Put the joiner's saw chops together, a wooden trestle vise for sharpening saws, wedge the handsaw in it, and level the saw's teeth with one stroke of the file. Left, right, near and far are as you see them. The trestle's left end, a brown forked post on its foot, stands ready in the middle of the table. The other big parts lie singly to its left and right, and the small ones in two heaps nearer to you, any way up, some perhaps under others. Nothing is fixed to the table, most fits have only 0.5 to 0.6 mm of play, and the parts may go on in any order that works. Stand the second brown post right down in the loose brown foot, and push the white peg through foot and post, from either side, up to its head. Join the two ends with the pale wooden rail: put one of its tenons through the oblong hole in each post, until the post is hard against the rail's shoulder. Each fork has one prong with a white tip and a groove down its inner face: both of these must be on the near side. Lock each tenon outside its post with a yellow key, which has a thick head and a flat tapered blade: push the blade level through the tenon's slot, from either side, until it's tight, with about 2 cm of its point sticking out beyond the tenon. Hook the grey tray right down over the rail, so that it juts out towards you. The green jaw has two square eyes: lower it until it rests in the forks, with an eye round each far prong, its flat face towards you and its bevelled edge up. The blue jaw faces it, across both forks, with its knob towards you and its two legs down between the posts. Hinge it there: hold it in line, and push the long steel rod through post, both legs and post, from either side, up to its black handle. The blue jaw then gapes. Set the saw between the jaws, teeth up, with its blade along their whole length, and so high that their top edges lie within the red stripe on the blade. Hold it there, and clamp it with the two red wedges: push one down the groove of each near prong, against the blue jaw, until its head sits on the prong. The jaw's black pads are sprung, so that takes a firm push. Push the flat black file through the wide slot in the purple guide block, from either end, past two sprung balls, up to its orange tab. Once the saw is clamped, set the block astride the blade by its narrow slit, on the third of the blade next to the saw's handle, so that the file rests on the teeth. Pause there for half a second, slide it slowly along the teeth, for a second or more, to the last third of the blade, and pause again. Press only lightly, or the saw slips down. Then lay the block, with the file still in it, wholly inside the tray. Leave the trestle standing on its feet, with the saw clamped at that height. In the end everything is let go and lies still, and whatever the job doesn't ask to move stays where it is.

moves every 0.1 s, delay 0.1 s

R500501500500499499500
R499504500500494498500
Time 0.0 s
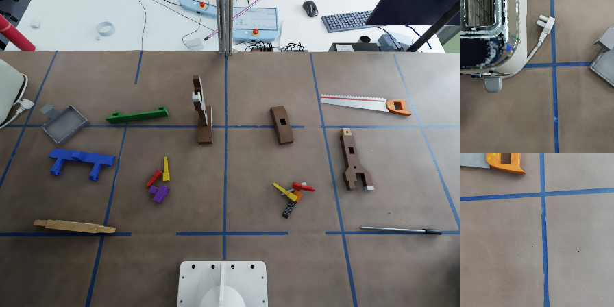C570 R701623299491600499600509496088 L288616315498600503600502494087

R497509500500488495500
R494515500500479492500
R492521501500470489500
R489526502499461486500
R486530504499452483500
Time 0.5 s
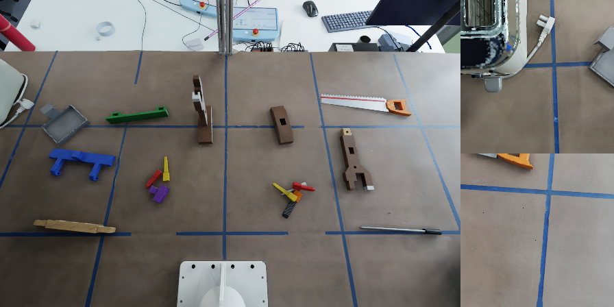C570 R700628299501600498598500520088 L288616315498600503600502494087

R482533507499445481500
R477534510499438479500
R470534513498432478500
R463534516498428477500
R454532518498424476500
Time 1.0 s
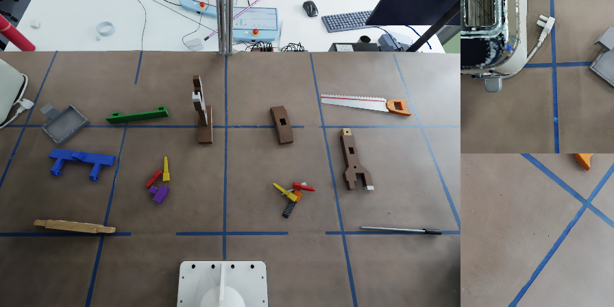C570 R694637302520598503570483570088 L288616315498600503600502494087

R445530519498422475500
R436527519499420475500
R427524517499420475500
R418520514500421476500
R411517510501423476500
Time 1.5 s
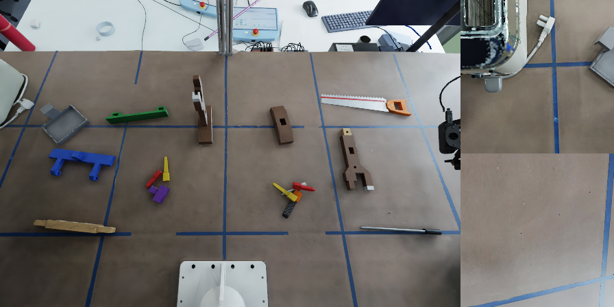C570 R676646308534591525491477597088 L288616315498600503600502494087

R406512505503426477500
R403508499505429478500
R402504493506434479500
R404500488507438480500
R408496483508444482500
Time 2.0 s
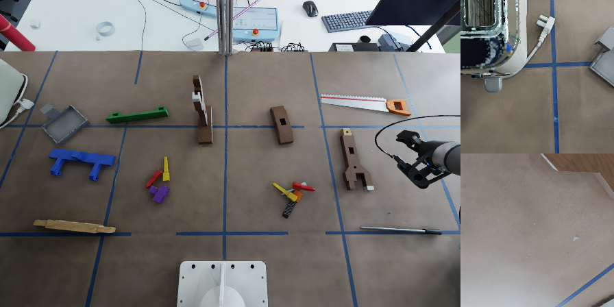C570 R648649309525582552423485562088 L288616315498600503600502494087

R414493480508450484500
R423491478509456486500
R432490478508463488500
R444490480508469490500
R456491483506476492500
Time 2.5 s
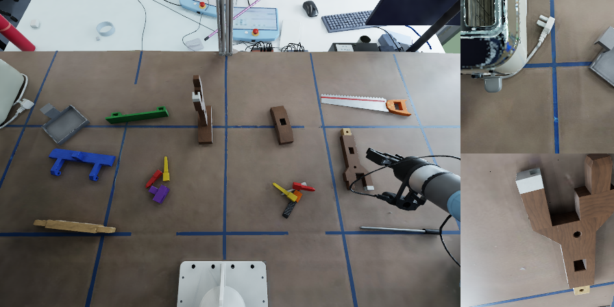C570 R624647303509574567402495518088 L288616315498600503600502494087

R468493487505483494500
R480495491503489497500
R488497494502494498500
R494498497501497499500
R497499498
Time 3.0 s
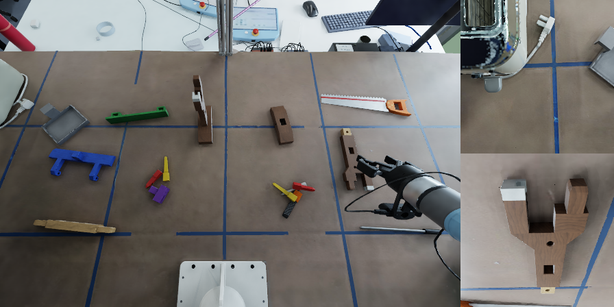C570 R616646300502571571400500503088 L288616315498600503600502494087

hold
hold
L506508496500504501500
L523526487499514503500
L546548471498528505500
L568566454498541506500
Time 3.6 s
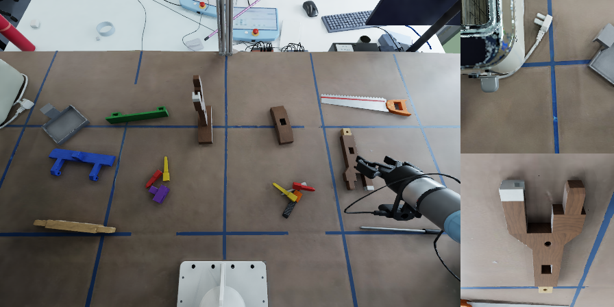C570 R616645300502571571400500503088 L293622312497600503599504484087

L583573440499550505500
L568557449499541503500
L566548447500539501500
L552534456500530500500
L537522468500521500500
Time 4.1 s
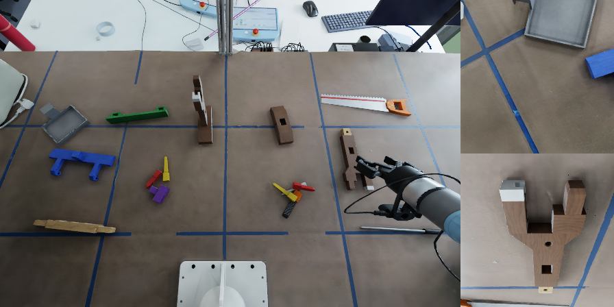C570 R616646300502571571400500503088 L312638298495600504585507447087

L524513480500513500500
L513506489500507500500
L506503495500504500500
L503501498
hold
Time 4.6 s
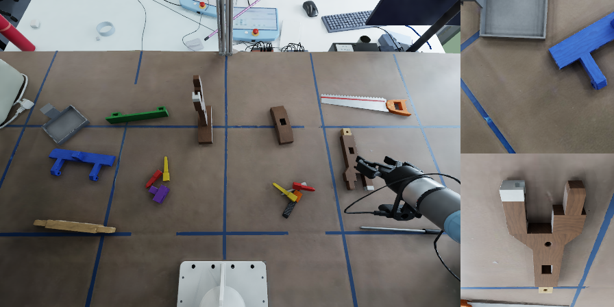C570 R616646300502571571400500503088 L318641293495600504578506438087

hold
hold
L506503497500503500500
L523512489500513499500
L548524475500527497500
L576534457500542494500
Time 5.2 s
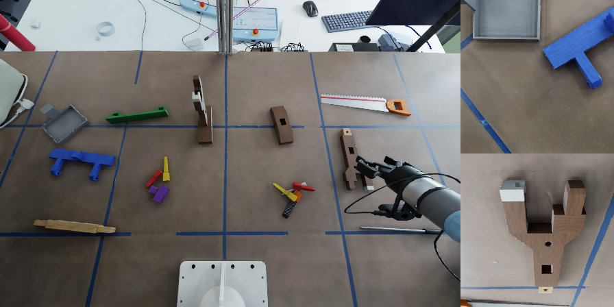C570 R616646300502571571400500503088 L321643292496600504574506433087

L601540436501554491500
L585532444501545492500
L595528429501549488500
L598521417501551485500
L578515432500540487500
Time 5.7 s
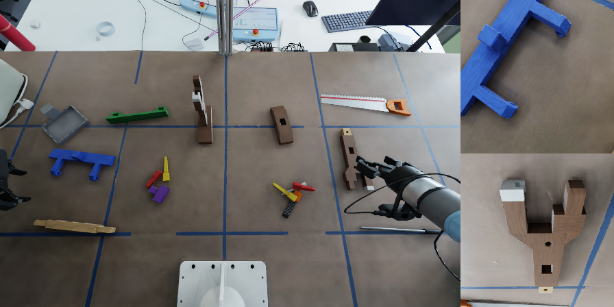C570 R616646300502571571400500503088 L348653274507600505532502405087

L578509424500540485500
L570503427500536485500
L557500437500529486500
L540498454500521490500
L524498472500512493500
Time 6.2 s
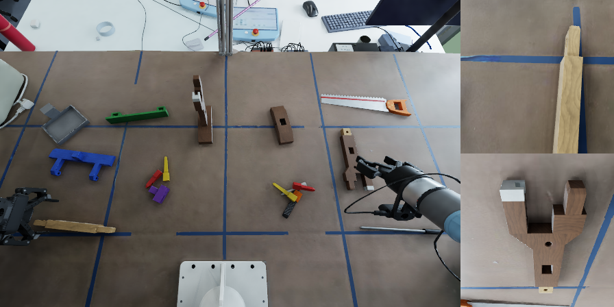C570 R616646300502571571400500503088 L370655253523597499494500400087

L512499485500506497500
L506499493500503498500
L502500497
hold
hold
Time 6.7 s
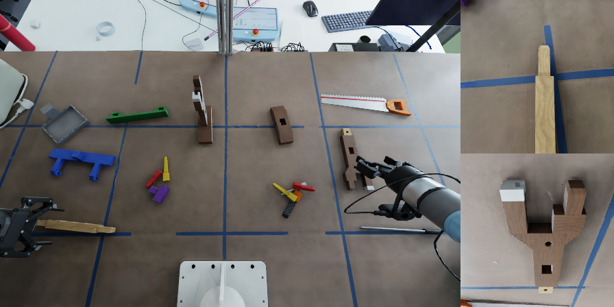C570 R616646300502571571400500503088 L373655249526596497489501401087

hold
hold
hold
hold
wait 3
R500506501500500500480 L501503500500500501460
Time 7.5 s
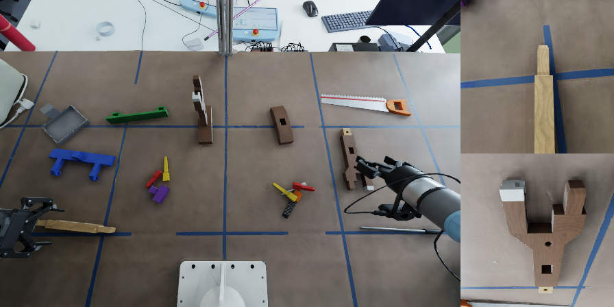C570 R616646300502571571400500503088 L372655249526596497489500401087

R500512501500500500480 L502506500500500500460
R501518502500500500480 L503509500500500500460
R500522501 L505512500
R500524501500500500487 L506512500500500500475
R500524501 L506513500500500500489
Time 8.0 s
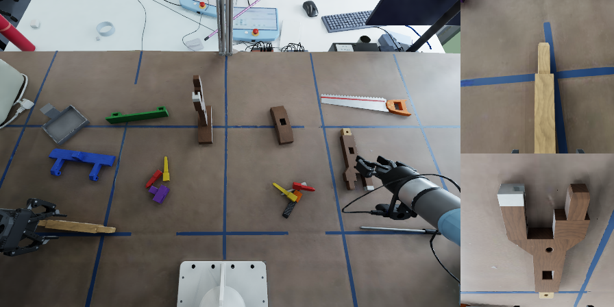C570 R616650300502571571400500503068 L373657249526597497489500401047

R500525502 L506513500
R500520501 L505511500
R500520502 L505510500
R500519502 L504509500
R500519503 L504508500
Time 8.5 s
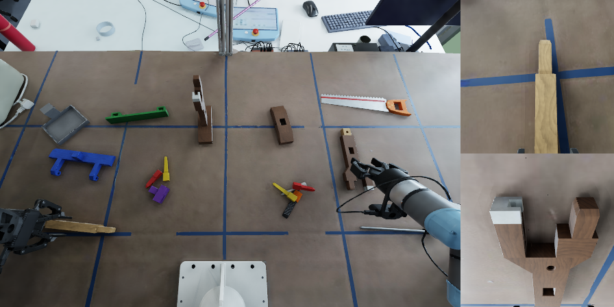C570 R616656301502570571400500503068 L374661249525597497489500401048

R500518503 L504508500
R500517503 L504507500
R500514502 L504506500
R500513503 L504507500
R500512503 L504508499
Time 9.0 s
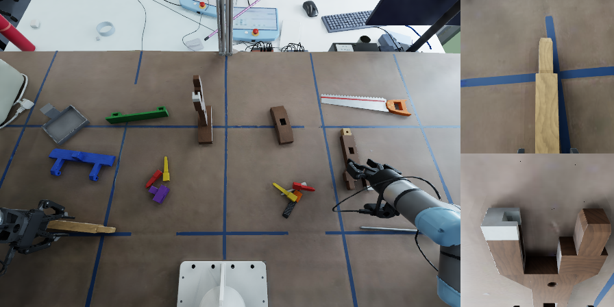C570 R617662302502570571400500503068 L374663249525597497489500401048

R500511504 L505509499
R500510505 L505509499
R500508505 L505508500
R500507506 L504508500
R500506506 L504507500
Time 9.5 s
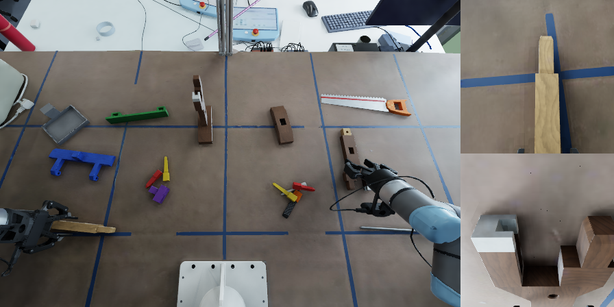C570 R616664303502570571400500503068 L375666249525597497489500401048

R500505505 L504507500
R501505505 L504506499
R501504504 L504506499
R501504504 L504505499
R501503504 L503503500
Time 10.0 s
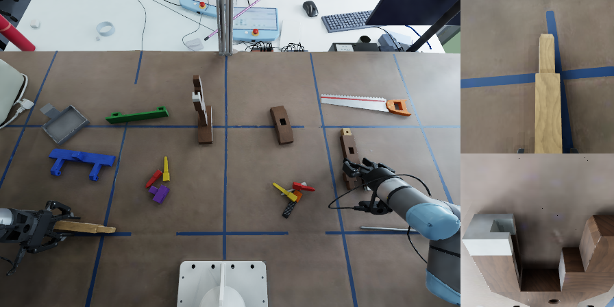C570 R616666305502570571400500503068 L375667249525597497489500401048

R500503503 L503502500
R500503503 L502501500
R500503503 L502501500
R500503503 L502500500
R500503503 L502500500
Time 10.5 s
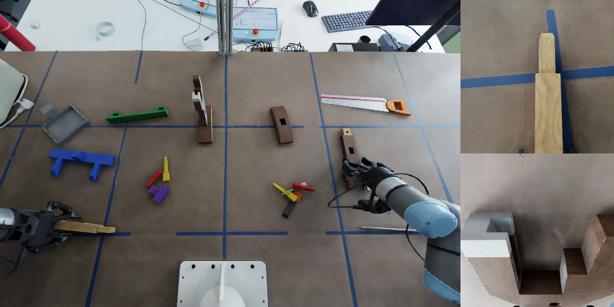C570 R616667306502570571400500503068 L376668249525597497489500401048

R501503503
R501503503
R501503503
R500503503
R500503503
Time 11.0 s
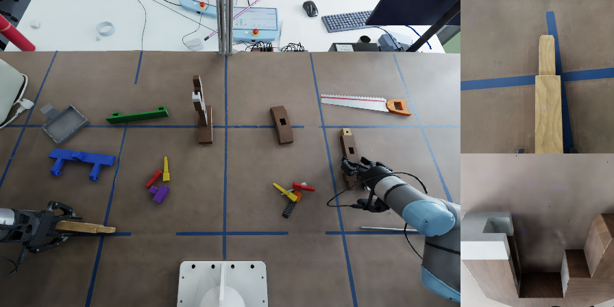C570 R617667306502570571400500503068 L376668249526597497489500401048

R500502502
R500501502
hold
hold
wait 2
R501500500500499500460 L500500500500500500460
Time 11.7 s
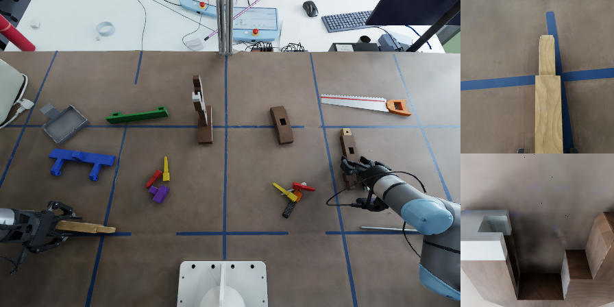C570 R616668307502571571400500503068 L376668249526597497489500401048

R501500500500499500460 L500500500500500500460
R500500500500499500460 L500500500500500500460
hold
R501500500500500500460 L500500500500500500467
R501500499500500500460 L500500500500500500475
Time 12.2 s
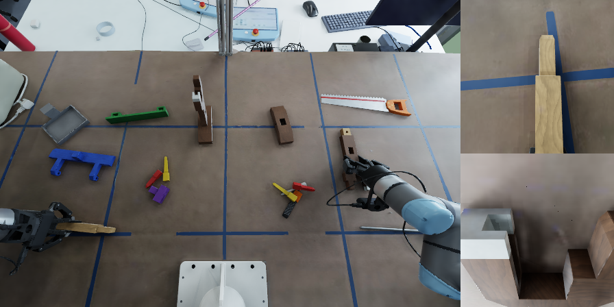C570 R616668307501570571400500502045 L376668249526597497489500401025

R501500499500500500460 L500500500500500500475
R501500499500500500460 L500500500500500500475
hold
hold
hold
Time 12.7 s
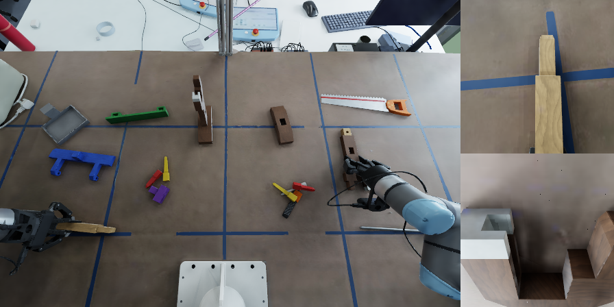C570 R617668307501570571400500502045 L376668249526597497489500401025

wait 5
R499486501 L500485501
R499472502 L500470501
R500465505 L500462506
R502461509 L499459510
R502459517 L499454520
R502458524 L499451529
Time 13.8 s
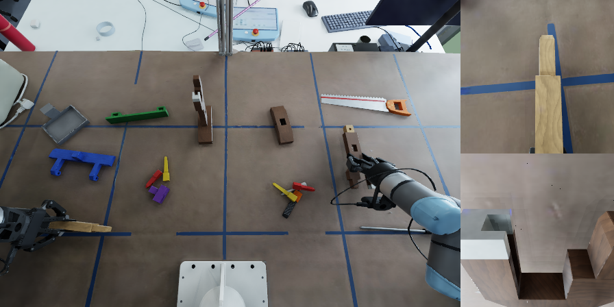C570 R616660308501571571400500502045 L376659251526597497489500401025

R502467521 L499458528
R502477516 L499466523
R502486510 L500476517
R501492506 L501482513
R500496503 L501487510
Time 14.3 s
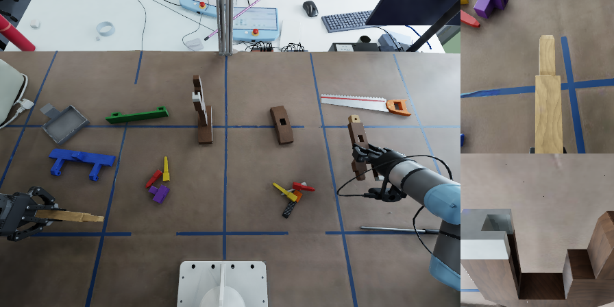C570 R617652313501571571400500502045 L376648258525597497489500401025

L501489508
L501491507
R500503499 L501492506
R500503499 L501493506
R500503499 L501494505
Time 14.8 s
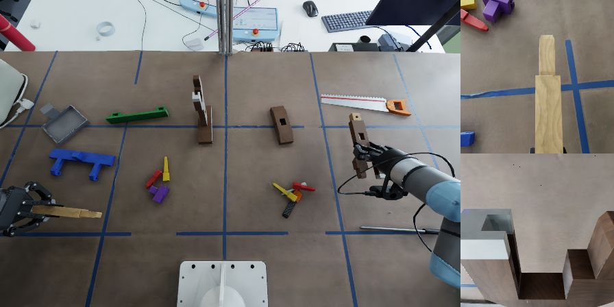C570 R617651314501570571400500502045 L376645260525597497489500401025

R500503498 L501494505
R500502499 L501495504
L501495504
L500496503
L500496503
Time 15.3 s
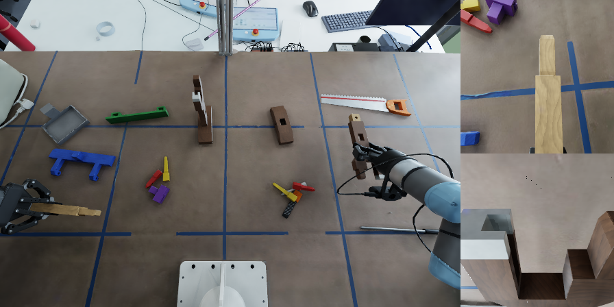C570 R617652313501570571400500502045 L376644261525597497489500401025

L500496503
L501496503
L501496503
L501496503
L501496503
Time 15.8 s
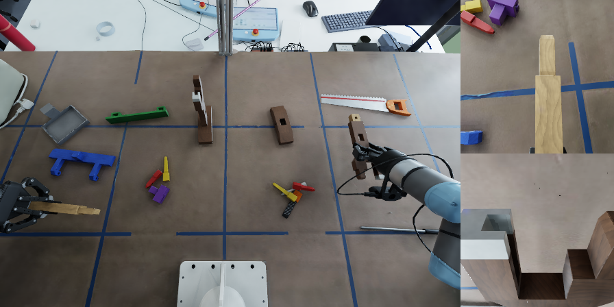C570 R617652313501571571400500502045 L376643262525597497489500401025

L501496503
L501497503
L501497503
L501498502
L500498502
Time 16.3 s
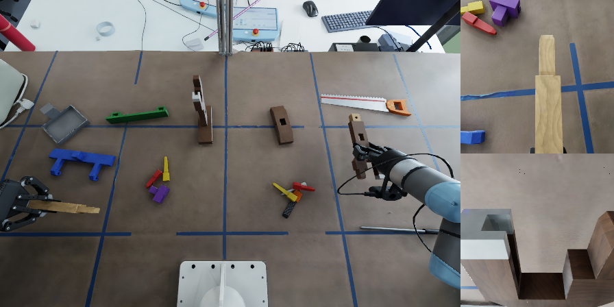C570 R617651313501570571400500502045 L376642262525597497489500401025

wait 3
R498500500499501501490
R493501502497503505490
R485502506495507511490
R474503510491511519490
R463502515488515526490
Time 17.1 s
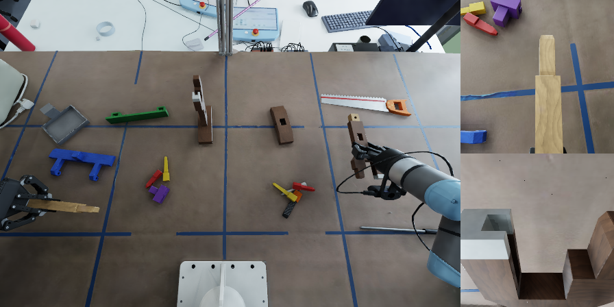C570 R614652314500572569400494505045 L376642263526597497489500401025

R454499519484519532490
R445492523480522537490
R437484525477524540490
R432474527474526542490
R429463528472526542490
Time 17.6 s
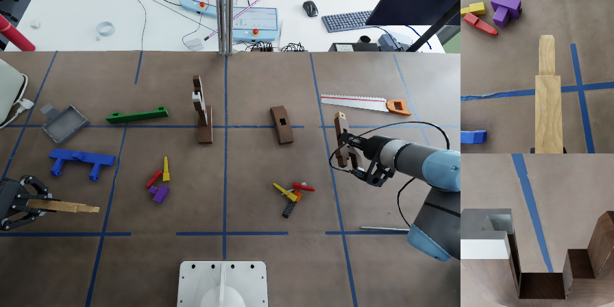C570 R599650320485581556412463530045 L376642263526597497489500401025

R429452527470526541490
R432443525469524539490
R437436522469522536490
R444432519470520532490
R452432515471517527490
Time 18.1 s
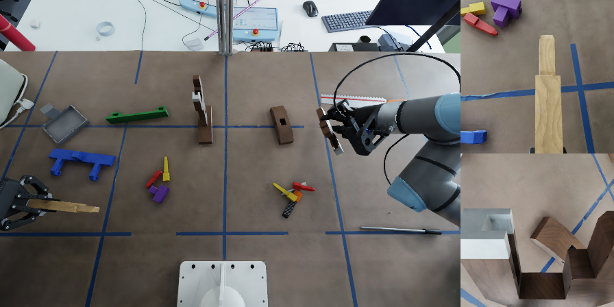C570 R578635328461584537444447564045 L376642263526597497489500401025

R460437511474514522490
R469446508479511517490
R479459505484507512490
R487473503490505507490
R493485502494503504490
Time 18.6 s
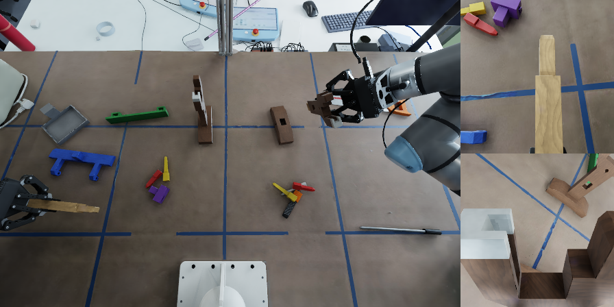C570 R568618331448582523463454581045 L376642263526597497489500401025

R497492501497501502490
R499497501
hold
hold
hold
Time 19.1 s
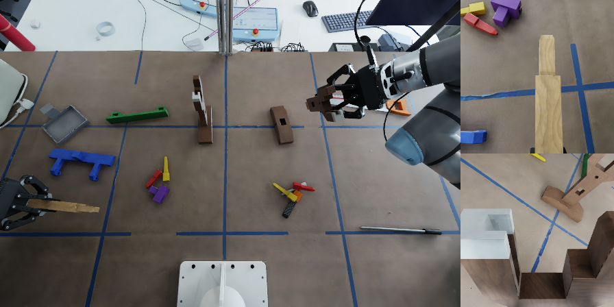C570 R567616331447582522465455582045 L376642263526597497489500401025

R498502502499501501490
R494506506496502503490
R488512511491504506490
R481518516486506509490
R476523520480507512490
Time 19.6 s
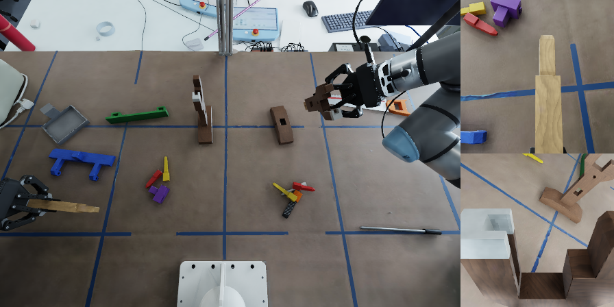C570 R565618333445581519468458585045 L376642263526597497489500401025

R473525522476508513490
R472525521472508513490
R474523519470508512490
R478520515470508510490
R483516511472507508490
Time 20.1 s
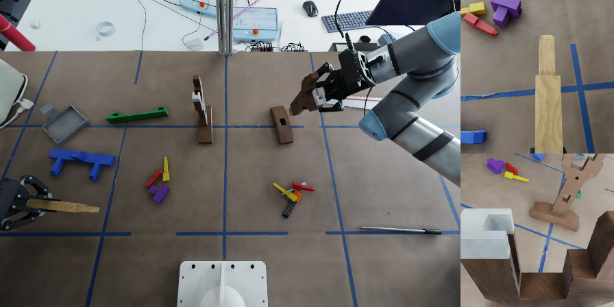C570 R556626340434575501481482597045 L376642263526597497489500401025

R487512508476505506490
R491508505482503504490
R495505503488502503490
R497502501493501501490
R499501500496501501490
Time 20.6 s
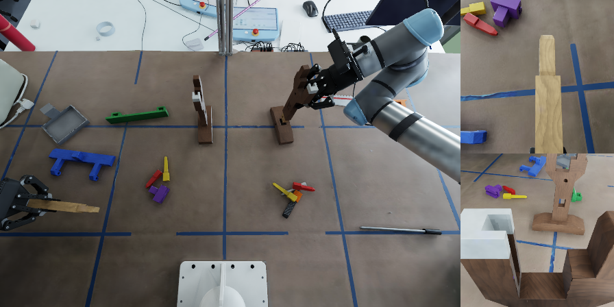C570 R554628341430571491485498599045 L376642263526597497489500401025

hold
hold
hold
L504502502
L516506509500499500490
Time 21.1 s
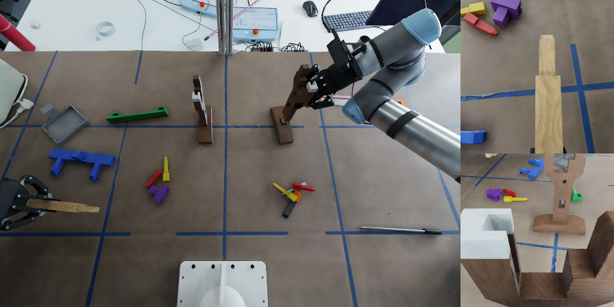C570 R554628341430571490486500599045 L376642263526597497489500401025

L534511520500498500490
L556517532500496501490
L580520543500495501490
L605520551500493501490
L627517555500492501490
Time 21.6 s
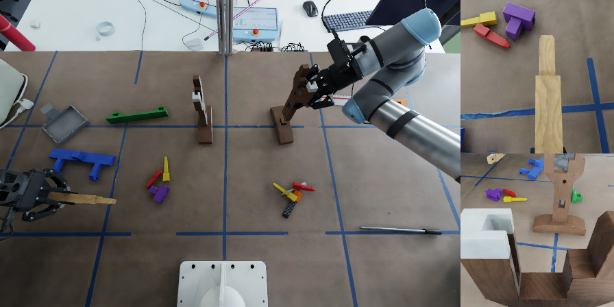C570 R554628341430571490486500599045 L391646271525597498492500400025

L604512543500494500490
L617505541500494500490
L628497538500493500490
L604495529500495500490
L618487527500494500490
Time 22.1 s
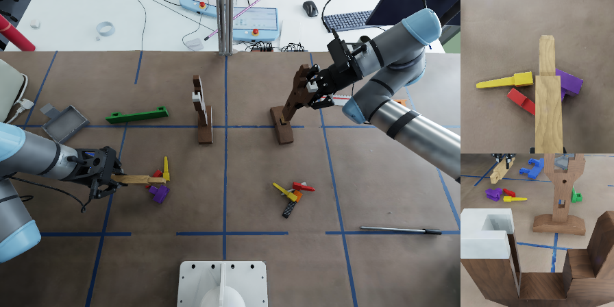C570 R554628341430571490486500599045 L427648284525597500499500400025

L626479523500493500490
L601481517500495500490
L608474514500494500490
L607468510500494500490
L605464507500494500490
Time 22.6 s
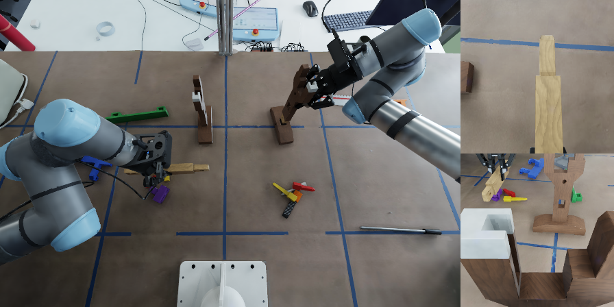C570 R554628341430571490486500599045 L460642290525597502505500400025

L595464504500495500490
L574470501500496500490
L549479500
L529487499
L515493499
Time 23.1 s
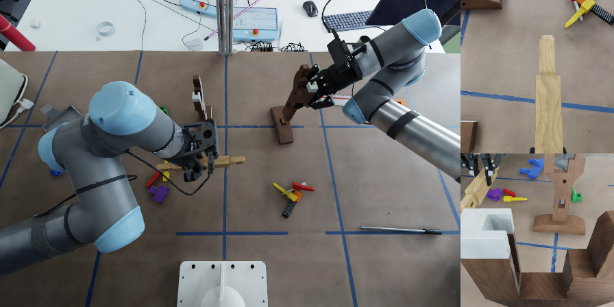C570 R554628341430571490486500599045 L483634291525597503509500400025

L507497500
L504499500
L502500500
hold
hold
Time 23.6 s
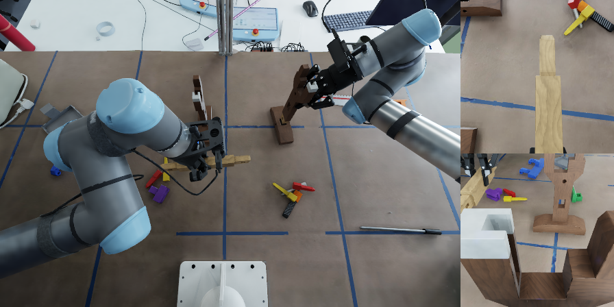C570 R554628341430571490486500599045 L485633290525597503510500400025

hold
L502502503
L510507512
L522515525
L534522540500499500490
L545527555500498500490
L553530565
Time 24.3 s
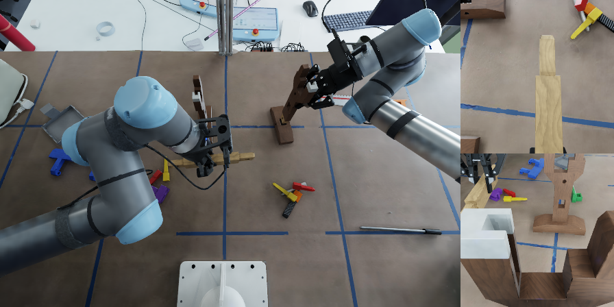C570 R554628341430571490486500599045 L493638298525597503511500401025

L558530572500497499490
L559527575500497499490
L555523573500497499490
L549517567
L540512557
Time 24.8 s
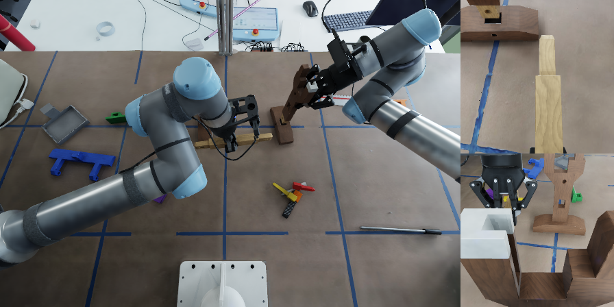C570 R554628341430571490486500599045 L508646317525597503513500401025

L529507543
L519503529
L510501517
L505499510
L502499506
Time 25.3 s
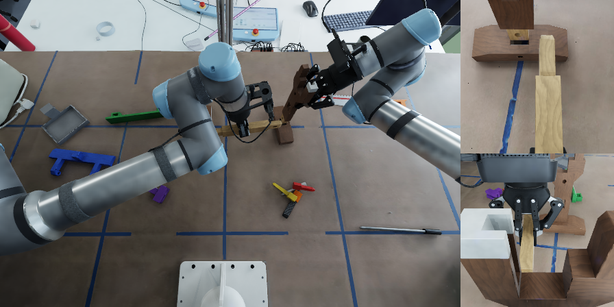C570 R554628341430571490486500599045 L516648327525597503514500401025

L500498504
L500498503
L500498502
L500499501
L500499501
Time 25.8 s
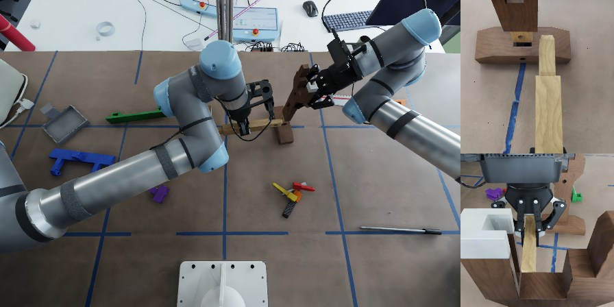C570 R554628341430571490486500599045 L516648328525597503514500401025

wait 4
R500501501
R500502501
R500503501
R501504501
R501504501
R501504501
R501504501
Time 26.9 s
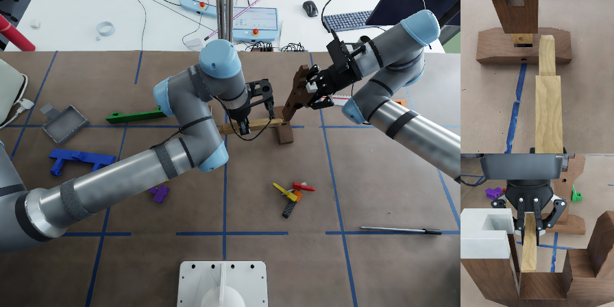C570 R554629342430571490486500599045 L516648328526597504514500401025

R501504501
R500504501
R500505501
R500505501
R500504500
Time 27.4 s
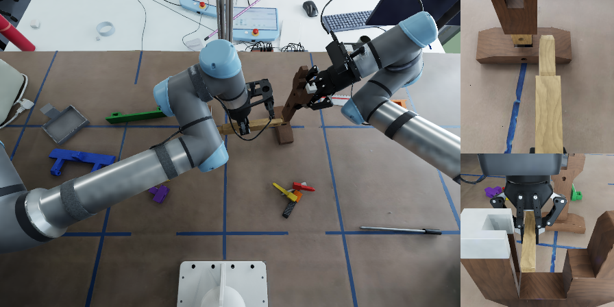C570 R554630342430571490486500599045 L516648328525597504514500401025

R501504500
R501503500
R501503500
R500503500
R500503500
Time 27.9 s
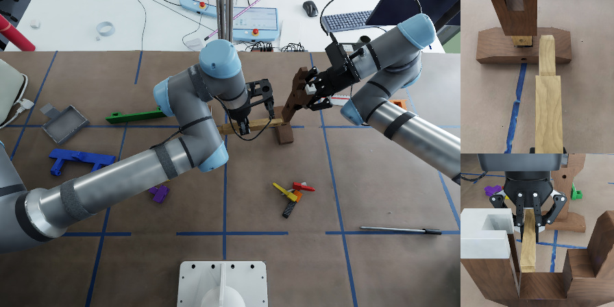C570 R554631342430571490486500599045 L516648328525597504514500401025

R500503500
R500503500
R500503500
R500503500
R500503500
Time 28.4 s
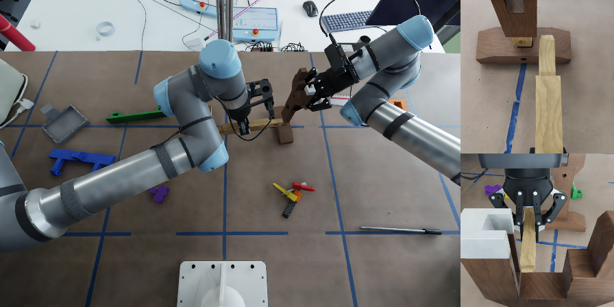C570 R554632342430571490486500599045 L516648328525597503514500401025

R500504500
R501504500
R501504500
R501504501
R500504501
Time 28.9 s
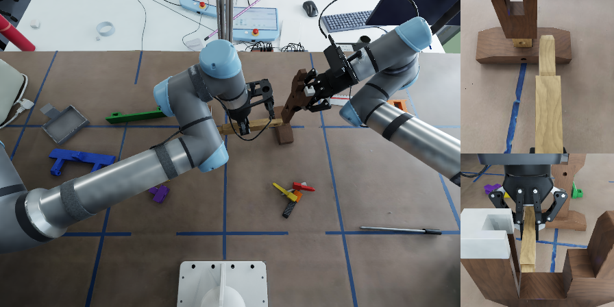C570 R554633342430571490485500599045 L516648328525597503514500401025

R500505501
R500504501
R500504500
R500504500
R500504500
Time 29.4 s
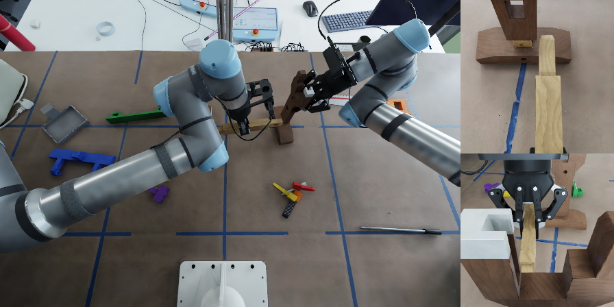C570 R554634342430571490485500599045 L516648328525597503514500401025

R500504501
R501503501
R501504501
R501504501
R501504501
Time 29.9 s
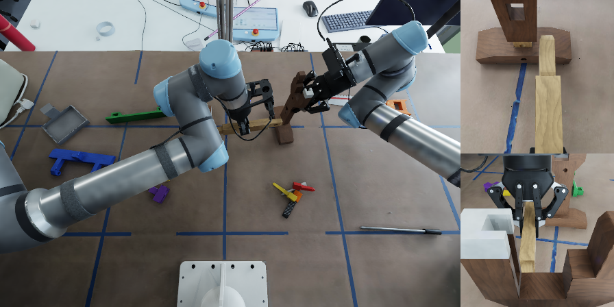C570 R554635342430571490485500599045 L516648328525597504514500401025

R500504500
R500503500
R500504500
R500504500
R500504501
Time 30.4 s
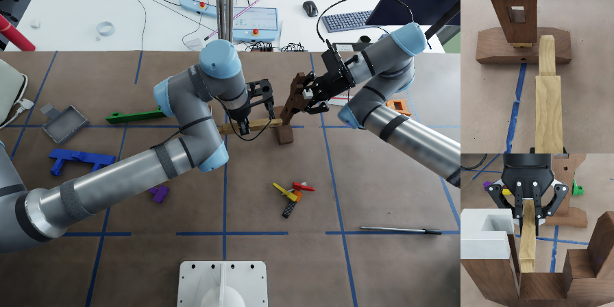C570 R554636342430571490485500599045 L516648328525597504514500401025

R500504501
R500503501
R500503501
R501504500
R501504500
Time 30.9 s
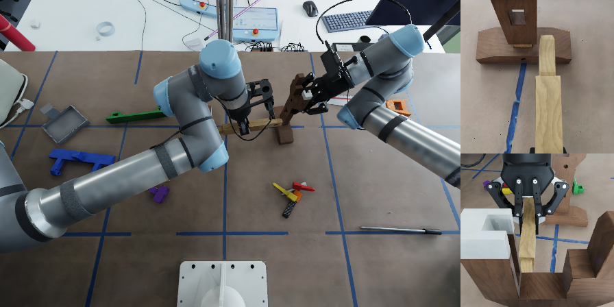C570 R554637342430571490485500599045 L516648328525597504514500401025

R501504500
R500504500
R500504501
R500504501
R500504501
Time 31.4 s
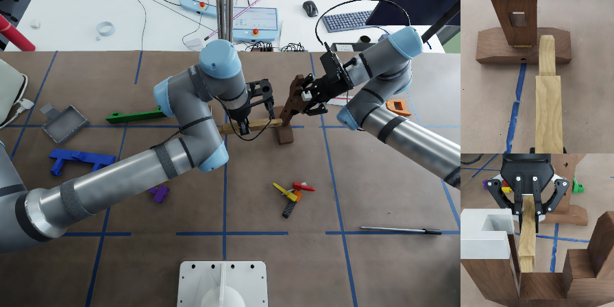C570 R554638342430571490485500599045 L516648328525597504514500401025

R500503501
R500503500
R501503500
R501503500
R501503500
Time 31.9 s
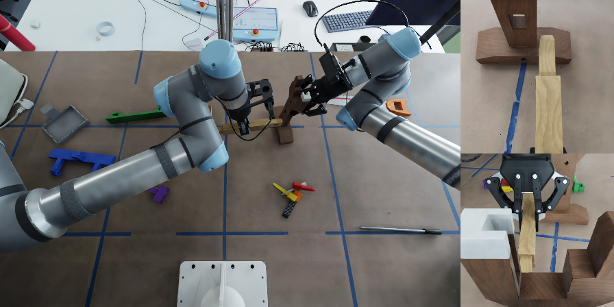C570 R554639342430571490485500599045 L516648328525597504514500401025

R501503501
R500504501
R500500500
hold
R500499499
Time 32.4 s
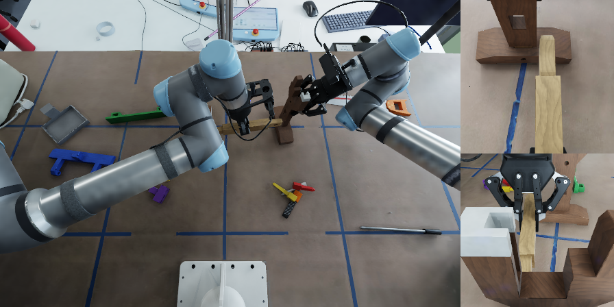C570 R554639342430571490485500599045 L516648328525597504514500401025

hold
hold
hold
hold
hold
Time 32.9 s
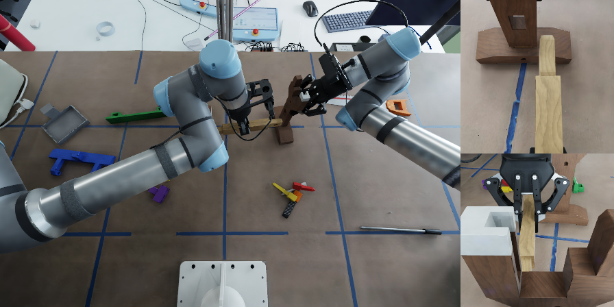C570 R553639342430571490486500599045 L516648328525597504514500401025

R503501500
R503501500
R504501500
R504502500
R503502501
R503502501
R502503501
R502503501
R501503501
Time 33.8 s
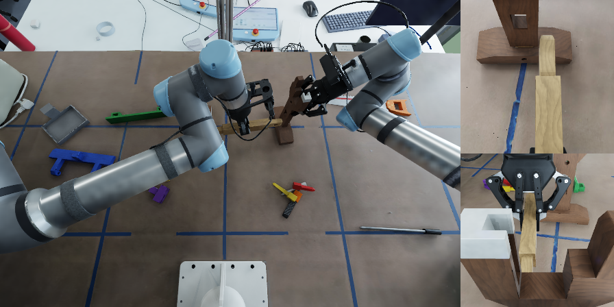C570 R554639341430571490485500599045 L516648328525597504514500401025

R500500500
hold
hold
hold
hold
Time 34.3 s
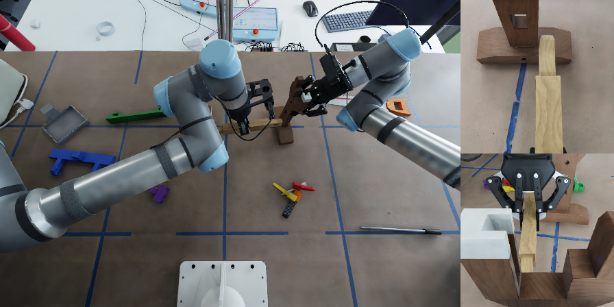C570 R554639341430571490486500599045 L516648328525597504514500401025

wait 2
R499501501
R499501502
R499501502501499500490
R499502502
R500500500500500500490
hold
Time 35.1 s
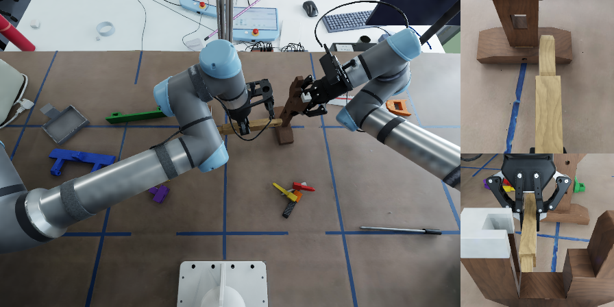C570 R554639341430571489485500599045 L516648328525597504514500401025

hold
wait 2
L500500502
L501500503
L501500504
L501500504500499500490
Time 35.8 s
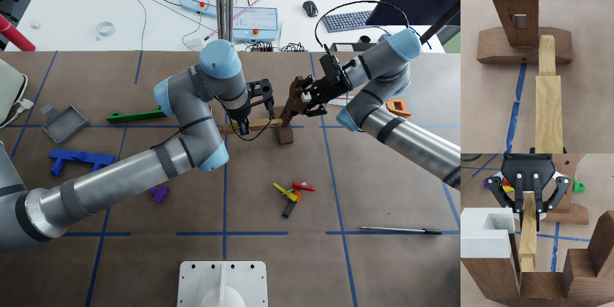C570 R554639341430571490485500599045 L516648328525597503514500401025

L501499505
L501499505
L501499505
L501499505
L501499505
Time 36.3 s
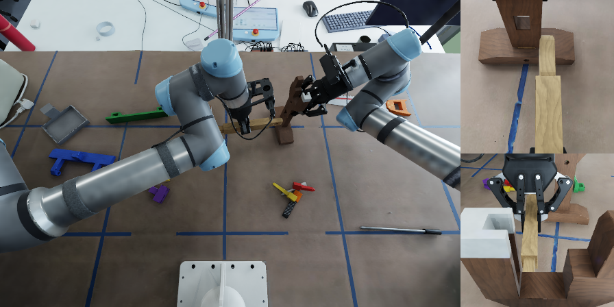C570 R554639341430571490485500599045 L516648329525597504515500401025

L501499506
L500499506
L500499506
L500498506
L501498506
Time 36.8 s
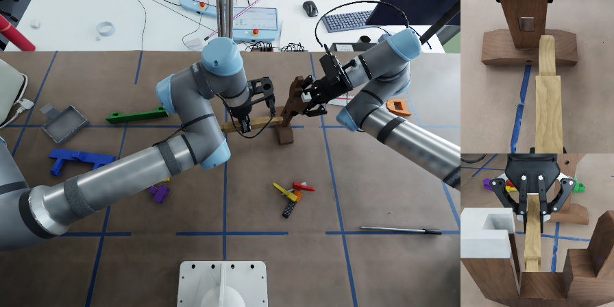C570 R554639341430571490485500599045 L517648330525597504515500401025

L501498505
L501499505
L501499505
L501499505
L501499506
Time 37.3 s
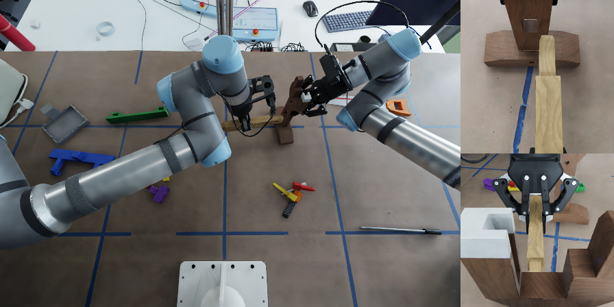C570 R554639341430571490485500599045 L517648331525597504515500401025

L501499506
L501499506
L501499506
L500499505
L500499505
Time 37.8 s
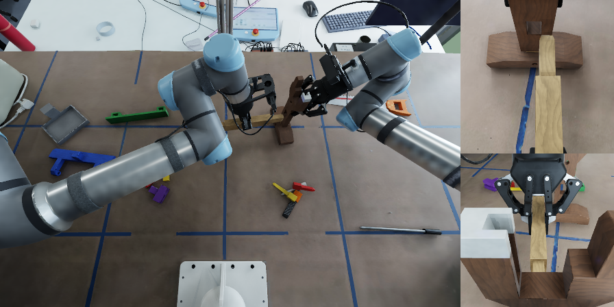C570 R554639341430571490485500599045 L518648333525597504515500401025

L500498505
L501498505
L501498505
L501499506
L501499506
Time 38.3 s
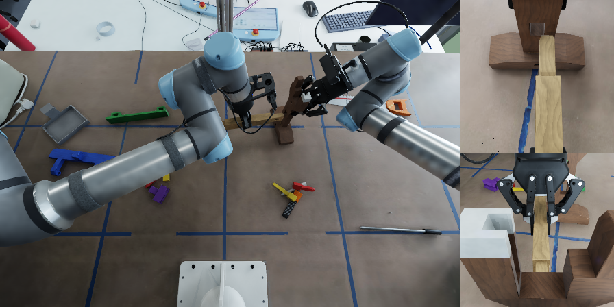C570 R554639341430571490485500599045 L518648333525597504515500401025

L501499506
L501499505
L501499505
L501499505
L502499505
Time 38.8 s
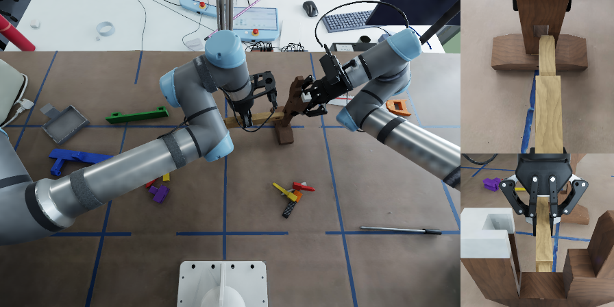C570 R554639341430571490485500599045 L518648335525597504515500401025

L502499505500499500490
L502499505
L502498504
L502498504
L502499503
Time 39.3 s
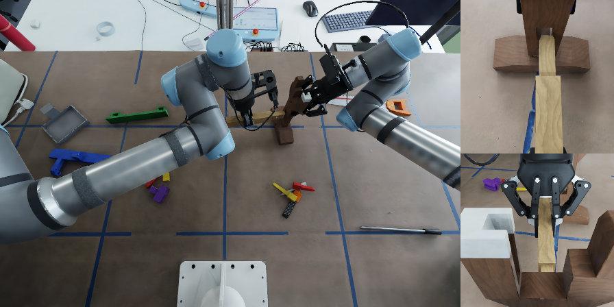C570 R554639341430571490485500599045 L519648335525597504515500401025

L503499503
L502499503
L502499502
L503499502
L503499502
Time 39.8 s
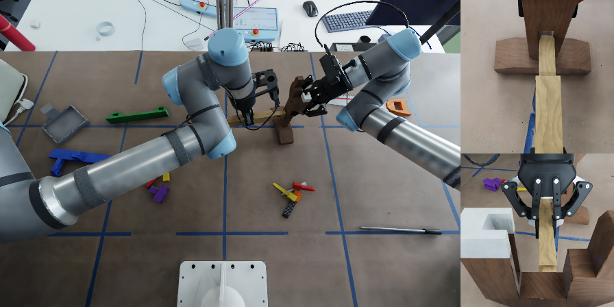C570 R554639341430571490485500599045 L520648336525597504516500401025

L503499502
L503499502
L503500502
L503500501
L504500501
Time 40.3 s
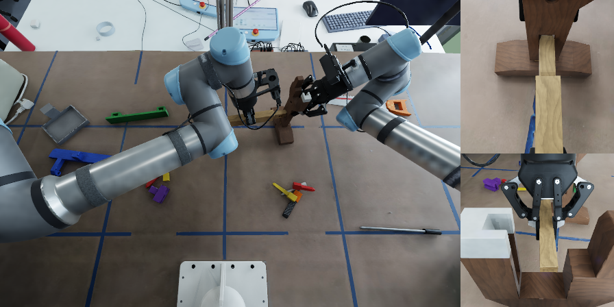C570 R554639341430571490485500599045 L521647336525597504516500401025

L503500501
L503500501
L504500501
L504500500
L505500500
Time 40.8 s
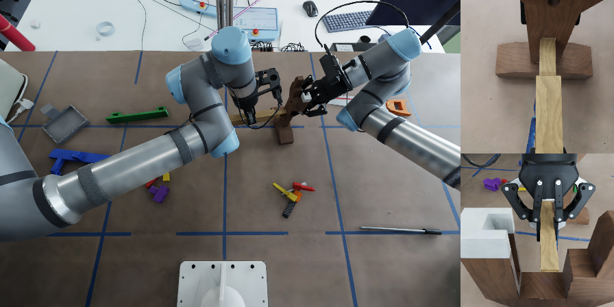C570 R554639341430571490485500599045 L522647337525597504516500401025

L504500500
L503500500
L502501500
hold
hold
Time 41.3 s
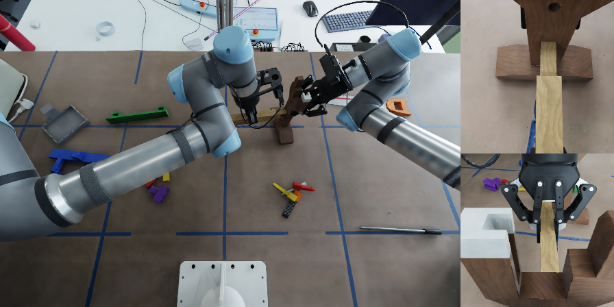C570 R554639341430571490485500599045 L522647337525597504516500401025

hold
L503500500
L505500500
L507500500
L509500501
L510500501
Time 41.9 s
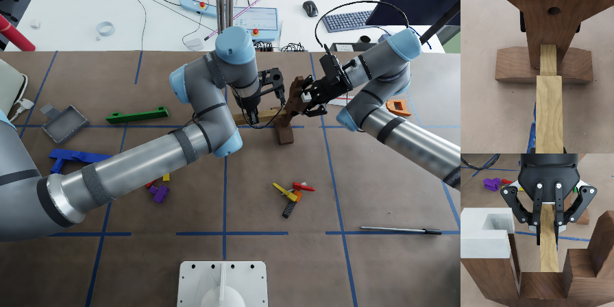C570 R554639341430571490485500599045 L524647337525597504516500401025

L510500501
L508500501
L507500501
L507500501
L507500501
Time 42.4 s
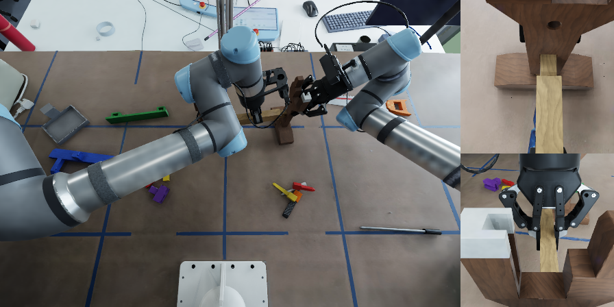C570 R554639341430571490485500599045 L527648337525597504516500401025

L507500501
L506499501
L506499501
L505499501
L505500501
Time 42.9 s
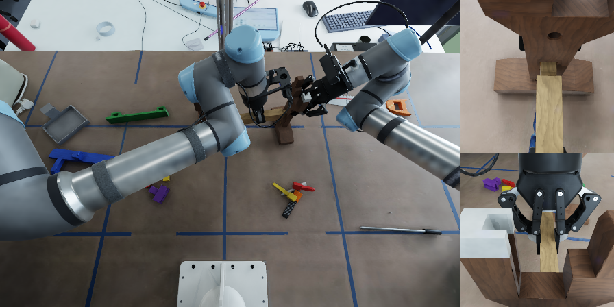C570 R554639341430571490485500599045 L528647338525597504516500401025

L505500500
L504500500
L504500500
L504500500
L503500500
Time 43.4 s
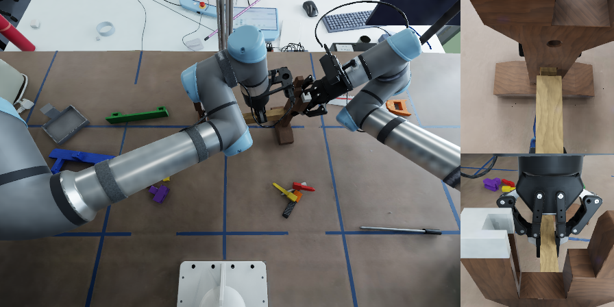C570 R554639341430571489485500599045 L530648338525597504516500401025

L504500500
L504500500
L504500500
L504499500
L504499500
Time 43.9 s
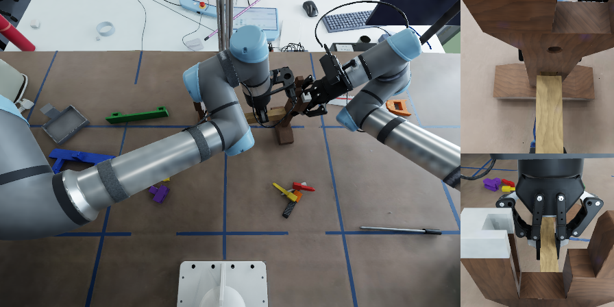C570 R554639341430571489485500599045 L531648338525597504516500401025

L503499500
L502500500
hold
hold
hold
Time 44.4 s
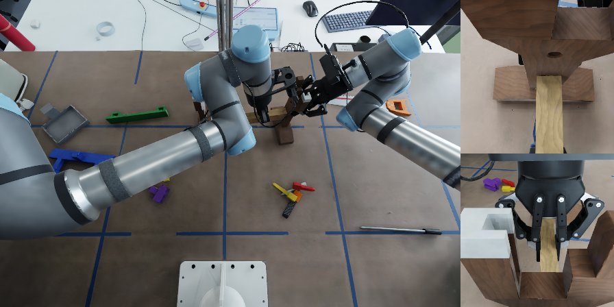C570 R554639341430571489485500599045 L531648338525597504516500401025

hold
R500500500500500500523
R500500500500500500523
R500500500500500500523
R500500500500500500523
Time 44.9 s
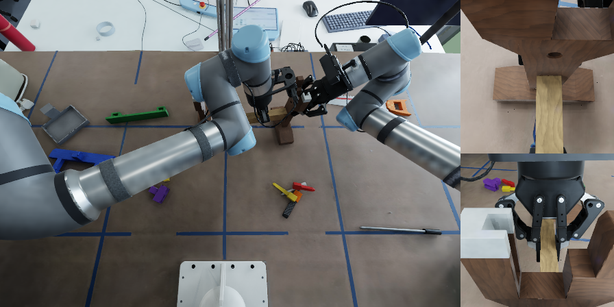C570 R554639341430571489485500599045 L531648338525597504516500401025

R500500500500500500523
R499500501500500500509
hold
hold
hold
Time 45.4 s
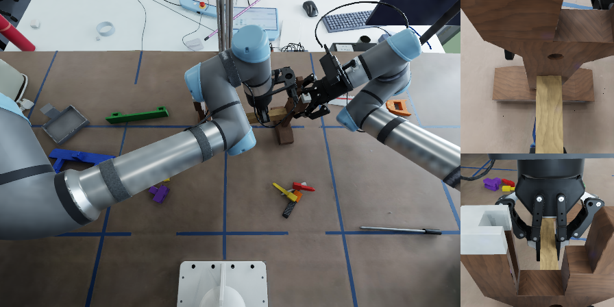C570 R554640341430571489485501599068 L532648338525597504516500401025

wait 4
R514486502
R527473504
R540460506
R550452508
R541461506
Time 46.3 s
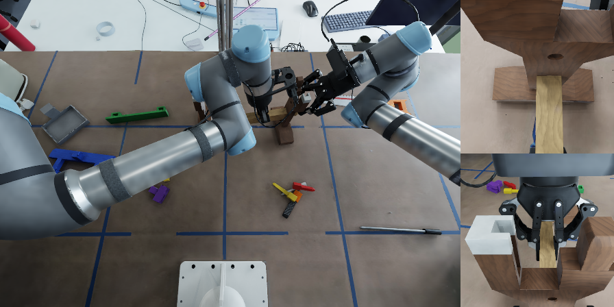C570 R560633342430571489485500599068 L532647338525597504516500401025

R530472505
R518484503
R510492502
R506496501
R504498501
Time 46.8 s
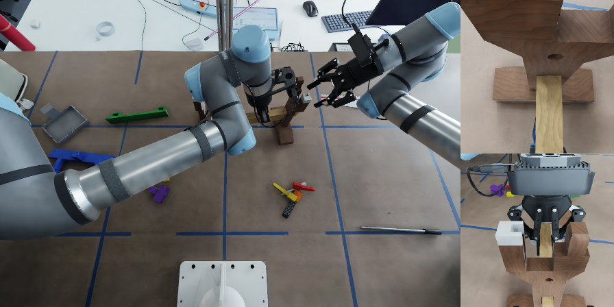C570 R567626343430571489485500599068 L532647338525597504516500401025

R503499500
hold
hold
hold
hold
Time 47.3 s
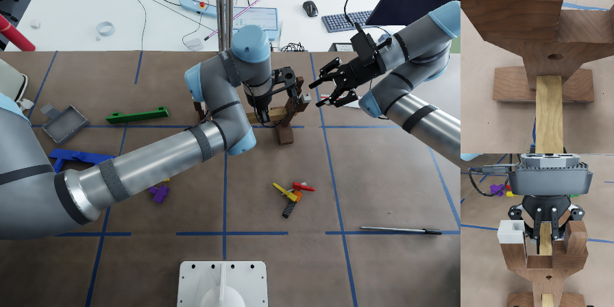C570 R568626343430571489485500599068 L532648338525597504516500401025

R498502499
R496506494499503499500
R493513487497506497500
R489522477494510494500
R487529466492515492500
R487535455490518489500
R490538443489521486500
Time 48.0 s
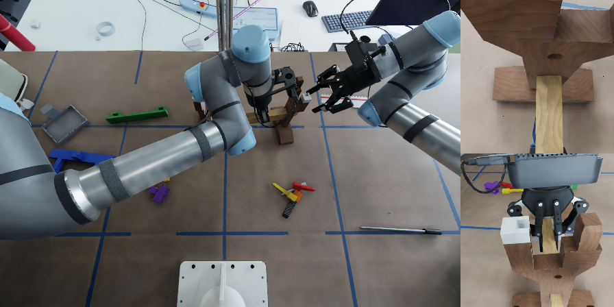C570 R565631338433574493495506600068 L531648338525597504516500401025

R495538433488523483500
R502535423489524481500
R510530415489525479500
R518522409490524477500
R526514406491523476500
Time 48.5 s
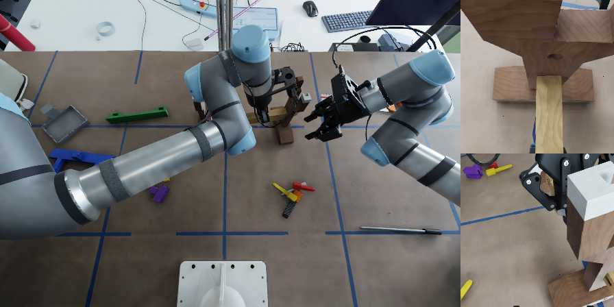C570 R565642317447584498522516596068 L531648338525597504516500401025

R532505407493521476500
R537496411495519476500
R538489419496516478500
R537485429497513480500
R533484442498510483500
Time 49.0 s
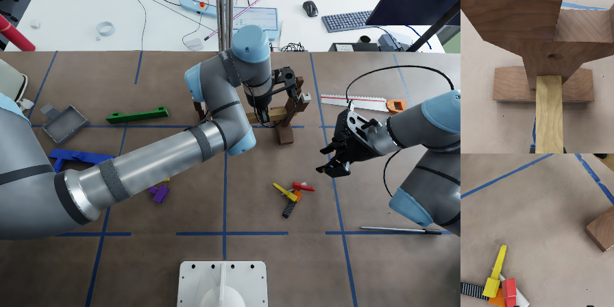C570 R575642290468595501545514588068 L531648338525597504516500401025

R525487457499507487500
R516491472499505492500
R509494484500503495500
R504497491
R501499496
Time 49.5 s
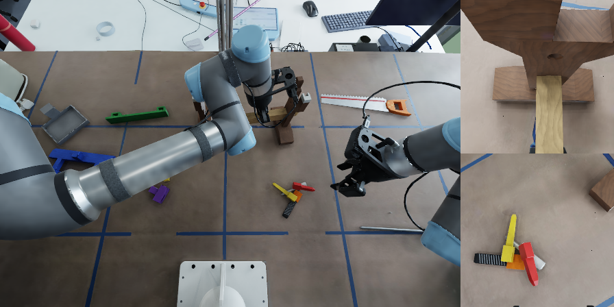C570 R581639280479598502552509585068 L531648338525597504516500401025

R500500498
hold
hold
R497502499
R491507500499501497500
R481513499499503493500
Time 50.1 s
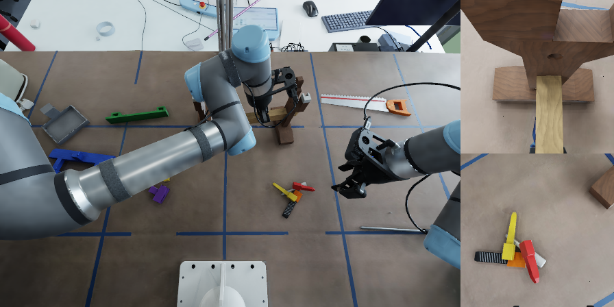C570 R581639280480598502552509585068 L531648338525597504516500401025

R470520498500506489500
R461525495501507484500
R453526491502508481500
R448524486503508479500
R447520481504507478500
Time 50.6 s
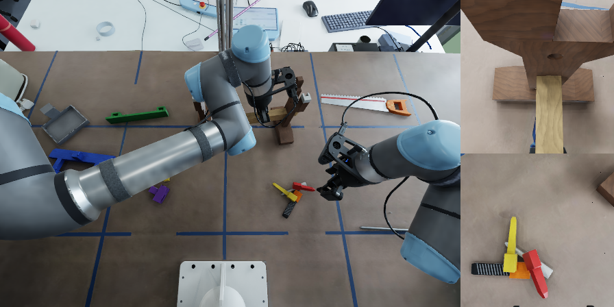C570 R569646278497600504559499581068 L531648338525597504516500401025

R449514477505506478500
R454508475506504480500
R461503477506503483500
R471500481505502487500
R480499488503501492500
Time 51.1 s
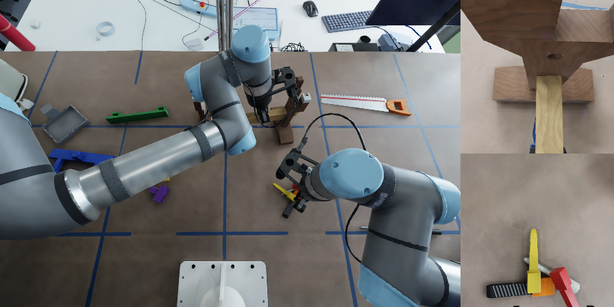C570 R556648272515598508561484578068 L531648338525597504516500401025

R488499493502500495500
R494500497
R497500499
hold
hold
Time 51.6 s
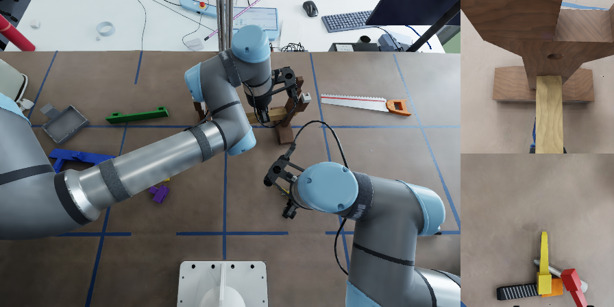C570 R554648270520598510560480577068 L531648338525597504516500401025

hold
hold
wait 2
R502506500501500506460
R504511499502499512460
R506514499502499516460
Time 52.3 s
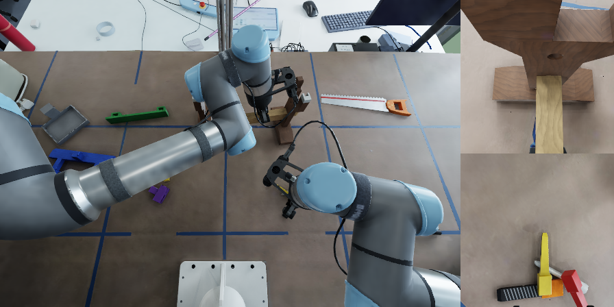C570 R553649270518598510561481577068 L531648338525597504516500401025

R508516499503498519490
R508516499503498520466
R508515499503498519481
R508513500503499516500
R507512500503499514500
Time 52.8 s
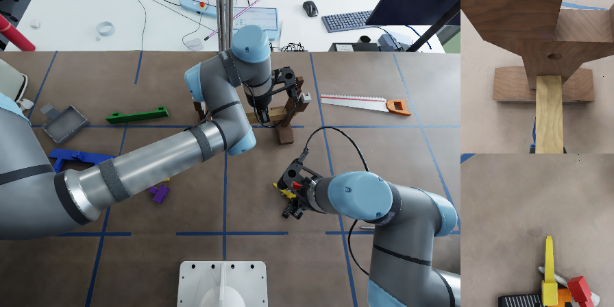C570 R555654269498599514562490578027 L531648338525597504516500401025

R507512500502499513500
R506512500502499512500
R505512500502499511500
R505511500502499510500
R504508500501499508500
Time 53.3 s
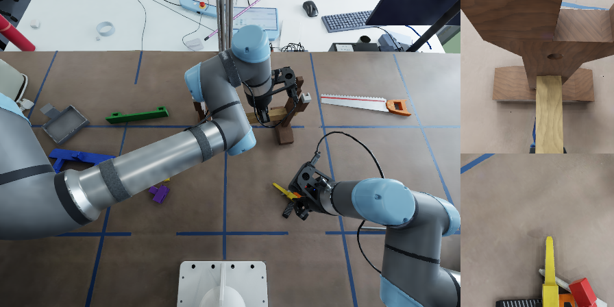C570 R557658270485598516562496579026 L531648338525597504516500401025

R503508499501499506500
R502508500501500505500
R501508500500500503500
R501508500500500503500
R501507500
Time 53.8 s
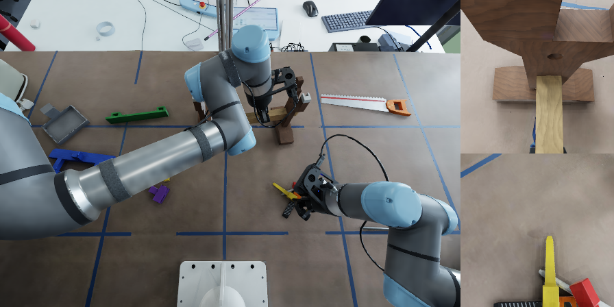C570 R557660270480596517561499579026 L531648338525597504516500401025

R501506500
R501505500
R501505500500500501500
R500504500
R500504500
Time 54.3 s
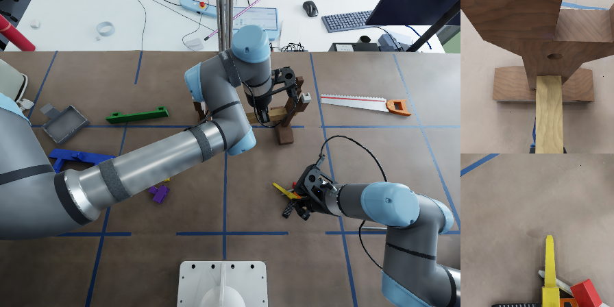C570 R557662270478596517561500579026 L531648338525597504516500401025

R500504500
R499504500
R499504500
R499504500
R499504500
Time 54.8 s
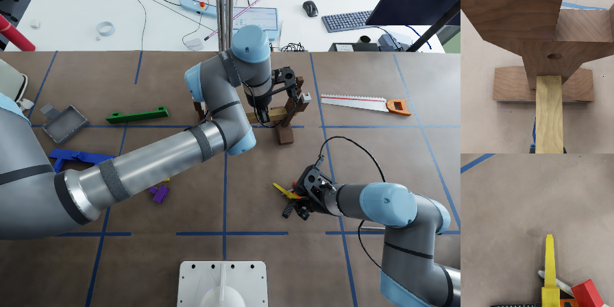C570 R557663270478596517561500579026 L531648338525597504516500401025

R499504501
R498504501
R498503501
R499502500
hold
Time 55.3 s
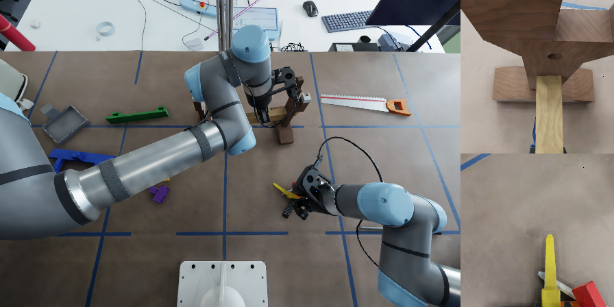C570 R557665270478596517561500579026 L531648338525597504516500401025

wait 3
R500501500
R500502500
R500503501
R499503501
R499503501
R499503501
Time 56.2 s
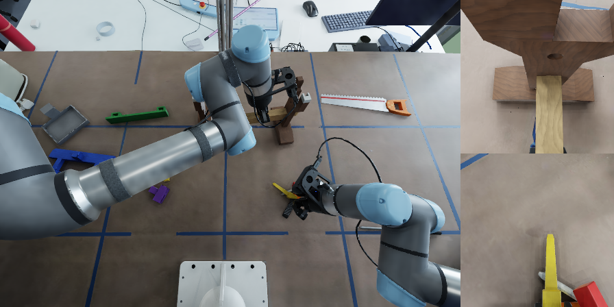C570 R557665270478596517561500579026 L531648338525597504516500401025

R499503501
R499503501
R499503501
R499503501
R498503501
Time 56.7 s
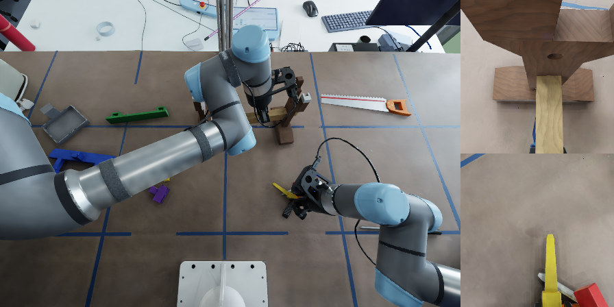C570 R557666270478596517561500579026 L531648338525597504516500401025

R498504500
R499503500
R499502500
hold
hold
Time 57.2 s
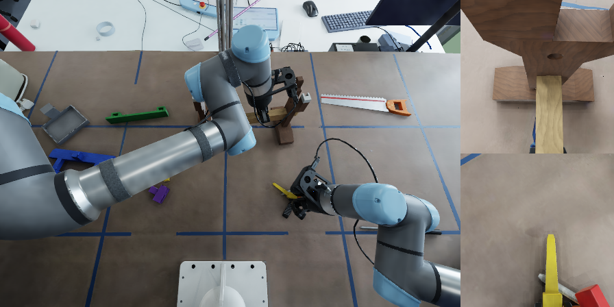C570 R556667270478596517561500579026 L531648338525597504516500401025

hold
R500500500501500500474
R500500500501500500474
R500500500501500500474
hold
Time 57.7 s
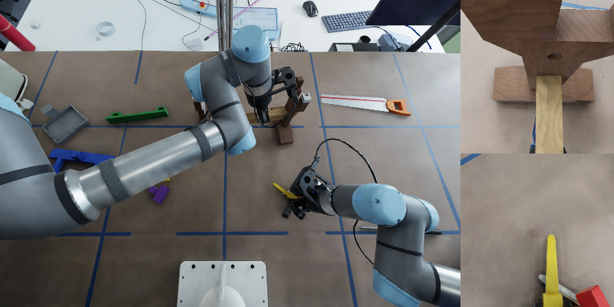C570 R556667271478596518561500579020 L531648338525597504516500401025

R500500500500500500480
R501499500500500500481
R501500500500500500481
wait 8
R500484500
R500469499
R499460496
R499457493
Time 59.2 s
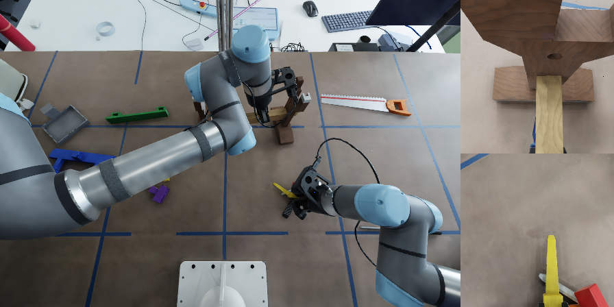C570 R556663270478596518561500579020 L531648338525597504516500401025

R500456485
R500456478
R500466481
R499477485
R499486491
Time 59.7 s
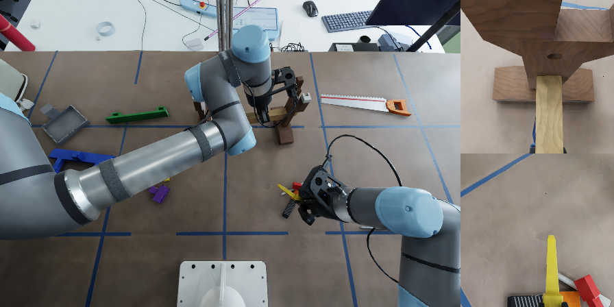C570 R556651266478596518561499579020 L531648338525597504516500401025

R499493495
R499497497
R500498499
R500499499
hold
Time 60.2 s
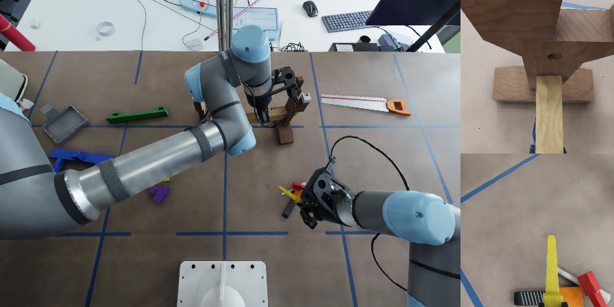C570 R556649264478596518561499579020 L531648338525597504516500401025

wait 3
R488512503
R461534507498500499490
R432554510497500498490
R424557510497500497490
R438545508497500497490
R457529505
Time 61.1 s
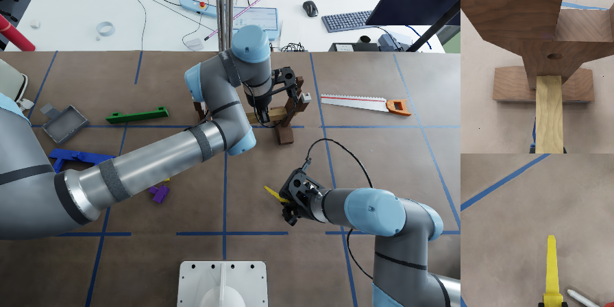C570 R542661267480597516561500579020 L531648338525597504516500401025

R476515503
R488507501
R494503500
R497502500
hold
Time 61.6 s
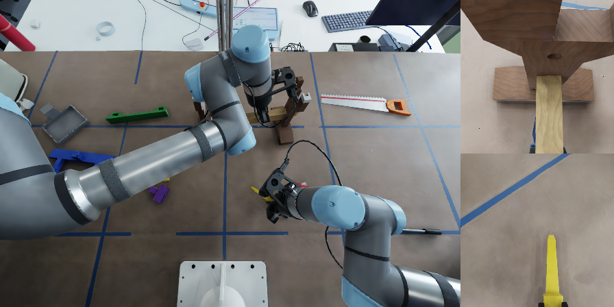C570 R536665267481597515561500579020 L531648338525597504516500401025

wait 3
R501501500
R501502500
R501503500
R501504500
R501504500
R501504500
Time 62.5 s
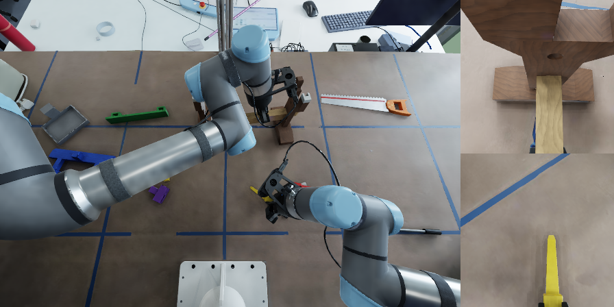C570 R536666267481597515561500579020 L531648338525597504516500401025

R500504500
R500504500
R500504500
R500504500
R500504500
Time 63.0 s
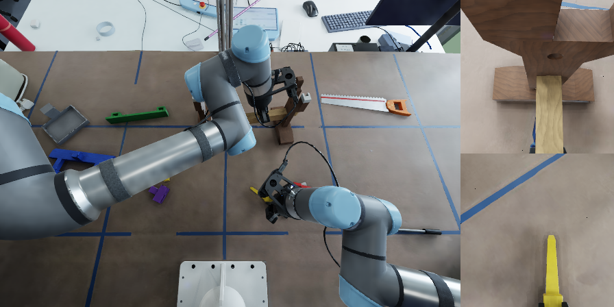C570 R536667267481597514561500579020 L531648338525597504516500401025

R499504501
R499504501
R499503501
R499502500
hold
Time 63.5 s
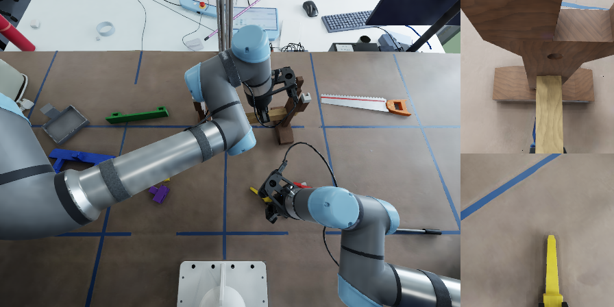C570 R536668267481597514561500579020 L531648338525597504516500401025

hold
hold
hold
R500500500500500501525
R500500500500500500525
R500500500500500500525
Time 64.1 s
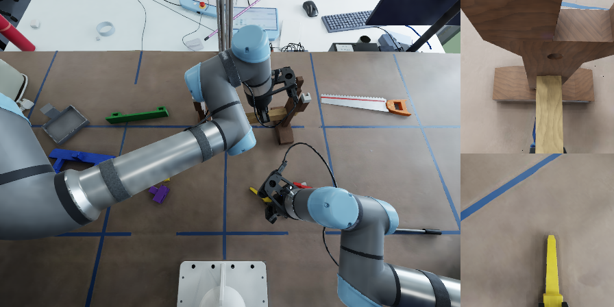C570 R536668267480597515561500579020 L531648338525597504516500401025

R501500500500500500525
R501500500500500500523
R501500500500500500508
hold
hold
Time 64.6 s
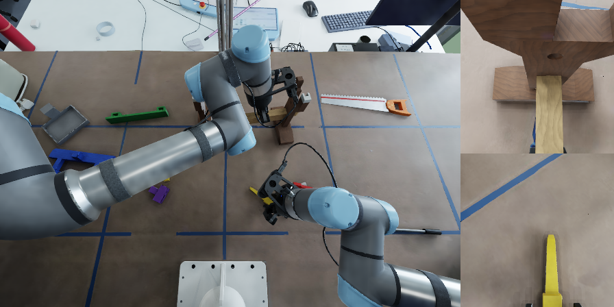C570 R536668267480597515561500579044 L531648338525597504516500401025

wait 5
R503484498
R506469496
R507470496
R506476498
R504486499
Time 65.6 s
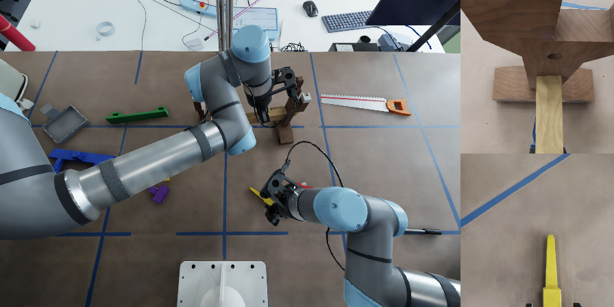C570 R537662266480597515561501579044 L531648338525597504516500401025

R503493500
R502497500
hold
hold
hold
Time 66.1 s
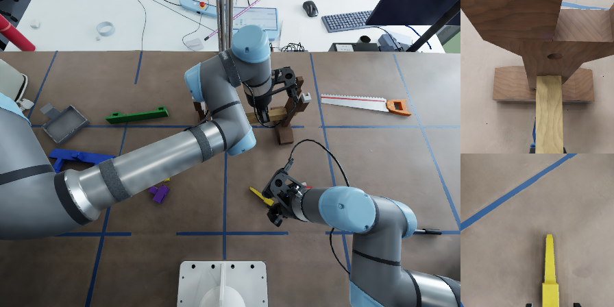C570 R537660266480597515561501579044 L531648338525597504516500401025

hold
R515495508499499501500
R549481520495497504500
R581463528492495508500
R588456527492494509500
R571463520493495508500
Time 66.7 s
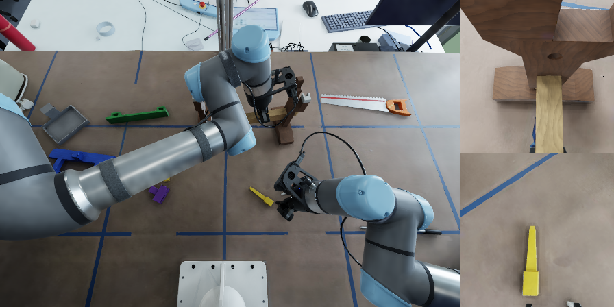C570 R550656271477597510559506580044 L531648338525597504516500401025

R547473511496497505500
R525484505498498503500
R512492502
R505496500
R502498500
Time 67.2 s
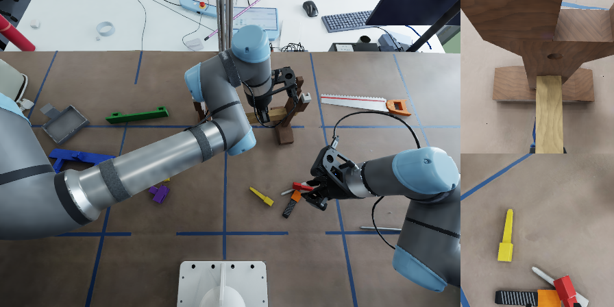C570 R562649274472596506557511582044 L531648338525597504516500401025

hold
hold
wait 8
R504501501499499502500
R516501506496496506500
R532499510493493511500
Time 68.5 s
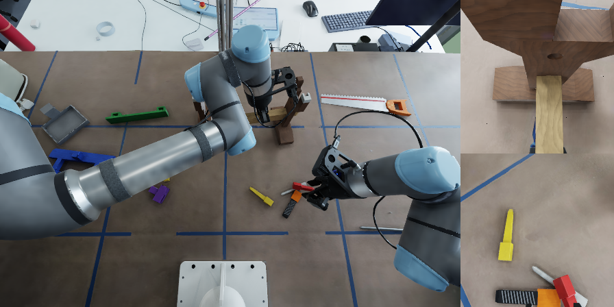C570 R562649274471596505556512582044 L531648338525597504516500401025

R550495513492489515500
R560491511491487517500
R557489508493488515500
R544491504495491511500
R529493502498494507500
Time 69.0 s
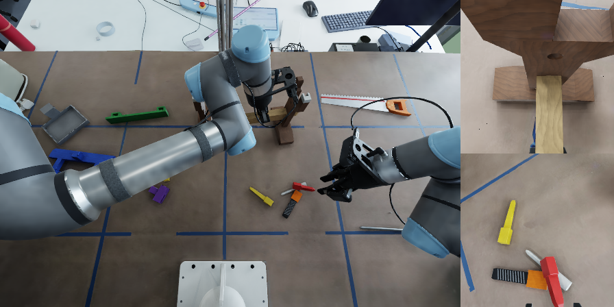C570 R576647277457590494544527586044 L531648338525597504516500401025

R517496501499497504500
R509498501
R505499501
R503499501
R502499501
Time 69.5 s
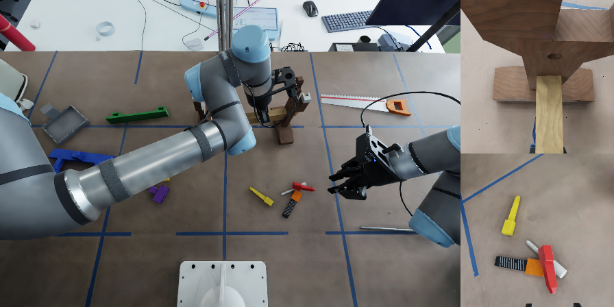C570 R580646277454589492540529587044 L531648338525597504516500401025

hold
hold
hold
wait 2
R495504501497499501487
R490507503494498502487
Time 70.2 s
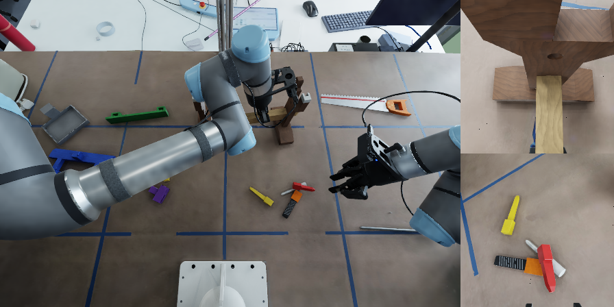C570 R580646277454589492540529587044 L531648338525597504516500401025

R485510504491497503487
R482511506489497504490
R481512507488497504493
R485509506491498504500
R485509506490498504500
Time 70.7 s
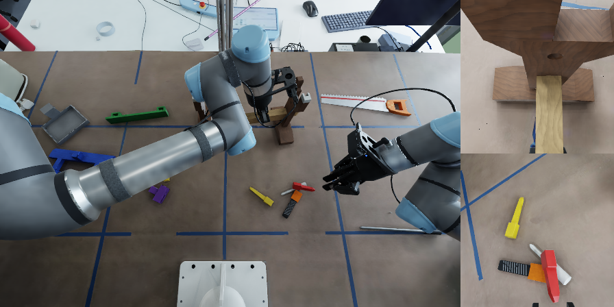C570 R576650278452586482537539584031 L531648338525597504516500401025

R484509506490498504500
R482511507489497504500
R481512507488497504500
R481512507488497504500
R485509506491497503500
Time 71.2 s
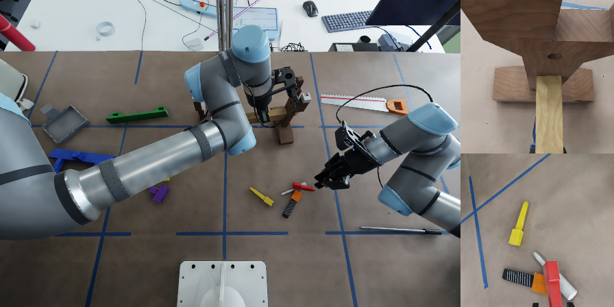C570 R571653280449581471533549580031 L531648338525597504516500401025

R485509505491498503500
R486508505492498503500
R486508505492498503500
R486508505492498503500
R487508504492498503500
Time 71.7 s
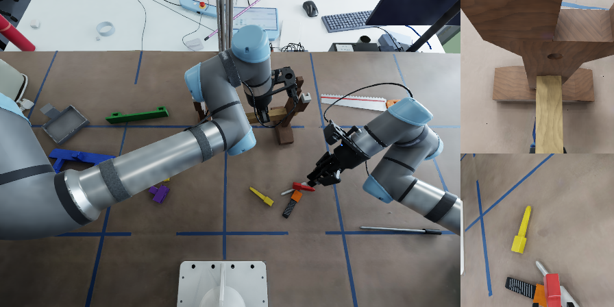C570 R567656282447576462529558576031 L531648338525597504516500401025

R488507504493498503500
R489507503493498503500
R492505503495499502500
R493505501496499502500
R493504500497499501500
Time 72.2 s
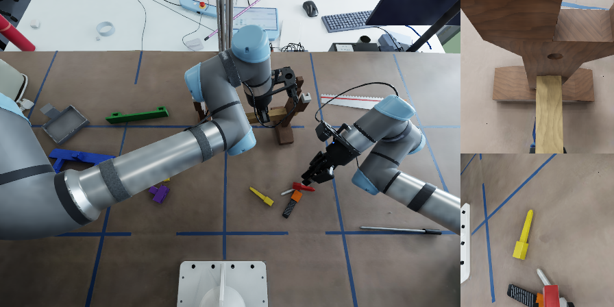C570 R564658283446572457527563573031 L531648338525597504516500401025

R493505500
R493505499
R493505498
R494505497498499501500
R495504497
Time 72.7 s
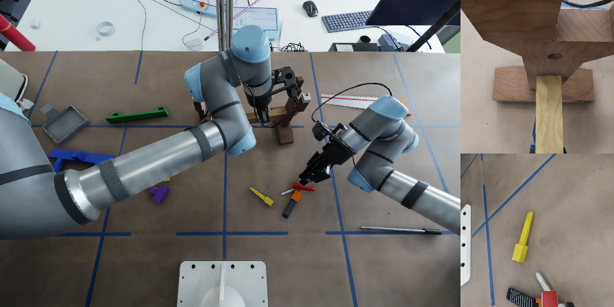C570 R562659283446571455526565572031 L531648338525597504516500401025

R495504497
R496503497
R496503497
R496503497
R496503497
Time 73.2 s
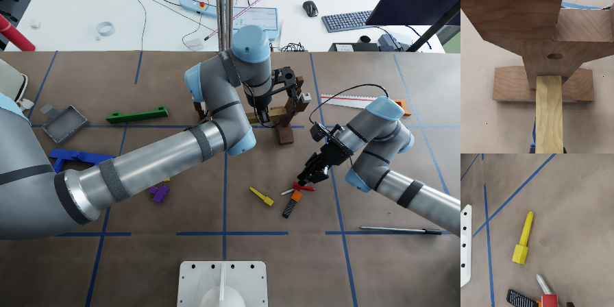C570 R561660282446570454525566571031 L531648338525597504516500401025

R496503497
R496503497
R496503497
R496504497
R496504497
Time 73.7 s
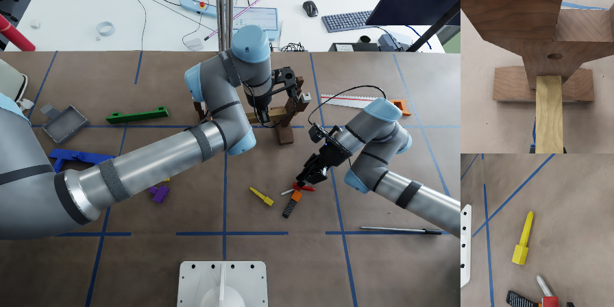C570 R561661282446570454525566571031 L531648338525597504516500401025

R496504497
R497503497
R497502498
R498501498
R498501499
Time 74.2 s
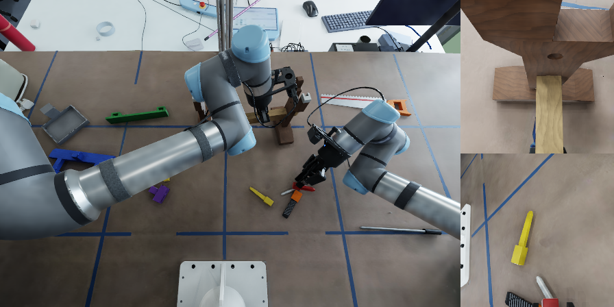C570 R560662281446570454525566571031 L531648338525597504516500401025

R498501499
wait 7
R500501499
hold
R499502499
R499502498
R498503498
R498502498
R498503498
R498502498
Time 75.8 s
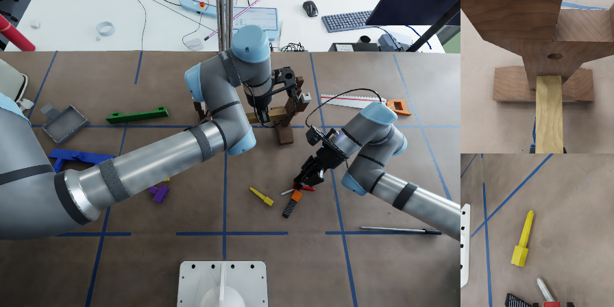C570 R559663280446570454525566571031 L531648338525597504516500401025

R498503498
R498503498
R498503499
R498502499
hold
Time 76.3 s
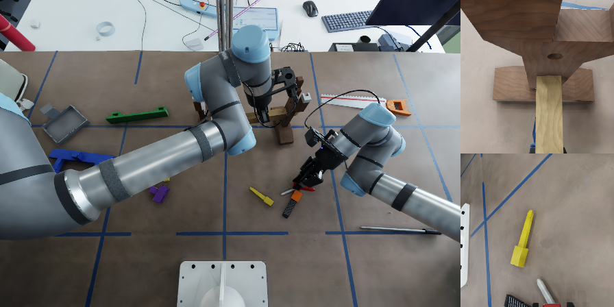C570 R558664280446570454525566571031 L531648338525597504516500401025

hold
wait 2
R500500500500500500469
R500500500500500500469
R500500500500500500469
hold
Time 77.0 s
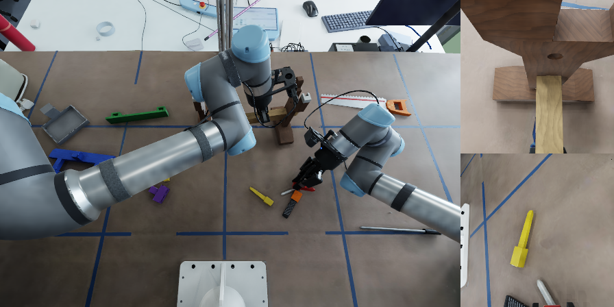C570 R558664280446570454525566571023 L531648338525597504516500401025

R500500500500500500477
R500500500500500500483
R500500500500500500483
R500500500500500500483
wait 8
R501484500
R501469501
R504461503
R508458507
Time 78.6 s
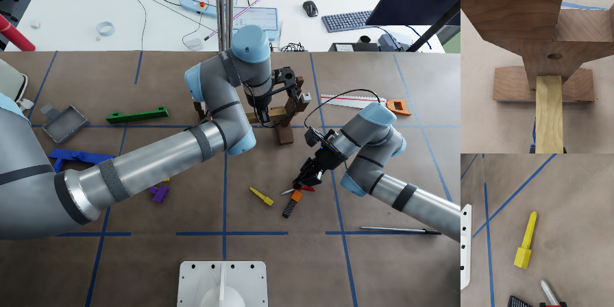C570 R558660280446570454525566571017 L531648338525597504516500401025

R515458512
R521458518
R519468516
R514477512
R509487507
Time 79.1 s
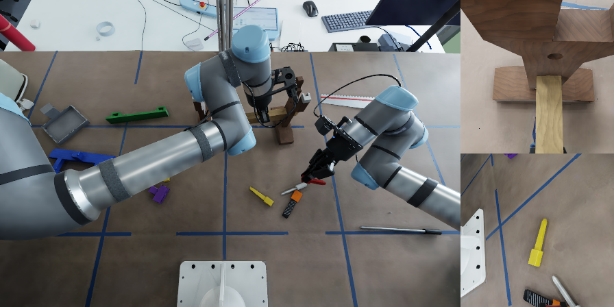C570 R562649283446570454525566571017 L531648338525597504516500401025

R505493504
R503496502
R502498501
R501498501
hold
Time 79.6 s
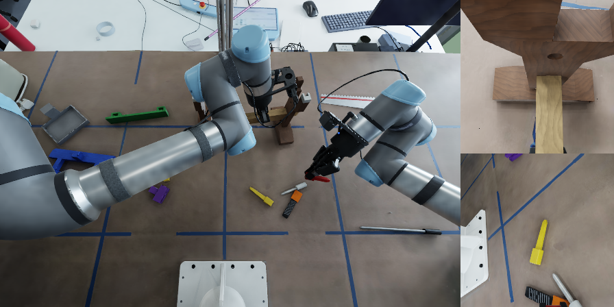C570 R564647284446570454525566571017 L531648338525597504516500401025

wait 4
R499503500502500500490
R497509503505500500490
R494518506511501499490
R490527510518500499490
R488535515525500498490
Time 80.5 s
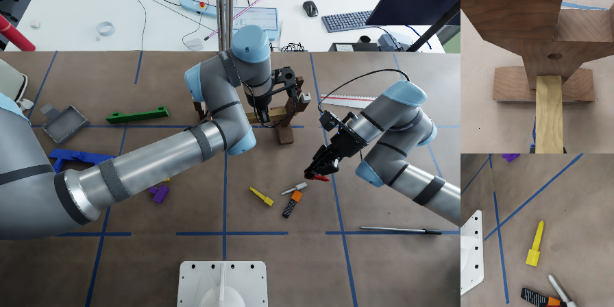C570 R563649286446573458526562574017 L531648338525597504516500401025

R486538519531500498490
R486538524535500497490
R487535527537500497490
R488529528537500496490
R490522528536500496490
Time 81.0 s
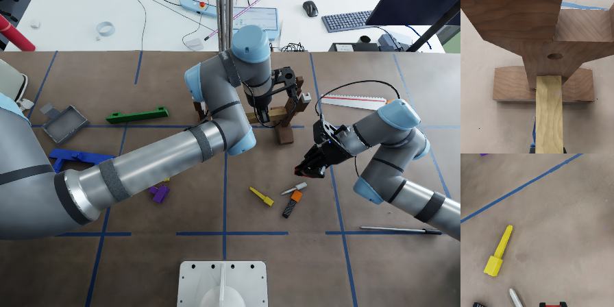C570 R559660293448584486528532591017 L531648338525597504516500401025

R492515526532500496490
R494509522527500496490
R496504516521499497490
R497502510514499498490
R498501505508499499490
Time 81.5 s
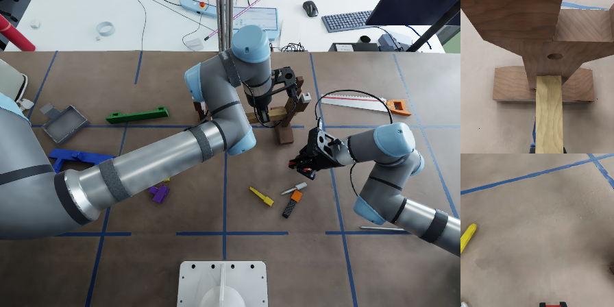C570 R557664300452587512528502596017 L531648338525597504516500401025

R499501502504500499490
hold
hold
hold
R500502499
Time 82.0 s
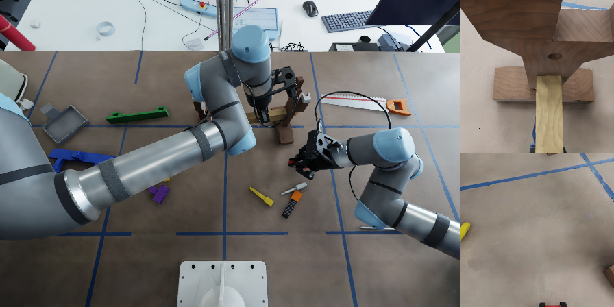C570 R557664300452587514528500596017 L531648338525597504516500401025

R500503499
R500504500
R500504500
R500505500
R499504501
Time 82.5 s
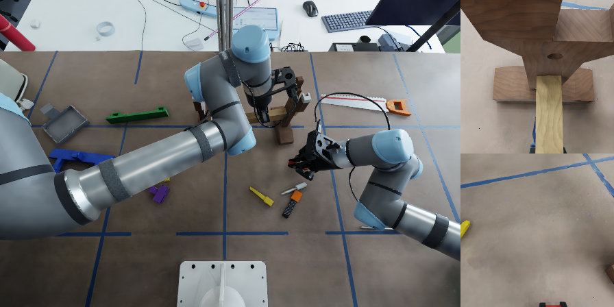C570 R557665300453587514528500596017 L531648338525597504516500401025

R499504501
R499504501
R500504501
R500504500
R500504500
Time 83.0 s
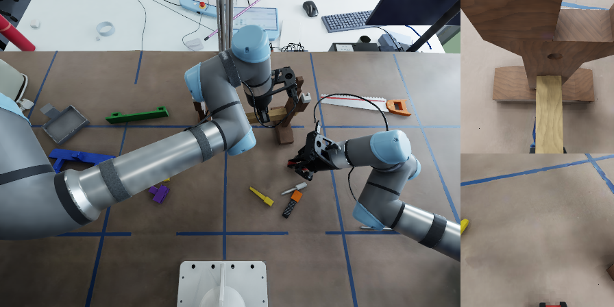C570 R557666300453587514528500596017 L531648338525597504516500401025

R500504500
R499504501
R499503501
R499502501
hold
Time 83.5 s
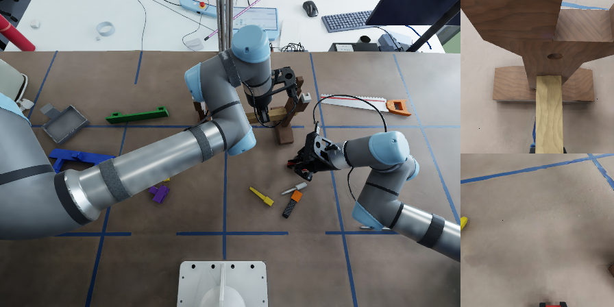C570 R557667300453587514528500596017 L531648338525597504516500401025

hold
hold
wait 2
R500500500500500501524
R501500500500500500524
R501500500500500500524
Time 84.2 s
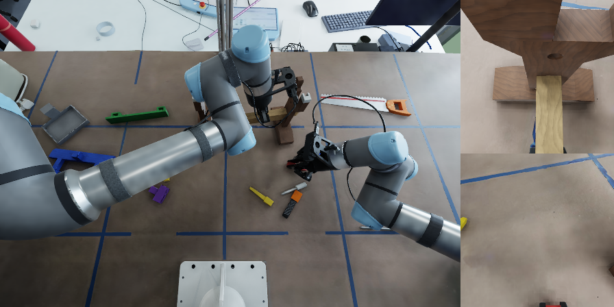C570 R557668300452587514528500596018 L531648338525597504516500401025

R501500500500500500524
R501500501500500500523
R501500501500500500507
hold
hold
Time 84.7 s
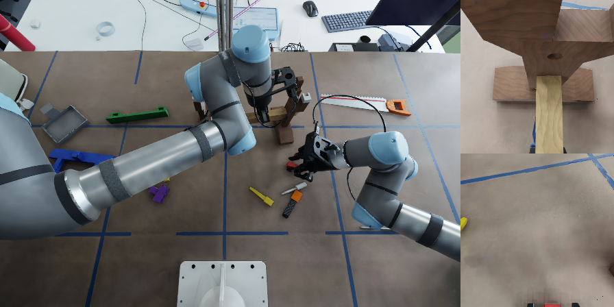C570 R557668300452587514528500596041 L531648338525597504516500401025

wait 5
R508484497
R516468495
R525453492
R530444491
R525455492
R517468494
R510481496
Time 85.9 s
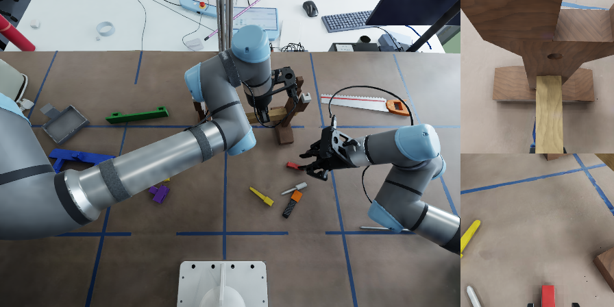C570 R564655298452587514528500596041 L531648338525597504516500401025

R505490498
R502495499
R501498499
hold
hold
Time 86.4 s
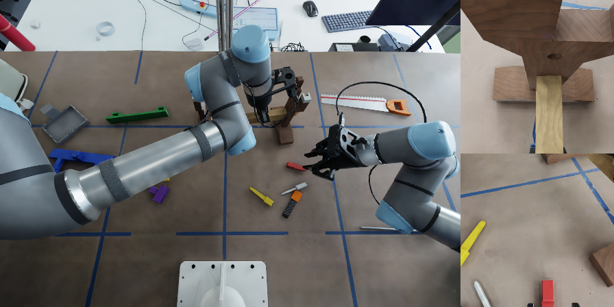C570 R566652298452587514528500596041 L531648338525597504516500401025

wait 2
R501501499500498500500
R503504497500494498500
R507507492500488497500
R511511488501481495500
R515513483501475494500
R518514479500469494500
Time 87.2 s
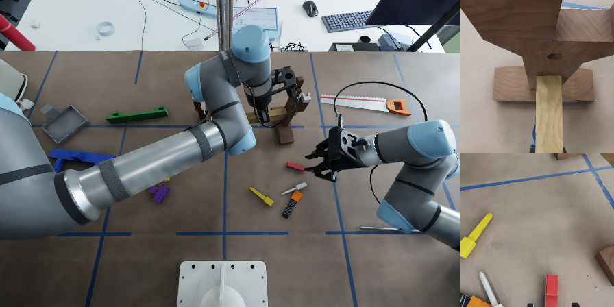C570 R567654295453588509517499599041 L531648338525597504516500401025

R520515477500466494500
R521514475499464496500
R520512476499465497500
R518509478499467499500
R515506481499472500500
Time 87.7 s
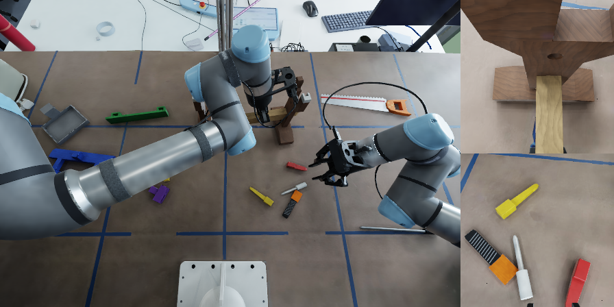C570 R573658288458590493481499598041 L531648338525597504516500401025

R511504486499479501500
R507503491499486501500
R504502495499492500500
R502501498500496500500
hold
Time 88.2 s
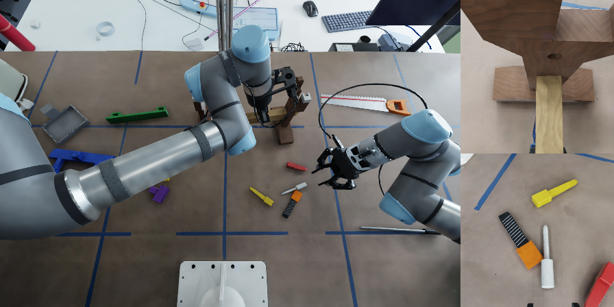C570 R576659285459590484464500593041 L531648338525597504516500401025

hold
hold
hold
R495502498500500500489
R490504496500500500489
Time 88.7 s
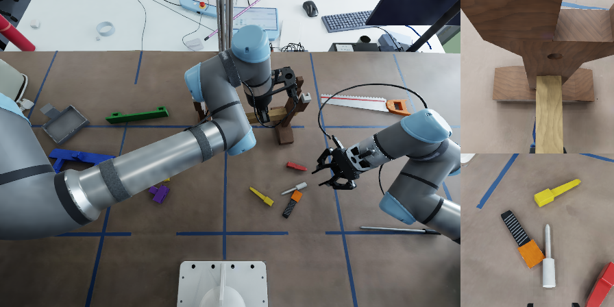C570 R576659285460590484463500593041 L531648338525597504516500401025

R485506494500501500489
R482507492
R482507492500501500494
R483507492
R486506493
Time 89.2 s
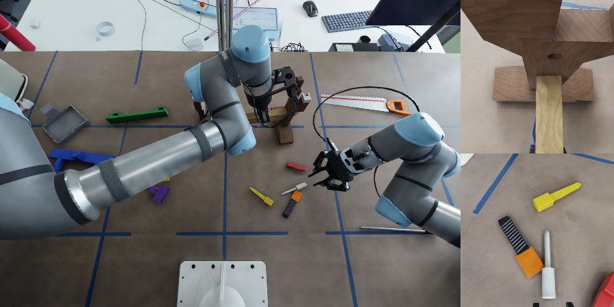C570 R572660283460590485464500593030 L531648338525597504516500401025

R488507494
R490508495
R491509495
R492508496
R493508496
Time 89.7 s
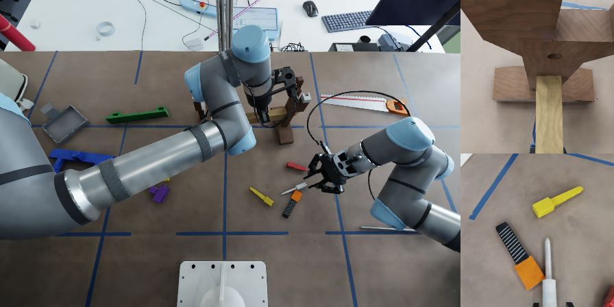C570 R569662282460590485464500593030 L531648338525597504516500401025

R494508497
R495508497
R496508497
R496508497
R496507498
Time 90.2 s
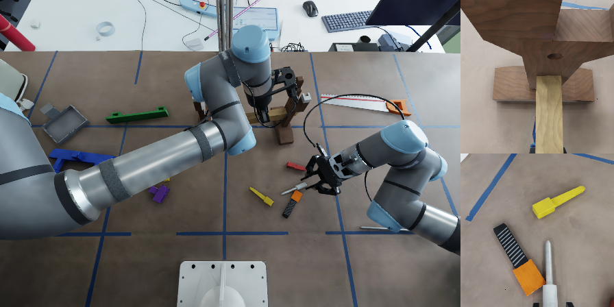C570 R567664281460590485464500593030 L531648338525597504516500401025

R497506498
R497505498
R497505498
R497505498
R497505498
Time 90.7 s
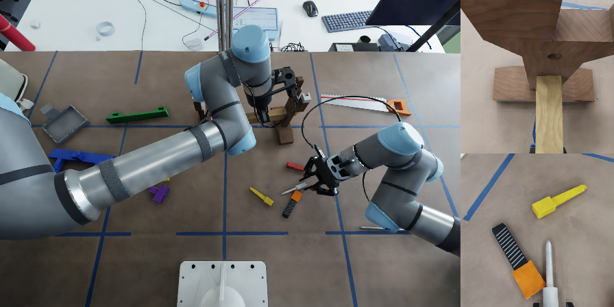C570 R566666281460590485464500593030 L531648338525597504516500401025

R497505498
R498505498
R498504498
R498504498
R498504498
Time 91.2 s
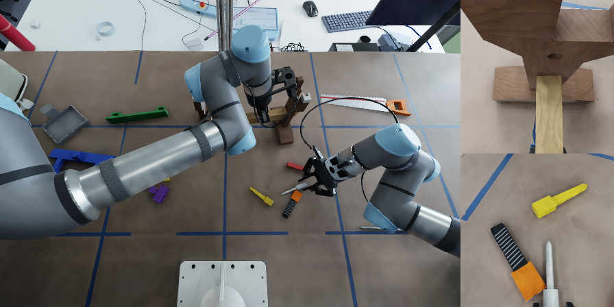C570 R566667281460590485464500593030 L531648338525597504516500401025

R497505498
R497505498
R498504498
R498503499
R499502499
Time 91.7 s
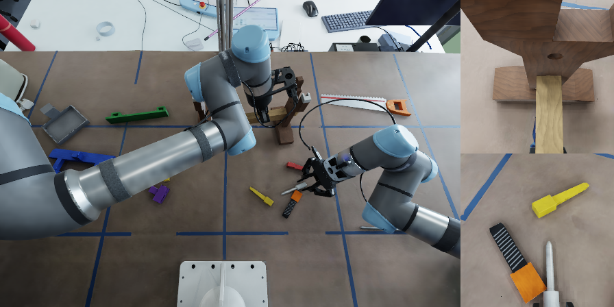C570 R566668281460590485464500593030 L531648338525597504516500401025

R499501499
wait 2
R499501499499500500470
R500500499499500500470
R500500499500500500470
hold
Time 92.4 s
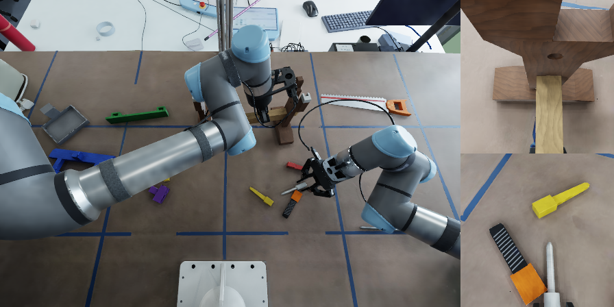C570 R565668280459590484464500593022 L531648338525597504516500401025

R500500500500500500478
R500500500500500500485
R501500500500500500485
R501500500500500500485
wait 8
R500484501
R500468501
R499468501
R499474500
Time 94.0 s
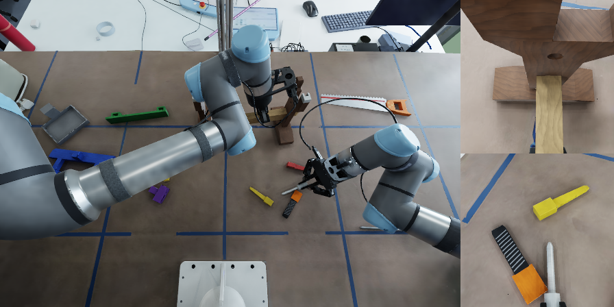C570 R565664280459590484464500593016 L531648338525597504516500401025

R499484500
R500492500
R500496500
hold
hold
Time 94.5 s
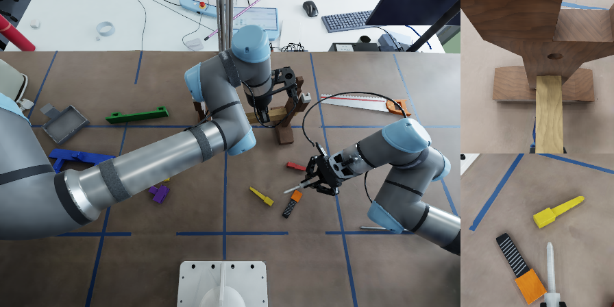C570 R565660280459590484464500593016 L531648338525597504516500401025

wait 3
R506498512
R522488543500501499490
R545471584499503498490
R569447621499506499490
R561452605499506500490
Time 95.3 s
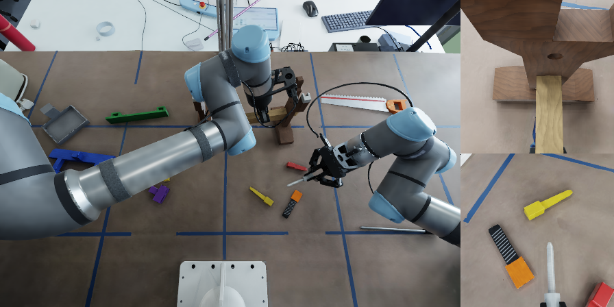C570 R572656293460591485465501594016 L531648338525597504516500401025

R572434615499508502490
R554448583499506502490
R558438584500507504490
R550444569500506504490
R538457551500505504490
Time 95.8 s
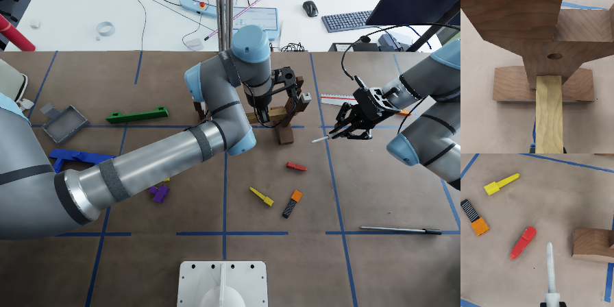C570 R591639322458590487472501596016 L531648338525597504516500401025

R525471533500503503490
R514484518
R506492509
R503496504
R501498502
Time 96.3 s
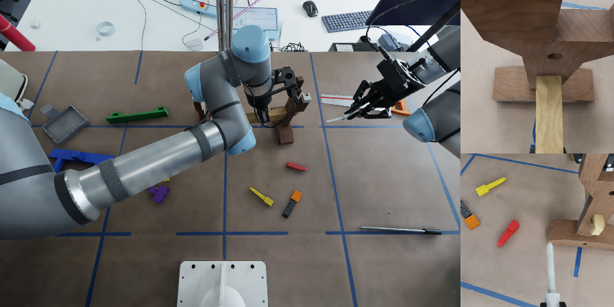C570 R597632330455588488475500597016 L531648338525597504516500401025

hold
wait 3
R498505502
R494516510500501499490
R488533519500503500490
R481550528500504500490
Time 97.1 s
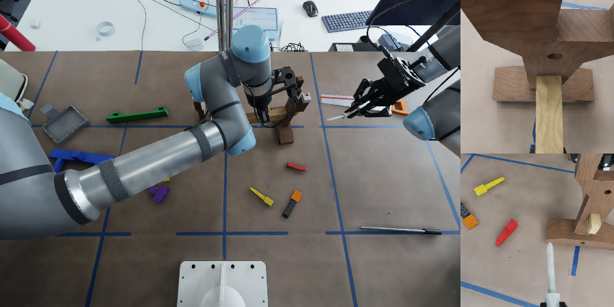C570 R597634332455589488475500597016 L531648338525597504516500401025

R474565534500505501490
R469574536500506501490
R465576533500507502490
R464572527500507502490
R466562519499506503490
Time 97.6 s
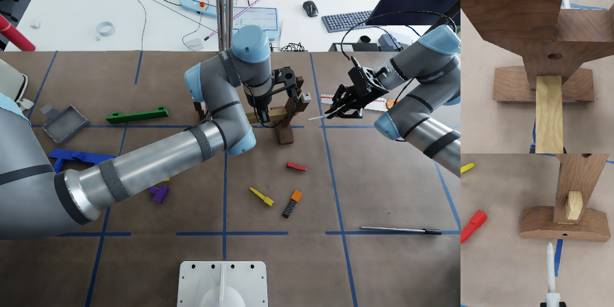C570 R589654342454588491481500598016 L531648338525597504516500401025

R473547512499505502490
R481531506499503502490
R488518502
R493510500
R496505499
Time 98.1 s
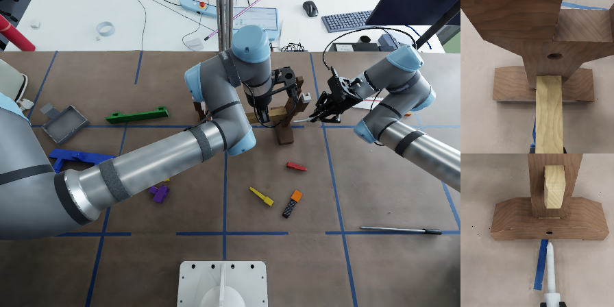C570 R583665346452587493485500599016 L531648338525597504516500401025

R498503499
R498502499
R499501499
hold
hold
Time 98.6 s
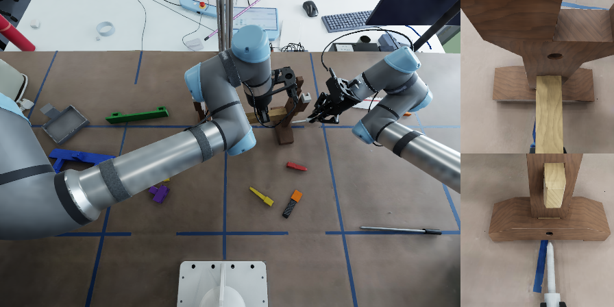C570 R582665345451587492485500599016 L531648338525597504516500401025

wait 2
R499500500
R498499500
R497500500
R497500500
R496500500
R496499500
R495499500
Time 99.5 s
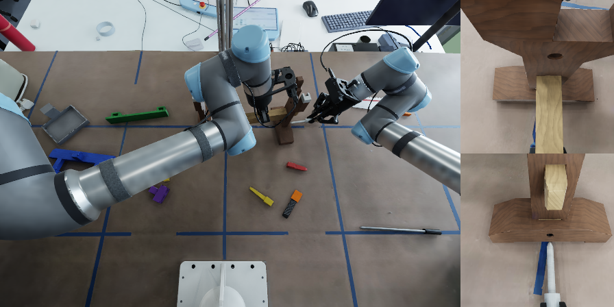C570 R582665345451587492485500599016 L531648338525597504516500401025

R495499500
R495500500
R496500500
R496500500
R496500500
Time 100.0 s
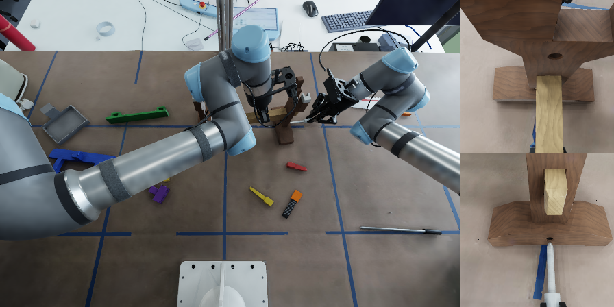C570 R580665345451587492485500599016 L531648338525597504516500401025

R496500500
R496499499
R496499499
R497499499
R497500500
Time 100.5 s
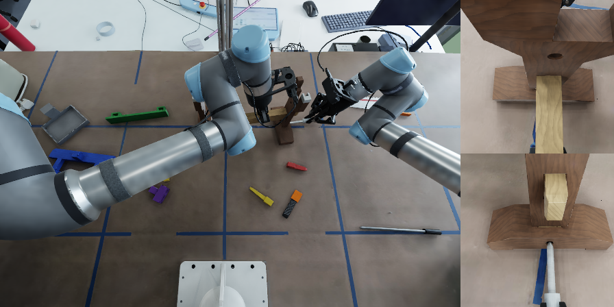C570 R579665345451587492485500599016 L531648338525597504516500401025

R498500500
R498500500
R497500500
R497500500
R497500500
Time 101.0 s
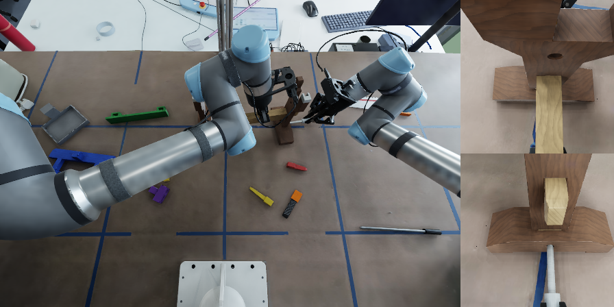C570 R578665345451587492485500599016 L531648338525597504516500401025

R498500500
R498500500
R498500500
R498500500
R497500499
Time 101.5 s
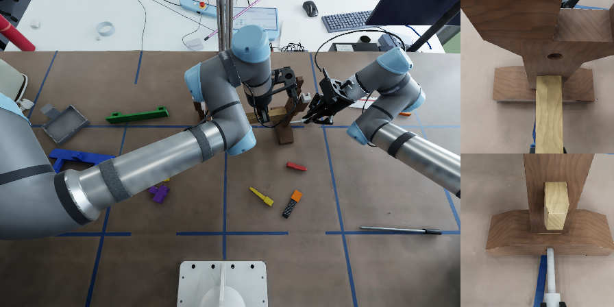C570 R577665345451587492485500599016 L531648338525597504516500401025

R498500500
R498500500
R498500500
R498500500
R498500499
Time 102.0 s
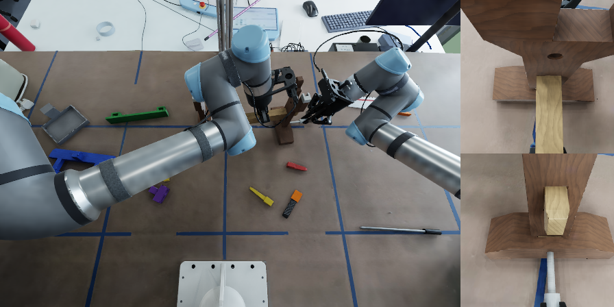C570 R576665345451587492485500599016 L531648338525597504516500401025

R498500499
R498500499
hold
R499500499
R499500500
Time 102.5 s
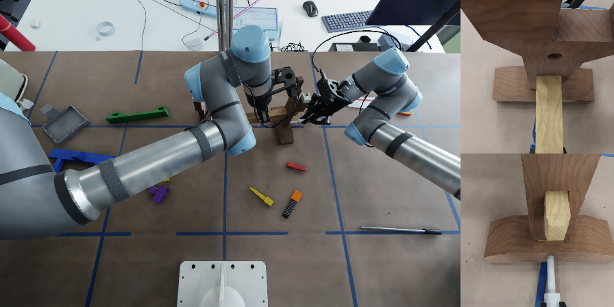C570 R575665344451587493485500599016 L531648338525597504516500401025

R498500500
R498500500
hold
R498500500
R498500500
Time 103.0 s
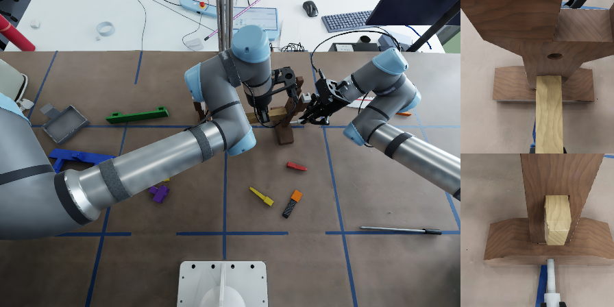C570 R574665344451587492485500599016 L531648338525597504516500401025

R498500500
R498500499
hold
R498500500
R498500500
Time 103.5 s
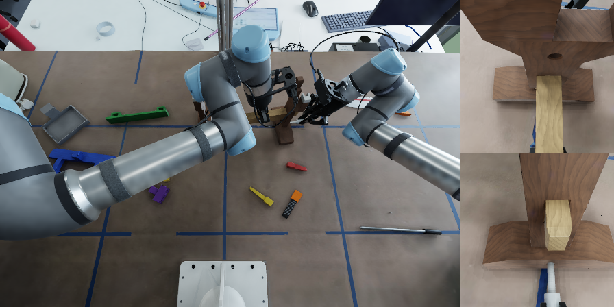C570 R572665344451587492485500599016 L531648338525597504516500401025

R498500500
R498500500
hold
R499500500
R498500500
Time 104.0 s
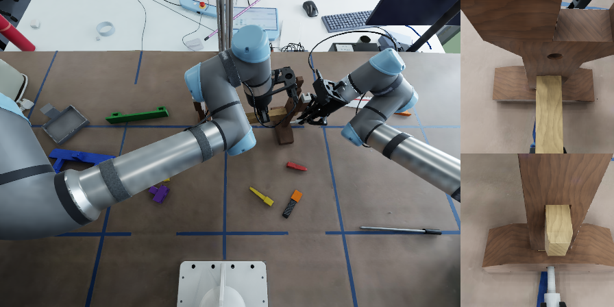C570 R572665344451587492485500599016 L531648338525597504516500401025

R498500499
R497500499
R500500500
R500500500
hold
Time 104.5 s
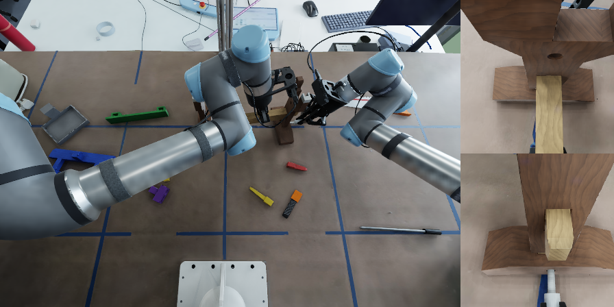C570 R571665344451587493485500599016 L531648338525597504516500401025

hold
R500500500
R499500500
R498500499
R497500499
R498500499
R497500499
R497500499
R497500499
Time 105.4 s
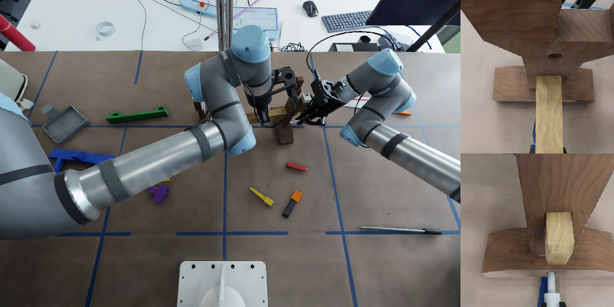C570 R570665344451587492485500599016 L531648338525597504516500401025

R496500500
R497500500
R497500500
R497500500
R500500500
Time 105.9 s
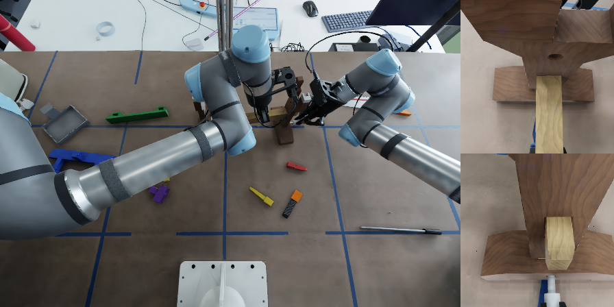C570 R569665344451587492486500599016 L531648338525597504516500401025

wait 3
R500499500
R499499499
R498499499
R498499499
hold
R499500499
R498500499
R498500499
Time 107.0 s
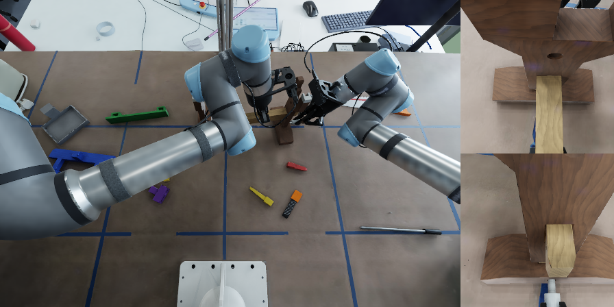C570 R568665343451587493485500599016 L531648338525597504516500401025

R498500499
R497500499
R497500499
R497500499
R497500499
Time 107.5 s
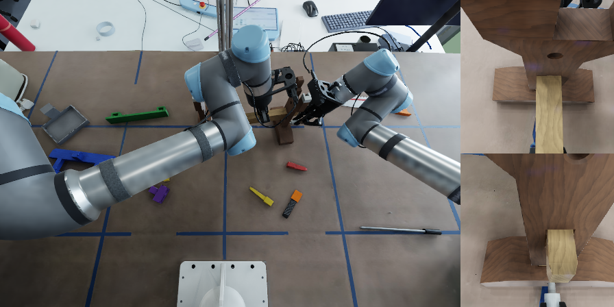C570 R567665343451587493486500599016 L531648338525597504516500401025

R496500499
R496500499
R496500500
R497500500
R497500500
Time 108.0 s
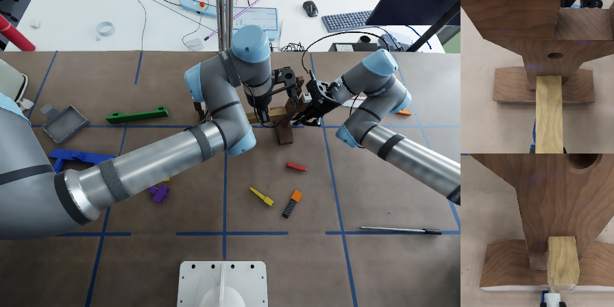C570 R566665343451587493485500599016 L531648338525597504516500401025

R497500500
R498500500
R498500500
hold
hold
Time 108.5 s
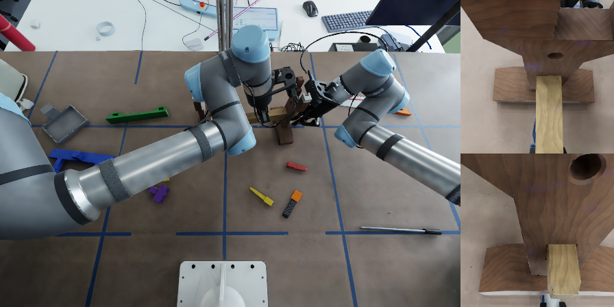C570 R564665343451587492485500599016 L531648338525597504516500401025

hold
hold
R501500500501500500525 L500500500500500500523
R501500500500500500525 L500500500500500500523
R501500500500500500525 L500500500500500500523
R501500500500500500525 L500500500500500500523
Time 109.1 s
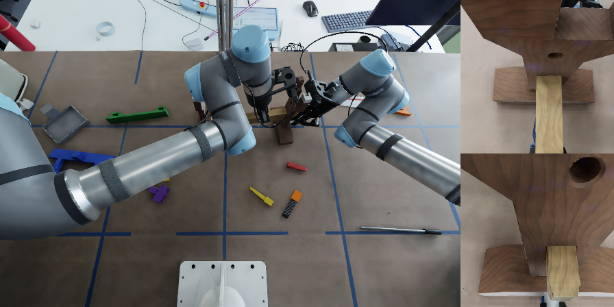C570 R564665343451587493485500599017 L531648338525597504516500401032

R501500500500500500523 L500500500500500500515
R501500500500500500508 L500500500
hold
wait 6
R509484502 L495479499
R517468503 L490458499
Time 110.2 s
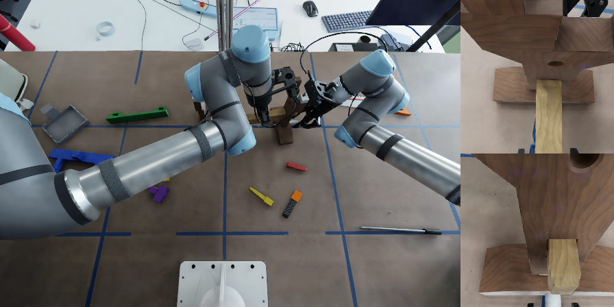C570 R565665343451587493485500599041 L532647338525597504516500401048

R526454504 L484439498
R531445505 L479427498
R525455504 L482441498
R518469502 L487459498
R510482501 L491476499
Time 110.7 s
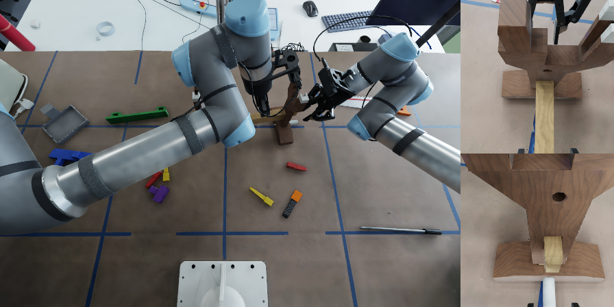C570 R572652344451587493485500599041 L528630337525597504516500401048

R505491500 L495488500
R503496500 L497495501
R501498500 L498498501
L498499501
hold
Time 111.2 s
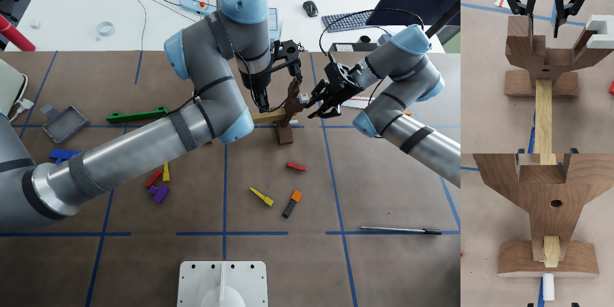C570 R573649344451587493485500599041 L526627337525597504516500401048

hold
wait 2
R499500501
R497496502500501503500
R494491504500501507500
R491483505500501511500
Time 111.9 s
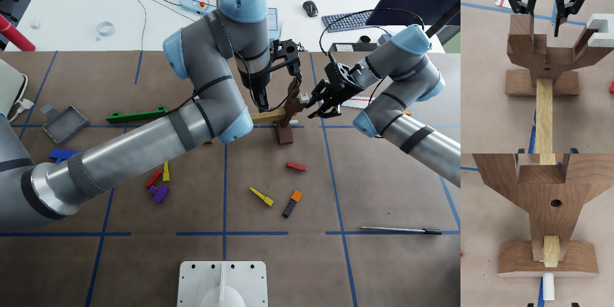C570 R573649344450586493486500599041 L526627337525597504516500401048

R490477505499501514500
R491473502498501516500
R494472499497500516500
R497472496497499515500
R500476494497498513500
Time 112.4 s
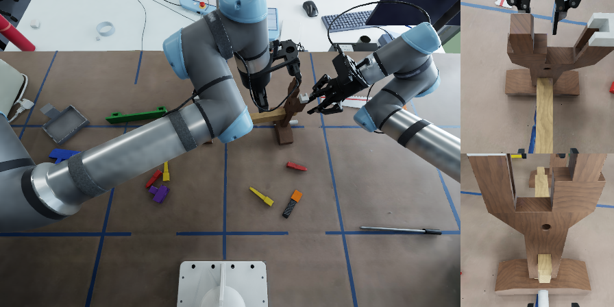C570 R570642345438578492487500599041 L526627337525597504516500401048

R502481494498498510500
R502487496499499506500
R502492498499499504500
R501496499
R500498500
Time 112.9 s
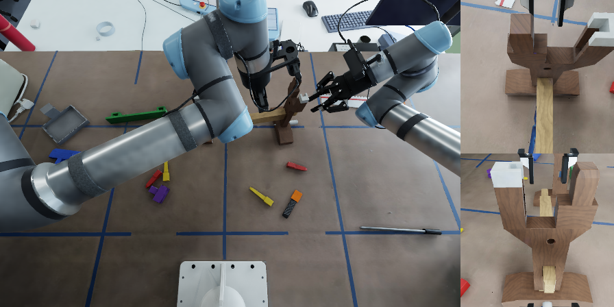C570 R571638344432572490485500599041 L526627337525597504516500401048

hold
hold
L500501499500499500500
L498504497501496501500
L494508493502491501500
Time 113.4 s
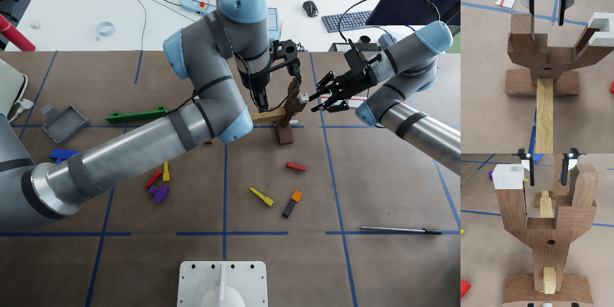C570 R571637344431572489485500599041 L526627337525597504516500401048

L489512489503485502500
L483517485504479503500
L478518480506473503500
L473518477507468503500
L468517473509464502500
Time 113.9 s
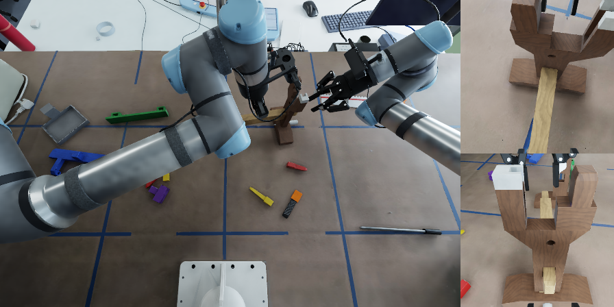C570 R571637344431572489485500599041 L521631332520597514539506408048

L464513471511462500500
L461509469512460498500
L458503468514459496500
L457498468514459494500
L456492468515460492500
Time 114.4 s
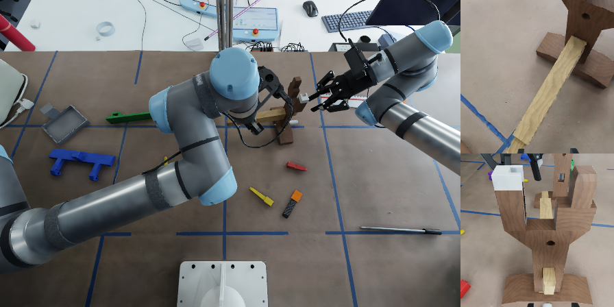C570 R571637344431572489485500599041 L511634324513594532570514430048

L456487469515462490500
L458483472515465489500
L461481475514469489500
L465481478512474489500
L471483482510479491500
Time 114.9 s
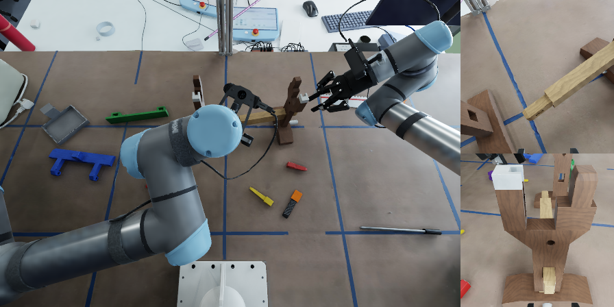C570 R571637344431572489485500599040 L499629316507587549592514463048

L478487487507485493500
L485491492505491496500
L491495496503495497500
L495498498501497499500
L497499499
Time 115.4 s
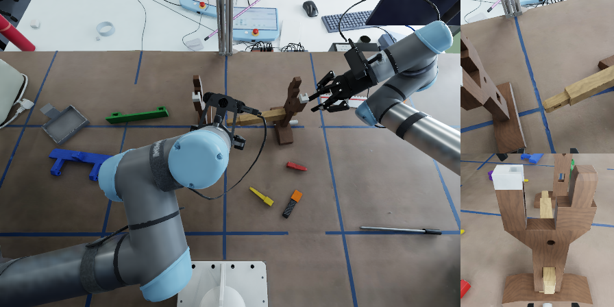C570 R571637344431572489485500599040 L494626313506583555596510475048

hold
hold
hold
L499503502501500500500
L497510508505498499500
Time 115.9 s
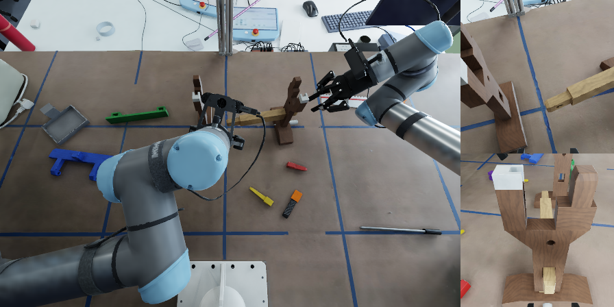C570 R571637344431572489485500599040 L494626312505583555597510476048

L494520515510495499500
L490532522517491498500
L485540527522488497500
L480546528527486496500
L474547525531486494500
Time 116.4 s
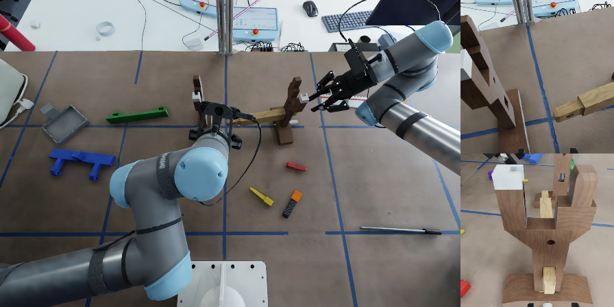C570 R571637344431572489485500599040 L491634318502574567598511485048

L470545520532486493500
L467540513532487492500
L466534506530489491500
L469526501526492492500
L475519499520494493500
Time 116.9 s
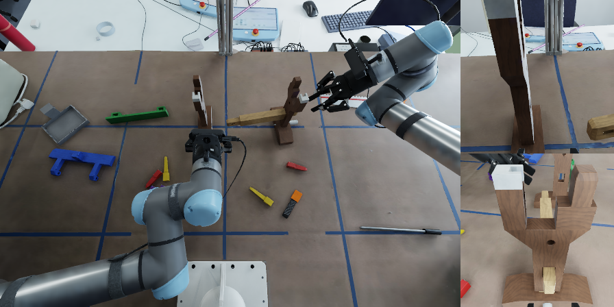C570 R571637344431572489485500599040 L483646323496549587600505502048

L483512498513497496500
L489507498508498498500
L494504499504499499500
L497503500
L498502500
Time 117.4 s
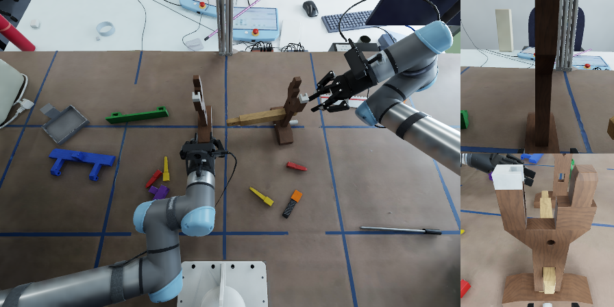C570 R571637344431572489485500599040 L479648323495539592600500505048

L499502500
hold
hold
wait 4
R495501499500500500525 L500502506500500500494
R490503498500500500525 L499504511500500500494
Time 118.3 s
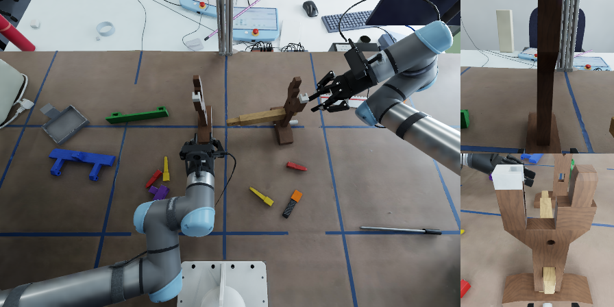C570 R571637344431572489485500599040 L478649323495538592600500505048

R485504497500500500525 L499506517500500500494
R482505497501500500525 L499506521
R480505497501500500518 L499507523
R479506497 L499507524
R479506497 L499508525
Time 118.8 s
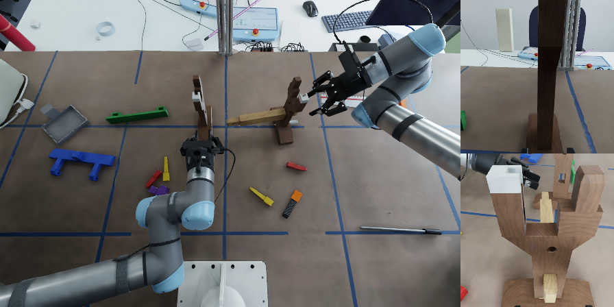C570 R566639343431572490485500599066 L478652328495539592600500505042

R480506497 L499507523
R481506497 L499506521
R481506497 L499505518
R482507497 L499504516
R483506497 L500503514
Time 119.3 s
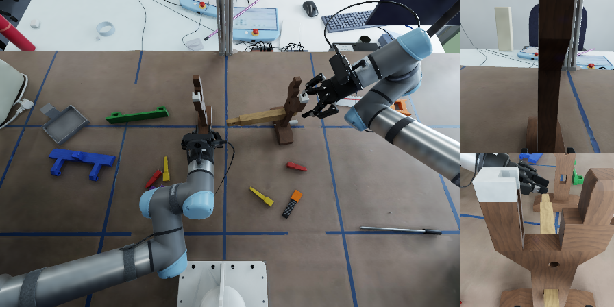C570 R560641342431572490485500599066 L477654334495539592600500505042

R485507498 L500503513
R488507498 L500503513
R490507499 L500503513
R491507499 L500503512
R493505499 L500501510
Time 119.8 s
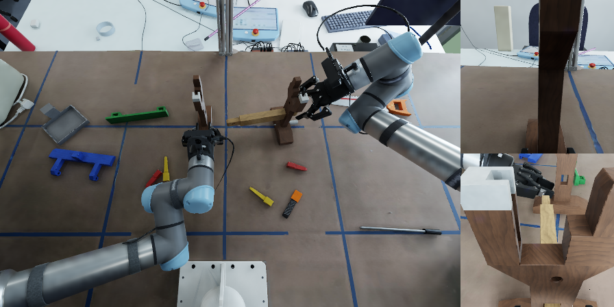C570 R557643342431572490485500599066 L477655337495539592600500505042

R494505499 L500501509
R495504499 L500501509
R495504499 L500501508
R495504499 L500501508
R496504499 L500501508
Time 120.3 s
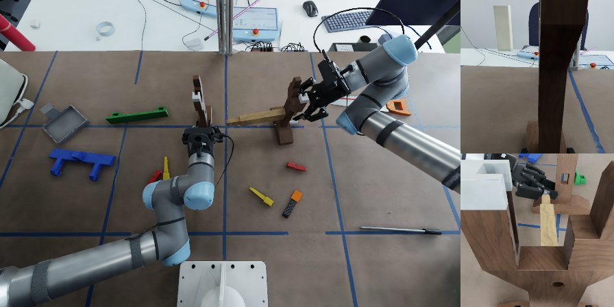C570 R555644341431572490485500599066 L477656339495539592600500505042

R496504499 L500500508
R496504499 L500500507
R497503499 L501500506
R497503500 L501499505
R497503500 L501499504
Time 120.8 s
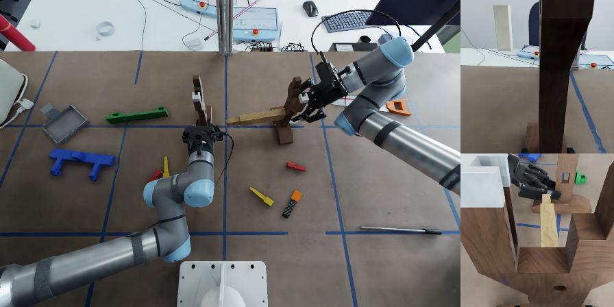C570 R554645341431572490485500599066 L477657341495539592600500505042

R497503500 L501499503
R497503499 L500498502
R497503499 L500498502
R497503499 L500498502
R496503499 L500498501
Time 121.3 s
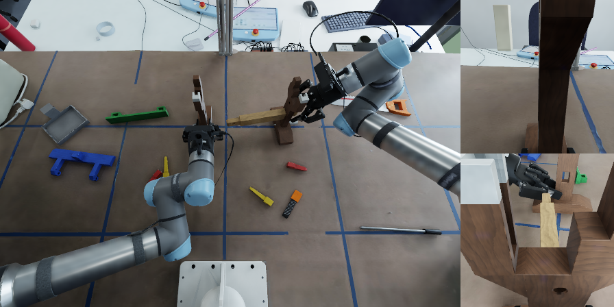C570 R554646341431572490485500599066 L477657341495539592600501505042

R496503499
R496503500
R497503500
R498502500
R498501500
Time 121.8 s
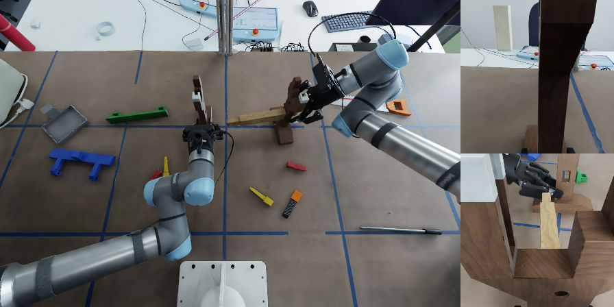C570 R553647341431572490485500599066 L477656341495538592600500505042

hold
hold
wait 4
R500500500500500500460 L500501500500500500460
R500500500500500500460 L500501500500500500460
R500500500500500500460 L500501500500500500460
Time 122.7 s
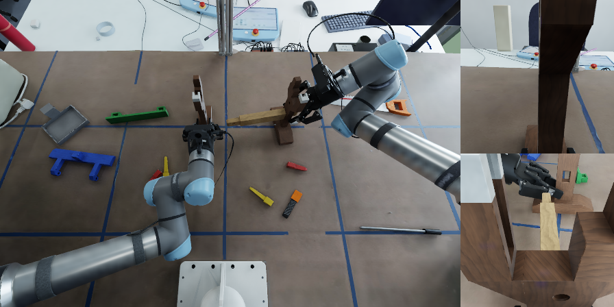C570 R552647341431572490485500599066 L477656341495538592600500505041

hold
R500500500500500500460 L501500500500500500473
R501500500500500500460 L501500500500500500479
R501500500500500500460 L501500500500500500479
R501500500500500500460 L501500500500500500479
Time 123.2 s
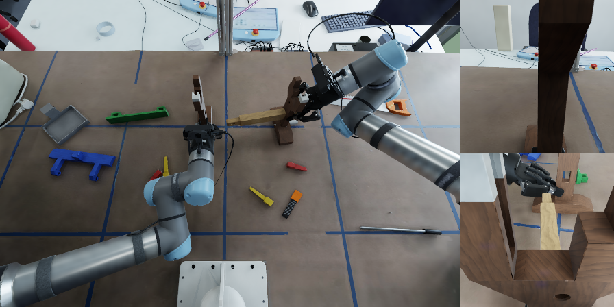C570 R552647341431572490485500599045 L477656341495538592600500505021

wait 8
R500496500
R500493500
R499489500
R498486501
R493487503500501500490
R488490505
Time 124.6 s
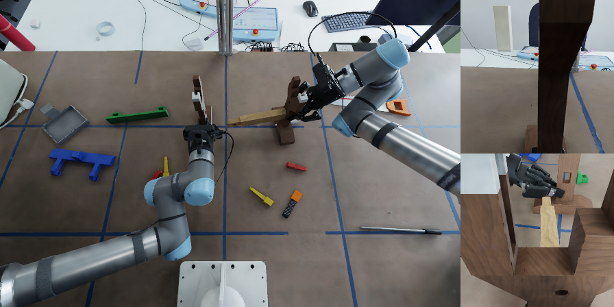C570 R552645341431572490485500599045 L477656342495538592600500505021

R483493506500503500490
R480495507500504500490
R481495506501503500490
R480497505
R480497505500502501490
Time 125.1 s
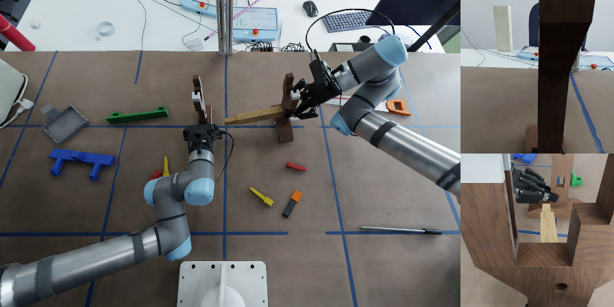C570 R549644342432572492489500599045 L477656342495538592600500505021

R481497504500502501490
R481498504
R483498504500502501490
R483498504
R484498504501502500490
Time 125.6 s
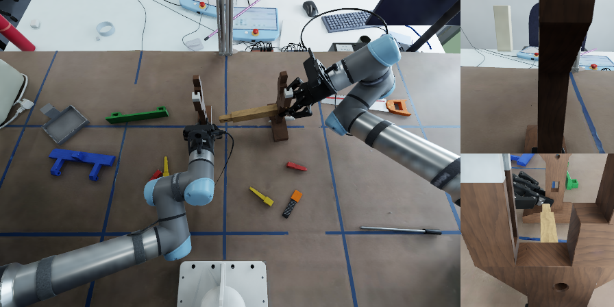C570 R545644344431572493491501600045 L477656342495538592600500505022

R485498503
R486498503500502500490
R487498502
R487498502
R488498502
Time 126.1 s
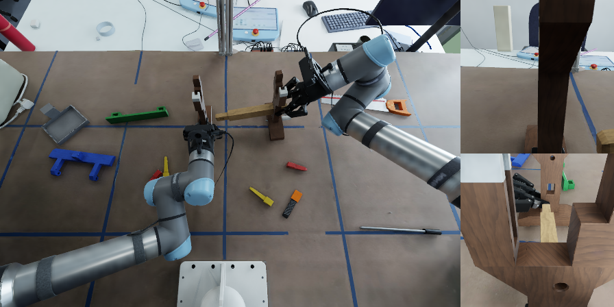C570 R542644344431572495493501600045 L477656342495538592600500505022

R489498502500501501490
R490498502
R491498501
R491498501
R491499501
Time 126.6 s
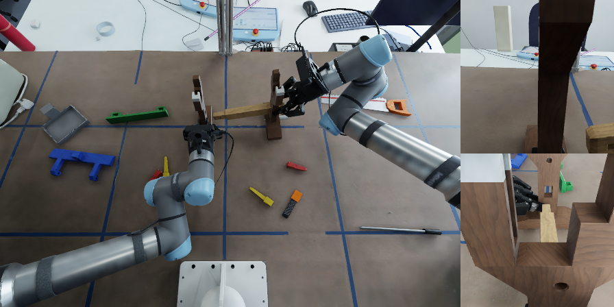C570 R540644345431572495494501600045 L477656342495538592600500505022

R492499501
R492499500501500500490
R492499500
R492498500
R492498500
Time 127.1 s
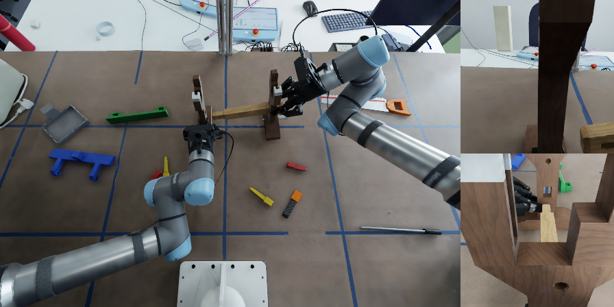C570 R538644345431572496494500600045 L477656342495538592600500505022

R492499500
R492499500
R492499500500501500490
R492498501
R493498501
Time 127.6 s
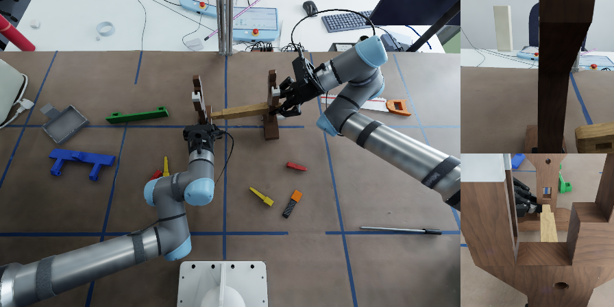C570 R537645345431572496495501600045 L477656342495538592600500505022

R494497500
R495497500
R495497500
R496498500
R496498500
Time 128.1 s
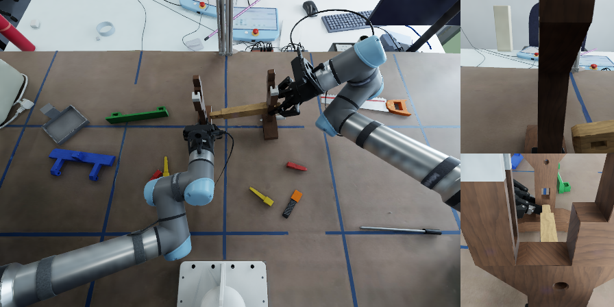C570 R537644345431572496495501600045 L477656342495538592600500505022

R497499500
hold
hold
hold
hold
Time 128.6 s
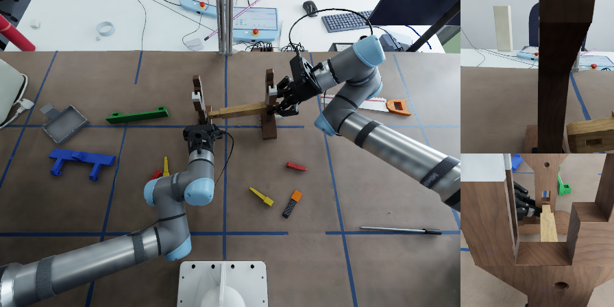C570 R535644345431572496495500600045 L477656342495538592600500505022

hold
R502497500
R502494500
R502490500
R502488500
R503486501
R503485502500500501490
R502489501500500502490
R502492501500500504490
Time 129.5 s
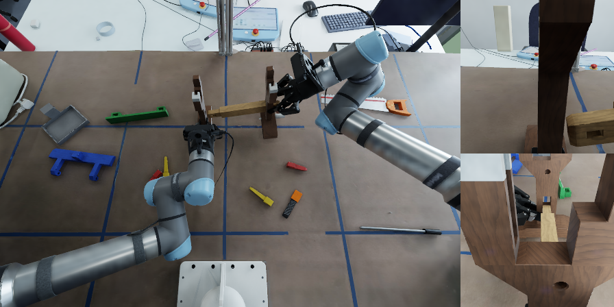C570 R535640345430572496495501600045 L477656342495538592600500505022

R501495501501500504490
R500498502501501504490
R500498502
R500499502
hold
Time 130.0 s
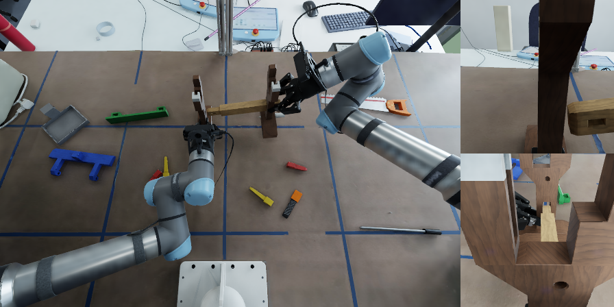C570 R535639345428569497495500600045 L477656342495538592600500505022

hold
hold
hold
hold
R499500499
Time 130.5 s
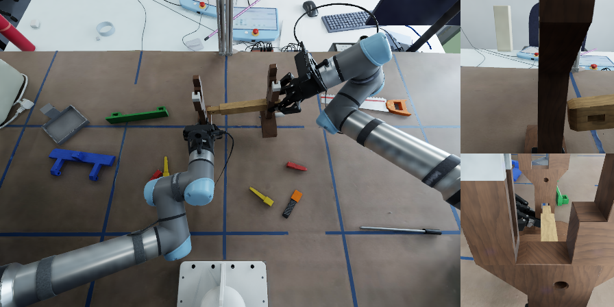C570 R535639345428569497496499600045 L477656342495538592600500505022

R498500499
R498499498
R497499498
R497499498
R497500498
R498501498
R499501498
hold
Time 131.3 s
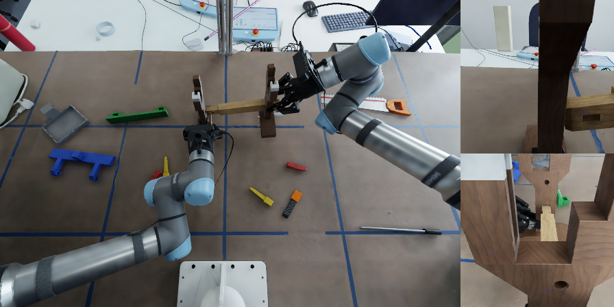C570 R534639345427569497496499600045 L477656342495538592600500505022

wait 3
R500501499
R499501500
R498500500
R498500500
R497500500
R496499500
R496499500
R495499500
R495499500
R494498501
R494498501
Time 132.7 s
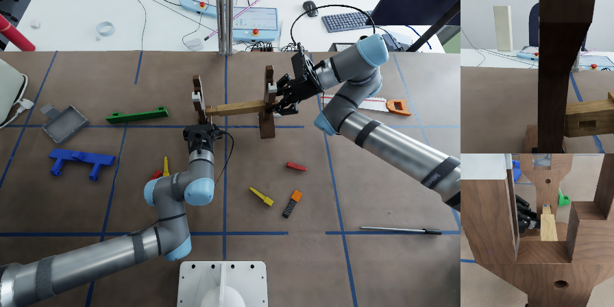C570 R533639344428569497496500600045 L477656342495538592600500505022

R494498501
R494498501
R494499501
R495499500
R495500500
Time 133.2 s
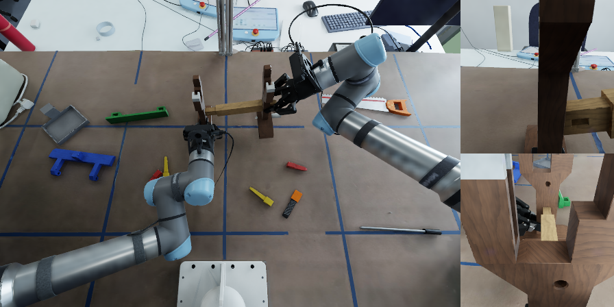C570 R531639344428569497496499600045 L477656342495538592600500505022

R497500500
R498500500
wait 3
R499501501
R499504501500500502490
R498506501500500503490
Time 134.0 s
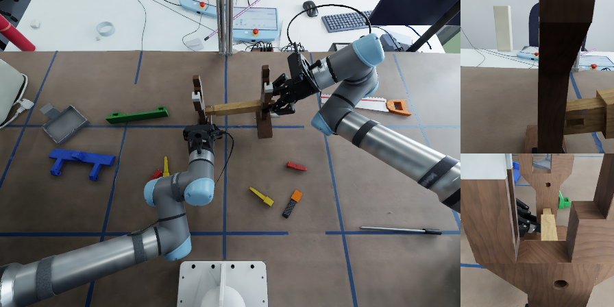C570 R530639345427569497496499600045 L477656342495538592600500505022

R498507501500500504490
R497507500500500505490
R497507500500500505490
R497507500500500505490
R496508500500500505490
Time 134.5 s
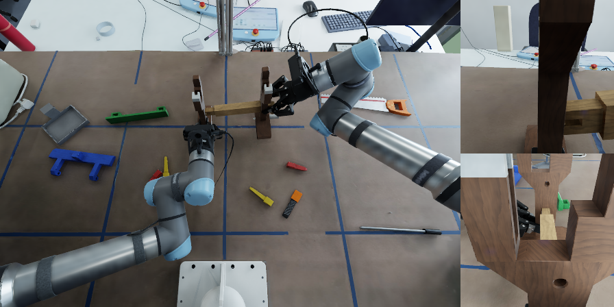C570 R530642345425566497496499600045 L477656342495538592600500505022

R496508500500500505490
R496508500500500505490
R496507500499500505490
R496507500499500505490
R494506500500500503490
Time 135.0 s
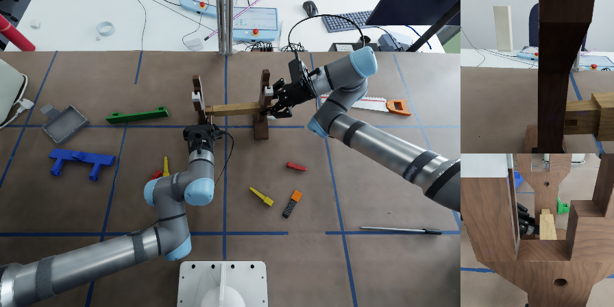C570 R529644345421562497496499600045 L477656342495538592600500505022

R494504500
R493503500
R492503500
R492502500
R491502500
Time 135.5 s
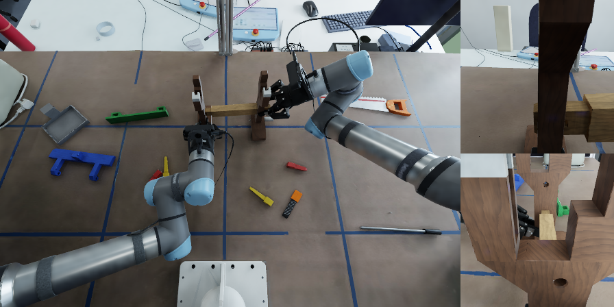C570 R527645345421561497496499600045 L477656342495538592600500505022

R491501499
R491501499
R493501499
R494501500
R495501500
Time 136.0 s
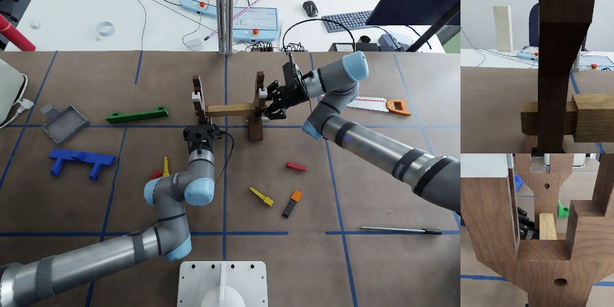C570 R524645345420561497496499600045 L477656342495538592600500505022

R495501500
R495501500
R495501500
R495501500
R496501500
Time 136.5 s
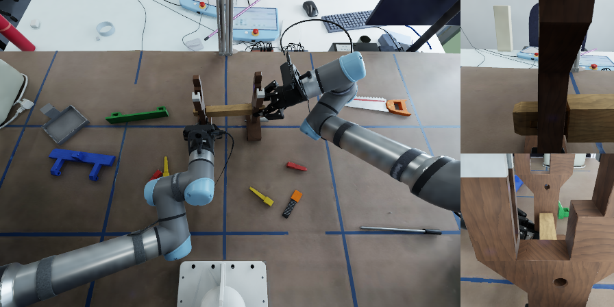C570 R523646345420561497496499600045 L477656342495538592600500505022

R497501500
R497501500
R497501500
R497501499
R497501499
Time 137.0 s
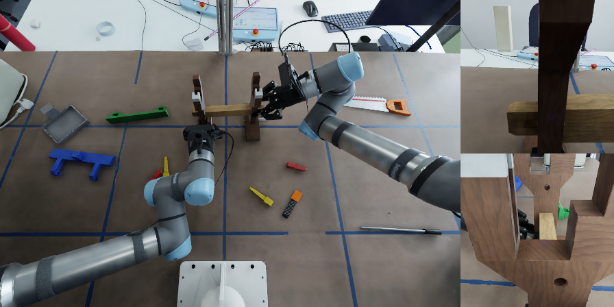C570 R522646345421561497496499600045 L477656342495538592600500505022

R496501499
R496501499
R495501499
R494500499
R495500499
R495499499
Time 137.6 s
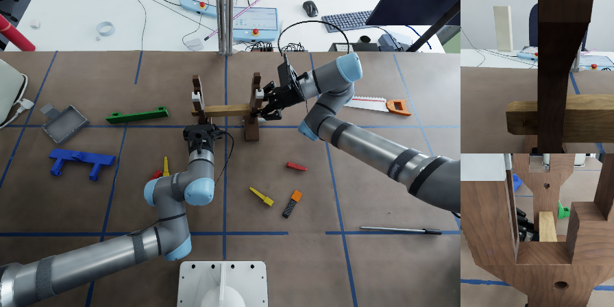C570 R521646345421561497496499600045 L477656342495538592600501505022

R495499499
R500500500
hold
hold
hold
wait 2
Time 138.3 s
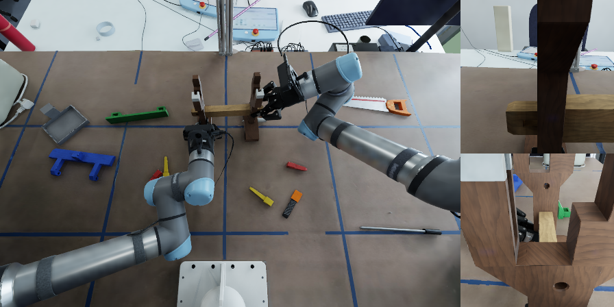C570 R521647345421561497496499600045 L477656342495538592600501505022

R500500500500500500523 L501500499500500500523
R500500500500500500523 L501500499500500500523
R500500500500500500523 L501500499500500500523
R500500500500500500523 L501500499500500500523
R500500500500500500523 L500500500500500500514
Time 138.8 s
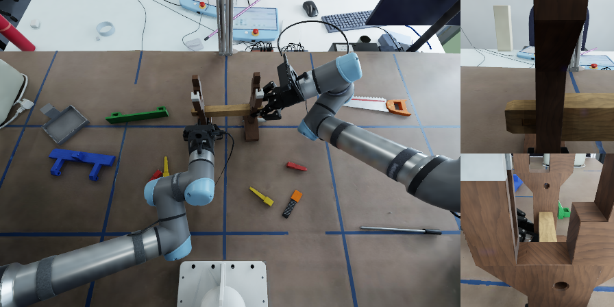C570 R521646345420561497496499600058 L477657341495538592600501505043

R502501499500500500509
R502501499
R502501499
R502501499
hold
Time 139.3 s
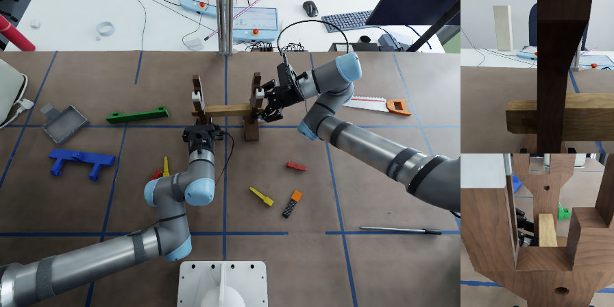C570 R521646345420560497496499600068 L477657341495538592600501505044

hold
hold
hold
R515488501 L501485487
R531476502 L501470473
R534474503 L501471473
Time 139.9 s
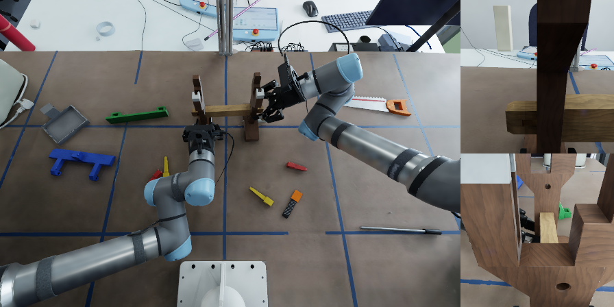C570 R523646344420560497495499600068 L478655340495538592600501505044

R532475504 L500478478
R524481503 L500487486
R518485502 L500494493
R514488502 L500497496
R512490502 L500499498
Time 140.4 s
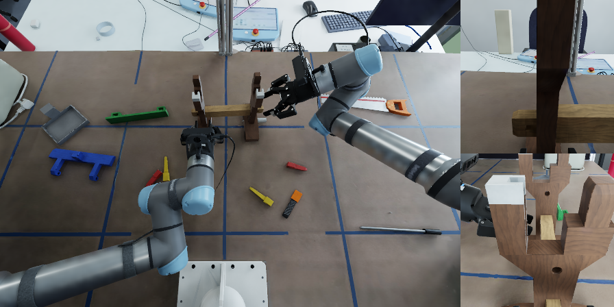C570 R531639345420560497496499600068 L478649335495538592600501505044

R511492503
R509493503
R508493503
R508494502
R507494502
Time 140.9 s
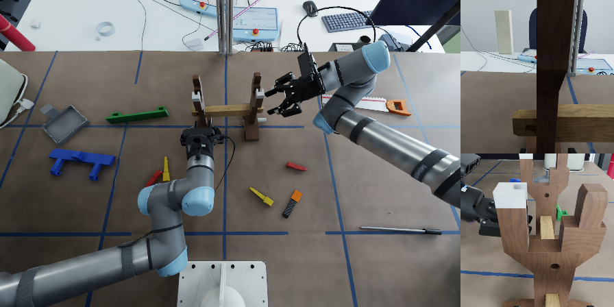C570 R533637345420560497496499600068 L478649335495538592600501505044

R507495502
R506495502
R505496502
R505496502
R505496503
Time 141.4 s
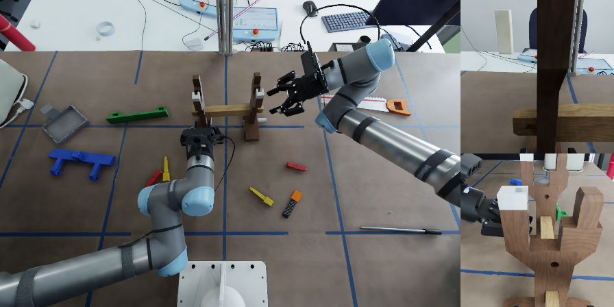C570 R535636345420560497496499600068 L478649335495538592600501505044

R505496503
R505496503
R504496502
R504496502
R504496502
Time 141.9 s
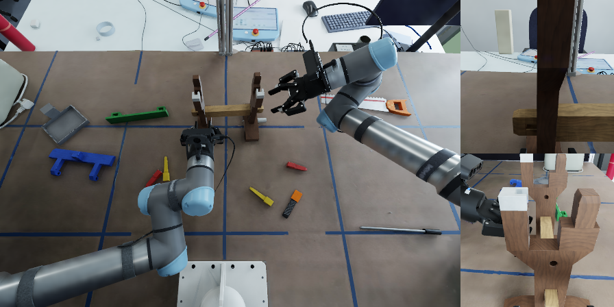C570 R536635345420560497496499600068 L478649335495538592600501505044

R505496502
R505496502
R504497502
R503497502
R502498502
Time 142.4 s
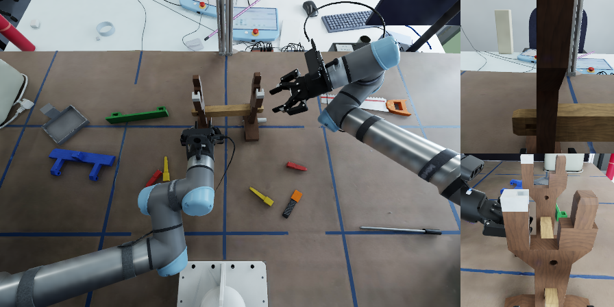C570 R537635345420560497496499600068 L478649335495538592600501505044

R502498502
R502499502
R501499502
R501499502
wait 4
L499497497499500499500
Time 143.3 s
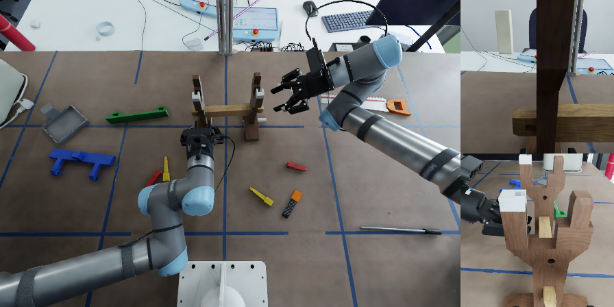C570 R537634346420561497496499600068 L478649335495539592600500505044

L496489491496500499500
L492478483493501498500
L486468475490501498500
L483462471488501498500
L483465474489500499500
L487474481492500499500
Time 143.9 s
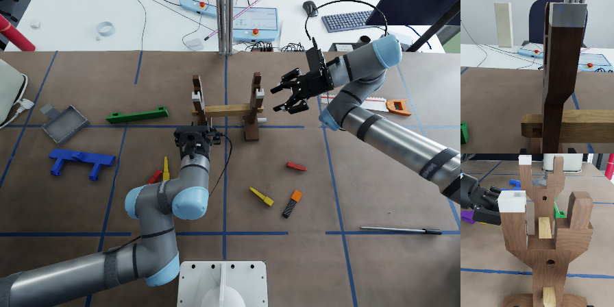C570 R537634346420561497496499600068 L475641329497546589600499504044

L491484488495500500500
L494492493
L497497497
L498499498
hold
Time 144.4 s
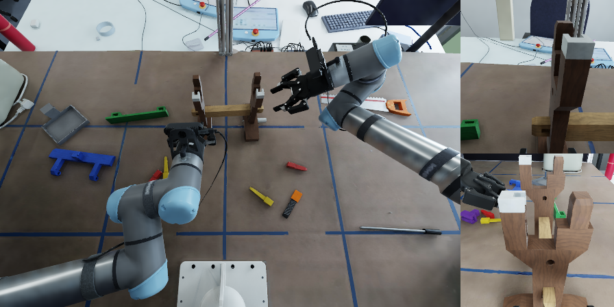C570 R537634346420561497496499600068 L473637326497550587600499504044

hold
L494507491497500499500
L481524469488499498500
L461542436477498497500
L441556401465496496500
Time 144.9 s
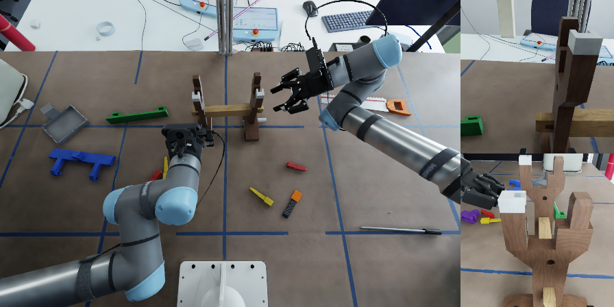C570 R537634346420560497496499600068 L468642319497557582600498505044

L448547413470497497500
L438544397466495498500
L437535396467494499500
L444526407471494499500
L458517431478495500500
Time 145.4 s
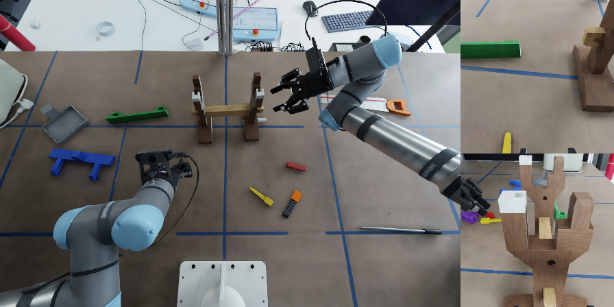C570 R537634346420560497496499600068 L451654293495580560600499510044

L474509456486496500500
L486505476493498500500
L494502487497499500500
L498501494
L500501497
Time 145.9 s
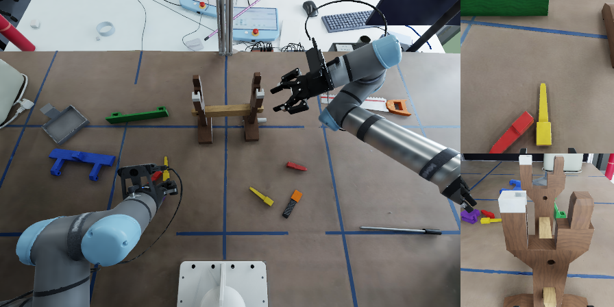C570 R537634346420561497496499600068 L445656282493586550599500513044

L501501498
hold
hold
hold
hold
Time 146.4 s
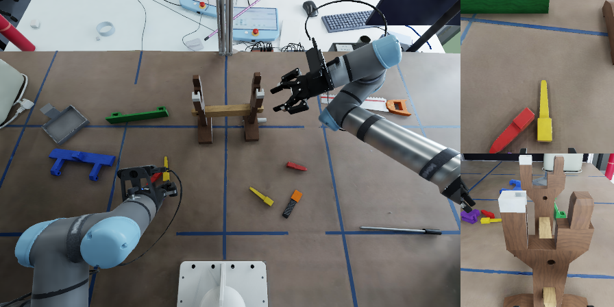C570 R537634346420561497496499600068 L445656281493586550599500513044

R499501498499501499500
R497502495498503499500
R493503489497506498500
R490503481495509497500
R488503473494512496500
R487501465493514495500
R488498458492515495500
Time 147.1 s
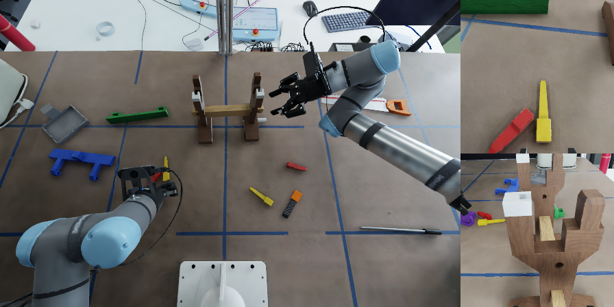C570 R535635341422563501504503600068 L445656282493586550599500513044

R491495453492516494500
R494492451492516494500
R497489453493514494500
R500488458494512495500
R501490467496509496500
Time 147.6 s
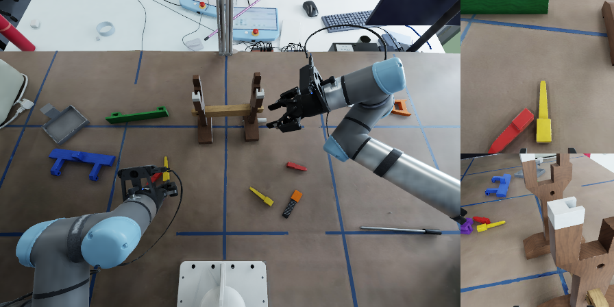C570 R532633327427568508520510597068 L445656282493586550599500513044

R501493478497506497500
R501495487498504498500
R500497493
R500499497
hold
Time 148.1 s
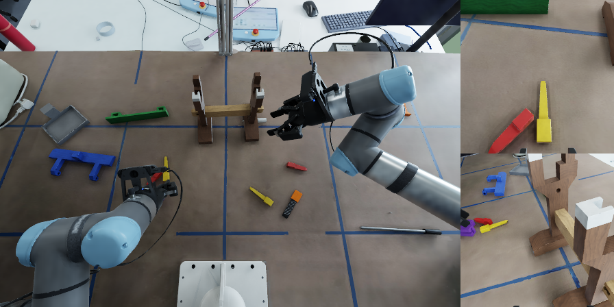C570 R533632322429570510526512596068 L445656282493586550599500513044

hold
hold
R499504496
R497514484499504499500
R495530467497508496500
R495546446496513494500
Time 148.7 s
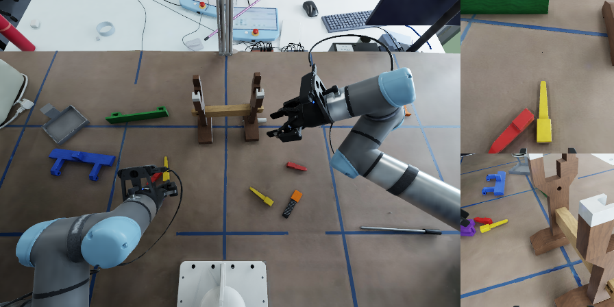C570 R532634320430570511528513595068 L445656282493586550599500513044

R497558425495517491500
R504564406495519488500
R512564393496520485500
R522557386498520484500
R531545386500519483500
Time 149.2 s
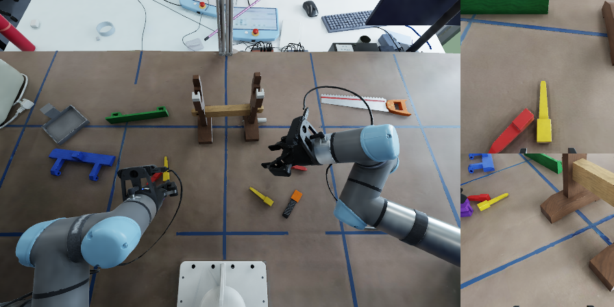C570 R532652294441578519547513587068 L445656282493586550599500513044

R536531393502517484500
R538518406504514485500
R535508424504510487500
R528502445504507491500
R519499466503504494500
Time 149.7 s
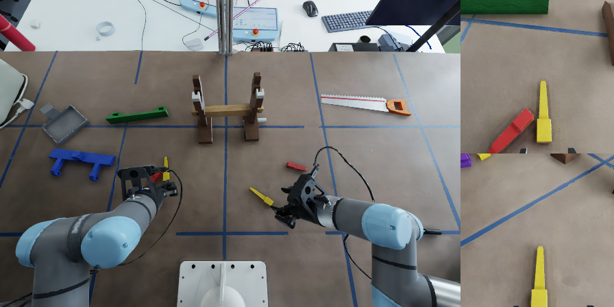C570 R542660265458586529561503579068 L445656282493586550599500513044

R511499481502502497500
R505499491
R502500496
R501500498
hold
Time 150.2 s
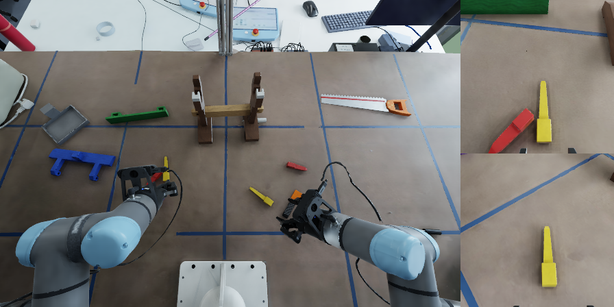C570 R545659260461586531562500578068 L445656282493586550599500513044

hold
hold
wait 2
R495501504500500500466 L499504503500500500486
R491503508500500500466 L499508505500500500486
R487505511500499500466 L499512508499500500486
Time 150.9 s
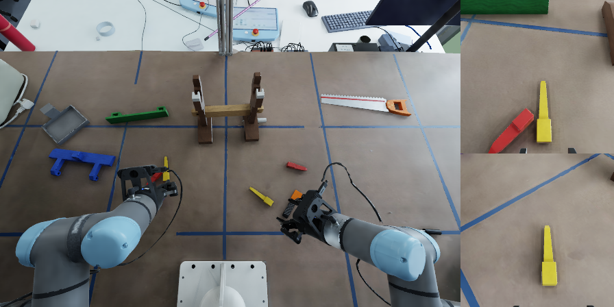C570 R544659260460586531562500578068 L445656282493586550599500513043

R486506513 L498514509
R486506513500499500474 L499514509
R486506512500499500489 L499514509
R489505510 L499511507
R490506509 L499511507
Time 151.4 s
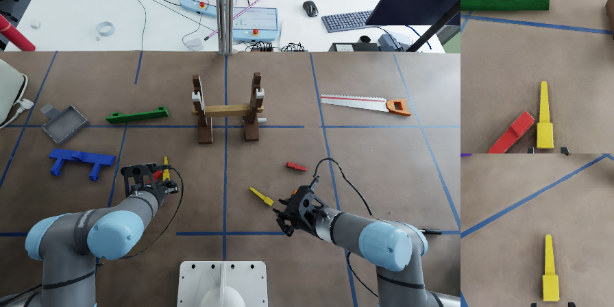C570 R540661263460586531562500579034 L444660284493587549599500513030

R492507508 L499510506
R493507507 L499510506
R494507506 L499509505
R494507506 L499508505
R495507505 L499508505
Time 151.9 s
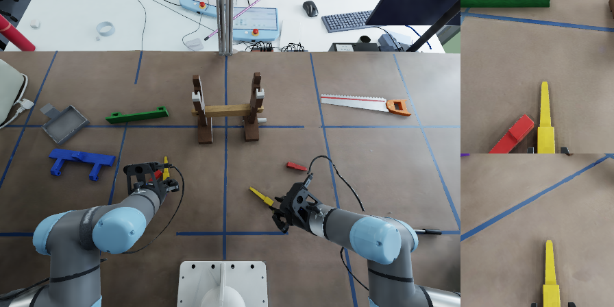C570 R538663265460586531561500579034 L444663286493587549599500513030

R496507505 L500507505
R496507504 L500507504
R497506504 L500506504
R497506503 L500505504
R497505503 L500504503
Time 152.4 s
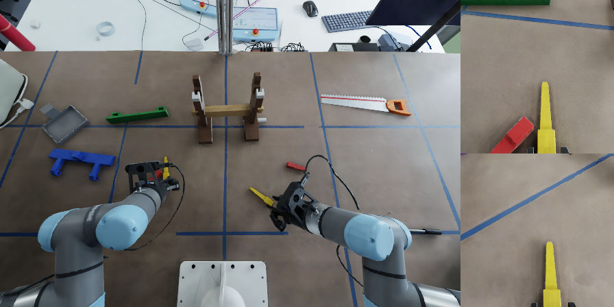C570 R537665266460586531561500579034 L444665287493587549599500513030

R498504503 L500503502
R498504503 L500502502
R498504503 L500502501
R498504503
R498504502
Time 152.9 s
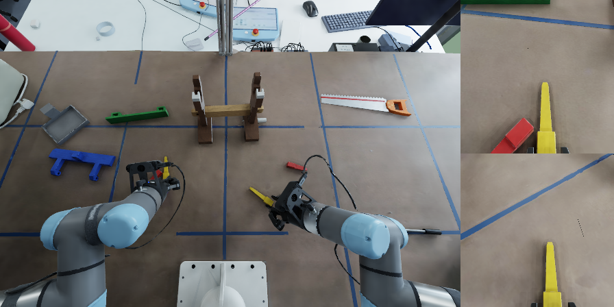C570 R536666267460586531561500579034 L444666287493587549599500513030

R498504502
R498504502
R498504503
R498504503
R498503503
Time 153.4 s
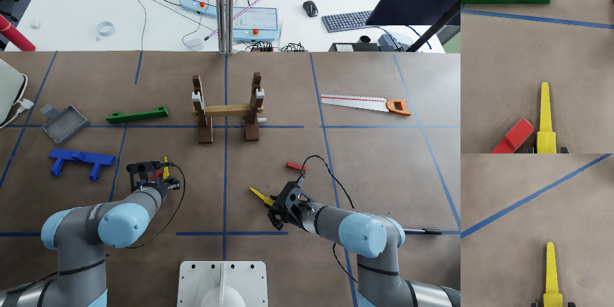C570 R536667267460586531561500579034 L444666287493587549599500513030

R498503503
R499502502
R499502502
hold
hold
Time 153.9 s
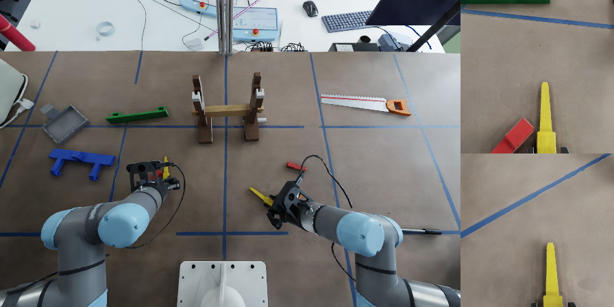C570 R535668267460586531561500579034 L444666287493587549599500513030

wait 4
L500500501
L500501501
L499502502
L499503502
L499503502
L499504502
L500504502
L500504502
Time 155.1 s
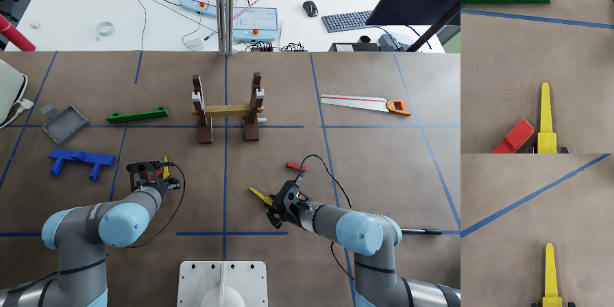C570 R535668268460586531561500579034 L444667288493587549599500513030

L500504502
L500504503
L500504503
L500503502
L500502502
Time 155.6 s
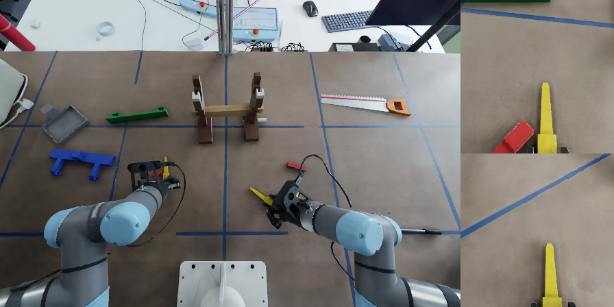C570 R535668268460586531561500579034 L444668288493587549599500513030

hold
hold
hold
R500500500500500499466 L500501500500500500470
R500500500500500499466 L500501500500500500470
R500500500500500499466 L500500500500500500470
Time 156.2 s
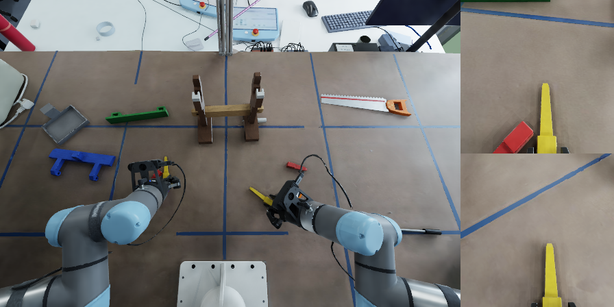C570 R535668268460587531561500579034 L444668289493587549599500513029

hold
R499500500500500500474 L500500500500500500481
R499500500500500501480 L500500500500500500481
R499500500500500501480 L500500500500500500481
R499500500500500501480
hold
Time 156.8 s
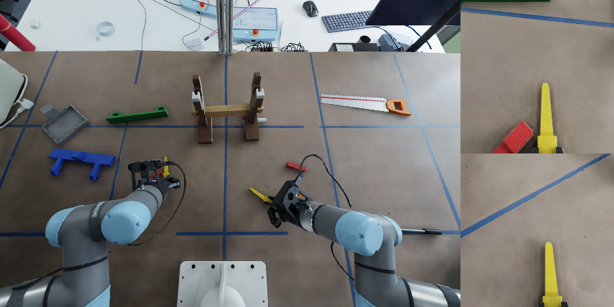C570 R535668268460586531561500579020 L444668289493587549599500513020

hold
hold
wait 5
R501484500 L500484500
R501468500 L500468500
R501468500 L500468500
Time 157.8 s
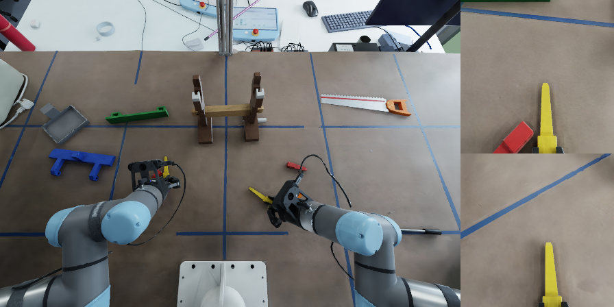C570 R535667267460586531561500579020 L444666289493587549599500513020

R501474501 L499474500
R501483501 L499484500
R501491501 L499492500
R501496501 L499496500
L500500500
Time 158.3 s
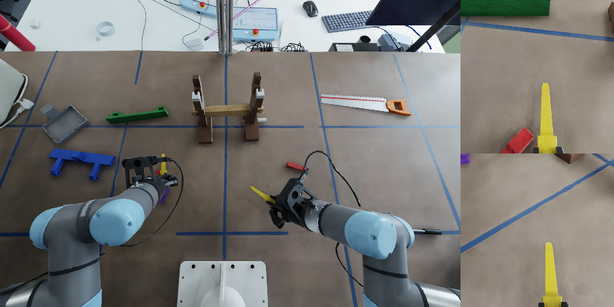C570 R535660267460586531561500579020 L444659289493587549599500513020

L500502500
R500503500 L500503500
R500503500 L500503500
R500503500 L500503500
R499502500 L500503499
L500502499
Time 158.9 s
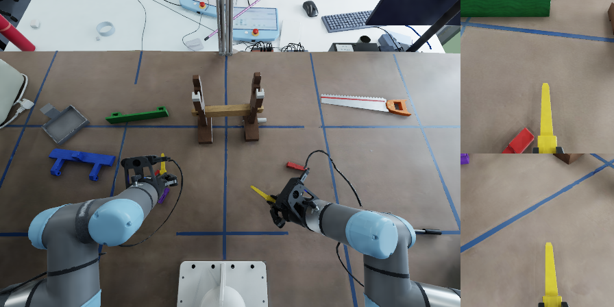C570 R535660268460586531561500579020 L444660289493587549599500513020

hold
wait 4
L509497507500501500490
L531489525500503500490
L559477549500506500490
L583462571500509500490
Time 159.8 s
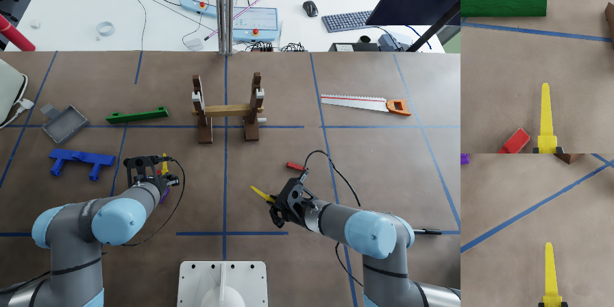C570 R535660268460586531561500579020 L450658293495587549599500511020

L572465562500508500490
L574457565500509500490
L561461554500507500490
L544470540500505500490
L528479527500503500490
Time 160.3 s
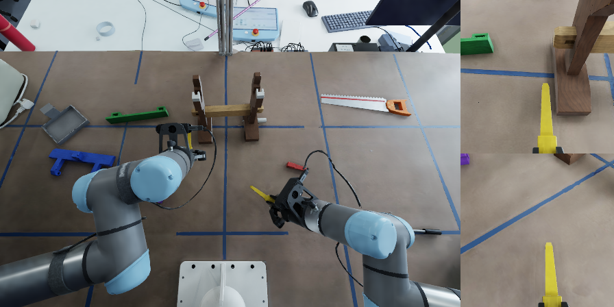C570 R535660268460586531561500579020 L470648310498587550600500503020

L515488515
L507494508
L502497504
hold
L497501499
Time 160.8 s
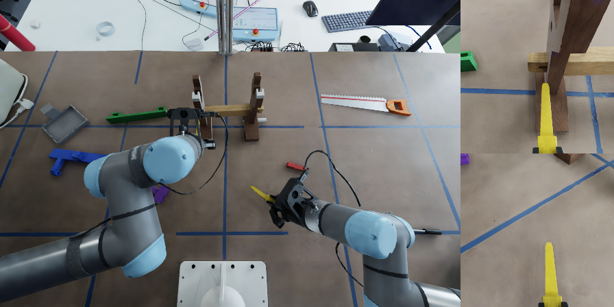C570 R535660268460586531561500579020 L474644314499587550600500502020

L497502498
L497503497
L497502497
L499501498
L500501498
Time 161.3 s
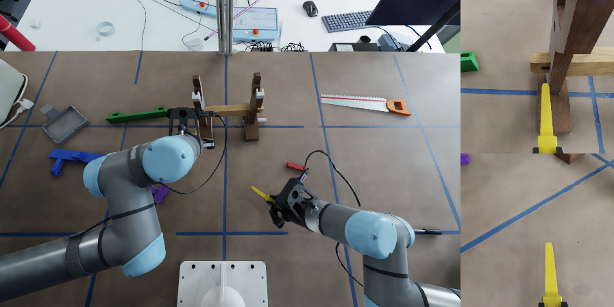C570 R535660268460586531561500579020 L473645314499587550600500502020

hold
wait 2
R499500506500503499490
R495500521499510499490
R491498543498520498490
R486493569498532497490
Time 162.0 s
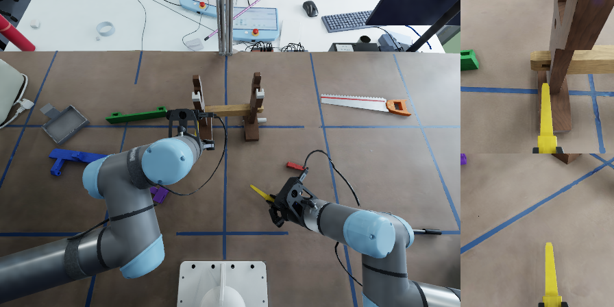C570 R534660270462587532565500576020 L473645313499587550600500502020

R484485591498542498490
R484475607499550498490
R487466613501553499490
R491458610502552500490
R495457597503547501490
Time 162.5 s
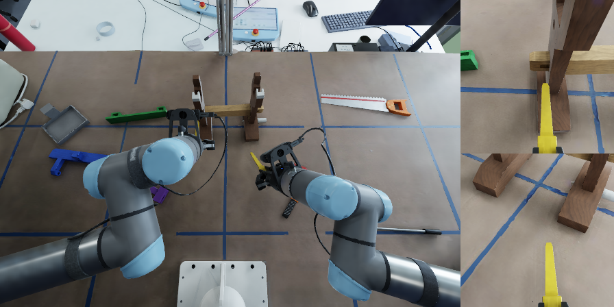C570 R530655299482588544592500539020 L474645313499587550600500502020

R498462575503536501490
R499473550502524501490
R500483530502514501490
R500490516501508501490
R500495508501504500490
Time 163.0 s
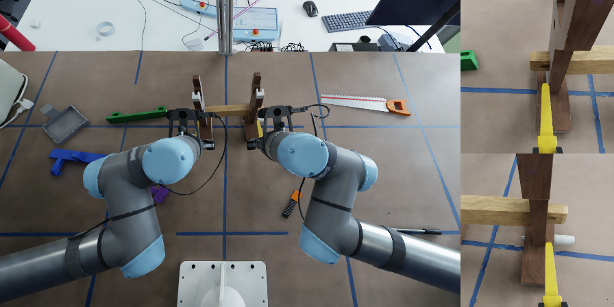C570 R530646317495587549600500510020 L474645313499587550600500502020

R500497504
R500498502
hold
hold
hold
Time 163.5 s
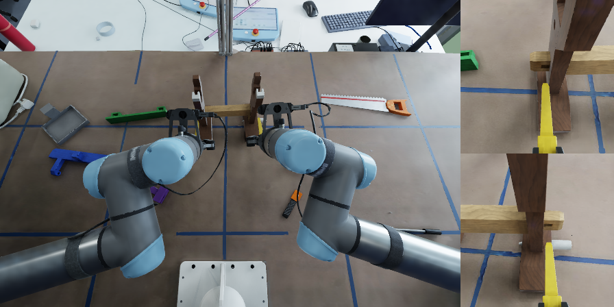C570 R530645318497587550600500507020 L474645313499587550600500502020

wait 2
R500500500 L500500501
R500500501 L500500502
R499500502 L500500503
R499500503 L500500504
R499500504 L501500504
R499500504 L502499504
R499500504 L502499504
R499501504 L501499504
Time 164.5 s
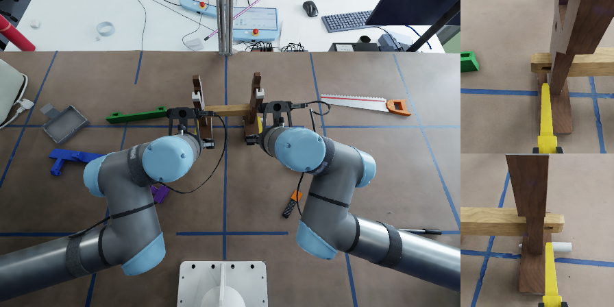C570 R529645319496587550600500508020 L473645314499587550600500502020

R499501504 L501500504
R500501504 L501500504
R500501503 L501500504
R500501503 L501499504
R500500503 L501499504
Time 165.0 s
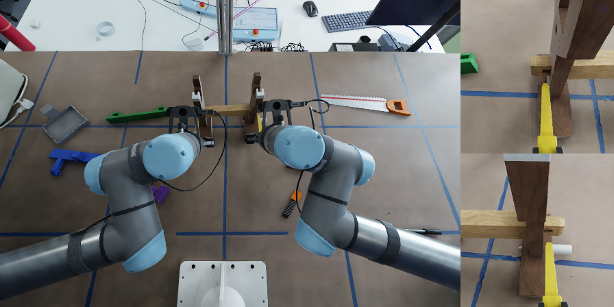C570 R529645320496587550600500508020 L473645316499587550600500502020

R499500504 L501499504
R499500504 L501499504
R499501504 L501500504
R499501504 L502500504
R499501504 L502500504
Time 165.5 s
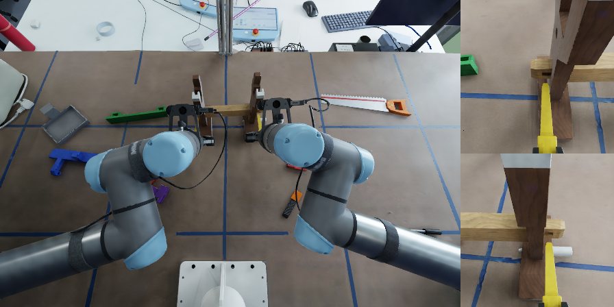C570 R529645321496587550600500508020 L473645317499587550600500502020

R500501504 L502499504
R500500504 L501499504
R500500504 L501499504
R499500504 L501499504
R499501504 L501500504
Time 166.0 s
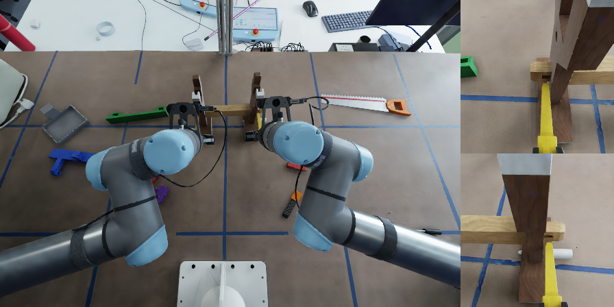C570 R529645322496587550600500508020 L473645318499587550600500502020

R499501504 L501500504
R499501504 L501500504
R499501504 L501499504
R500500504 L501499504
R500500503 L501499504
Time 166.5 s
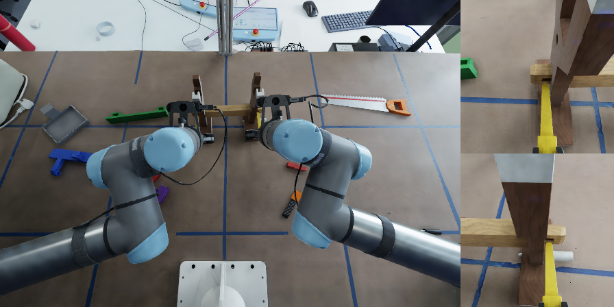C570 R529645323496587550600500508020 L473645319499587550600500502020

R500500503 L502499504
R500501503 L502499504
R499501504 L502500504
R499501504 L501500504
R499501504 L501500505
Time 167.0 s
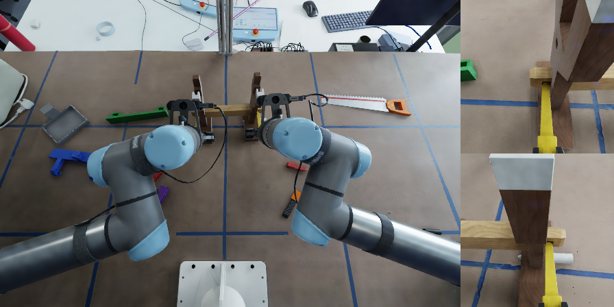C570 R529645324496587550600500508020 L473645320499587550600500502020

R499500504 L501499505
R499500504 L501499504
R500500503 L501499503
L501500502
hold
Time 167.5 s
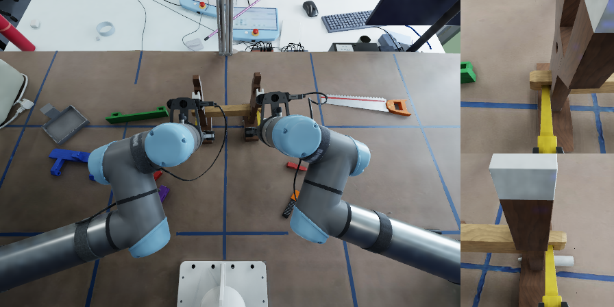C570 R529645325496587550600500508020 L473645321499587550600500502020

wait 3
R499501502 L500500501
R499501503 L500500503
R499501505 L500500505
R499500506 L499500506
R499500506 L500500506
R499500506 L499500506
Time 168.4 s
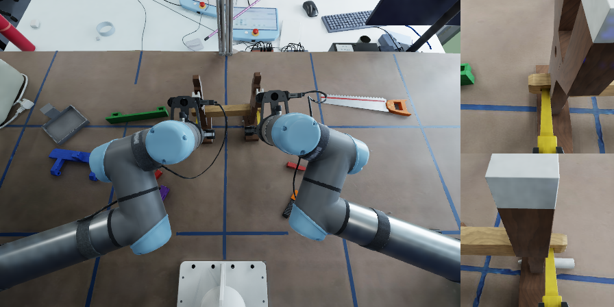C570 R529645327496587550600500508020 L474645322499587550600500502020

R500500506 L500500507
R500500507 L500500507
R500500507 L500499507
R499500507 L499499507
R499500507 L499499507
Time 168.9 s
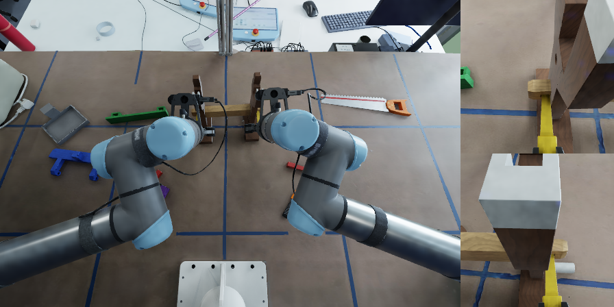C570 R528645329496587550600500508020 L474645325499587550600500502020

R499500507 L499500507
R499500507 L500500507
R500500506 L500500507
R500500505 L500500505
R500500504 L500500505
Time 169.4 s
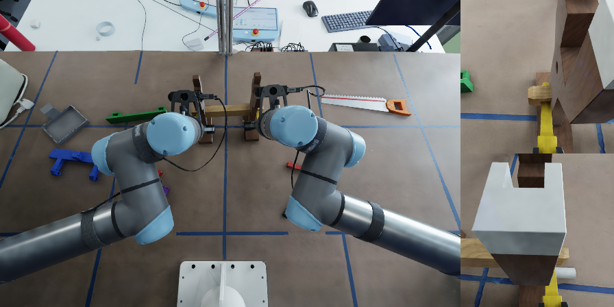C570 R528645331496587550600500508020 L473645327499587550600500502020

R500500504 L500500504
R500500504 L500500504
R499500504 L500500504
R499500504 L500500504
R499500504 L500500504
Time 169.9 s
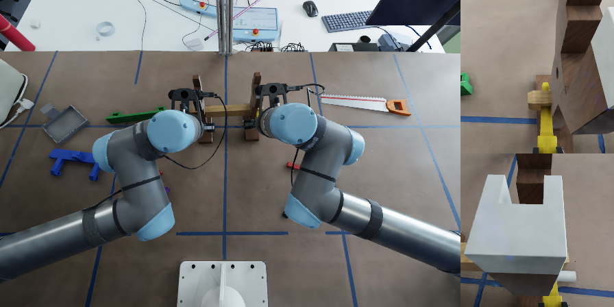C570 R528645332496587550600500508020 L473645328499587550600500502020

R500500503 L500499503
R500500503 L500499503
R500500504 L500499504
R500500504 L500499504
R500500503 L500499504
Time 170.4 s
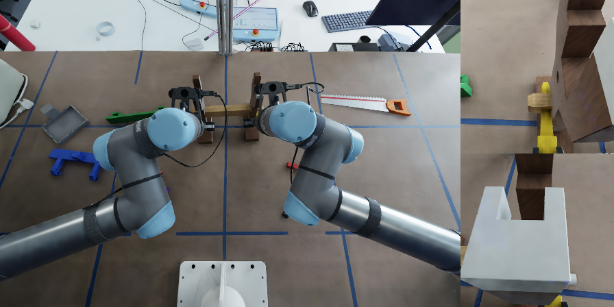C570 R528645333496587550600500508020 L473645329499587550600500502020

R500500503 L500500504
R500500503 L500500504
R500500504 L500500504
R500500503 L500500503
R500500503 L500499502
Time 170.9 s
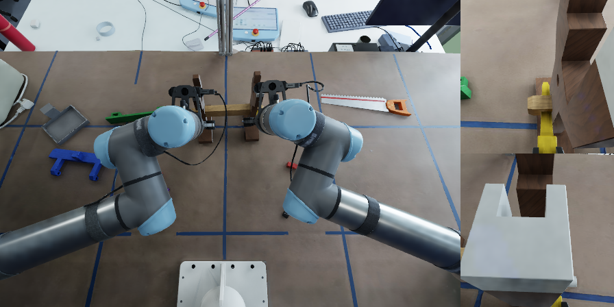C570 R528645334496587550600500508020 L473645330499587550600500502020

R500499502
hold
hold
hold
R500499500500500500525 L500499500500500500525
R500499500500500500525 L500500500500500500525
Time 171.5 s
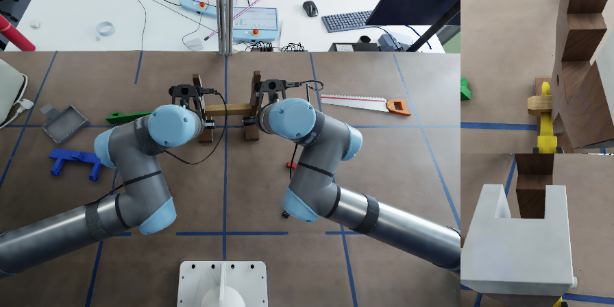C570 R528645334496587550600500508020 L473645330499587550600500502020

R500499500500500500525 L500500500500500500525
R500500500500500500525 L500500500500500500525
R500500500500500500523 L500500500500500500515
R500500500500500500508
hold
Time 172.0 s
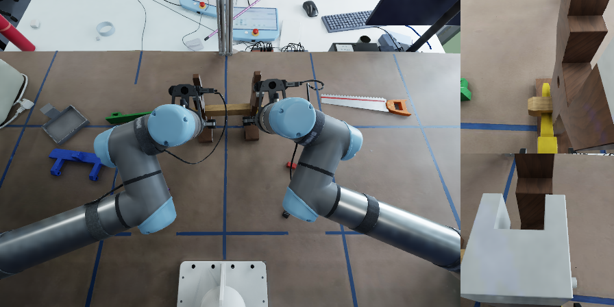C570 R528645334496587550600500508044 L473645331499587550600500502044

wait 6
R500485490 L500483489
R501470481 L500466478
R501457470 L500451466
R502450462 L499443456
R501460468 L499451461
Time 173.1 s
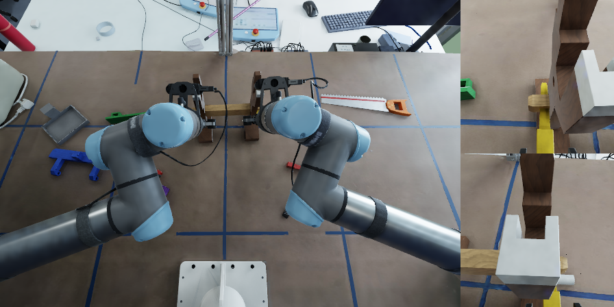C570 R528637330496587550600500508044 L474636325499587550600500502044

R501473477 L499463469
R501485486 L498475478
R501494492 L499483484
R501498495 L499488488
R501500497 L499490490
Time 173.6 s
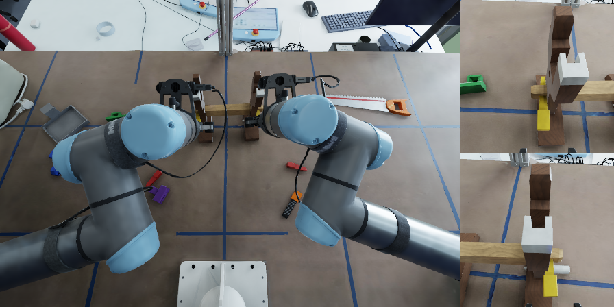C570 R528630325496587550600500508044 L474626318499587550600500502044

R501501498 L499492492
L499493493
L499494493
L499495494
L499496494
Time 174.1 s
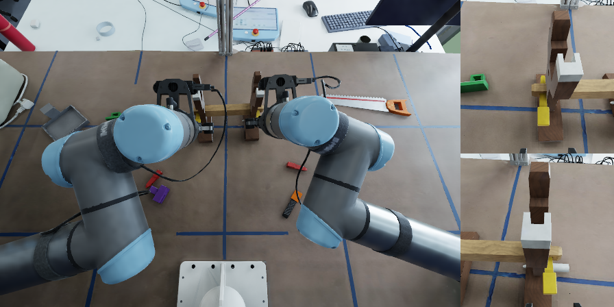C570 R528630324496587550600500508044 L473624316499587550600500502044

L499497495
L499497495
L499498496
L499498496
L499498496
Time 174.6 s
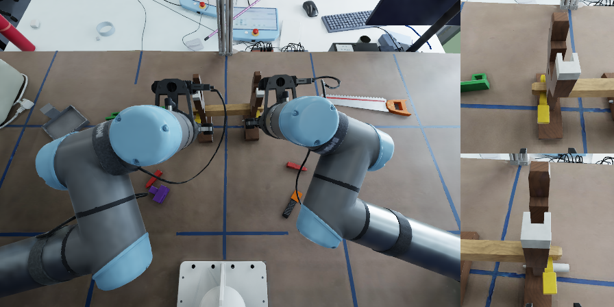C570 R528630324496587550600500508044 L473622314499587550600500502044

L499498496
L500498496
L500498496
L500498496
L500498496
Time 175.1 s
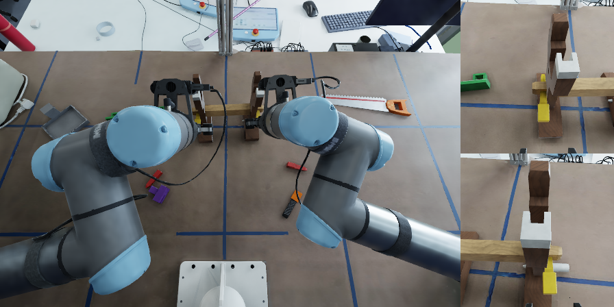C570 R528630324496587550600500508044 L473621313499587550600500502044

L500498496
L500498496
L500498497
L500499498
hold
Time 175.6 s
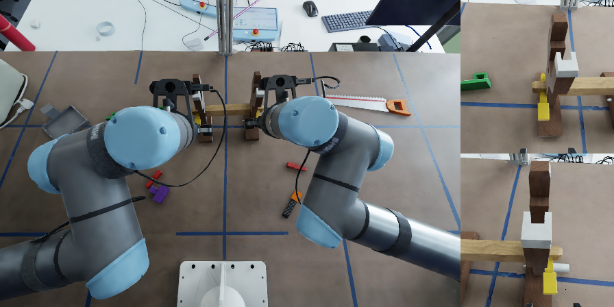C570 R528630324496587550600500508044 L473620313499587550600500502044

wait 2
R504502500
R516509501499497499500
R534519501497493497500
R558530501495488494500
R582539500494483492500
R606545496492479491500
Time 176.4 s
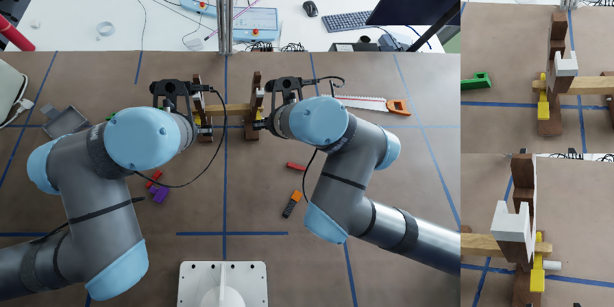C570 R540637325496588546599496516044 L473620312499587550600500502044

R627548490491475490500
R603537490493480492500
R615534483492478492500
R626531474492475492500
R602523477494480494500
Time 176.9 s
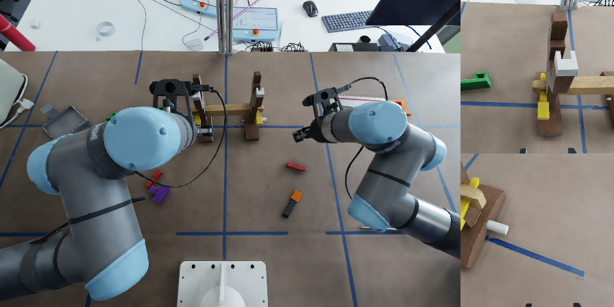C570 R575648321494592538591490540044 L473620312499587550600500502044

R615520467493477494500
R624515456493474495500
R599511462494479496500
R608506452494477497500
R609501443494476498500
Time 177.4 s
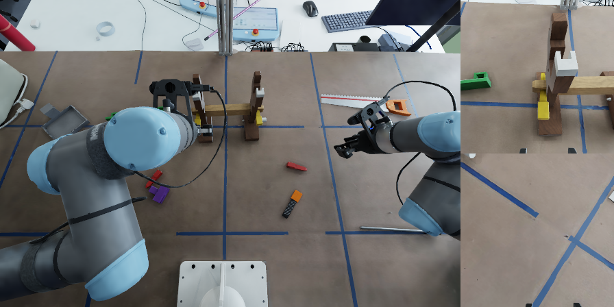C570 R605653311491595530580489559044 L473620312499587550600500502044

R613496434494474498500
R589496446495479499500
R583493444496480499500
R572491446497482499500
R563490449497484500500
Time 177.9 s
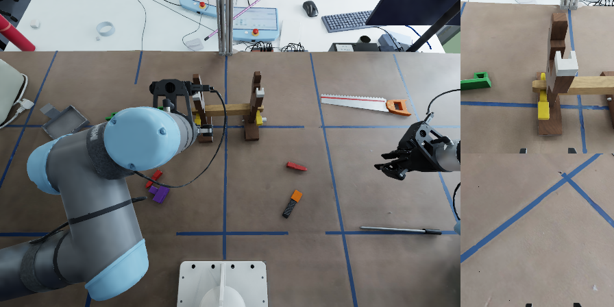C570 R633651294486596523564491576044 L473620312499587550600500502044

R550491458498487500500
R533493470498491500500
R520496482499495500500
R511498490
R505499495
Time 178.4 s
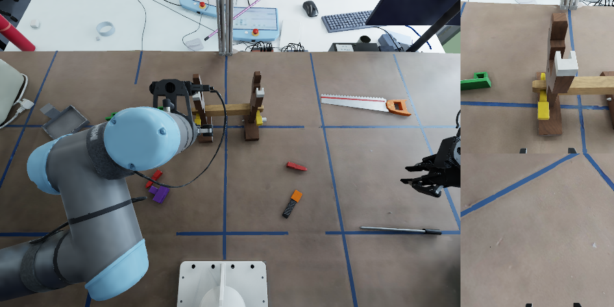C570 R645649284484597519555493583044 L473620312499587550600500502044

R503500497
R501500498
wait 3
R503503495500498500500
R511511480499493500500
R525521459498485500500
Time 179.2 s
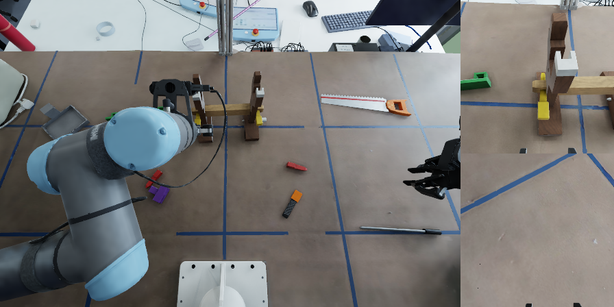C570 R645649283484597519554493584044 L473620312499587550600500502044

R541529436496477500500
R555532415495470501500
R565528401495466501500
R570520397495465502500
R567511405496468502500
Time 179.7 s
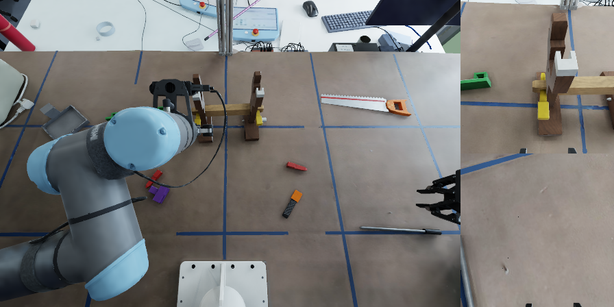C570 R659658261479597510530497595044 L473620312499587550600500502044

R554505424497475502500
R538501449498483501500
R523500469498490501500
R512500484499495500500
R506500492
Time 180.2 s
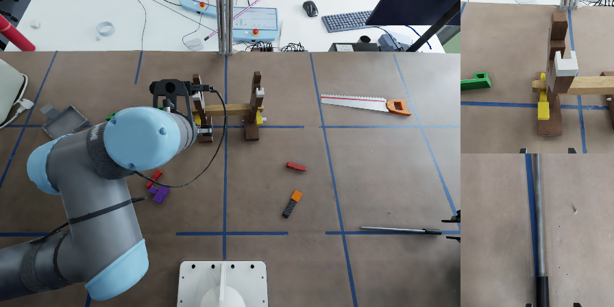C570 R672659242476597503509499600044 L473620312499587550600500502044

R503500496
R502501498
hold
hold
hold
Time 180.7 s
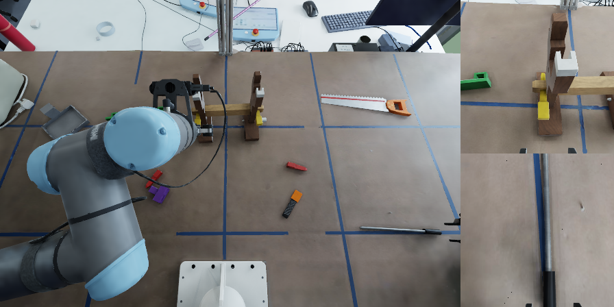C570 R673659241476597502508500600044 L473620313499587550600500502044

hold
L497502501499501501500
L491506507499502503500
L480513515497504505500
L466521525495506509500
L450529535493508512500
L433536545491511514500
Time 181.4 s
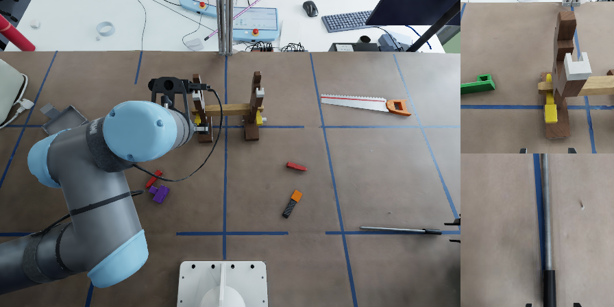C570 R673659241477597502508500600044 L468624317496588547600505498044

L415541553489513516500
L398544558487515516500
L417535546489512513500
L405535547487512512500
L392534548485513512500
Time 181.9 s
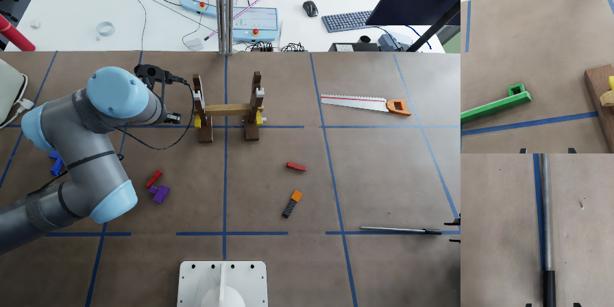C570 R673659241477597502508500600044 L443636332488592538597520483044

L371535550483515511500
L394527539486512508500
L381525537485513507500
L370522533484514505500
L395516525487511503500
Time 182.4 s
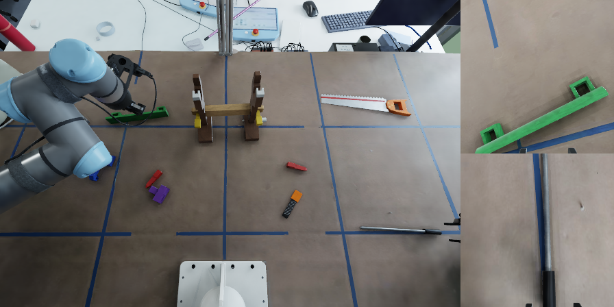C570 R673659241476597502508500600044 L409645346483595526591526467044

L381515522486512502500
L372513517485513500500
L397509511488510499500
L386508507487511497500
L381505501488511495500
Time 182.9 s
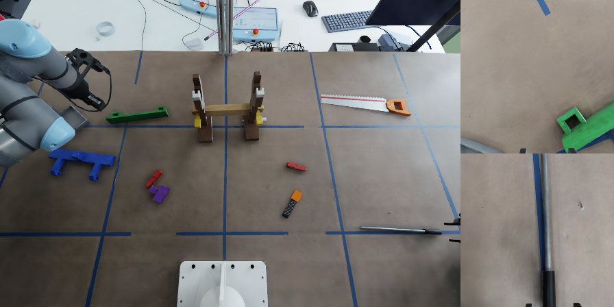C570 R673659241476597502508500600044 L374649352484598514585521453044

L373504495488512493500
L400502494491510494500
L402500489492510493500
L408499486493510492500
L410498483494509491500
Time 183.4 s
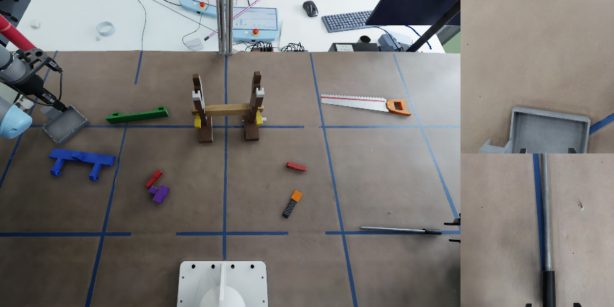C570 R673659241476597502508500600044 L341650351491599504581510442044

L417497482495509491500
L431497482496507492500
L449498486498505494500
L468499490499503496500
L482499494499502497500
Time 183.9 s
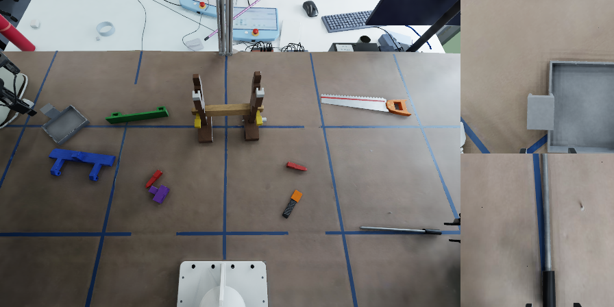C570 R673659241476597502508500600044 L319649346499600500576501435044

L491500497
L496500498
L498500499
hold
hold
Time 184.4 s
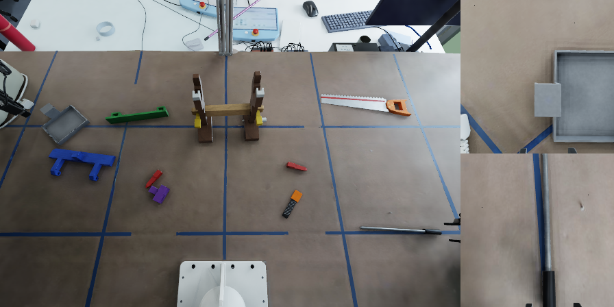C570 R673659241476597502508500600044 L317649346500600500576500435044

hold
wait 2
L504502504501500501509
L508505508501500501509
L511507512500500501509
L515509515500500500508
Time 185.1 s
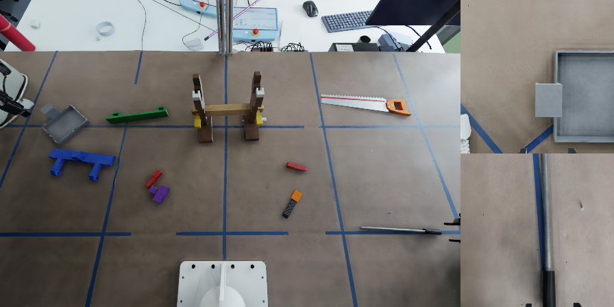C570 R673659241476597502508500600044 L318649347500600500576500435052

L517510516
L517510517
L517510516
L513508512
L512508511
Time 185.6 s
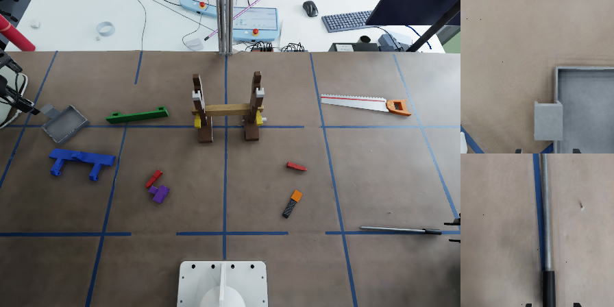C570 R673659241476597502508500600044 L322652351500600500576500435052

L511509510
L510509510
L510509509
L508510507
L507510505
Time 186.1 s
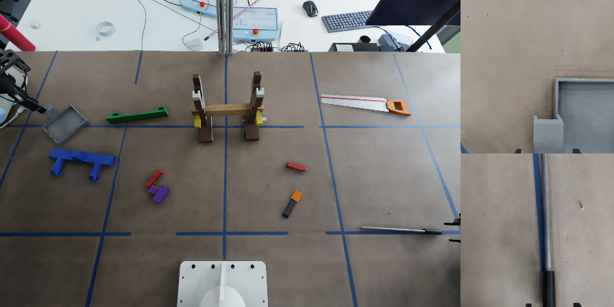C570 R673659241476597502508500600044 L324654354500600500576500435052

L506511504
L505510503
L504510503
L503509502
L503508501
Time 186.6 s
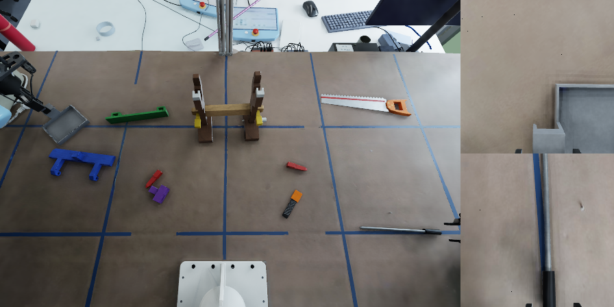C570 R673659241476597502508500600044 L325657355500600500576500435052

L502508501
L502507501
L502507501
L502506501
L503505501
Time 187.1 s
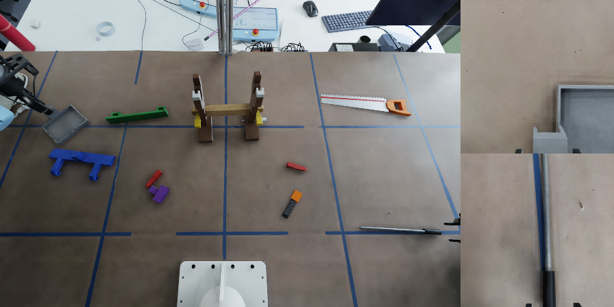C570 R673659241476597502508500600044 L325659355500600500576500435052

L503505500
L503505500
L502505500
L502505501
L502505501
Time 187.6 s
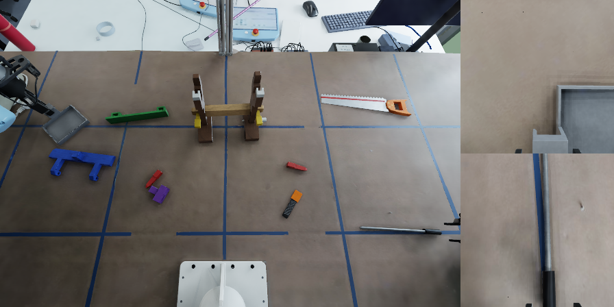C570 R673659241476597502508500600044 L325661355500600500576500435052

L502505501
L503505501
L503505500
L503505500
L502504500
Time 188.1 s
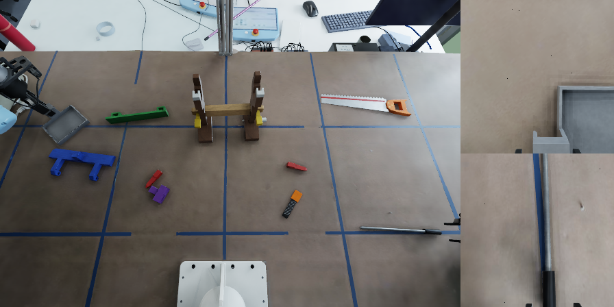C570 R673659241476597502508500600044 L325662355500600500576500435052

L502503501
L502502501
L502501501
L502501501
L502501500
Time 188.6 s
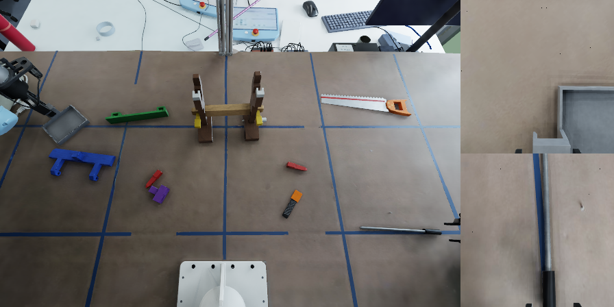C570 R673659241476597502508500600044 L326662355500600500576500435052

hold
hold
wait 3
L500499500500500500460
L500499500500500500460
L500499500500500500460
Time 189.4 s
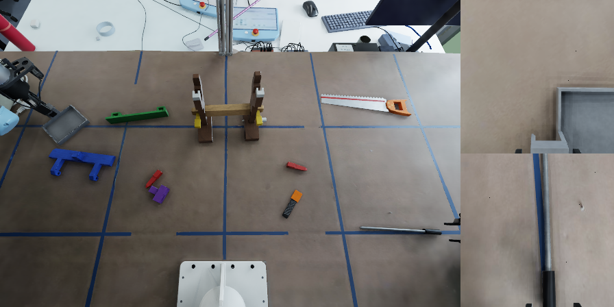C570 R673659241476597502508500600044 L326663355500600500576500435045

hold
L499500500500500500462
L499500500500500500466
L499500500500500500466
L499500500500500500466
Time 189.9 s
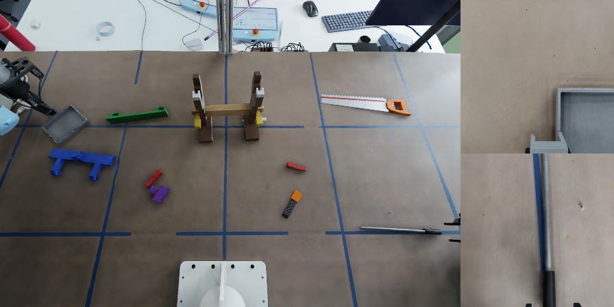C570 R673659241476597502508500600044 L326662355500600500576500435034

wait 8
L500482500
L500464500
L501447500
L501435500
L501448500
L501463499
L501478499
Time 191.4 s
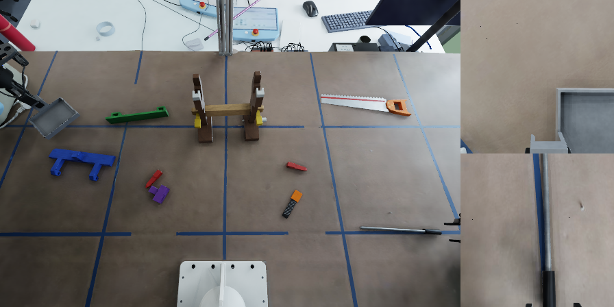C570 R673659241476597502508500600044 L326647355500600500576500435034

L501489499
L501494500
L501497500
hold
hold
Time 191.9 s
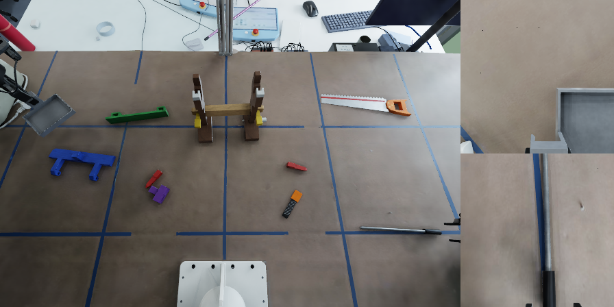C570 R673659241476597502508500600044 L326644355500600500576500435034

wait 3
L514501501500502501490
L550501503499506502490
L606499501499513504490
L601499501499512503490
L651496490499517504490
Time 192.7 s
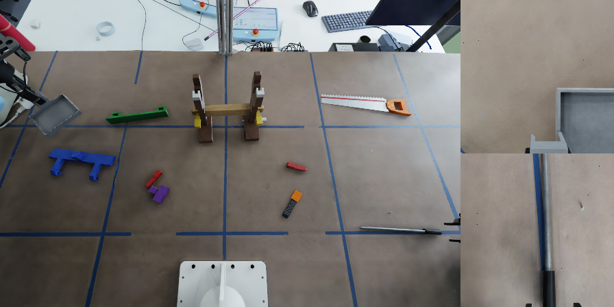C570 R673659241476597502508500600044 L340644355498600499572501430034

L620496489499514503490
L668492469499519504490
L633492472499515503490
L601494476499512502490
L639486452499517502490
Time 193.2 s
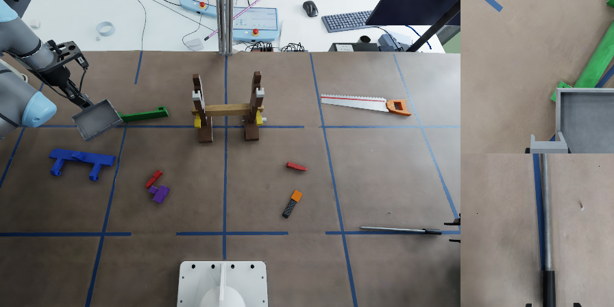C570 R673659241476597502508500600044 L381642350495600499559502419034

L609489459499513501490
L658477426499520501490
L625480438500516500490
L594484450500512500490
L615474424500516499490
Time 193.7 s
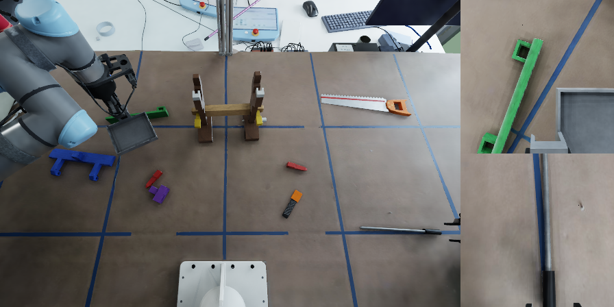C570 R673659241476597502508500600044 L418638334493600499545502411034

L588479439500512499490
L614465409500517498490
L588471427500513498490
L595462409500516497490
L569471430500512497490
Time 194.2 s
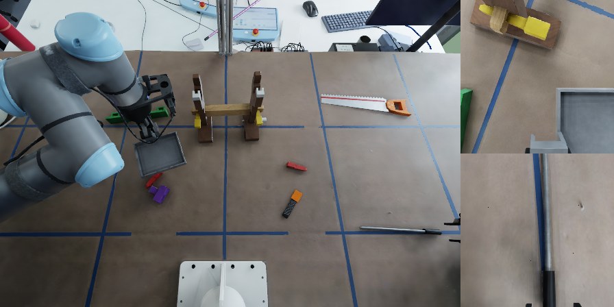C570 R673659241476597502508500600044 L449629309495600500531502405034

L567467425500512497490
L553471437500510497490
L538478453500507498490
L524486469500505499490
L513492483
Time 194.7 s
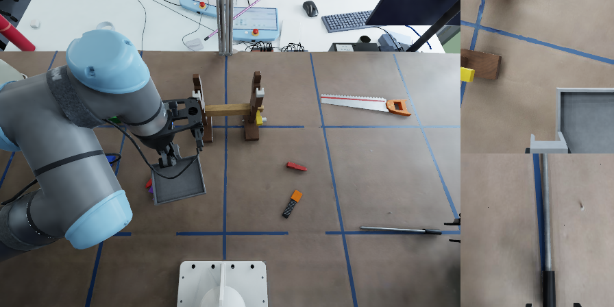C570 R673659241476597502508500600044 L463621293497600500522501402034

L507496491
L504498495
L503499497
L502500499
hold
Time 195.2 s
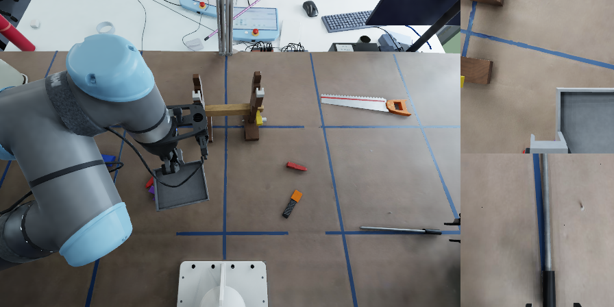C570 R673659241476597502508500600044 L465620291497600500520501402034

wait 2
L505503504
L518510514500502499490
L536519527500504499490
L556528540500507499490
L571534551500509499490
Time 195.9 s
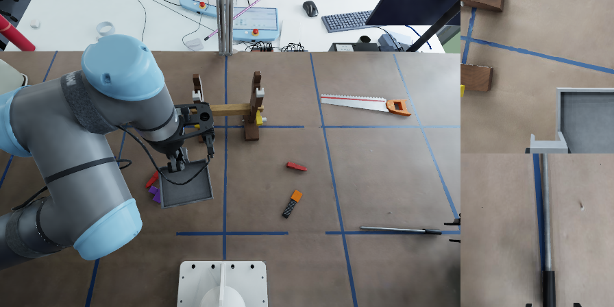C570 R673659241476597502508500600044 L473624296498600500517501401034

L580536557500510498490
L580534558500510498490
L572529552500509498490
L556521540500507499490
L537514527500505499490
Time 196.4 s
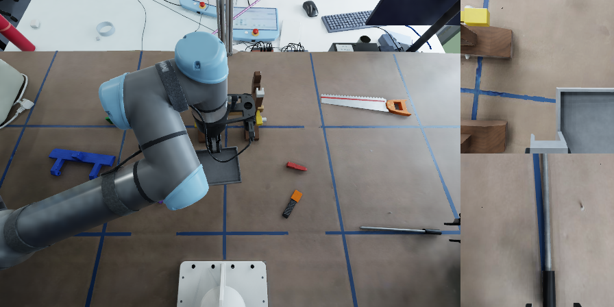C570 R673659241476597502508500600044 L494634310500600500508500400034

L521507517
L510504510
L504501506
L501500504
L500500503
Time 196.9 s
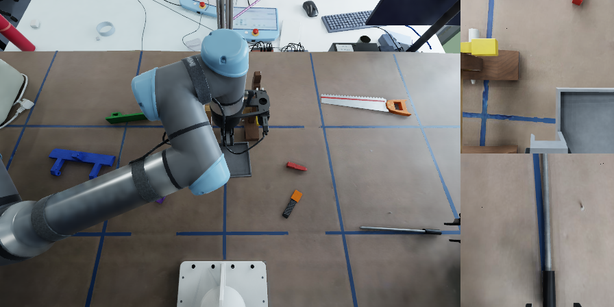C570 R673659241476597502508500600044 L499636313500600500505500400034

L499499502
hold
hold
hold
hold
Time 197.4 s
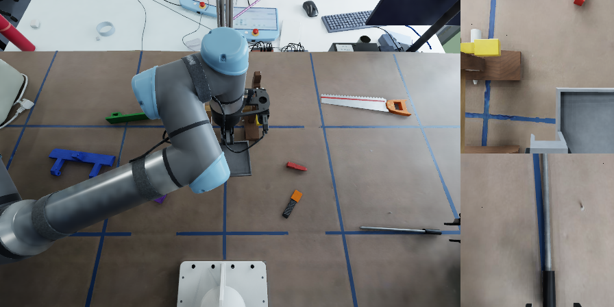C570 R673659241476597502508500600044 L499635314500600500505500400034

L500500505
L500500511
L500500517
L501501521
L501501523
L501501524
L501500522
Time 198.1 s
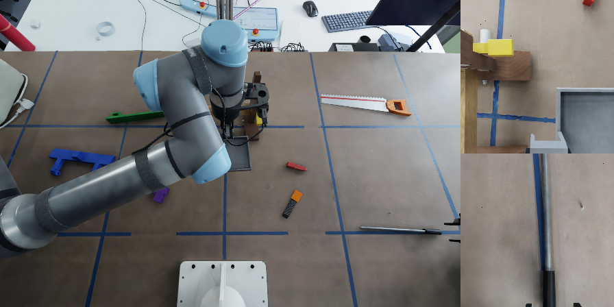C570 R673659241476597502508500600044 L499636320500600500505500400034

L501500523
L501500523
L501500524
L501500524
L501500524
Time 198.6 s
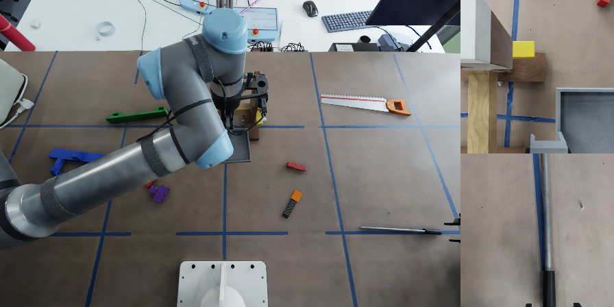C570 R673659241476597502508500600044 L499636326500600500505500400034

L501500523
L501500522
L501500517
L501501515
L501501514
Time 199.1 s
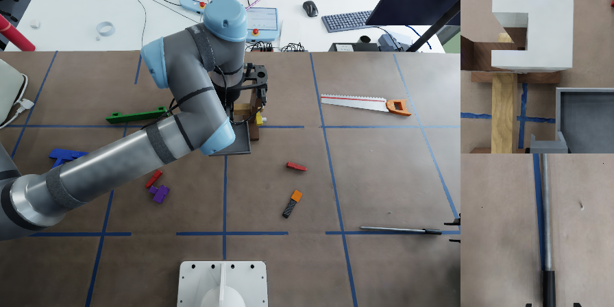C570 R673659241476597502508500600044 L499635333500600500505500400034

L501501514
L501500514
L501500513
L501500512
L501500511
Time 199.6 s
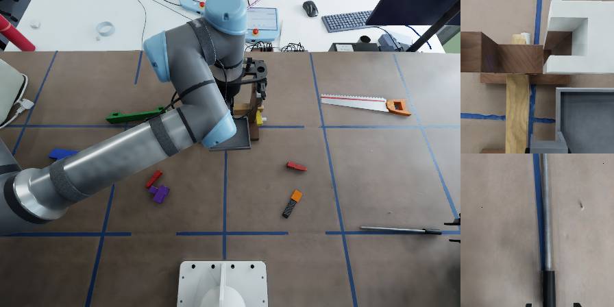C570 R673659241476597502508500600044 L499636337500600500505500400034

L501500510
L501500509
L501500508
L500500507
L500500506
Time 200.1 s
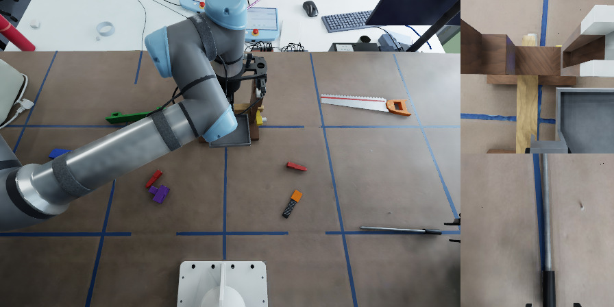C570 R673659241476597502508500600044 L500636339500600500505500400034

L500500506
L501500505
L501500505
L501500505
L501500505
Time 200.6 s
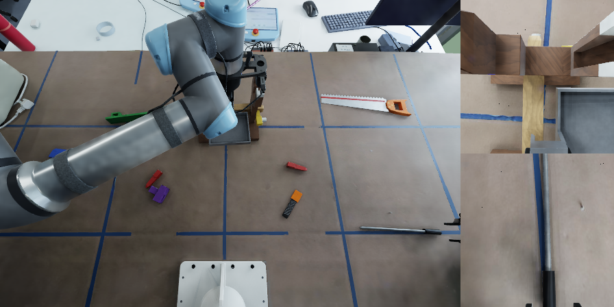C570 R673659241476597502508500600044 L500636341500600500505500400034

L501500505
L501500504
L501500504
L501500504
L500500504
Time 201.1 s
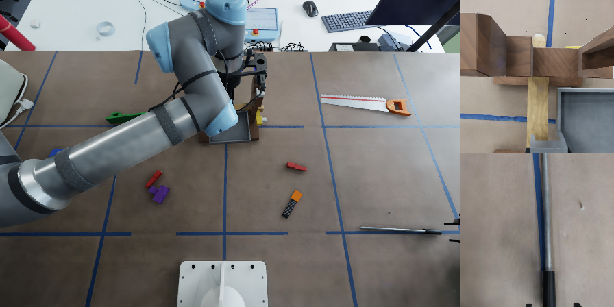C570 R673659241476597502508500600044 L500636342500600500505500400034

L500500505
L500500504
L501500503
hold
hold
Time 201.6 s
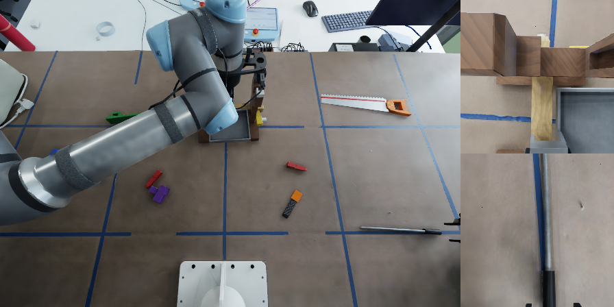C570 R673659241476597502508500600044 L500636343500600500505500400034

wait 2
L500501500500501501490
L500502501
L500503501
L500504501
L500504500
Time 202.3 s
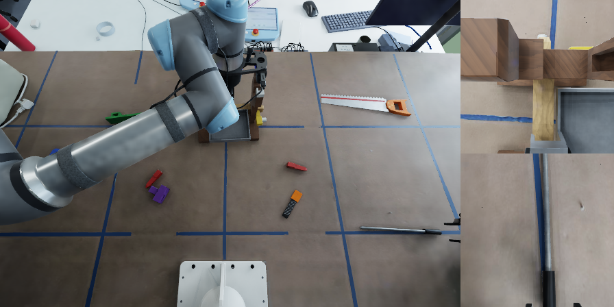C570 R673659241476597502508500600044 L500636344500600500505500400034

L500505500
L501505500
L501505500500501501490
L501505500
L501504499
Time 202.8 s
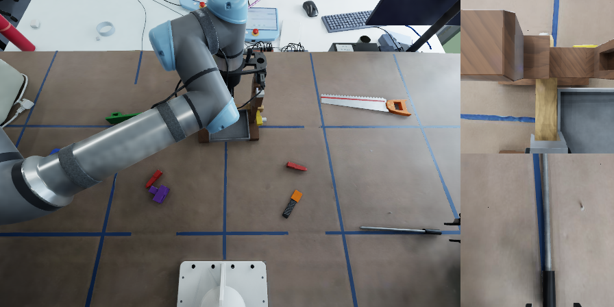C570 R673659241476597502508500600044 L500637345499600500504500400034

L501504500
L501504500
L500504500
L500504500
L500505501
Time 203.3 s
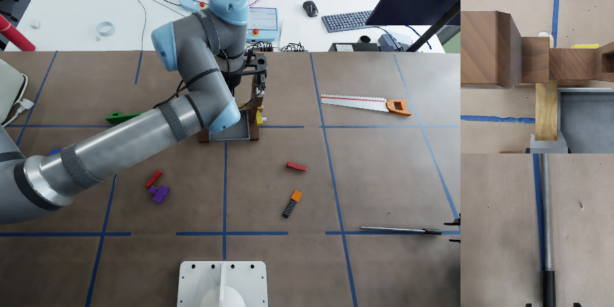C570 R673659241476597502508500600044 L500638345499600500504500400034

L500504500
L500504500
L500500500
hold
hold
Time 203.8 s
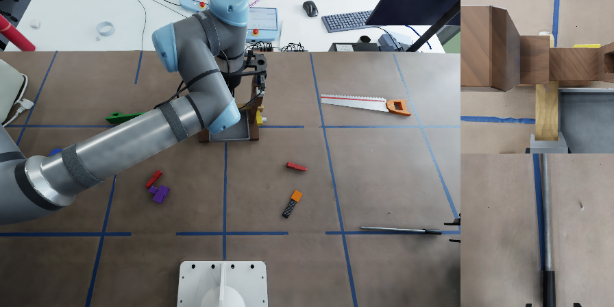C570 R673659241476597502508500600044 L500638345499600500504500400034

hold
L500501500
L500501500501500498490
L500502500
L500503500
L499504500
L499505499
L498505499
L498506499
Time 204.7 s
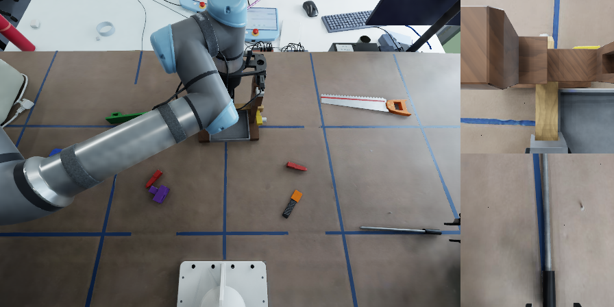C570 R673659241476597502508500600044 L500638345501600501504501400034

L498506499
L498506499
L498507499
L498507499
L498508499
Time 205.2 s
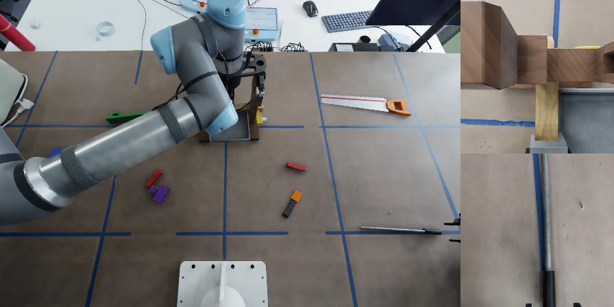C570 R673659241476597502508500600044 L500639345501600501504501400034

L498507499
L498508499
L498507499
L498508499
L498507499
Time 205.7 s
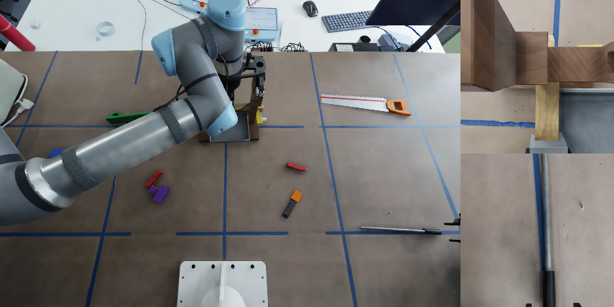C570 R673659241476597502508500600044 L500640345501600501504501400034

L498507499
L498507499
L498507499
L498507499
L498507499
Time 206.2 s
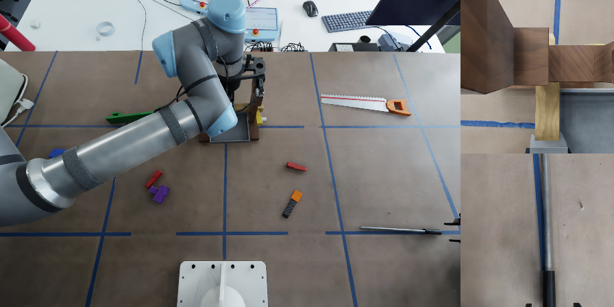C570 R673659241476597502508500600044 L500642345501600501504501400034

L498507499
L498506499
L498505499
L498504499
L498504499
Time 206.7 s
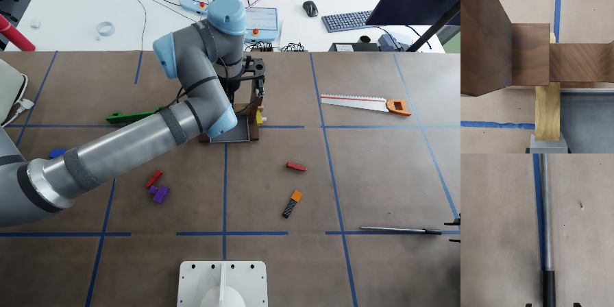C570 R673659241476597502508500600044 L500642345501600501504501400034

L498503499
L498503499
L498503499
L498503499
L498504499
L498505499
L498506499
L498506499
L498506499
L498506499
L498506499
L498505499
L500500500
hold
L500499499
hold
L500499499500500500523
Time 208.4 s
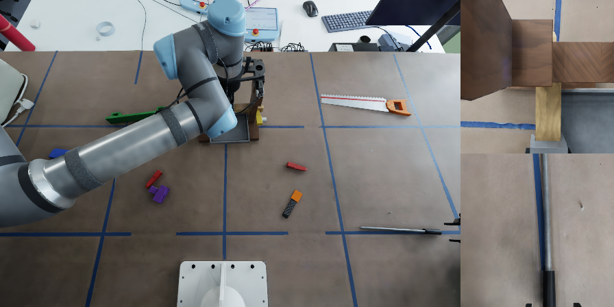C570 R673659241476597502508500600044 L500643345501600501504501400034

L500500499500500500523
L500500499500500500523
L500500499500500500523
L500501499500500500517
L499501500
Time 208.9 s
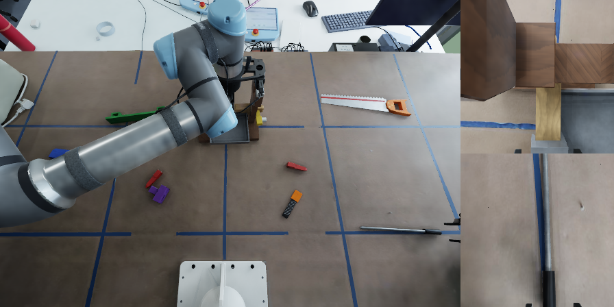C570 R673659241476597502508500600044 L500642345501600501504501400057

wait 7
L500477499
L500455499
L500432499
L499417501
L500409501
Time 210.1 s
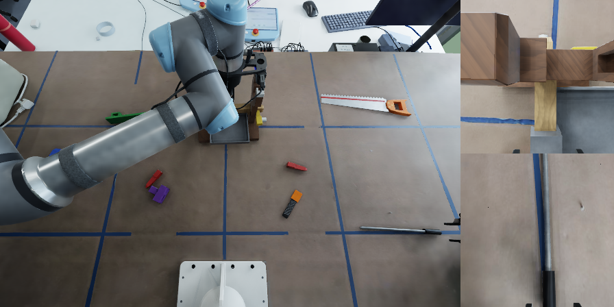C570 R673659241476597502508500600044 L500630345500600501504501400057

L501427501
L502425501
L501423501
L502416501
L502431500
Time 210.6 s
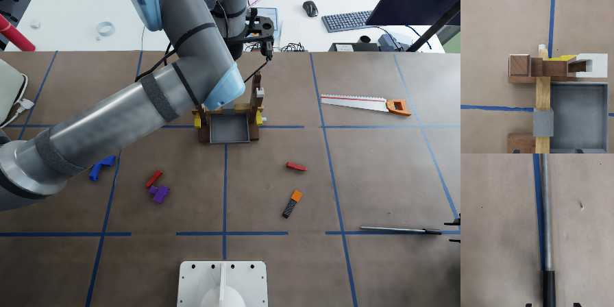C570 R673659241476597502508500600044 L500610345500600501504501400057

L501450500
L501470500
L501483500
L501490501
L502493501
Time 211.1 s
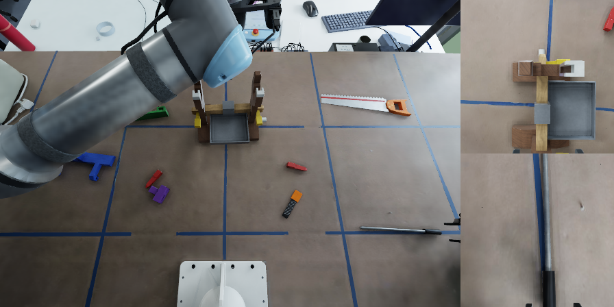C570 R673659241476597502508500600044 L500599345500600501504501400057

L501495501
L501497500
hold
hold
hold
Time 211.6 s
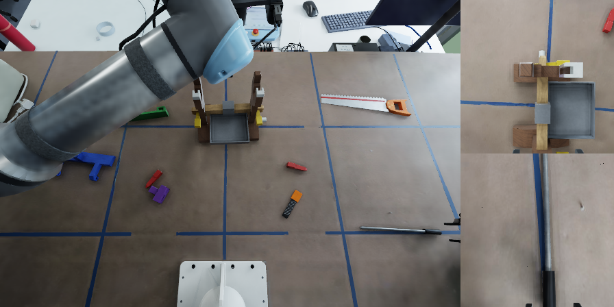C570 R673659241476597502508500600044 L500597345501600501504501400057

hold
L485505505
L446513515500499501500
L396521526500497501500
L402520524499497501500
L371521525499496501500
L401516517499497501500
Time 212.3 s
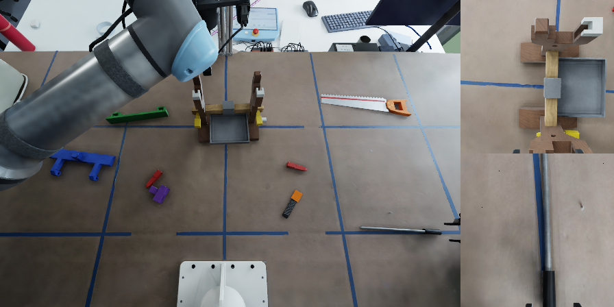C570 R673659241476597502508500600044 L480601350500600501506501400057

L388514514499497501500
L401511509500497501500
L425508505
L450505502
L472503501
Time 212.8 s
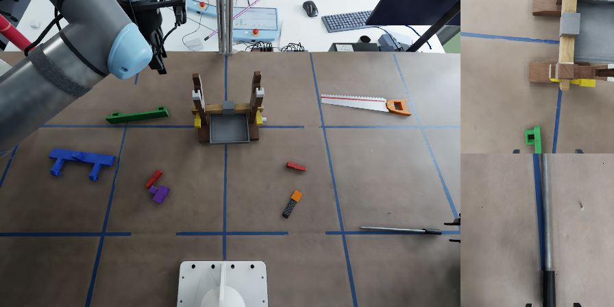C570 R673659241476597502508500600044 L451604354499600501508501400057

L485502500
L493502500
hold
L503501500
L505500500
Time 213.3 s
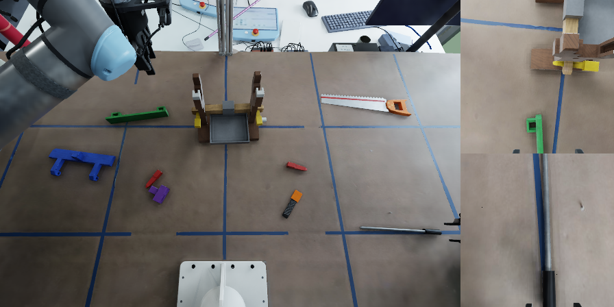C570 R673659241476597502508500600044 L446605354499600501509501400057

L505500500
L505500500
L505500500
L504500499
L502500499
hold
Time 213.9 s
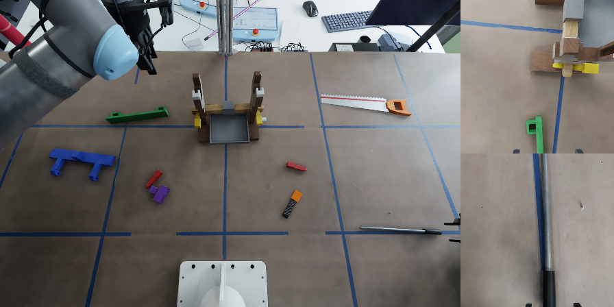C570 R673659241476597502508500600044 L448605354499600501509501400057

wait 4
L489509501
L462533503500499499500
L424564503499497499500
L386591498499496499500
L399578498499496499500
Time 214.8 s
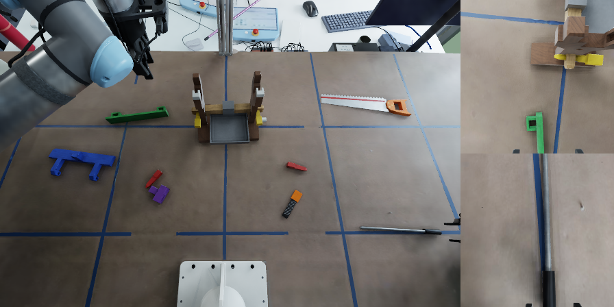C570 R673659241476597502508500600044 L434618355500600500510500401057

L383585489500496500500
L413561489500497500500
L407561484500497500500
L420550483
L440536487
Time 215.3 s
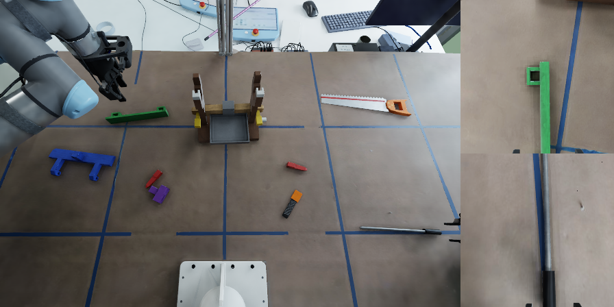C570 R673659241476597502508500600044 L408636352500600500513500401057

L460523491
L477512495
L488506498
L493503500
L496501501
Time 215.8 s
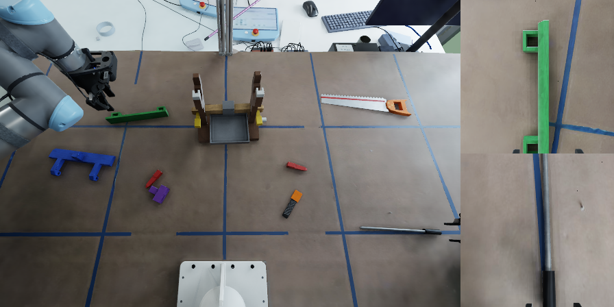C570 R673659241476597502508500600044 L398642349500600500514500401057

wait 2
L502499501
L502499500
L503499500
L503499500
L502499500
hold
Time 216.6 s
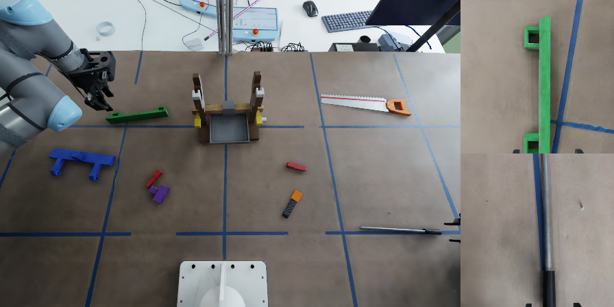C570 R673659241476597502508500600044 L397642350500600500514500401057

hold
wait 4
L503506500500499500479
L507511501500499500479
L510515501500499500479
L512519502
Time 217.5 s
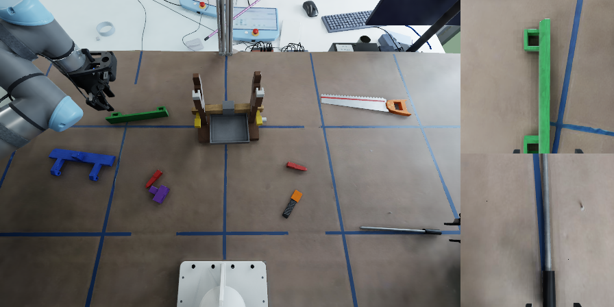C570 R673659241476597502508500600044 L399643350500600500515500401042

L513520502500500500494
L514521502
L514521502
L513520502
L513520502
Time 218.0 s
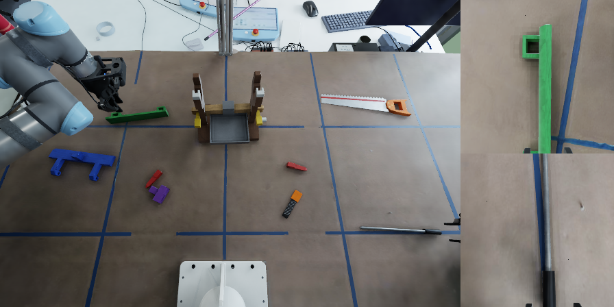C570 R673659241476597502508500600044 L403650350500600500515500401036

L513520502
L513521502
L513520502
L512520502
L511519502
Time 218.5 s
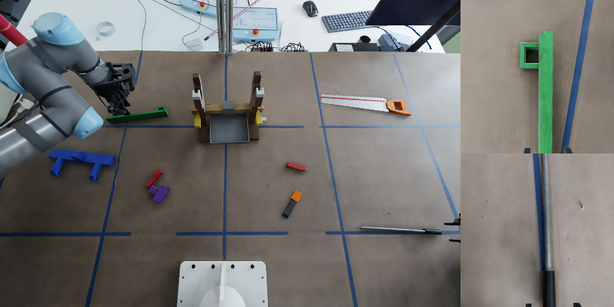C570 R673659241476597502508500600044 L407655351500600500514500401036

L511517502
L508514502
L507513501
L505512501
L504512501
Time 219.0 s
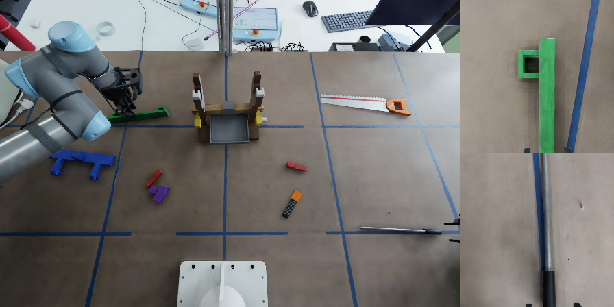C570 R673659241476597502508500600044 L409660351500600500514500401036

L503512501
L502511501
L501511500
L500510500
L500509500
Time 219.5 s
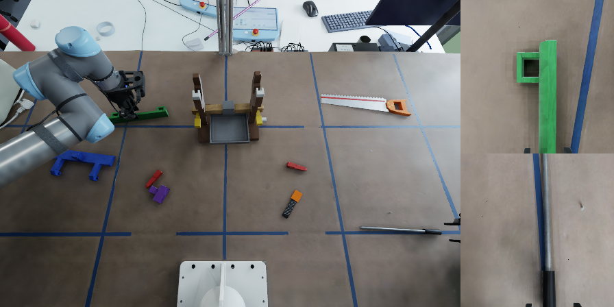C570 R673659241476597502508500600044 L410663351500600500514500401036

L500508500
L500507500
L500506500
L500506500
L500505501
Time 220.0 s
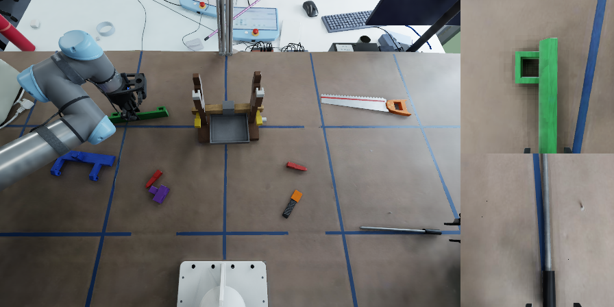C570 R673659241476597502508500600044 L410665351500600500514500401036

L500505501
L500505501
L499505500
L499505500
L499505500
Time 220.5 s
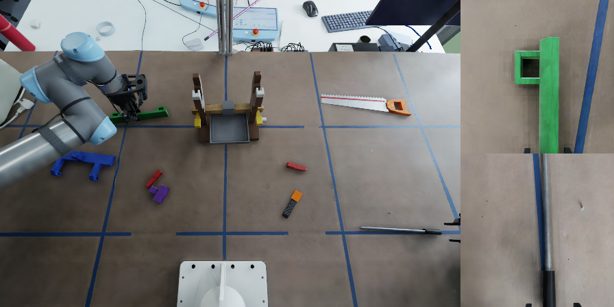C570 R673659241476597502508500600044 L410666351500600500514500401036

L500505500
L500505500
L500505500
L500505500
L500504500
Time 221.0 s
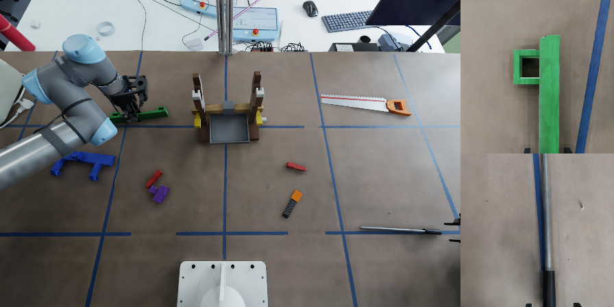C570 R673659241476597502508500600044 L410667351500600500514500401036

L500503500
L500502500
hold
hold
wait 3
L499500500500500500464
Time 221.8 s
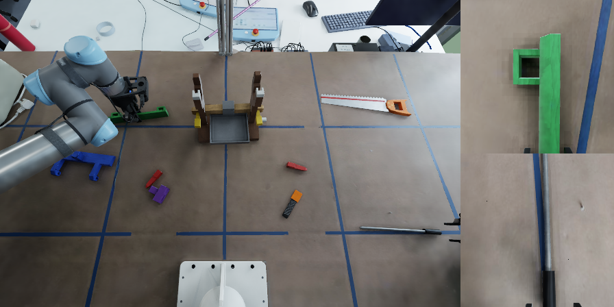C570 R673659241476597502508500600044 L410668351500600500515500401036

L499500500500500500464
L500500500500500500464
hold
L500500500500500500479
L500500500500500500483
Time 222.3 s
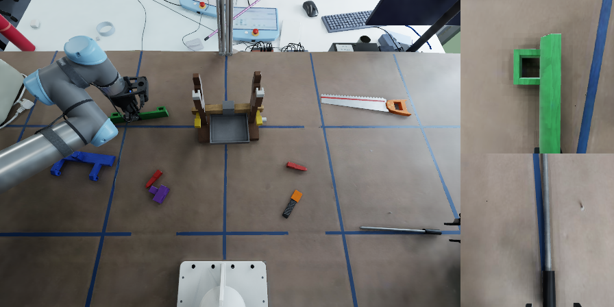C570 R673659241476597502508500600044 L410668351500600500515500401017

L500500500500500500483
L500500500500500500483
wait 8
L500484500
L500468500
L500468500
L498473501
L498483501
L498491501
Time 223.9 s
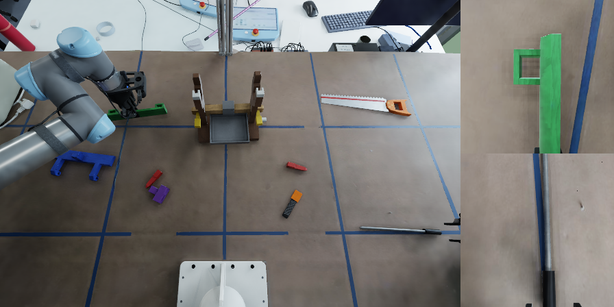C570 R673659241476597502508500600044 L411661351500600500515500401017

L498495501
L498497501
hold
hold
hold
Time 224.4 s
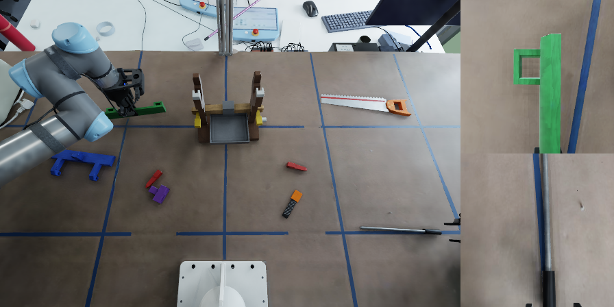C570 R673659241476597502508500600044 L410660351500600500515500401017

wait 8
L505495502
L515480507
L529457513
L544428520500502500490
L555400524
L563377523
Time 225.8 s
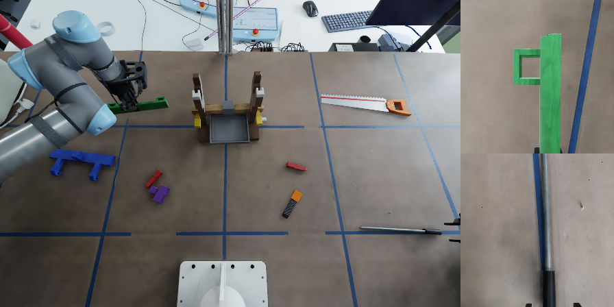C570 R673659241476597502508500600044 L417649354500600500514500401017

L550399517
L551388511500502500490
L549382505
L538405502
L538399497
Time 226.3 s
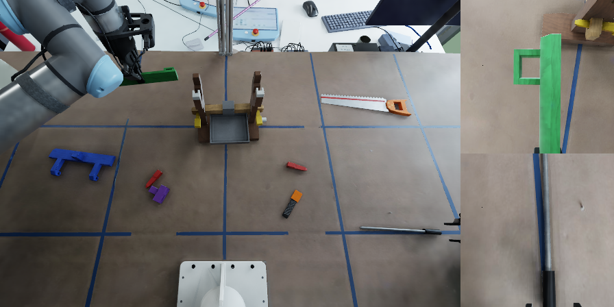C570 R673659241476597502508500600044 L434616359499600500513500401017

L534402493501502500490
L530407490
L524423490
L516446492
L509466495
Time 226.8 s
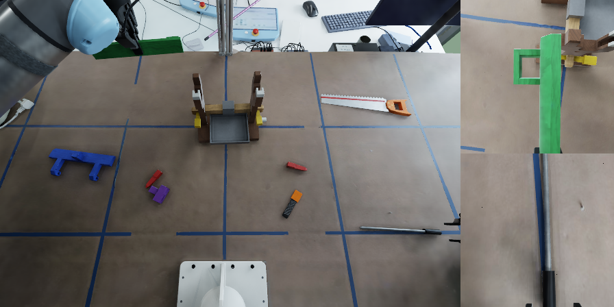C570 R673659241476597502508500600044 L443590356499600500511500401017

L505481498
L502489499
L501495500
hold
hold
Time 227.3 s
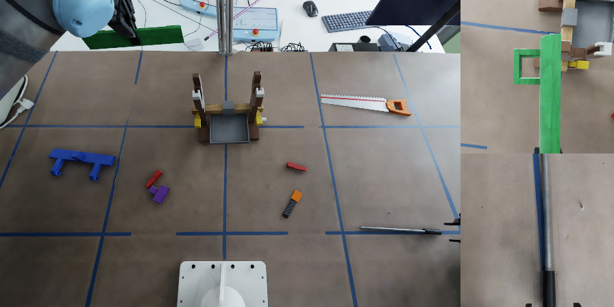C570 R673659241476597502508500600044 L444585355499600500511501401017

L499503501
L499503501
L499503501
L498503500
L498503500
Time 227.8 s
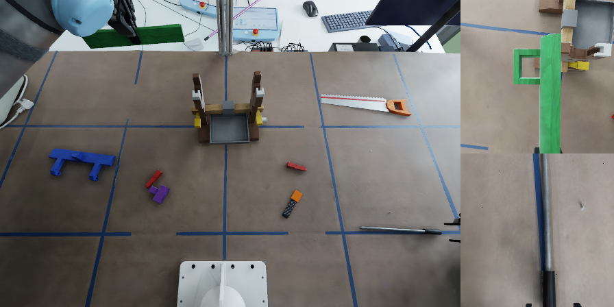C570 R673659241476597502508500600044 L444585356500600501510501401017

L499502500
hold
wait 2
L516506500
L557520499499502500490
L610538494500504500490
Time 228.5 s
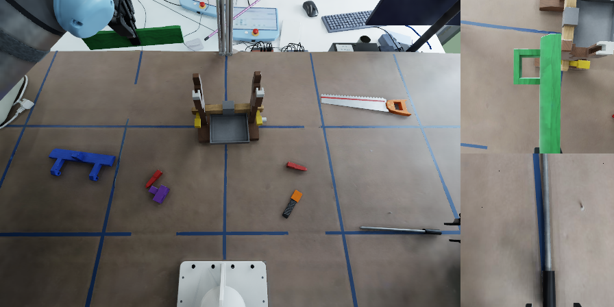C570 R673659241476597502508500600044 L445587356499600500511500401017

L604534494500504500490
L637544484500505500490
L606533485500504500490
L621536475500504499490
L607530474500504499490
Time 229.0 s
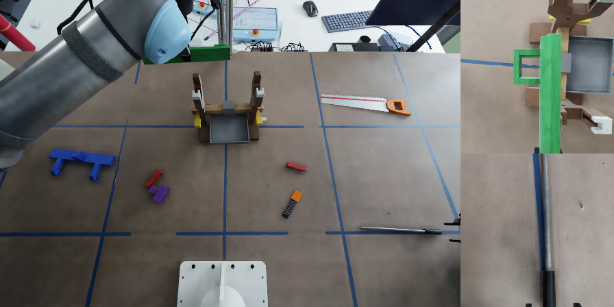C570 R673659241476597502508500600044 L479599353499600500507500400017

L582522478500503499490
L555513484
L531506491
L516502495
L509500498
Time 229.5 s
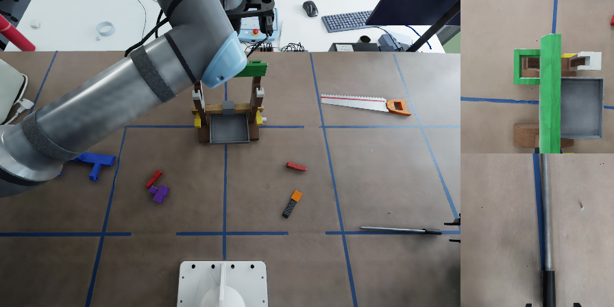C570 R673659241476597502508500600044 L498604347499600500505500400017

L505499499
L503498499
L502498500
hold
hold
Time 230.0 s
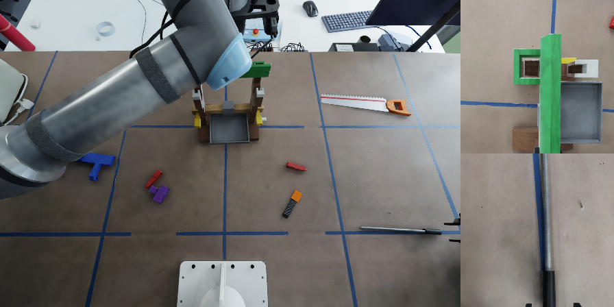C570 R673659241476597502508500600044 L500604347500600500504500400017

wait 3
L499501500
L499502500
L499503500
L499504500
L499505500
L499506500
L498507500
L499507500
L499507500
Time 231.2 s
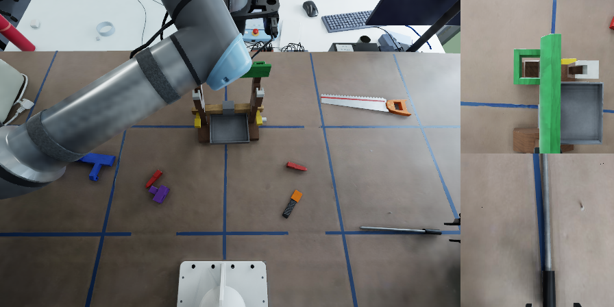C570 R673659241476597502508500600044 L500605347500600500504500400017

L499507500
L499507499
L499507499
L499506499
L499506499
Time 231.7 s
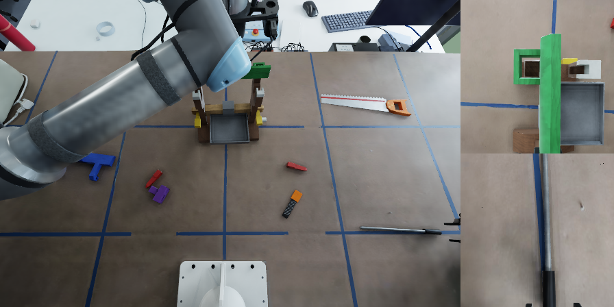C570 R673659241476597502508500600044 L500606347500600500504500400017

L499506499
L499507500
L499507500
L499507500
L499506499
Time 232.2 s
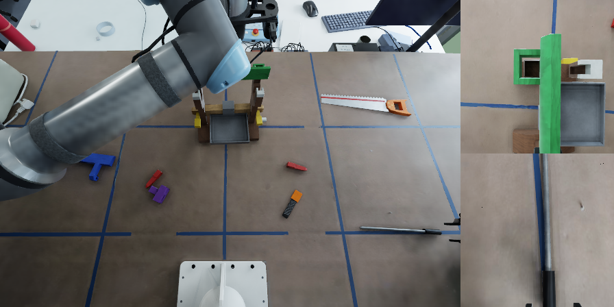C570 R673659241476597502508500600044 L500607347500600500504500400017

L499506499
L499507499
L499507499
L499507499
L499507499
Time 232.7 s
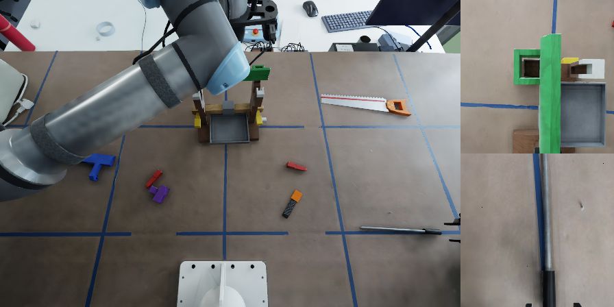C570 R673659241476597502508500600044 L500608347500600500504500400017

L499506499
L499505499
L499504499
L499503499
L499503500
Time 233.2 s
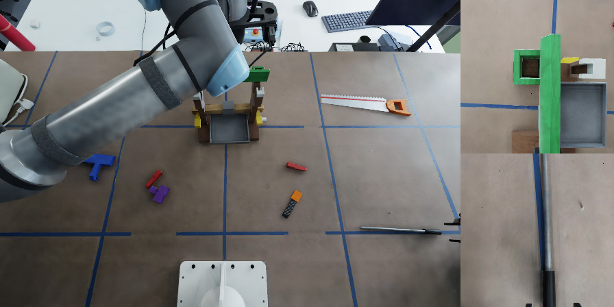C570 R673659241476597502508500600044 L500609347500600500504500400017

L499502500
hold
hold
L500502500
L500504500
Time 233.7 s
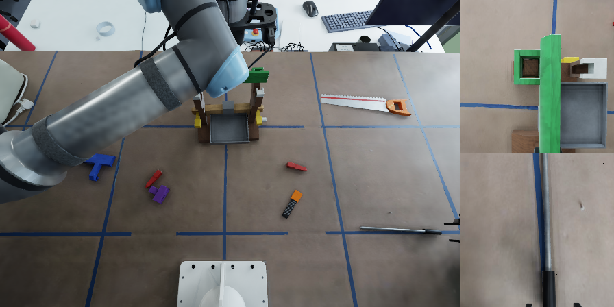C570 R673659241476597502508500600044 L500610347500600500504500400017

L500505500
L500506500
L500505500
L500505500
L500505500
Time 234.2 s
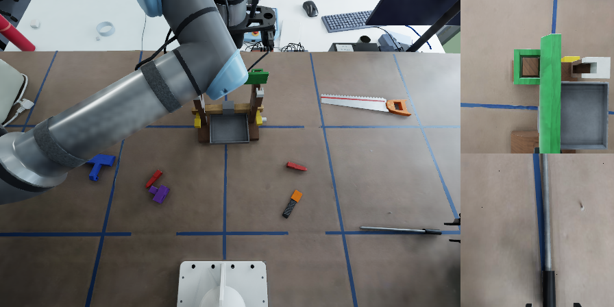C570 R673659241476597502508500600044 L500611347500600500504500400017

L500504500
L500504500
L500504500
L500504500
L500503500
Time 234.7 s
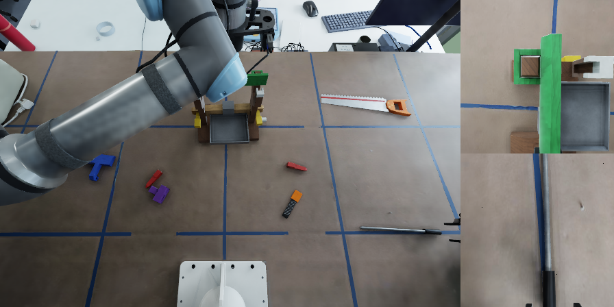C570 R673659241476597502508500600044 L500613347500600500504500400017

L500503500
L500503500
L500503500
L500503500
L500503500
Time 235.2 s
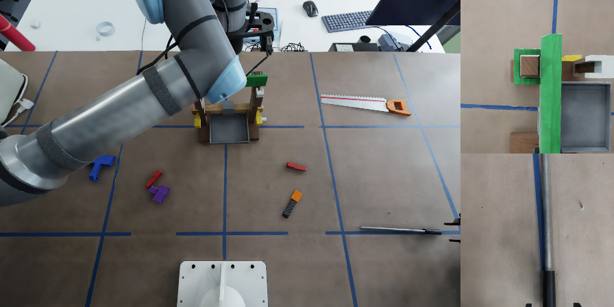C570 R673659241476597502508500600044 L500614347500600500504500400017

L500503500
L500503500
L500503500
L500503500
L500503500
L500503500
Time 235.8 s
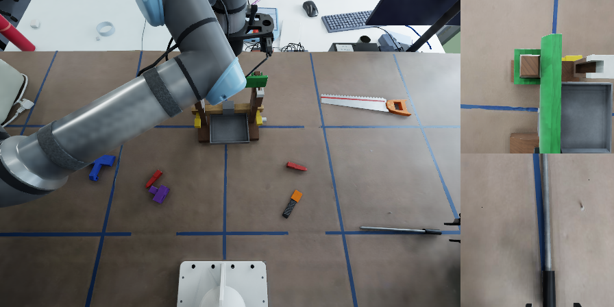C570 R673659241476597502508500600044 L500615347500600500504500400017

L500500500
hold
L500499500
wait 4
L500499500500500500523
L500499500500500500523
L500499500500500500523
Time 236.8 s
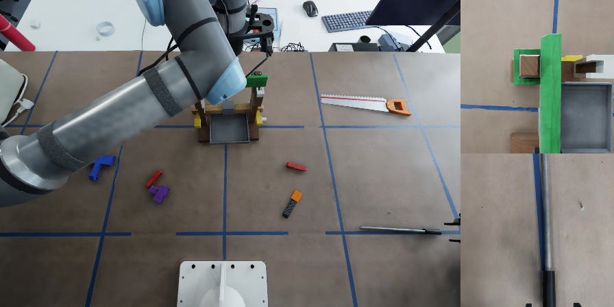C570 R673659241476597502508500600044 L500615347500600500504500400017

L500499500500500500523
L500499500500500500514
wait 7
L501483500
L501467500
L500468500
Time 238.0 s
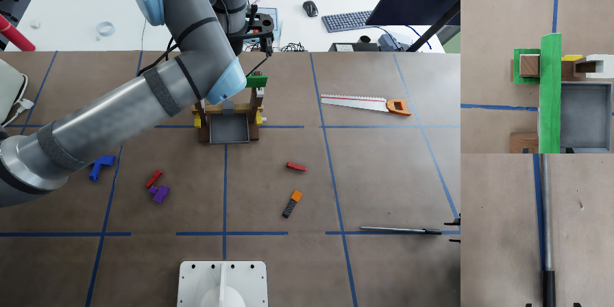C570 R673659241476597502508500600044 L499613347499600500504500400040

L501473501
L500483501
L500491501
L500494501
L501496501
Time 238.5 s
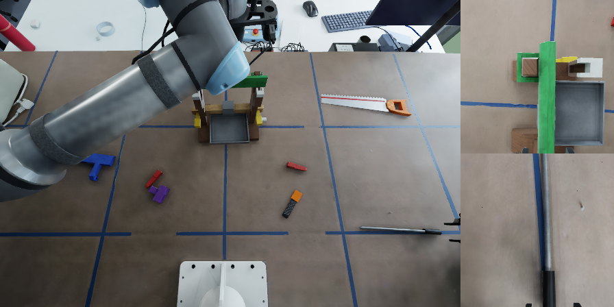C570 R673659241476597502508500600044 L500607347500600500504500400040

L501497501
hold
hold
hold
hold
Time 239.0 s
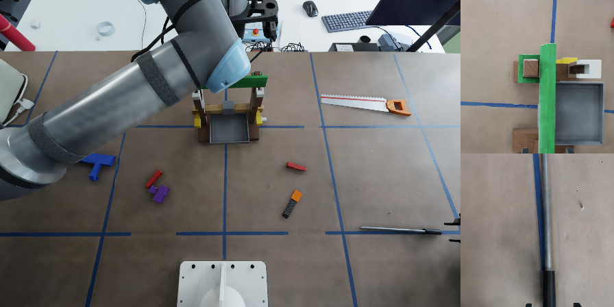C570 R673659241476597502508500600044 L500606347500600500504500400040

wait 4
L493497501499499501500
L475486504497495504500
L451470507494490508500
L429453507491485511500
L416442504489482513500
L417438500488481513500
L432446497490484510500
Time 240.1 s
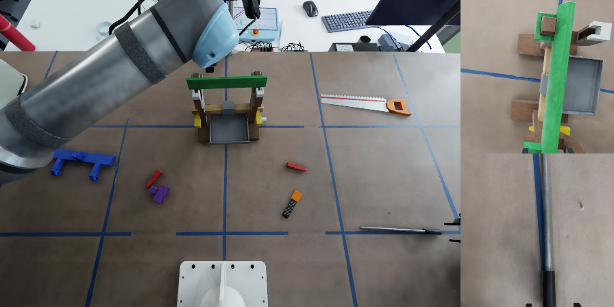C570 R673659241476597502508500600044 L482595349490599491518493402040

L453461497493488507500
L472476497496493504500
L486486498498496502500
L494493499
L497496499
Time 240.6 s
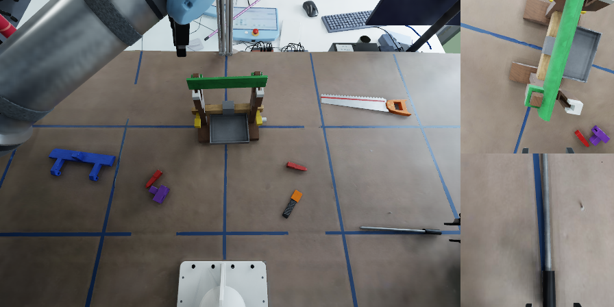C570 R673659241476597502508500600044 L470586348485598484528489405040

L499497500
L500498500
hold
hold
hold
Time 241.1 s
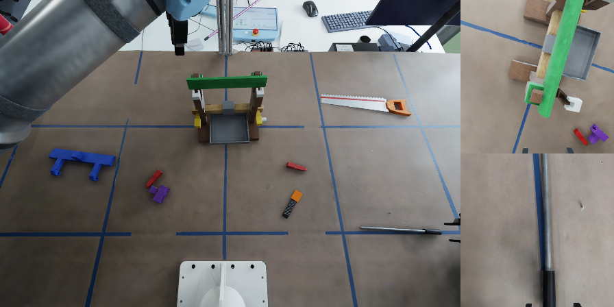C570 R673659241476597502508500600044 L469587348485597483530488405040

L478520500496494503500
L419567496487477512500
L419567497487477512500
L346616482477457523500
L371594482481464519500
L397573483485471515500
L344598459478456524500
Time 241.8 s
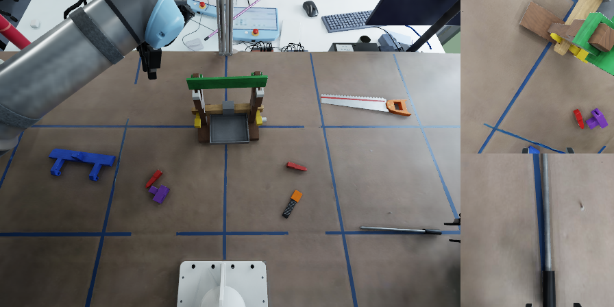C570 R673659241476597502508500600044 L438611346478590462559481422040

L374577464482465520500
L397562469486471516500
L352578442480459525500
L383560451484467520500
L405547459487473516500
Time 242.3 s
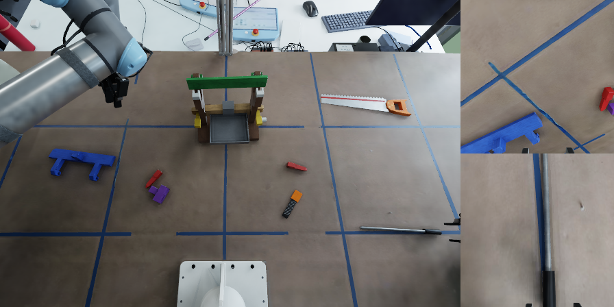C570 R673659241476597502508500600044 L401633335479576439586485451040

L382553440484466521500
L409540452487474516500
L407539448487473517500
L434527461491481512500
L456518473494487508500
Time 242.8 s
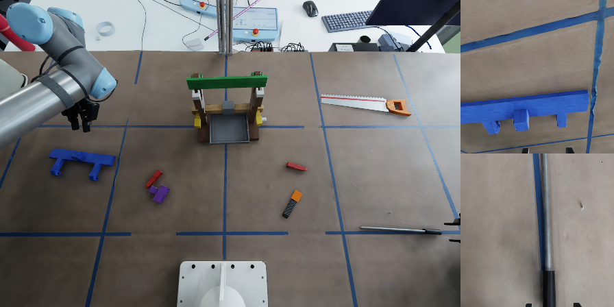C570 R673659241476597502508500600044 L371646320487563424598497481040

L474510484496493505500
L485505491498496503500
L492503495
L494502497
L496502498
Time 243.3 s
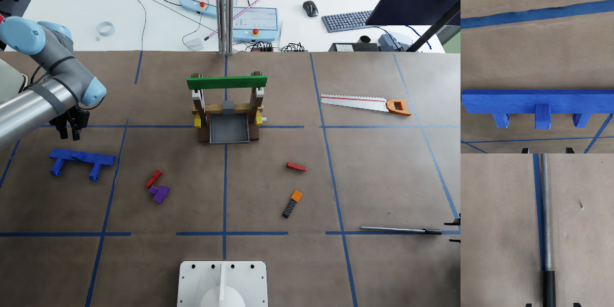C570 R673659241476597502508500600044 L366648317489561422599500486040

L498501499
hold
hold
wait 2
R499501500500500500492 L501505498
R499503500500500500492 L501510495
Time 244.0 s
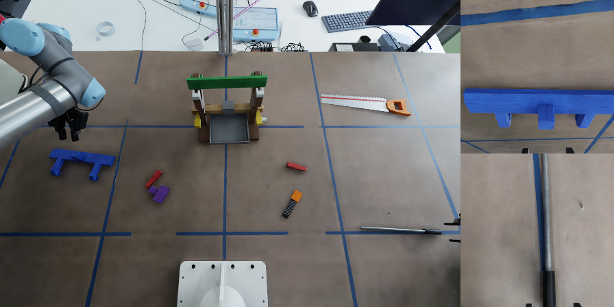C570 R673659241476597502508500600044 L365648317489561422599500486040

R498505500500499500492 L501516492
R497507500 L501520489
R497507500 L501521488
R497507500 L501520489
R497507500 L501519489
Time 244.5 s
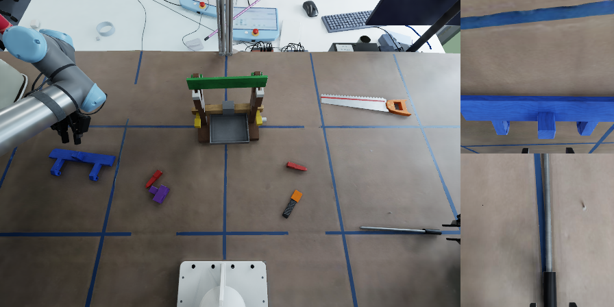C570 R672661241477597502507500600036 L365652315489561422599500486040

R497506500 L501517490
R497507501 L501515490500501500500
R497508501 L500514490
R497508501 L500512490
R497508500 L501510491
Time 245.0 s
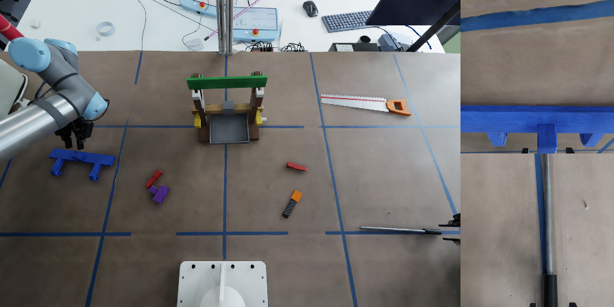C570 R671663241477597502507500600036 L365657312489561422599500486040

R497508500 L501509492
R497508500 L501508492
R498507500 L501507492
R498507501 L501506492
R498506501 L501506493
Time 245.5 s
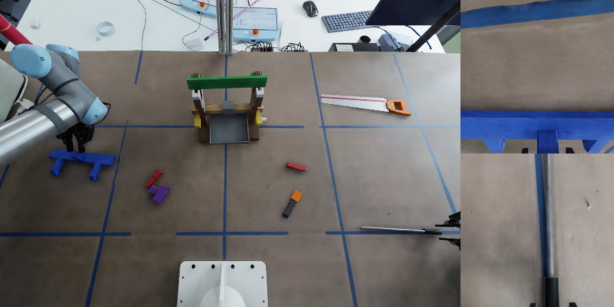C570 R671665241477597502507500600036 L365659310488561422599500486040

R498505501 L501505493
R498505500 L501505494
R498504500 L501504495
R498504500 L501504495
R498504500 L501504495
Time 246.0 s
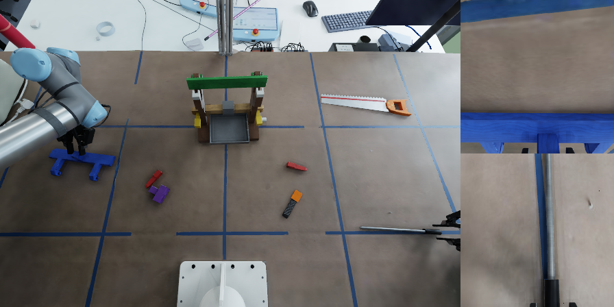C570 R670666241477597502507500600036 L365660309488561422599500486040

R499504501 L501504495
R499503501 L501504496
R499503501 L501503496
R499503501 L501503496
R498503500 L501503495
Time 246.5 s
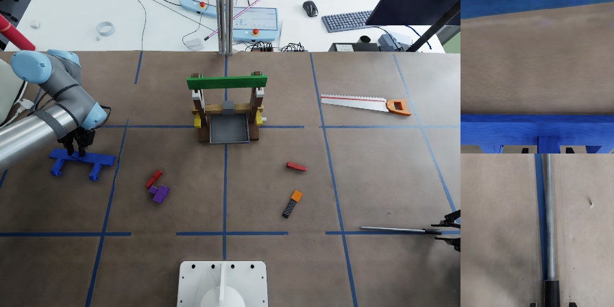C570 R670667241477597502507500600036 L365661308488561422599500486040

R498504500 L501503495
R498504500 L501503495
R498504500 L501504495
R499503500 L501503496
R499502501 L501503497
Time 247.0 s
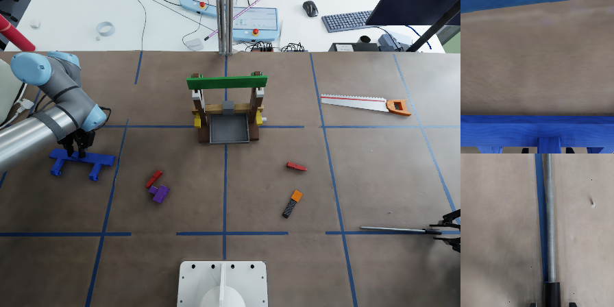C570 R670668241477597502507500600036 L364662307488561422599500486040

L502502498
L502501498
L502501498
L502501498
hold
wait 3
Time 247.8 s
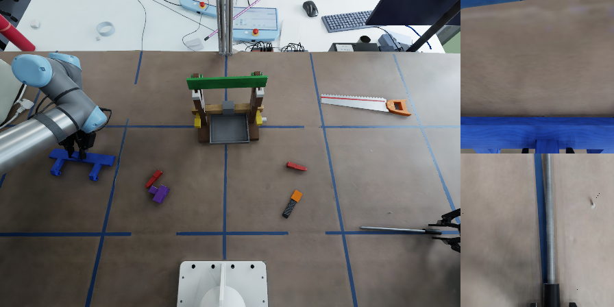C570 R670669242476597502507500600036 L365662306488561422599500485040

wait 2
R500500499500499500464 L499500501500500500460
R500500499500499500464 L499500501500500500460
R500500499500499501464 L499500501500500500460
hold
R500500499500500501472 L500499501500500500475
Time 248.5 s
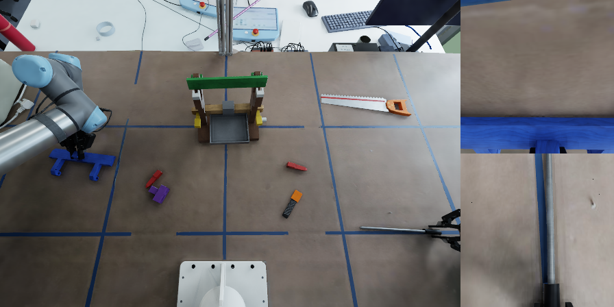C570 R670669241476597502507500600017 L365662306488561422599500485023

R500500500500500500484 L500499501500500500477
R499500501500500500484 L500499501500500500477
R499500501500500500484 L500499501500500500477
hold
hold
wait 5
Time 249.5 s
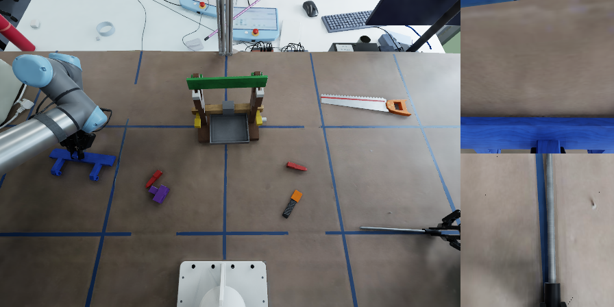C570 R670669241476597502506500600016 L365662306488561422599500485023

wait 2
L500485500
L500469500
L500469500
L499476499
L499485499
L499493499
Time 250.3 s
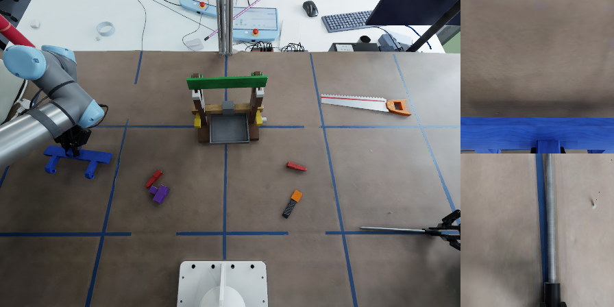C570 R670669241476597502506500600016 L365655306488561422599500485023

L499497499
hold
hold
hold
hold
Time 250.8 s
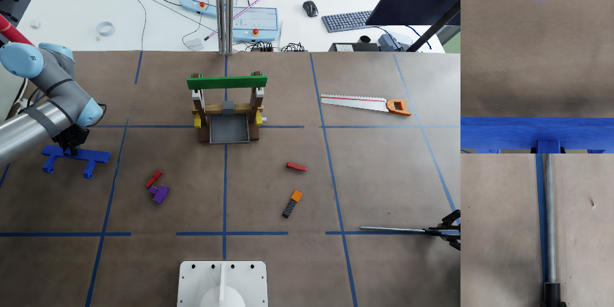C570 R670669241476597502506500600016 L365654306488561422599500485023

L504498501500501501490
L514492506502504502490
L531483512505507505490
L552470519510512508490
L573457525515516512490
L591443529521518514490
L606429531528520515490
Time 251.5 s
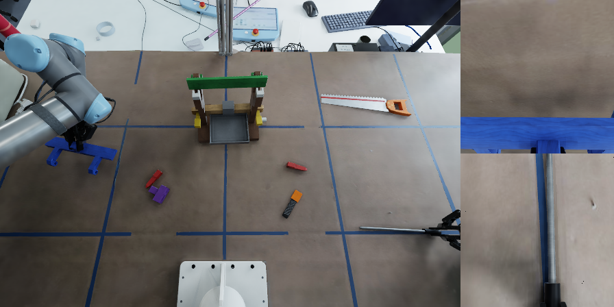C570 R670669241476597502506500600016 L377646311475566429596510475023

L586442524523515511490
L594431523529515510490
L600421520534514508490
L581435515528511506490
L590421513534510504490
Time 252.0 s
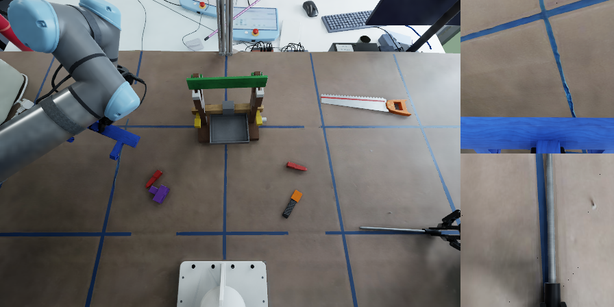C570 R670669241476597502506500600016 L406625319457579457589530466023

L594409509539509501490
L575426506532507499490
L580414502537505496490
L579406498539503492490
L579397493542501488490
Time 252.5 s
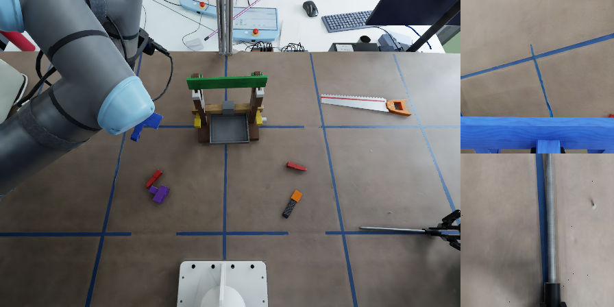C570 R670669241476597502506500600016 L430601321455589491587542472023

L562417493533501490490
L555419490532500487490
L546425489528499487490
L540432489525498487490
L531445490520498489490
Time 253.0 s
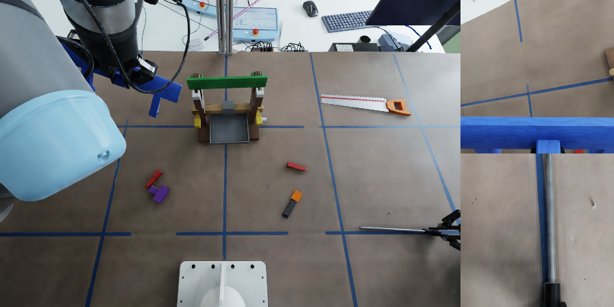C570 R670669241476597502506500600016 L447576319466591524591538486023

L521463492514499492490
L513478495508499495490
L508488497504500497490
L505494498
L504497498
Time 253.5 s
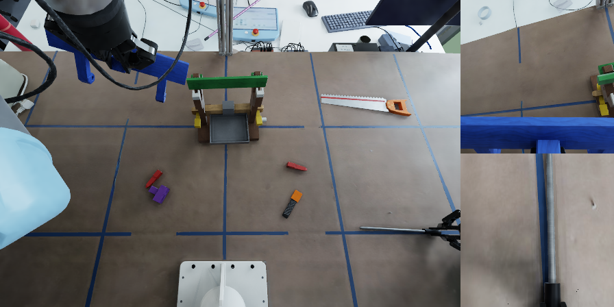C570 R670669241476597502506500600016 L451567317471590533594533491023

L503499499
L503500499
L502500499
hold
hold
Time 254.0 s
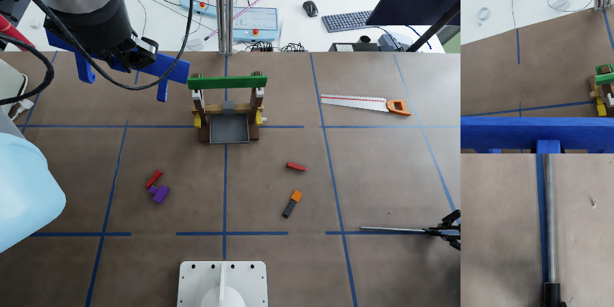C570 R670669241476597502506500600016 L452566317472590534594533491023

hold
L505503504501500499490
L520509513504499497490
L541518525508499494490
L565529538513498490490
L586538546517497485490
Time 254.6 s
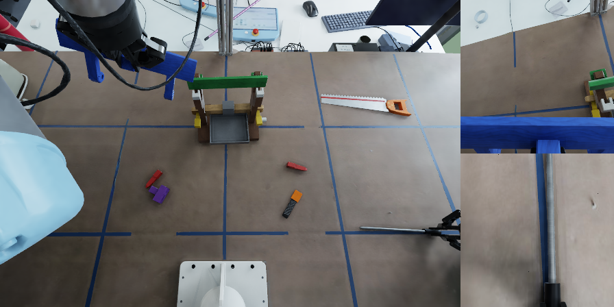C570 R670669241476597502506500600016 L459569320475589537595530493023

L600546549519496481490
L606550546519495479490
L602550540518494478490
L590545531515495479490
L569536522512496483490
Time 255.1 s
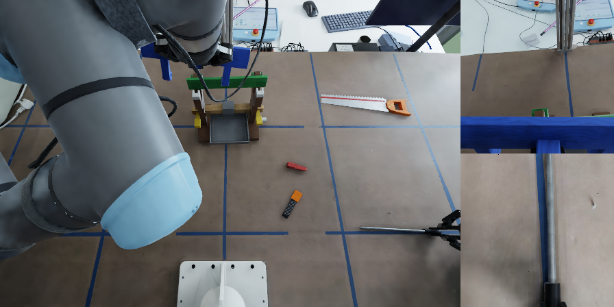C570 R670669241476597502506500600016 L489582334490584553599510501023

L545524513508497489490
L526515507505498493490
L513508504502499497490
L506504502
L502502501
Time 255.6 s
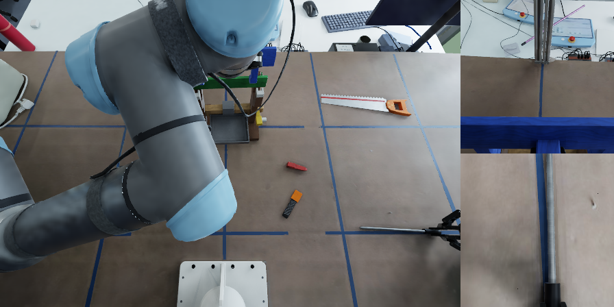C570 R670669241476597502506500600016 L500588337497581559600500504023

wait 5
L500501500
L500502500
L500503501
L500504500
L500504500
L499505500
L499505500
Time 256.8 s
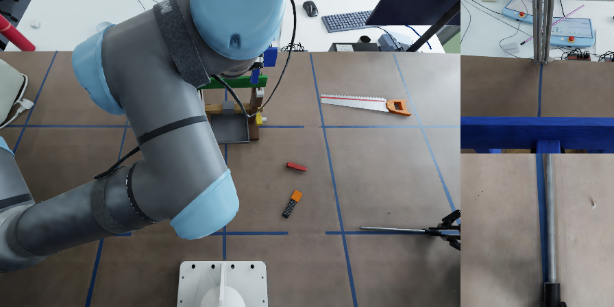C570 R670669241476597502506500600016 L500589337497581559600500504023

L498505500
L499505500
L499505500
L499505500
L499506500
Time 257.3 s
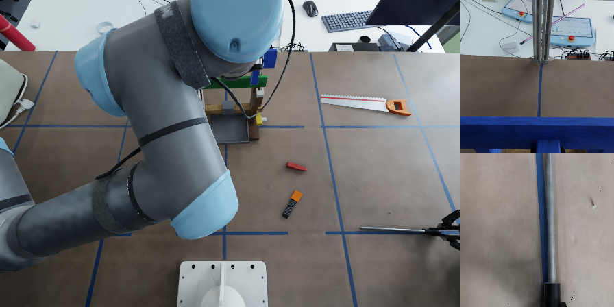C570 R670669241476597502506500600016 L500590337497581559600500504023

L499506500
L499506500
L499505501
L499505501
L498505500
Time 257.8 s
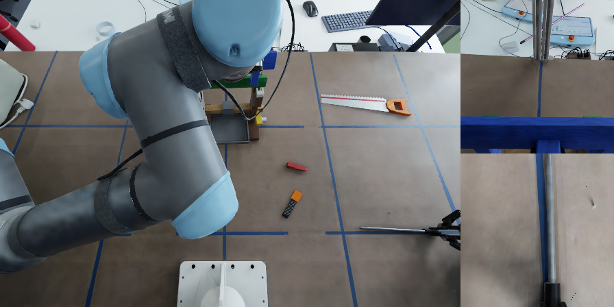C570 R670669241476597502506500600016 L500591337497581559600500504023

L498505500
L498506500
L499505500
L499505500
L499505500
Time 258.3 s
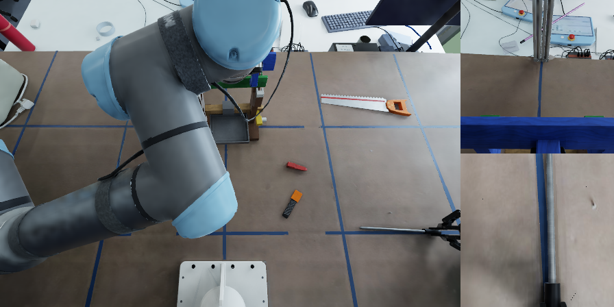C570 R670669241476597502506500600016 L500592337497581559600500504023

L499505500
L499505500
L499505500
L499505500
L499505500
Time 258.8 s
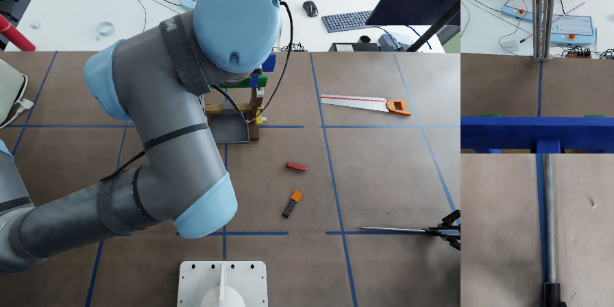C570 R670669241476597502506500600016 L500593337497581559600500504023

L499505500
L499506500
L499506500
L499506500
L499505500
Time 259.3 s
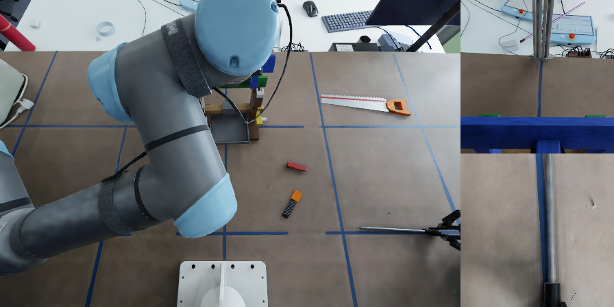C570 R670669241476597502506500600016 L500594337497581559600500504023

L499504499
L499504499
L499503499
L499503499
L499502499
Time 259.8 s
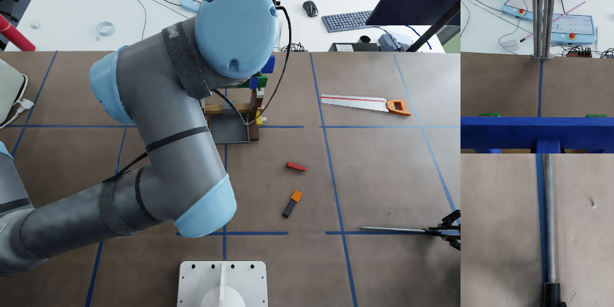C570 R670669241476597502506500600016 L500595337497581559600501504023

hold
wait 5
L500503501
L500507501
L500510501
L500514501
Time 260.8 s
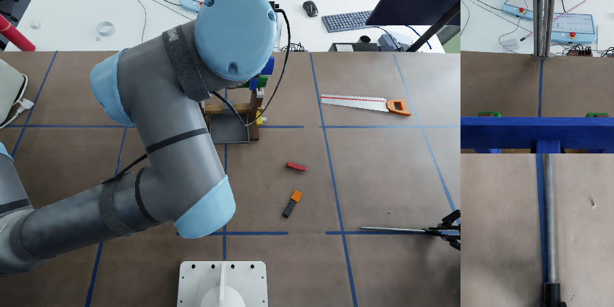C570 R670669241476597502506500600016 L500596337497581558600500504023

L500516500
L500516500
L500517500
L500517500
L500517500
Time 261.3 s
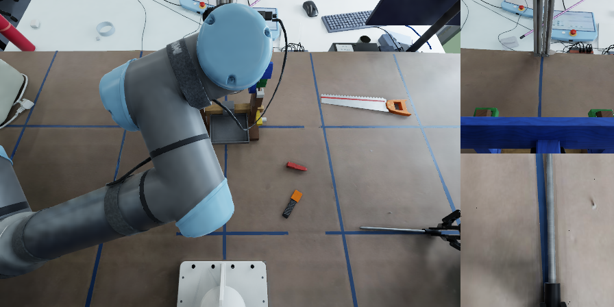C570 R670669241476597502506500600016 L500601337497581558600500504023

L500517500
L500517500
L500517500
L500517501502500500490
L500516501
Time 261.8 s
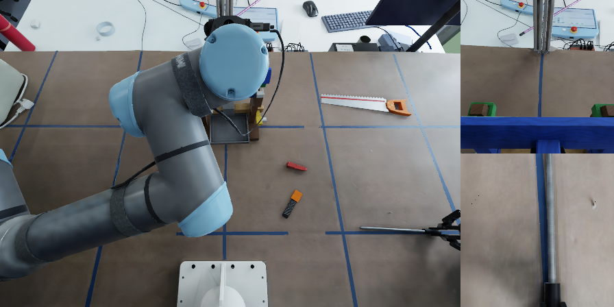C570 R670669241476597502506500600016 L500605337497581559600500504023

L500514501
L500513501504500500490
L500512501505500500490
L500512501506500500490
L500509500505500500490
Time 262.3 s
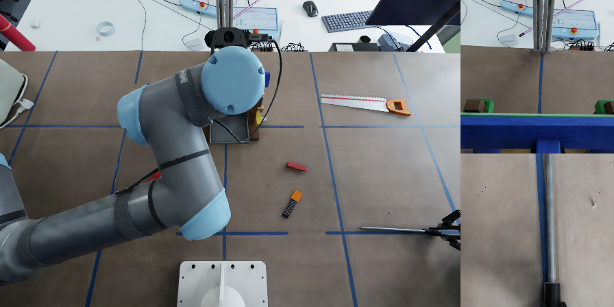C570 R670669241476597502506500600016 L500609337498579561600500504023

L500508500505500500490
L500508500505500500490
L500508501505500501490
L500508501504500501490
L500507501504500501490
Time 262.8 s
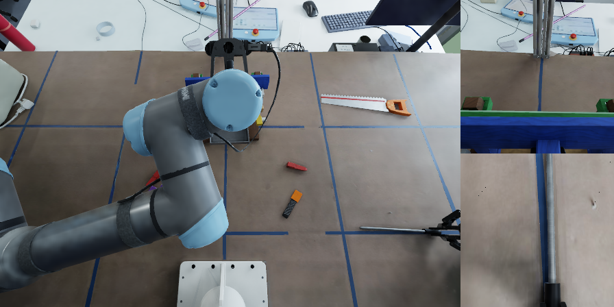C570 R670669241476597502506500600016 L500611337497576566600500504023

L500506500503500500490
L500506500503500500490
L500506500503500500490
L500505500503500500490
L500505501503500500490
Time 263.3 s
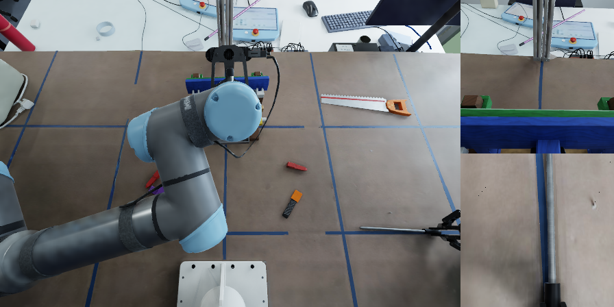C570 R670669241476597502506500600016 L500613337497573568600500504023

L500505501503500500490
L500505501
L500505500503500501490
L500505500503500501490
L500505500503500501490
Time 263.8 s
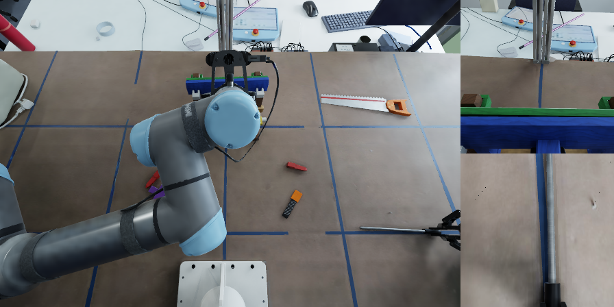C570 R670669241476597502506500600016 L500614337497571570600500504023

L500505500503500500490
L500505500503500500490
L500505500503500500490
L500504500
L500503500
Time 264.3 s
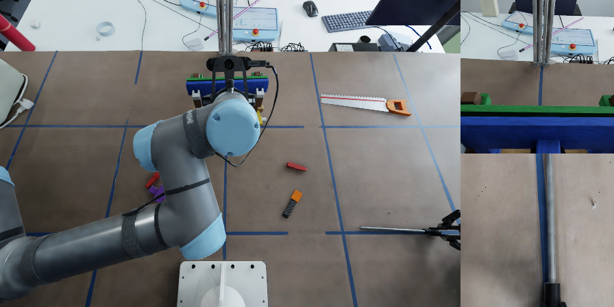C570 R670669241476597502506500600016 L500615337497569572600500504023

L500502500
hold
hold
hold
hold
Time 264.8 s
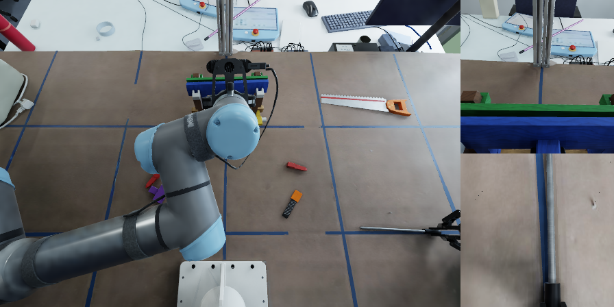C570 R670668241476597502506500600016 L500616337497569573600500504023

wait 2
R500477500
R500455500
R500456500
R501464500
R500478499
R500489500
R500495500
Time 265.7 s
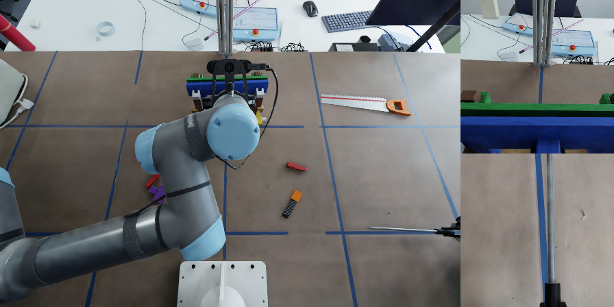C570 R670658241476597502506500600016 L500616337497569573600500504023

R500497500
hold
hold
hold
hold
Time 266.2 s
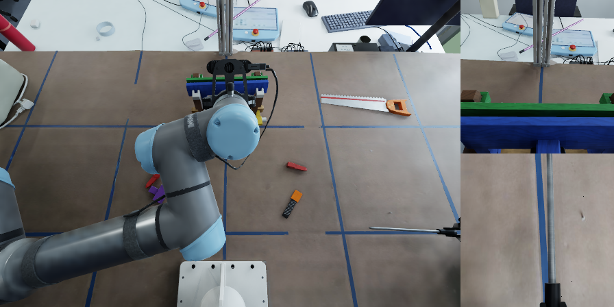C570 R670657241476597502506500600016 L500616337497569573600500504023

hold
R499502502
R494504508
R486506517500500499490
R476508529500499498490
R466509541
R457507553500498498490
R449503564500497498490
R443497574500497498490
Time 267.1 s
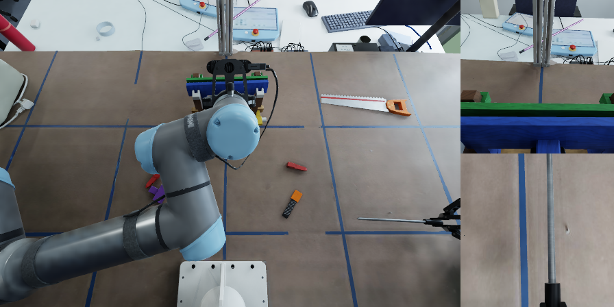C570 R661660252478598501505500600016 L500616337497569573600500504023

R439488582500497498490
R436477587500497498490
R435466590500497499490
R435455590500497499490
R437444588
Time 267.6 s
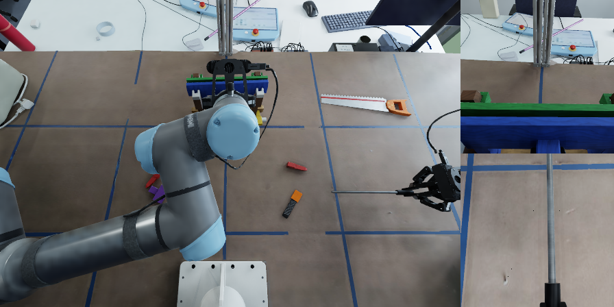C570 R643655277480598500502500600016 L500616337497569573600500504023

R440436584499498501490
R445429578
R450426570500498502490
R455425561500498503490
R461428552500498503490
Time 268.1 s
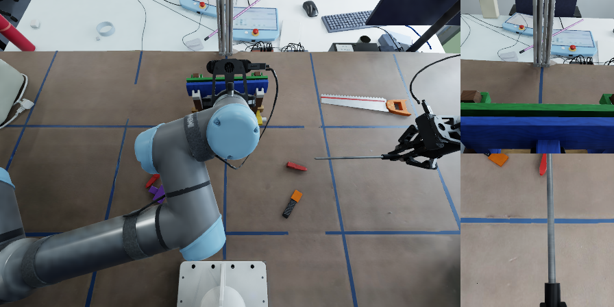C570 R627636301479598499500501600016 L500616337497569573600500504023

R467435542
R474445532
R481459523
R488473514
R493484508
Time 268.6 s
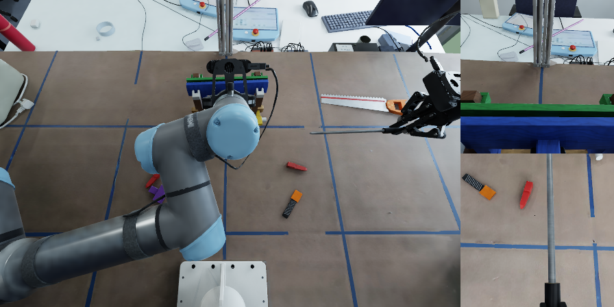C570 R619619312478597499499501600016 L500616337497569573600500504023

R496491505
R497495503
R498497502
R498498501
hold
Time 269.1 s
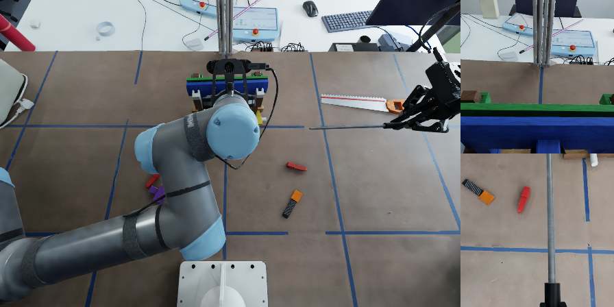C570 R618617313477597499499501600016 L500616337497569573600500504023

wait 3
R496505508
R482514530501499501490
R462525559
R439535585500498502490
R420538600500498503490
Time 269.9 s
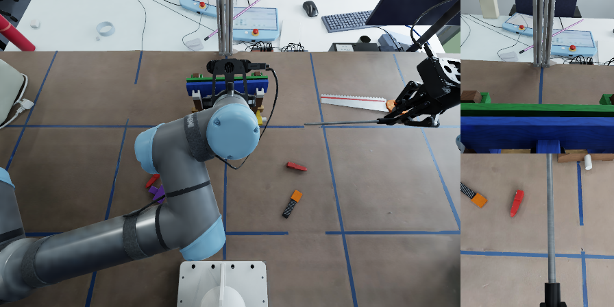C570 R612620322477597500498500600016 L500616337497569573600500504023

R432530580500498502490
R430525574500498502490
R442518556
R458513538
R473508524
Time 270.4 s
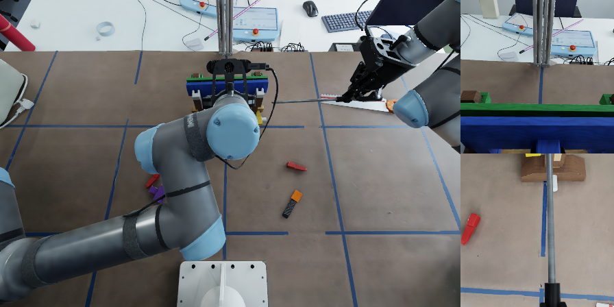C570 R592628345475597499496500600016 L500616337497569573600500504023

R485505512
R493504505
R496503502
R498503501
R499502500
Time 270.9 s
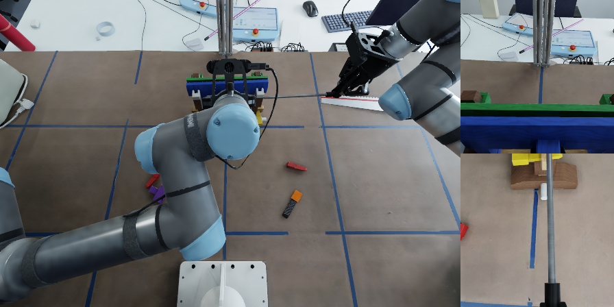C570 R589629349474597499496500600016 L500616337497569573600500504023

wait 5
L501500500
L501500500501500501490
hold
hold
hold
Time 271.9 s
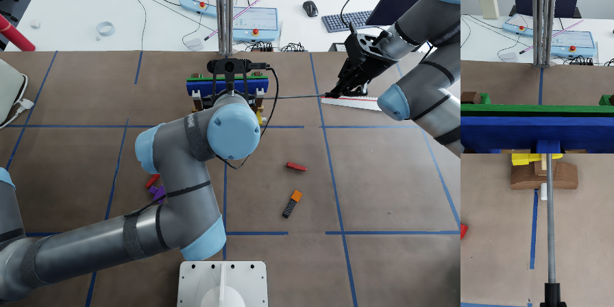C570 R589630348474597499496500600016 L500615337497568573600500504023

hold
hold
R499500500
R498500500500500501490
R497500499
R496500499
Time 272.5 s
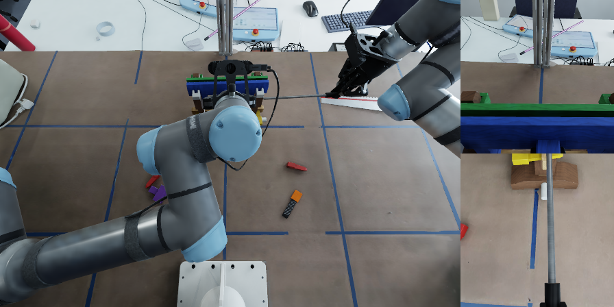C570 R588630348474597499496500600016 L500616337496568573600501504023

R496500499500500502490
R496500499
R496501498
R497501499
R497501499
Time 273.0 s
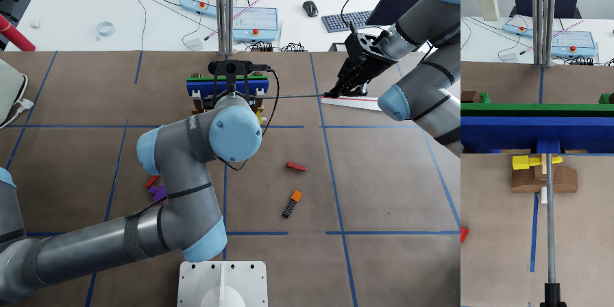C570 R587629348473596499496500600016 L500616337496568573600501504023

R496502499
R496502499
R495501499500500501490
R495501499
R495501499
R495501499
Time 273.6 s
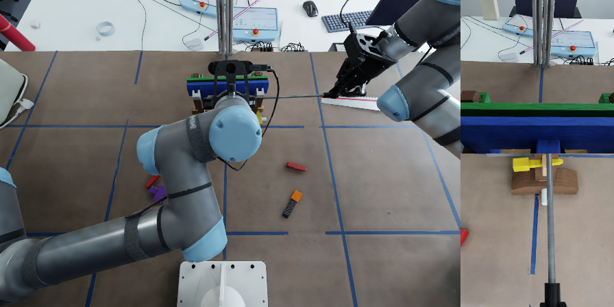C570 R586629348472596499496500600016 L500616337497568573600501504023

R495501499
R495501500
R495501500
R495500500
R495500500
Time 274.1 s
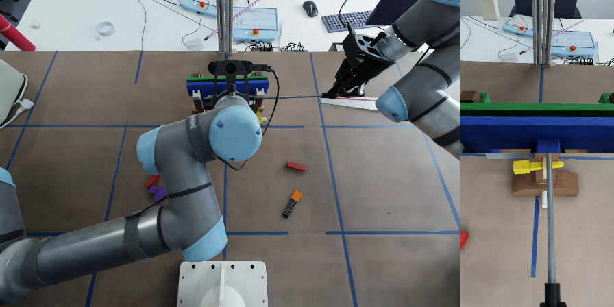C570 R585629348472596499496500600016 L500616337497568573600501504023

R496500500
R496500500
R496500500
R495500500
R496500500
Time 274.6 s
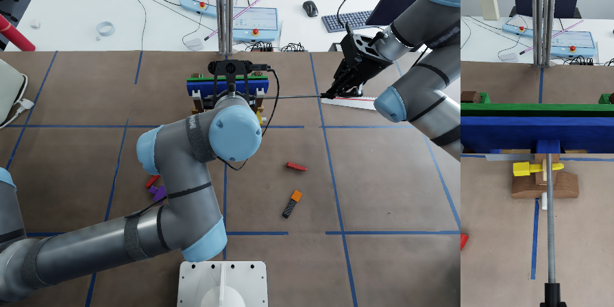C570 R584630348472596499496500600016 L500616337497568573600501504023

R496500500
R497500500
R497500500
R497500500
hold
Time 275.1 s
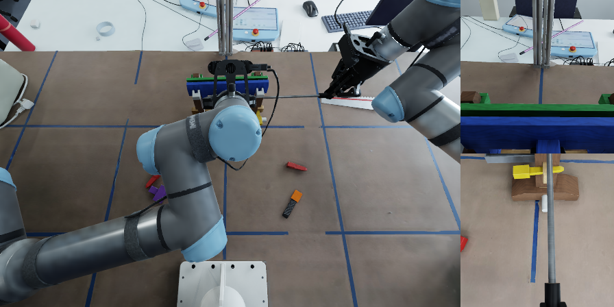C570 R582630348472596499496500600016 L500615337497568573600501504023

R498500500
R498500500
R498500500
R498500500
hold
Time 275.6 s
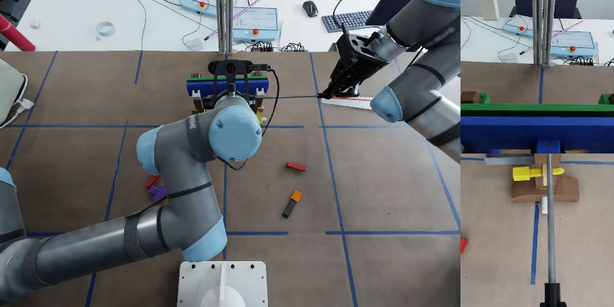C570 R582630348472596499496500600016 L500615337497568573600501504023

R498500500
R498500500
R497500500
R497500500
hold
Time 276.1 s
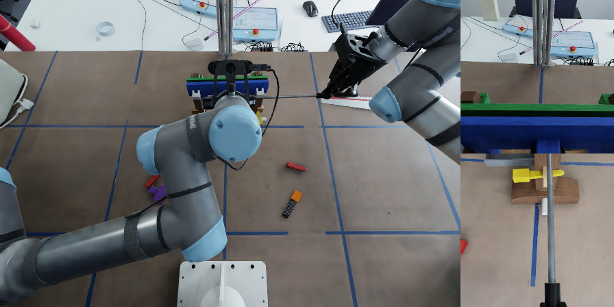C570 R581629348472596499496500600016 L500615337497568573600501504023

R498500500
R498500500
hold
R498500500
R498500500
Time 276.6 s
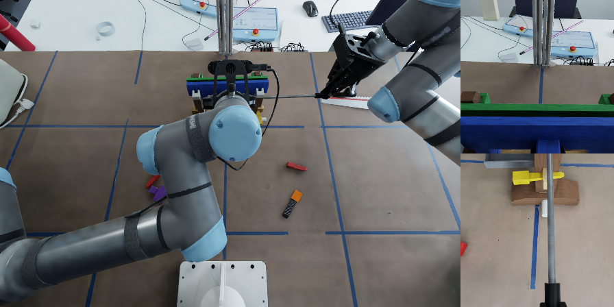C570 R579629348472596499496500600016 L500615337497568573600501504023

R498500500
R498500500
R498501500
R498501500
R498501500
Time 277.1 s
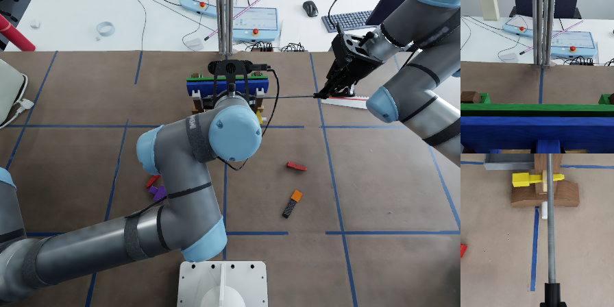C570 R578629347472596499496500600016 L500615337497568573600501504023

R498501500
R498500500
R498500500
R498500500
R498500500
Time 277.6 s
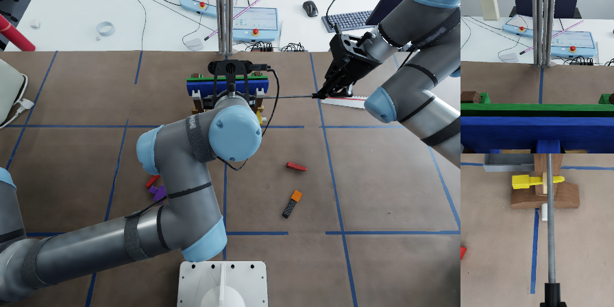C570 R577630347472596499496500600016 L500616337497568573600501504023

hold
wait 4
R496500500
R490500499
R485500499
R480500499
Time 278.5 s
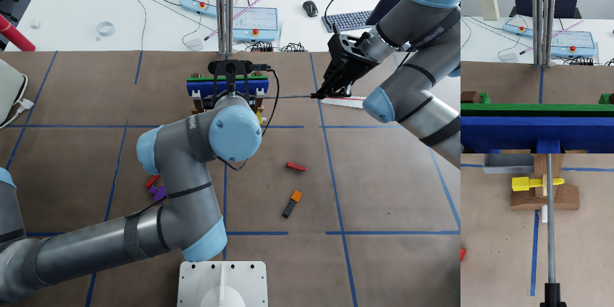C570 R575630347472596499496500600016 L500616337497568573600501504023

R478500499
R477500499
R477500499
R477500499
R477500499
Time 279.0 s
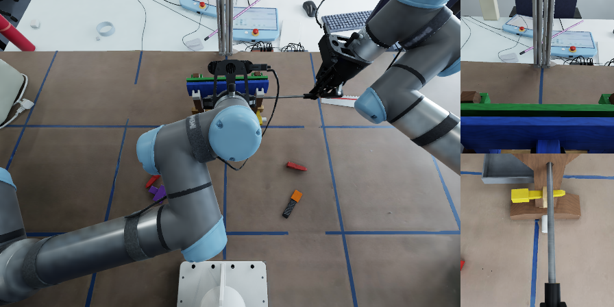C570 R569630347472596499496500600016 L500616337497568573600501504023

R477500499
R476500499
R476500499
R476500499
R477500499
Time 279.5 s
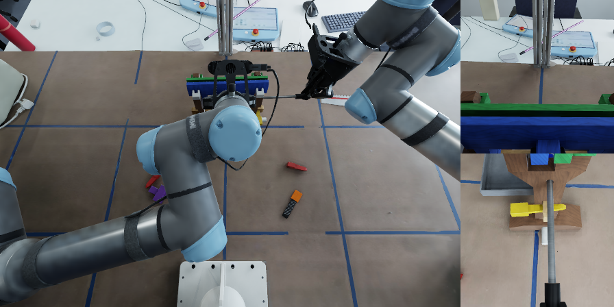C570 R562630347472596499496500600016 L500616337497568573600501504023

R482500499
R483500499
R484500499
R485500499
R486500499
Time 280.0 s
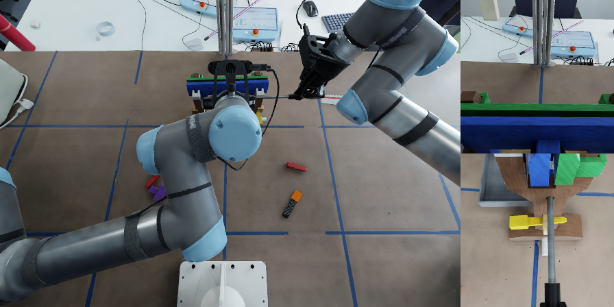C570 R557630347472596499496500600016 L500616337497568573600501504023

R486500499
R487500499
R488500500
R489500500
R490500500
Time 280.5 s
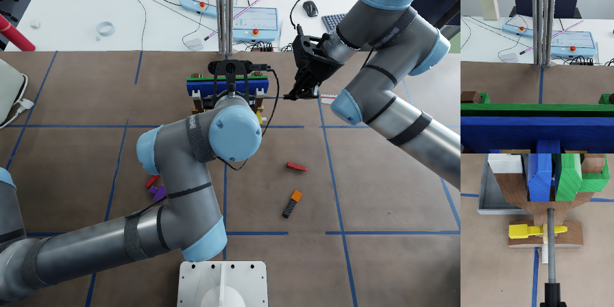C570 R553630347472596499496500600016 L500616337497568573600501504023

R490500500
R491500499
R492500499
R493500499
R494500499
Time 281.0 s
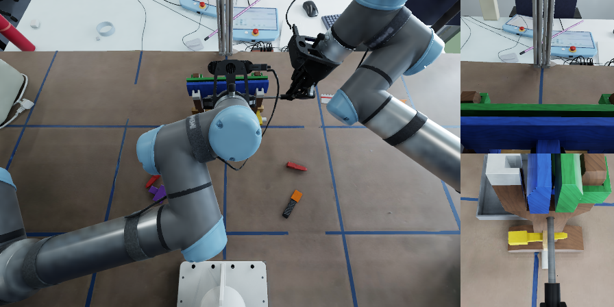C570 R550630347472596499496500600016 L500616337497568573600501504023

R494500500
R494500500
R495500500
R495500500
R495500500
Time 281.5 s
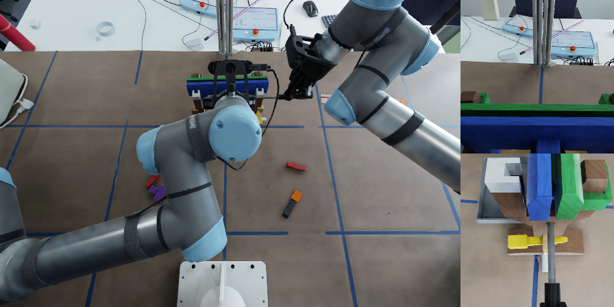C570 R549630347472596499496500600016 L500616337497568573600501504023

R495500499
R495500499
R495500499
R495500500
R495500500
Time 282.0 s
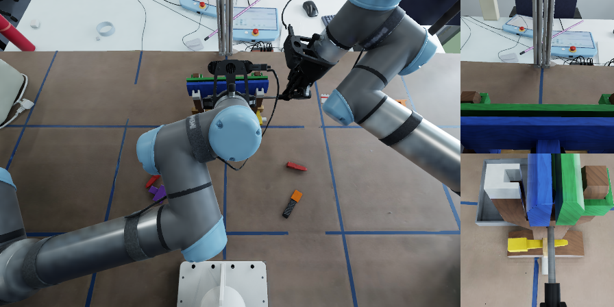C570 R548630346472596499496500600016 L500616337497568573600501504023

R495500500
R496500500
R497500500
hold
hold
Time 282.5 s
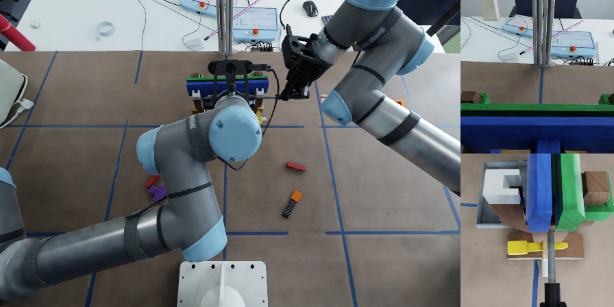C570 R547630346472596499496500600016 L500616337497568573600501504023

hold
R499500500
R498500499
R497500499
R497500499
R497500500
R497500500
R497500500
R497500500
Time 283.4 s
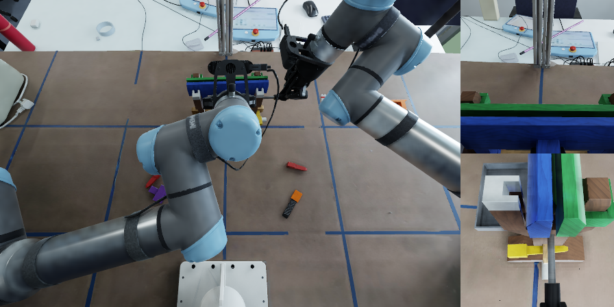C570 R545630346472596499496500600016 L500616337497568573600501504023

R497500500
R497500500
R498500500
R498500499
R498500499
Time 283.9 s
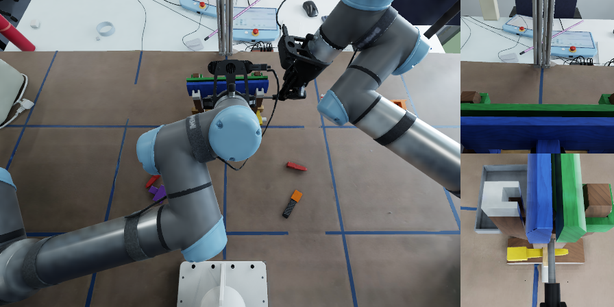C570 R544630346472596499496500600016 L500616337497568573600501504023

R497500499
R497500500
R497500500
R497500500
R497500500
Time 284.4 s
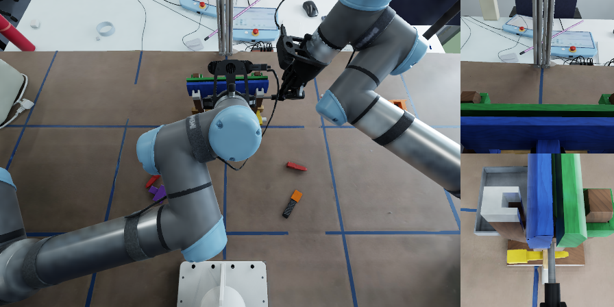C570 R543630346472596499496500600016 L500616337497568573600501504023

R497500500
R497500500
R497500500
R498500500
R498500499
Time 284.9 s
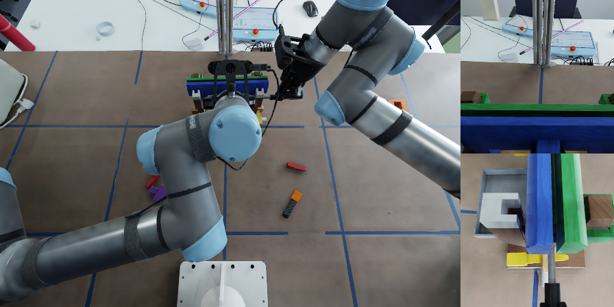C570 R542630346472596499496500600016 L500616337497568573600501504023

R497500499
R497500499
R497500500
R497500500
R497500500
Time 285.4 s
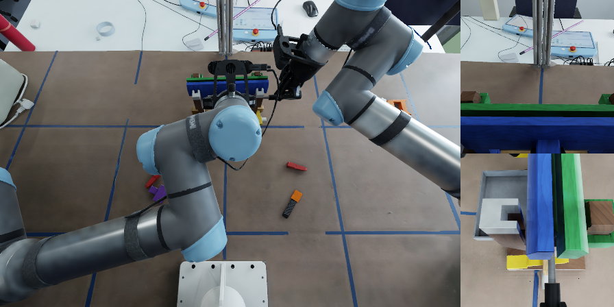C570 R541630346472596499496500600016 L500616337497568573600501504023

R497500500
R498500500
R498500500
R498500500
R497500500
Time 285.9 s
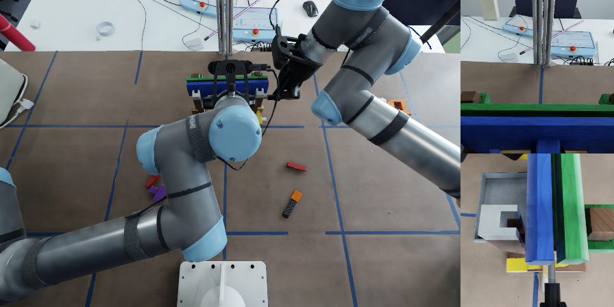C570 R540630346472596499496500600016 L500616337497568573600501504023

R497500500
R497500500
R497500499
R497500499
R497500499
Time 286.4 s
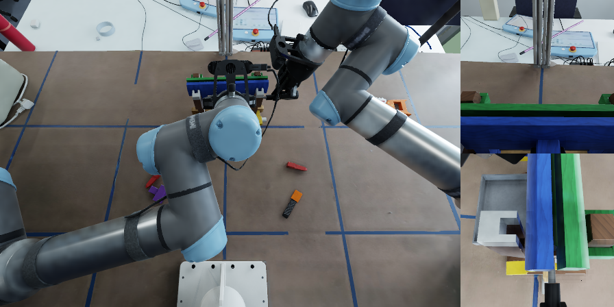C570 R539630346472596499496500600016 L500616337497568573600501504023

R498500500
R497500500
R497500500
R496500499
R496500499
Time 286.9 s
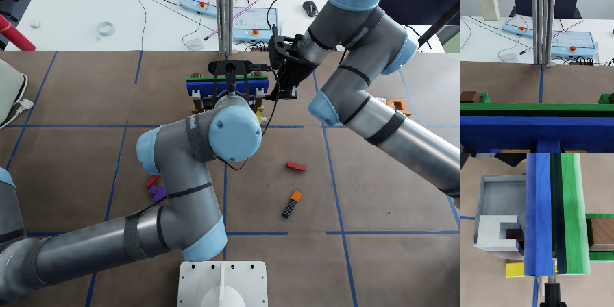C570 R538630346472596499496500600016 L500616337497568573600501504023

R497500499
R497500499
R497500500
R497500500
R496500500
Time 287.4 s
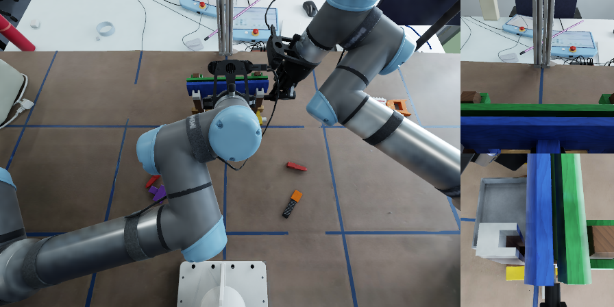C570 R537630346472596499496500600016 L500616337497568573600501504023

R497500500
R497500500
R498500500
R497500500
R497500500
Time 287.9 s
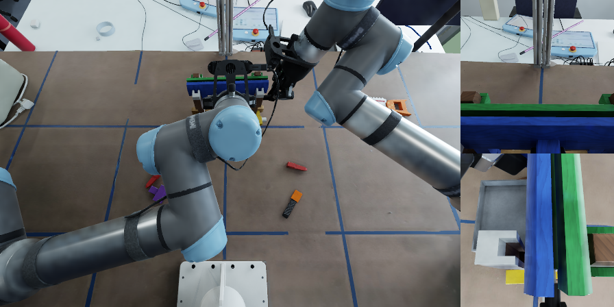C570 R536630346472596499496500600016 L500616337497568573600501504023

R498500500
R498500500
R498500500
R497500500
R497500500
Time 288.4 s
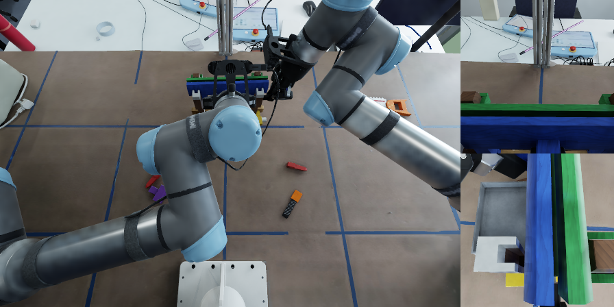C570 R535630346472596499496500600016 L500616337497568573600501504023

R497500500
R497500500
R497500500
R497500500
R498500500
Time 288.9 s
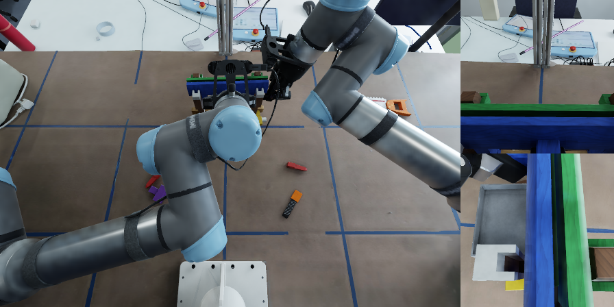C570 R533630346472596499496500600016 L500616337497568573600501504023

R498500500
R498500500
R498500500
R497500500
R497500500
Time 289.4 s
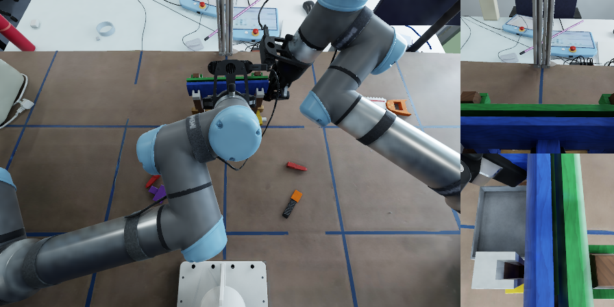C570 R533630346472596499496500600016 L500616337496568573600501504023

R497500500
R497500499
R500500500
hold
R501499500
R502499500
R502498499
R503498499
R503498499
R503498500500500500524 L500500500500501499522
R503498500500500500524 L500500500500501500522
R503498500500500500524 L500500500500500500522
R502498500500500500524 L500500500500500500522
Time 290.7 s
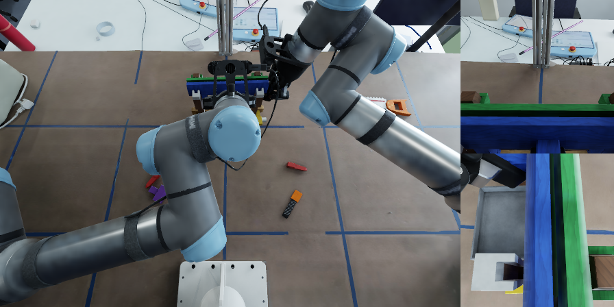C570 R533630346472596499496500600017 L500616337497568573600501503030

R502498501500500500523 L500500500500500500515
R502500501500500500507
hold
hold
hold
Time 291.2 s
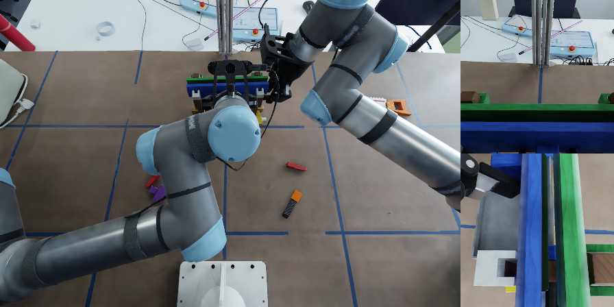C570 R533629346472596499496500600040 L500616337497568573600501503045

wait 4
R504485500 L500487488
R509469500 L501475475
R509469500 L501473473
R508475500 L501476475
R505484500 L500482481
R502492500 L500487486
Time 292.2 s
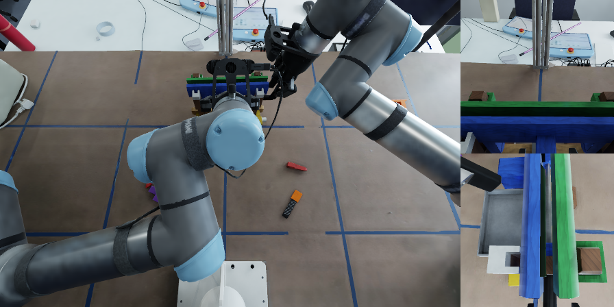C570 R535623346472596499496500600040 L500609331497568573600501503045

R501495500 L500490489
R501497500 L500492491
L500493492
L500494493
L500494494
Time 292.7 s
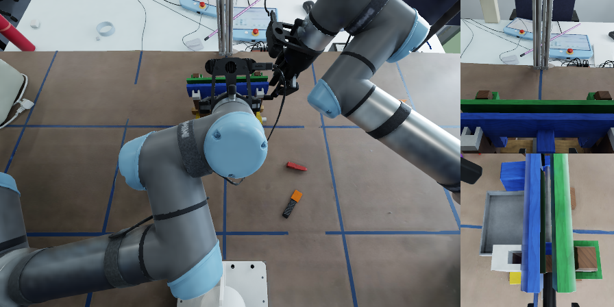C570 R535621346472596499496500600040 L500606329497568573600501503045

L500495495
L500495495
L500496496
L501496496
L501497496
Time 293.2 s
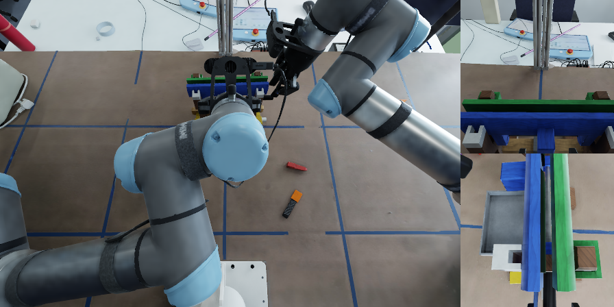C570 R536621346472596499496500600040 L500604327497568573600501503045

L501497496
L501497496
L501496496
L501496497
L501496497
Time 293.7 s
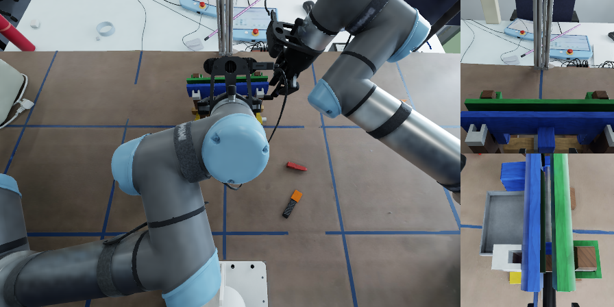C570 R536621346472596499496500600040 L500604326497568573600501504045

L501496497
L502496496
L502496496
L502497497
L502498498
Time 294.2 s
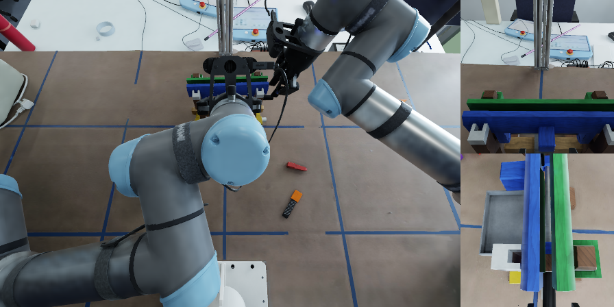C570 R536621346472596499496500600040 L500603326497568573600501504045

L502498498
L502499499
L501499499
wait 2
R537504509498511497500
R621510525495533492500
R620509525495533492500
R603506522496528493500
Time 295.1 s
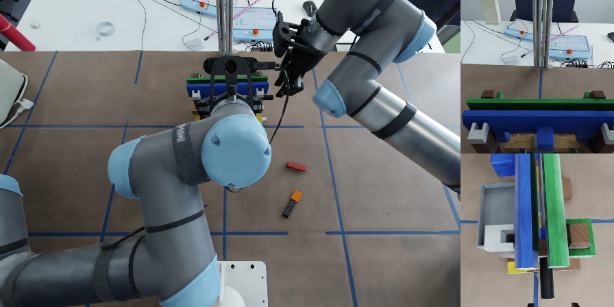C570 R549623349475597500510502599040 L500602325497568573600501503045

R649506519494541492500
R618503513496533494500
R632502510495537493500
R597500505497527495500
R566499502498519497500
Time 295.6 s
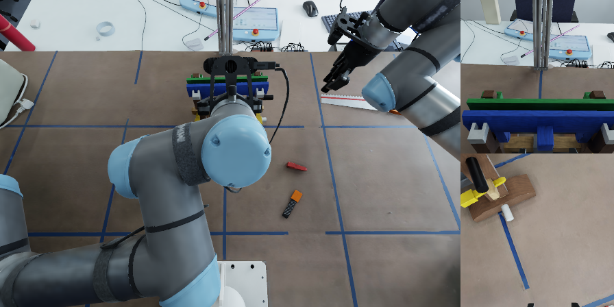C570 R586625353483599503544505590040 L500602325497568573600501503045

R538499501499511498500
R520498501500505499500
R510498501
R505498501
R503498501
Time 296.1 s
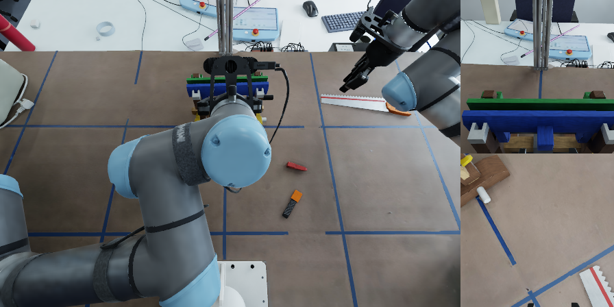C570 R596625353485599503552505585040 L500602325497568573600501503045

hold
hold
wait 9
R505503502499503500500
R523509507498510499500
R550518514497520497500
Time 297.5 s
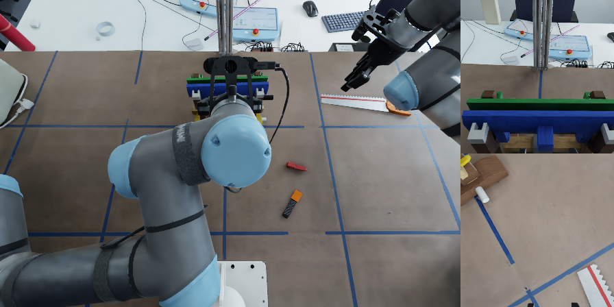C570 R597625354485599503553505585040 L500602325497568573600501503045

R583527521496532495500
R617536524495544494500
R600530519496537495500
R619534516496543494500
R633536510496548493500
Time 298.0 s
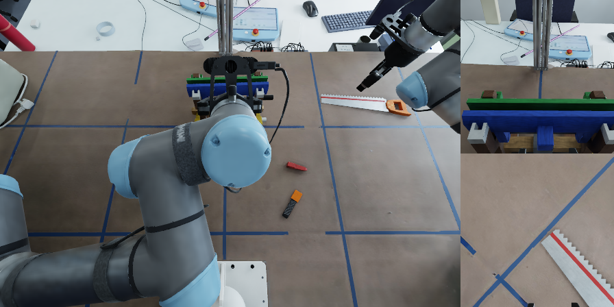C570 R622634360491600503579505561040 L500602325497568573600501503045

R610529506497539494500
R623531500497544494500
R627532493497546494500
R602525493498537496500
R603525488498537496500
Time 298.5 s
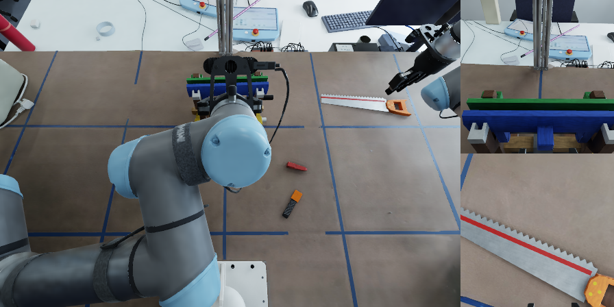C570 R658643360499600502598501520040 L500602325497568573600501503045

R593521485498533496500
R577517486499527496500
R556512489499520497500
R535507492500512498500
R520504495500507499500
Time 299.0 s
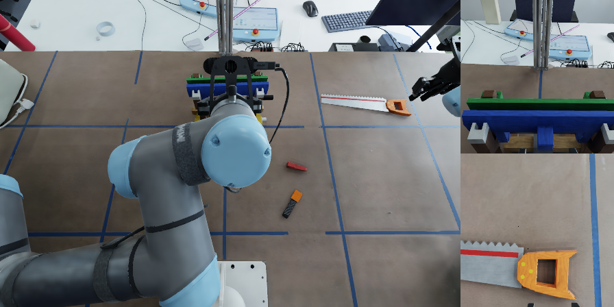C570 R680649357502600500600498492040 L500602325497568573600501503045

R511502497500503500500
R507501498
R505500499
R504500499
R502500499
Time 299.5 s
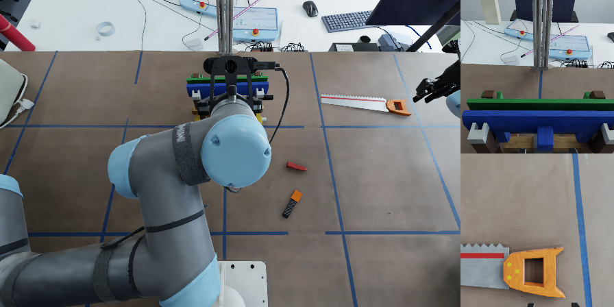C570 R682649356502600500599498489040 L500602325497568573600501503045

hold
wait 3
L497504499499501501500
L488516496495503504500
L473534490489506509500
L456554482482509514500
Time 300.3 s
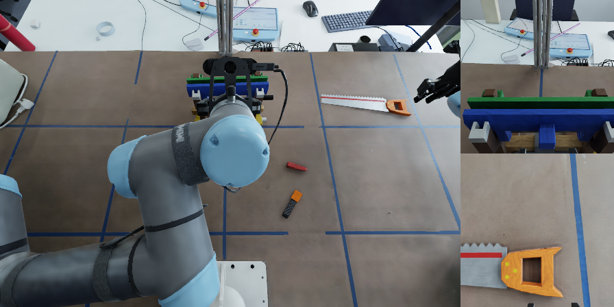C570 R683649356502600500599498489040 L498605325497570572600503502045

L437572473475513519500
L419585463468517522500
L404591452462520523500
L423570460470516517500
L416567451467516516500
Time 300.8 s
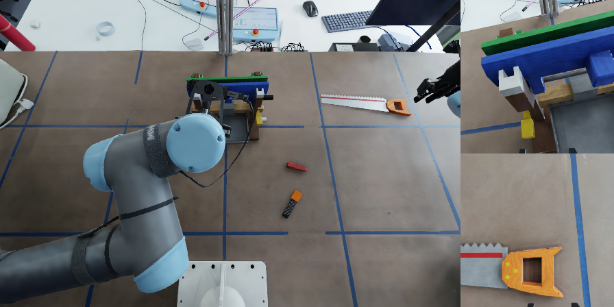C570 R683649356502600500599498489040 L477628315489586549596522483045

L411563444465517514500
L404561434461518512500
L423545446468514509500
L424539443468514506500
L429531443469513504500
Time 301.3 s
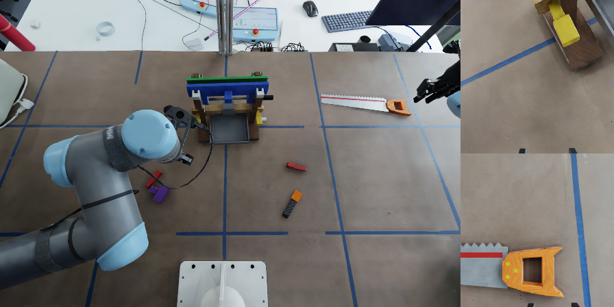C570 R682649356502600500599498489040 L451646299483597519588524459045

L432525443470512502500
L440519447473510501500
L455513458479507500500
L471507472486505499500
L484503483492503499500
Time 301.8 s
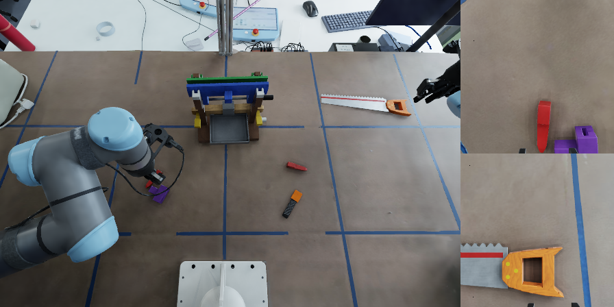C570 R682649356502600500599498489040 L433653284481598494582513445045

L492501491496501499500
L497500496
L499499498
hold
hold
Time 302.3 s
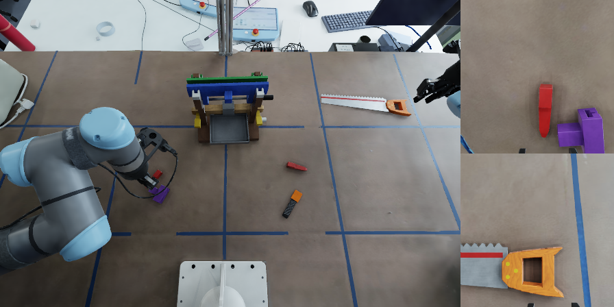C570 R682649356502600500599498489040 L431653282482598491582510444045

hold
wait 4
L502504505500501500485
L505508509501501499485
L507511513502501498485
L508514515502501498490
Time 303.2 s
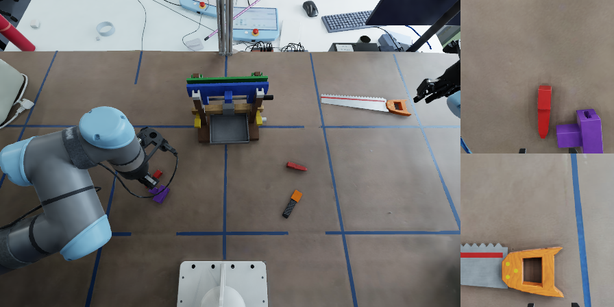C570 R682649356502600500599498489040 L432654283482598491582510443032

L508514516502501498500
L508514516502501498500
L508513515502501498500
L507511513502501498500
L506511512
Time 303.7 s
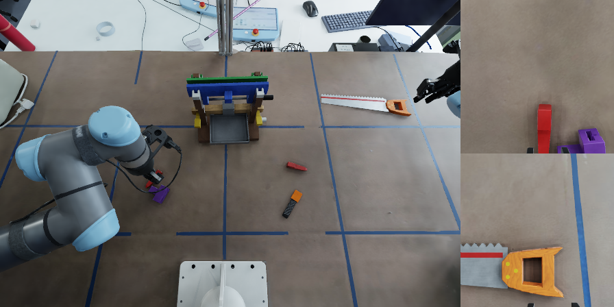C570 R682649356502600500599498489040 L434658288485599493582509443030

L505511510
L504511509501501499500
L503510508
L503509507501501499500
L502507505
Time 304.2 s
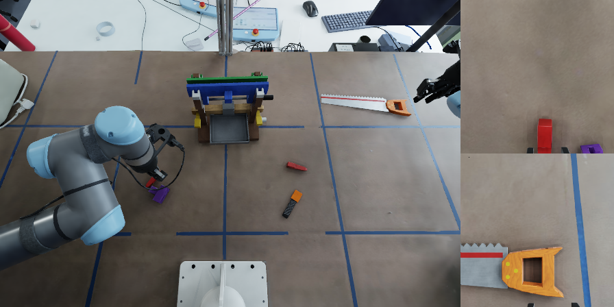C570 R682649356502600500599498489040 L436661290486599495581508442030

L501507504
L501507503
L500507502
L500507502
L500507501
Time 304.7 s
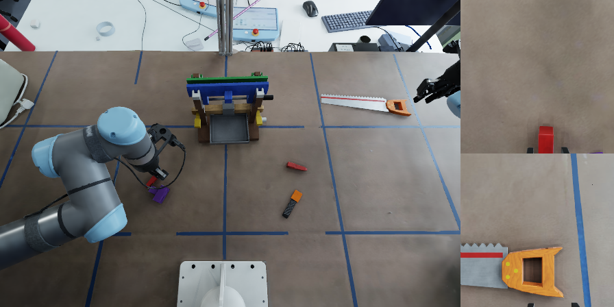C570 R682649356502600500599498489040 L436662292487599495581508442030

L500507501
L500506500
L500506500
L500506499
L500506499
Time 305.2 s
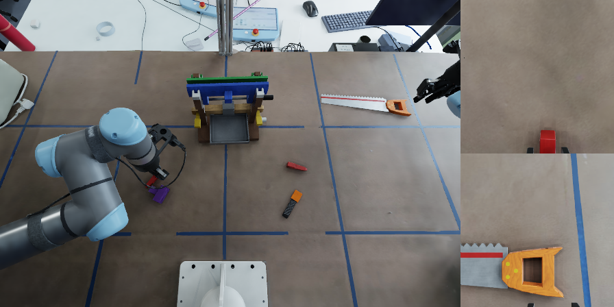C570 R682649356502600500599498489040 L436664292487599495581508442030

L500506499
L500506499
L500506499
L500506499
L500505499
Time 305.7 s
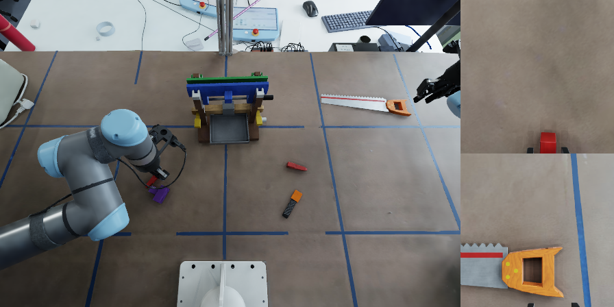C570 R682649356502600500599498489040 L436665292487599495581508442030

L500505499
L500505498
L500504498
L500504498
L500503499
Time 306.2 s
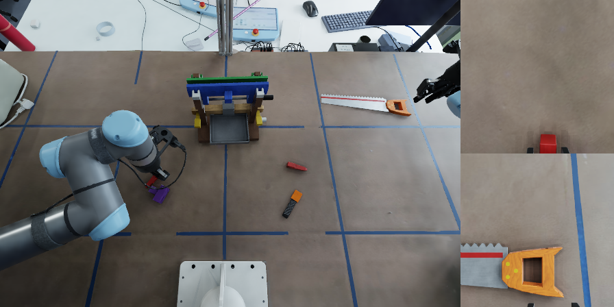C570 R682649356502600500599498489040 L436666292487599495581508442030

L500503499
L500502499
L500502499
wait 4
L500501500
L499501500
L499502500
L499503500
L499504500
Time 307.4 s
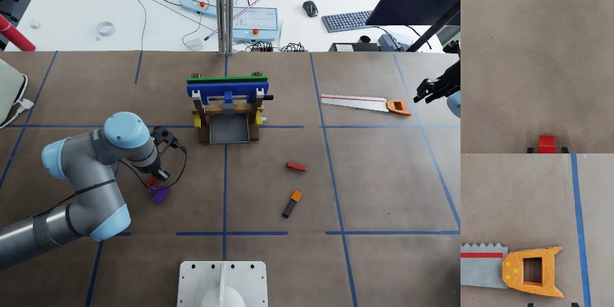C570 R682649356502600500599498489040 L436667292486599495581508442030

L499504500
L498504499
L498504499
L498504499
L498504500
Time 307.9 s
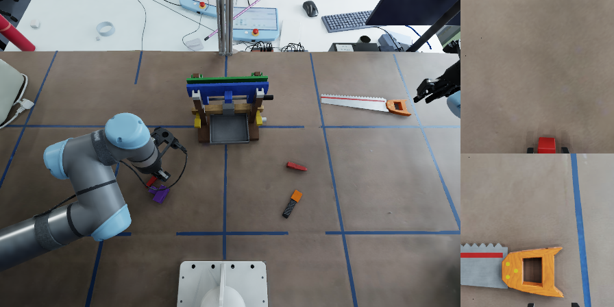C570 R682649356502600500599498489040 L436668292487599495581508442030

L498503500
L498502500
L499502500
hold
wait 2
L499500500501500499469
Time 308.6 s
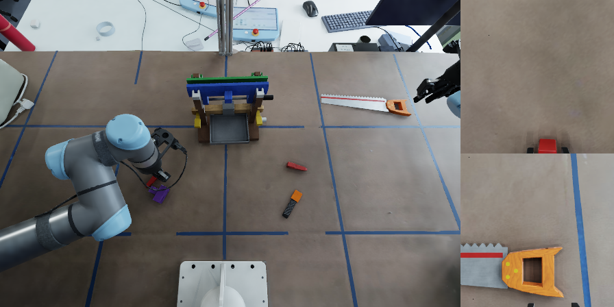C570 R682649356502600500599498489040 L436669292486599495581508442030

L499500500501500499469
L500499500500500499469
hold
L501498500500500500482
L501499500500500500482
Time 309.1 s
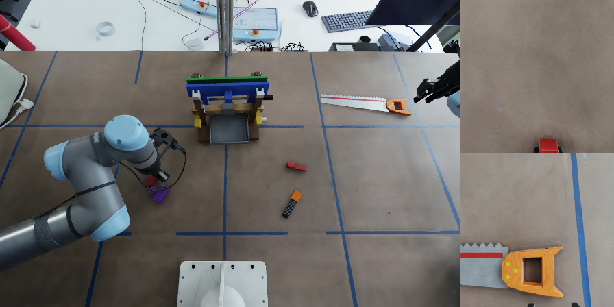C570 R682649356502600500599498489040 L435669292487599496581508442018

L501499500500500500482
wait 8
L499480500
L499460500
L499461501
L499469500
L498481500
L499490500
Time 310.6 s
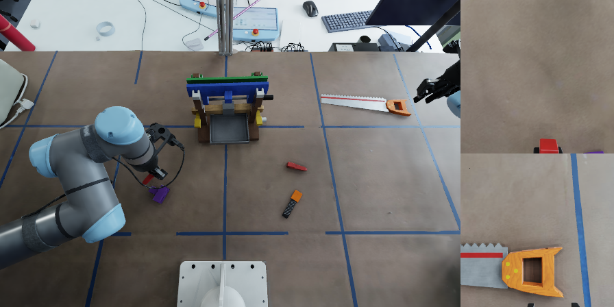C570 R682649356502600500599498489040 L436660292487599496581508442018

L499495500
L499498500
hold
hold
hold
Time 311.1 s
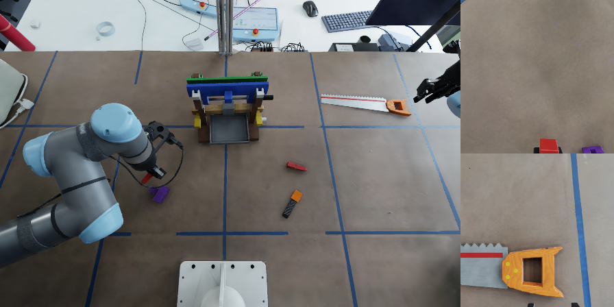C570 R682649356502600500599498489040 L435659292487599496581508442018

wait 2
L500500500500499500490
L498499501501495500490
L496497503503489500490
L494495505505482501490
L492492507507476501490
L490489508508470501490
L488487509509465501490
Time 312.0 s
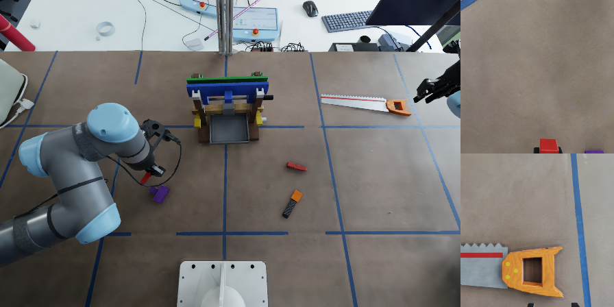C570 R682649356502600500599498489040 L433657293487599498591511459018

L487486510510461500490
L486485510511458500490
L486485510511457499490
L486484510511457499490
L487485510511458499490
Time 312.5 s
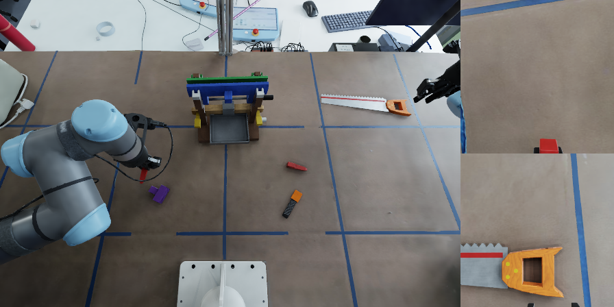C570 R682649356502600500599498489040 L430654295487599503599513498018

L488486509510461499490
L489487508509466498490
L491489506507472498490
L493492505505480499490
L496494503504487499490
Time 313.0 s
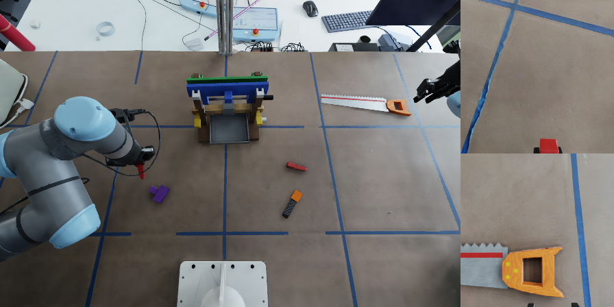C570 R682649356502600500599498489040 L426650298487599507593510534018

L497496502502492500490
L499498501501496500490
hold
hold
hold
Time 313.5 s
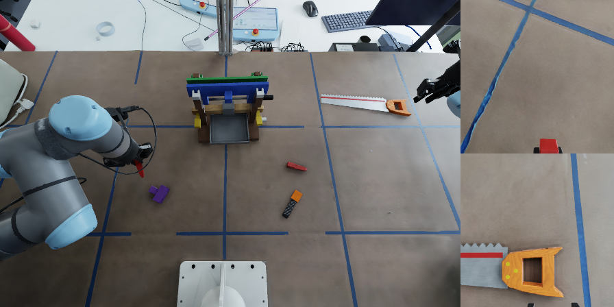C570 R682649356502600500599498489040 L426649298486599507591509541018

hold
L500500500501498499490
L500501500501495499490
L499503499501490498490
L498505498502486498490
L497507497502482497490
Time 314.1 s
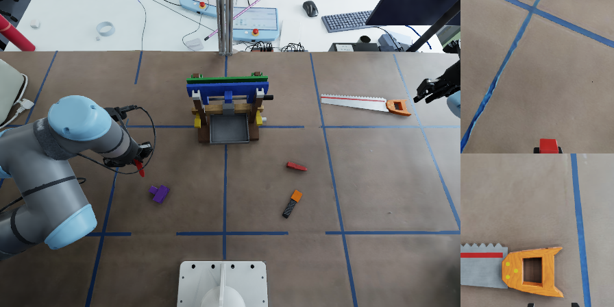C570 R682649356502600500599498489040 L426649298487599508589508546018

L497509496502478496490
L496511495502474496490
L496513493502471495490
L495514492502468495490
L495515492502465495490
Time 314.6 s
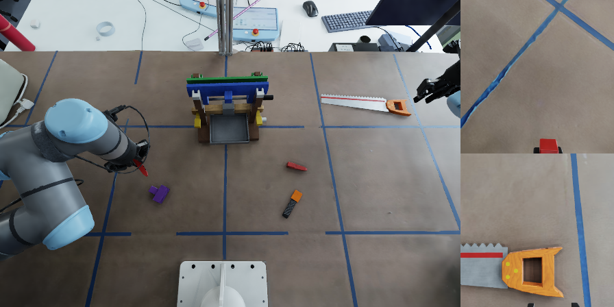C570 R682649356502600500599498489040 L425651297490599508574502567018

L494515491502463494490
L494515491502461494490
L494515491502460494490
L493516490501458494490
L493516490501457493490
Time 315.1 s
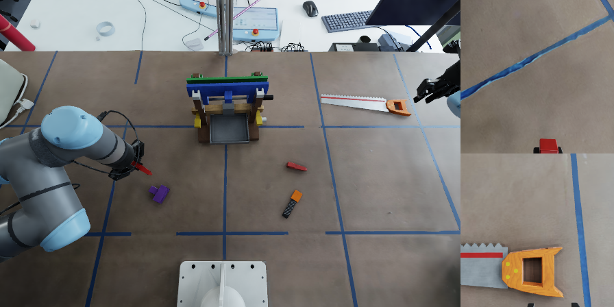C570 R682649356502600500599498489040 L423655296493600507542496591018

L493516489500457493490
L493515489500457493490
L493515489500457494490
L492514489499457494490
L492514489499458494490
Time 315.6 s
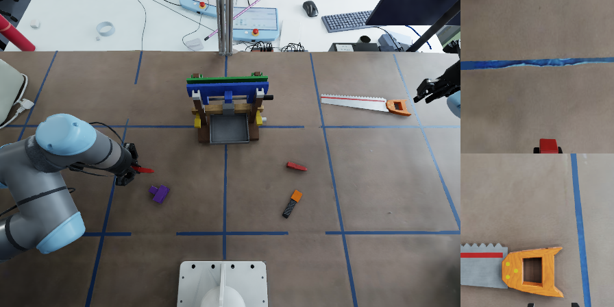C570 R682649356502600500599498489040 L422659293498600506497494600018

L492513489499460494490
L492513490499462495490
L493512490498464495490
L493511490498466496490
L494510491498469496490
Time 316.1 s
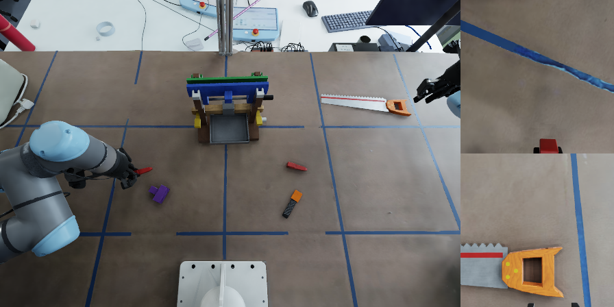C570 R682649356502600500599498489040 L420662291501600505457496590018

L494510491498472496490
L495509492498475497490
L495508493498479497490
L496506494498484498490
L497505495499489499490
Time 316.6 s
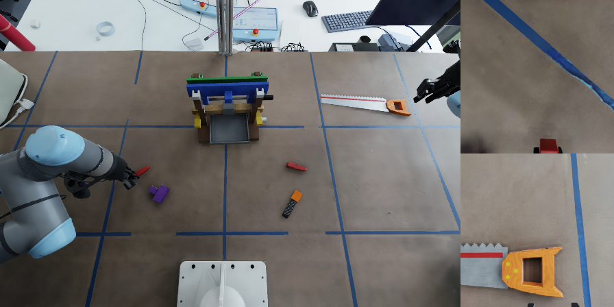C570 R682649356502600500599498489040 L418664289504600504433500574018

L497504496499493499490
L498503496499496500490
L498503497
L499503497
L499503498
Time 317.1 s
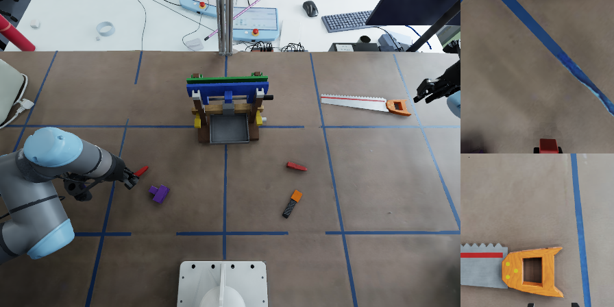C570 R682649356502600500599498489040 L418665288505600504430501571018

L499502498
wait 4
L500501501
L500502501
L500503501
L501503501
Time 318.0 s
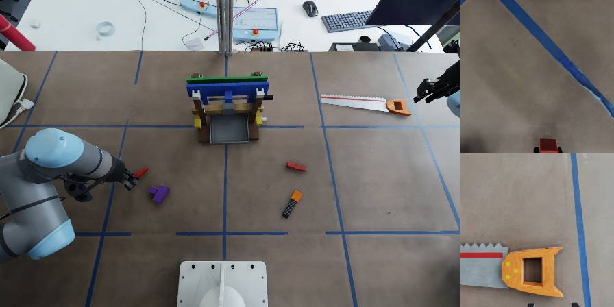C570 R682649356502600500599498489040 L417666288504600503430501571017

L501504501
L502504501
L502504501
L502503501
L501503501
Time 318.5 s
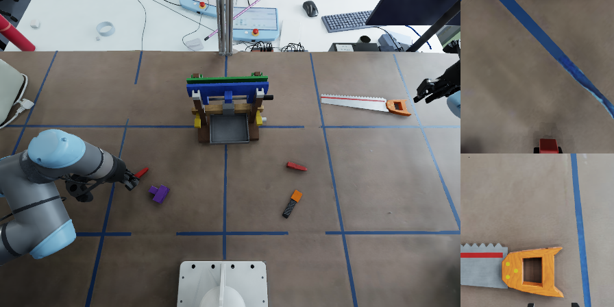C570 R682649356502600500599498489040 L417667288504600503430501571017

L501503501
L501503501
L501503501
L502503501
L502503501
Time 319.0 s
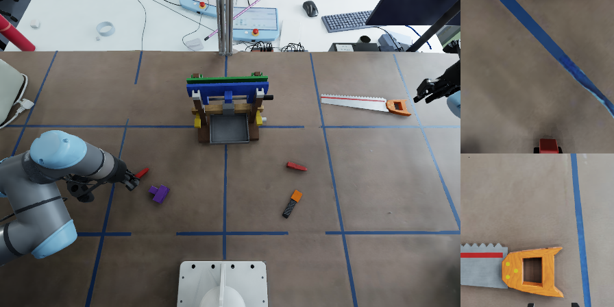C570 R682649356502600500599498489040 L417668288504600503430501571017

L502502501
L501501501
hold
hold
hold
L501500501500500500523
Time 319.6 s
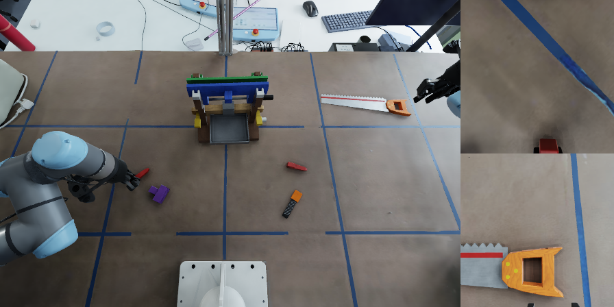C570 R682649356502600500599498489040 L417669288504600503430501571017

L501500501500500500523
L501500500500500500523
L500500500500500500523
L500500500500500500515
hold
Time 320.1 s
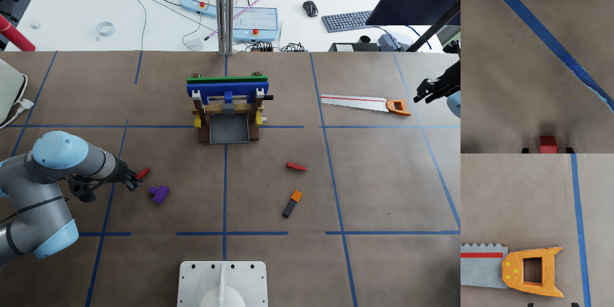C570 R682649356502600500599498489040 L418669288504600503430501571040

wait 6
L499484499
L498468499
L499468499
L499474500
L499484500
L499491500
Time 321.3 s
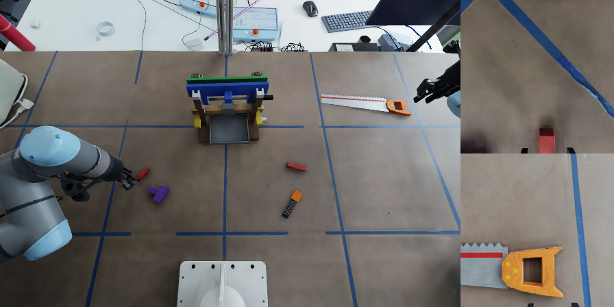C570 R682649356502600500599498489040 L417662288504600503430501571041

L499495500
L500497500
hold
hold
hold
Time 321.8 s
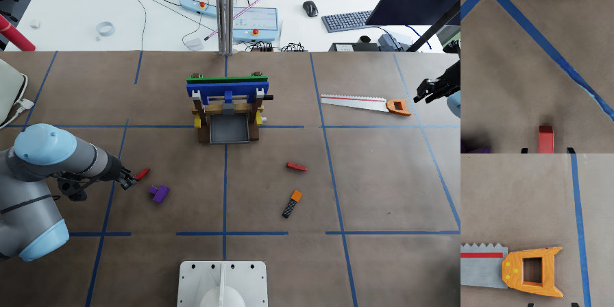C570 R682649356502600500599498489040 L417660288504600503430501571041

hold
L500501500500501500500
L500500500501503500500
L500500501502507499500
L499500502503512499500
L499499502504517499500
L499498502505522499500
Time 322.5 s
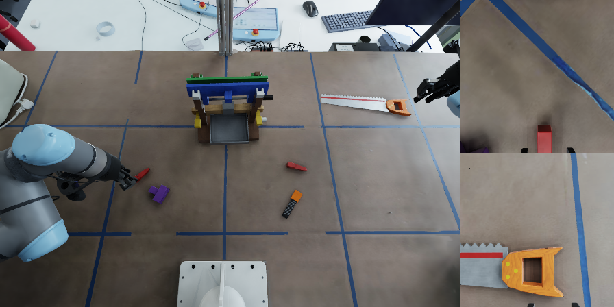C570 R682649356502600500599498489040 L417660288505600504435500576041

L500498502506526498500
L500497502507531498500
L500496503509535498500
L499495503510538499500
L499494504511541500500
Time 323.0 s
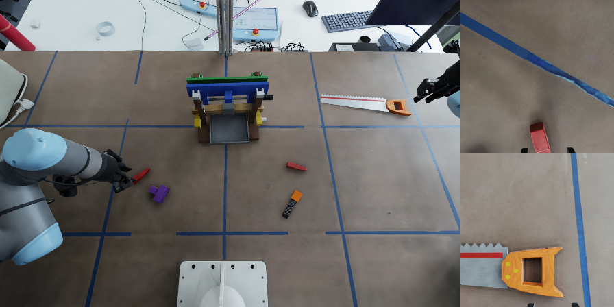C570 R682649356502600500599498489040 L417659289509599509461495592041

L499493504512543500500
L499492504514545501500
L499491503515546501500
L499490503516547502500
L499489503516548502500
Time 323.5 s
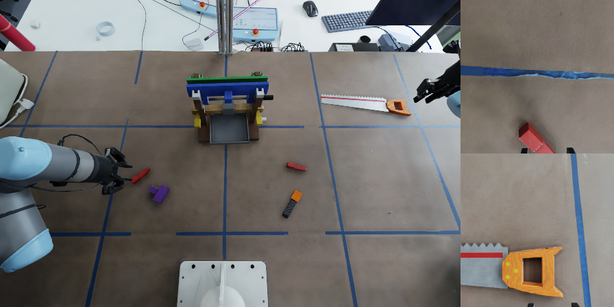C570 R682649356502600500599498489040 L416657291516597518510480597041

L500488503517548503500
L500487503518547504500
L500486503518546505500
L500486502519545505500
L499485502519543505500
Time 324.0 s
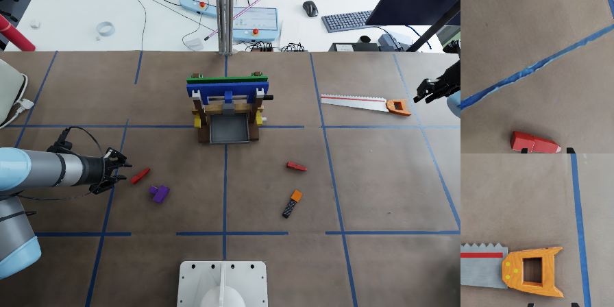C570 R682649356502600500599498489040 L416653292522594526551466579041

L499485501518541506500
L499486501518539506500
L499486501517536506500
L500487501516533506500
L500488500515529505500
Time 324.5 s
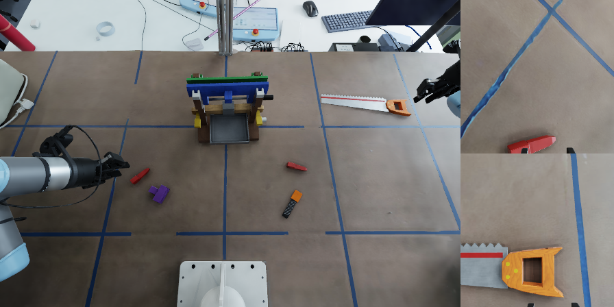C570 R682649356502600500599498489040 L415649292529590532579458544041

L500489500513525505500
L500490500511521504500
L500492499509516503500
L500494499507512502500
L500497499504507501500
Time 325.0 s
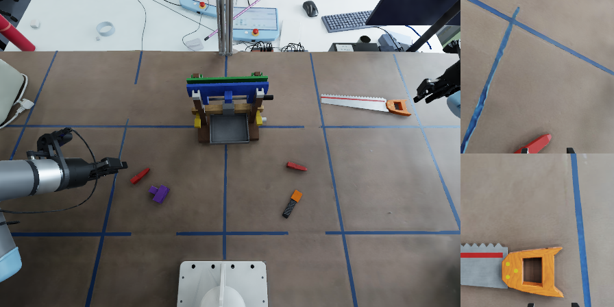C570 R682649356502600500599498489040 L415646293533587536589458519041

L500498499503504501500
hold
hold
hold
hold
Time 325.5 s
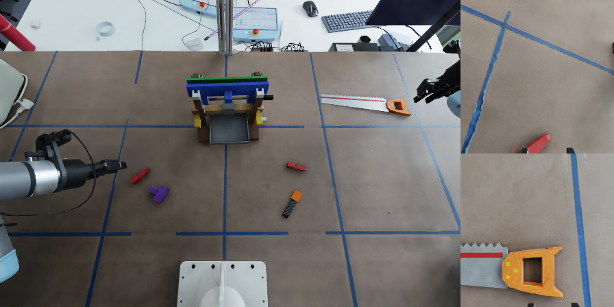C570 R682649356502600500599498489040 L415645292534586537590458515041

L501502499500501500500
L500505498503505501500
L500510496506511503500
L498517494510518505500
L497523491515525507500
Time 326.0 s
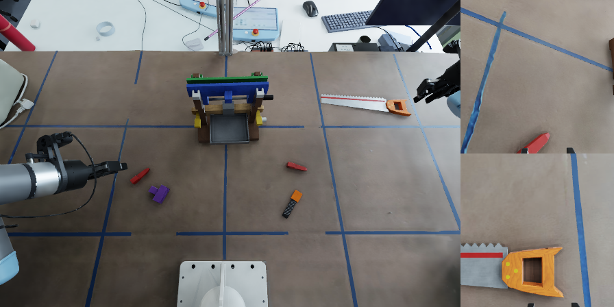C570 R682649356502600500599498489040 L415646292535586538591459508041

L496527488519530508500
L494529484522534509500
L491530481525536510500
L489529479526537511500
L487527478527537512500
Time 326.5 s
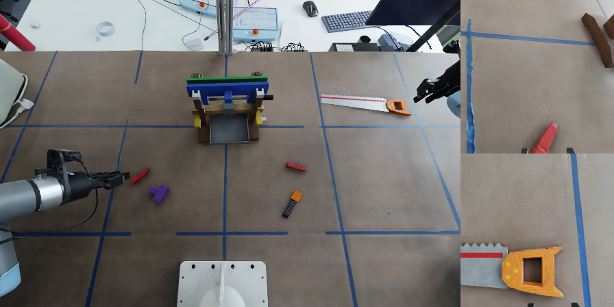C570 R682649356502600500599498489040 L414654287542580543590470469041

L485524477527535512500
L484521478525532512500
L484517480523528510500
L485514483519522509500
L488510487514516506500
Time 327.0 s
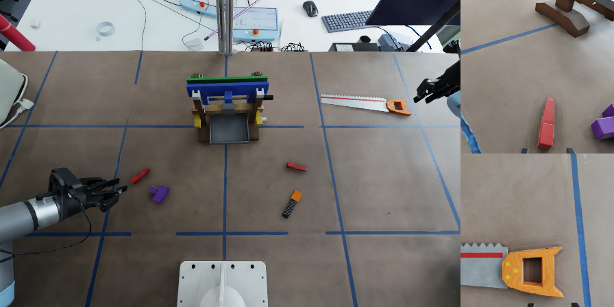C570 R682649356502600500599498489040 L410660281549573548576492435041

L491507492509510504500
L494504495505506503500
L496503498503503502500
L498502499
L498502500
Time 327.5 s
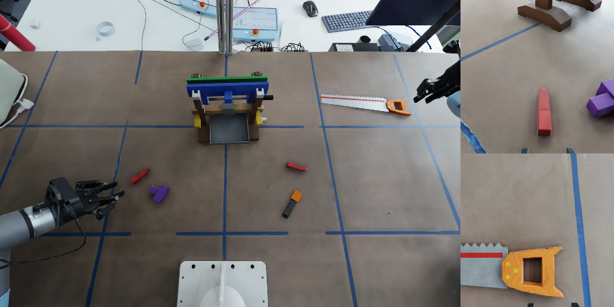C570 R682649356502600500599498489040 L408662279551571550570500428041

hold
hold
hold
hold
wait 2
R501505503500500500490 L504500503499500499490
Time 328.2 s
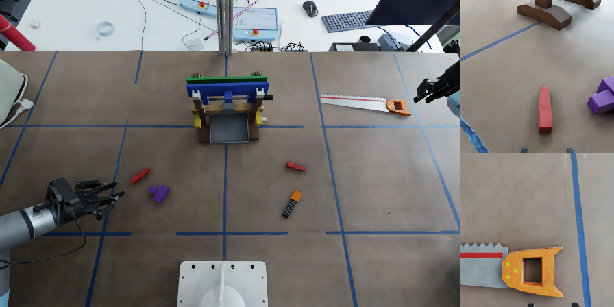C570 R682649356502600500599498489040 L408662279550571550570501428041

R501510506500500500490 L507500507499500499490
R501515509500500500490 L510500510500501500490
R500519511 L513500512
R499521511500500500494 L514500513
R499522511 L514500514
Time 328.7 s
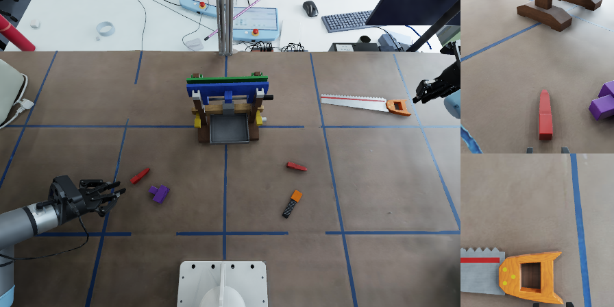C570 R683653358502600500599498489030 L410662281551571549569500428031

R499520511 L513500513500501500500
R499520510 L512502512
R499519509 L511503510
R499518508 L510504509
R499517506 L509504508
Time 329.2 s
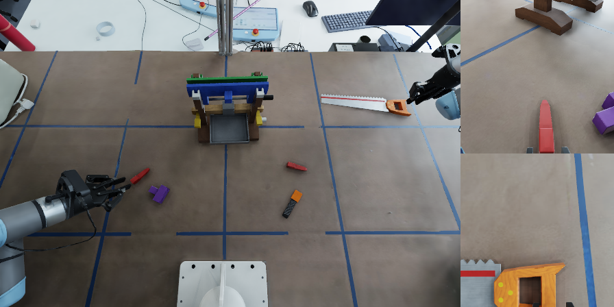C570 R683659361502600500599498489030 L413663284551571549569500427031

R499515505 L508506508
R499514504 L508506507
R499512503 L507507507
R499511502 L507507506
R498508501 L505505505
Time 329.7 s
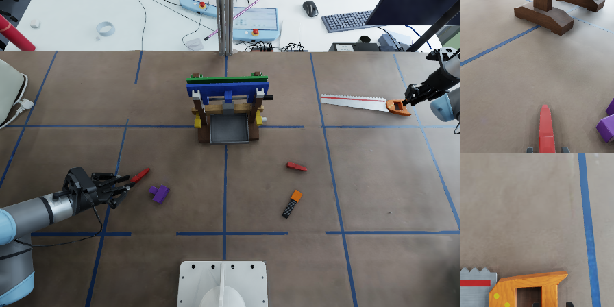C570 R684663362502600500599498489030 L416665286551571549569500427031

R498507501 L505505504
R498507501 L505504504
R498507501 L505504504
R499507501 L505504504
R499507500 L505504504
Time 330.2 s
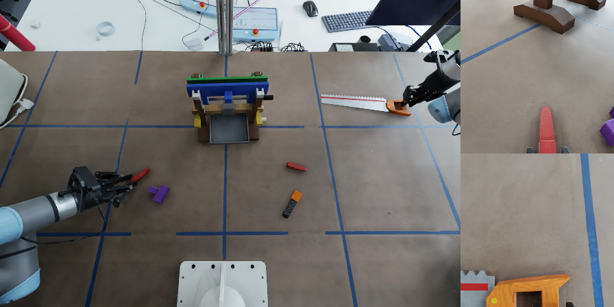C570 R684665362502600500599498489030 L417667287551571549569500427031

R499506500 L504504504
R498506500 L504503503
R498504500 L503502503
R498504501 L503501502
R498504501 L502500501
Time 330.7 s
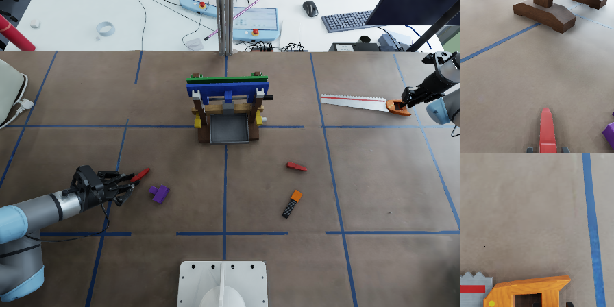C570 R684666362502600500599498489030 L418668288551571549569500427031

R498504501 L502500501
R498505501
R498505500
R498505500
R498505500
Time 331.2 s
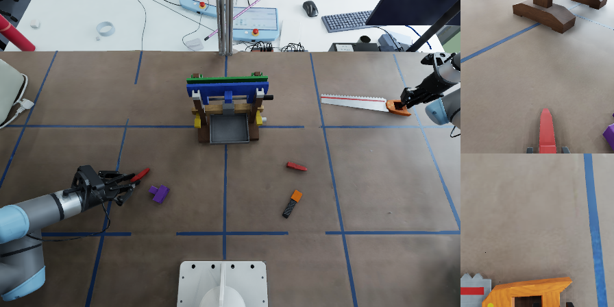C570 R684667362502600500599498489030 L418668289551571549569500427031

R498505500
R498505501
R499504501
R499503501
R499502501
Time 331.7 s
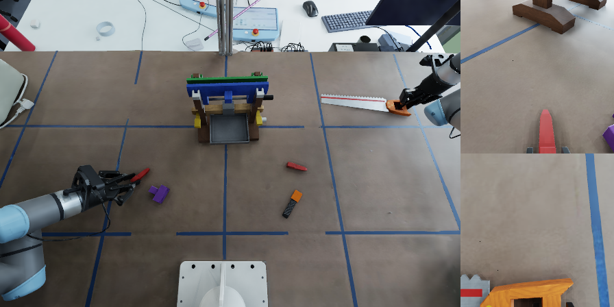C570 R684669362502600500599498489030 L418668289551571549569500427031

R498502500
R498501500
R498501500
hold
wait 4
R500500500500500500470 L500500500500501500469
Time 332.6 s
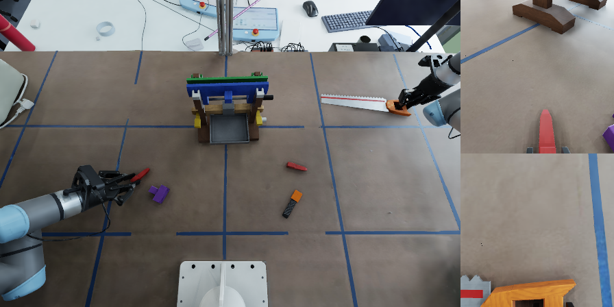C570 R683669362502600500599498489030 L418668289551571549569500427031

R500500500500500500470 L500500500500501500469
R500500500500500500470 L500500500500501500469
hold
R500500500500500500478 L500500500500500500482
R500500500500500500481 L500500500500500500483
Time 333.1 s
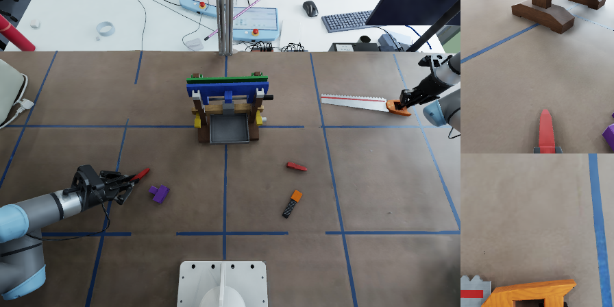C570 R683669362502600500599498489019 L418668289552571548568500427017

R500500500500500500481 L500500500500500500483
R500500500500500500481
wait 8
R500482500 L500482500
R500465500 L500465500
R501466500 L500465500
R503472499 L500472500
R503483499 L500483500
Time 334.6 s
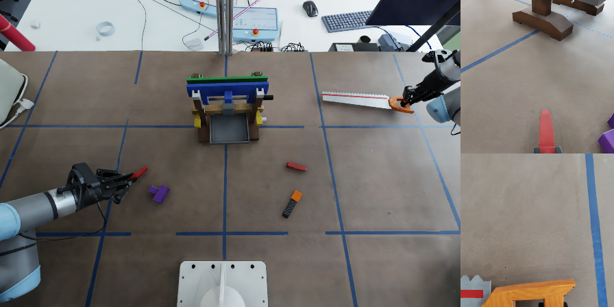C570 R683662363502600500599498489019 L418661289551571548568500427017

R503491499 L500491500
R503495499 L500496500
R503497499 L500498499
R503498499
R502499499
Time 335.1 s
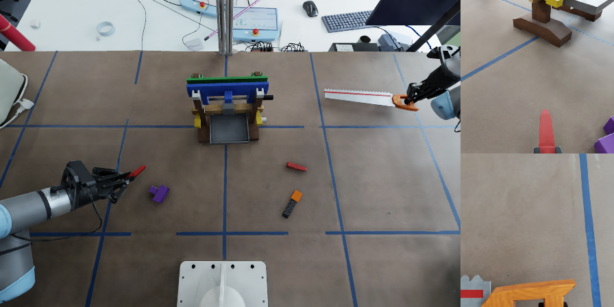C570 R683660362502600500599498489019 L418659289551571548568500427017

hold
hold
hold
hold
hold
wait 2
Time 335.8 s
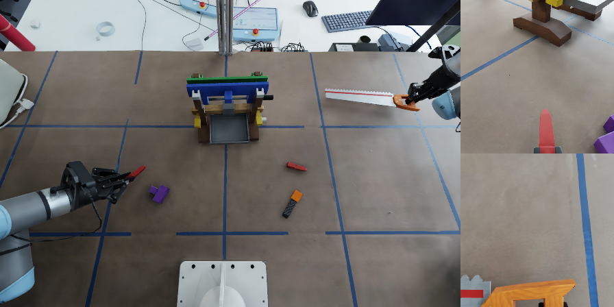C570 R684660362502600500599498489019 L418659288551571548568500427017

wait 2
R496499504501498499490
R485492513504495497490
R467480527508491493490
R444464543514486490490
R420446556521482487490
R396427564527479485490
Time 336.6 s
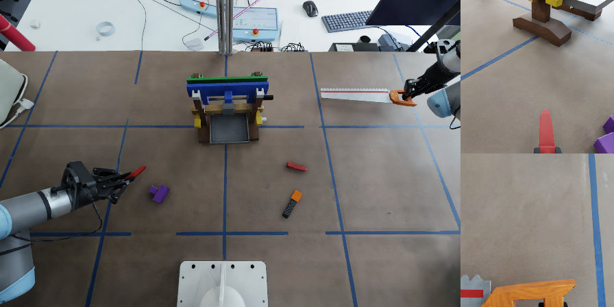C570 R675655369508599508600492497019 L418659288551571548568500427017

R412437551523483488490
R396421550527481488490
R422439535520486491490
R402419534526484491490
R425436524520488493490
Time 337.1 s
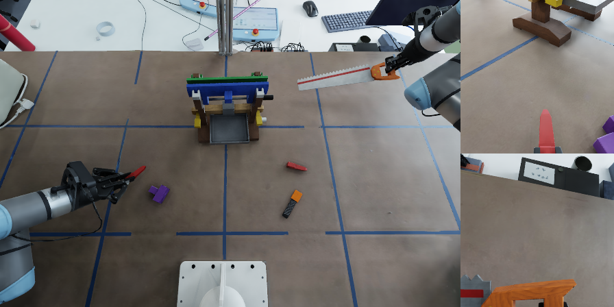C570 R648634385517592535597478512019 L418659288552571548568500427017

R403412521527486493490
R425430514521490495490
R405406509527488496490
R427426504521491497490
R411404497526490498490
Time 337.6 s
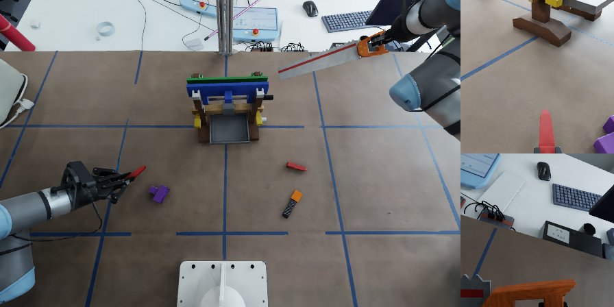C570 R622611391516579559593468517019 L418659288552571548568500427017

R404387487530489499490
R422405487524491500490
R420396479526491501490
R428398473525492503490
R436403470523493503490
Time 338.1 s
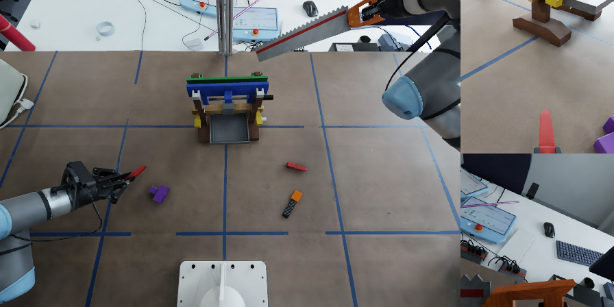C570 R595578387509558581591463517019 L418659288552571548568500427017

R450421473519495503490
R467445480513497502490
R480467487508498502490
R489482493504499501490
R494491496
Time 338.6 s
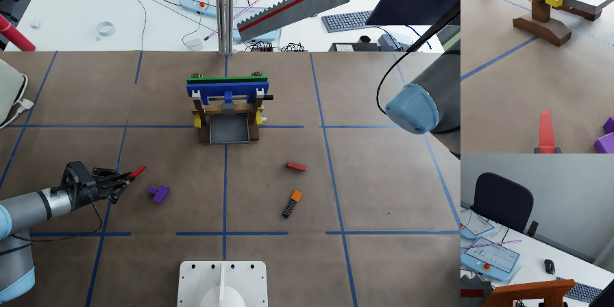C570 R586563382505547588592463515019 L418659288552571548568500427017

R497495498
R498497499
R499498499
hold
hold
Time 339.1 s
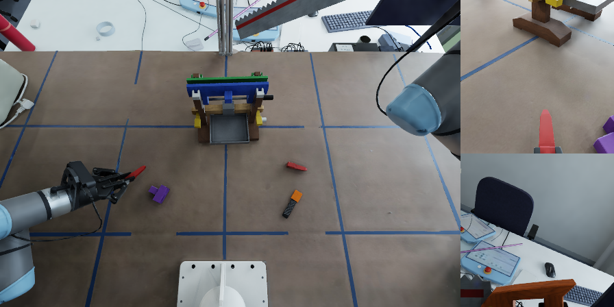C570 R585562381505547588592463515019 L418659288552571548568500427017

hold
R497503501501500500490
R490508501503499501490
R478515501507498502490
R464524499512498504490
R452532493516497506490
R442540485520497509490
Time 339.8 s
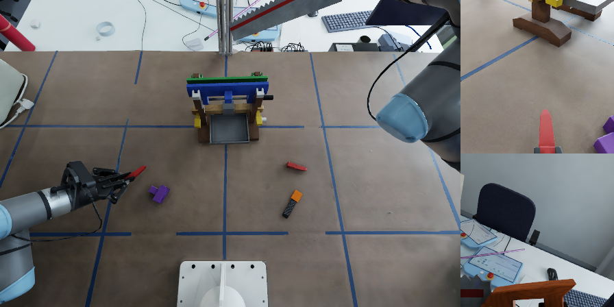C570 R578565381502541591592464514019 L418659288552571548568500427017

R437546474522497512490
R436550462524498516490
R440553449524499519490
R448553438522500521490
R458552430520501523490
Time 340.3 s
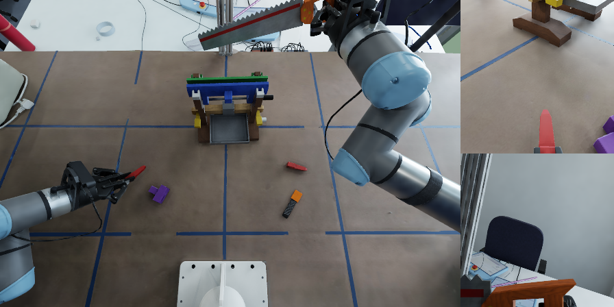C570 R557580370495515599597477508019 L418659288552571548568500427017

R470550428517502523490
R481545430515503521490
R490539439511503518490
R496530453508503514490
R500520469505502509490
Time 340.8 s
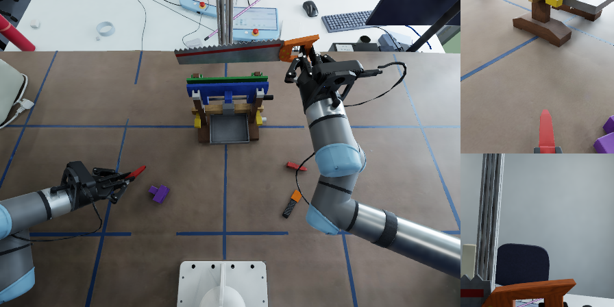C570 R550592352496500600600495504019 L418659288552571548568500427017

R501512482503501505490
R502507491501500503490
R502504496
R502503498
R502503499
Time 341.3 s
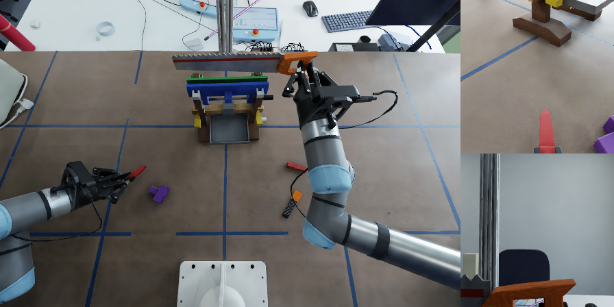C570 R550594347497497600600500503019 L418659288552571548568500427017

R501502500
hold
L501500501
L505499504501500502490
L511497509501501504490
L518494515502501507490
L526488521502502510490
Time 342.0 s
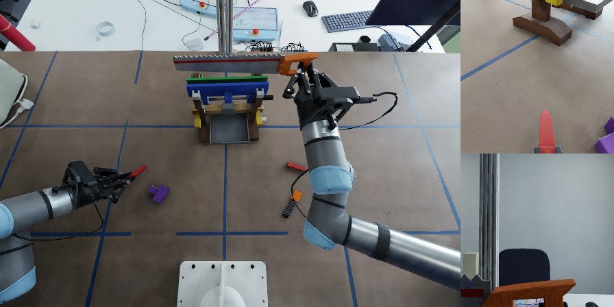C570 R551595347496498600600500504019 L419659290550572549568502427017

L531484525502503513490
L535479529503503515490
L536473532503504517490
L536467533502504519490
L534461534502504520490
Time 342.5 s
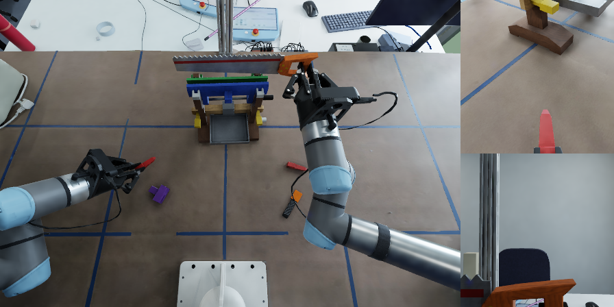C570 R551595347496498600600500504019 L430653299539578549564516425017

L530455532501504521490
L526450530501505522490
L520445527500505522490
L515443523499504521490
L509441519499504520490
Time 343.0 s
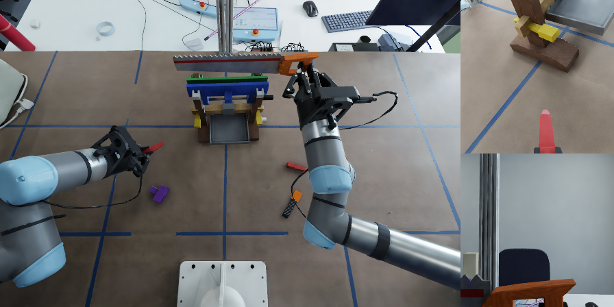C570 R551595347497498600600500503019 L437640307524584549556529422017

L504442515498503518490
L500445511498503517490
L497449507498503515490
L496455504498503513490
L495463502498502510490
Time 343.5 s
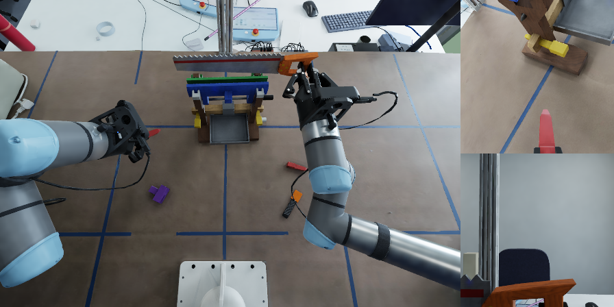C570 R551595347497498600600500503019 L438624311510588547547537420017

L496472501498501507490
L497482500499501504490
L499489500
L500493500
L500496500
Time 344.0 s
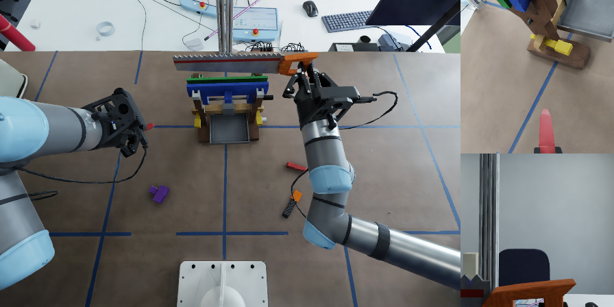C570 R551595347497498600600500503019 L437618311505589545544539419017

L500497500
L500498500
hold
hold
hold
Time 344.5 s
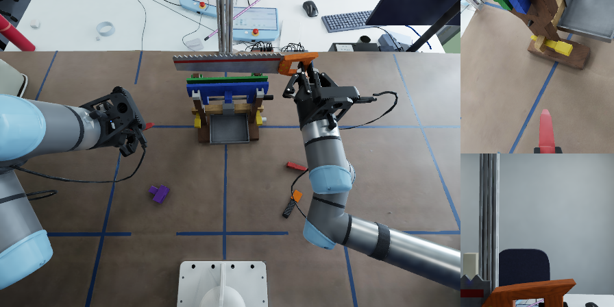C570 R551595347497497600600500503019 L437617311505589545544539419017

L501502501499500501490
L505507505498500504490
L510513509497501508490
L516521515495502513490
L523524519493503518490
L531525522490503523490
L538521522488504527490
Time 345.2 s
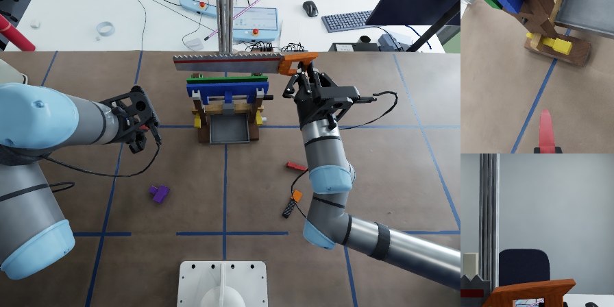C570 R551595347497497600600500503019 L442623316493591540536540416017

L545512520485505530490
L550500516483505532490
L554484509481506533490
L556467502479505534490
L556450494478505533490
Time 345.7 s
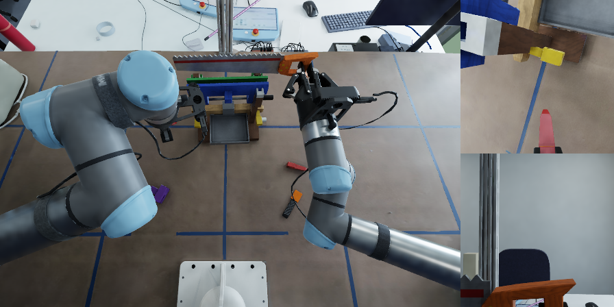C570 R551595347497497600600500503019 L455623321467590528521535409017

L554434486477505532490
L551422479477504530490
L546414474478504528490
L541412471479503525490
L534416471481502521490
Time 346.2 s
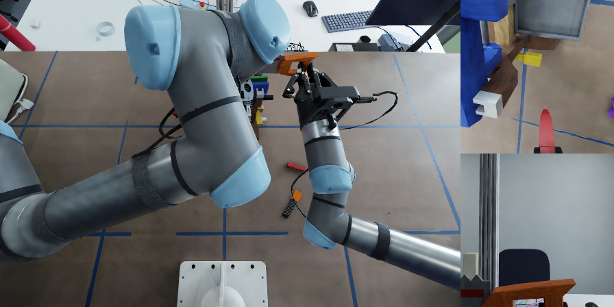C570 R551595347497497600600500503019 L470602316441580510508518402017

L527427473484501517490
L519444479488501512490
L512464485493501508490
L507479491496501505490
L504490494498500503490
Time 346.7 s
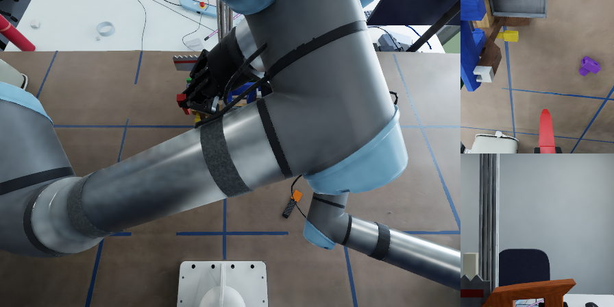C570 R551595347497497600600500503019 L477584310430571501505506400017

L503496497
L502499498
L502500499
hold
hold
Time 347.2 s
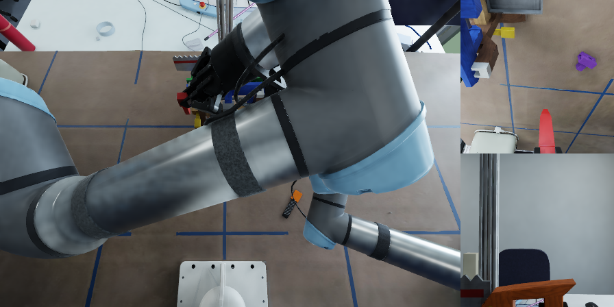C570 R551595347497497600600500503019 L477583309429570500505505400017

L501501507
L503501526
L504502550500500501490
L502500572
L499499581
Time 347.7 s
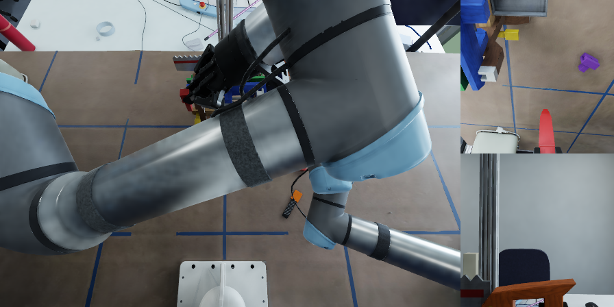C570 R551595347497497600600500503019 L478583316428570500505505400017

L496498572500500502490
L495498553
L495498533
L496498519
L498499510
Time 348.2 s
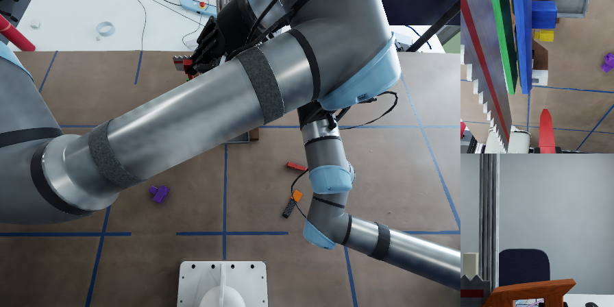C570 R551595347497497600600500503019 L478583333427568500505505400017

L498499506
L499499504
L499499503
L499499502
hold
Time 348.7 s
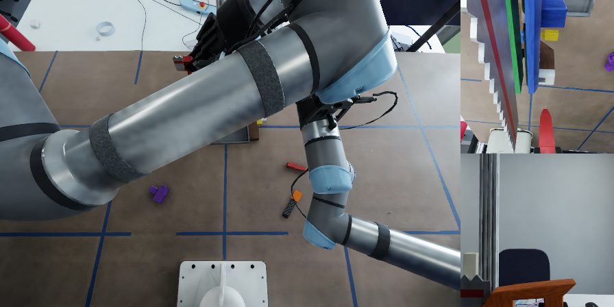C570 R551595347497497600600500503019 L478583334427568500505505400017

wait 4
R501502499
R501505499
R501508499499499500490
R502510499498499501490
R502512499
R501514500
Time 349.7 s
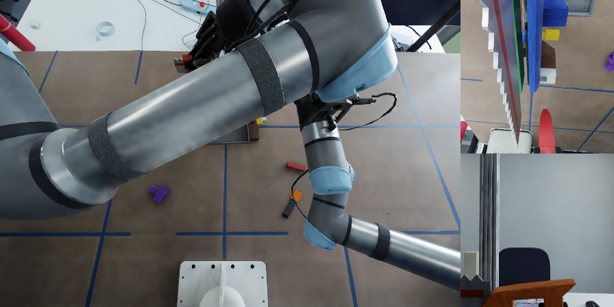C570 R551597347496498600600500504019 L478583334427568500505505400017

R501512500
R500513500
R500513500
R500511500
R500512500
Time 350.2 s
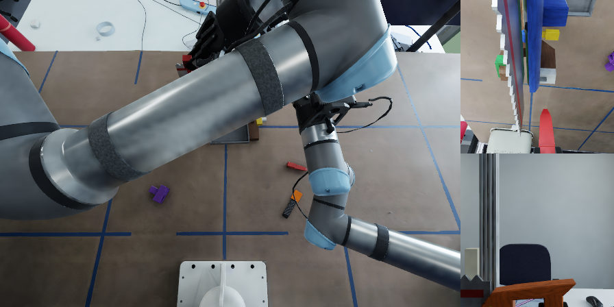C570 R551601347496499600600500504019 L478583334427568500505505400017

R500512500
R499511500
R499511500
R499510500
R499510500
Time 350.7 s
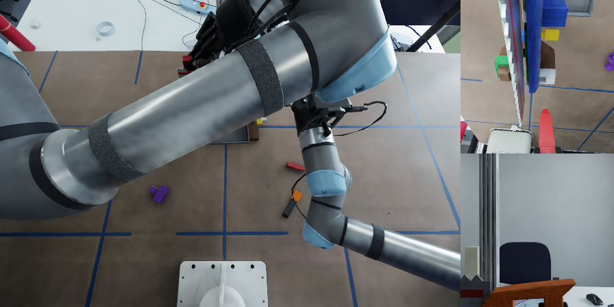C570 R551604347496499600600500504019 L478583334427568500505505400017

R500508500
R500508500
R500507500
R500507500
R499506500
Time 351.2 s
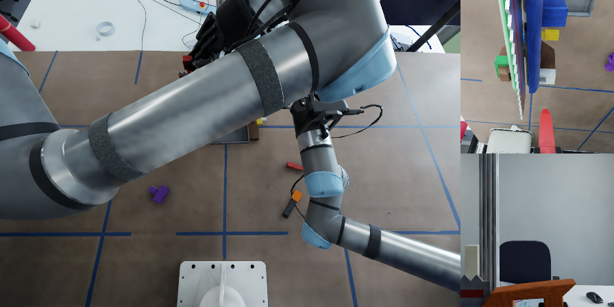C570 R551607347496499600600500504019 L478583334427568500505505400017

R499506501
R499504501
R499504501
R500503501
R500503501
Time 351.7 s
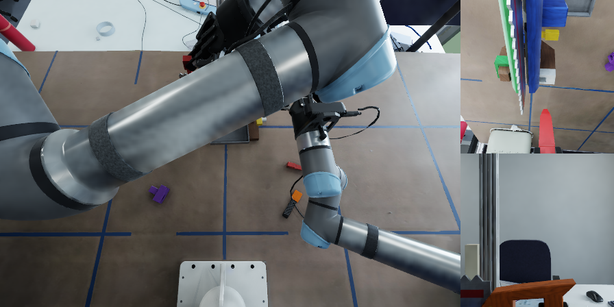C570 R551609347496499600600500504019 L478583334427568500505505400017

R500503500
R499503500
R499503500
R499503501
R499503501
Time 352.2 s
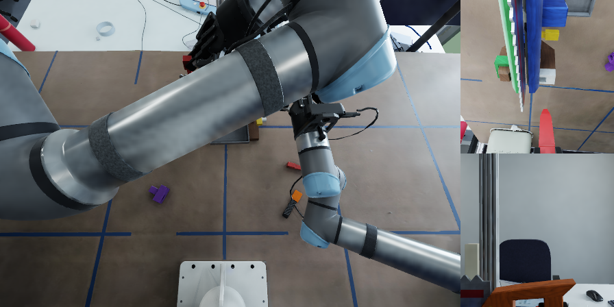C570 R551610347496499600600500504019 L478583334427568500505505400017

R499503501
R500503501
R500504501
R500504501
R499503501
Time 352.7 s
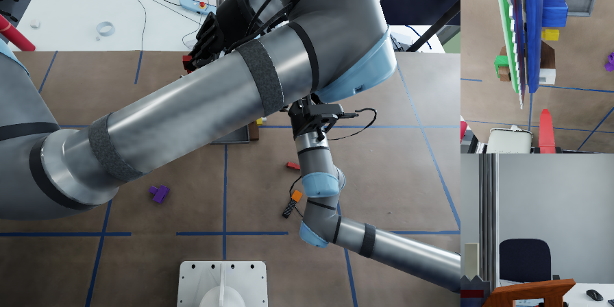C570 R551611347496499600600500504019 L478583334427568500505505400017

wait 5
R500499500
R500498500
hold
hold
hold
hold
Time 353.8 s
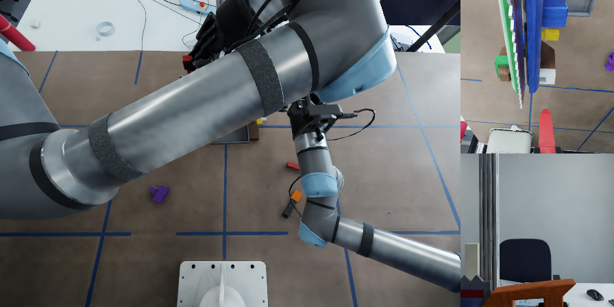C570 R551611348496499600600501504019 L478583334427568500505505400017

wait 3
L500501500
hold
L500503500
L500504500
L500505500
L500505500
L499506500
L500505500
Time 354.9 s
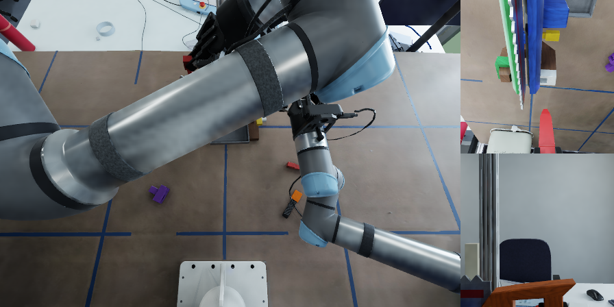C570 R551611348496499600600501504019 L478584334427568500505505400017

L500506499
L500506499
L500506499
L500506500
L500506500
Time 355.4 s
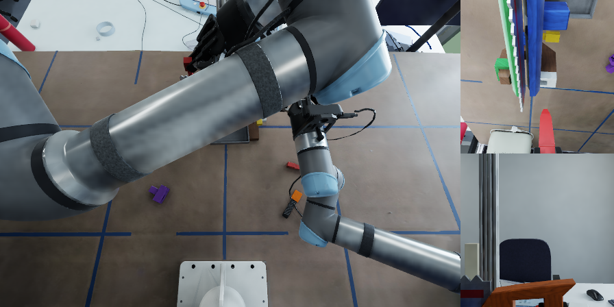C570 R551611348496499600600501504019 L478585334427568500505505400017

L500506500
L499506500
L499506499
L499506499
L500506499
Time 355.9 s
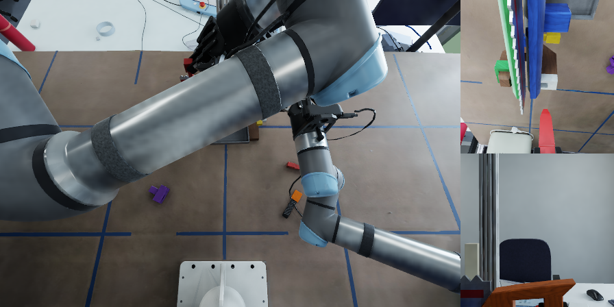C570 R551611348496499600600501504019 L478586335427568500505505400017

L500506499
L500506500
L500506500
L500506500
L500507500
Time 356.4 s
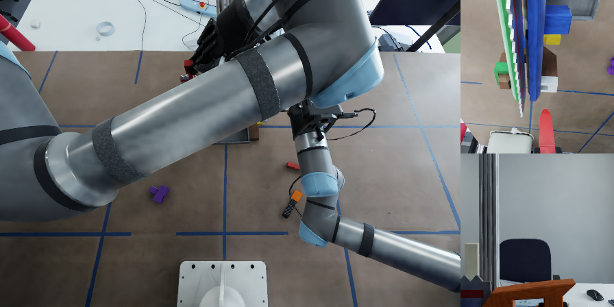C570 R551611348496499600600501504019 L478587335427568500505505400017

L500506499
L500506499
L500506499
L500506499
L499506499
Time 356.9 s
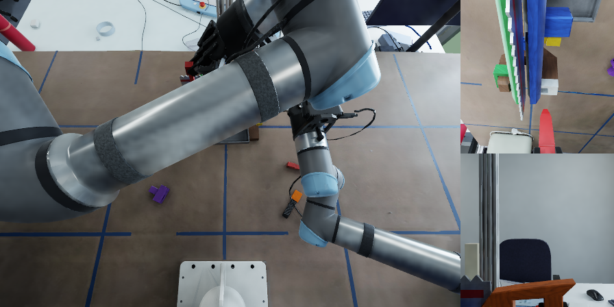C570 R551611348496499600600501504019 L478588335427568500505505400017

L499506500
L499506500
L500506500
L500506499
L500506499
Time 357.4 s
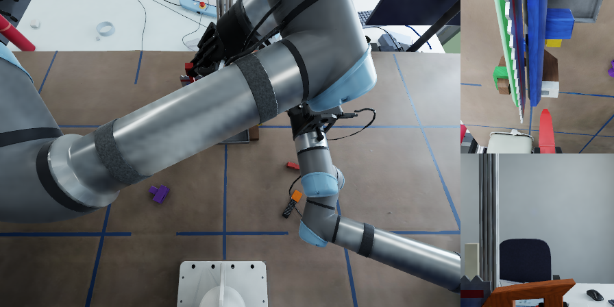C570 R551611348496499600600501504019 L478589335427568500505505400017

L500506499
L500506499
L500506500
L500506500
L500507500
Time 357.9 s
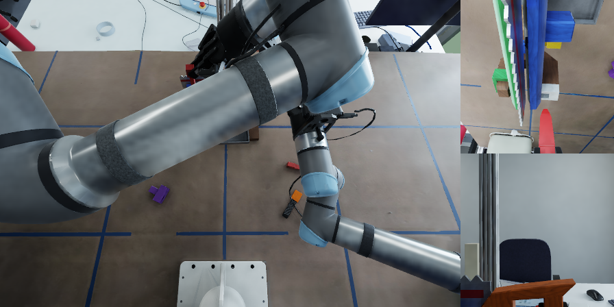C570 R551611348496499600600501504019 L478591335427568500505505400017

L500507499
L499506499
L499506499499500501490
L499506499
L500506500
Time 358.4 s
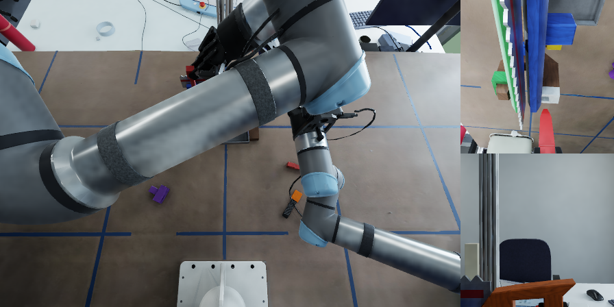C570 R551611348496499600600501504019 L478592335427568500505505400017

L500506500
L501505500
L501505500
L502504499
L502504499
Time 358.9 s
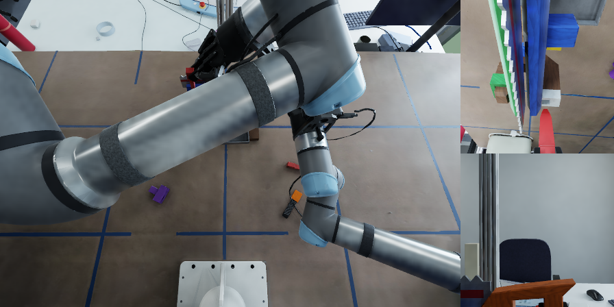C570 R551611348496499600600501504019 L477593335426568500505505400017

L501504499
L501505499
L501505500
L501505500
L500505500
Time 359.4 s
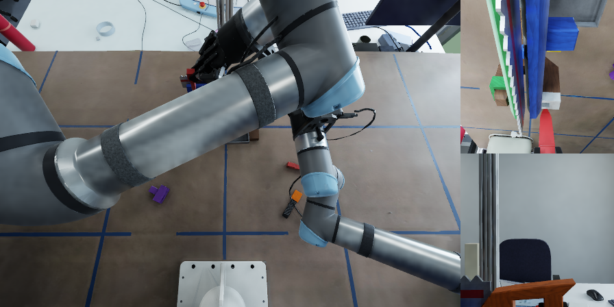C570 R551611348496499600600501504019 L478594335427568500505505400017

L500505499
L500505499
L500505499
L500506499
L500506500
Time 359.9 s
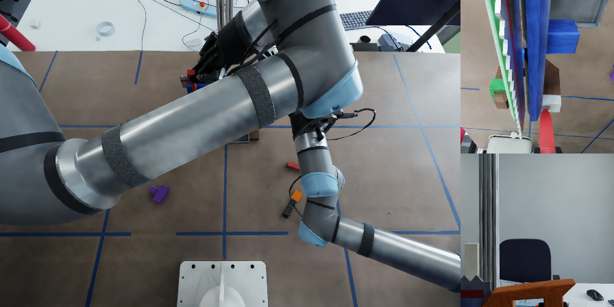C570 R551611348496499600600501504019 L478595336427568500505505400017

L500506500
L500506500
L500506500
L500506499
L499506499
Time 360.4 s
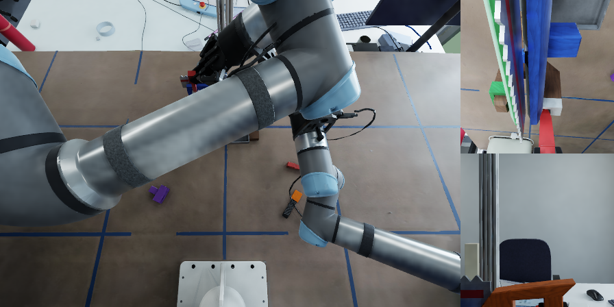C570 R551611348496499600600501504019 L478596336427568500505505400017

L499505499
L499505499
L499504499
L499503499
L499503499
L499503499
L499502499
L499502499
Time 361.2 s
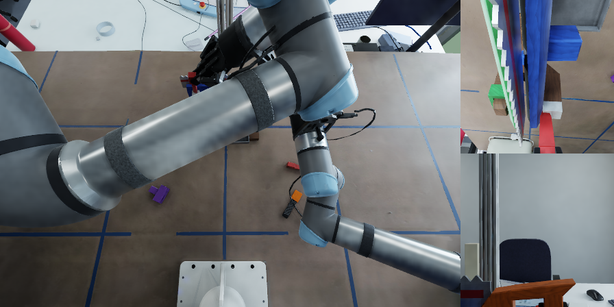C570 R551611348496499600600501504019 L478597336427568500505505400017

hold
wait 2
L501502500
L501504501
L501504501
L501505501
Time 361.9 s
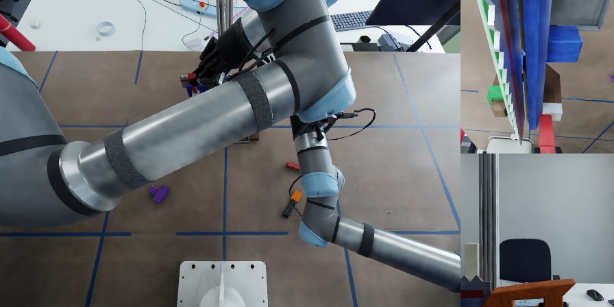C570 R551611348496499600600501504019 L477598336426568500504505400017

L501506500
L501505500
L501506500
L501506500
L501506500
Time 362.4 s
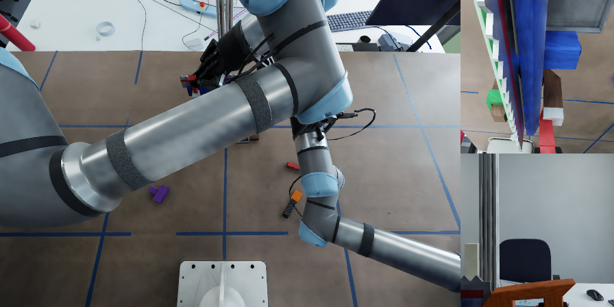C570 R551611348496499600600501504019 L477600336426568500504505400017

L501505500
L501504500
L501504500
L501504500
L501504500
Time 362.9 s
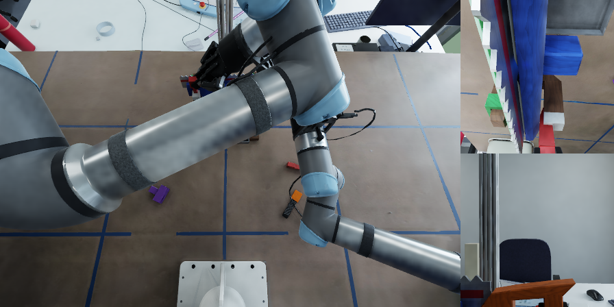C570 R551611348496499600600501504019 L477601336426568500504505400017

L501504500
L501504500
L501504500
L500504500
L500504500
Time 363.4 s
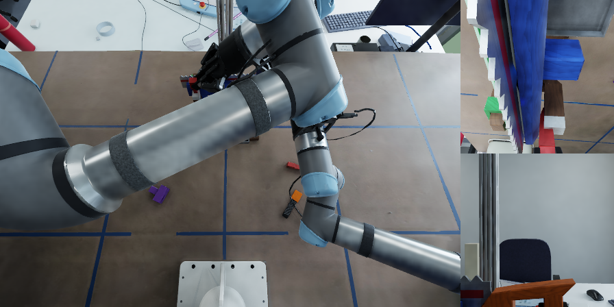C570 R551611348496499600600501504019 L477602336426568500504505400017

L500504500
L501504500
L501503500
L501502500
hold
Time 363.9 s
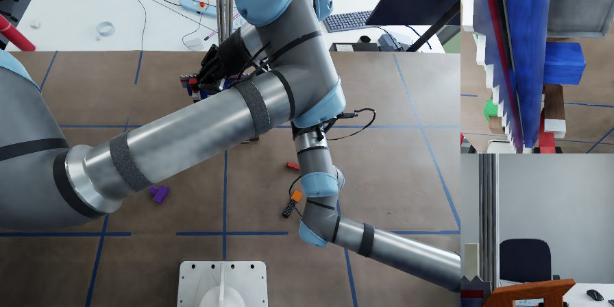C570 R551611348496499600600501504019 L477603336426568500504505400017

hold
L501500500500500500514
L501500500500500500509
L501500500500500500509
L501500500500500500509
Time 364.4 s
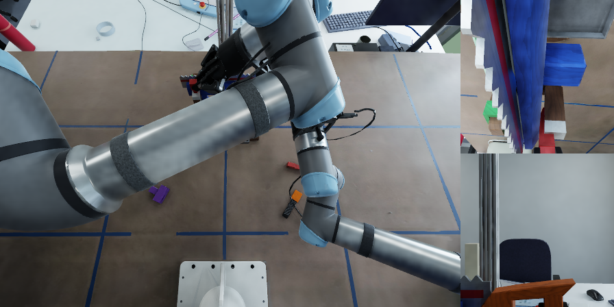C570 R551611348496499600600501504019 L477604336426567500505504400024

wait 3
L501499501
L501498500
L501498500
hold
hold
L500478500
L500458500
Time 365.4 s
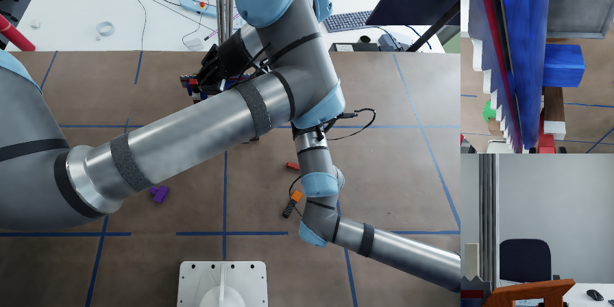C570 R551611348496499600600501504019 L478603336426568500504505400026

L498459501
L497467502
L496479501
L495489501
L495494501
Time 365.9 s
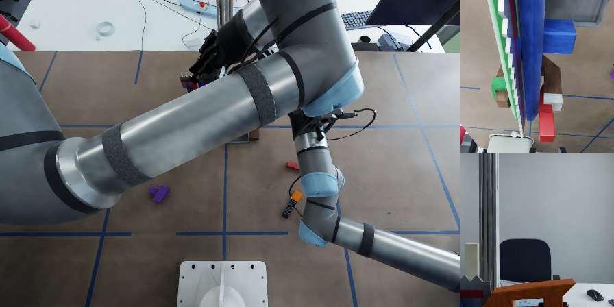C570 R551611348496499600600501504019 L477594336426568500504505400026

L494496501
L494498501
L493500501
L494501501
L494501501
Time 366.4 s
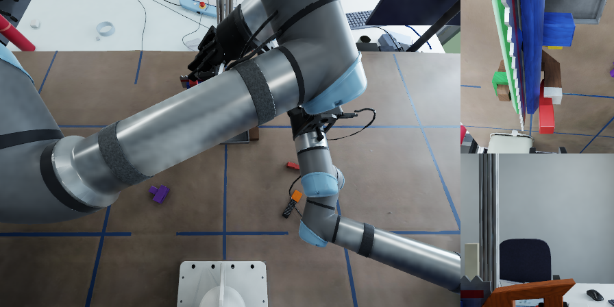C570 R551611348496499600600501504019 L477592336427568500504505400026

L495501501
L496502501
L496502501
L496502501
L496502501
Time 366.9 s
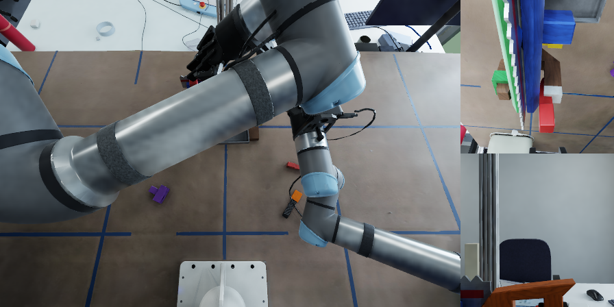C570 R551611348496499600600501504019 L476592336426568500504505400026

L497501501
hold
hold
hold
hold
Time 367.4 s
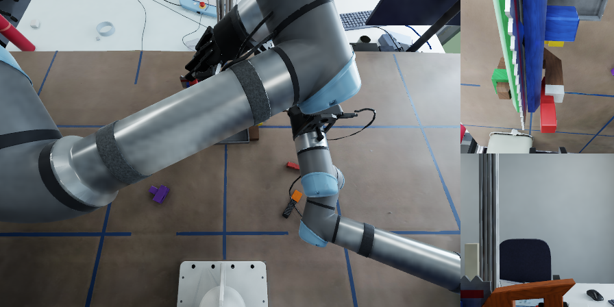C570 R551611348496499600600501504019 L475593336426567500505505400026

L501500500500500500474
L501500500500500500474
L501500500500500500474
hold
L501500500500500500488
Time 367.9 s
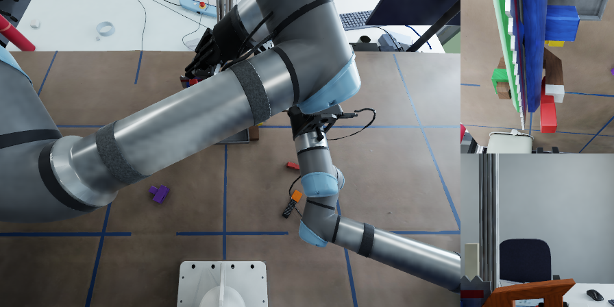C570 R551611348496499600600501504019 L475593336426567500505504400000

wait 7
L500502499
L500504499
L500506499
L500507499
L500509499
L499510499
L498511500
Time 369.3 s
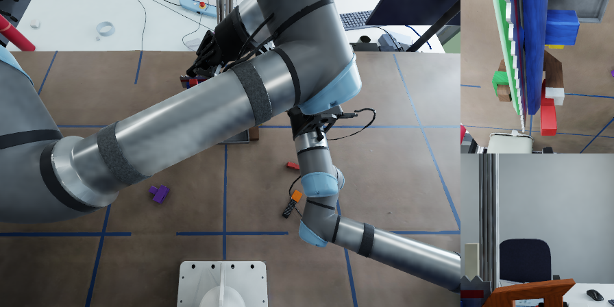C570 R551611348496499600600501504019 L476594336426568500505505400000

L498511500
L498511499
L498511499
L498511499
L498510499
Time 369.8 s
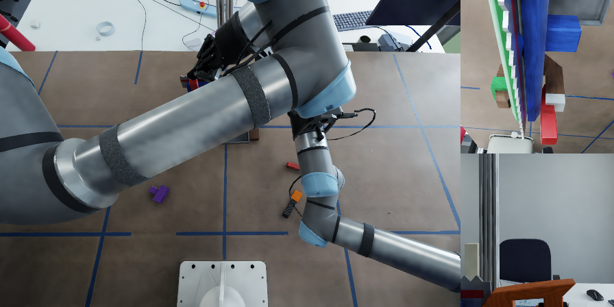C570 R551611348496499600600501504019 L476596336426568500504505400000

L499509499
L499508499
L499508499
L499508499
L499508499
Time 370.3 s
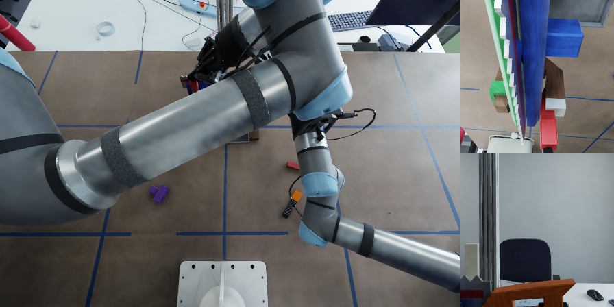C570 R551611348496499600600501504019 L476597336426568500505505400000

L499509499
L498509499
L498509499
L498508499
L498508499
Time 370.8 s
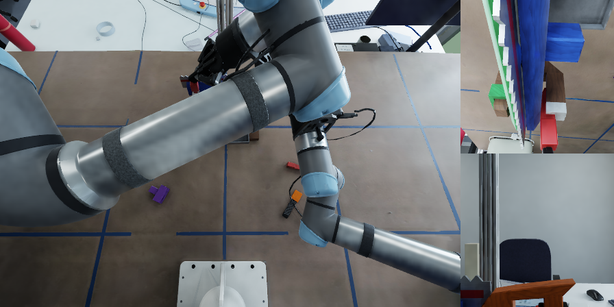C570 R551611348496499600600501504019 L476599337426568500504505400000

L498508498
L498508498
L498509498
L498509498
L498509498
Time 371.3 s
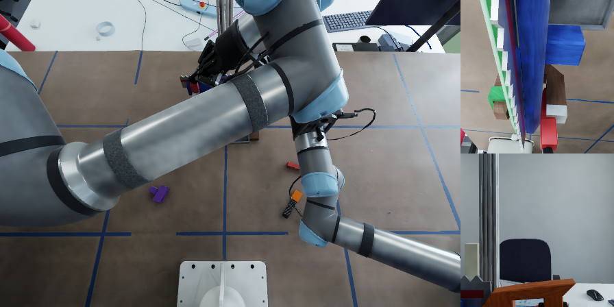C570 R551611348496499600600501504019 L476600337426568500504505400000

L498509498
L498508498
L498507498
L498507498
L500500500
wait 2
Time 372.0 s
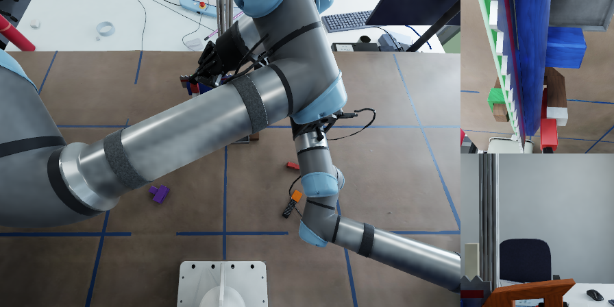C570 R551611348496499600600501504019 L476600337426568500504505400000

hold
hold
hold
R500500500500500500523 L500495500
R500500500500500500523 L500489500
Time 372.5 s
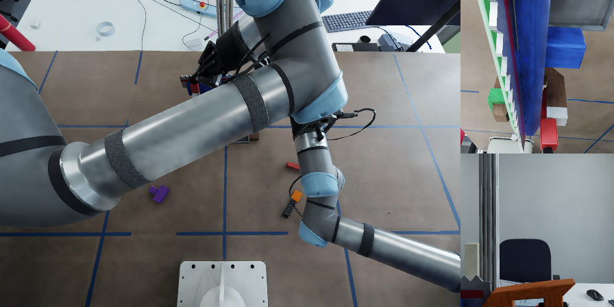C570 R551611348496499600600501504019 L476600337426567500504505400000

R500500500500500500523 L499483500
R500500500500500500523 L499478500
R500500500500500500522 L500475501
R500500500500500500507 L500474500
L500476501
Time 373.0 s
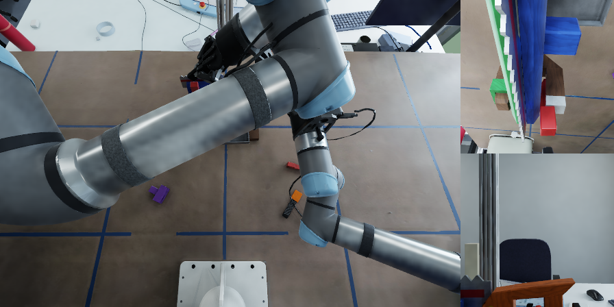C570 R551611348496499600600501504042 L476594336426567500505505400000

R500500496 L500476501
R501500491 L499476501
R501499487 L499475500
R501499484 L499474500
R501499483 L499474500
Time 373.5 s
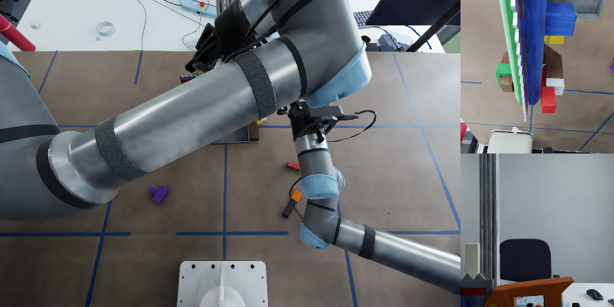C570 R551611345496499600600501504042 L476588337426567500505505400000

R501499483 L500474501
R501499484 L500476501
R501498486 L500476501
R501496488 L500476501
R500495490 L499475501
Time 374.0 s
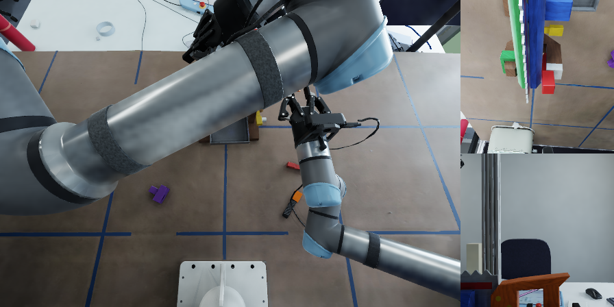C570 R551610341496499600600501504042 L476581337426567500505504400000

R500494491 L499474500
R500494492 L499474500
R500494492 L499474500
R500495493 L499476501
R500491491 L500482501
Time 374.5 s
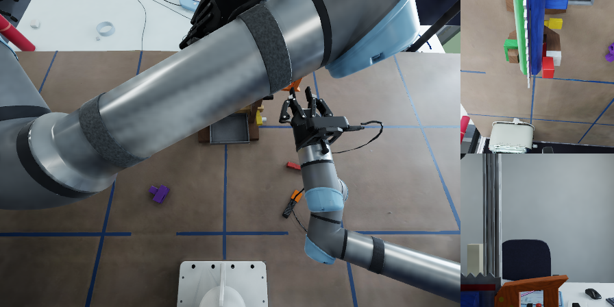C570 R551609338496499600600501504042 L476573336426567500505504400000

R500488489 L500487501
R500485487 L500492501
R500483485 L499495501
R501482485 L499497501
R501482486 L499498501
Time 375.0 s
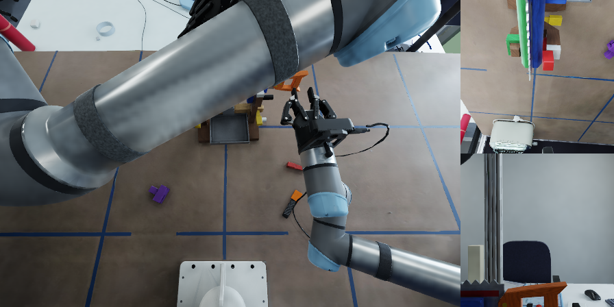C570 R551605335496499600600501504042 L476571337426567500505504400000

R501485488
R500486489
R500487490
R500488490
R500489491
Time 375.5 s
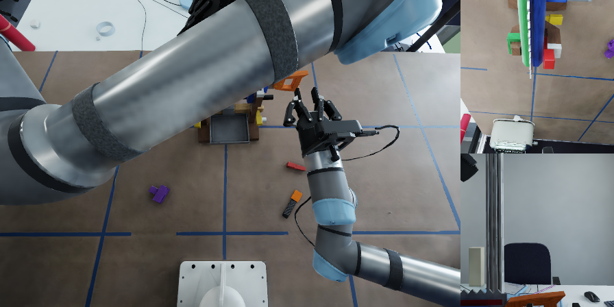C570 R551600331496499600600501504042 L476570337426567500505505400000

R500490492
R500491492
R500491493
R500492494
R500493494
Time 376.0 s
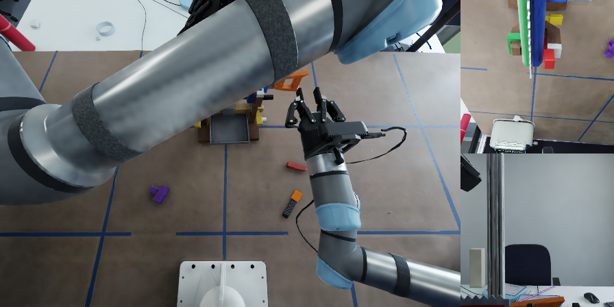C570 R551598329496499600600501504042 L476570337426567500505505400000

R500493495
R500494495
R500495496
R500495496
R500496497
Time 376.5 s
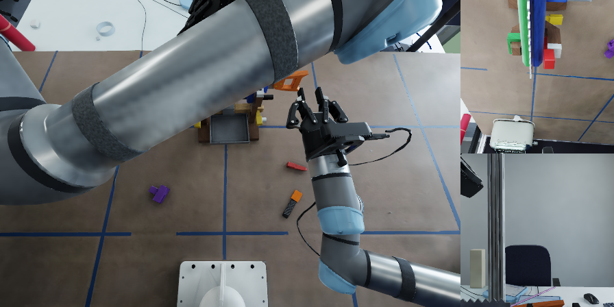C570 R551596327496499600600501504042 L476570337426567500505505400000

R500496497
R500496497
R500496497
R500496497
R501496497
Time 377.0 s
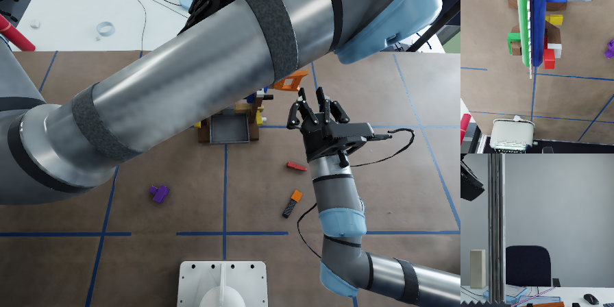C570 R551595327496499600600501504042 L476570337426567500505505400000

R501497497
R501497497
R500497497
R500497497
R500497498
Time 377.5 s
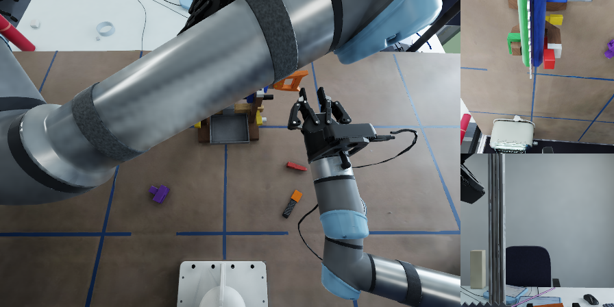C570 R551594326496499600600501504042 L476570337426567500505505400000

R500498499
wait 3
L499504502501500498500
L496514509503500494500
L492527520505500488500
L485541532508500480500
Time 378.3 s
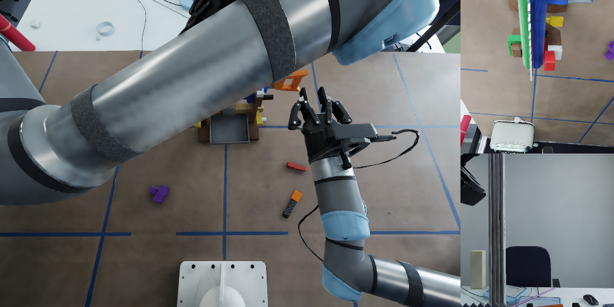C570 R551593326496499600600501504042 L476572338428569501504505400000

L479550544510501473500
L474554551512502466500
L470550553513504461500
L466540550514506458500
L463525542514509457500
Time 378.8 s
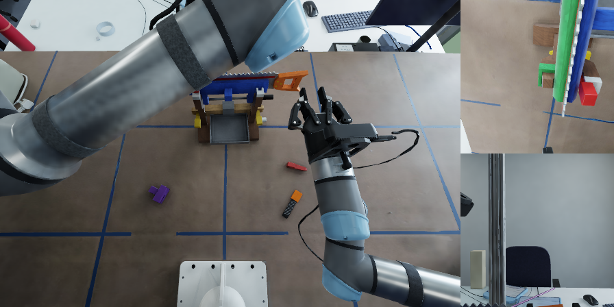C570 R551593326496499600600501504042 L470588351454588510506515401000

L461509531514511457500
L461493517514513459500
L463481504513514463500
L466473494512514468500
L471471488510513474500
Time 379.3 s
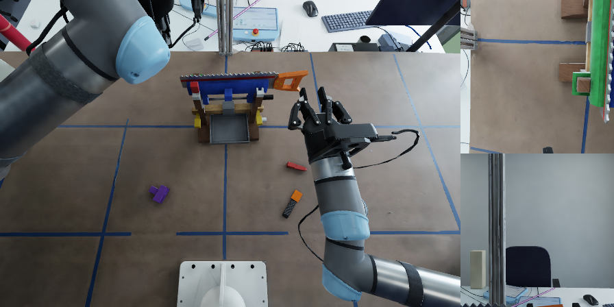C570 R551593326496499600600501504042 L459590359497596526503526404000

L478474487507510482500
L485481490505507488500
L490488493503504493500
L494493497502502497500
L496496499
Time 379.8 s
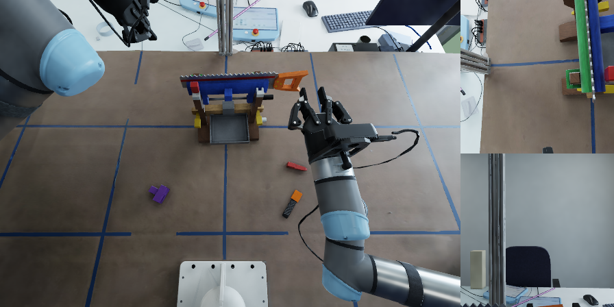C570 R551593326496499600600501504042 L454584356514594531499532405000

L497497500
L498498500
L498498501
L498498501
hold
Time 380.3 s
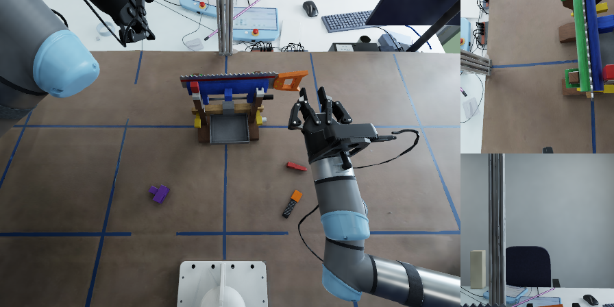C570 R551593326496499600600501504042 L454583355515594532499532405000

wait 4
L501503499
L503508499499501498500
L506517498498502496500
L509529496497504494500
L512541492496506492500
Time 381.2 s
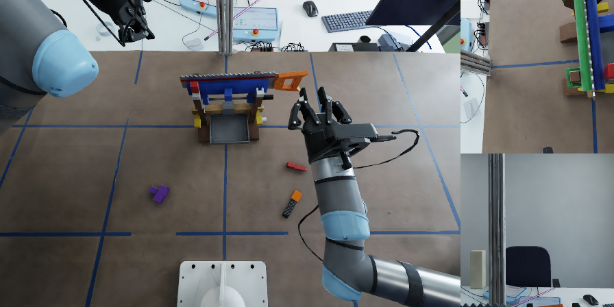C570 R551593326496499600600501504042 L454585356517593531499532405000

L514553488495507491500
L514562483494508489500
L512571477492510487500
L509578470491511486500
L505583462490512485500
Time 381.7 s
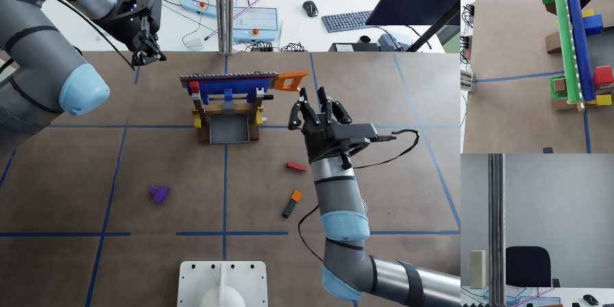C570 R551593326496499600600501504042 L458602352529593524494527404000

L500587453489513484500
L494588444488514484500
L486588435488515484500
L478586427487515484500
L471582419487515485500
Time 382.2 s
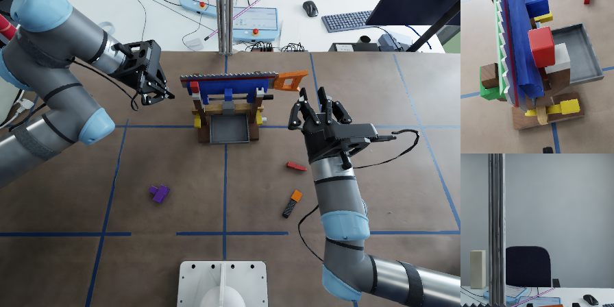C570 R551593326496499600600501504042 L455630335548588507483517403000

L463577414487516485500
L457571409487516486500
L451564408487515487500
L448556408487515488500
L446549411488514489500
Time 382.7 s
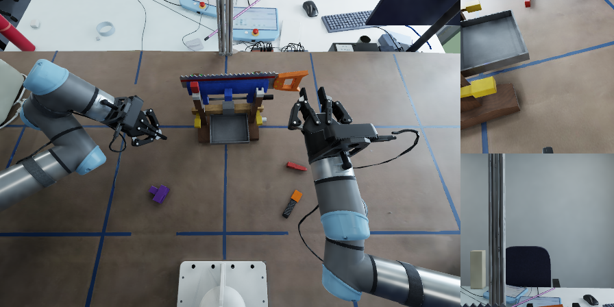C570 R551593326496499600600501504042 L444649312559580489471508405000

L446541416489513491500
L449534423490512492500
L454527433492510493500
L462520445493508495500
L471514459495506496500
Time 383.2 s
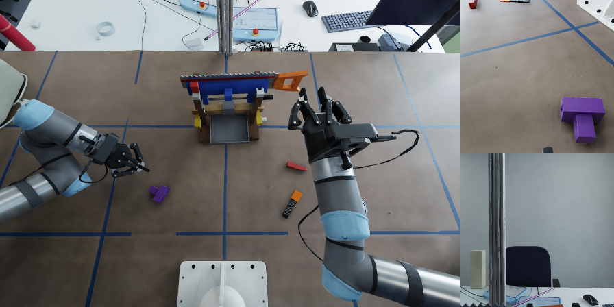C570 R551593326496499600600501504042 L429660289563573474460502409000

L481509473497504498500
L489506483498502499500
L495503490
L498502494
L499501496
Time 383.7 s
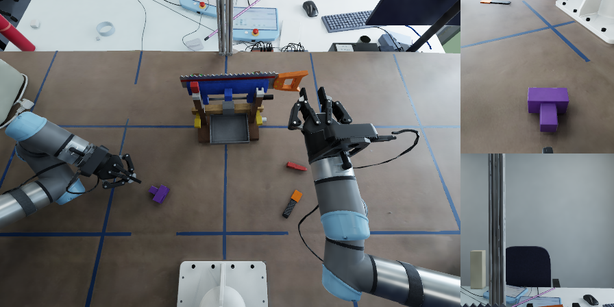C570 R551593326496499600600501504042 L424662284564571470457501410000

L500501497
L500501497
L501500498
hold
hold
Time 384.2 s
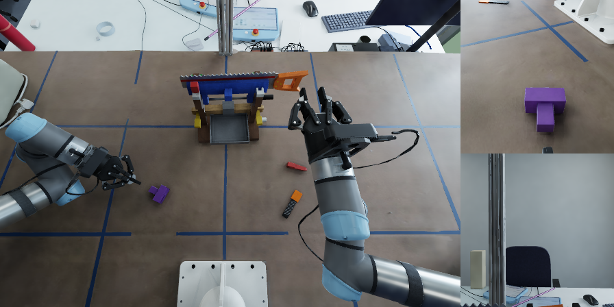C570 R551593326496499600600501504042 L424662283564571470457500410000

hold
R499500500
R495501500499499500500
R488503500497498501500
R480505500494497502500
R473507499492497503500
R467509498489497505500
R464513497486497506500
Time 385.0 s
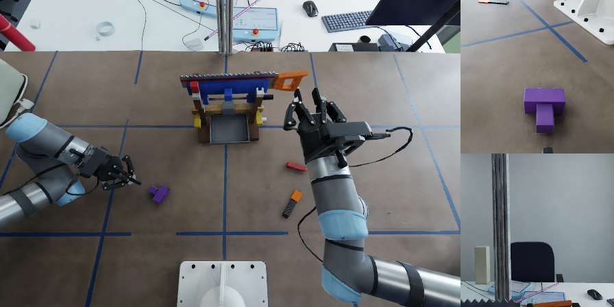C570 R545595326493506600600503507042 L424662283563571469457500410000

R462517495484497506500
R462521493481498507500
R465524490479500508500
R469527487477502508500
R475529484476504508500
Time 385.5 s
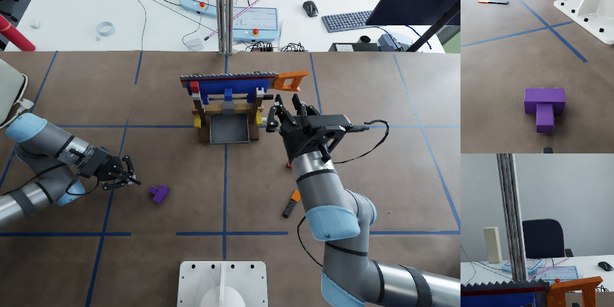C570 R535601324490522597599511507042 L424662283563571469457500410000

R482530481475507508500
R490530478475510508500
R498530475475513508500
R506528472476515507500
R513526470477517506500
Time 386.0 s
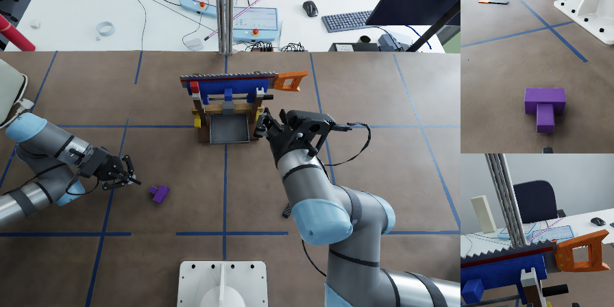C570 R531610318496546589598519495042 L424662283564571470457500410000

R519523469479518505500
R523519468481519505500
R525515469483519504500
R525512471485518503500
R523509474488516502500
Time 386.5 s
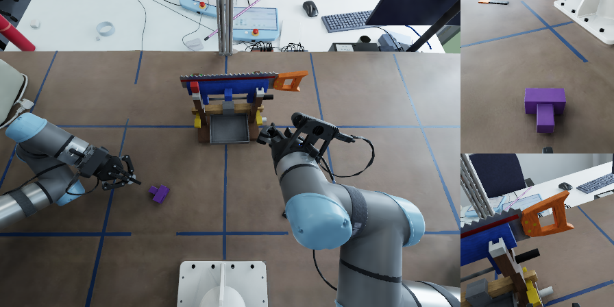C570 R537617309509563577594521472042 L424662283564571470457500410000

R520506479491514501500
R515504484494510501500
R509502489496507501500
R505501493498504501500
R502500496
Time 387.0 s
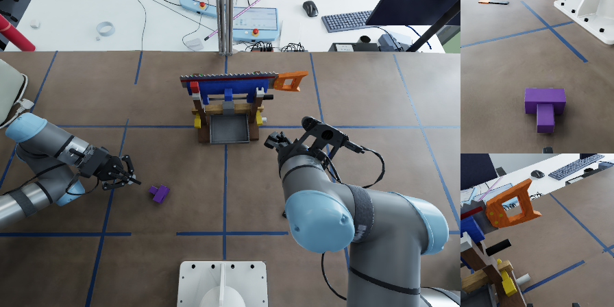C570 R542618304517569570589519460042 L424662283564571470457500410000

R500499498
hold
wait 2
R499504500499501500500
R499517502496505500500
R500536504493512500500
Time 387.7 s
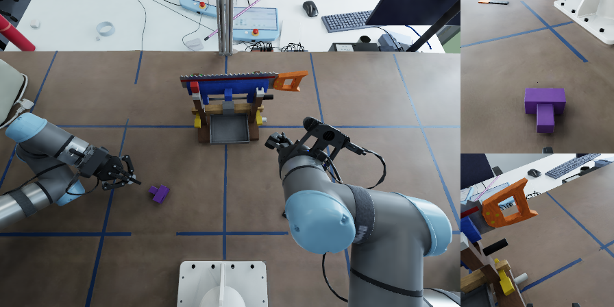C570 R542619303517570570589520458042 L424662283564571470457500410000

R502557507489521500500
R505572509486531499500
R508582509485541498500
R512584508484550497500
R514578506486558496500
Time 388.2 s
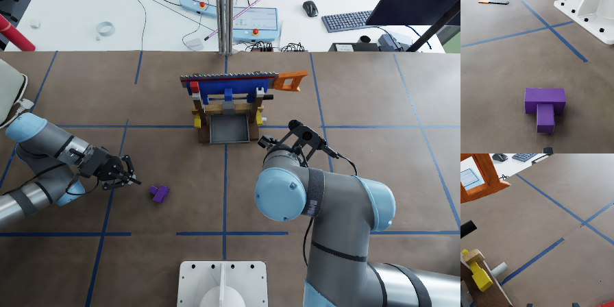C570 R543638305535578552573512433042 L424662283564571470457500410000

R516566502488563494500
R515551498491567492500
R512535495494567489500
R508520493497565488500
R504508492499559487500
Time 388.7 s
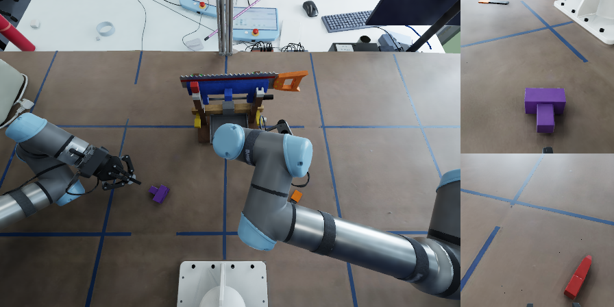C570 R547656305562578509516499401042 L424662283564571470457500410000

R501500493500550488500
R499497495501537490500
R499496497501524493500
R500497499500514496500
R501498500500507498500
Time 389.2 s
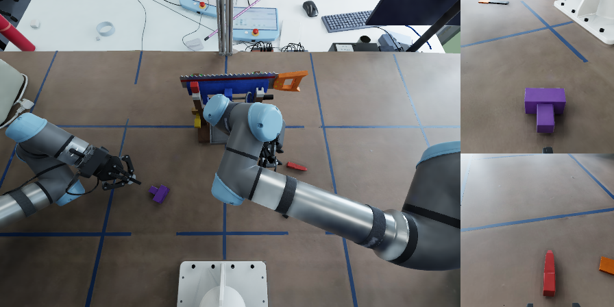C570 R547656303568571482474500403042 L424662283564571470457500410000

R501499501500503499500
R501500502
R501500502
R501500502
hold
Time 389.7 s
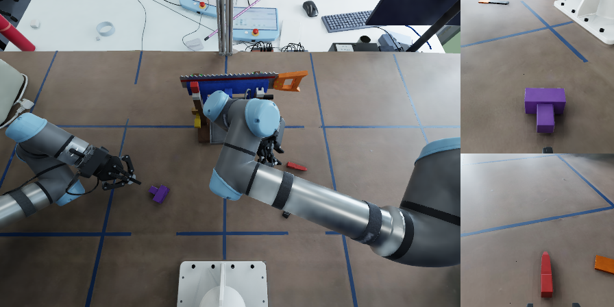C570 R547656303568571480471500404042 L424662283564571470457500410000

hold
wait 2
R505504499500500500489
R509507497500500500489
R514511496500501500489
R517513495
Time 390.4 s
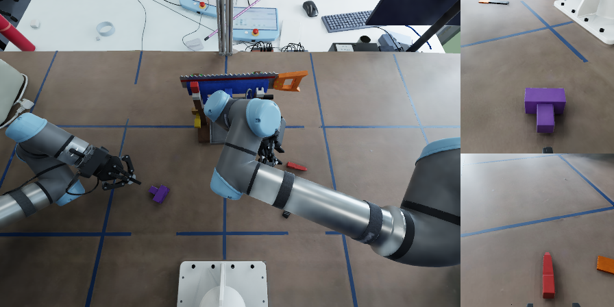C570 R548657303568571480472500404037 L424662283564571470457500410000

R517514494500501500494
R517513494
R516512494
R514511495
R512510495
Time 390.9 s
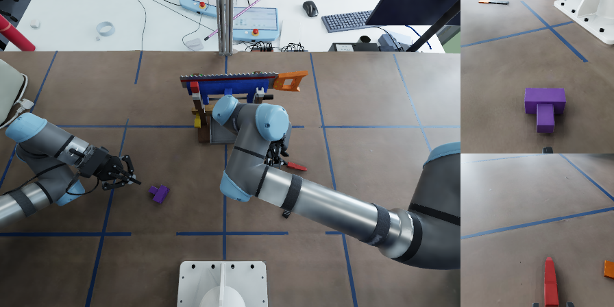C570 R553660302568571480471500404031 L424662283564571470457500410000

R510510495
R509510495
R508509495
R507508495
R507508495
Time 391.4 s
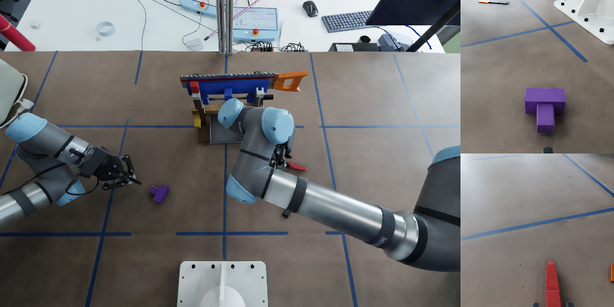C570 R556663301568571480471500404031 L424662283564571470457500410000

R506507495
R505507496
R505506496
R504506496
R503505496
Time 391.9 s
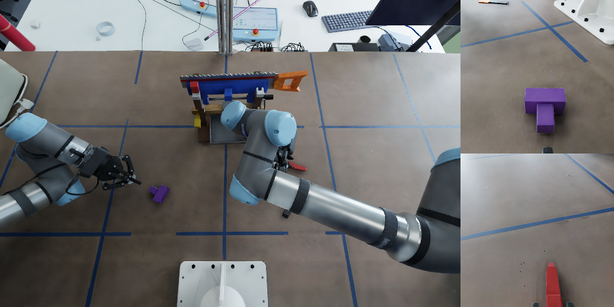C570 R558665301568571480471500404031 L424662283564571470457500410000

R503505496
R503505497
R503504497
R503504497
R503504496
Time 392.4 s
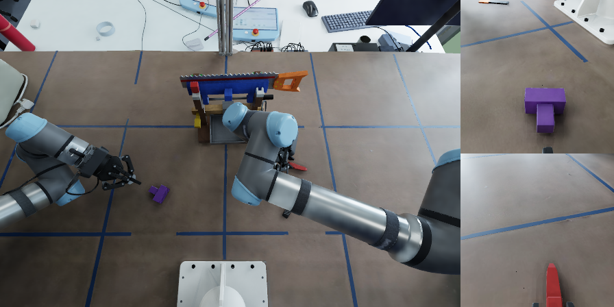C570 R559666300568571480471500404031 L424662283564571470457500410000

R503504496
R502504496
R502504496
R502504497
R503505497
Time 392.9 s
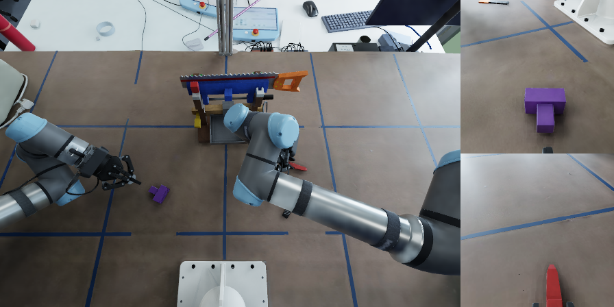C570 R560666300568571480471500404031 L424662283564571470457500410000

R503505497
R502504497
R502503497
R501502497
R501502497
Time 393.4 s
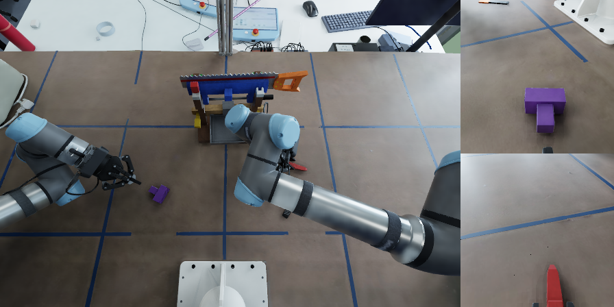C570 R560667300568571480471500404031 L424662283564571470457500410000

R500502497
R500501498
hold
hold
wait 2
R500500500500500500469
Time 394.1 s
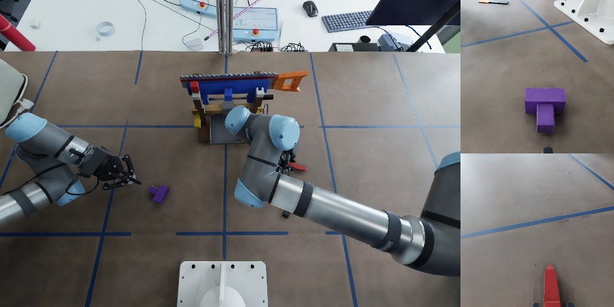C570 R560668299568571479471500404031 L424662283564571470457500410000

R500500500500500500469
R500500500500500500469
hold
R500500500500500500477
R500500500500500500483
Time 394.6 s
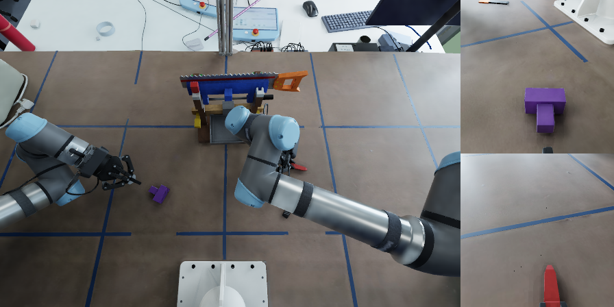C570 R560668299568571479471500404017 L424662283564571470457500410000

R500500500500500500483
R500500500500500500483
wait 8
R500484500
R500468500
R500468501
R501474502
R501483502
R501491502
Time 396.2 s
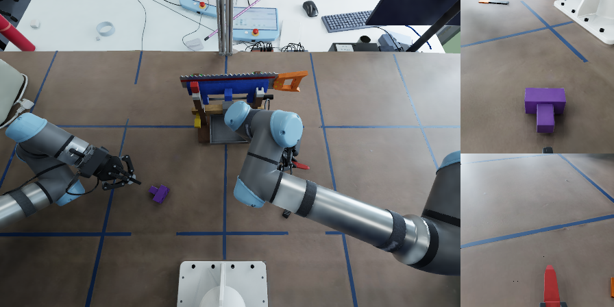C570 R560661299568571479471500404017 L424662283564571470457500410000

R501495502
R501497502
hold
hold
hold
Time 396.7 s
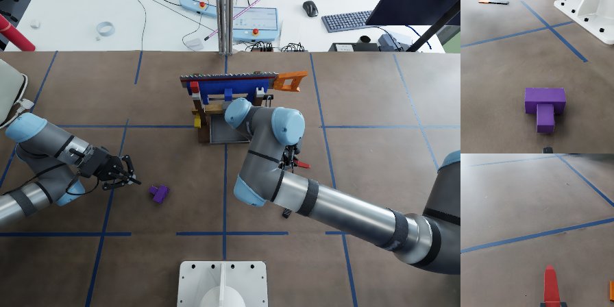C570 R560659299568571479471500404017 L424662283564571470457500410000

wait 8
R498499499
R496494499498497500490
R492488500495494501490
R486478500492490502490
R480468500489486504490
R475459500485482505490
R472450500482478506490
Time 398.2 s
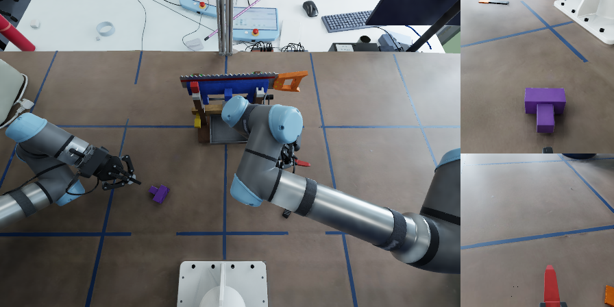C570 R557654299568570480479493402017 L424662283564571470457500410000

R470442500480475507490
R469435499477472507490
R469428499476469507490
R470423497474467507490
R471419495472466507490
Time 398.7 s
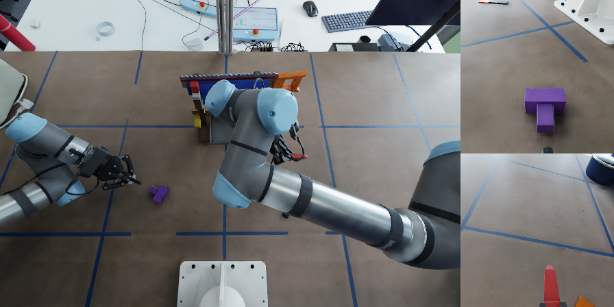C570 R548636299568571483508470405017 L424662283564571470457500410000

R474417493471465507490
R477416492471464507490
R480416490471464507490
R483416489471464506490
R487418488472465506490
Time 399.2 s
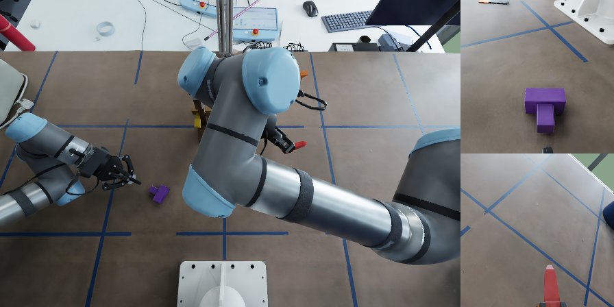C570 R541612296569571487543445428017 L424662283564571470457500410000

R490422487473466505490
R494426487474468504490
R496432487476470504490
R498438488478473503490
R500446489480476503490
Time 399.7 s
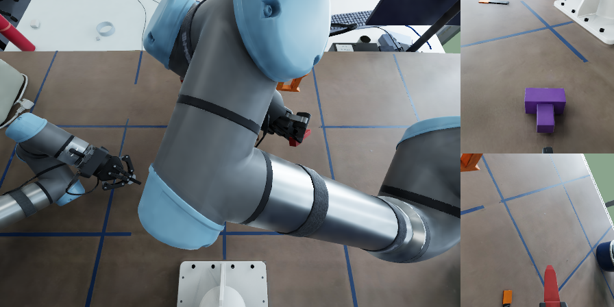C570 R538590292569572490565433464017 L424662283564571470457500410000

R501454491483479502490
R502463493487483502490
R501473495491488501490
R501482497494492501490
R501489498497496501490
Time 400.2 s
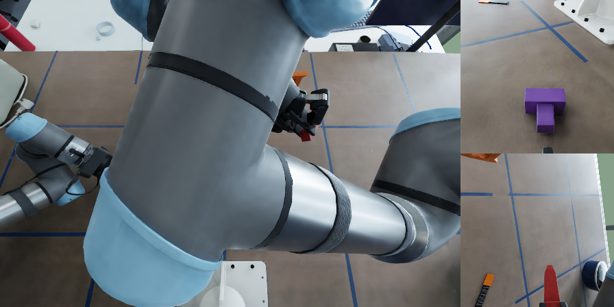C570 R539579289569572492571430487017 L424662283564571470457500410000

R500493499
R500495500
R500497500
R500497501
hold
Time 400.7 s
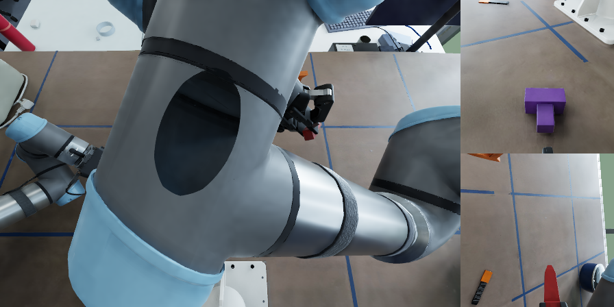C570 R539577289569572493571431489017 L424662283564571470457500410000

hold
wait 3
R499501500499499500490
R498502502498497500490
R496503506496495500490
R493505510493491500490
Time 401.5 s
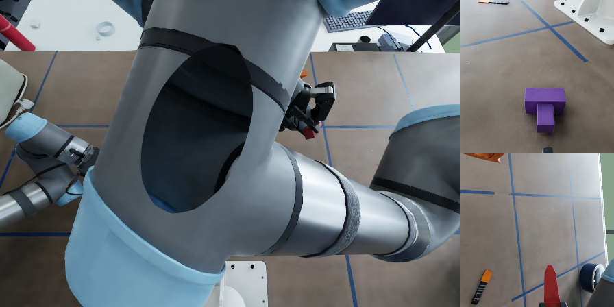C570 R539577290569572493571431490017 L424662283564571470457500410000

R491506515490488500490
R489507520487484500490
R487508525484481501490
R485509529482478501490
R484510532479475501490
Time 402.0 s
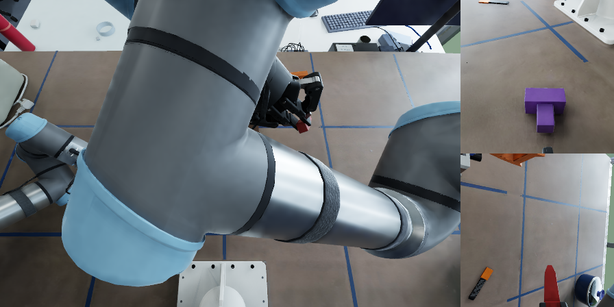C570 R536579295570572494572431510017 L424662283564571470457500410000

R483511535477473500490
R482512538476471500490
R482512540474469500490
R483513542473468500490
R484513543472467499490
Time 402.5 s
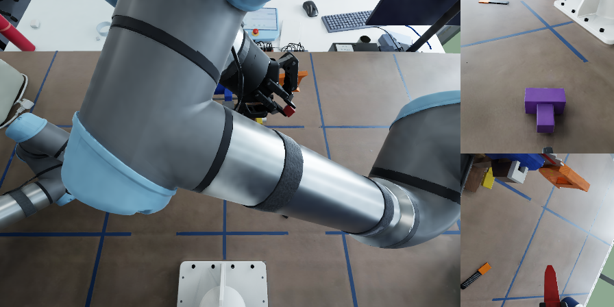C570 R530583306570571497564439547017 L424662283564571470457500410000

R485514544472467499490
R486514544472467499490
R487514544472467498490
R489514544473468498490
R490513542474469498490
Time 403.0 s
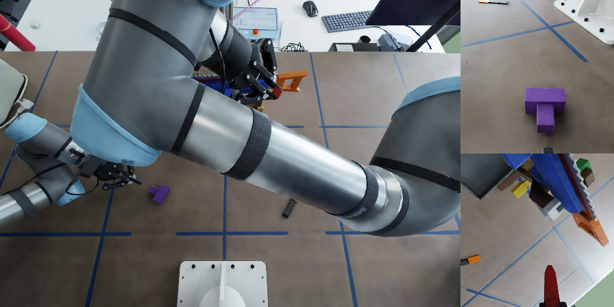C570 R526587319571570501541457581017 L424662283564571470457500410000

R492513541475470498490
R493512538476472498490
R494511535478474497490
R495510532480476497490
R496508528482479497490
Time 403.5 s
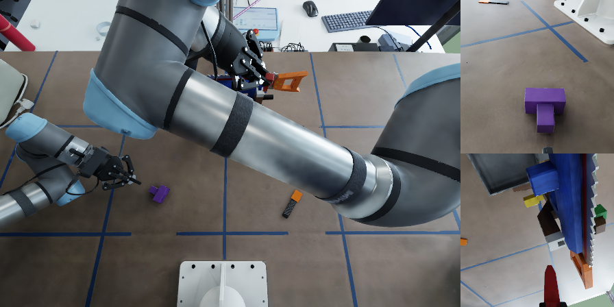C570 R524590330572569505513480597017 L424662283564571470457500410000

R497507524485482498490
R498505519488486498490
R499504514491490499490
R500503509494494499490
R500502506497497499490
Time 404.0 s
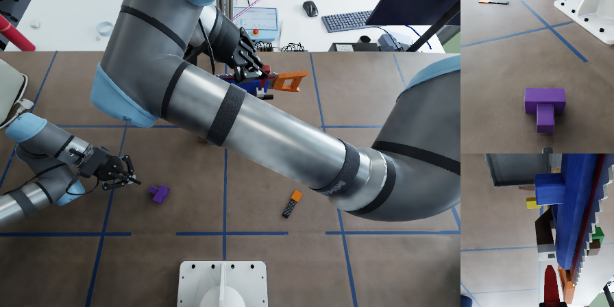C570 R523592336572569506498493600017 L424662283564571470457500410000

R500501503
hold
hold
hold
hold
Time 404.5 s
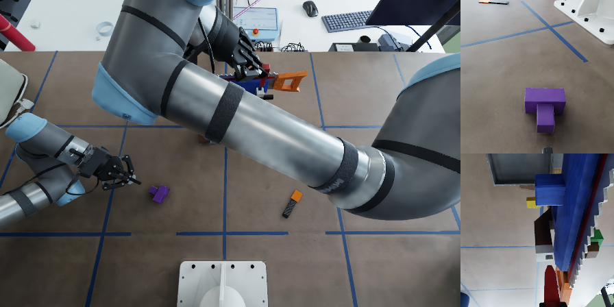C570 R523593337573568507496494600017 L424662283564571470457500410000

R500501501
R500502501
R500503501500499501490
R500503501
R500504501
R501505500
R501505500
R501505500
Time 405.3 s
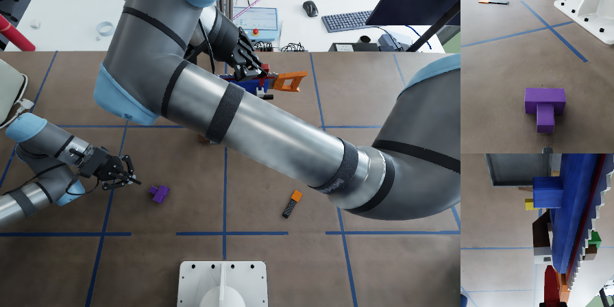C570 R523593338572569507496494600017 L424662283564571470457500410000

R501505500
R501506499
R502506499
R501506499
R501506499
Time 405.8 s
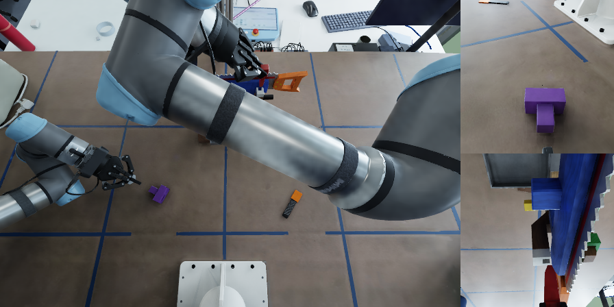C570 R523594338572569507496494600017 L424662283564571470457500410000

R501506499
R501506498
R501506498
R501506498
R501507498
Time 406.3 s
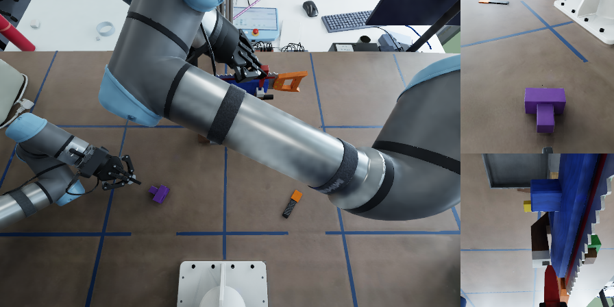C570 R523595338572569507496494600017 L424662283564571470457500410000

R501507499
R501507499
R501507499
R500507498
R500507498
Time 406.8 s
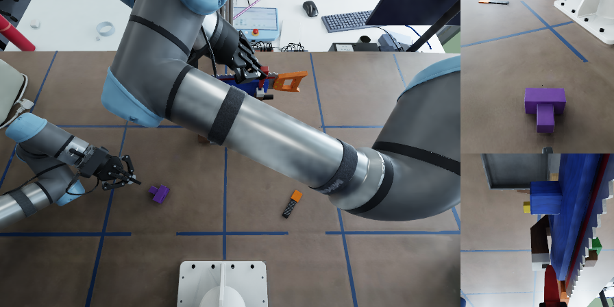C570 R523596338572569507496494600017 L424662283564571470457500410000

R500507498
R501506498
R501505498
R501504498
R501504498
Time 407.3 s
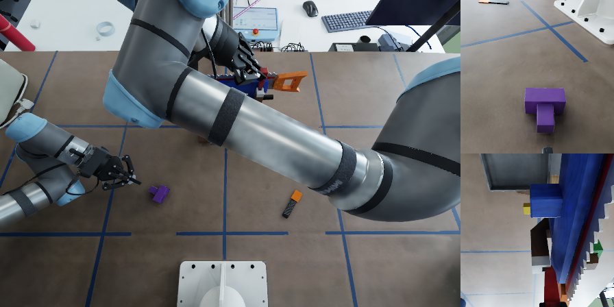C570 R523597338572569507496494600017 L424662283564571470457500410000

R501503498
R501503498
R501502499
hold
hold
hold
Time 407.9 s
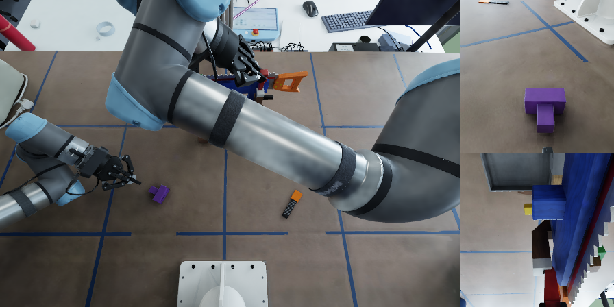C570 R523598338572569507496494600017 L424662283564571470457500410000

hold
R499501500
R499503501
R499505501
R499507501
R500507501
R500507501
R500506501
R500506501
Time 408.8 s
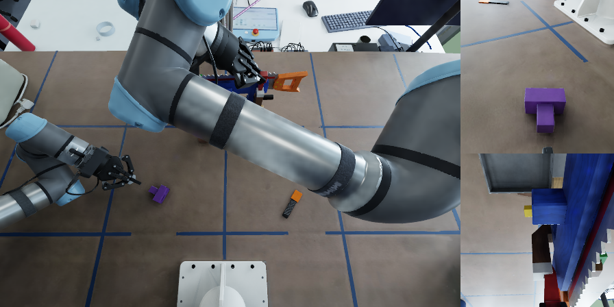C570 R523599338572569507496494600017 L424662283564571470457500410000

R500506501
R499505501
R499505501
R499505501
R500504501
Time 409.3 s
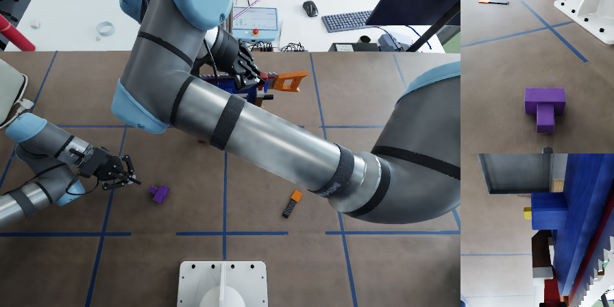C570 R523601338572569507496494600017 L424662283564571470457500410000

R500504501
R500505501
R500505501
R500505501
R500505501
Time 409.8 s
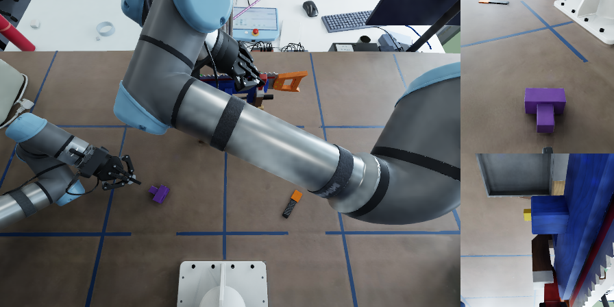C570 R523602338572569507496494600017 L424662283564571470457500410000

R499504501
R499503501
R499502501
hold
hold
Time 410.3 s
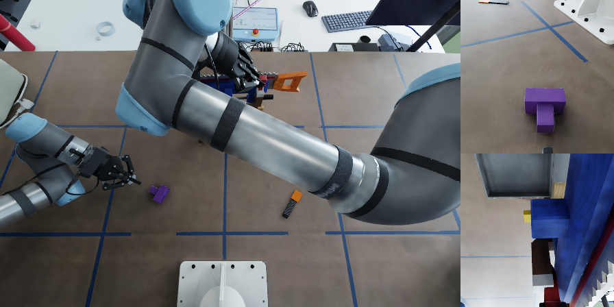C570 R523603338572569507496494600017 L424662283564571470457500410000

hold
R500500501500500500514
R500500500500500500509
R500499500500500500509
R500499500500500500509
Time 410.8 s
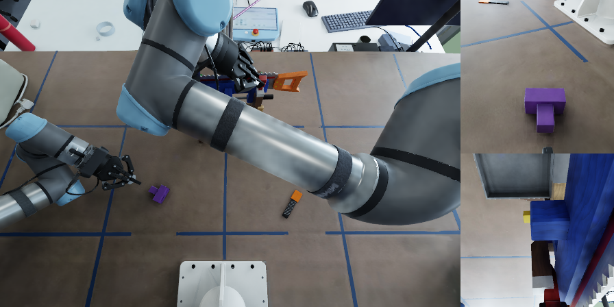C570 R523603339572569507496494600023 L424662283564571470457500410000

R500499500500500500509
hold
hold
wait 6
R500480500
R500459500
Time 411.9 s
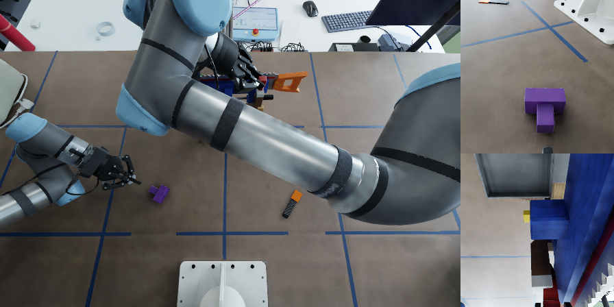C570 R523603338572569507496495600026 L424662283564571470457500410000

R501460501
R503467501
R504480500
R504489500
R504494500
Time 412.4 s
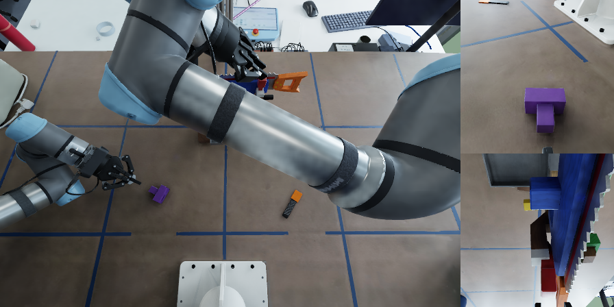C570 R524593338572569507496494600026 L424662283564571470457500410000

R505497500
R505498500
R506499500
R506500500
R505501501
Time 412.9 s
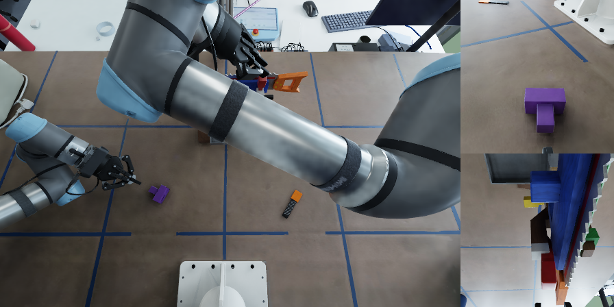C570 R524592338572569507495494600026 L424662283564571470457500410000

R504501501
R504502501
R503502501
R503502500
R502502500
R502501500
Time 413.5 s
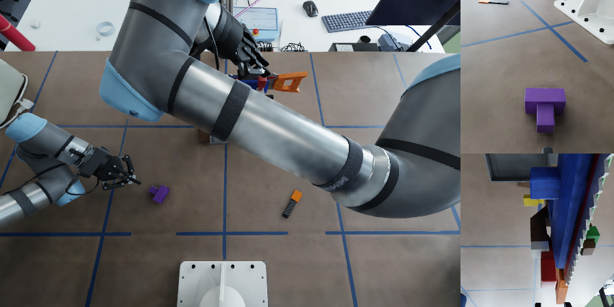C570 R525592338572569507496494600026 L424662283564571470457500410000

hold
hold
hold
R499500500500500500474
R499500500500500500474
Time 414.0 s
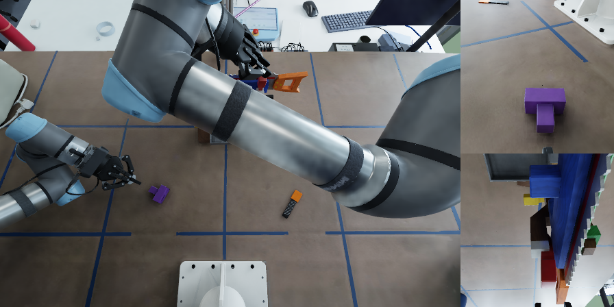C570 R526592338572569507496494600026 L424662283564571470457500410000

R499500500500500500474
hold
R499500500500500500481
hold
hold
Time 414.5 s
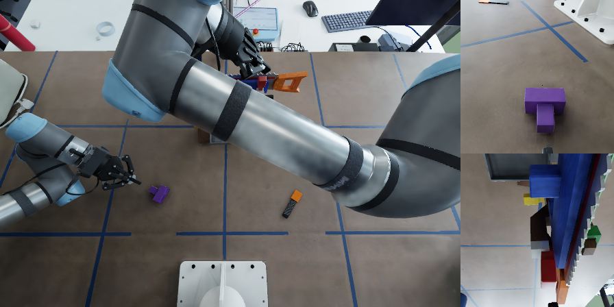C570 R525592339572569507496494600000 L424662283564571470457500410000

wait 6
R500502500
R500504500
R500506500
R501508500
R501509499
R501510499
R502510499
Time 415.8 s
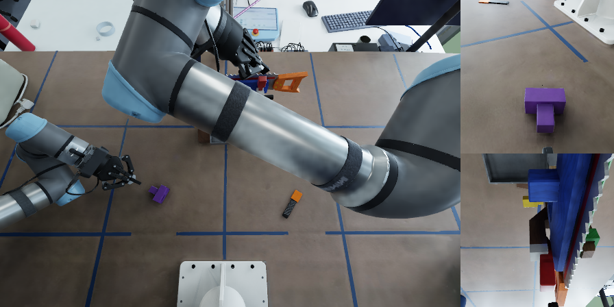C570 R525594339572569507496494600000 L424662283564571470457500410000

R502510499
R502510499
R502510499
R502511500
R502510500
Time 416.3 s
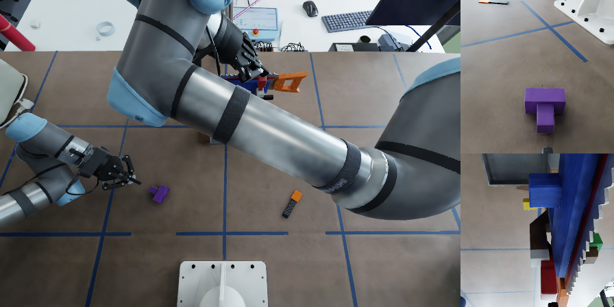C570 R525596339572569507496494600000 L424662283564571470457500410000

R501509500
R501508499
R501508499
R502508499
R502508499
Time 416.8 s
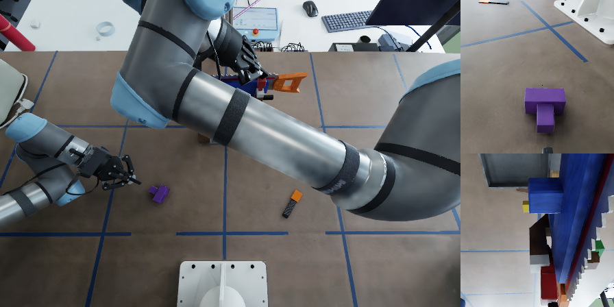C570 R525598339572569507496494600000 L424662283564571470457500410000

R502508499
R502507499
R502507499
R502507499
R502507499
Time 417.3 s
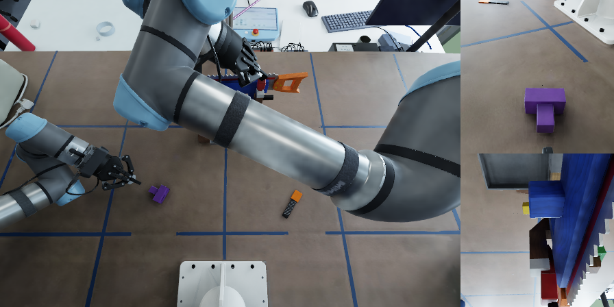C570 R525599339572569507496494600000 L424662283564571470457500410000

R502507499
R502507499
R502507499
R502507499
R502507499
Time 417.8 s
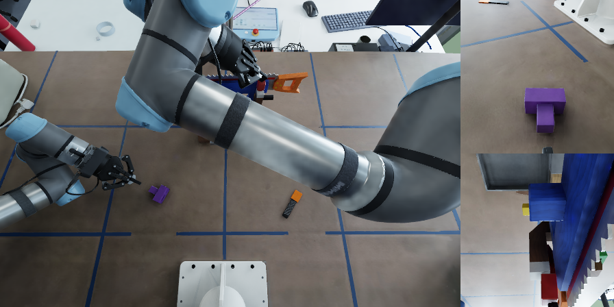C570 R525600339572569507496494600000 L424662283564571470457500410000

R502507499
R502507499
R501507499
R500500500
hold
R500499500
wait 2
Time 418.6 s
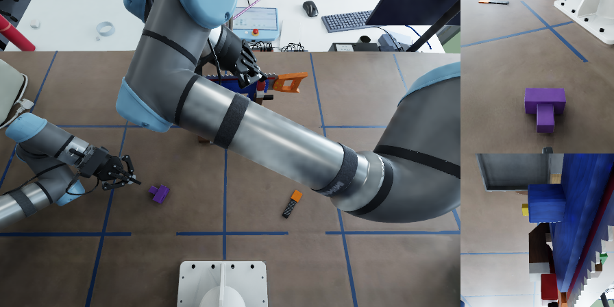C570 R525600339572569507496494600000 L424662283564571470457500410000

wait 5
R501483498
R501467496
R500454486
R499445476
R499456478
R499469483
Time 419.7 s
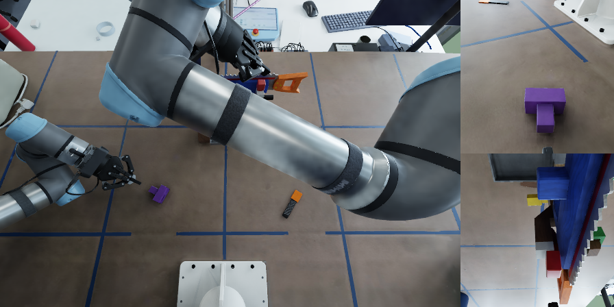C570 R525589335572569507496495600000 L424662283564571470457500410000

R500482490
R500491494
R499496497
R499498498
hold
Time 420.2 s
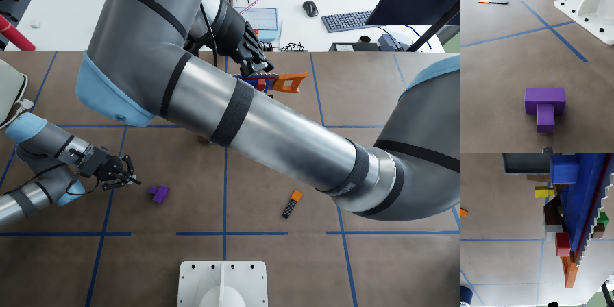C570 R525585333572569507496495600000 L424662283564571470457500410000

hold
hold
R500513495500498502500
R503541480498495505500
R508575460495491508500
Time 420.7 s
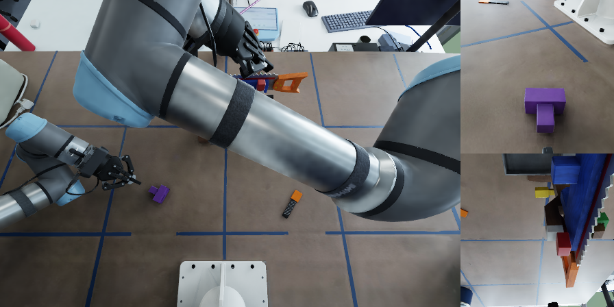C570 R525586332571570508495494600000 L424662283564571470457500410000

R515602440492488511500
R514587447492490510500
R517585441492490510500
R516567449493492509500
R513548462495494506500
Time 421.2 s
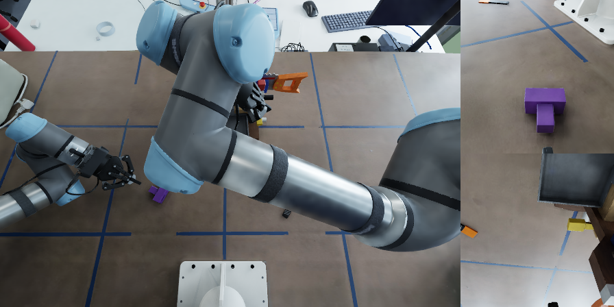C570 R528611316563577509485500599000 L424662283564571470457500410000

R509531475496496504500
R506517486498498502500
R504509493
R503505497
R502503499
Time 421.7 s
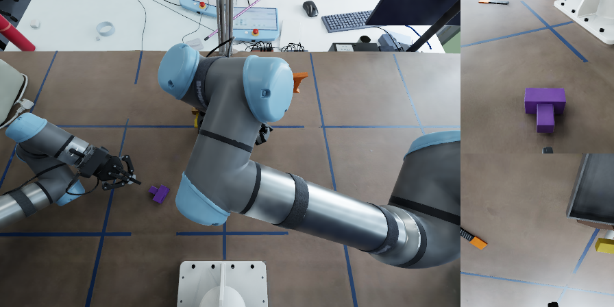C570 R530618310560580509481502598000 L424662283564571470457500410000

R502502500
hold
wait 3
R501504500499499501500
R505515497497497503500
R512532492495493507500
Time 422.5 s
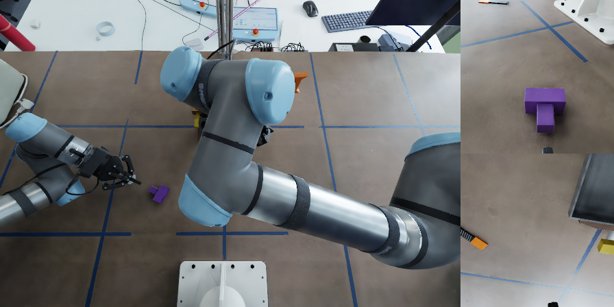C570 R531620310559580509481503598000 L424662283564571470457500410000

R520549485492488511500
R528563477489483516500
R536572468486478519500
R543573459485474523500
R547567450484471525500
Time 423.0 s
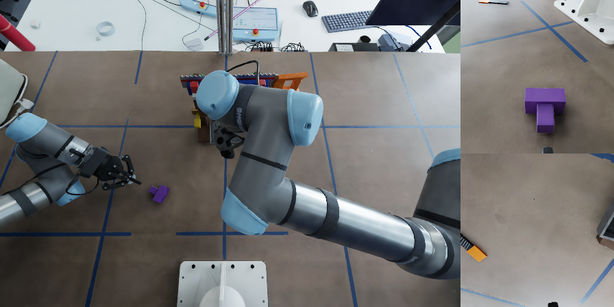C570 R538637304546589508465509593000 L424662283564571470457500410000

R550556442484468526500
R550542436485467527500
R549526434487467526500
R545512435489468525500
R539501439491471522500
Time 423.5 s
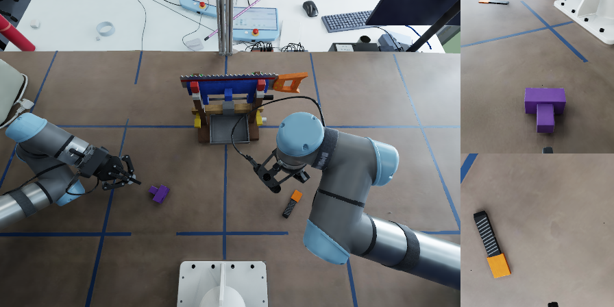C570 R553652286518598504434508575000 L424662283564571470457500410000

R531494448493475518500
R522491460495482514500
R514492474497488509500
R507494485498493505500
R503497492499496503500
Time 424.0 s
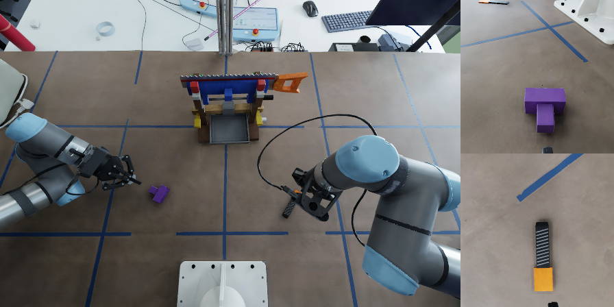C570 R561651274501600500420501559000 L424662283564571470457500410000

R501498496
R500499498
hold
hold
hold
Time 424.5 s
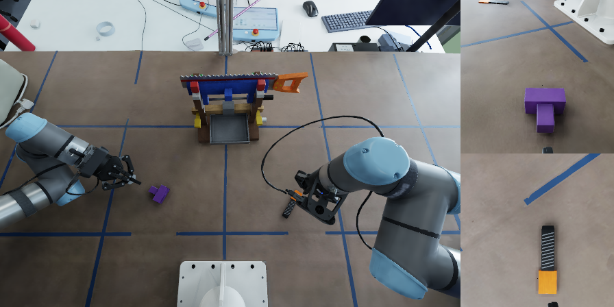C570 R561650273500600500418500558000 L424662283564571470457500410000

hold
R500506500500501500535 L503501498500500500535
R500512500500501500535 L507501496500500500535
R500518500500501500535 L510501495500500500535
R501523500500501499535 L513501494500500500534
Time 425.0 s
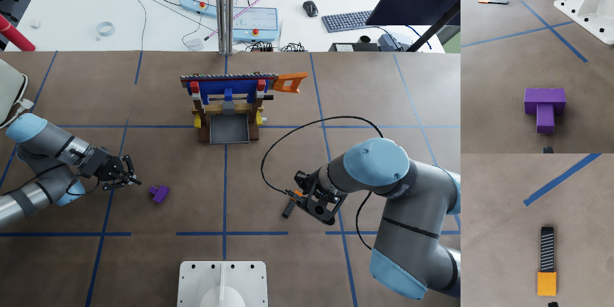C570 R561651272500600500418500558008 L425662282564571470457500410014

R501524500500501499528 L514501493500500500520
R502524500500501499513 L515501493500500500506
R501523500 L515500493
R501522500 L514500494
R500519501 L512500495
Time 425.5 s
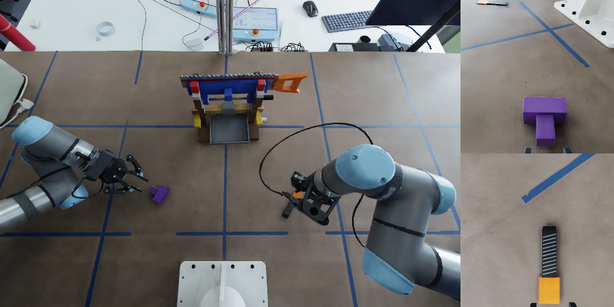C570 R561658272500600500419500559035 L429662280563571470457500410035

R500517501 L511502495
R500516501 L511503495
R500515501 L511504495
R500514501 L510504496
R500510501 L508503497
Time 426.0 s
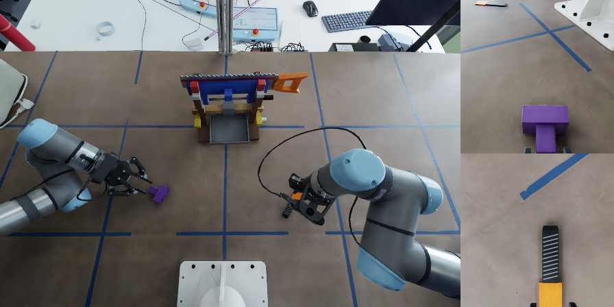C570 R561663272500600500419500559035 L432663279563571470457500410035

R500509501 L507504497
R501508501 L506504498
R501508500 L506505498
R501509500 L505505498
R500508500 L505505498
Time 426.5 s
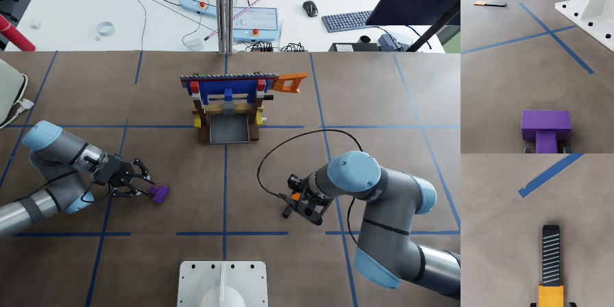C570 R561665272500600500419500559035 L434664278563571470457500410035

R500508501 L505505498
R500507501 L504504498
R500506501 L504504498
R500504501 L504504498
R500503501 L503504498
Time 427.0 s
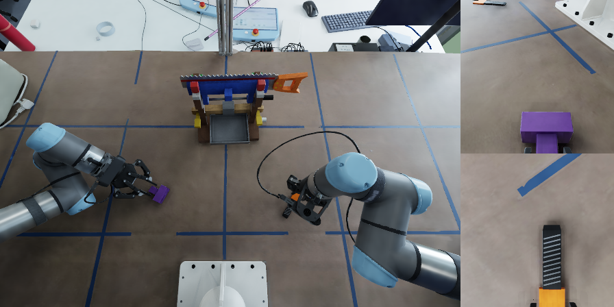C570 R561667272500600500419500559035 L435666277563571470457500410035

L503503498
L503503499
L503503499
L503503499
L503503499
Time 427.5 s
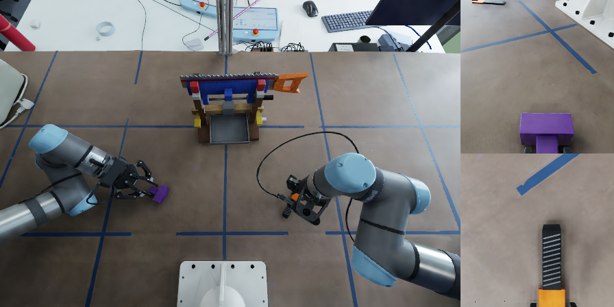C570 R561668272500600500419500559035 L436666277563571470457500410035

L503503499
L503504498
L503504498
L503503499
L502502499
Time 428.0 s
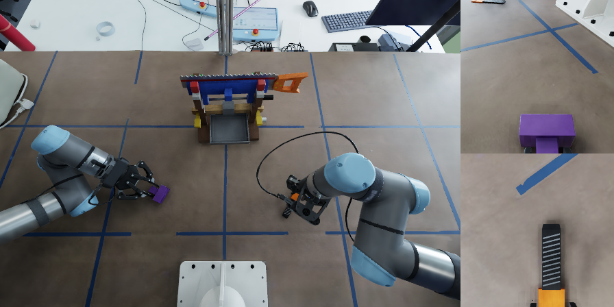C570 R561668272500600500419500559035 L437667277563571470457500410035

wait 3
R500500500
R500501500
R500502500
R500503500
R500504500
R500505500
R500504500
R500504500
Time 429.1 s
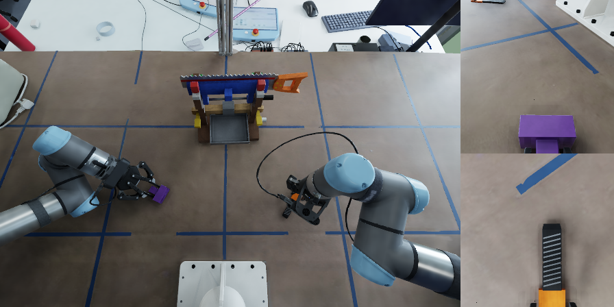C570 R561669272501600500419500559035 L437668276564571470457500410035

R500503500
R500503500
R500503500
R500503500
R500503500
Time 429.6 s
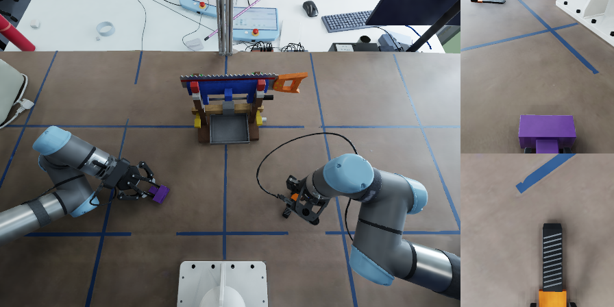C570 R562669272500600500419500559035 L437668276564571470457500410035

R500503500
R500503500
R499503500
R499503500
R499503500
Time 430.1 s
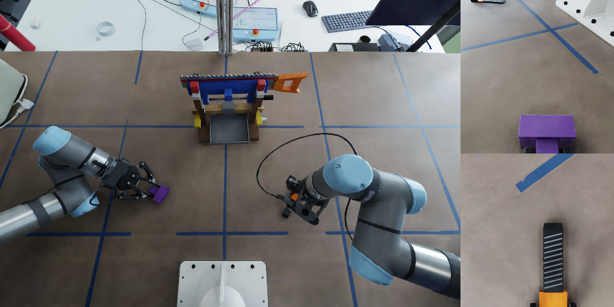C570 R562670272501600500419500559035 L437668276564571470457500410035

R500503500
R500503500
R500503500
R500500500
hold
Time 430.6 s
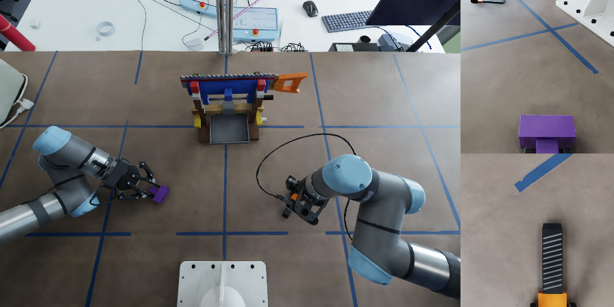C570 R561670273500600500419500559036 L437668276564571470457500410035

R500499500
R501498500
R500497500
R500497500
R500498500
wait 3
R501499501500500500464 L500500500500501500465
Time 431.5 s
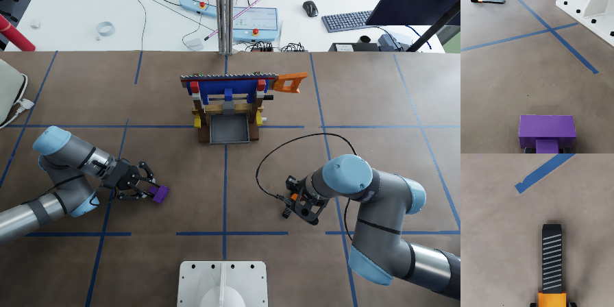C570 R561670272500600500419500559036 L437668276564571470457500410035

R501500501500500500464 L500500500500501500465
R500500500500500500464 L500500500500501500465
hold
R500500500500500500472 L500500501500500500477
R500500500500500500473 L500500501500500500477
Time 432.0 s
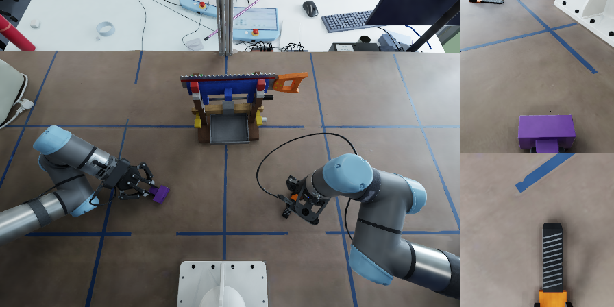C570 R561670273500600500419500559028 L437668276563571469456500410023

R500500500500500500473 L500500501500499500477
hold
hold
hold
hold
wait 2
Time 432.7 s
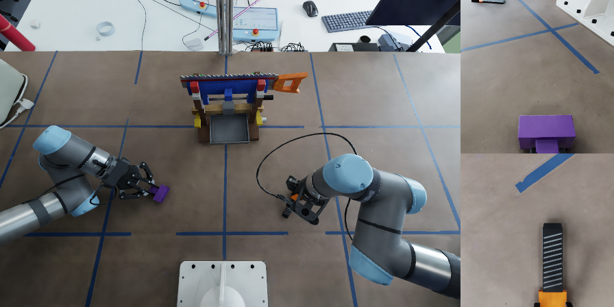C570 R561670273500600500419500559028 L437668277564571470457500410023

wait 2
R500480500 L501480499
R500460500 L501460499
R500461500 L500461499
R500469500 L499468501
R500481500 L499480500
R500490500 L500490501
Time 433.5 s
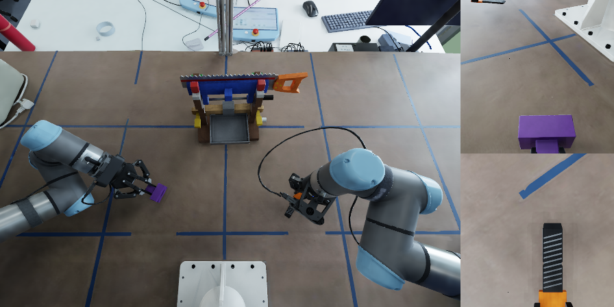C570 R561661273500600500419500559028 L437659276564571470457500410023

R500496500 L500495501
L500497501
R500503500
R500504500
R500504500
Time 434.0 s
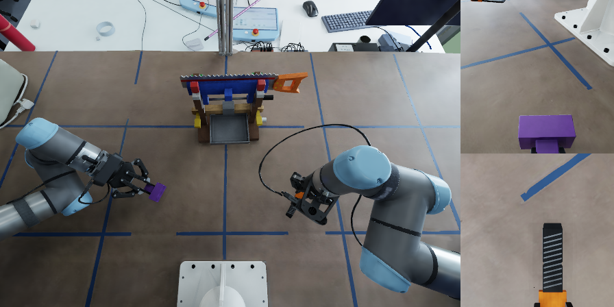C570 R561659273500600500419500559028 L437657276564571470457500410023

R500504500
R500503500
hold
hold
hold
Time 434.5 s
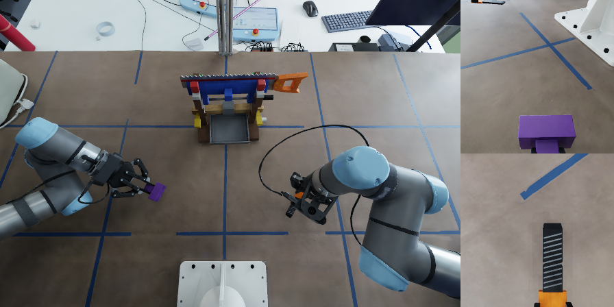C570 R562660273500600500419500559028 L437657277563571470457500410023

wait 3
L524490506502500496490
L581459519508500488490
L652413531514499476490
L641417527513499478490
L612431519510500482490
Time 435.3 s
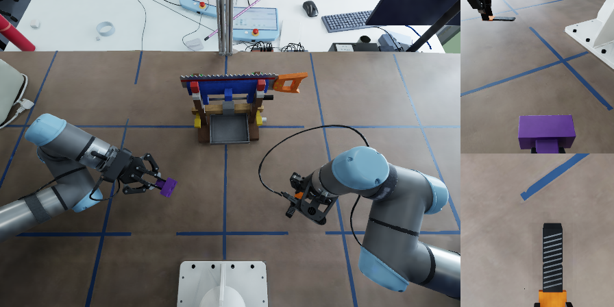C570 R561660273500600500419500559028 L458647282571565475458512410023

L635400515511499476490
L602420509508499481490
L580435506506499485490
L597410503506499480490
L573430501504499484490
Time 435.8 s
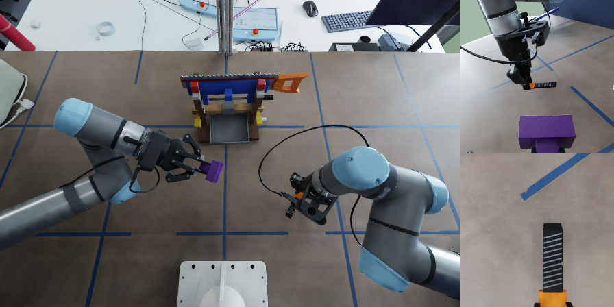C570 R561660273500600500419500559028 L490624285583552481462527411023

L575423499504499483490
L553444498503499487490
L535461498502499492490
L520477498501500495490
L511488498
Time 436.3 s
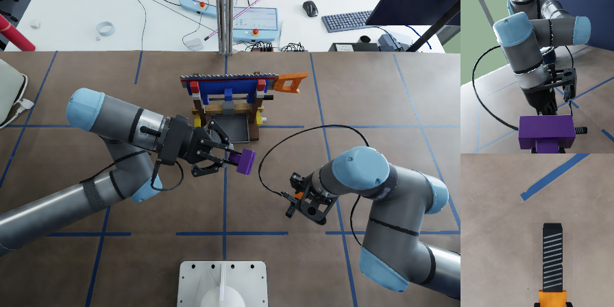C570 R561660273500600500419500559028 L507606285590541483468535412023

L506494498
L503497498
L501499499
hold
hold
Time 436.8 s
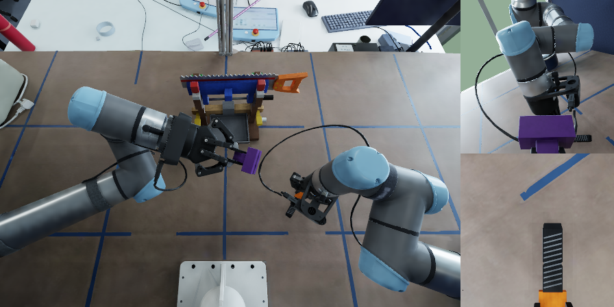C570 R561660273500600500419500559028 L509604285590540483468536412023

hold
R499493507501500503490
R496473526503499509490
R495442552507497518490
R495405577513494527490
R497415567512494523490
R501390574517491527490
R508371573521487528490
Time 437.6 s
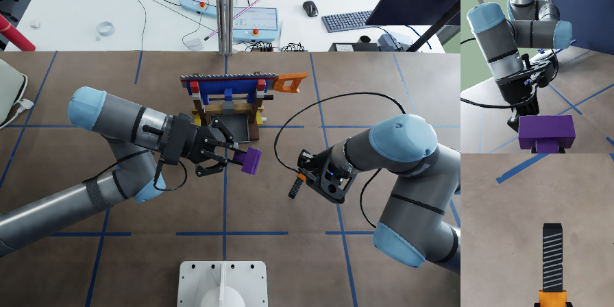C570 R560640290480598509419478554028 L509605285590540483468536412023

R508393556518489523490
R514381551521487522490
R517387540521486519490
R516402530519488516490
R513429519514491511490
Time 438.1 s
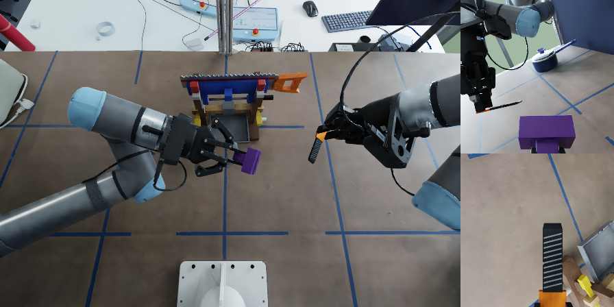C570 R564605307455586524422449536028 L509605285590540483468536412023

R508456510509494507490
R505476504505497503490
R502488502502498502490
R501494500
R500497500
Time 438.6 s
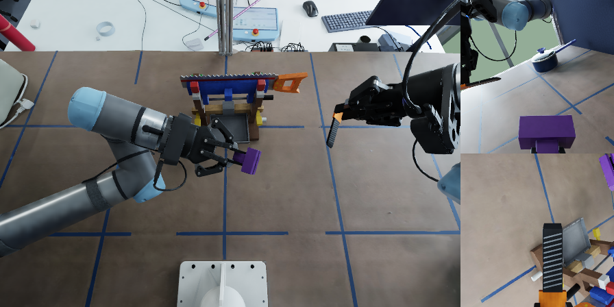C570 R566595310449582528423443528028 L509605285590540483468536412023

hold
hold
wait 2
R497502502501500500490
R487503505505498502490
R472504510510495505490
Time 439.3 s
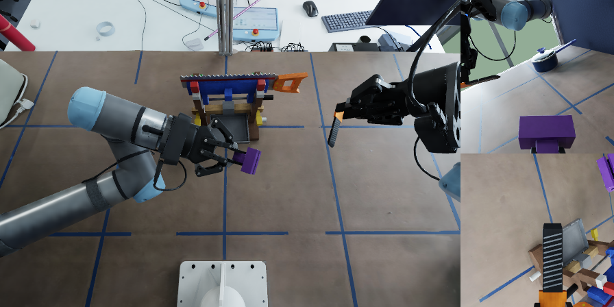C570 R566594310449581528423442528028 L509605285590540483468536412023

R453504513516491509490
R437503514521489514490
R424500513524488518490
R416496508525488523490
R415492502525489526490
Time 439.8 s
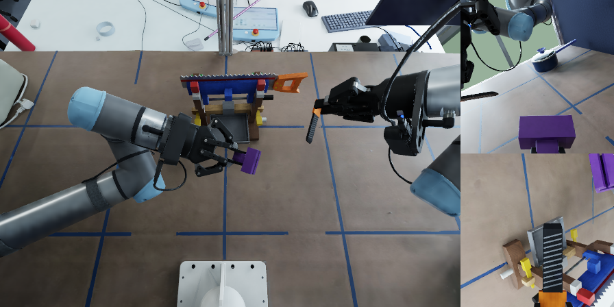C570 R549595314436568537430429508028 L509605285590540483468536412023

R419488496523490527490
R429486490520492527490
R442485488517494524490
R458488489512496519490
R473491491508497513490
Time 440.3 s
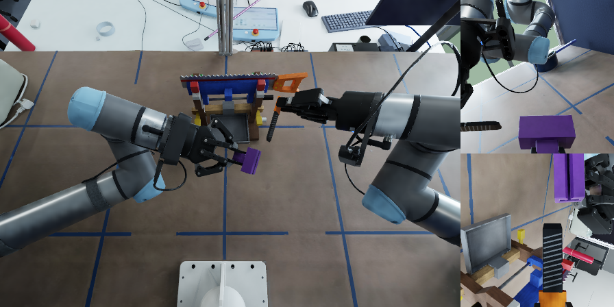C570 R528592313419539543451414485028 L509605285590540483468536412023

R484495494504499507490
R491497496502499504490
R495499498
R497500499
R498500499
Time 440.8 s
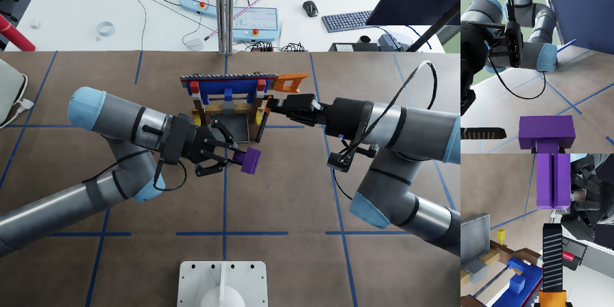C570 R524590312416532543456412481028 L509605285590540483468536412023

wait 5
R500500499
R500501498
R500501497
R499501497500500499490
R499501497
R499501497
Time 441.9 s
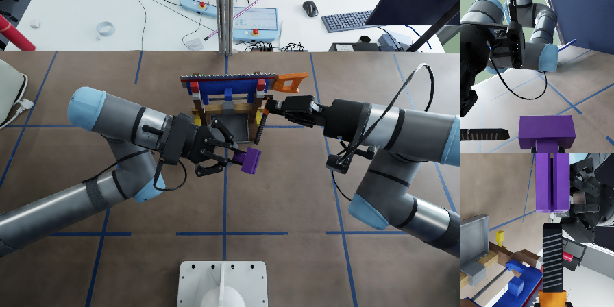C570 R523591311416532543456412481028 L509605285590540483468536412023

R500501497500500498490
R500501496
R500502496
R499502496
R499502496
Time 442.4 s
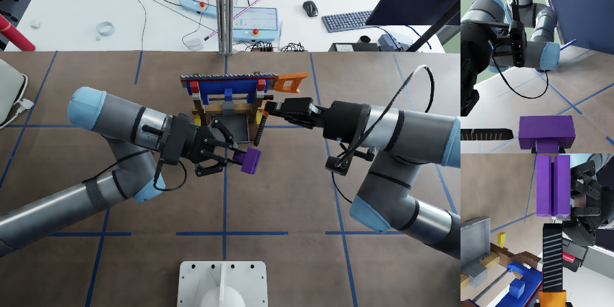C570 R523591310416534543455413481028 L509605285590540483468536412023

R499501497
R499501497
R500501497
R500501497
R500501497
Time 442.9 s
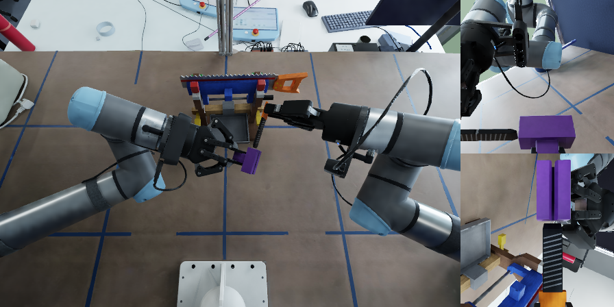C570 R523591309416534543455413481028 L509605285590540483468536412023

R500501497
R499501496
R499501496
R499501496
R499501496
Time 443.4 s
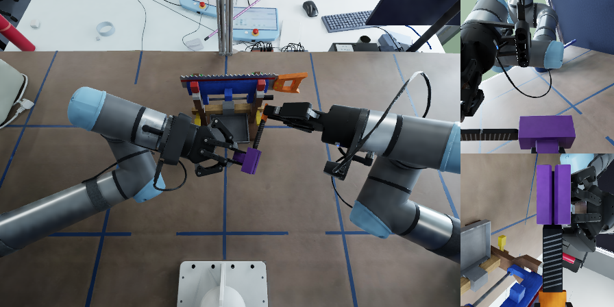C570 R522592308416534543455413481028 L509605285590540483468536412023

R499501497
R499501496
R500501497
R500501497
R500501498
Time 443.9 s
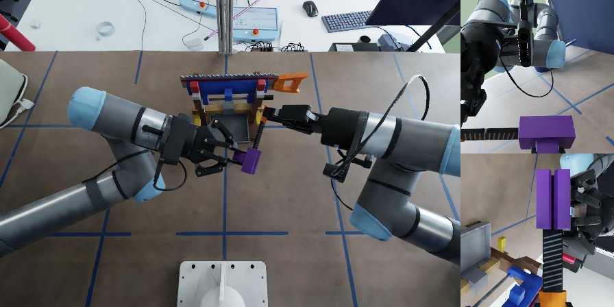C570 R522592307416534543455413481028 L509605285590540483468536412023

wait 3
R499501497
R498502494
R497503491
R497504489
R496505488
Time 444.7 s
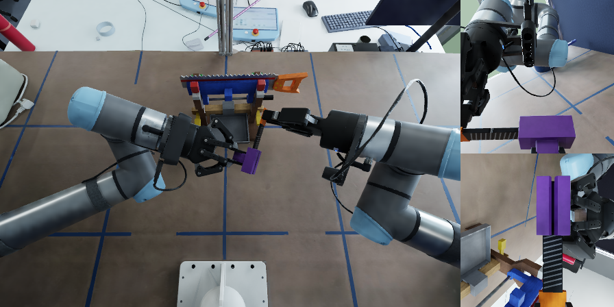C570 R522593305416534543455413481028 L509605285590540483468536412023

R496505487
R496505487
R496505487
R496505487
R496505487
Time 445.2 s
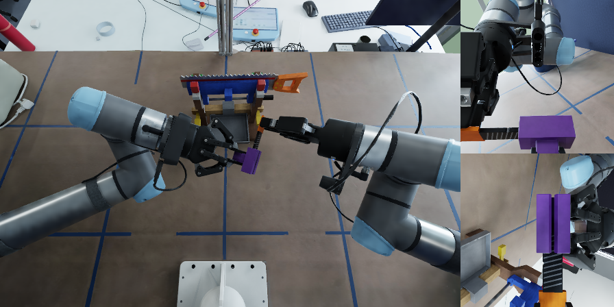C570 R520594302416534543455413481028 L509605285590540483468536412023

R497504490
R497504490
R497504491
R497503492
R497503492
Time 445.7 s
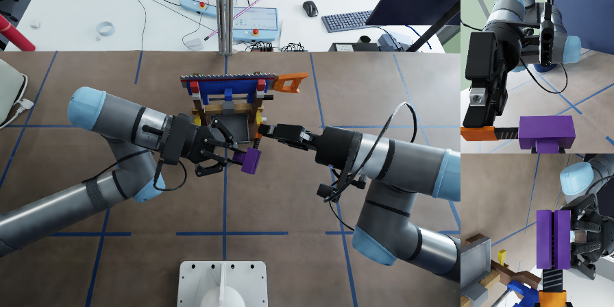C570 R519596298416534543455413481028 L509605285590540483468536412023

R497503493
R498503493
R498503493
R498503494
R498502494
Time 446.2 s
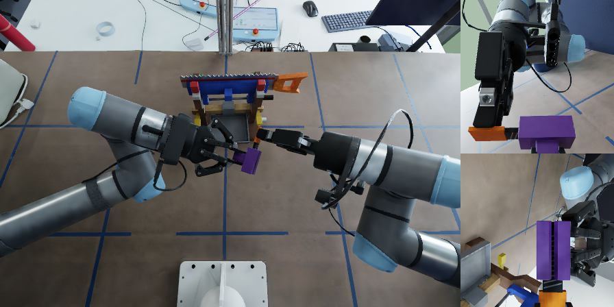C570 R519596296416534543455413481028 L509605285590540483468536412023

R498502495
R498502495
R499502496
R499502496
R499501497
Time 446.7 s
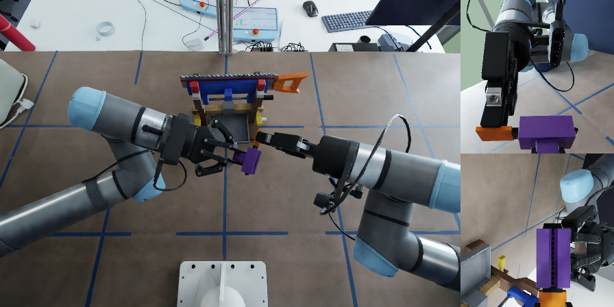C570 R518597295416534543455413481028 L509605285590540483468536412023

R499501497
R499501497
R499501497
R499501497
R499502496
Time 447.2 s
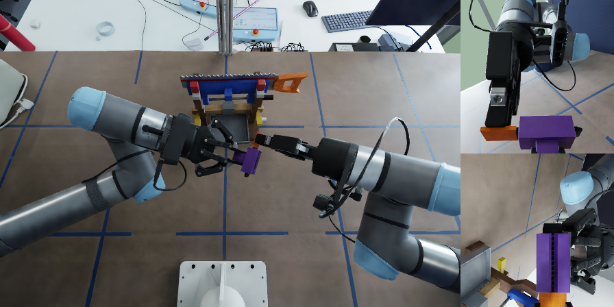C570 R518597294416534543455413481028 L509605285590540483468536412023

R499502496
R499502496
R499501497
R499501497
R499501498
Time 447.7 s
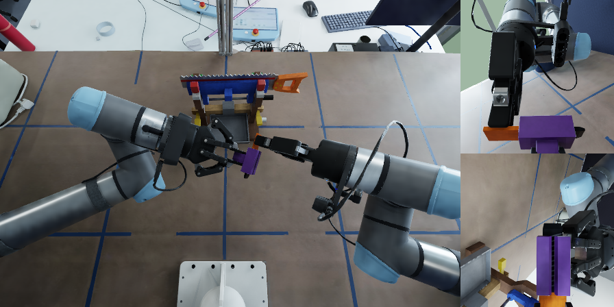C570 R518598293416534543455413481028 L509605285590540483467536412023

R499501498
R499501498
R499501498
R499501498
R499501498
R499501498
R499501498499500500525
R499501498499500500525
R499501498499500500525
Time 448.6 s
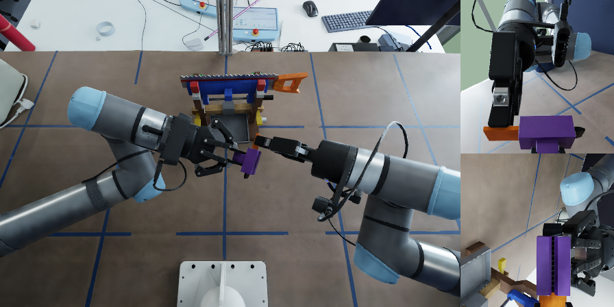C570 R518598293416534543455413481028 L509605285590540483467536412023

R499501498499499500525
R499501498499499500524
R500500500500500500510
hold
hold
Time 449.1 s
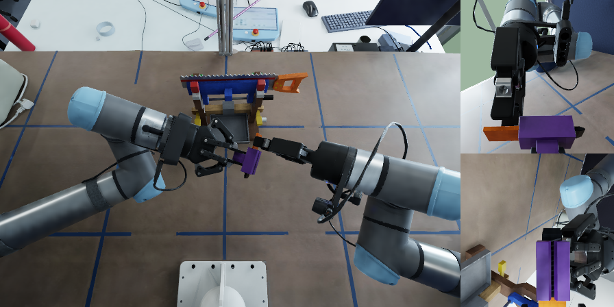C570 R517598292416534543455413481052 L509605285590540483468536412023

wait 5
R509489495
R519479490
R528469486
R534463482
R527470486
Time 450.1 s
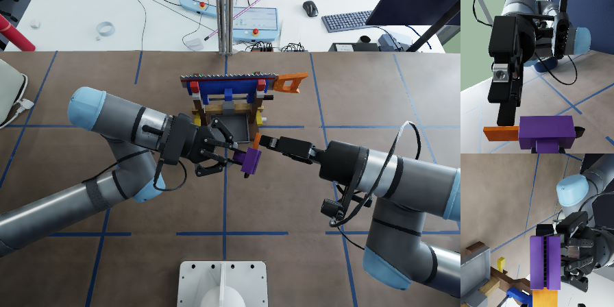C570 R522593290416534543455413481052 L509605285590540483468536412023

R519479490
R511488494
R506494496
R503497498
R501499499
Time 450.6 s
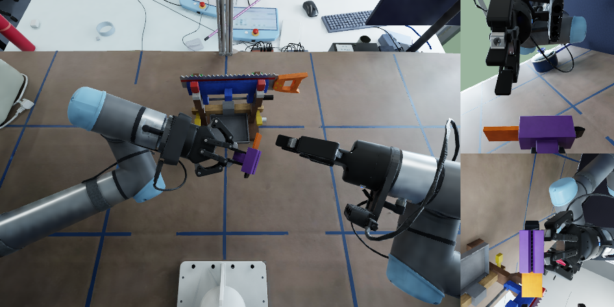C570 R527587288416534543455413481052 L509605285590540483468536412023

hold
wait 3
R504503494
R517505477
R534506456
R549503440
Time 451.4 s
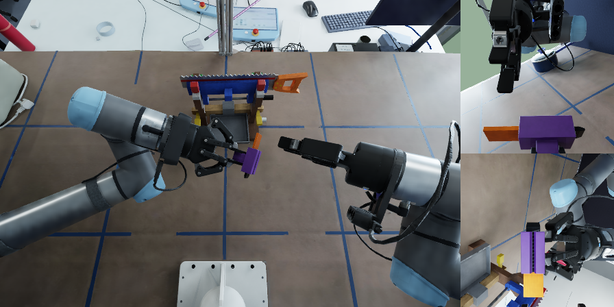C570 R529588285416534543455413481052 L509605285590540483468536412023

R555498436
R549495445
R535494462
R522494477
R511496488
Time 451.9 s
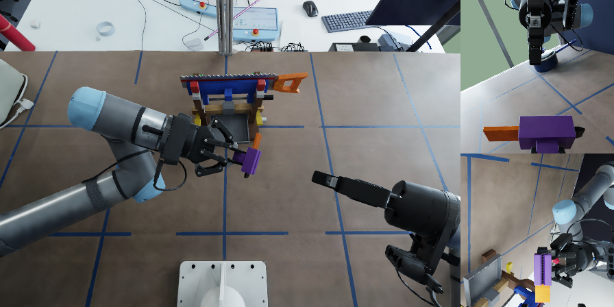C570 R543588269416534543455413481052 L509605285590540483468536412023

R505497494
R502498497
R501499498
hold
hold
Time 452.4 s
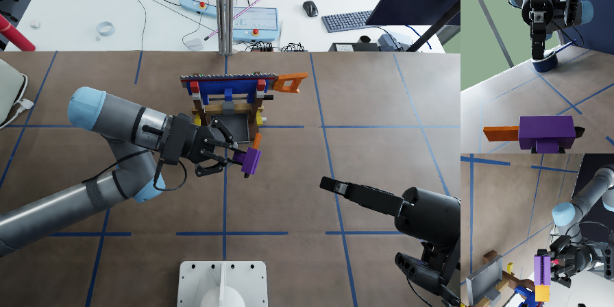C570 R544587268416534543455413481052 L509605285590540483468536412023

L502499502
L507498506503499501490
L515497514506497502490
L524496524510496503490
L533493534514494505490
L540492542518493507490
L545490550522492509490
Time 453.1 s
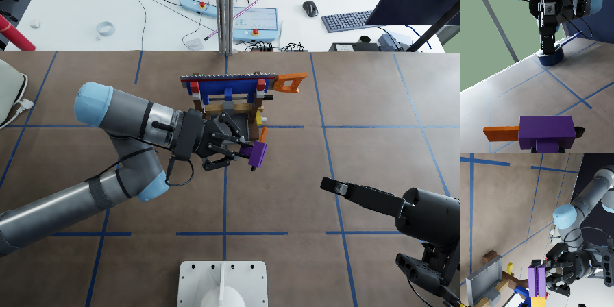C570 R544587267416534543455413481052 L515604291589544490470542415023

L547489556526492512490
L547488560529492515490
L544486564532493519490
L540485565534494522490
L534483565535496526490
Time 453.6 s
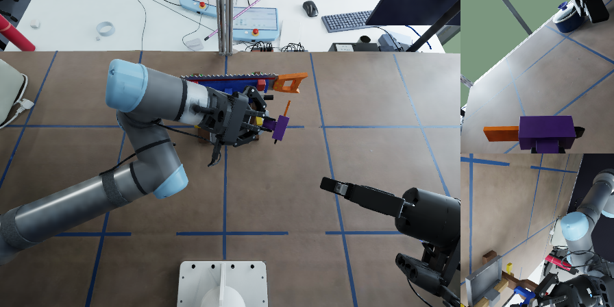C570 R544587268416534543455413481052 L529601309582556512469561427023

L526480563535498530490
L518477559534499533490
L510474555533501535490
L502472549531503537490
L495469544529504538490
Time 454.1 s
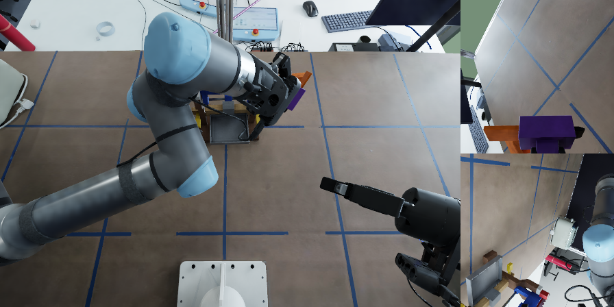C570 R544587268416534543455413481052 L535594330558571539446570453023

L490467538526506538490
L486466532523506537490
L484466526520507535490
L483467520517506532490
L483470515514506528490
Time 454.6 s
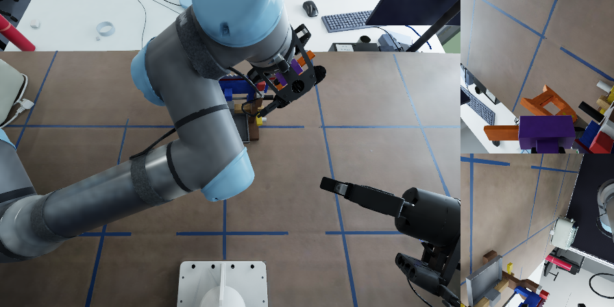C570 R544587268416534543455413481052 L531584339533577554420553473023

L486474511510505523490
L489480507507504517490
L493487504504503511490
L497492502503502506490
L499495501501501503490
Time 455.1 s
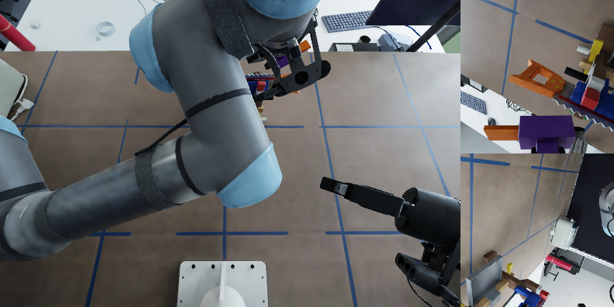C570 R544587268416534543455413481052 L528579342522578559411541479023

L500497500
L501498500
hold
hold
L498504502502501504490
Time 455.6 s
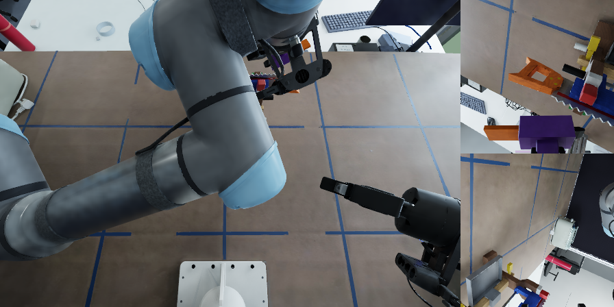C570 R544587268416534543455413481052 L528578342521578559411540480023

L491516506505503513490
L483529511509506526490
L477539513511509537490
L475540513512511543490
L478534510510511539490
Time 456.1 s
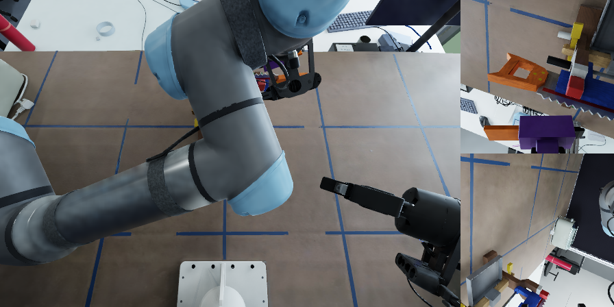C570 R544587268416534543455413481052 L524585345507576565403520487023

L484524506507508528490
L491515503504505518490
L495508501502503509490
L498505500501501505490
L499503500
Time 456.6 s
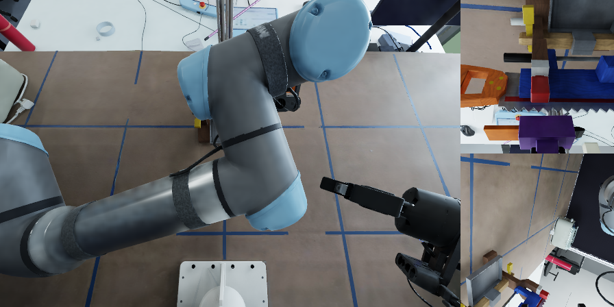C570 R544587268416534543455413481052 L520590346494572569400497495023

L500503500
L500502500
hold
hold
hold
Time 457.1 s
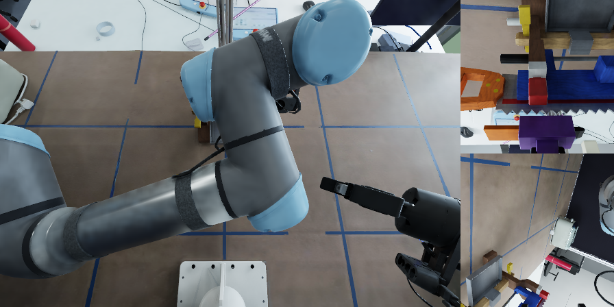C570 R544587268416534543455413481052 L520591346493572569400496495023

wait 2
L500501500
L500502500499500499490
L500503500
L499503500
L498504501
L497504501
L497505501
L497505501
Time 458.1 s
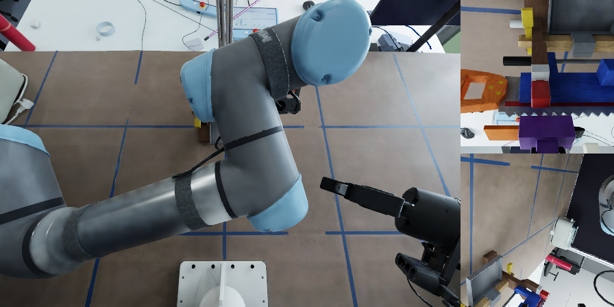C570 R544587268416534543455413481052 L521592346494572569400497495023

L497505501
L498505501
L498505501
L498505501
L499505501
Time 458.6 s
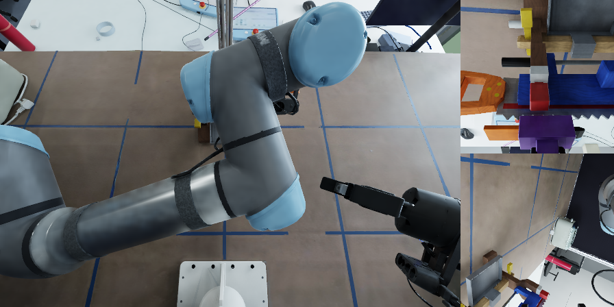C570 R544587268416534543455413481052 L520593346494572569400497495023

L499505500
L499504500
L499504500
L499504500
L499504500
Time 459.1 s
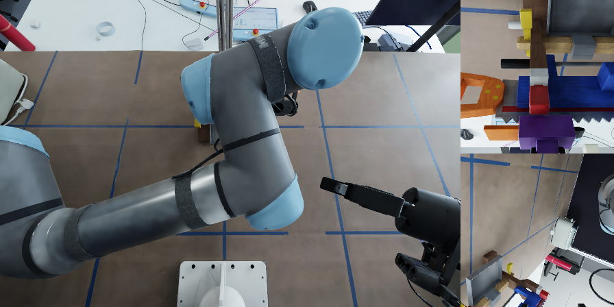C570 R544587268416534543455413481052 L520594346494572569400497495023

L499505500
L499505500
L499505500
L499504500
L499503500
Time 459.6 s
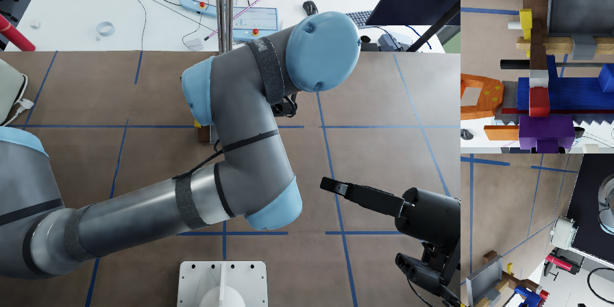C570 R544587268416534543455413481052 L520595346494572569400497495023

L500500500
hold
hold
hold
L500500500500500500514
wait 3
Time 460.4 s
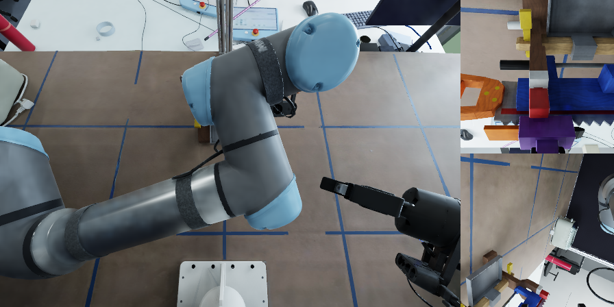C570 R544587268416534543455413481052 L520595346494572569400497495029

L500499500500500500496
L500499500500500500489
L500499500500500500489
L500499500500500500489
hold
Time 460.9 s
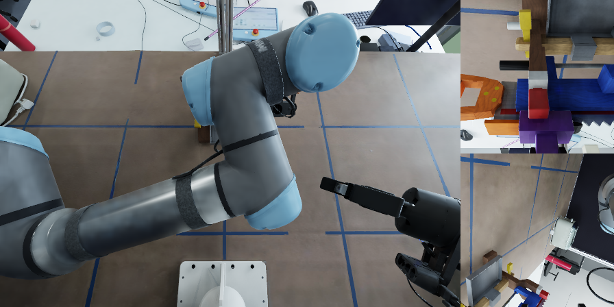C570 R544587268416534543455413481052 L520595346494572569400497495025

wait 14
L495500500
L490500500
L486500500
L481502499
L480502499
L479502499
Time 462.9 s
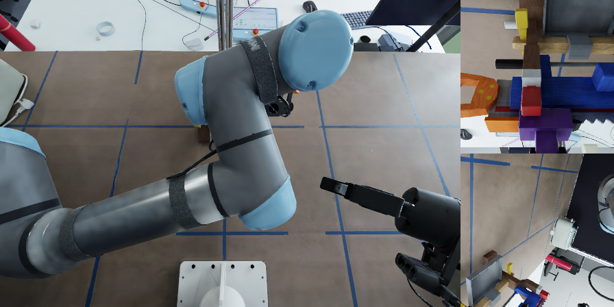C570 R544587268416534543455413481052 L517594346494572569400497495025

L478502499
L478502499
L478502499
L478502499
L478502499
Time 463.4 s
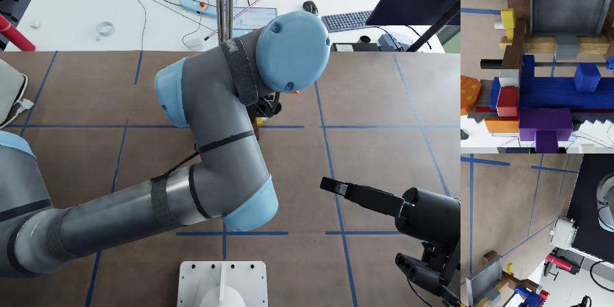C570 R544587268416534543455413481052 L511594346494572569400497495025

L478502499
L478502499
L478502499
L478501499
L478501499
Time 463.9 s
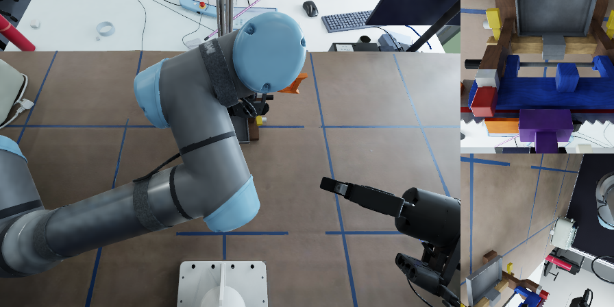C570 R544587268416534543455413481052 L505594346494572569400497495025

L478501499
L478502499
L478502499
L478502499
L478502499
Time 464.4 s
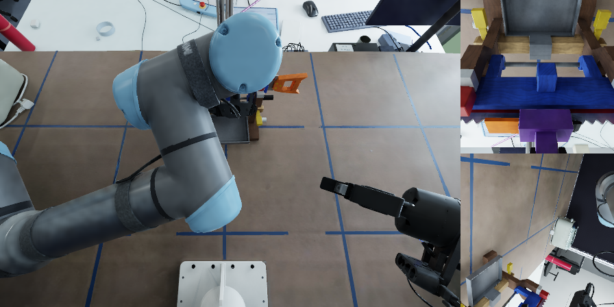C570 R544587268416534543455413481052 L499594345494572569400497495025

L478501499
L478501499
L479501499
L483501499
L484502499
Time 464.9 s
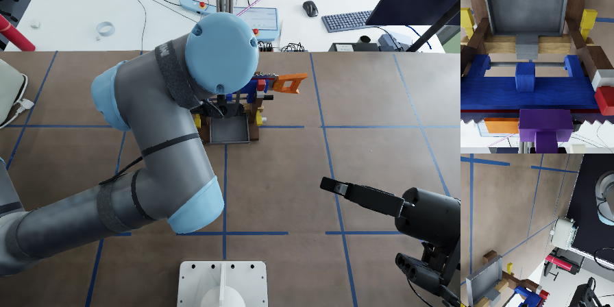C570 R544587268416534543455413481052 L493594345494572569400497495025

L485502500
L486502500
L486501500
L487501499
L487501499
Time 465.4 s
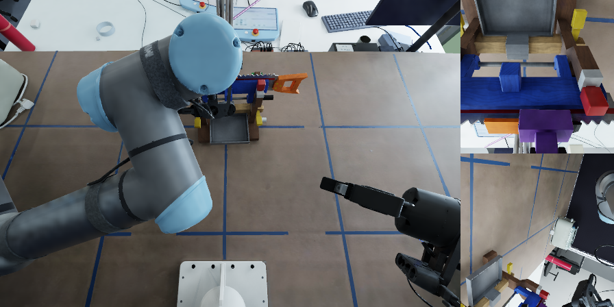C570 R544587268416534543455413481052 L489594345494572569400497495025

L488501499
L489501500
L490501500
L491502500
L492502500
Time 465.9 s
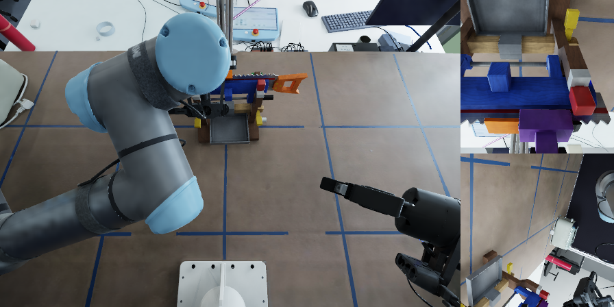C570 R544587268416534543455413481052 L486594345494572569400497495025

L492502500
L493501500
L494501499
L494501499
L495501499
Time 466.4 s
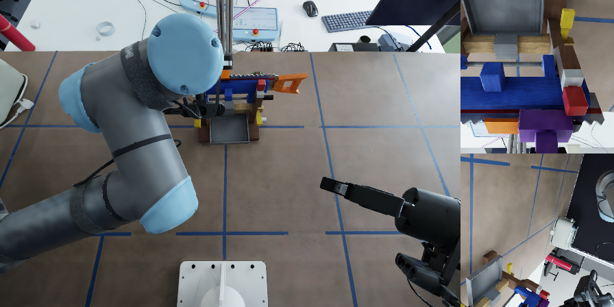C570 R544587268416534543455413481052 L484594345494572569400497495025

L495501500
L494501500
L494501500
L494501500
L494502500
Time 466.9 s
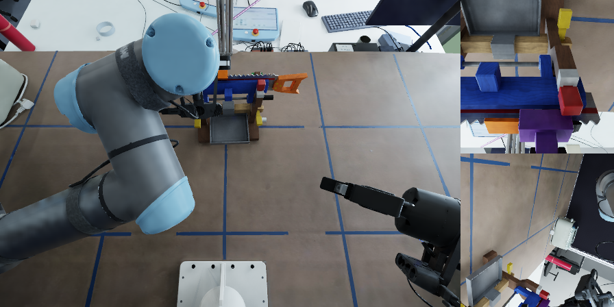C570 R544587268416534543455413481052 L483594345494572569400497495025

L495502500
L495502500
L495501499
L496501499
L497501500
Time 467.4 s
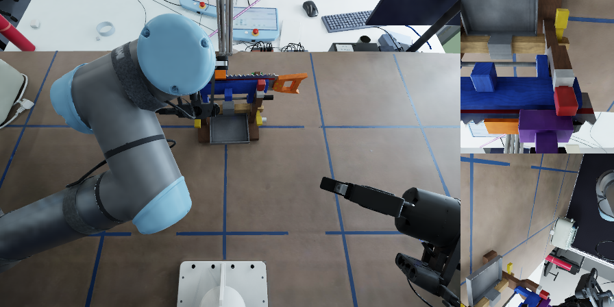C570 R544587268416534543455413481052 L482594345494572569400497495025

L497501500
L498501500
L498501500
hold
hold
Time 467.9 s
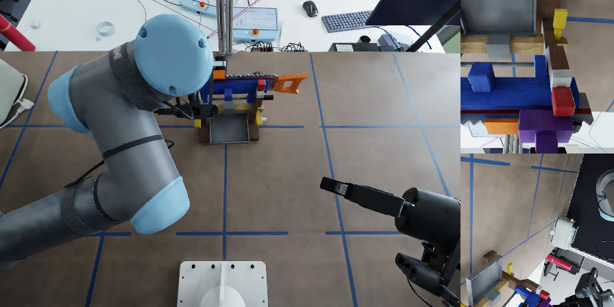C570 R544587268416534543455413481052 L481594345494572569400497495025

hold
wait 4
L501499500500500500475
L501498500500500500475
L501480500500500500475
L501462500
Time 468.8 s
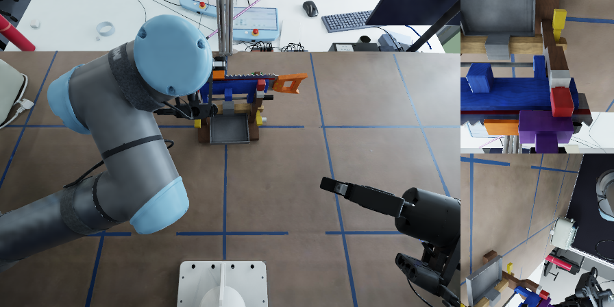C570 R544587268416534543455413481052 L481594345494572569400497494023

L501463500500500500477
L501470500500500499477
L501482500500500500477
L501490500
L501495500
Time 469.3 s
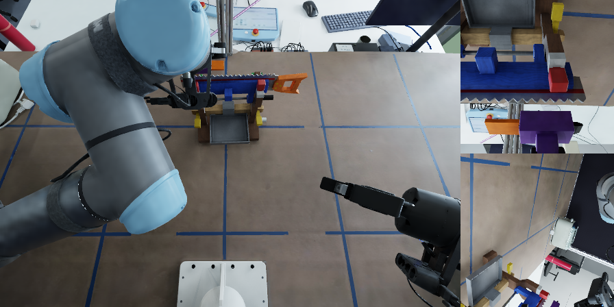C570 R544587268416534543455413481052 L481586345494572569400497494023

L501497500
L500498500
hold
hold
hold
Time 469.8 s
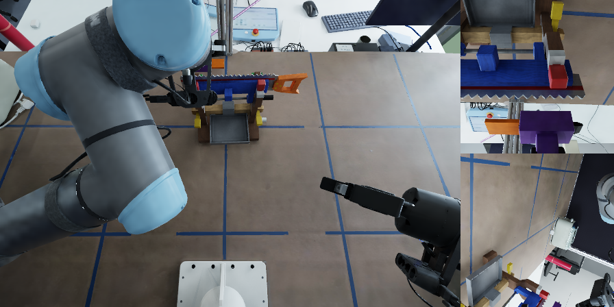C570 R544587268416534543455413481052 L481585345494572569400497495023

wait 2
L503498490
L508491466
L512482436500500499490
L513474411
L510468402500501498490
L505471414
L502479439
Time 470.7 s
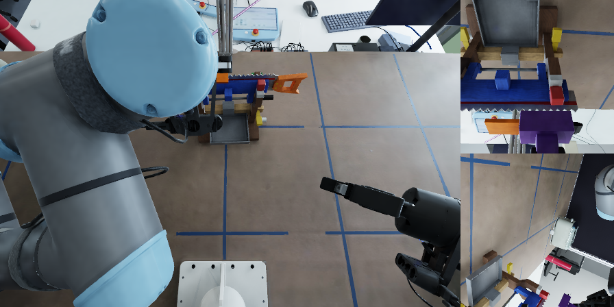C570 R544587268416534543455413481052 L484578324495572569400498495023

L500487462
L500494480
L500497490
L500499495
L501500497
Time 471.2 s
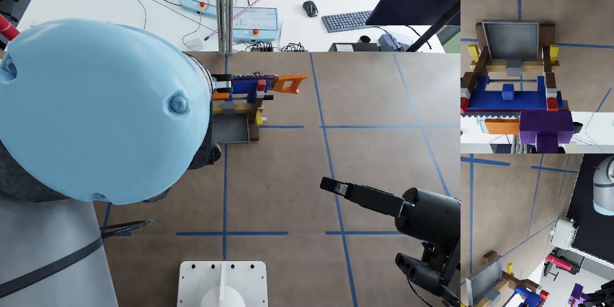C570 R544587268416534543455413481052 L484575315495572569400498495023

hold
hold
hold
L503506502
L511522507
L522546513
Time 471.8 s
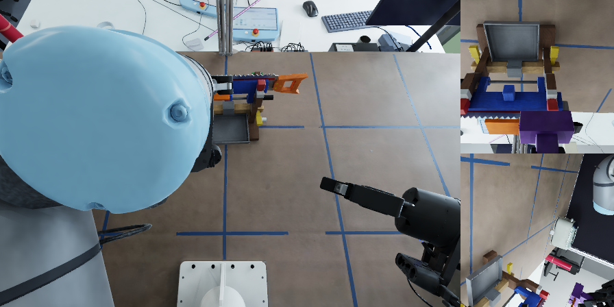C570 R544587268416534543455413481052 L485575314496572569400499495023

L532575519
L537603523
L536624524
L526602519
L519608516501500500490
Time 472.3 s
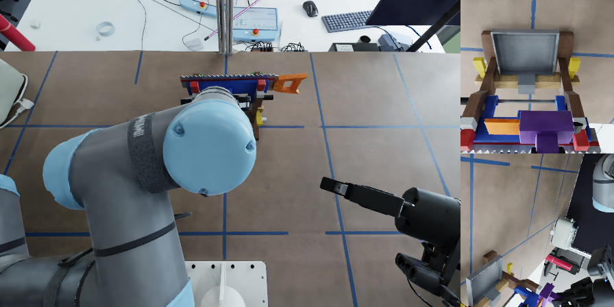C570 R544587268416534543455413481052 L495601320496572569400499495023

L511607513
L505604510
L501587508
L498562505
L497538503
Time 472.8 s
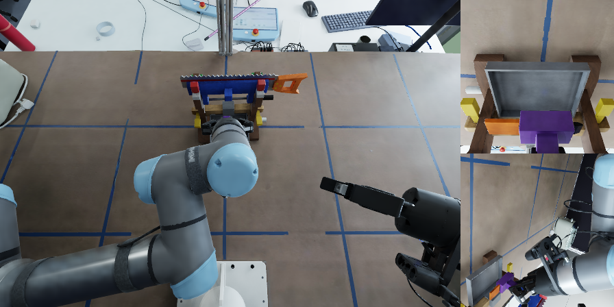C570 R544587268416534543455413481052 L499629323496572569400499495023

L497521502
L497511501
L497506501
L497504501
L498503501
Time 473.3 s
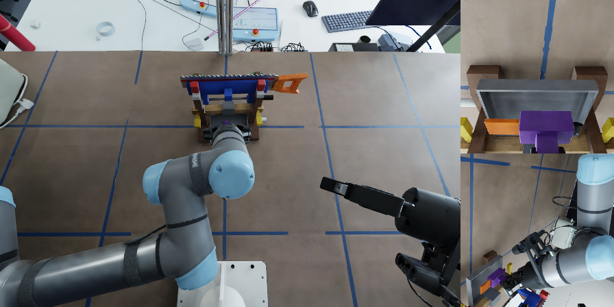C570 R544587268416534543455413481052 L498634323496572570400499495023

L498502501
hold
hold
hold
hold
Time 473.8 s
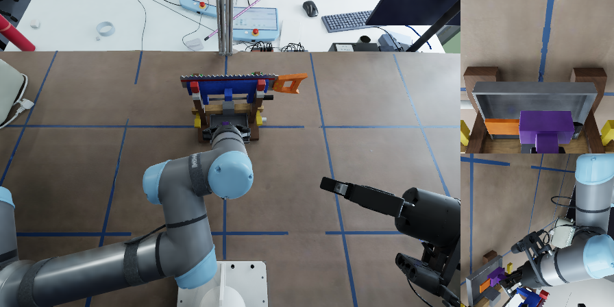C570 R544587268416534543455413481052 L498635324496572569400499495023

hold
L500501500
L500503500
L500505500
L500507500501500500490
L500506500
L500506500
L501506499
L501506499
L501506499501500500490
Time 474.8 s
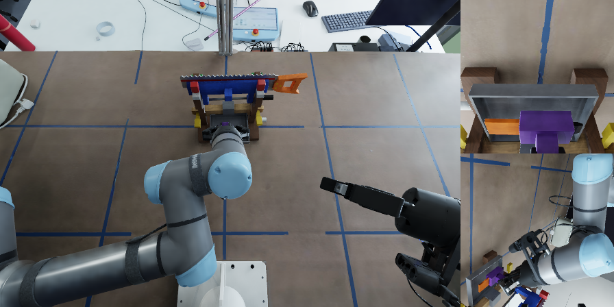C570 R544587268416534543455413481052 L498636324496571570400499495023

L500506499
L500506498
L500506498
L501505498
L501504498501500500490
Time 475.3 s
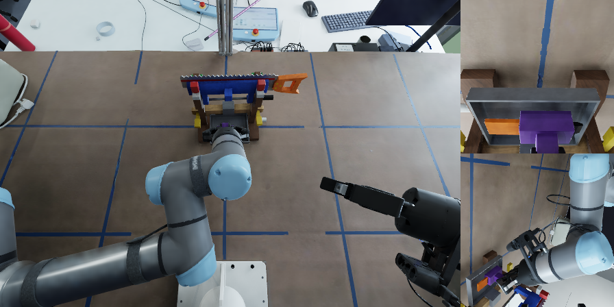C570 R544587268416534543455413481052 L497638324496571571400499495023

L501504499
L501505499
L500504499
L500505498
L501505498
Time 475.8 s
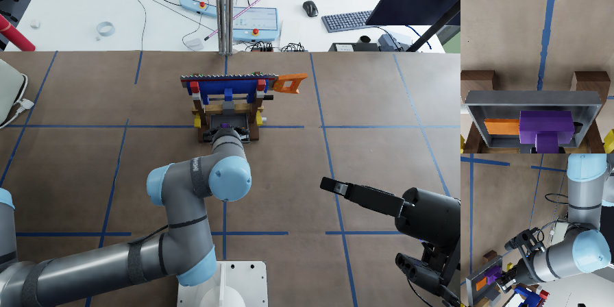C570 R544587268416534543455413481052 L497639324496570571400499495023

L501505498
L501504498
L501503498
L501502498
L501501498
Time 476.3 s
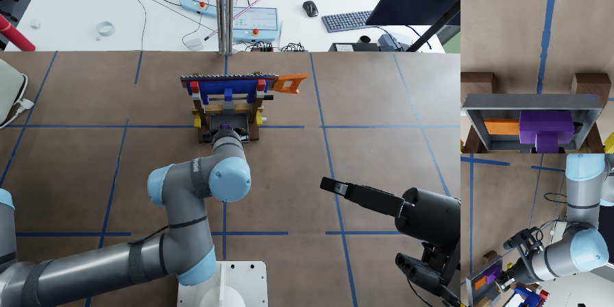C570 R544587268416534543455413481052 L498640324496570571400499495023

hold
hold
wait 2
L500500501500499500522
L500500501500499500522
L500500501500500500522
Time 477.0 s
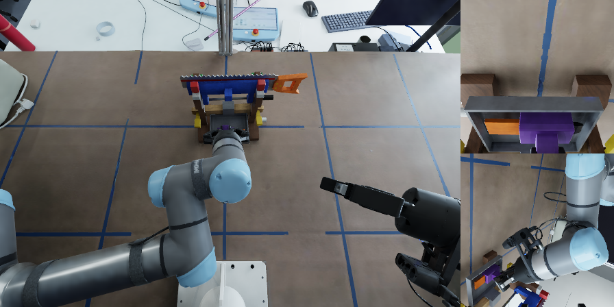C570 R544587268416534543455413481052 L498640323496570571400499495023

L500499501500500500522
L501499501500500500514
hold
hold
hold
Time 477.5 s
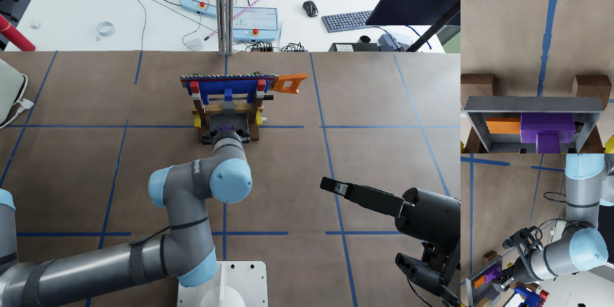C570 R544587268416534543455413481052 L498640324495570571400499495044

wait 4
L500488487
L501476475
L503463462
L503457453
L502465462
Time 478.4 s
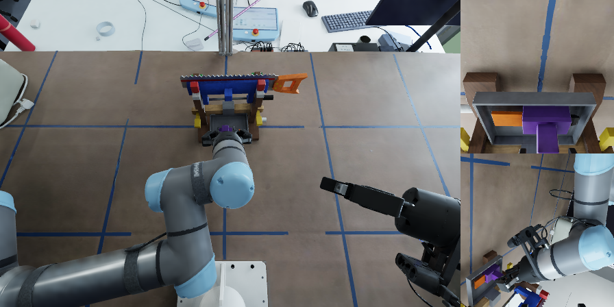C570 R544587268416534543455413481052 L498634318495570571400498495044

L501475473
L500486484
L500493491
L500498496
hold
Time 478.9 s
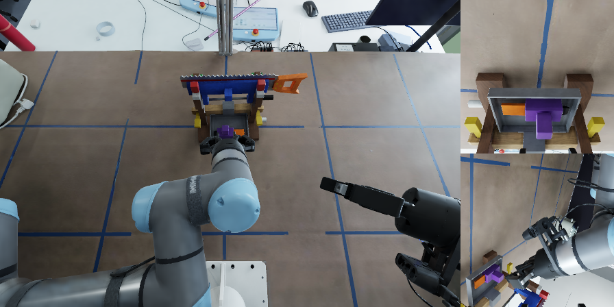C570 R544587268416534543455413481052 L498627311495570571400499495044

L500503501
L500503502
L500503503
L500503503
L500502502
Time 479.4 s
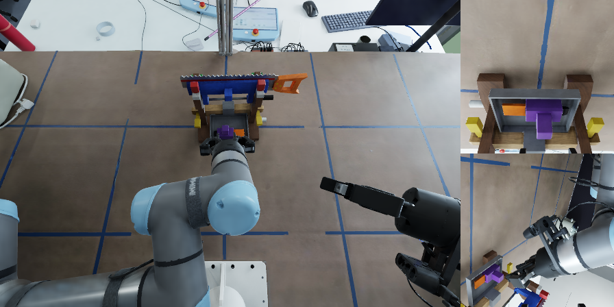C570 R544587268416534543455413481052 L498627311495570571400499495044

L500501502
hold
hold
hold
L501498500
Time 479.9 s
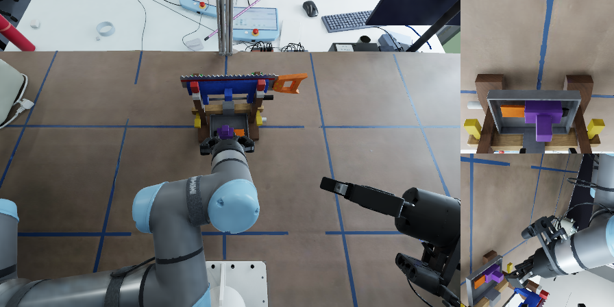C570 R544587268416534543455413481052 L498628311495570571400498495044

hold
hold
hold
hold
hold
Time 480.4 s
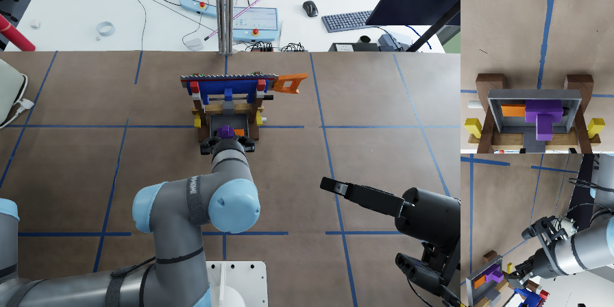C570 R544587268416534543455413481052 L498628311495570571400498495044

hold
hold
hold
hold
hold
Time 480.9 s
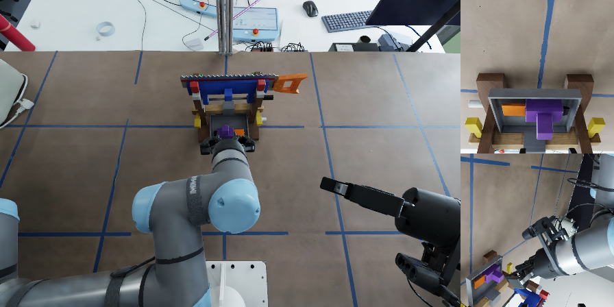C570 R544587268416534543455413481052 L498628311495570571400499495044

done
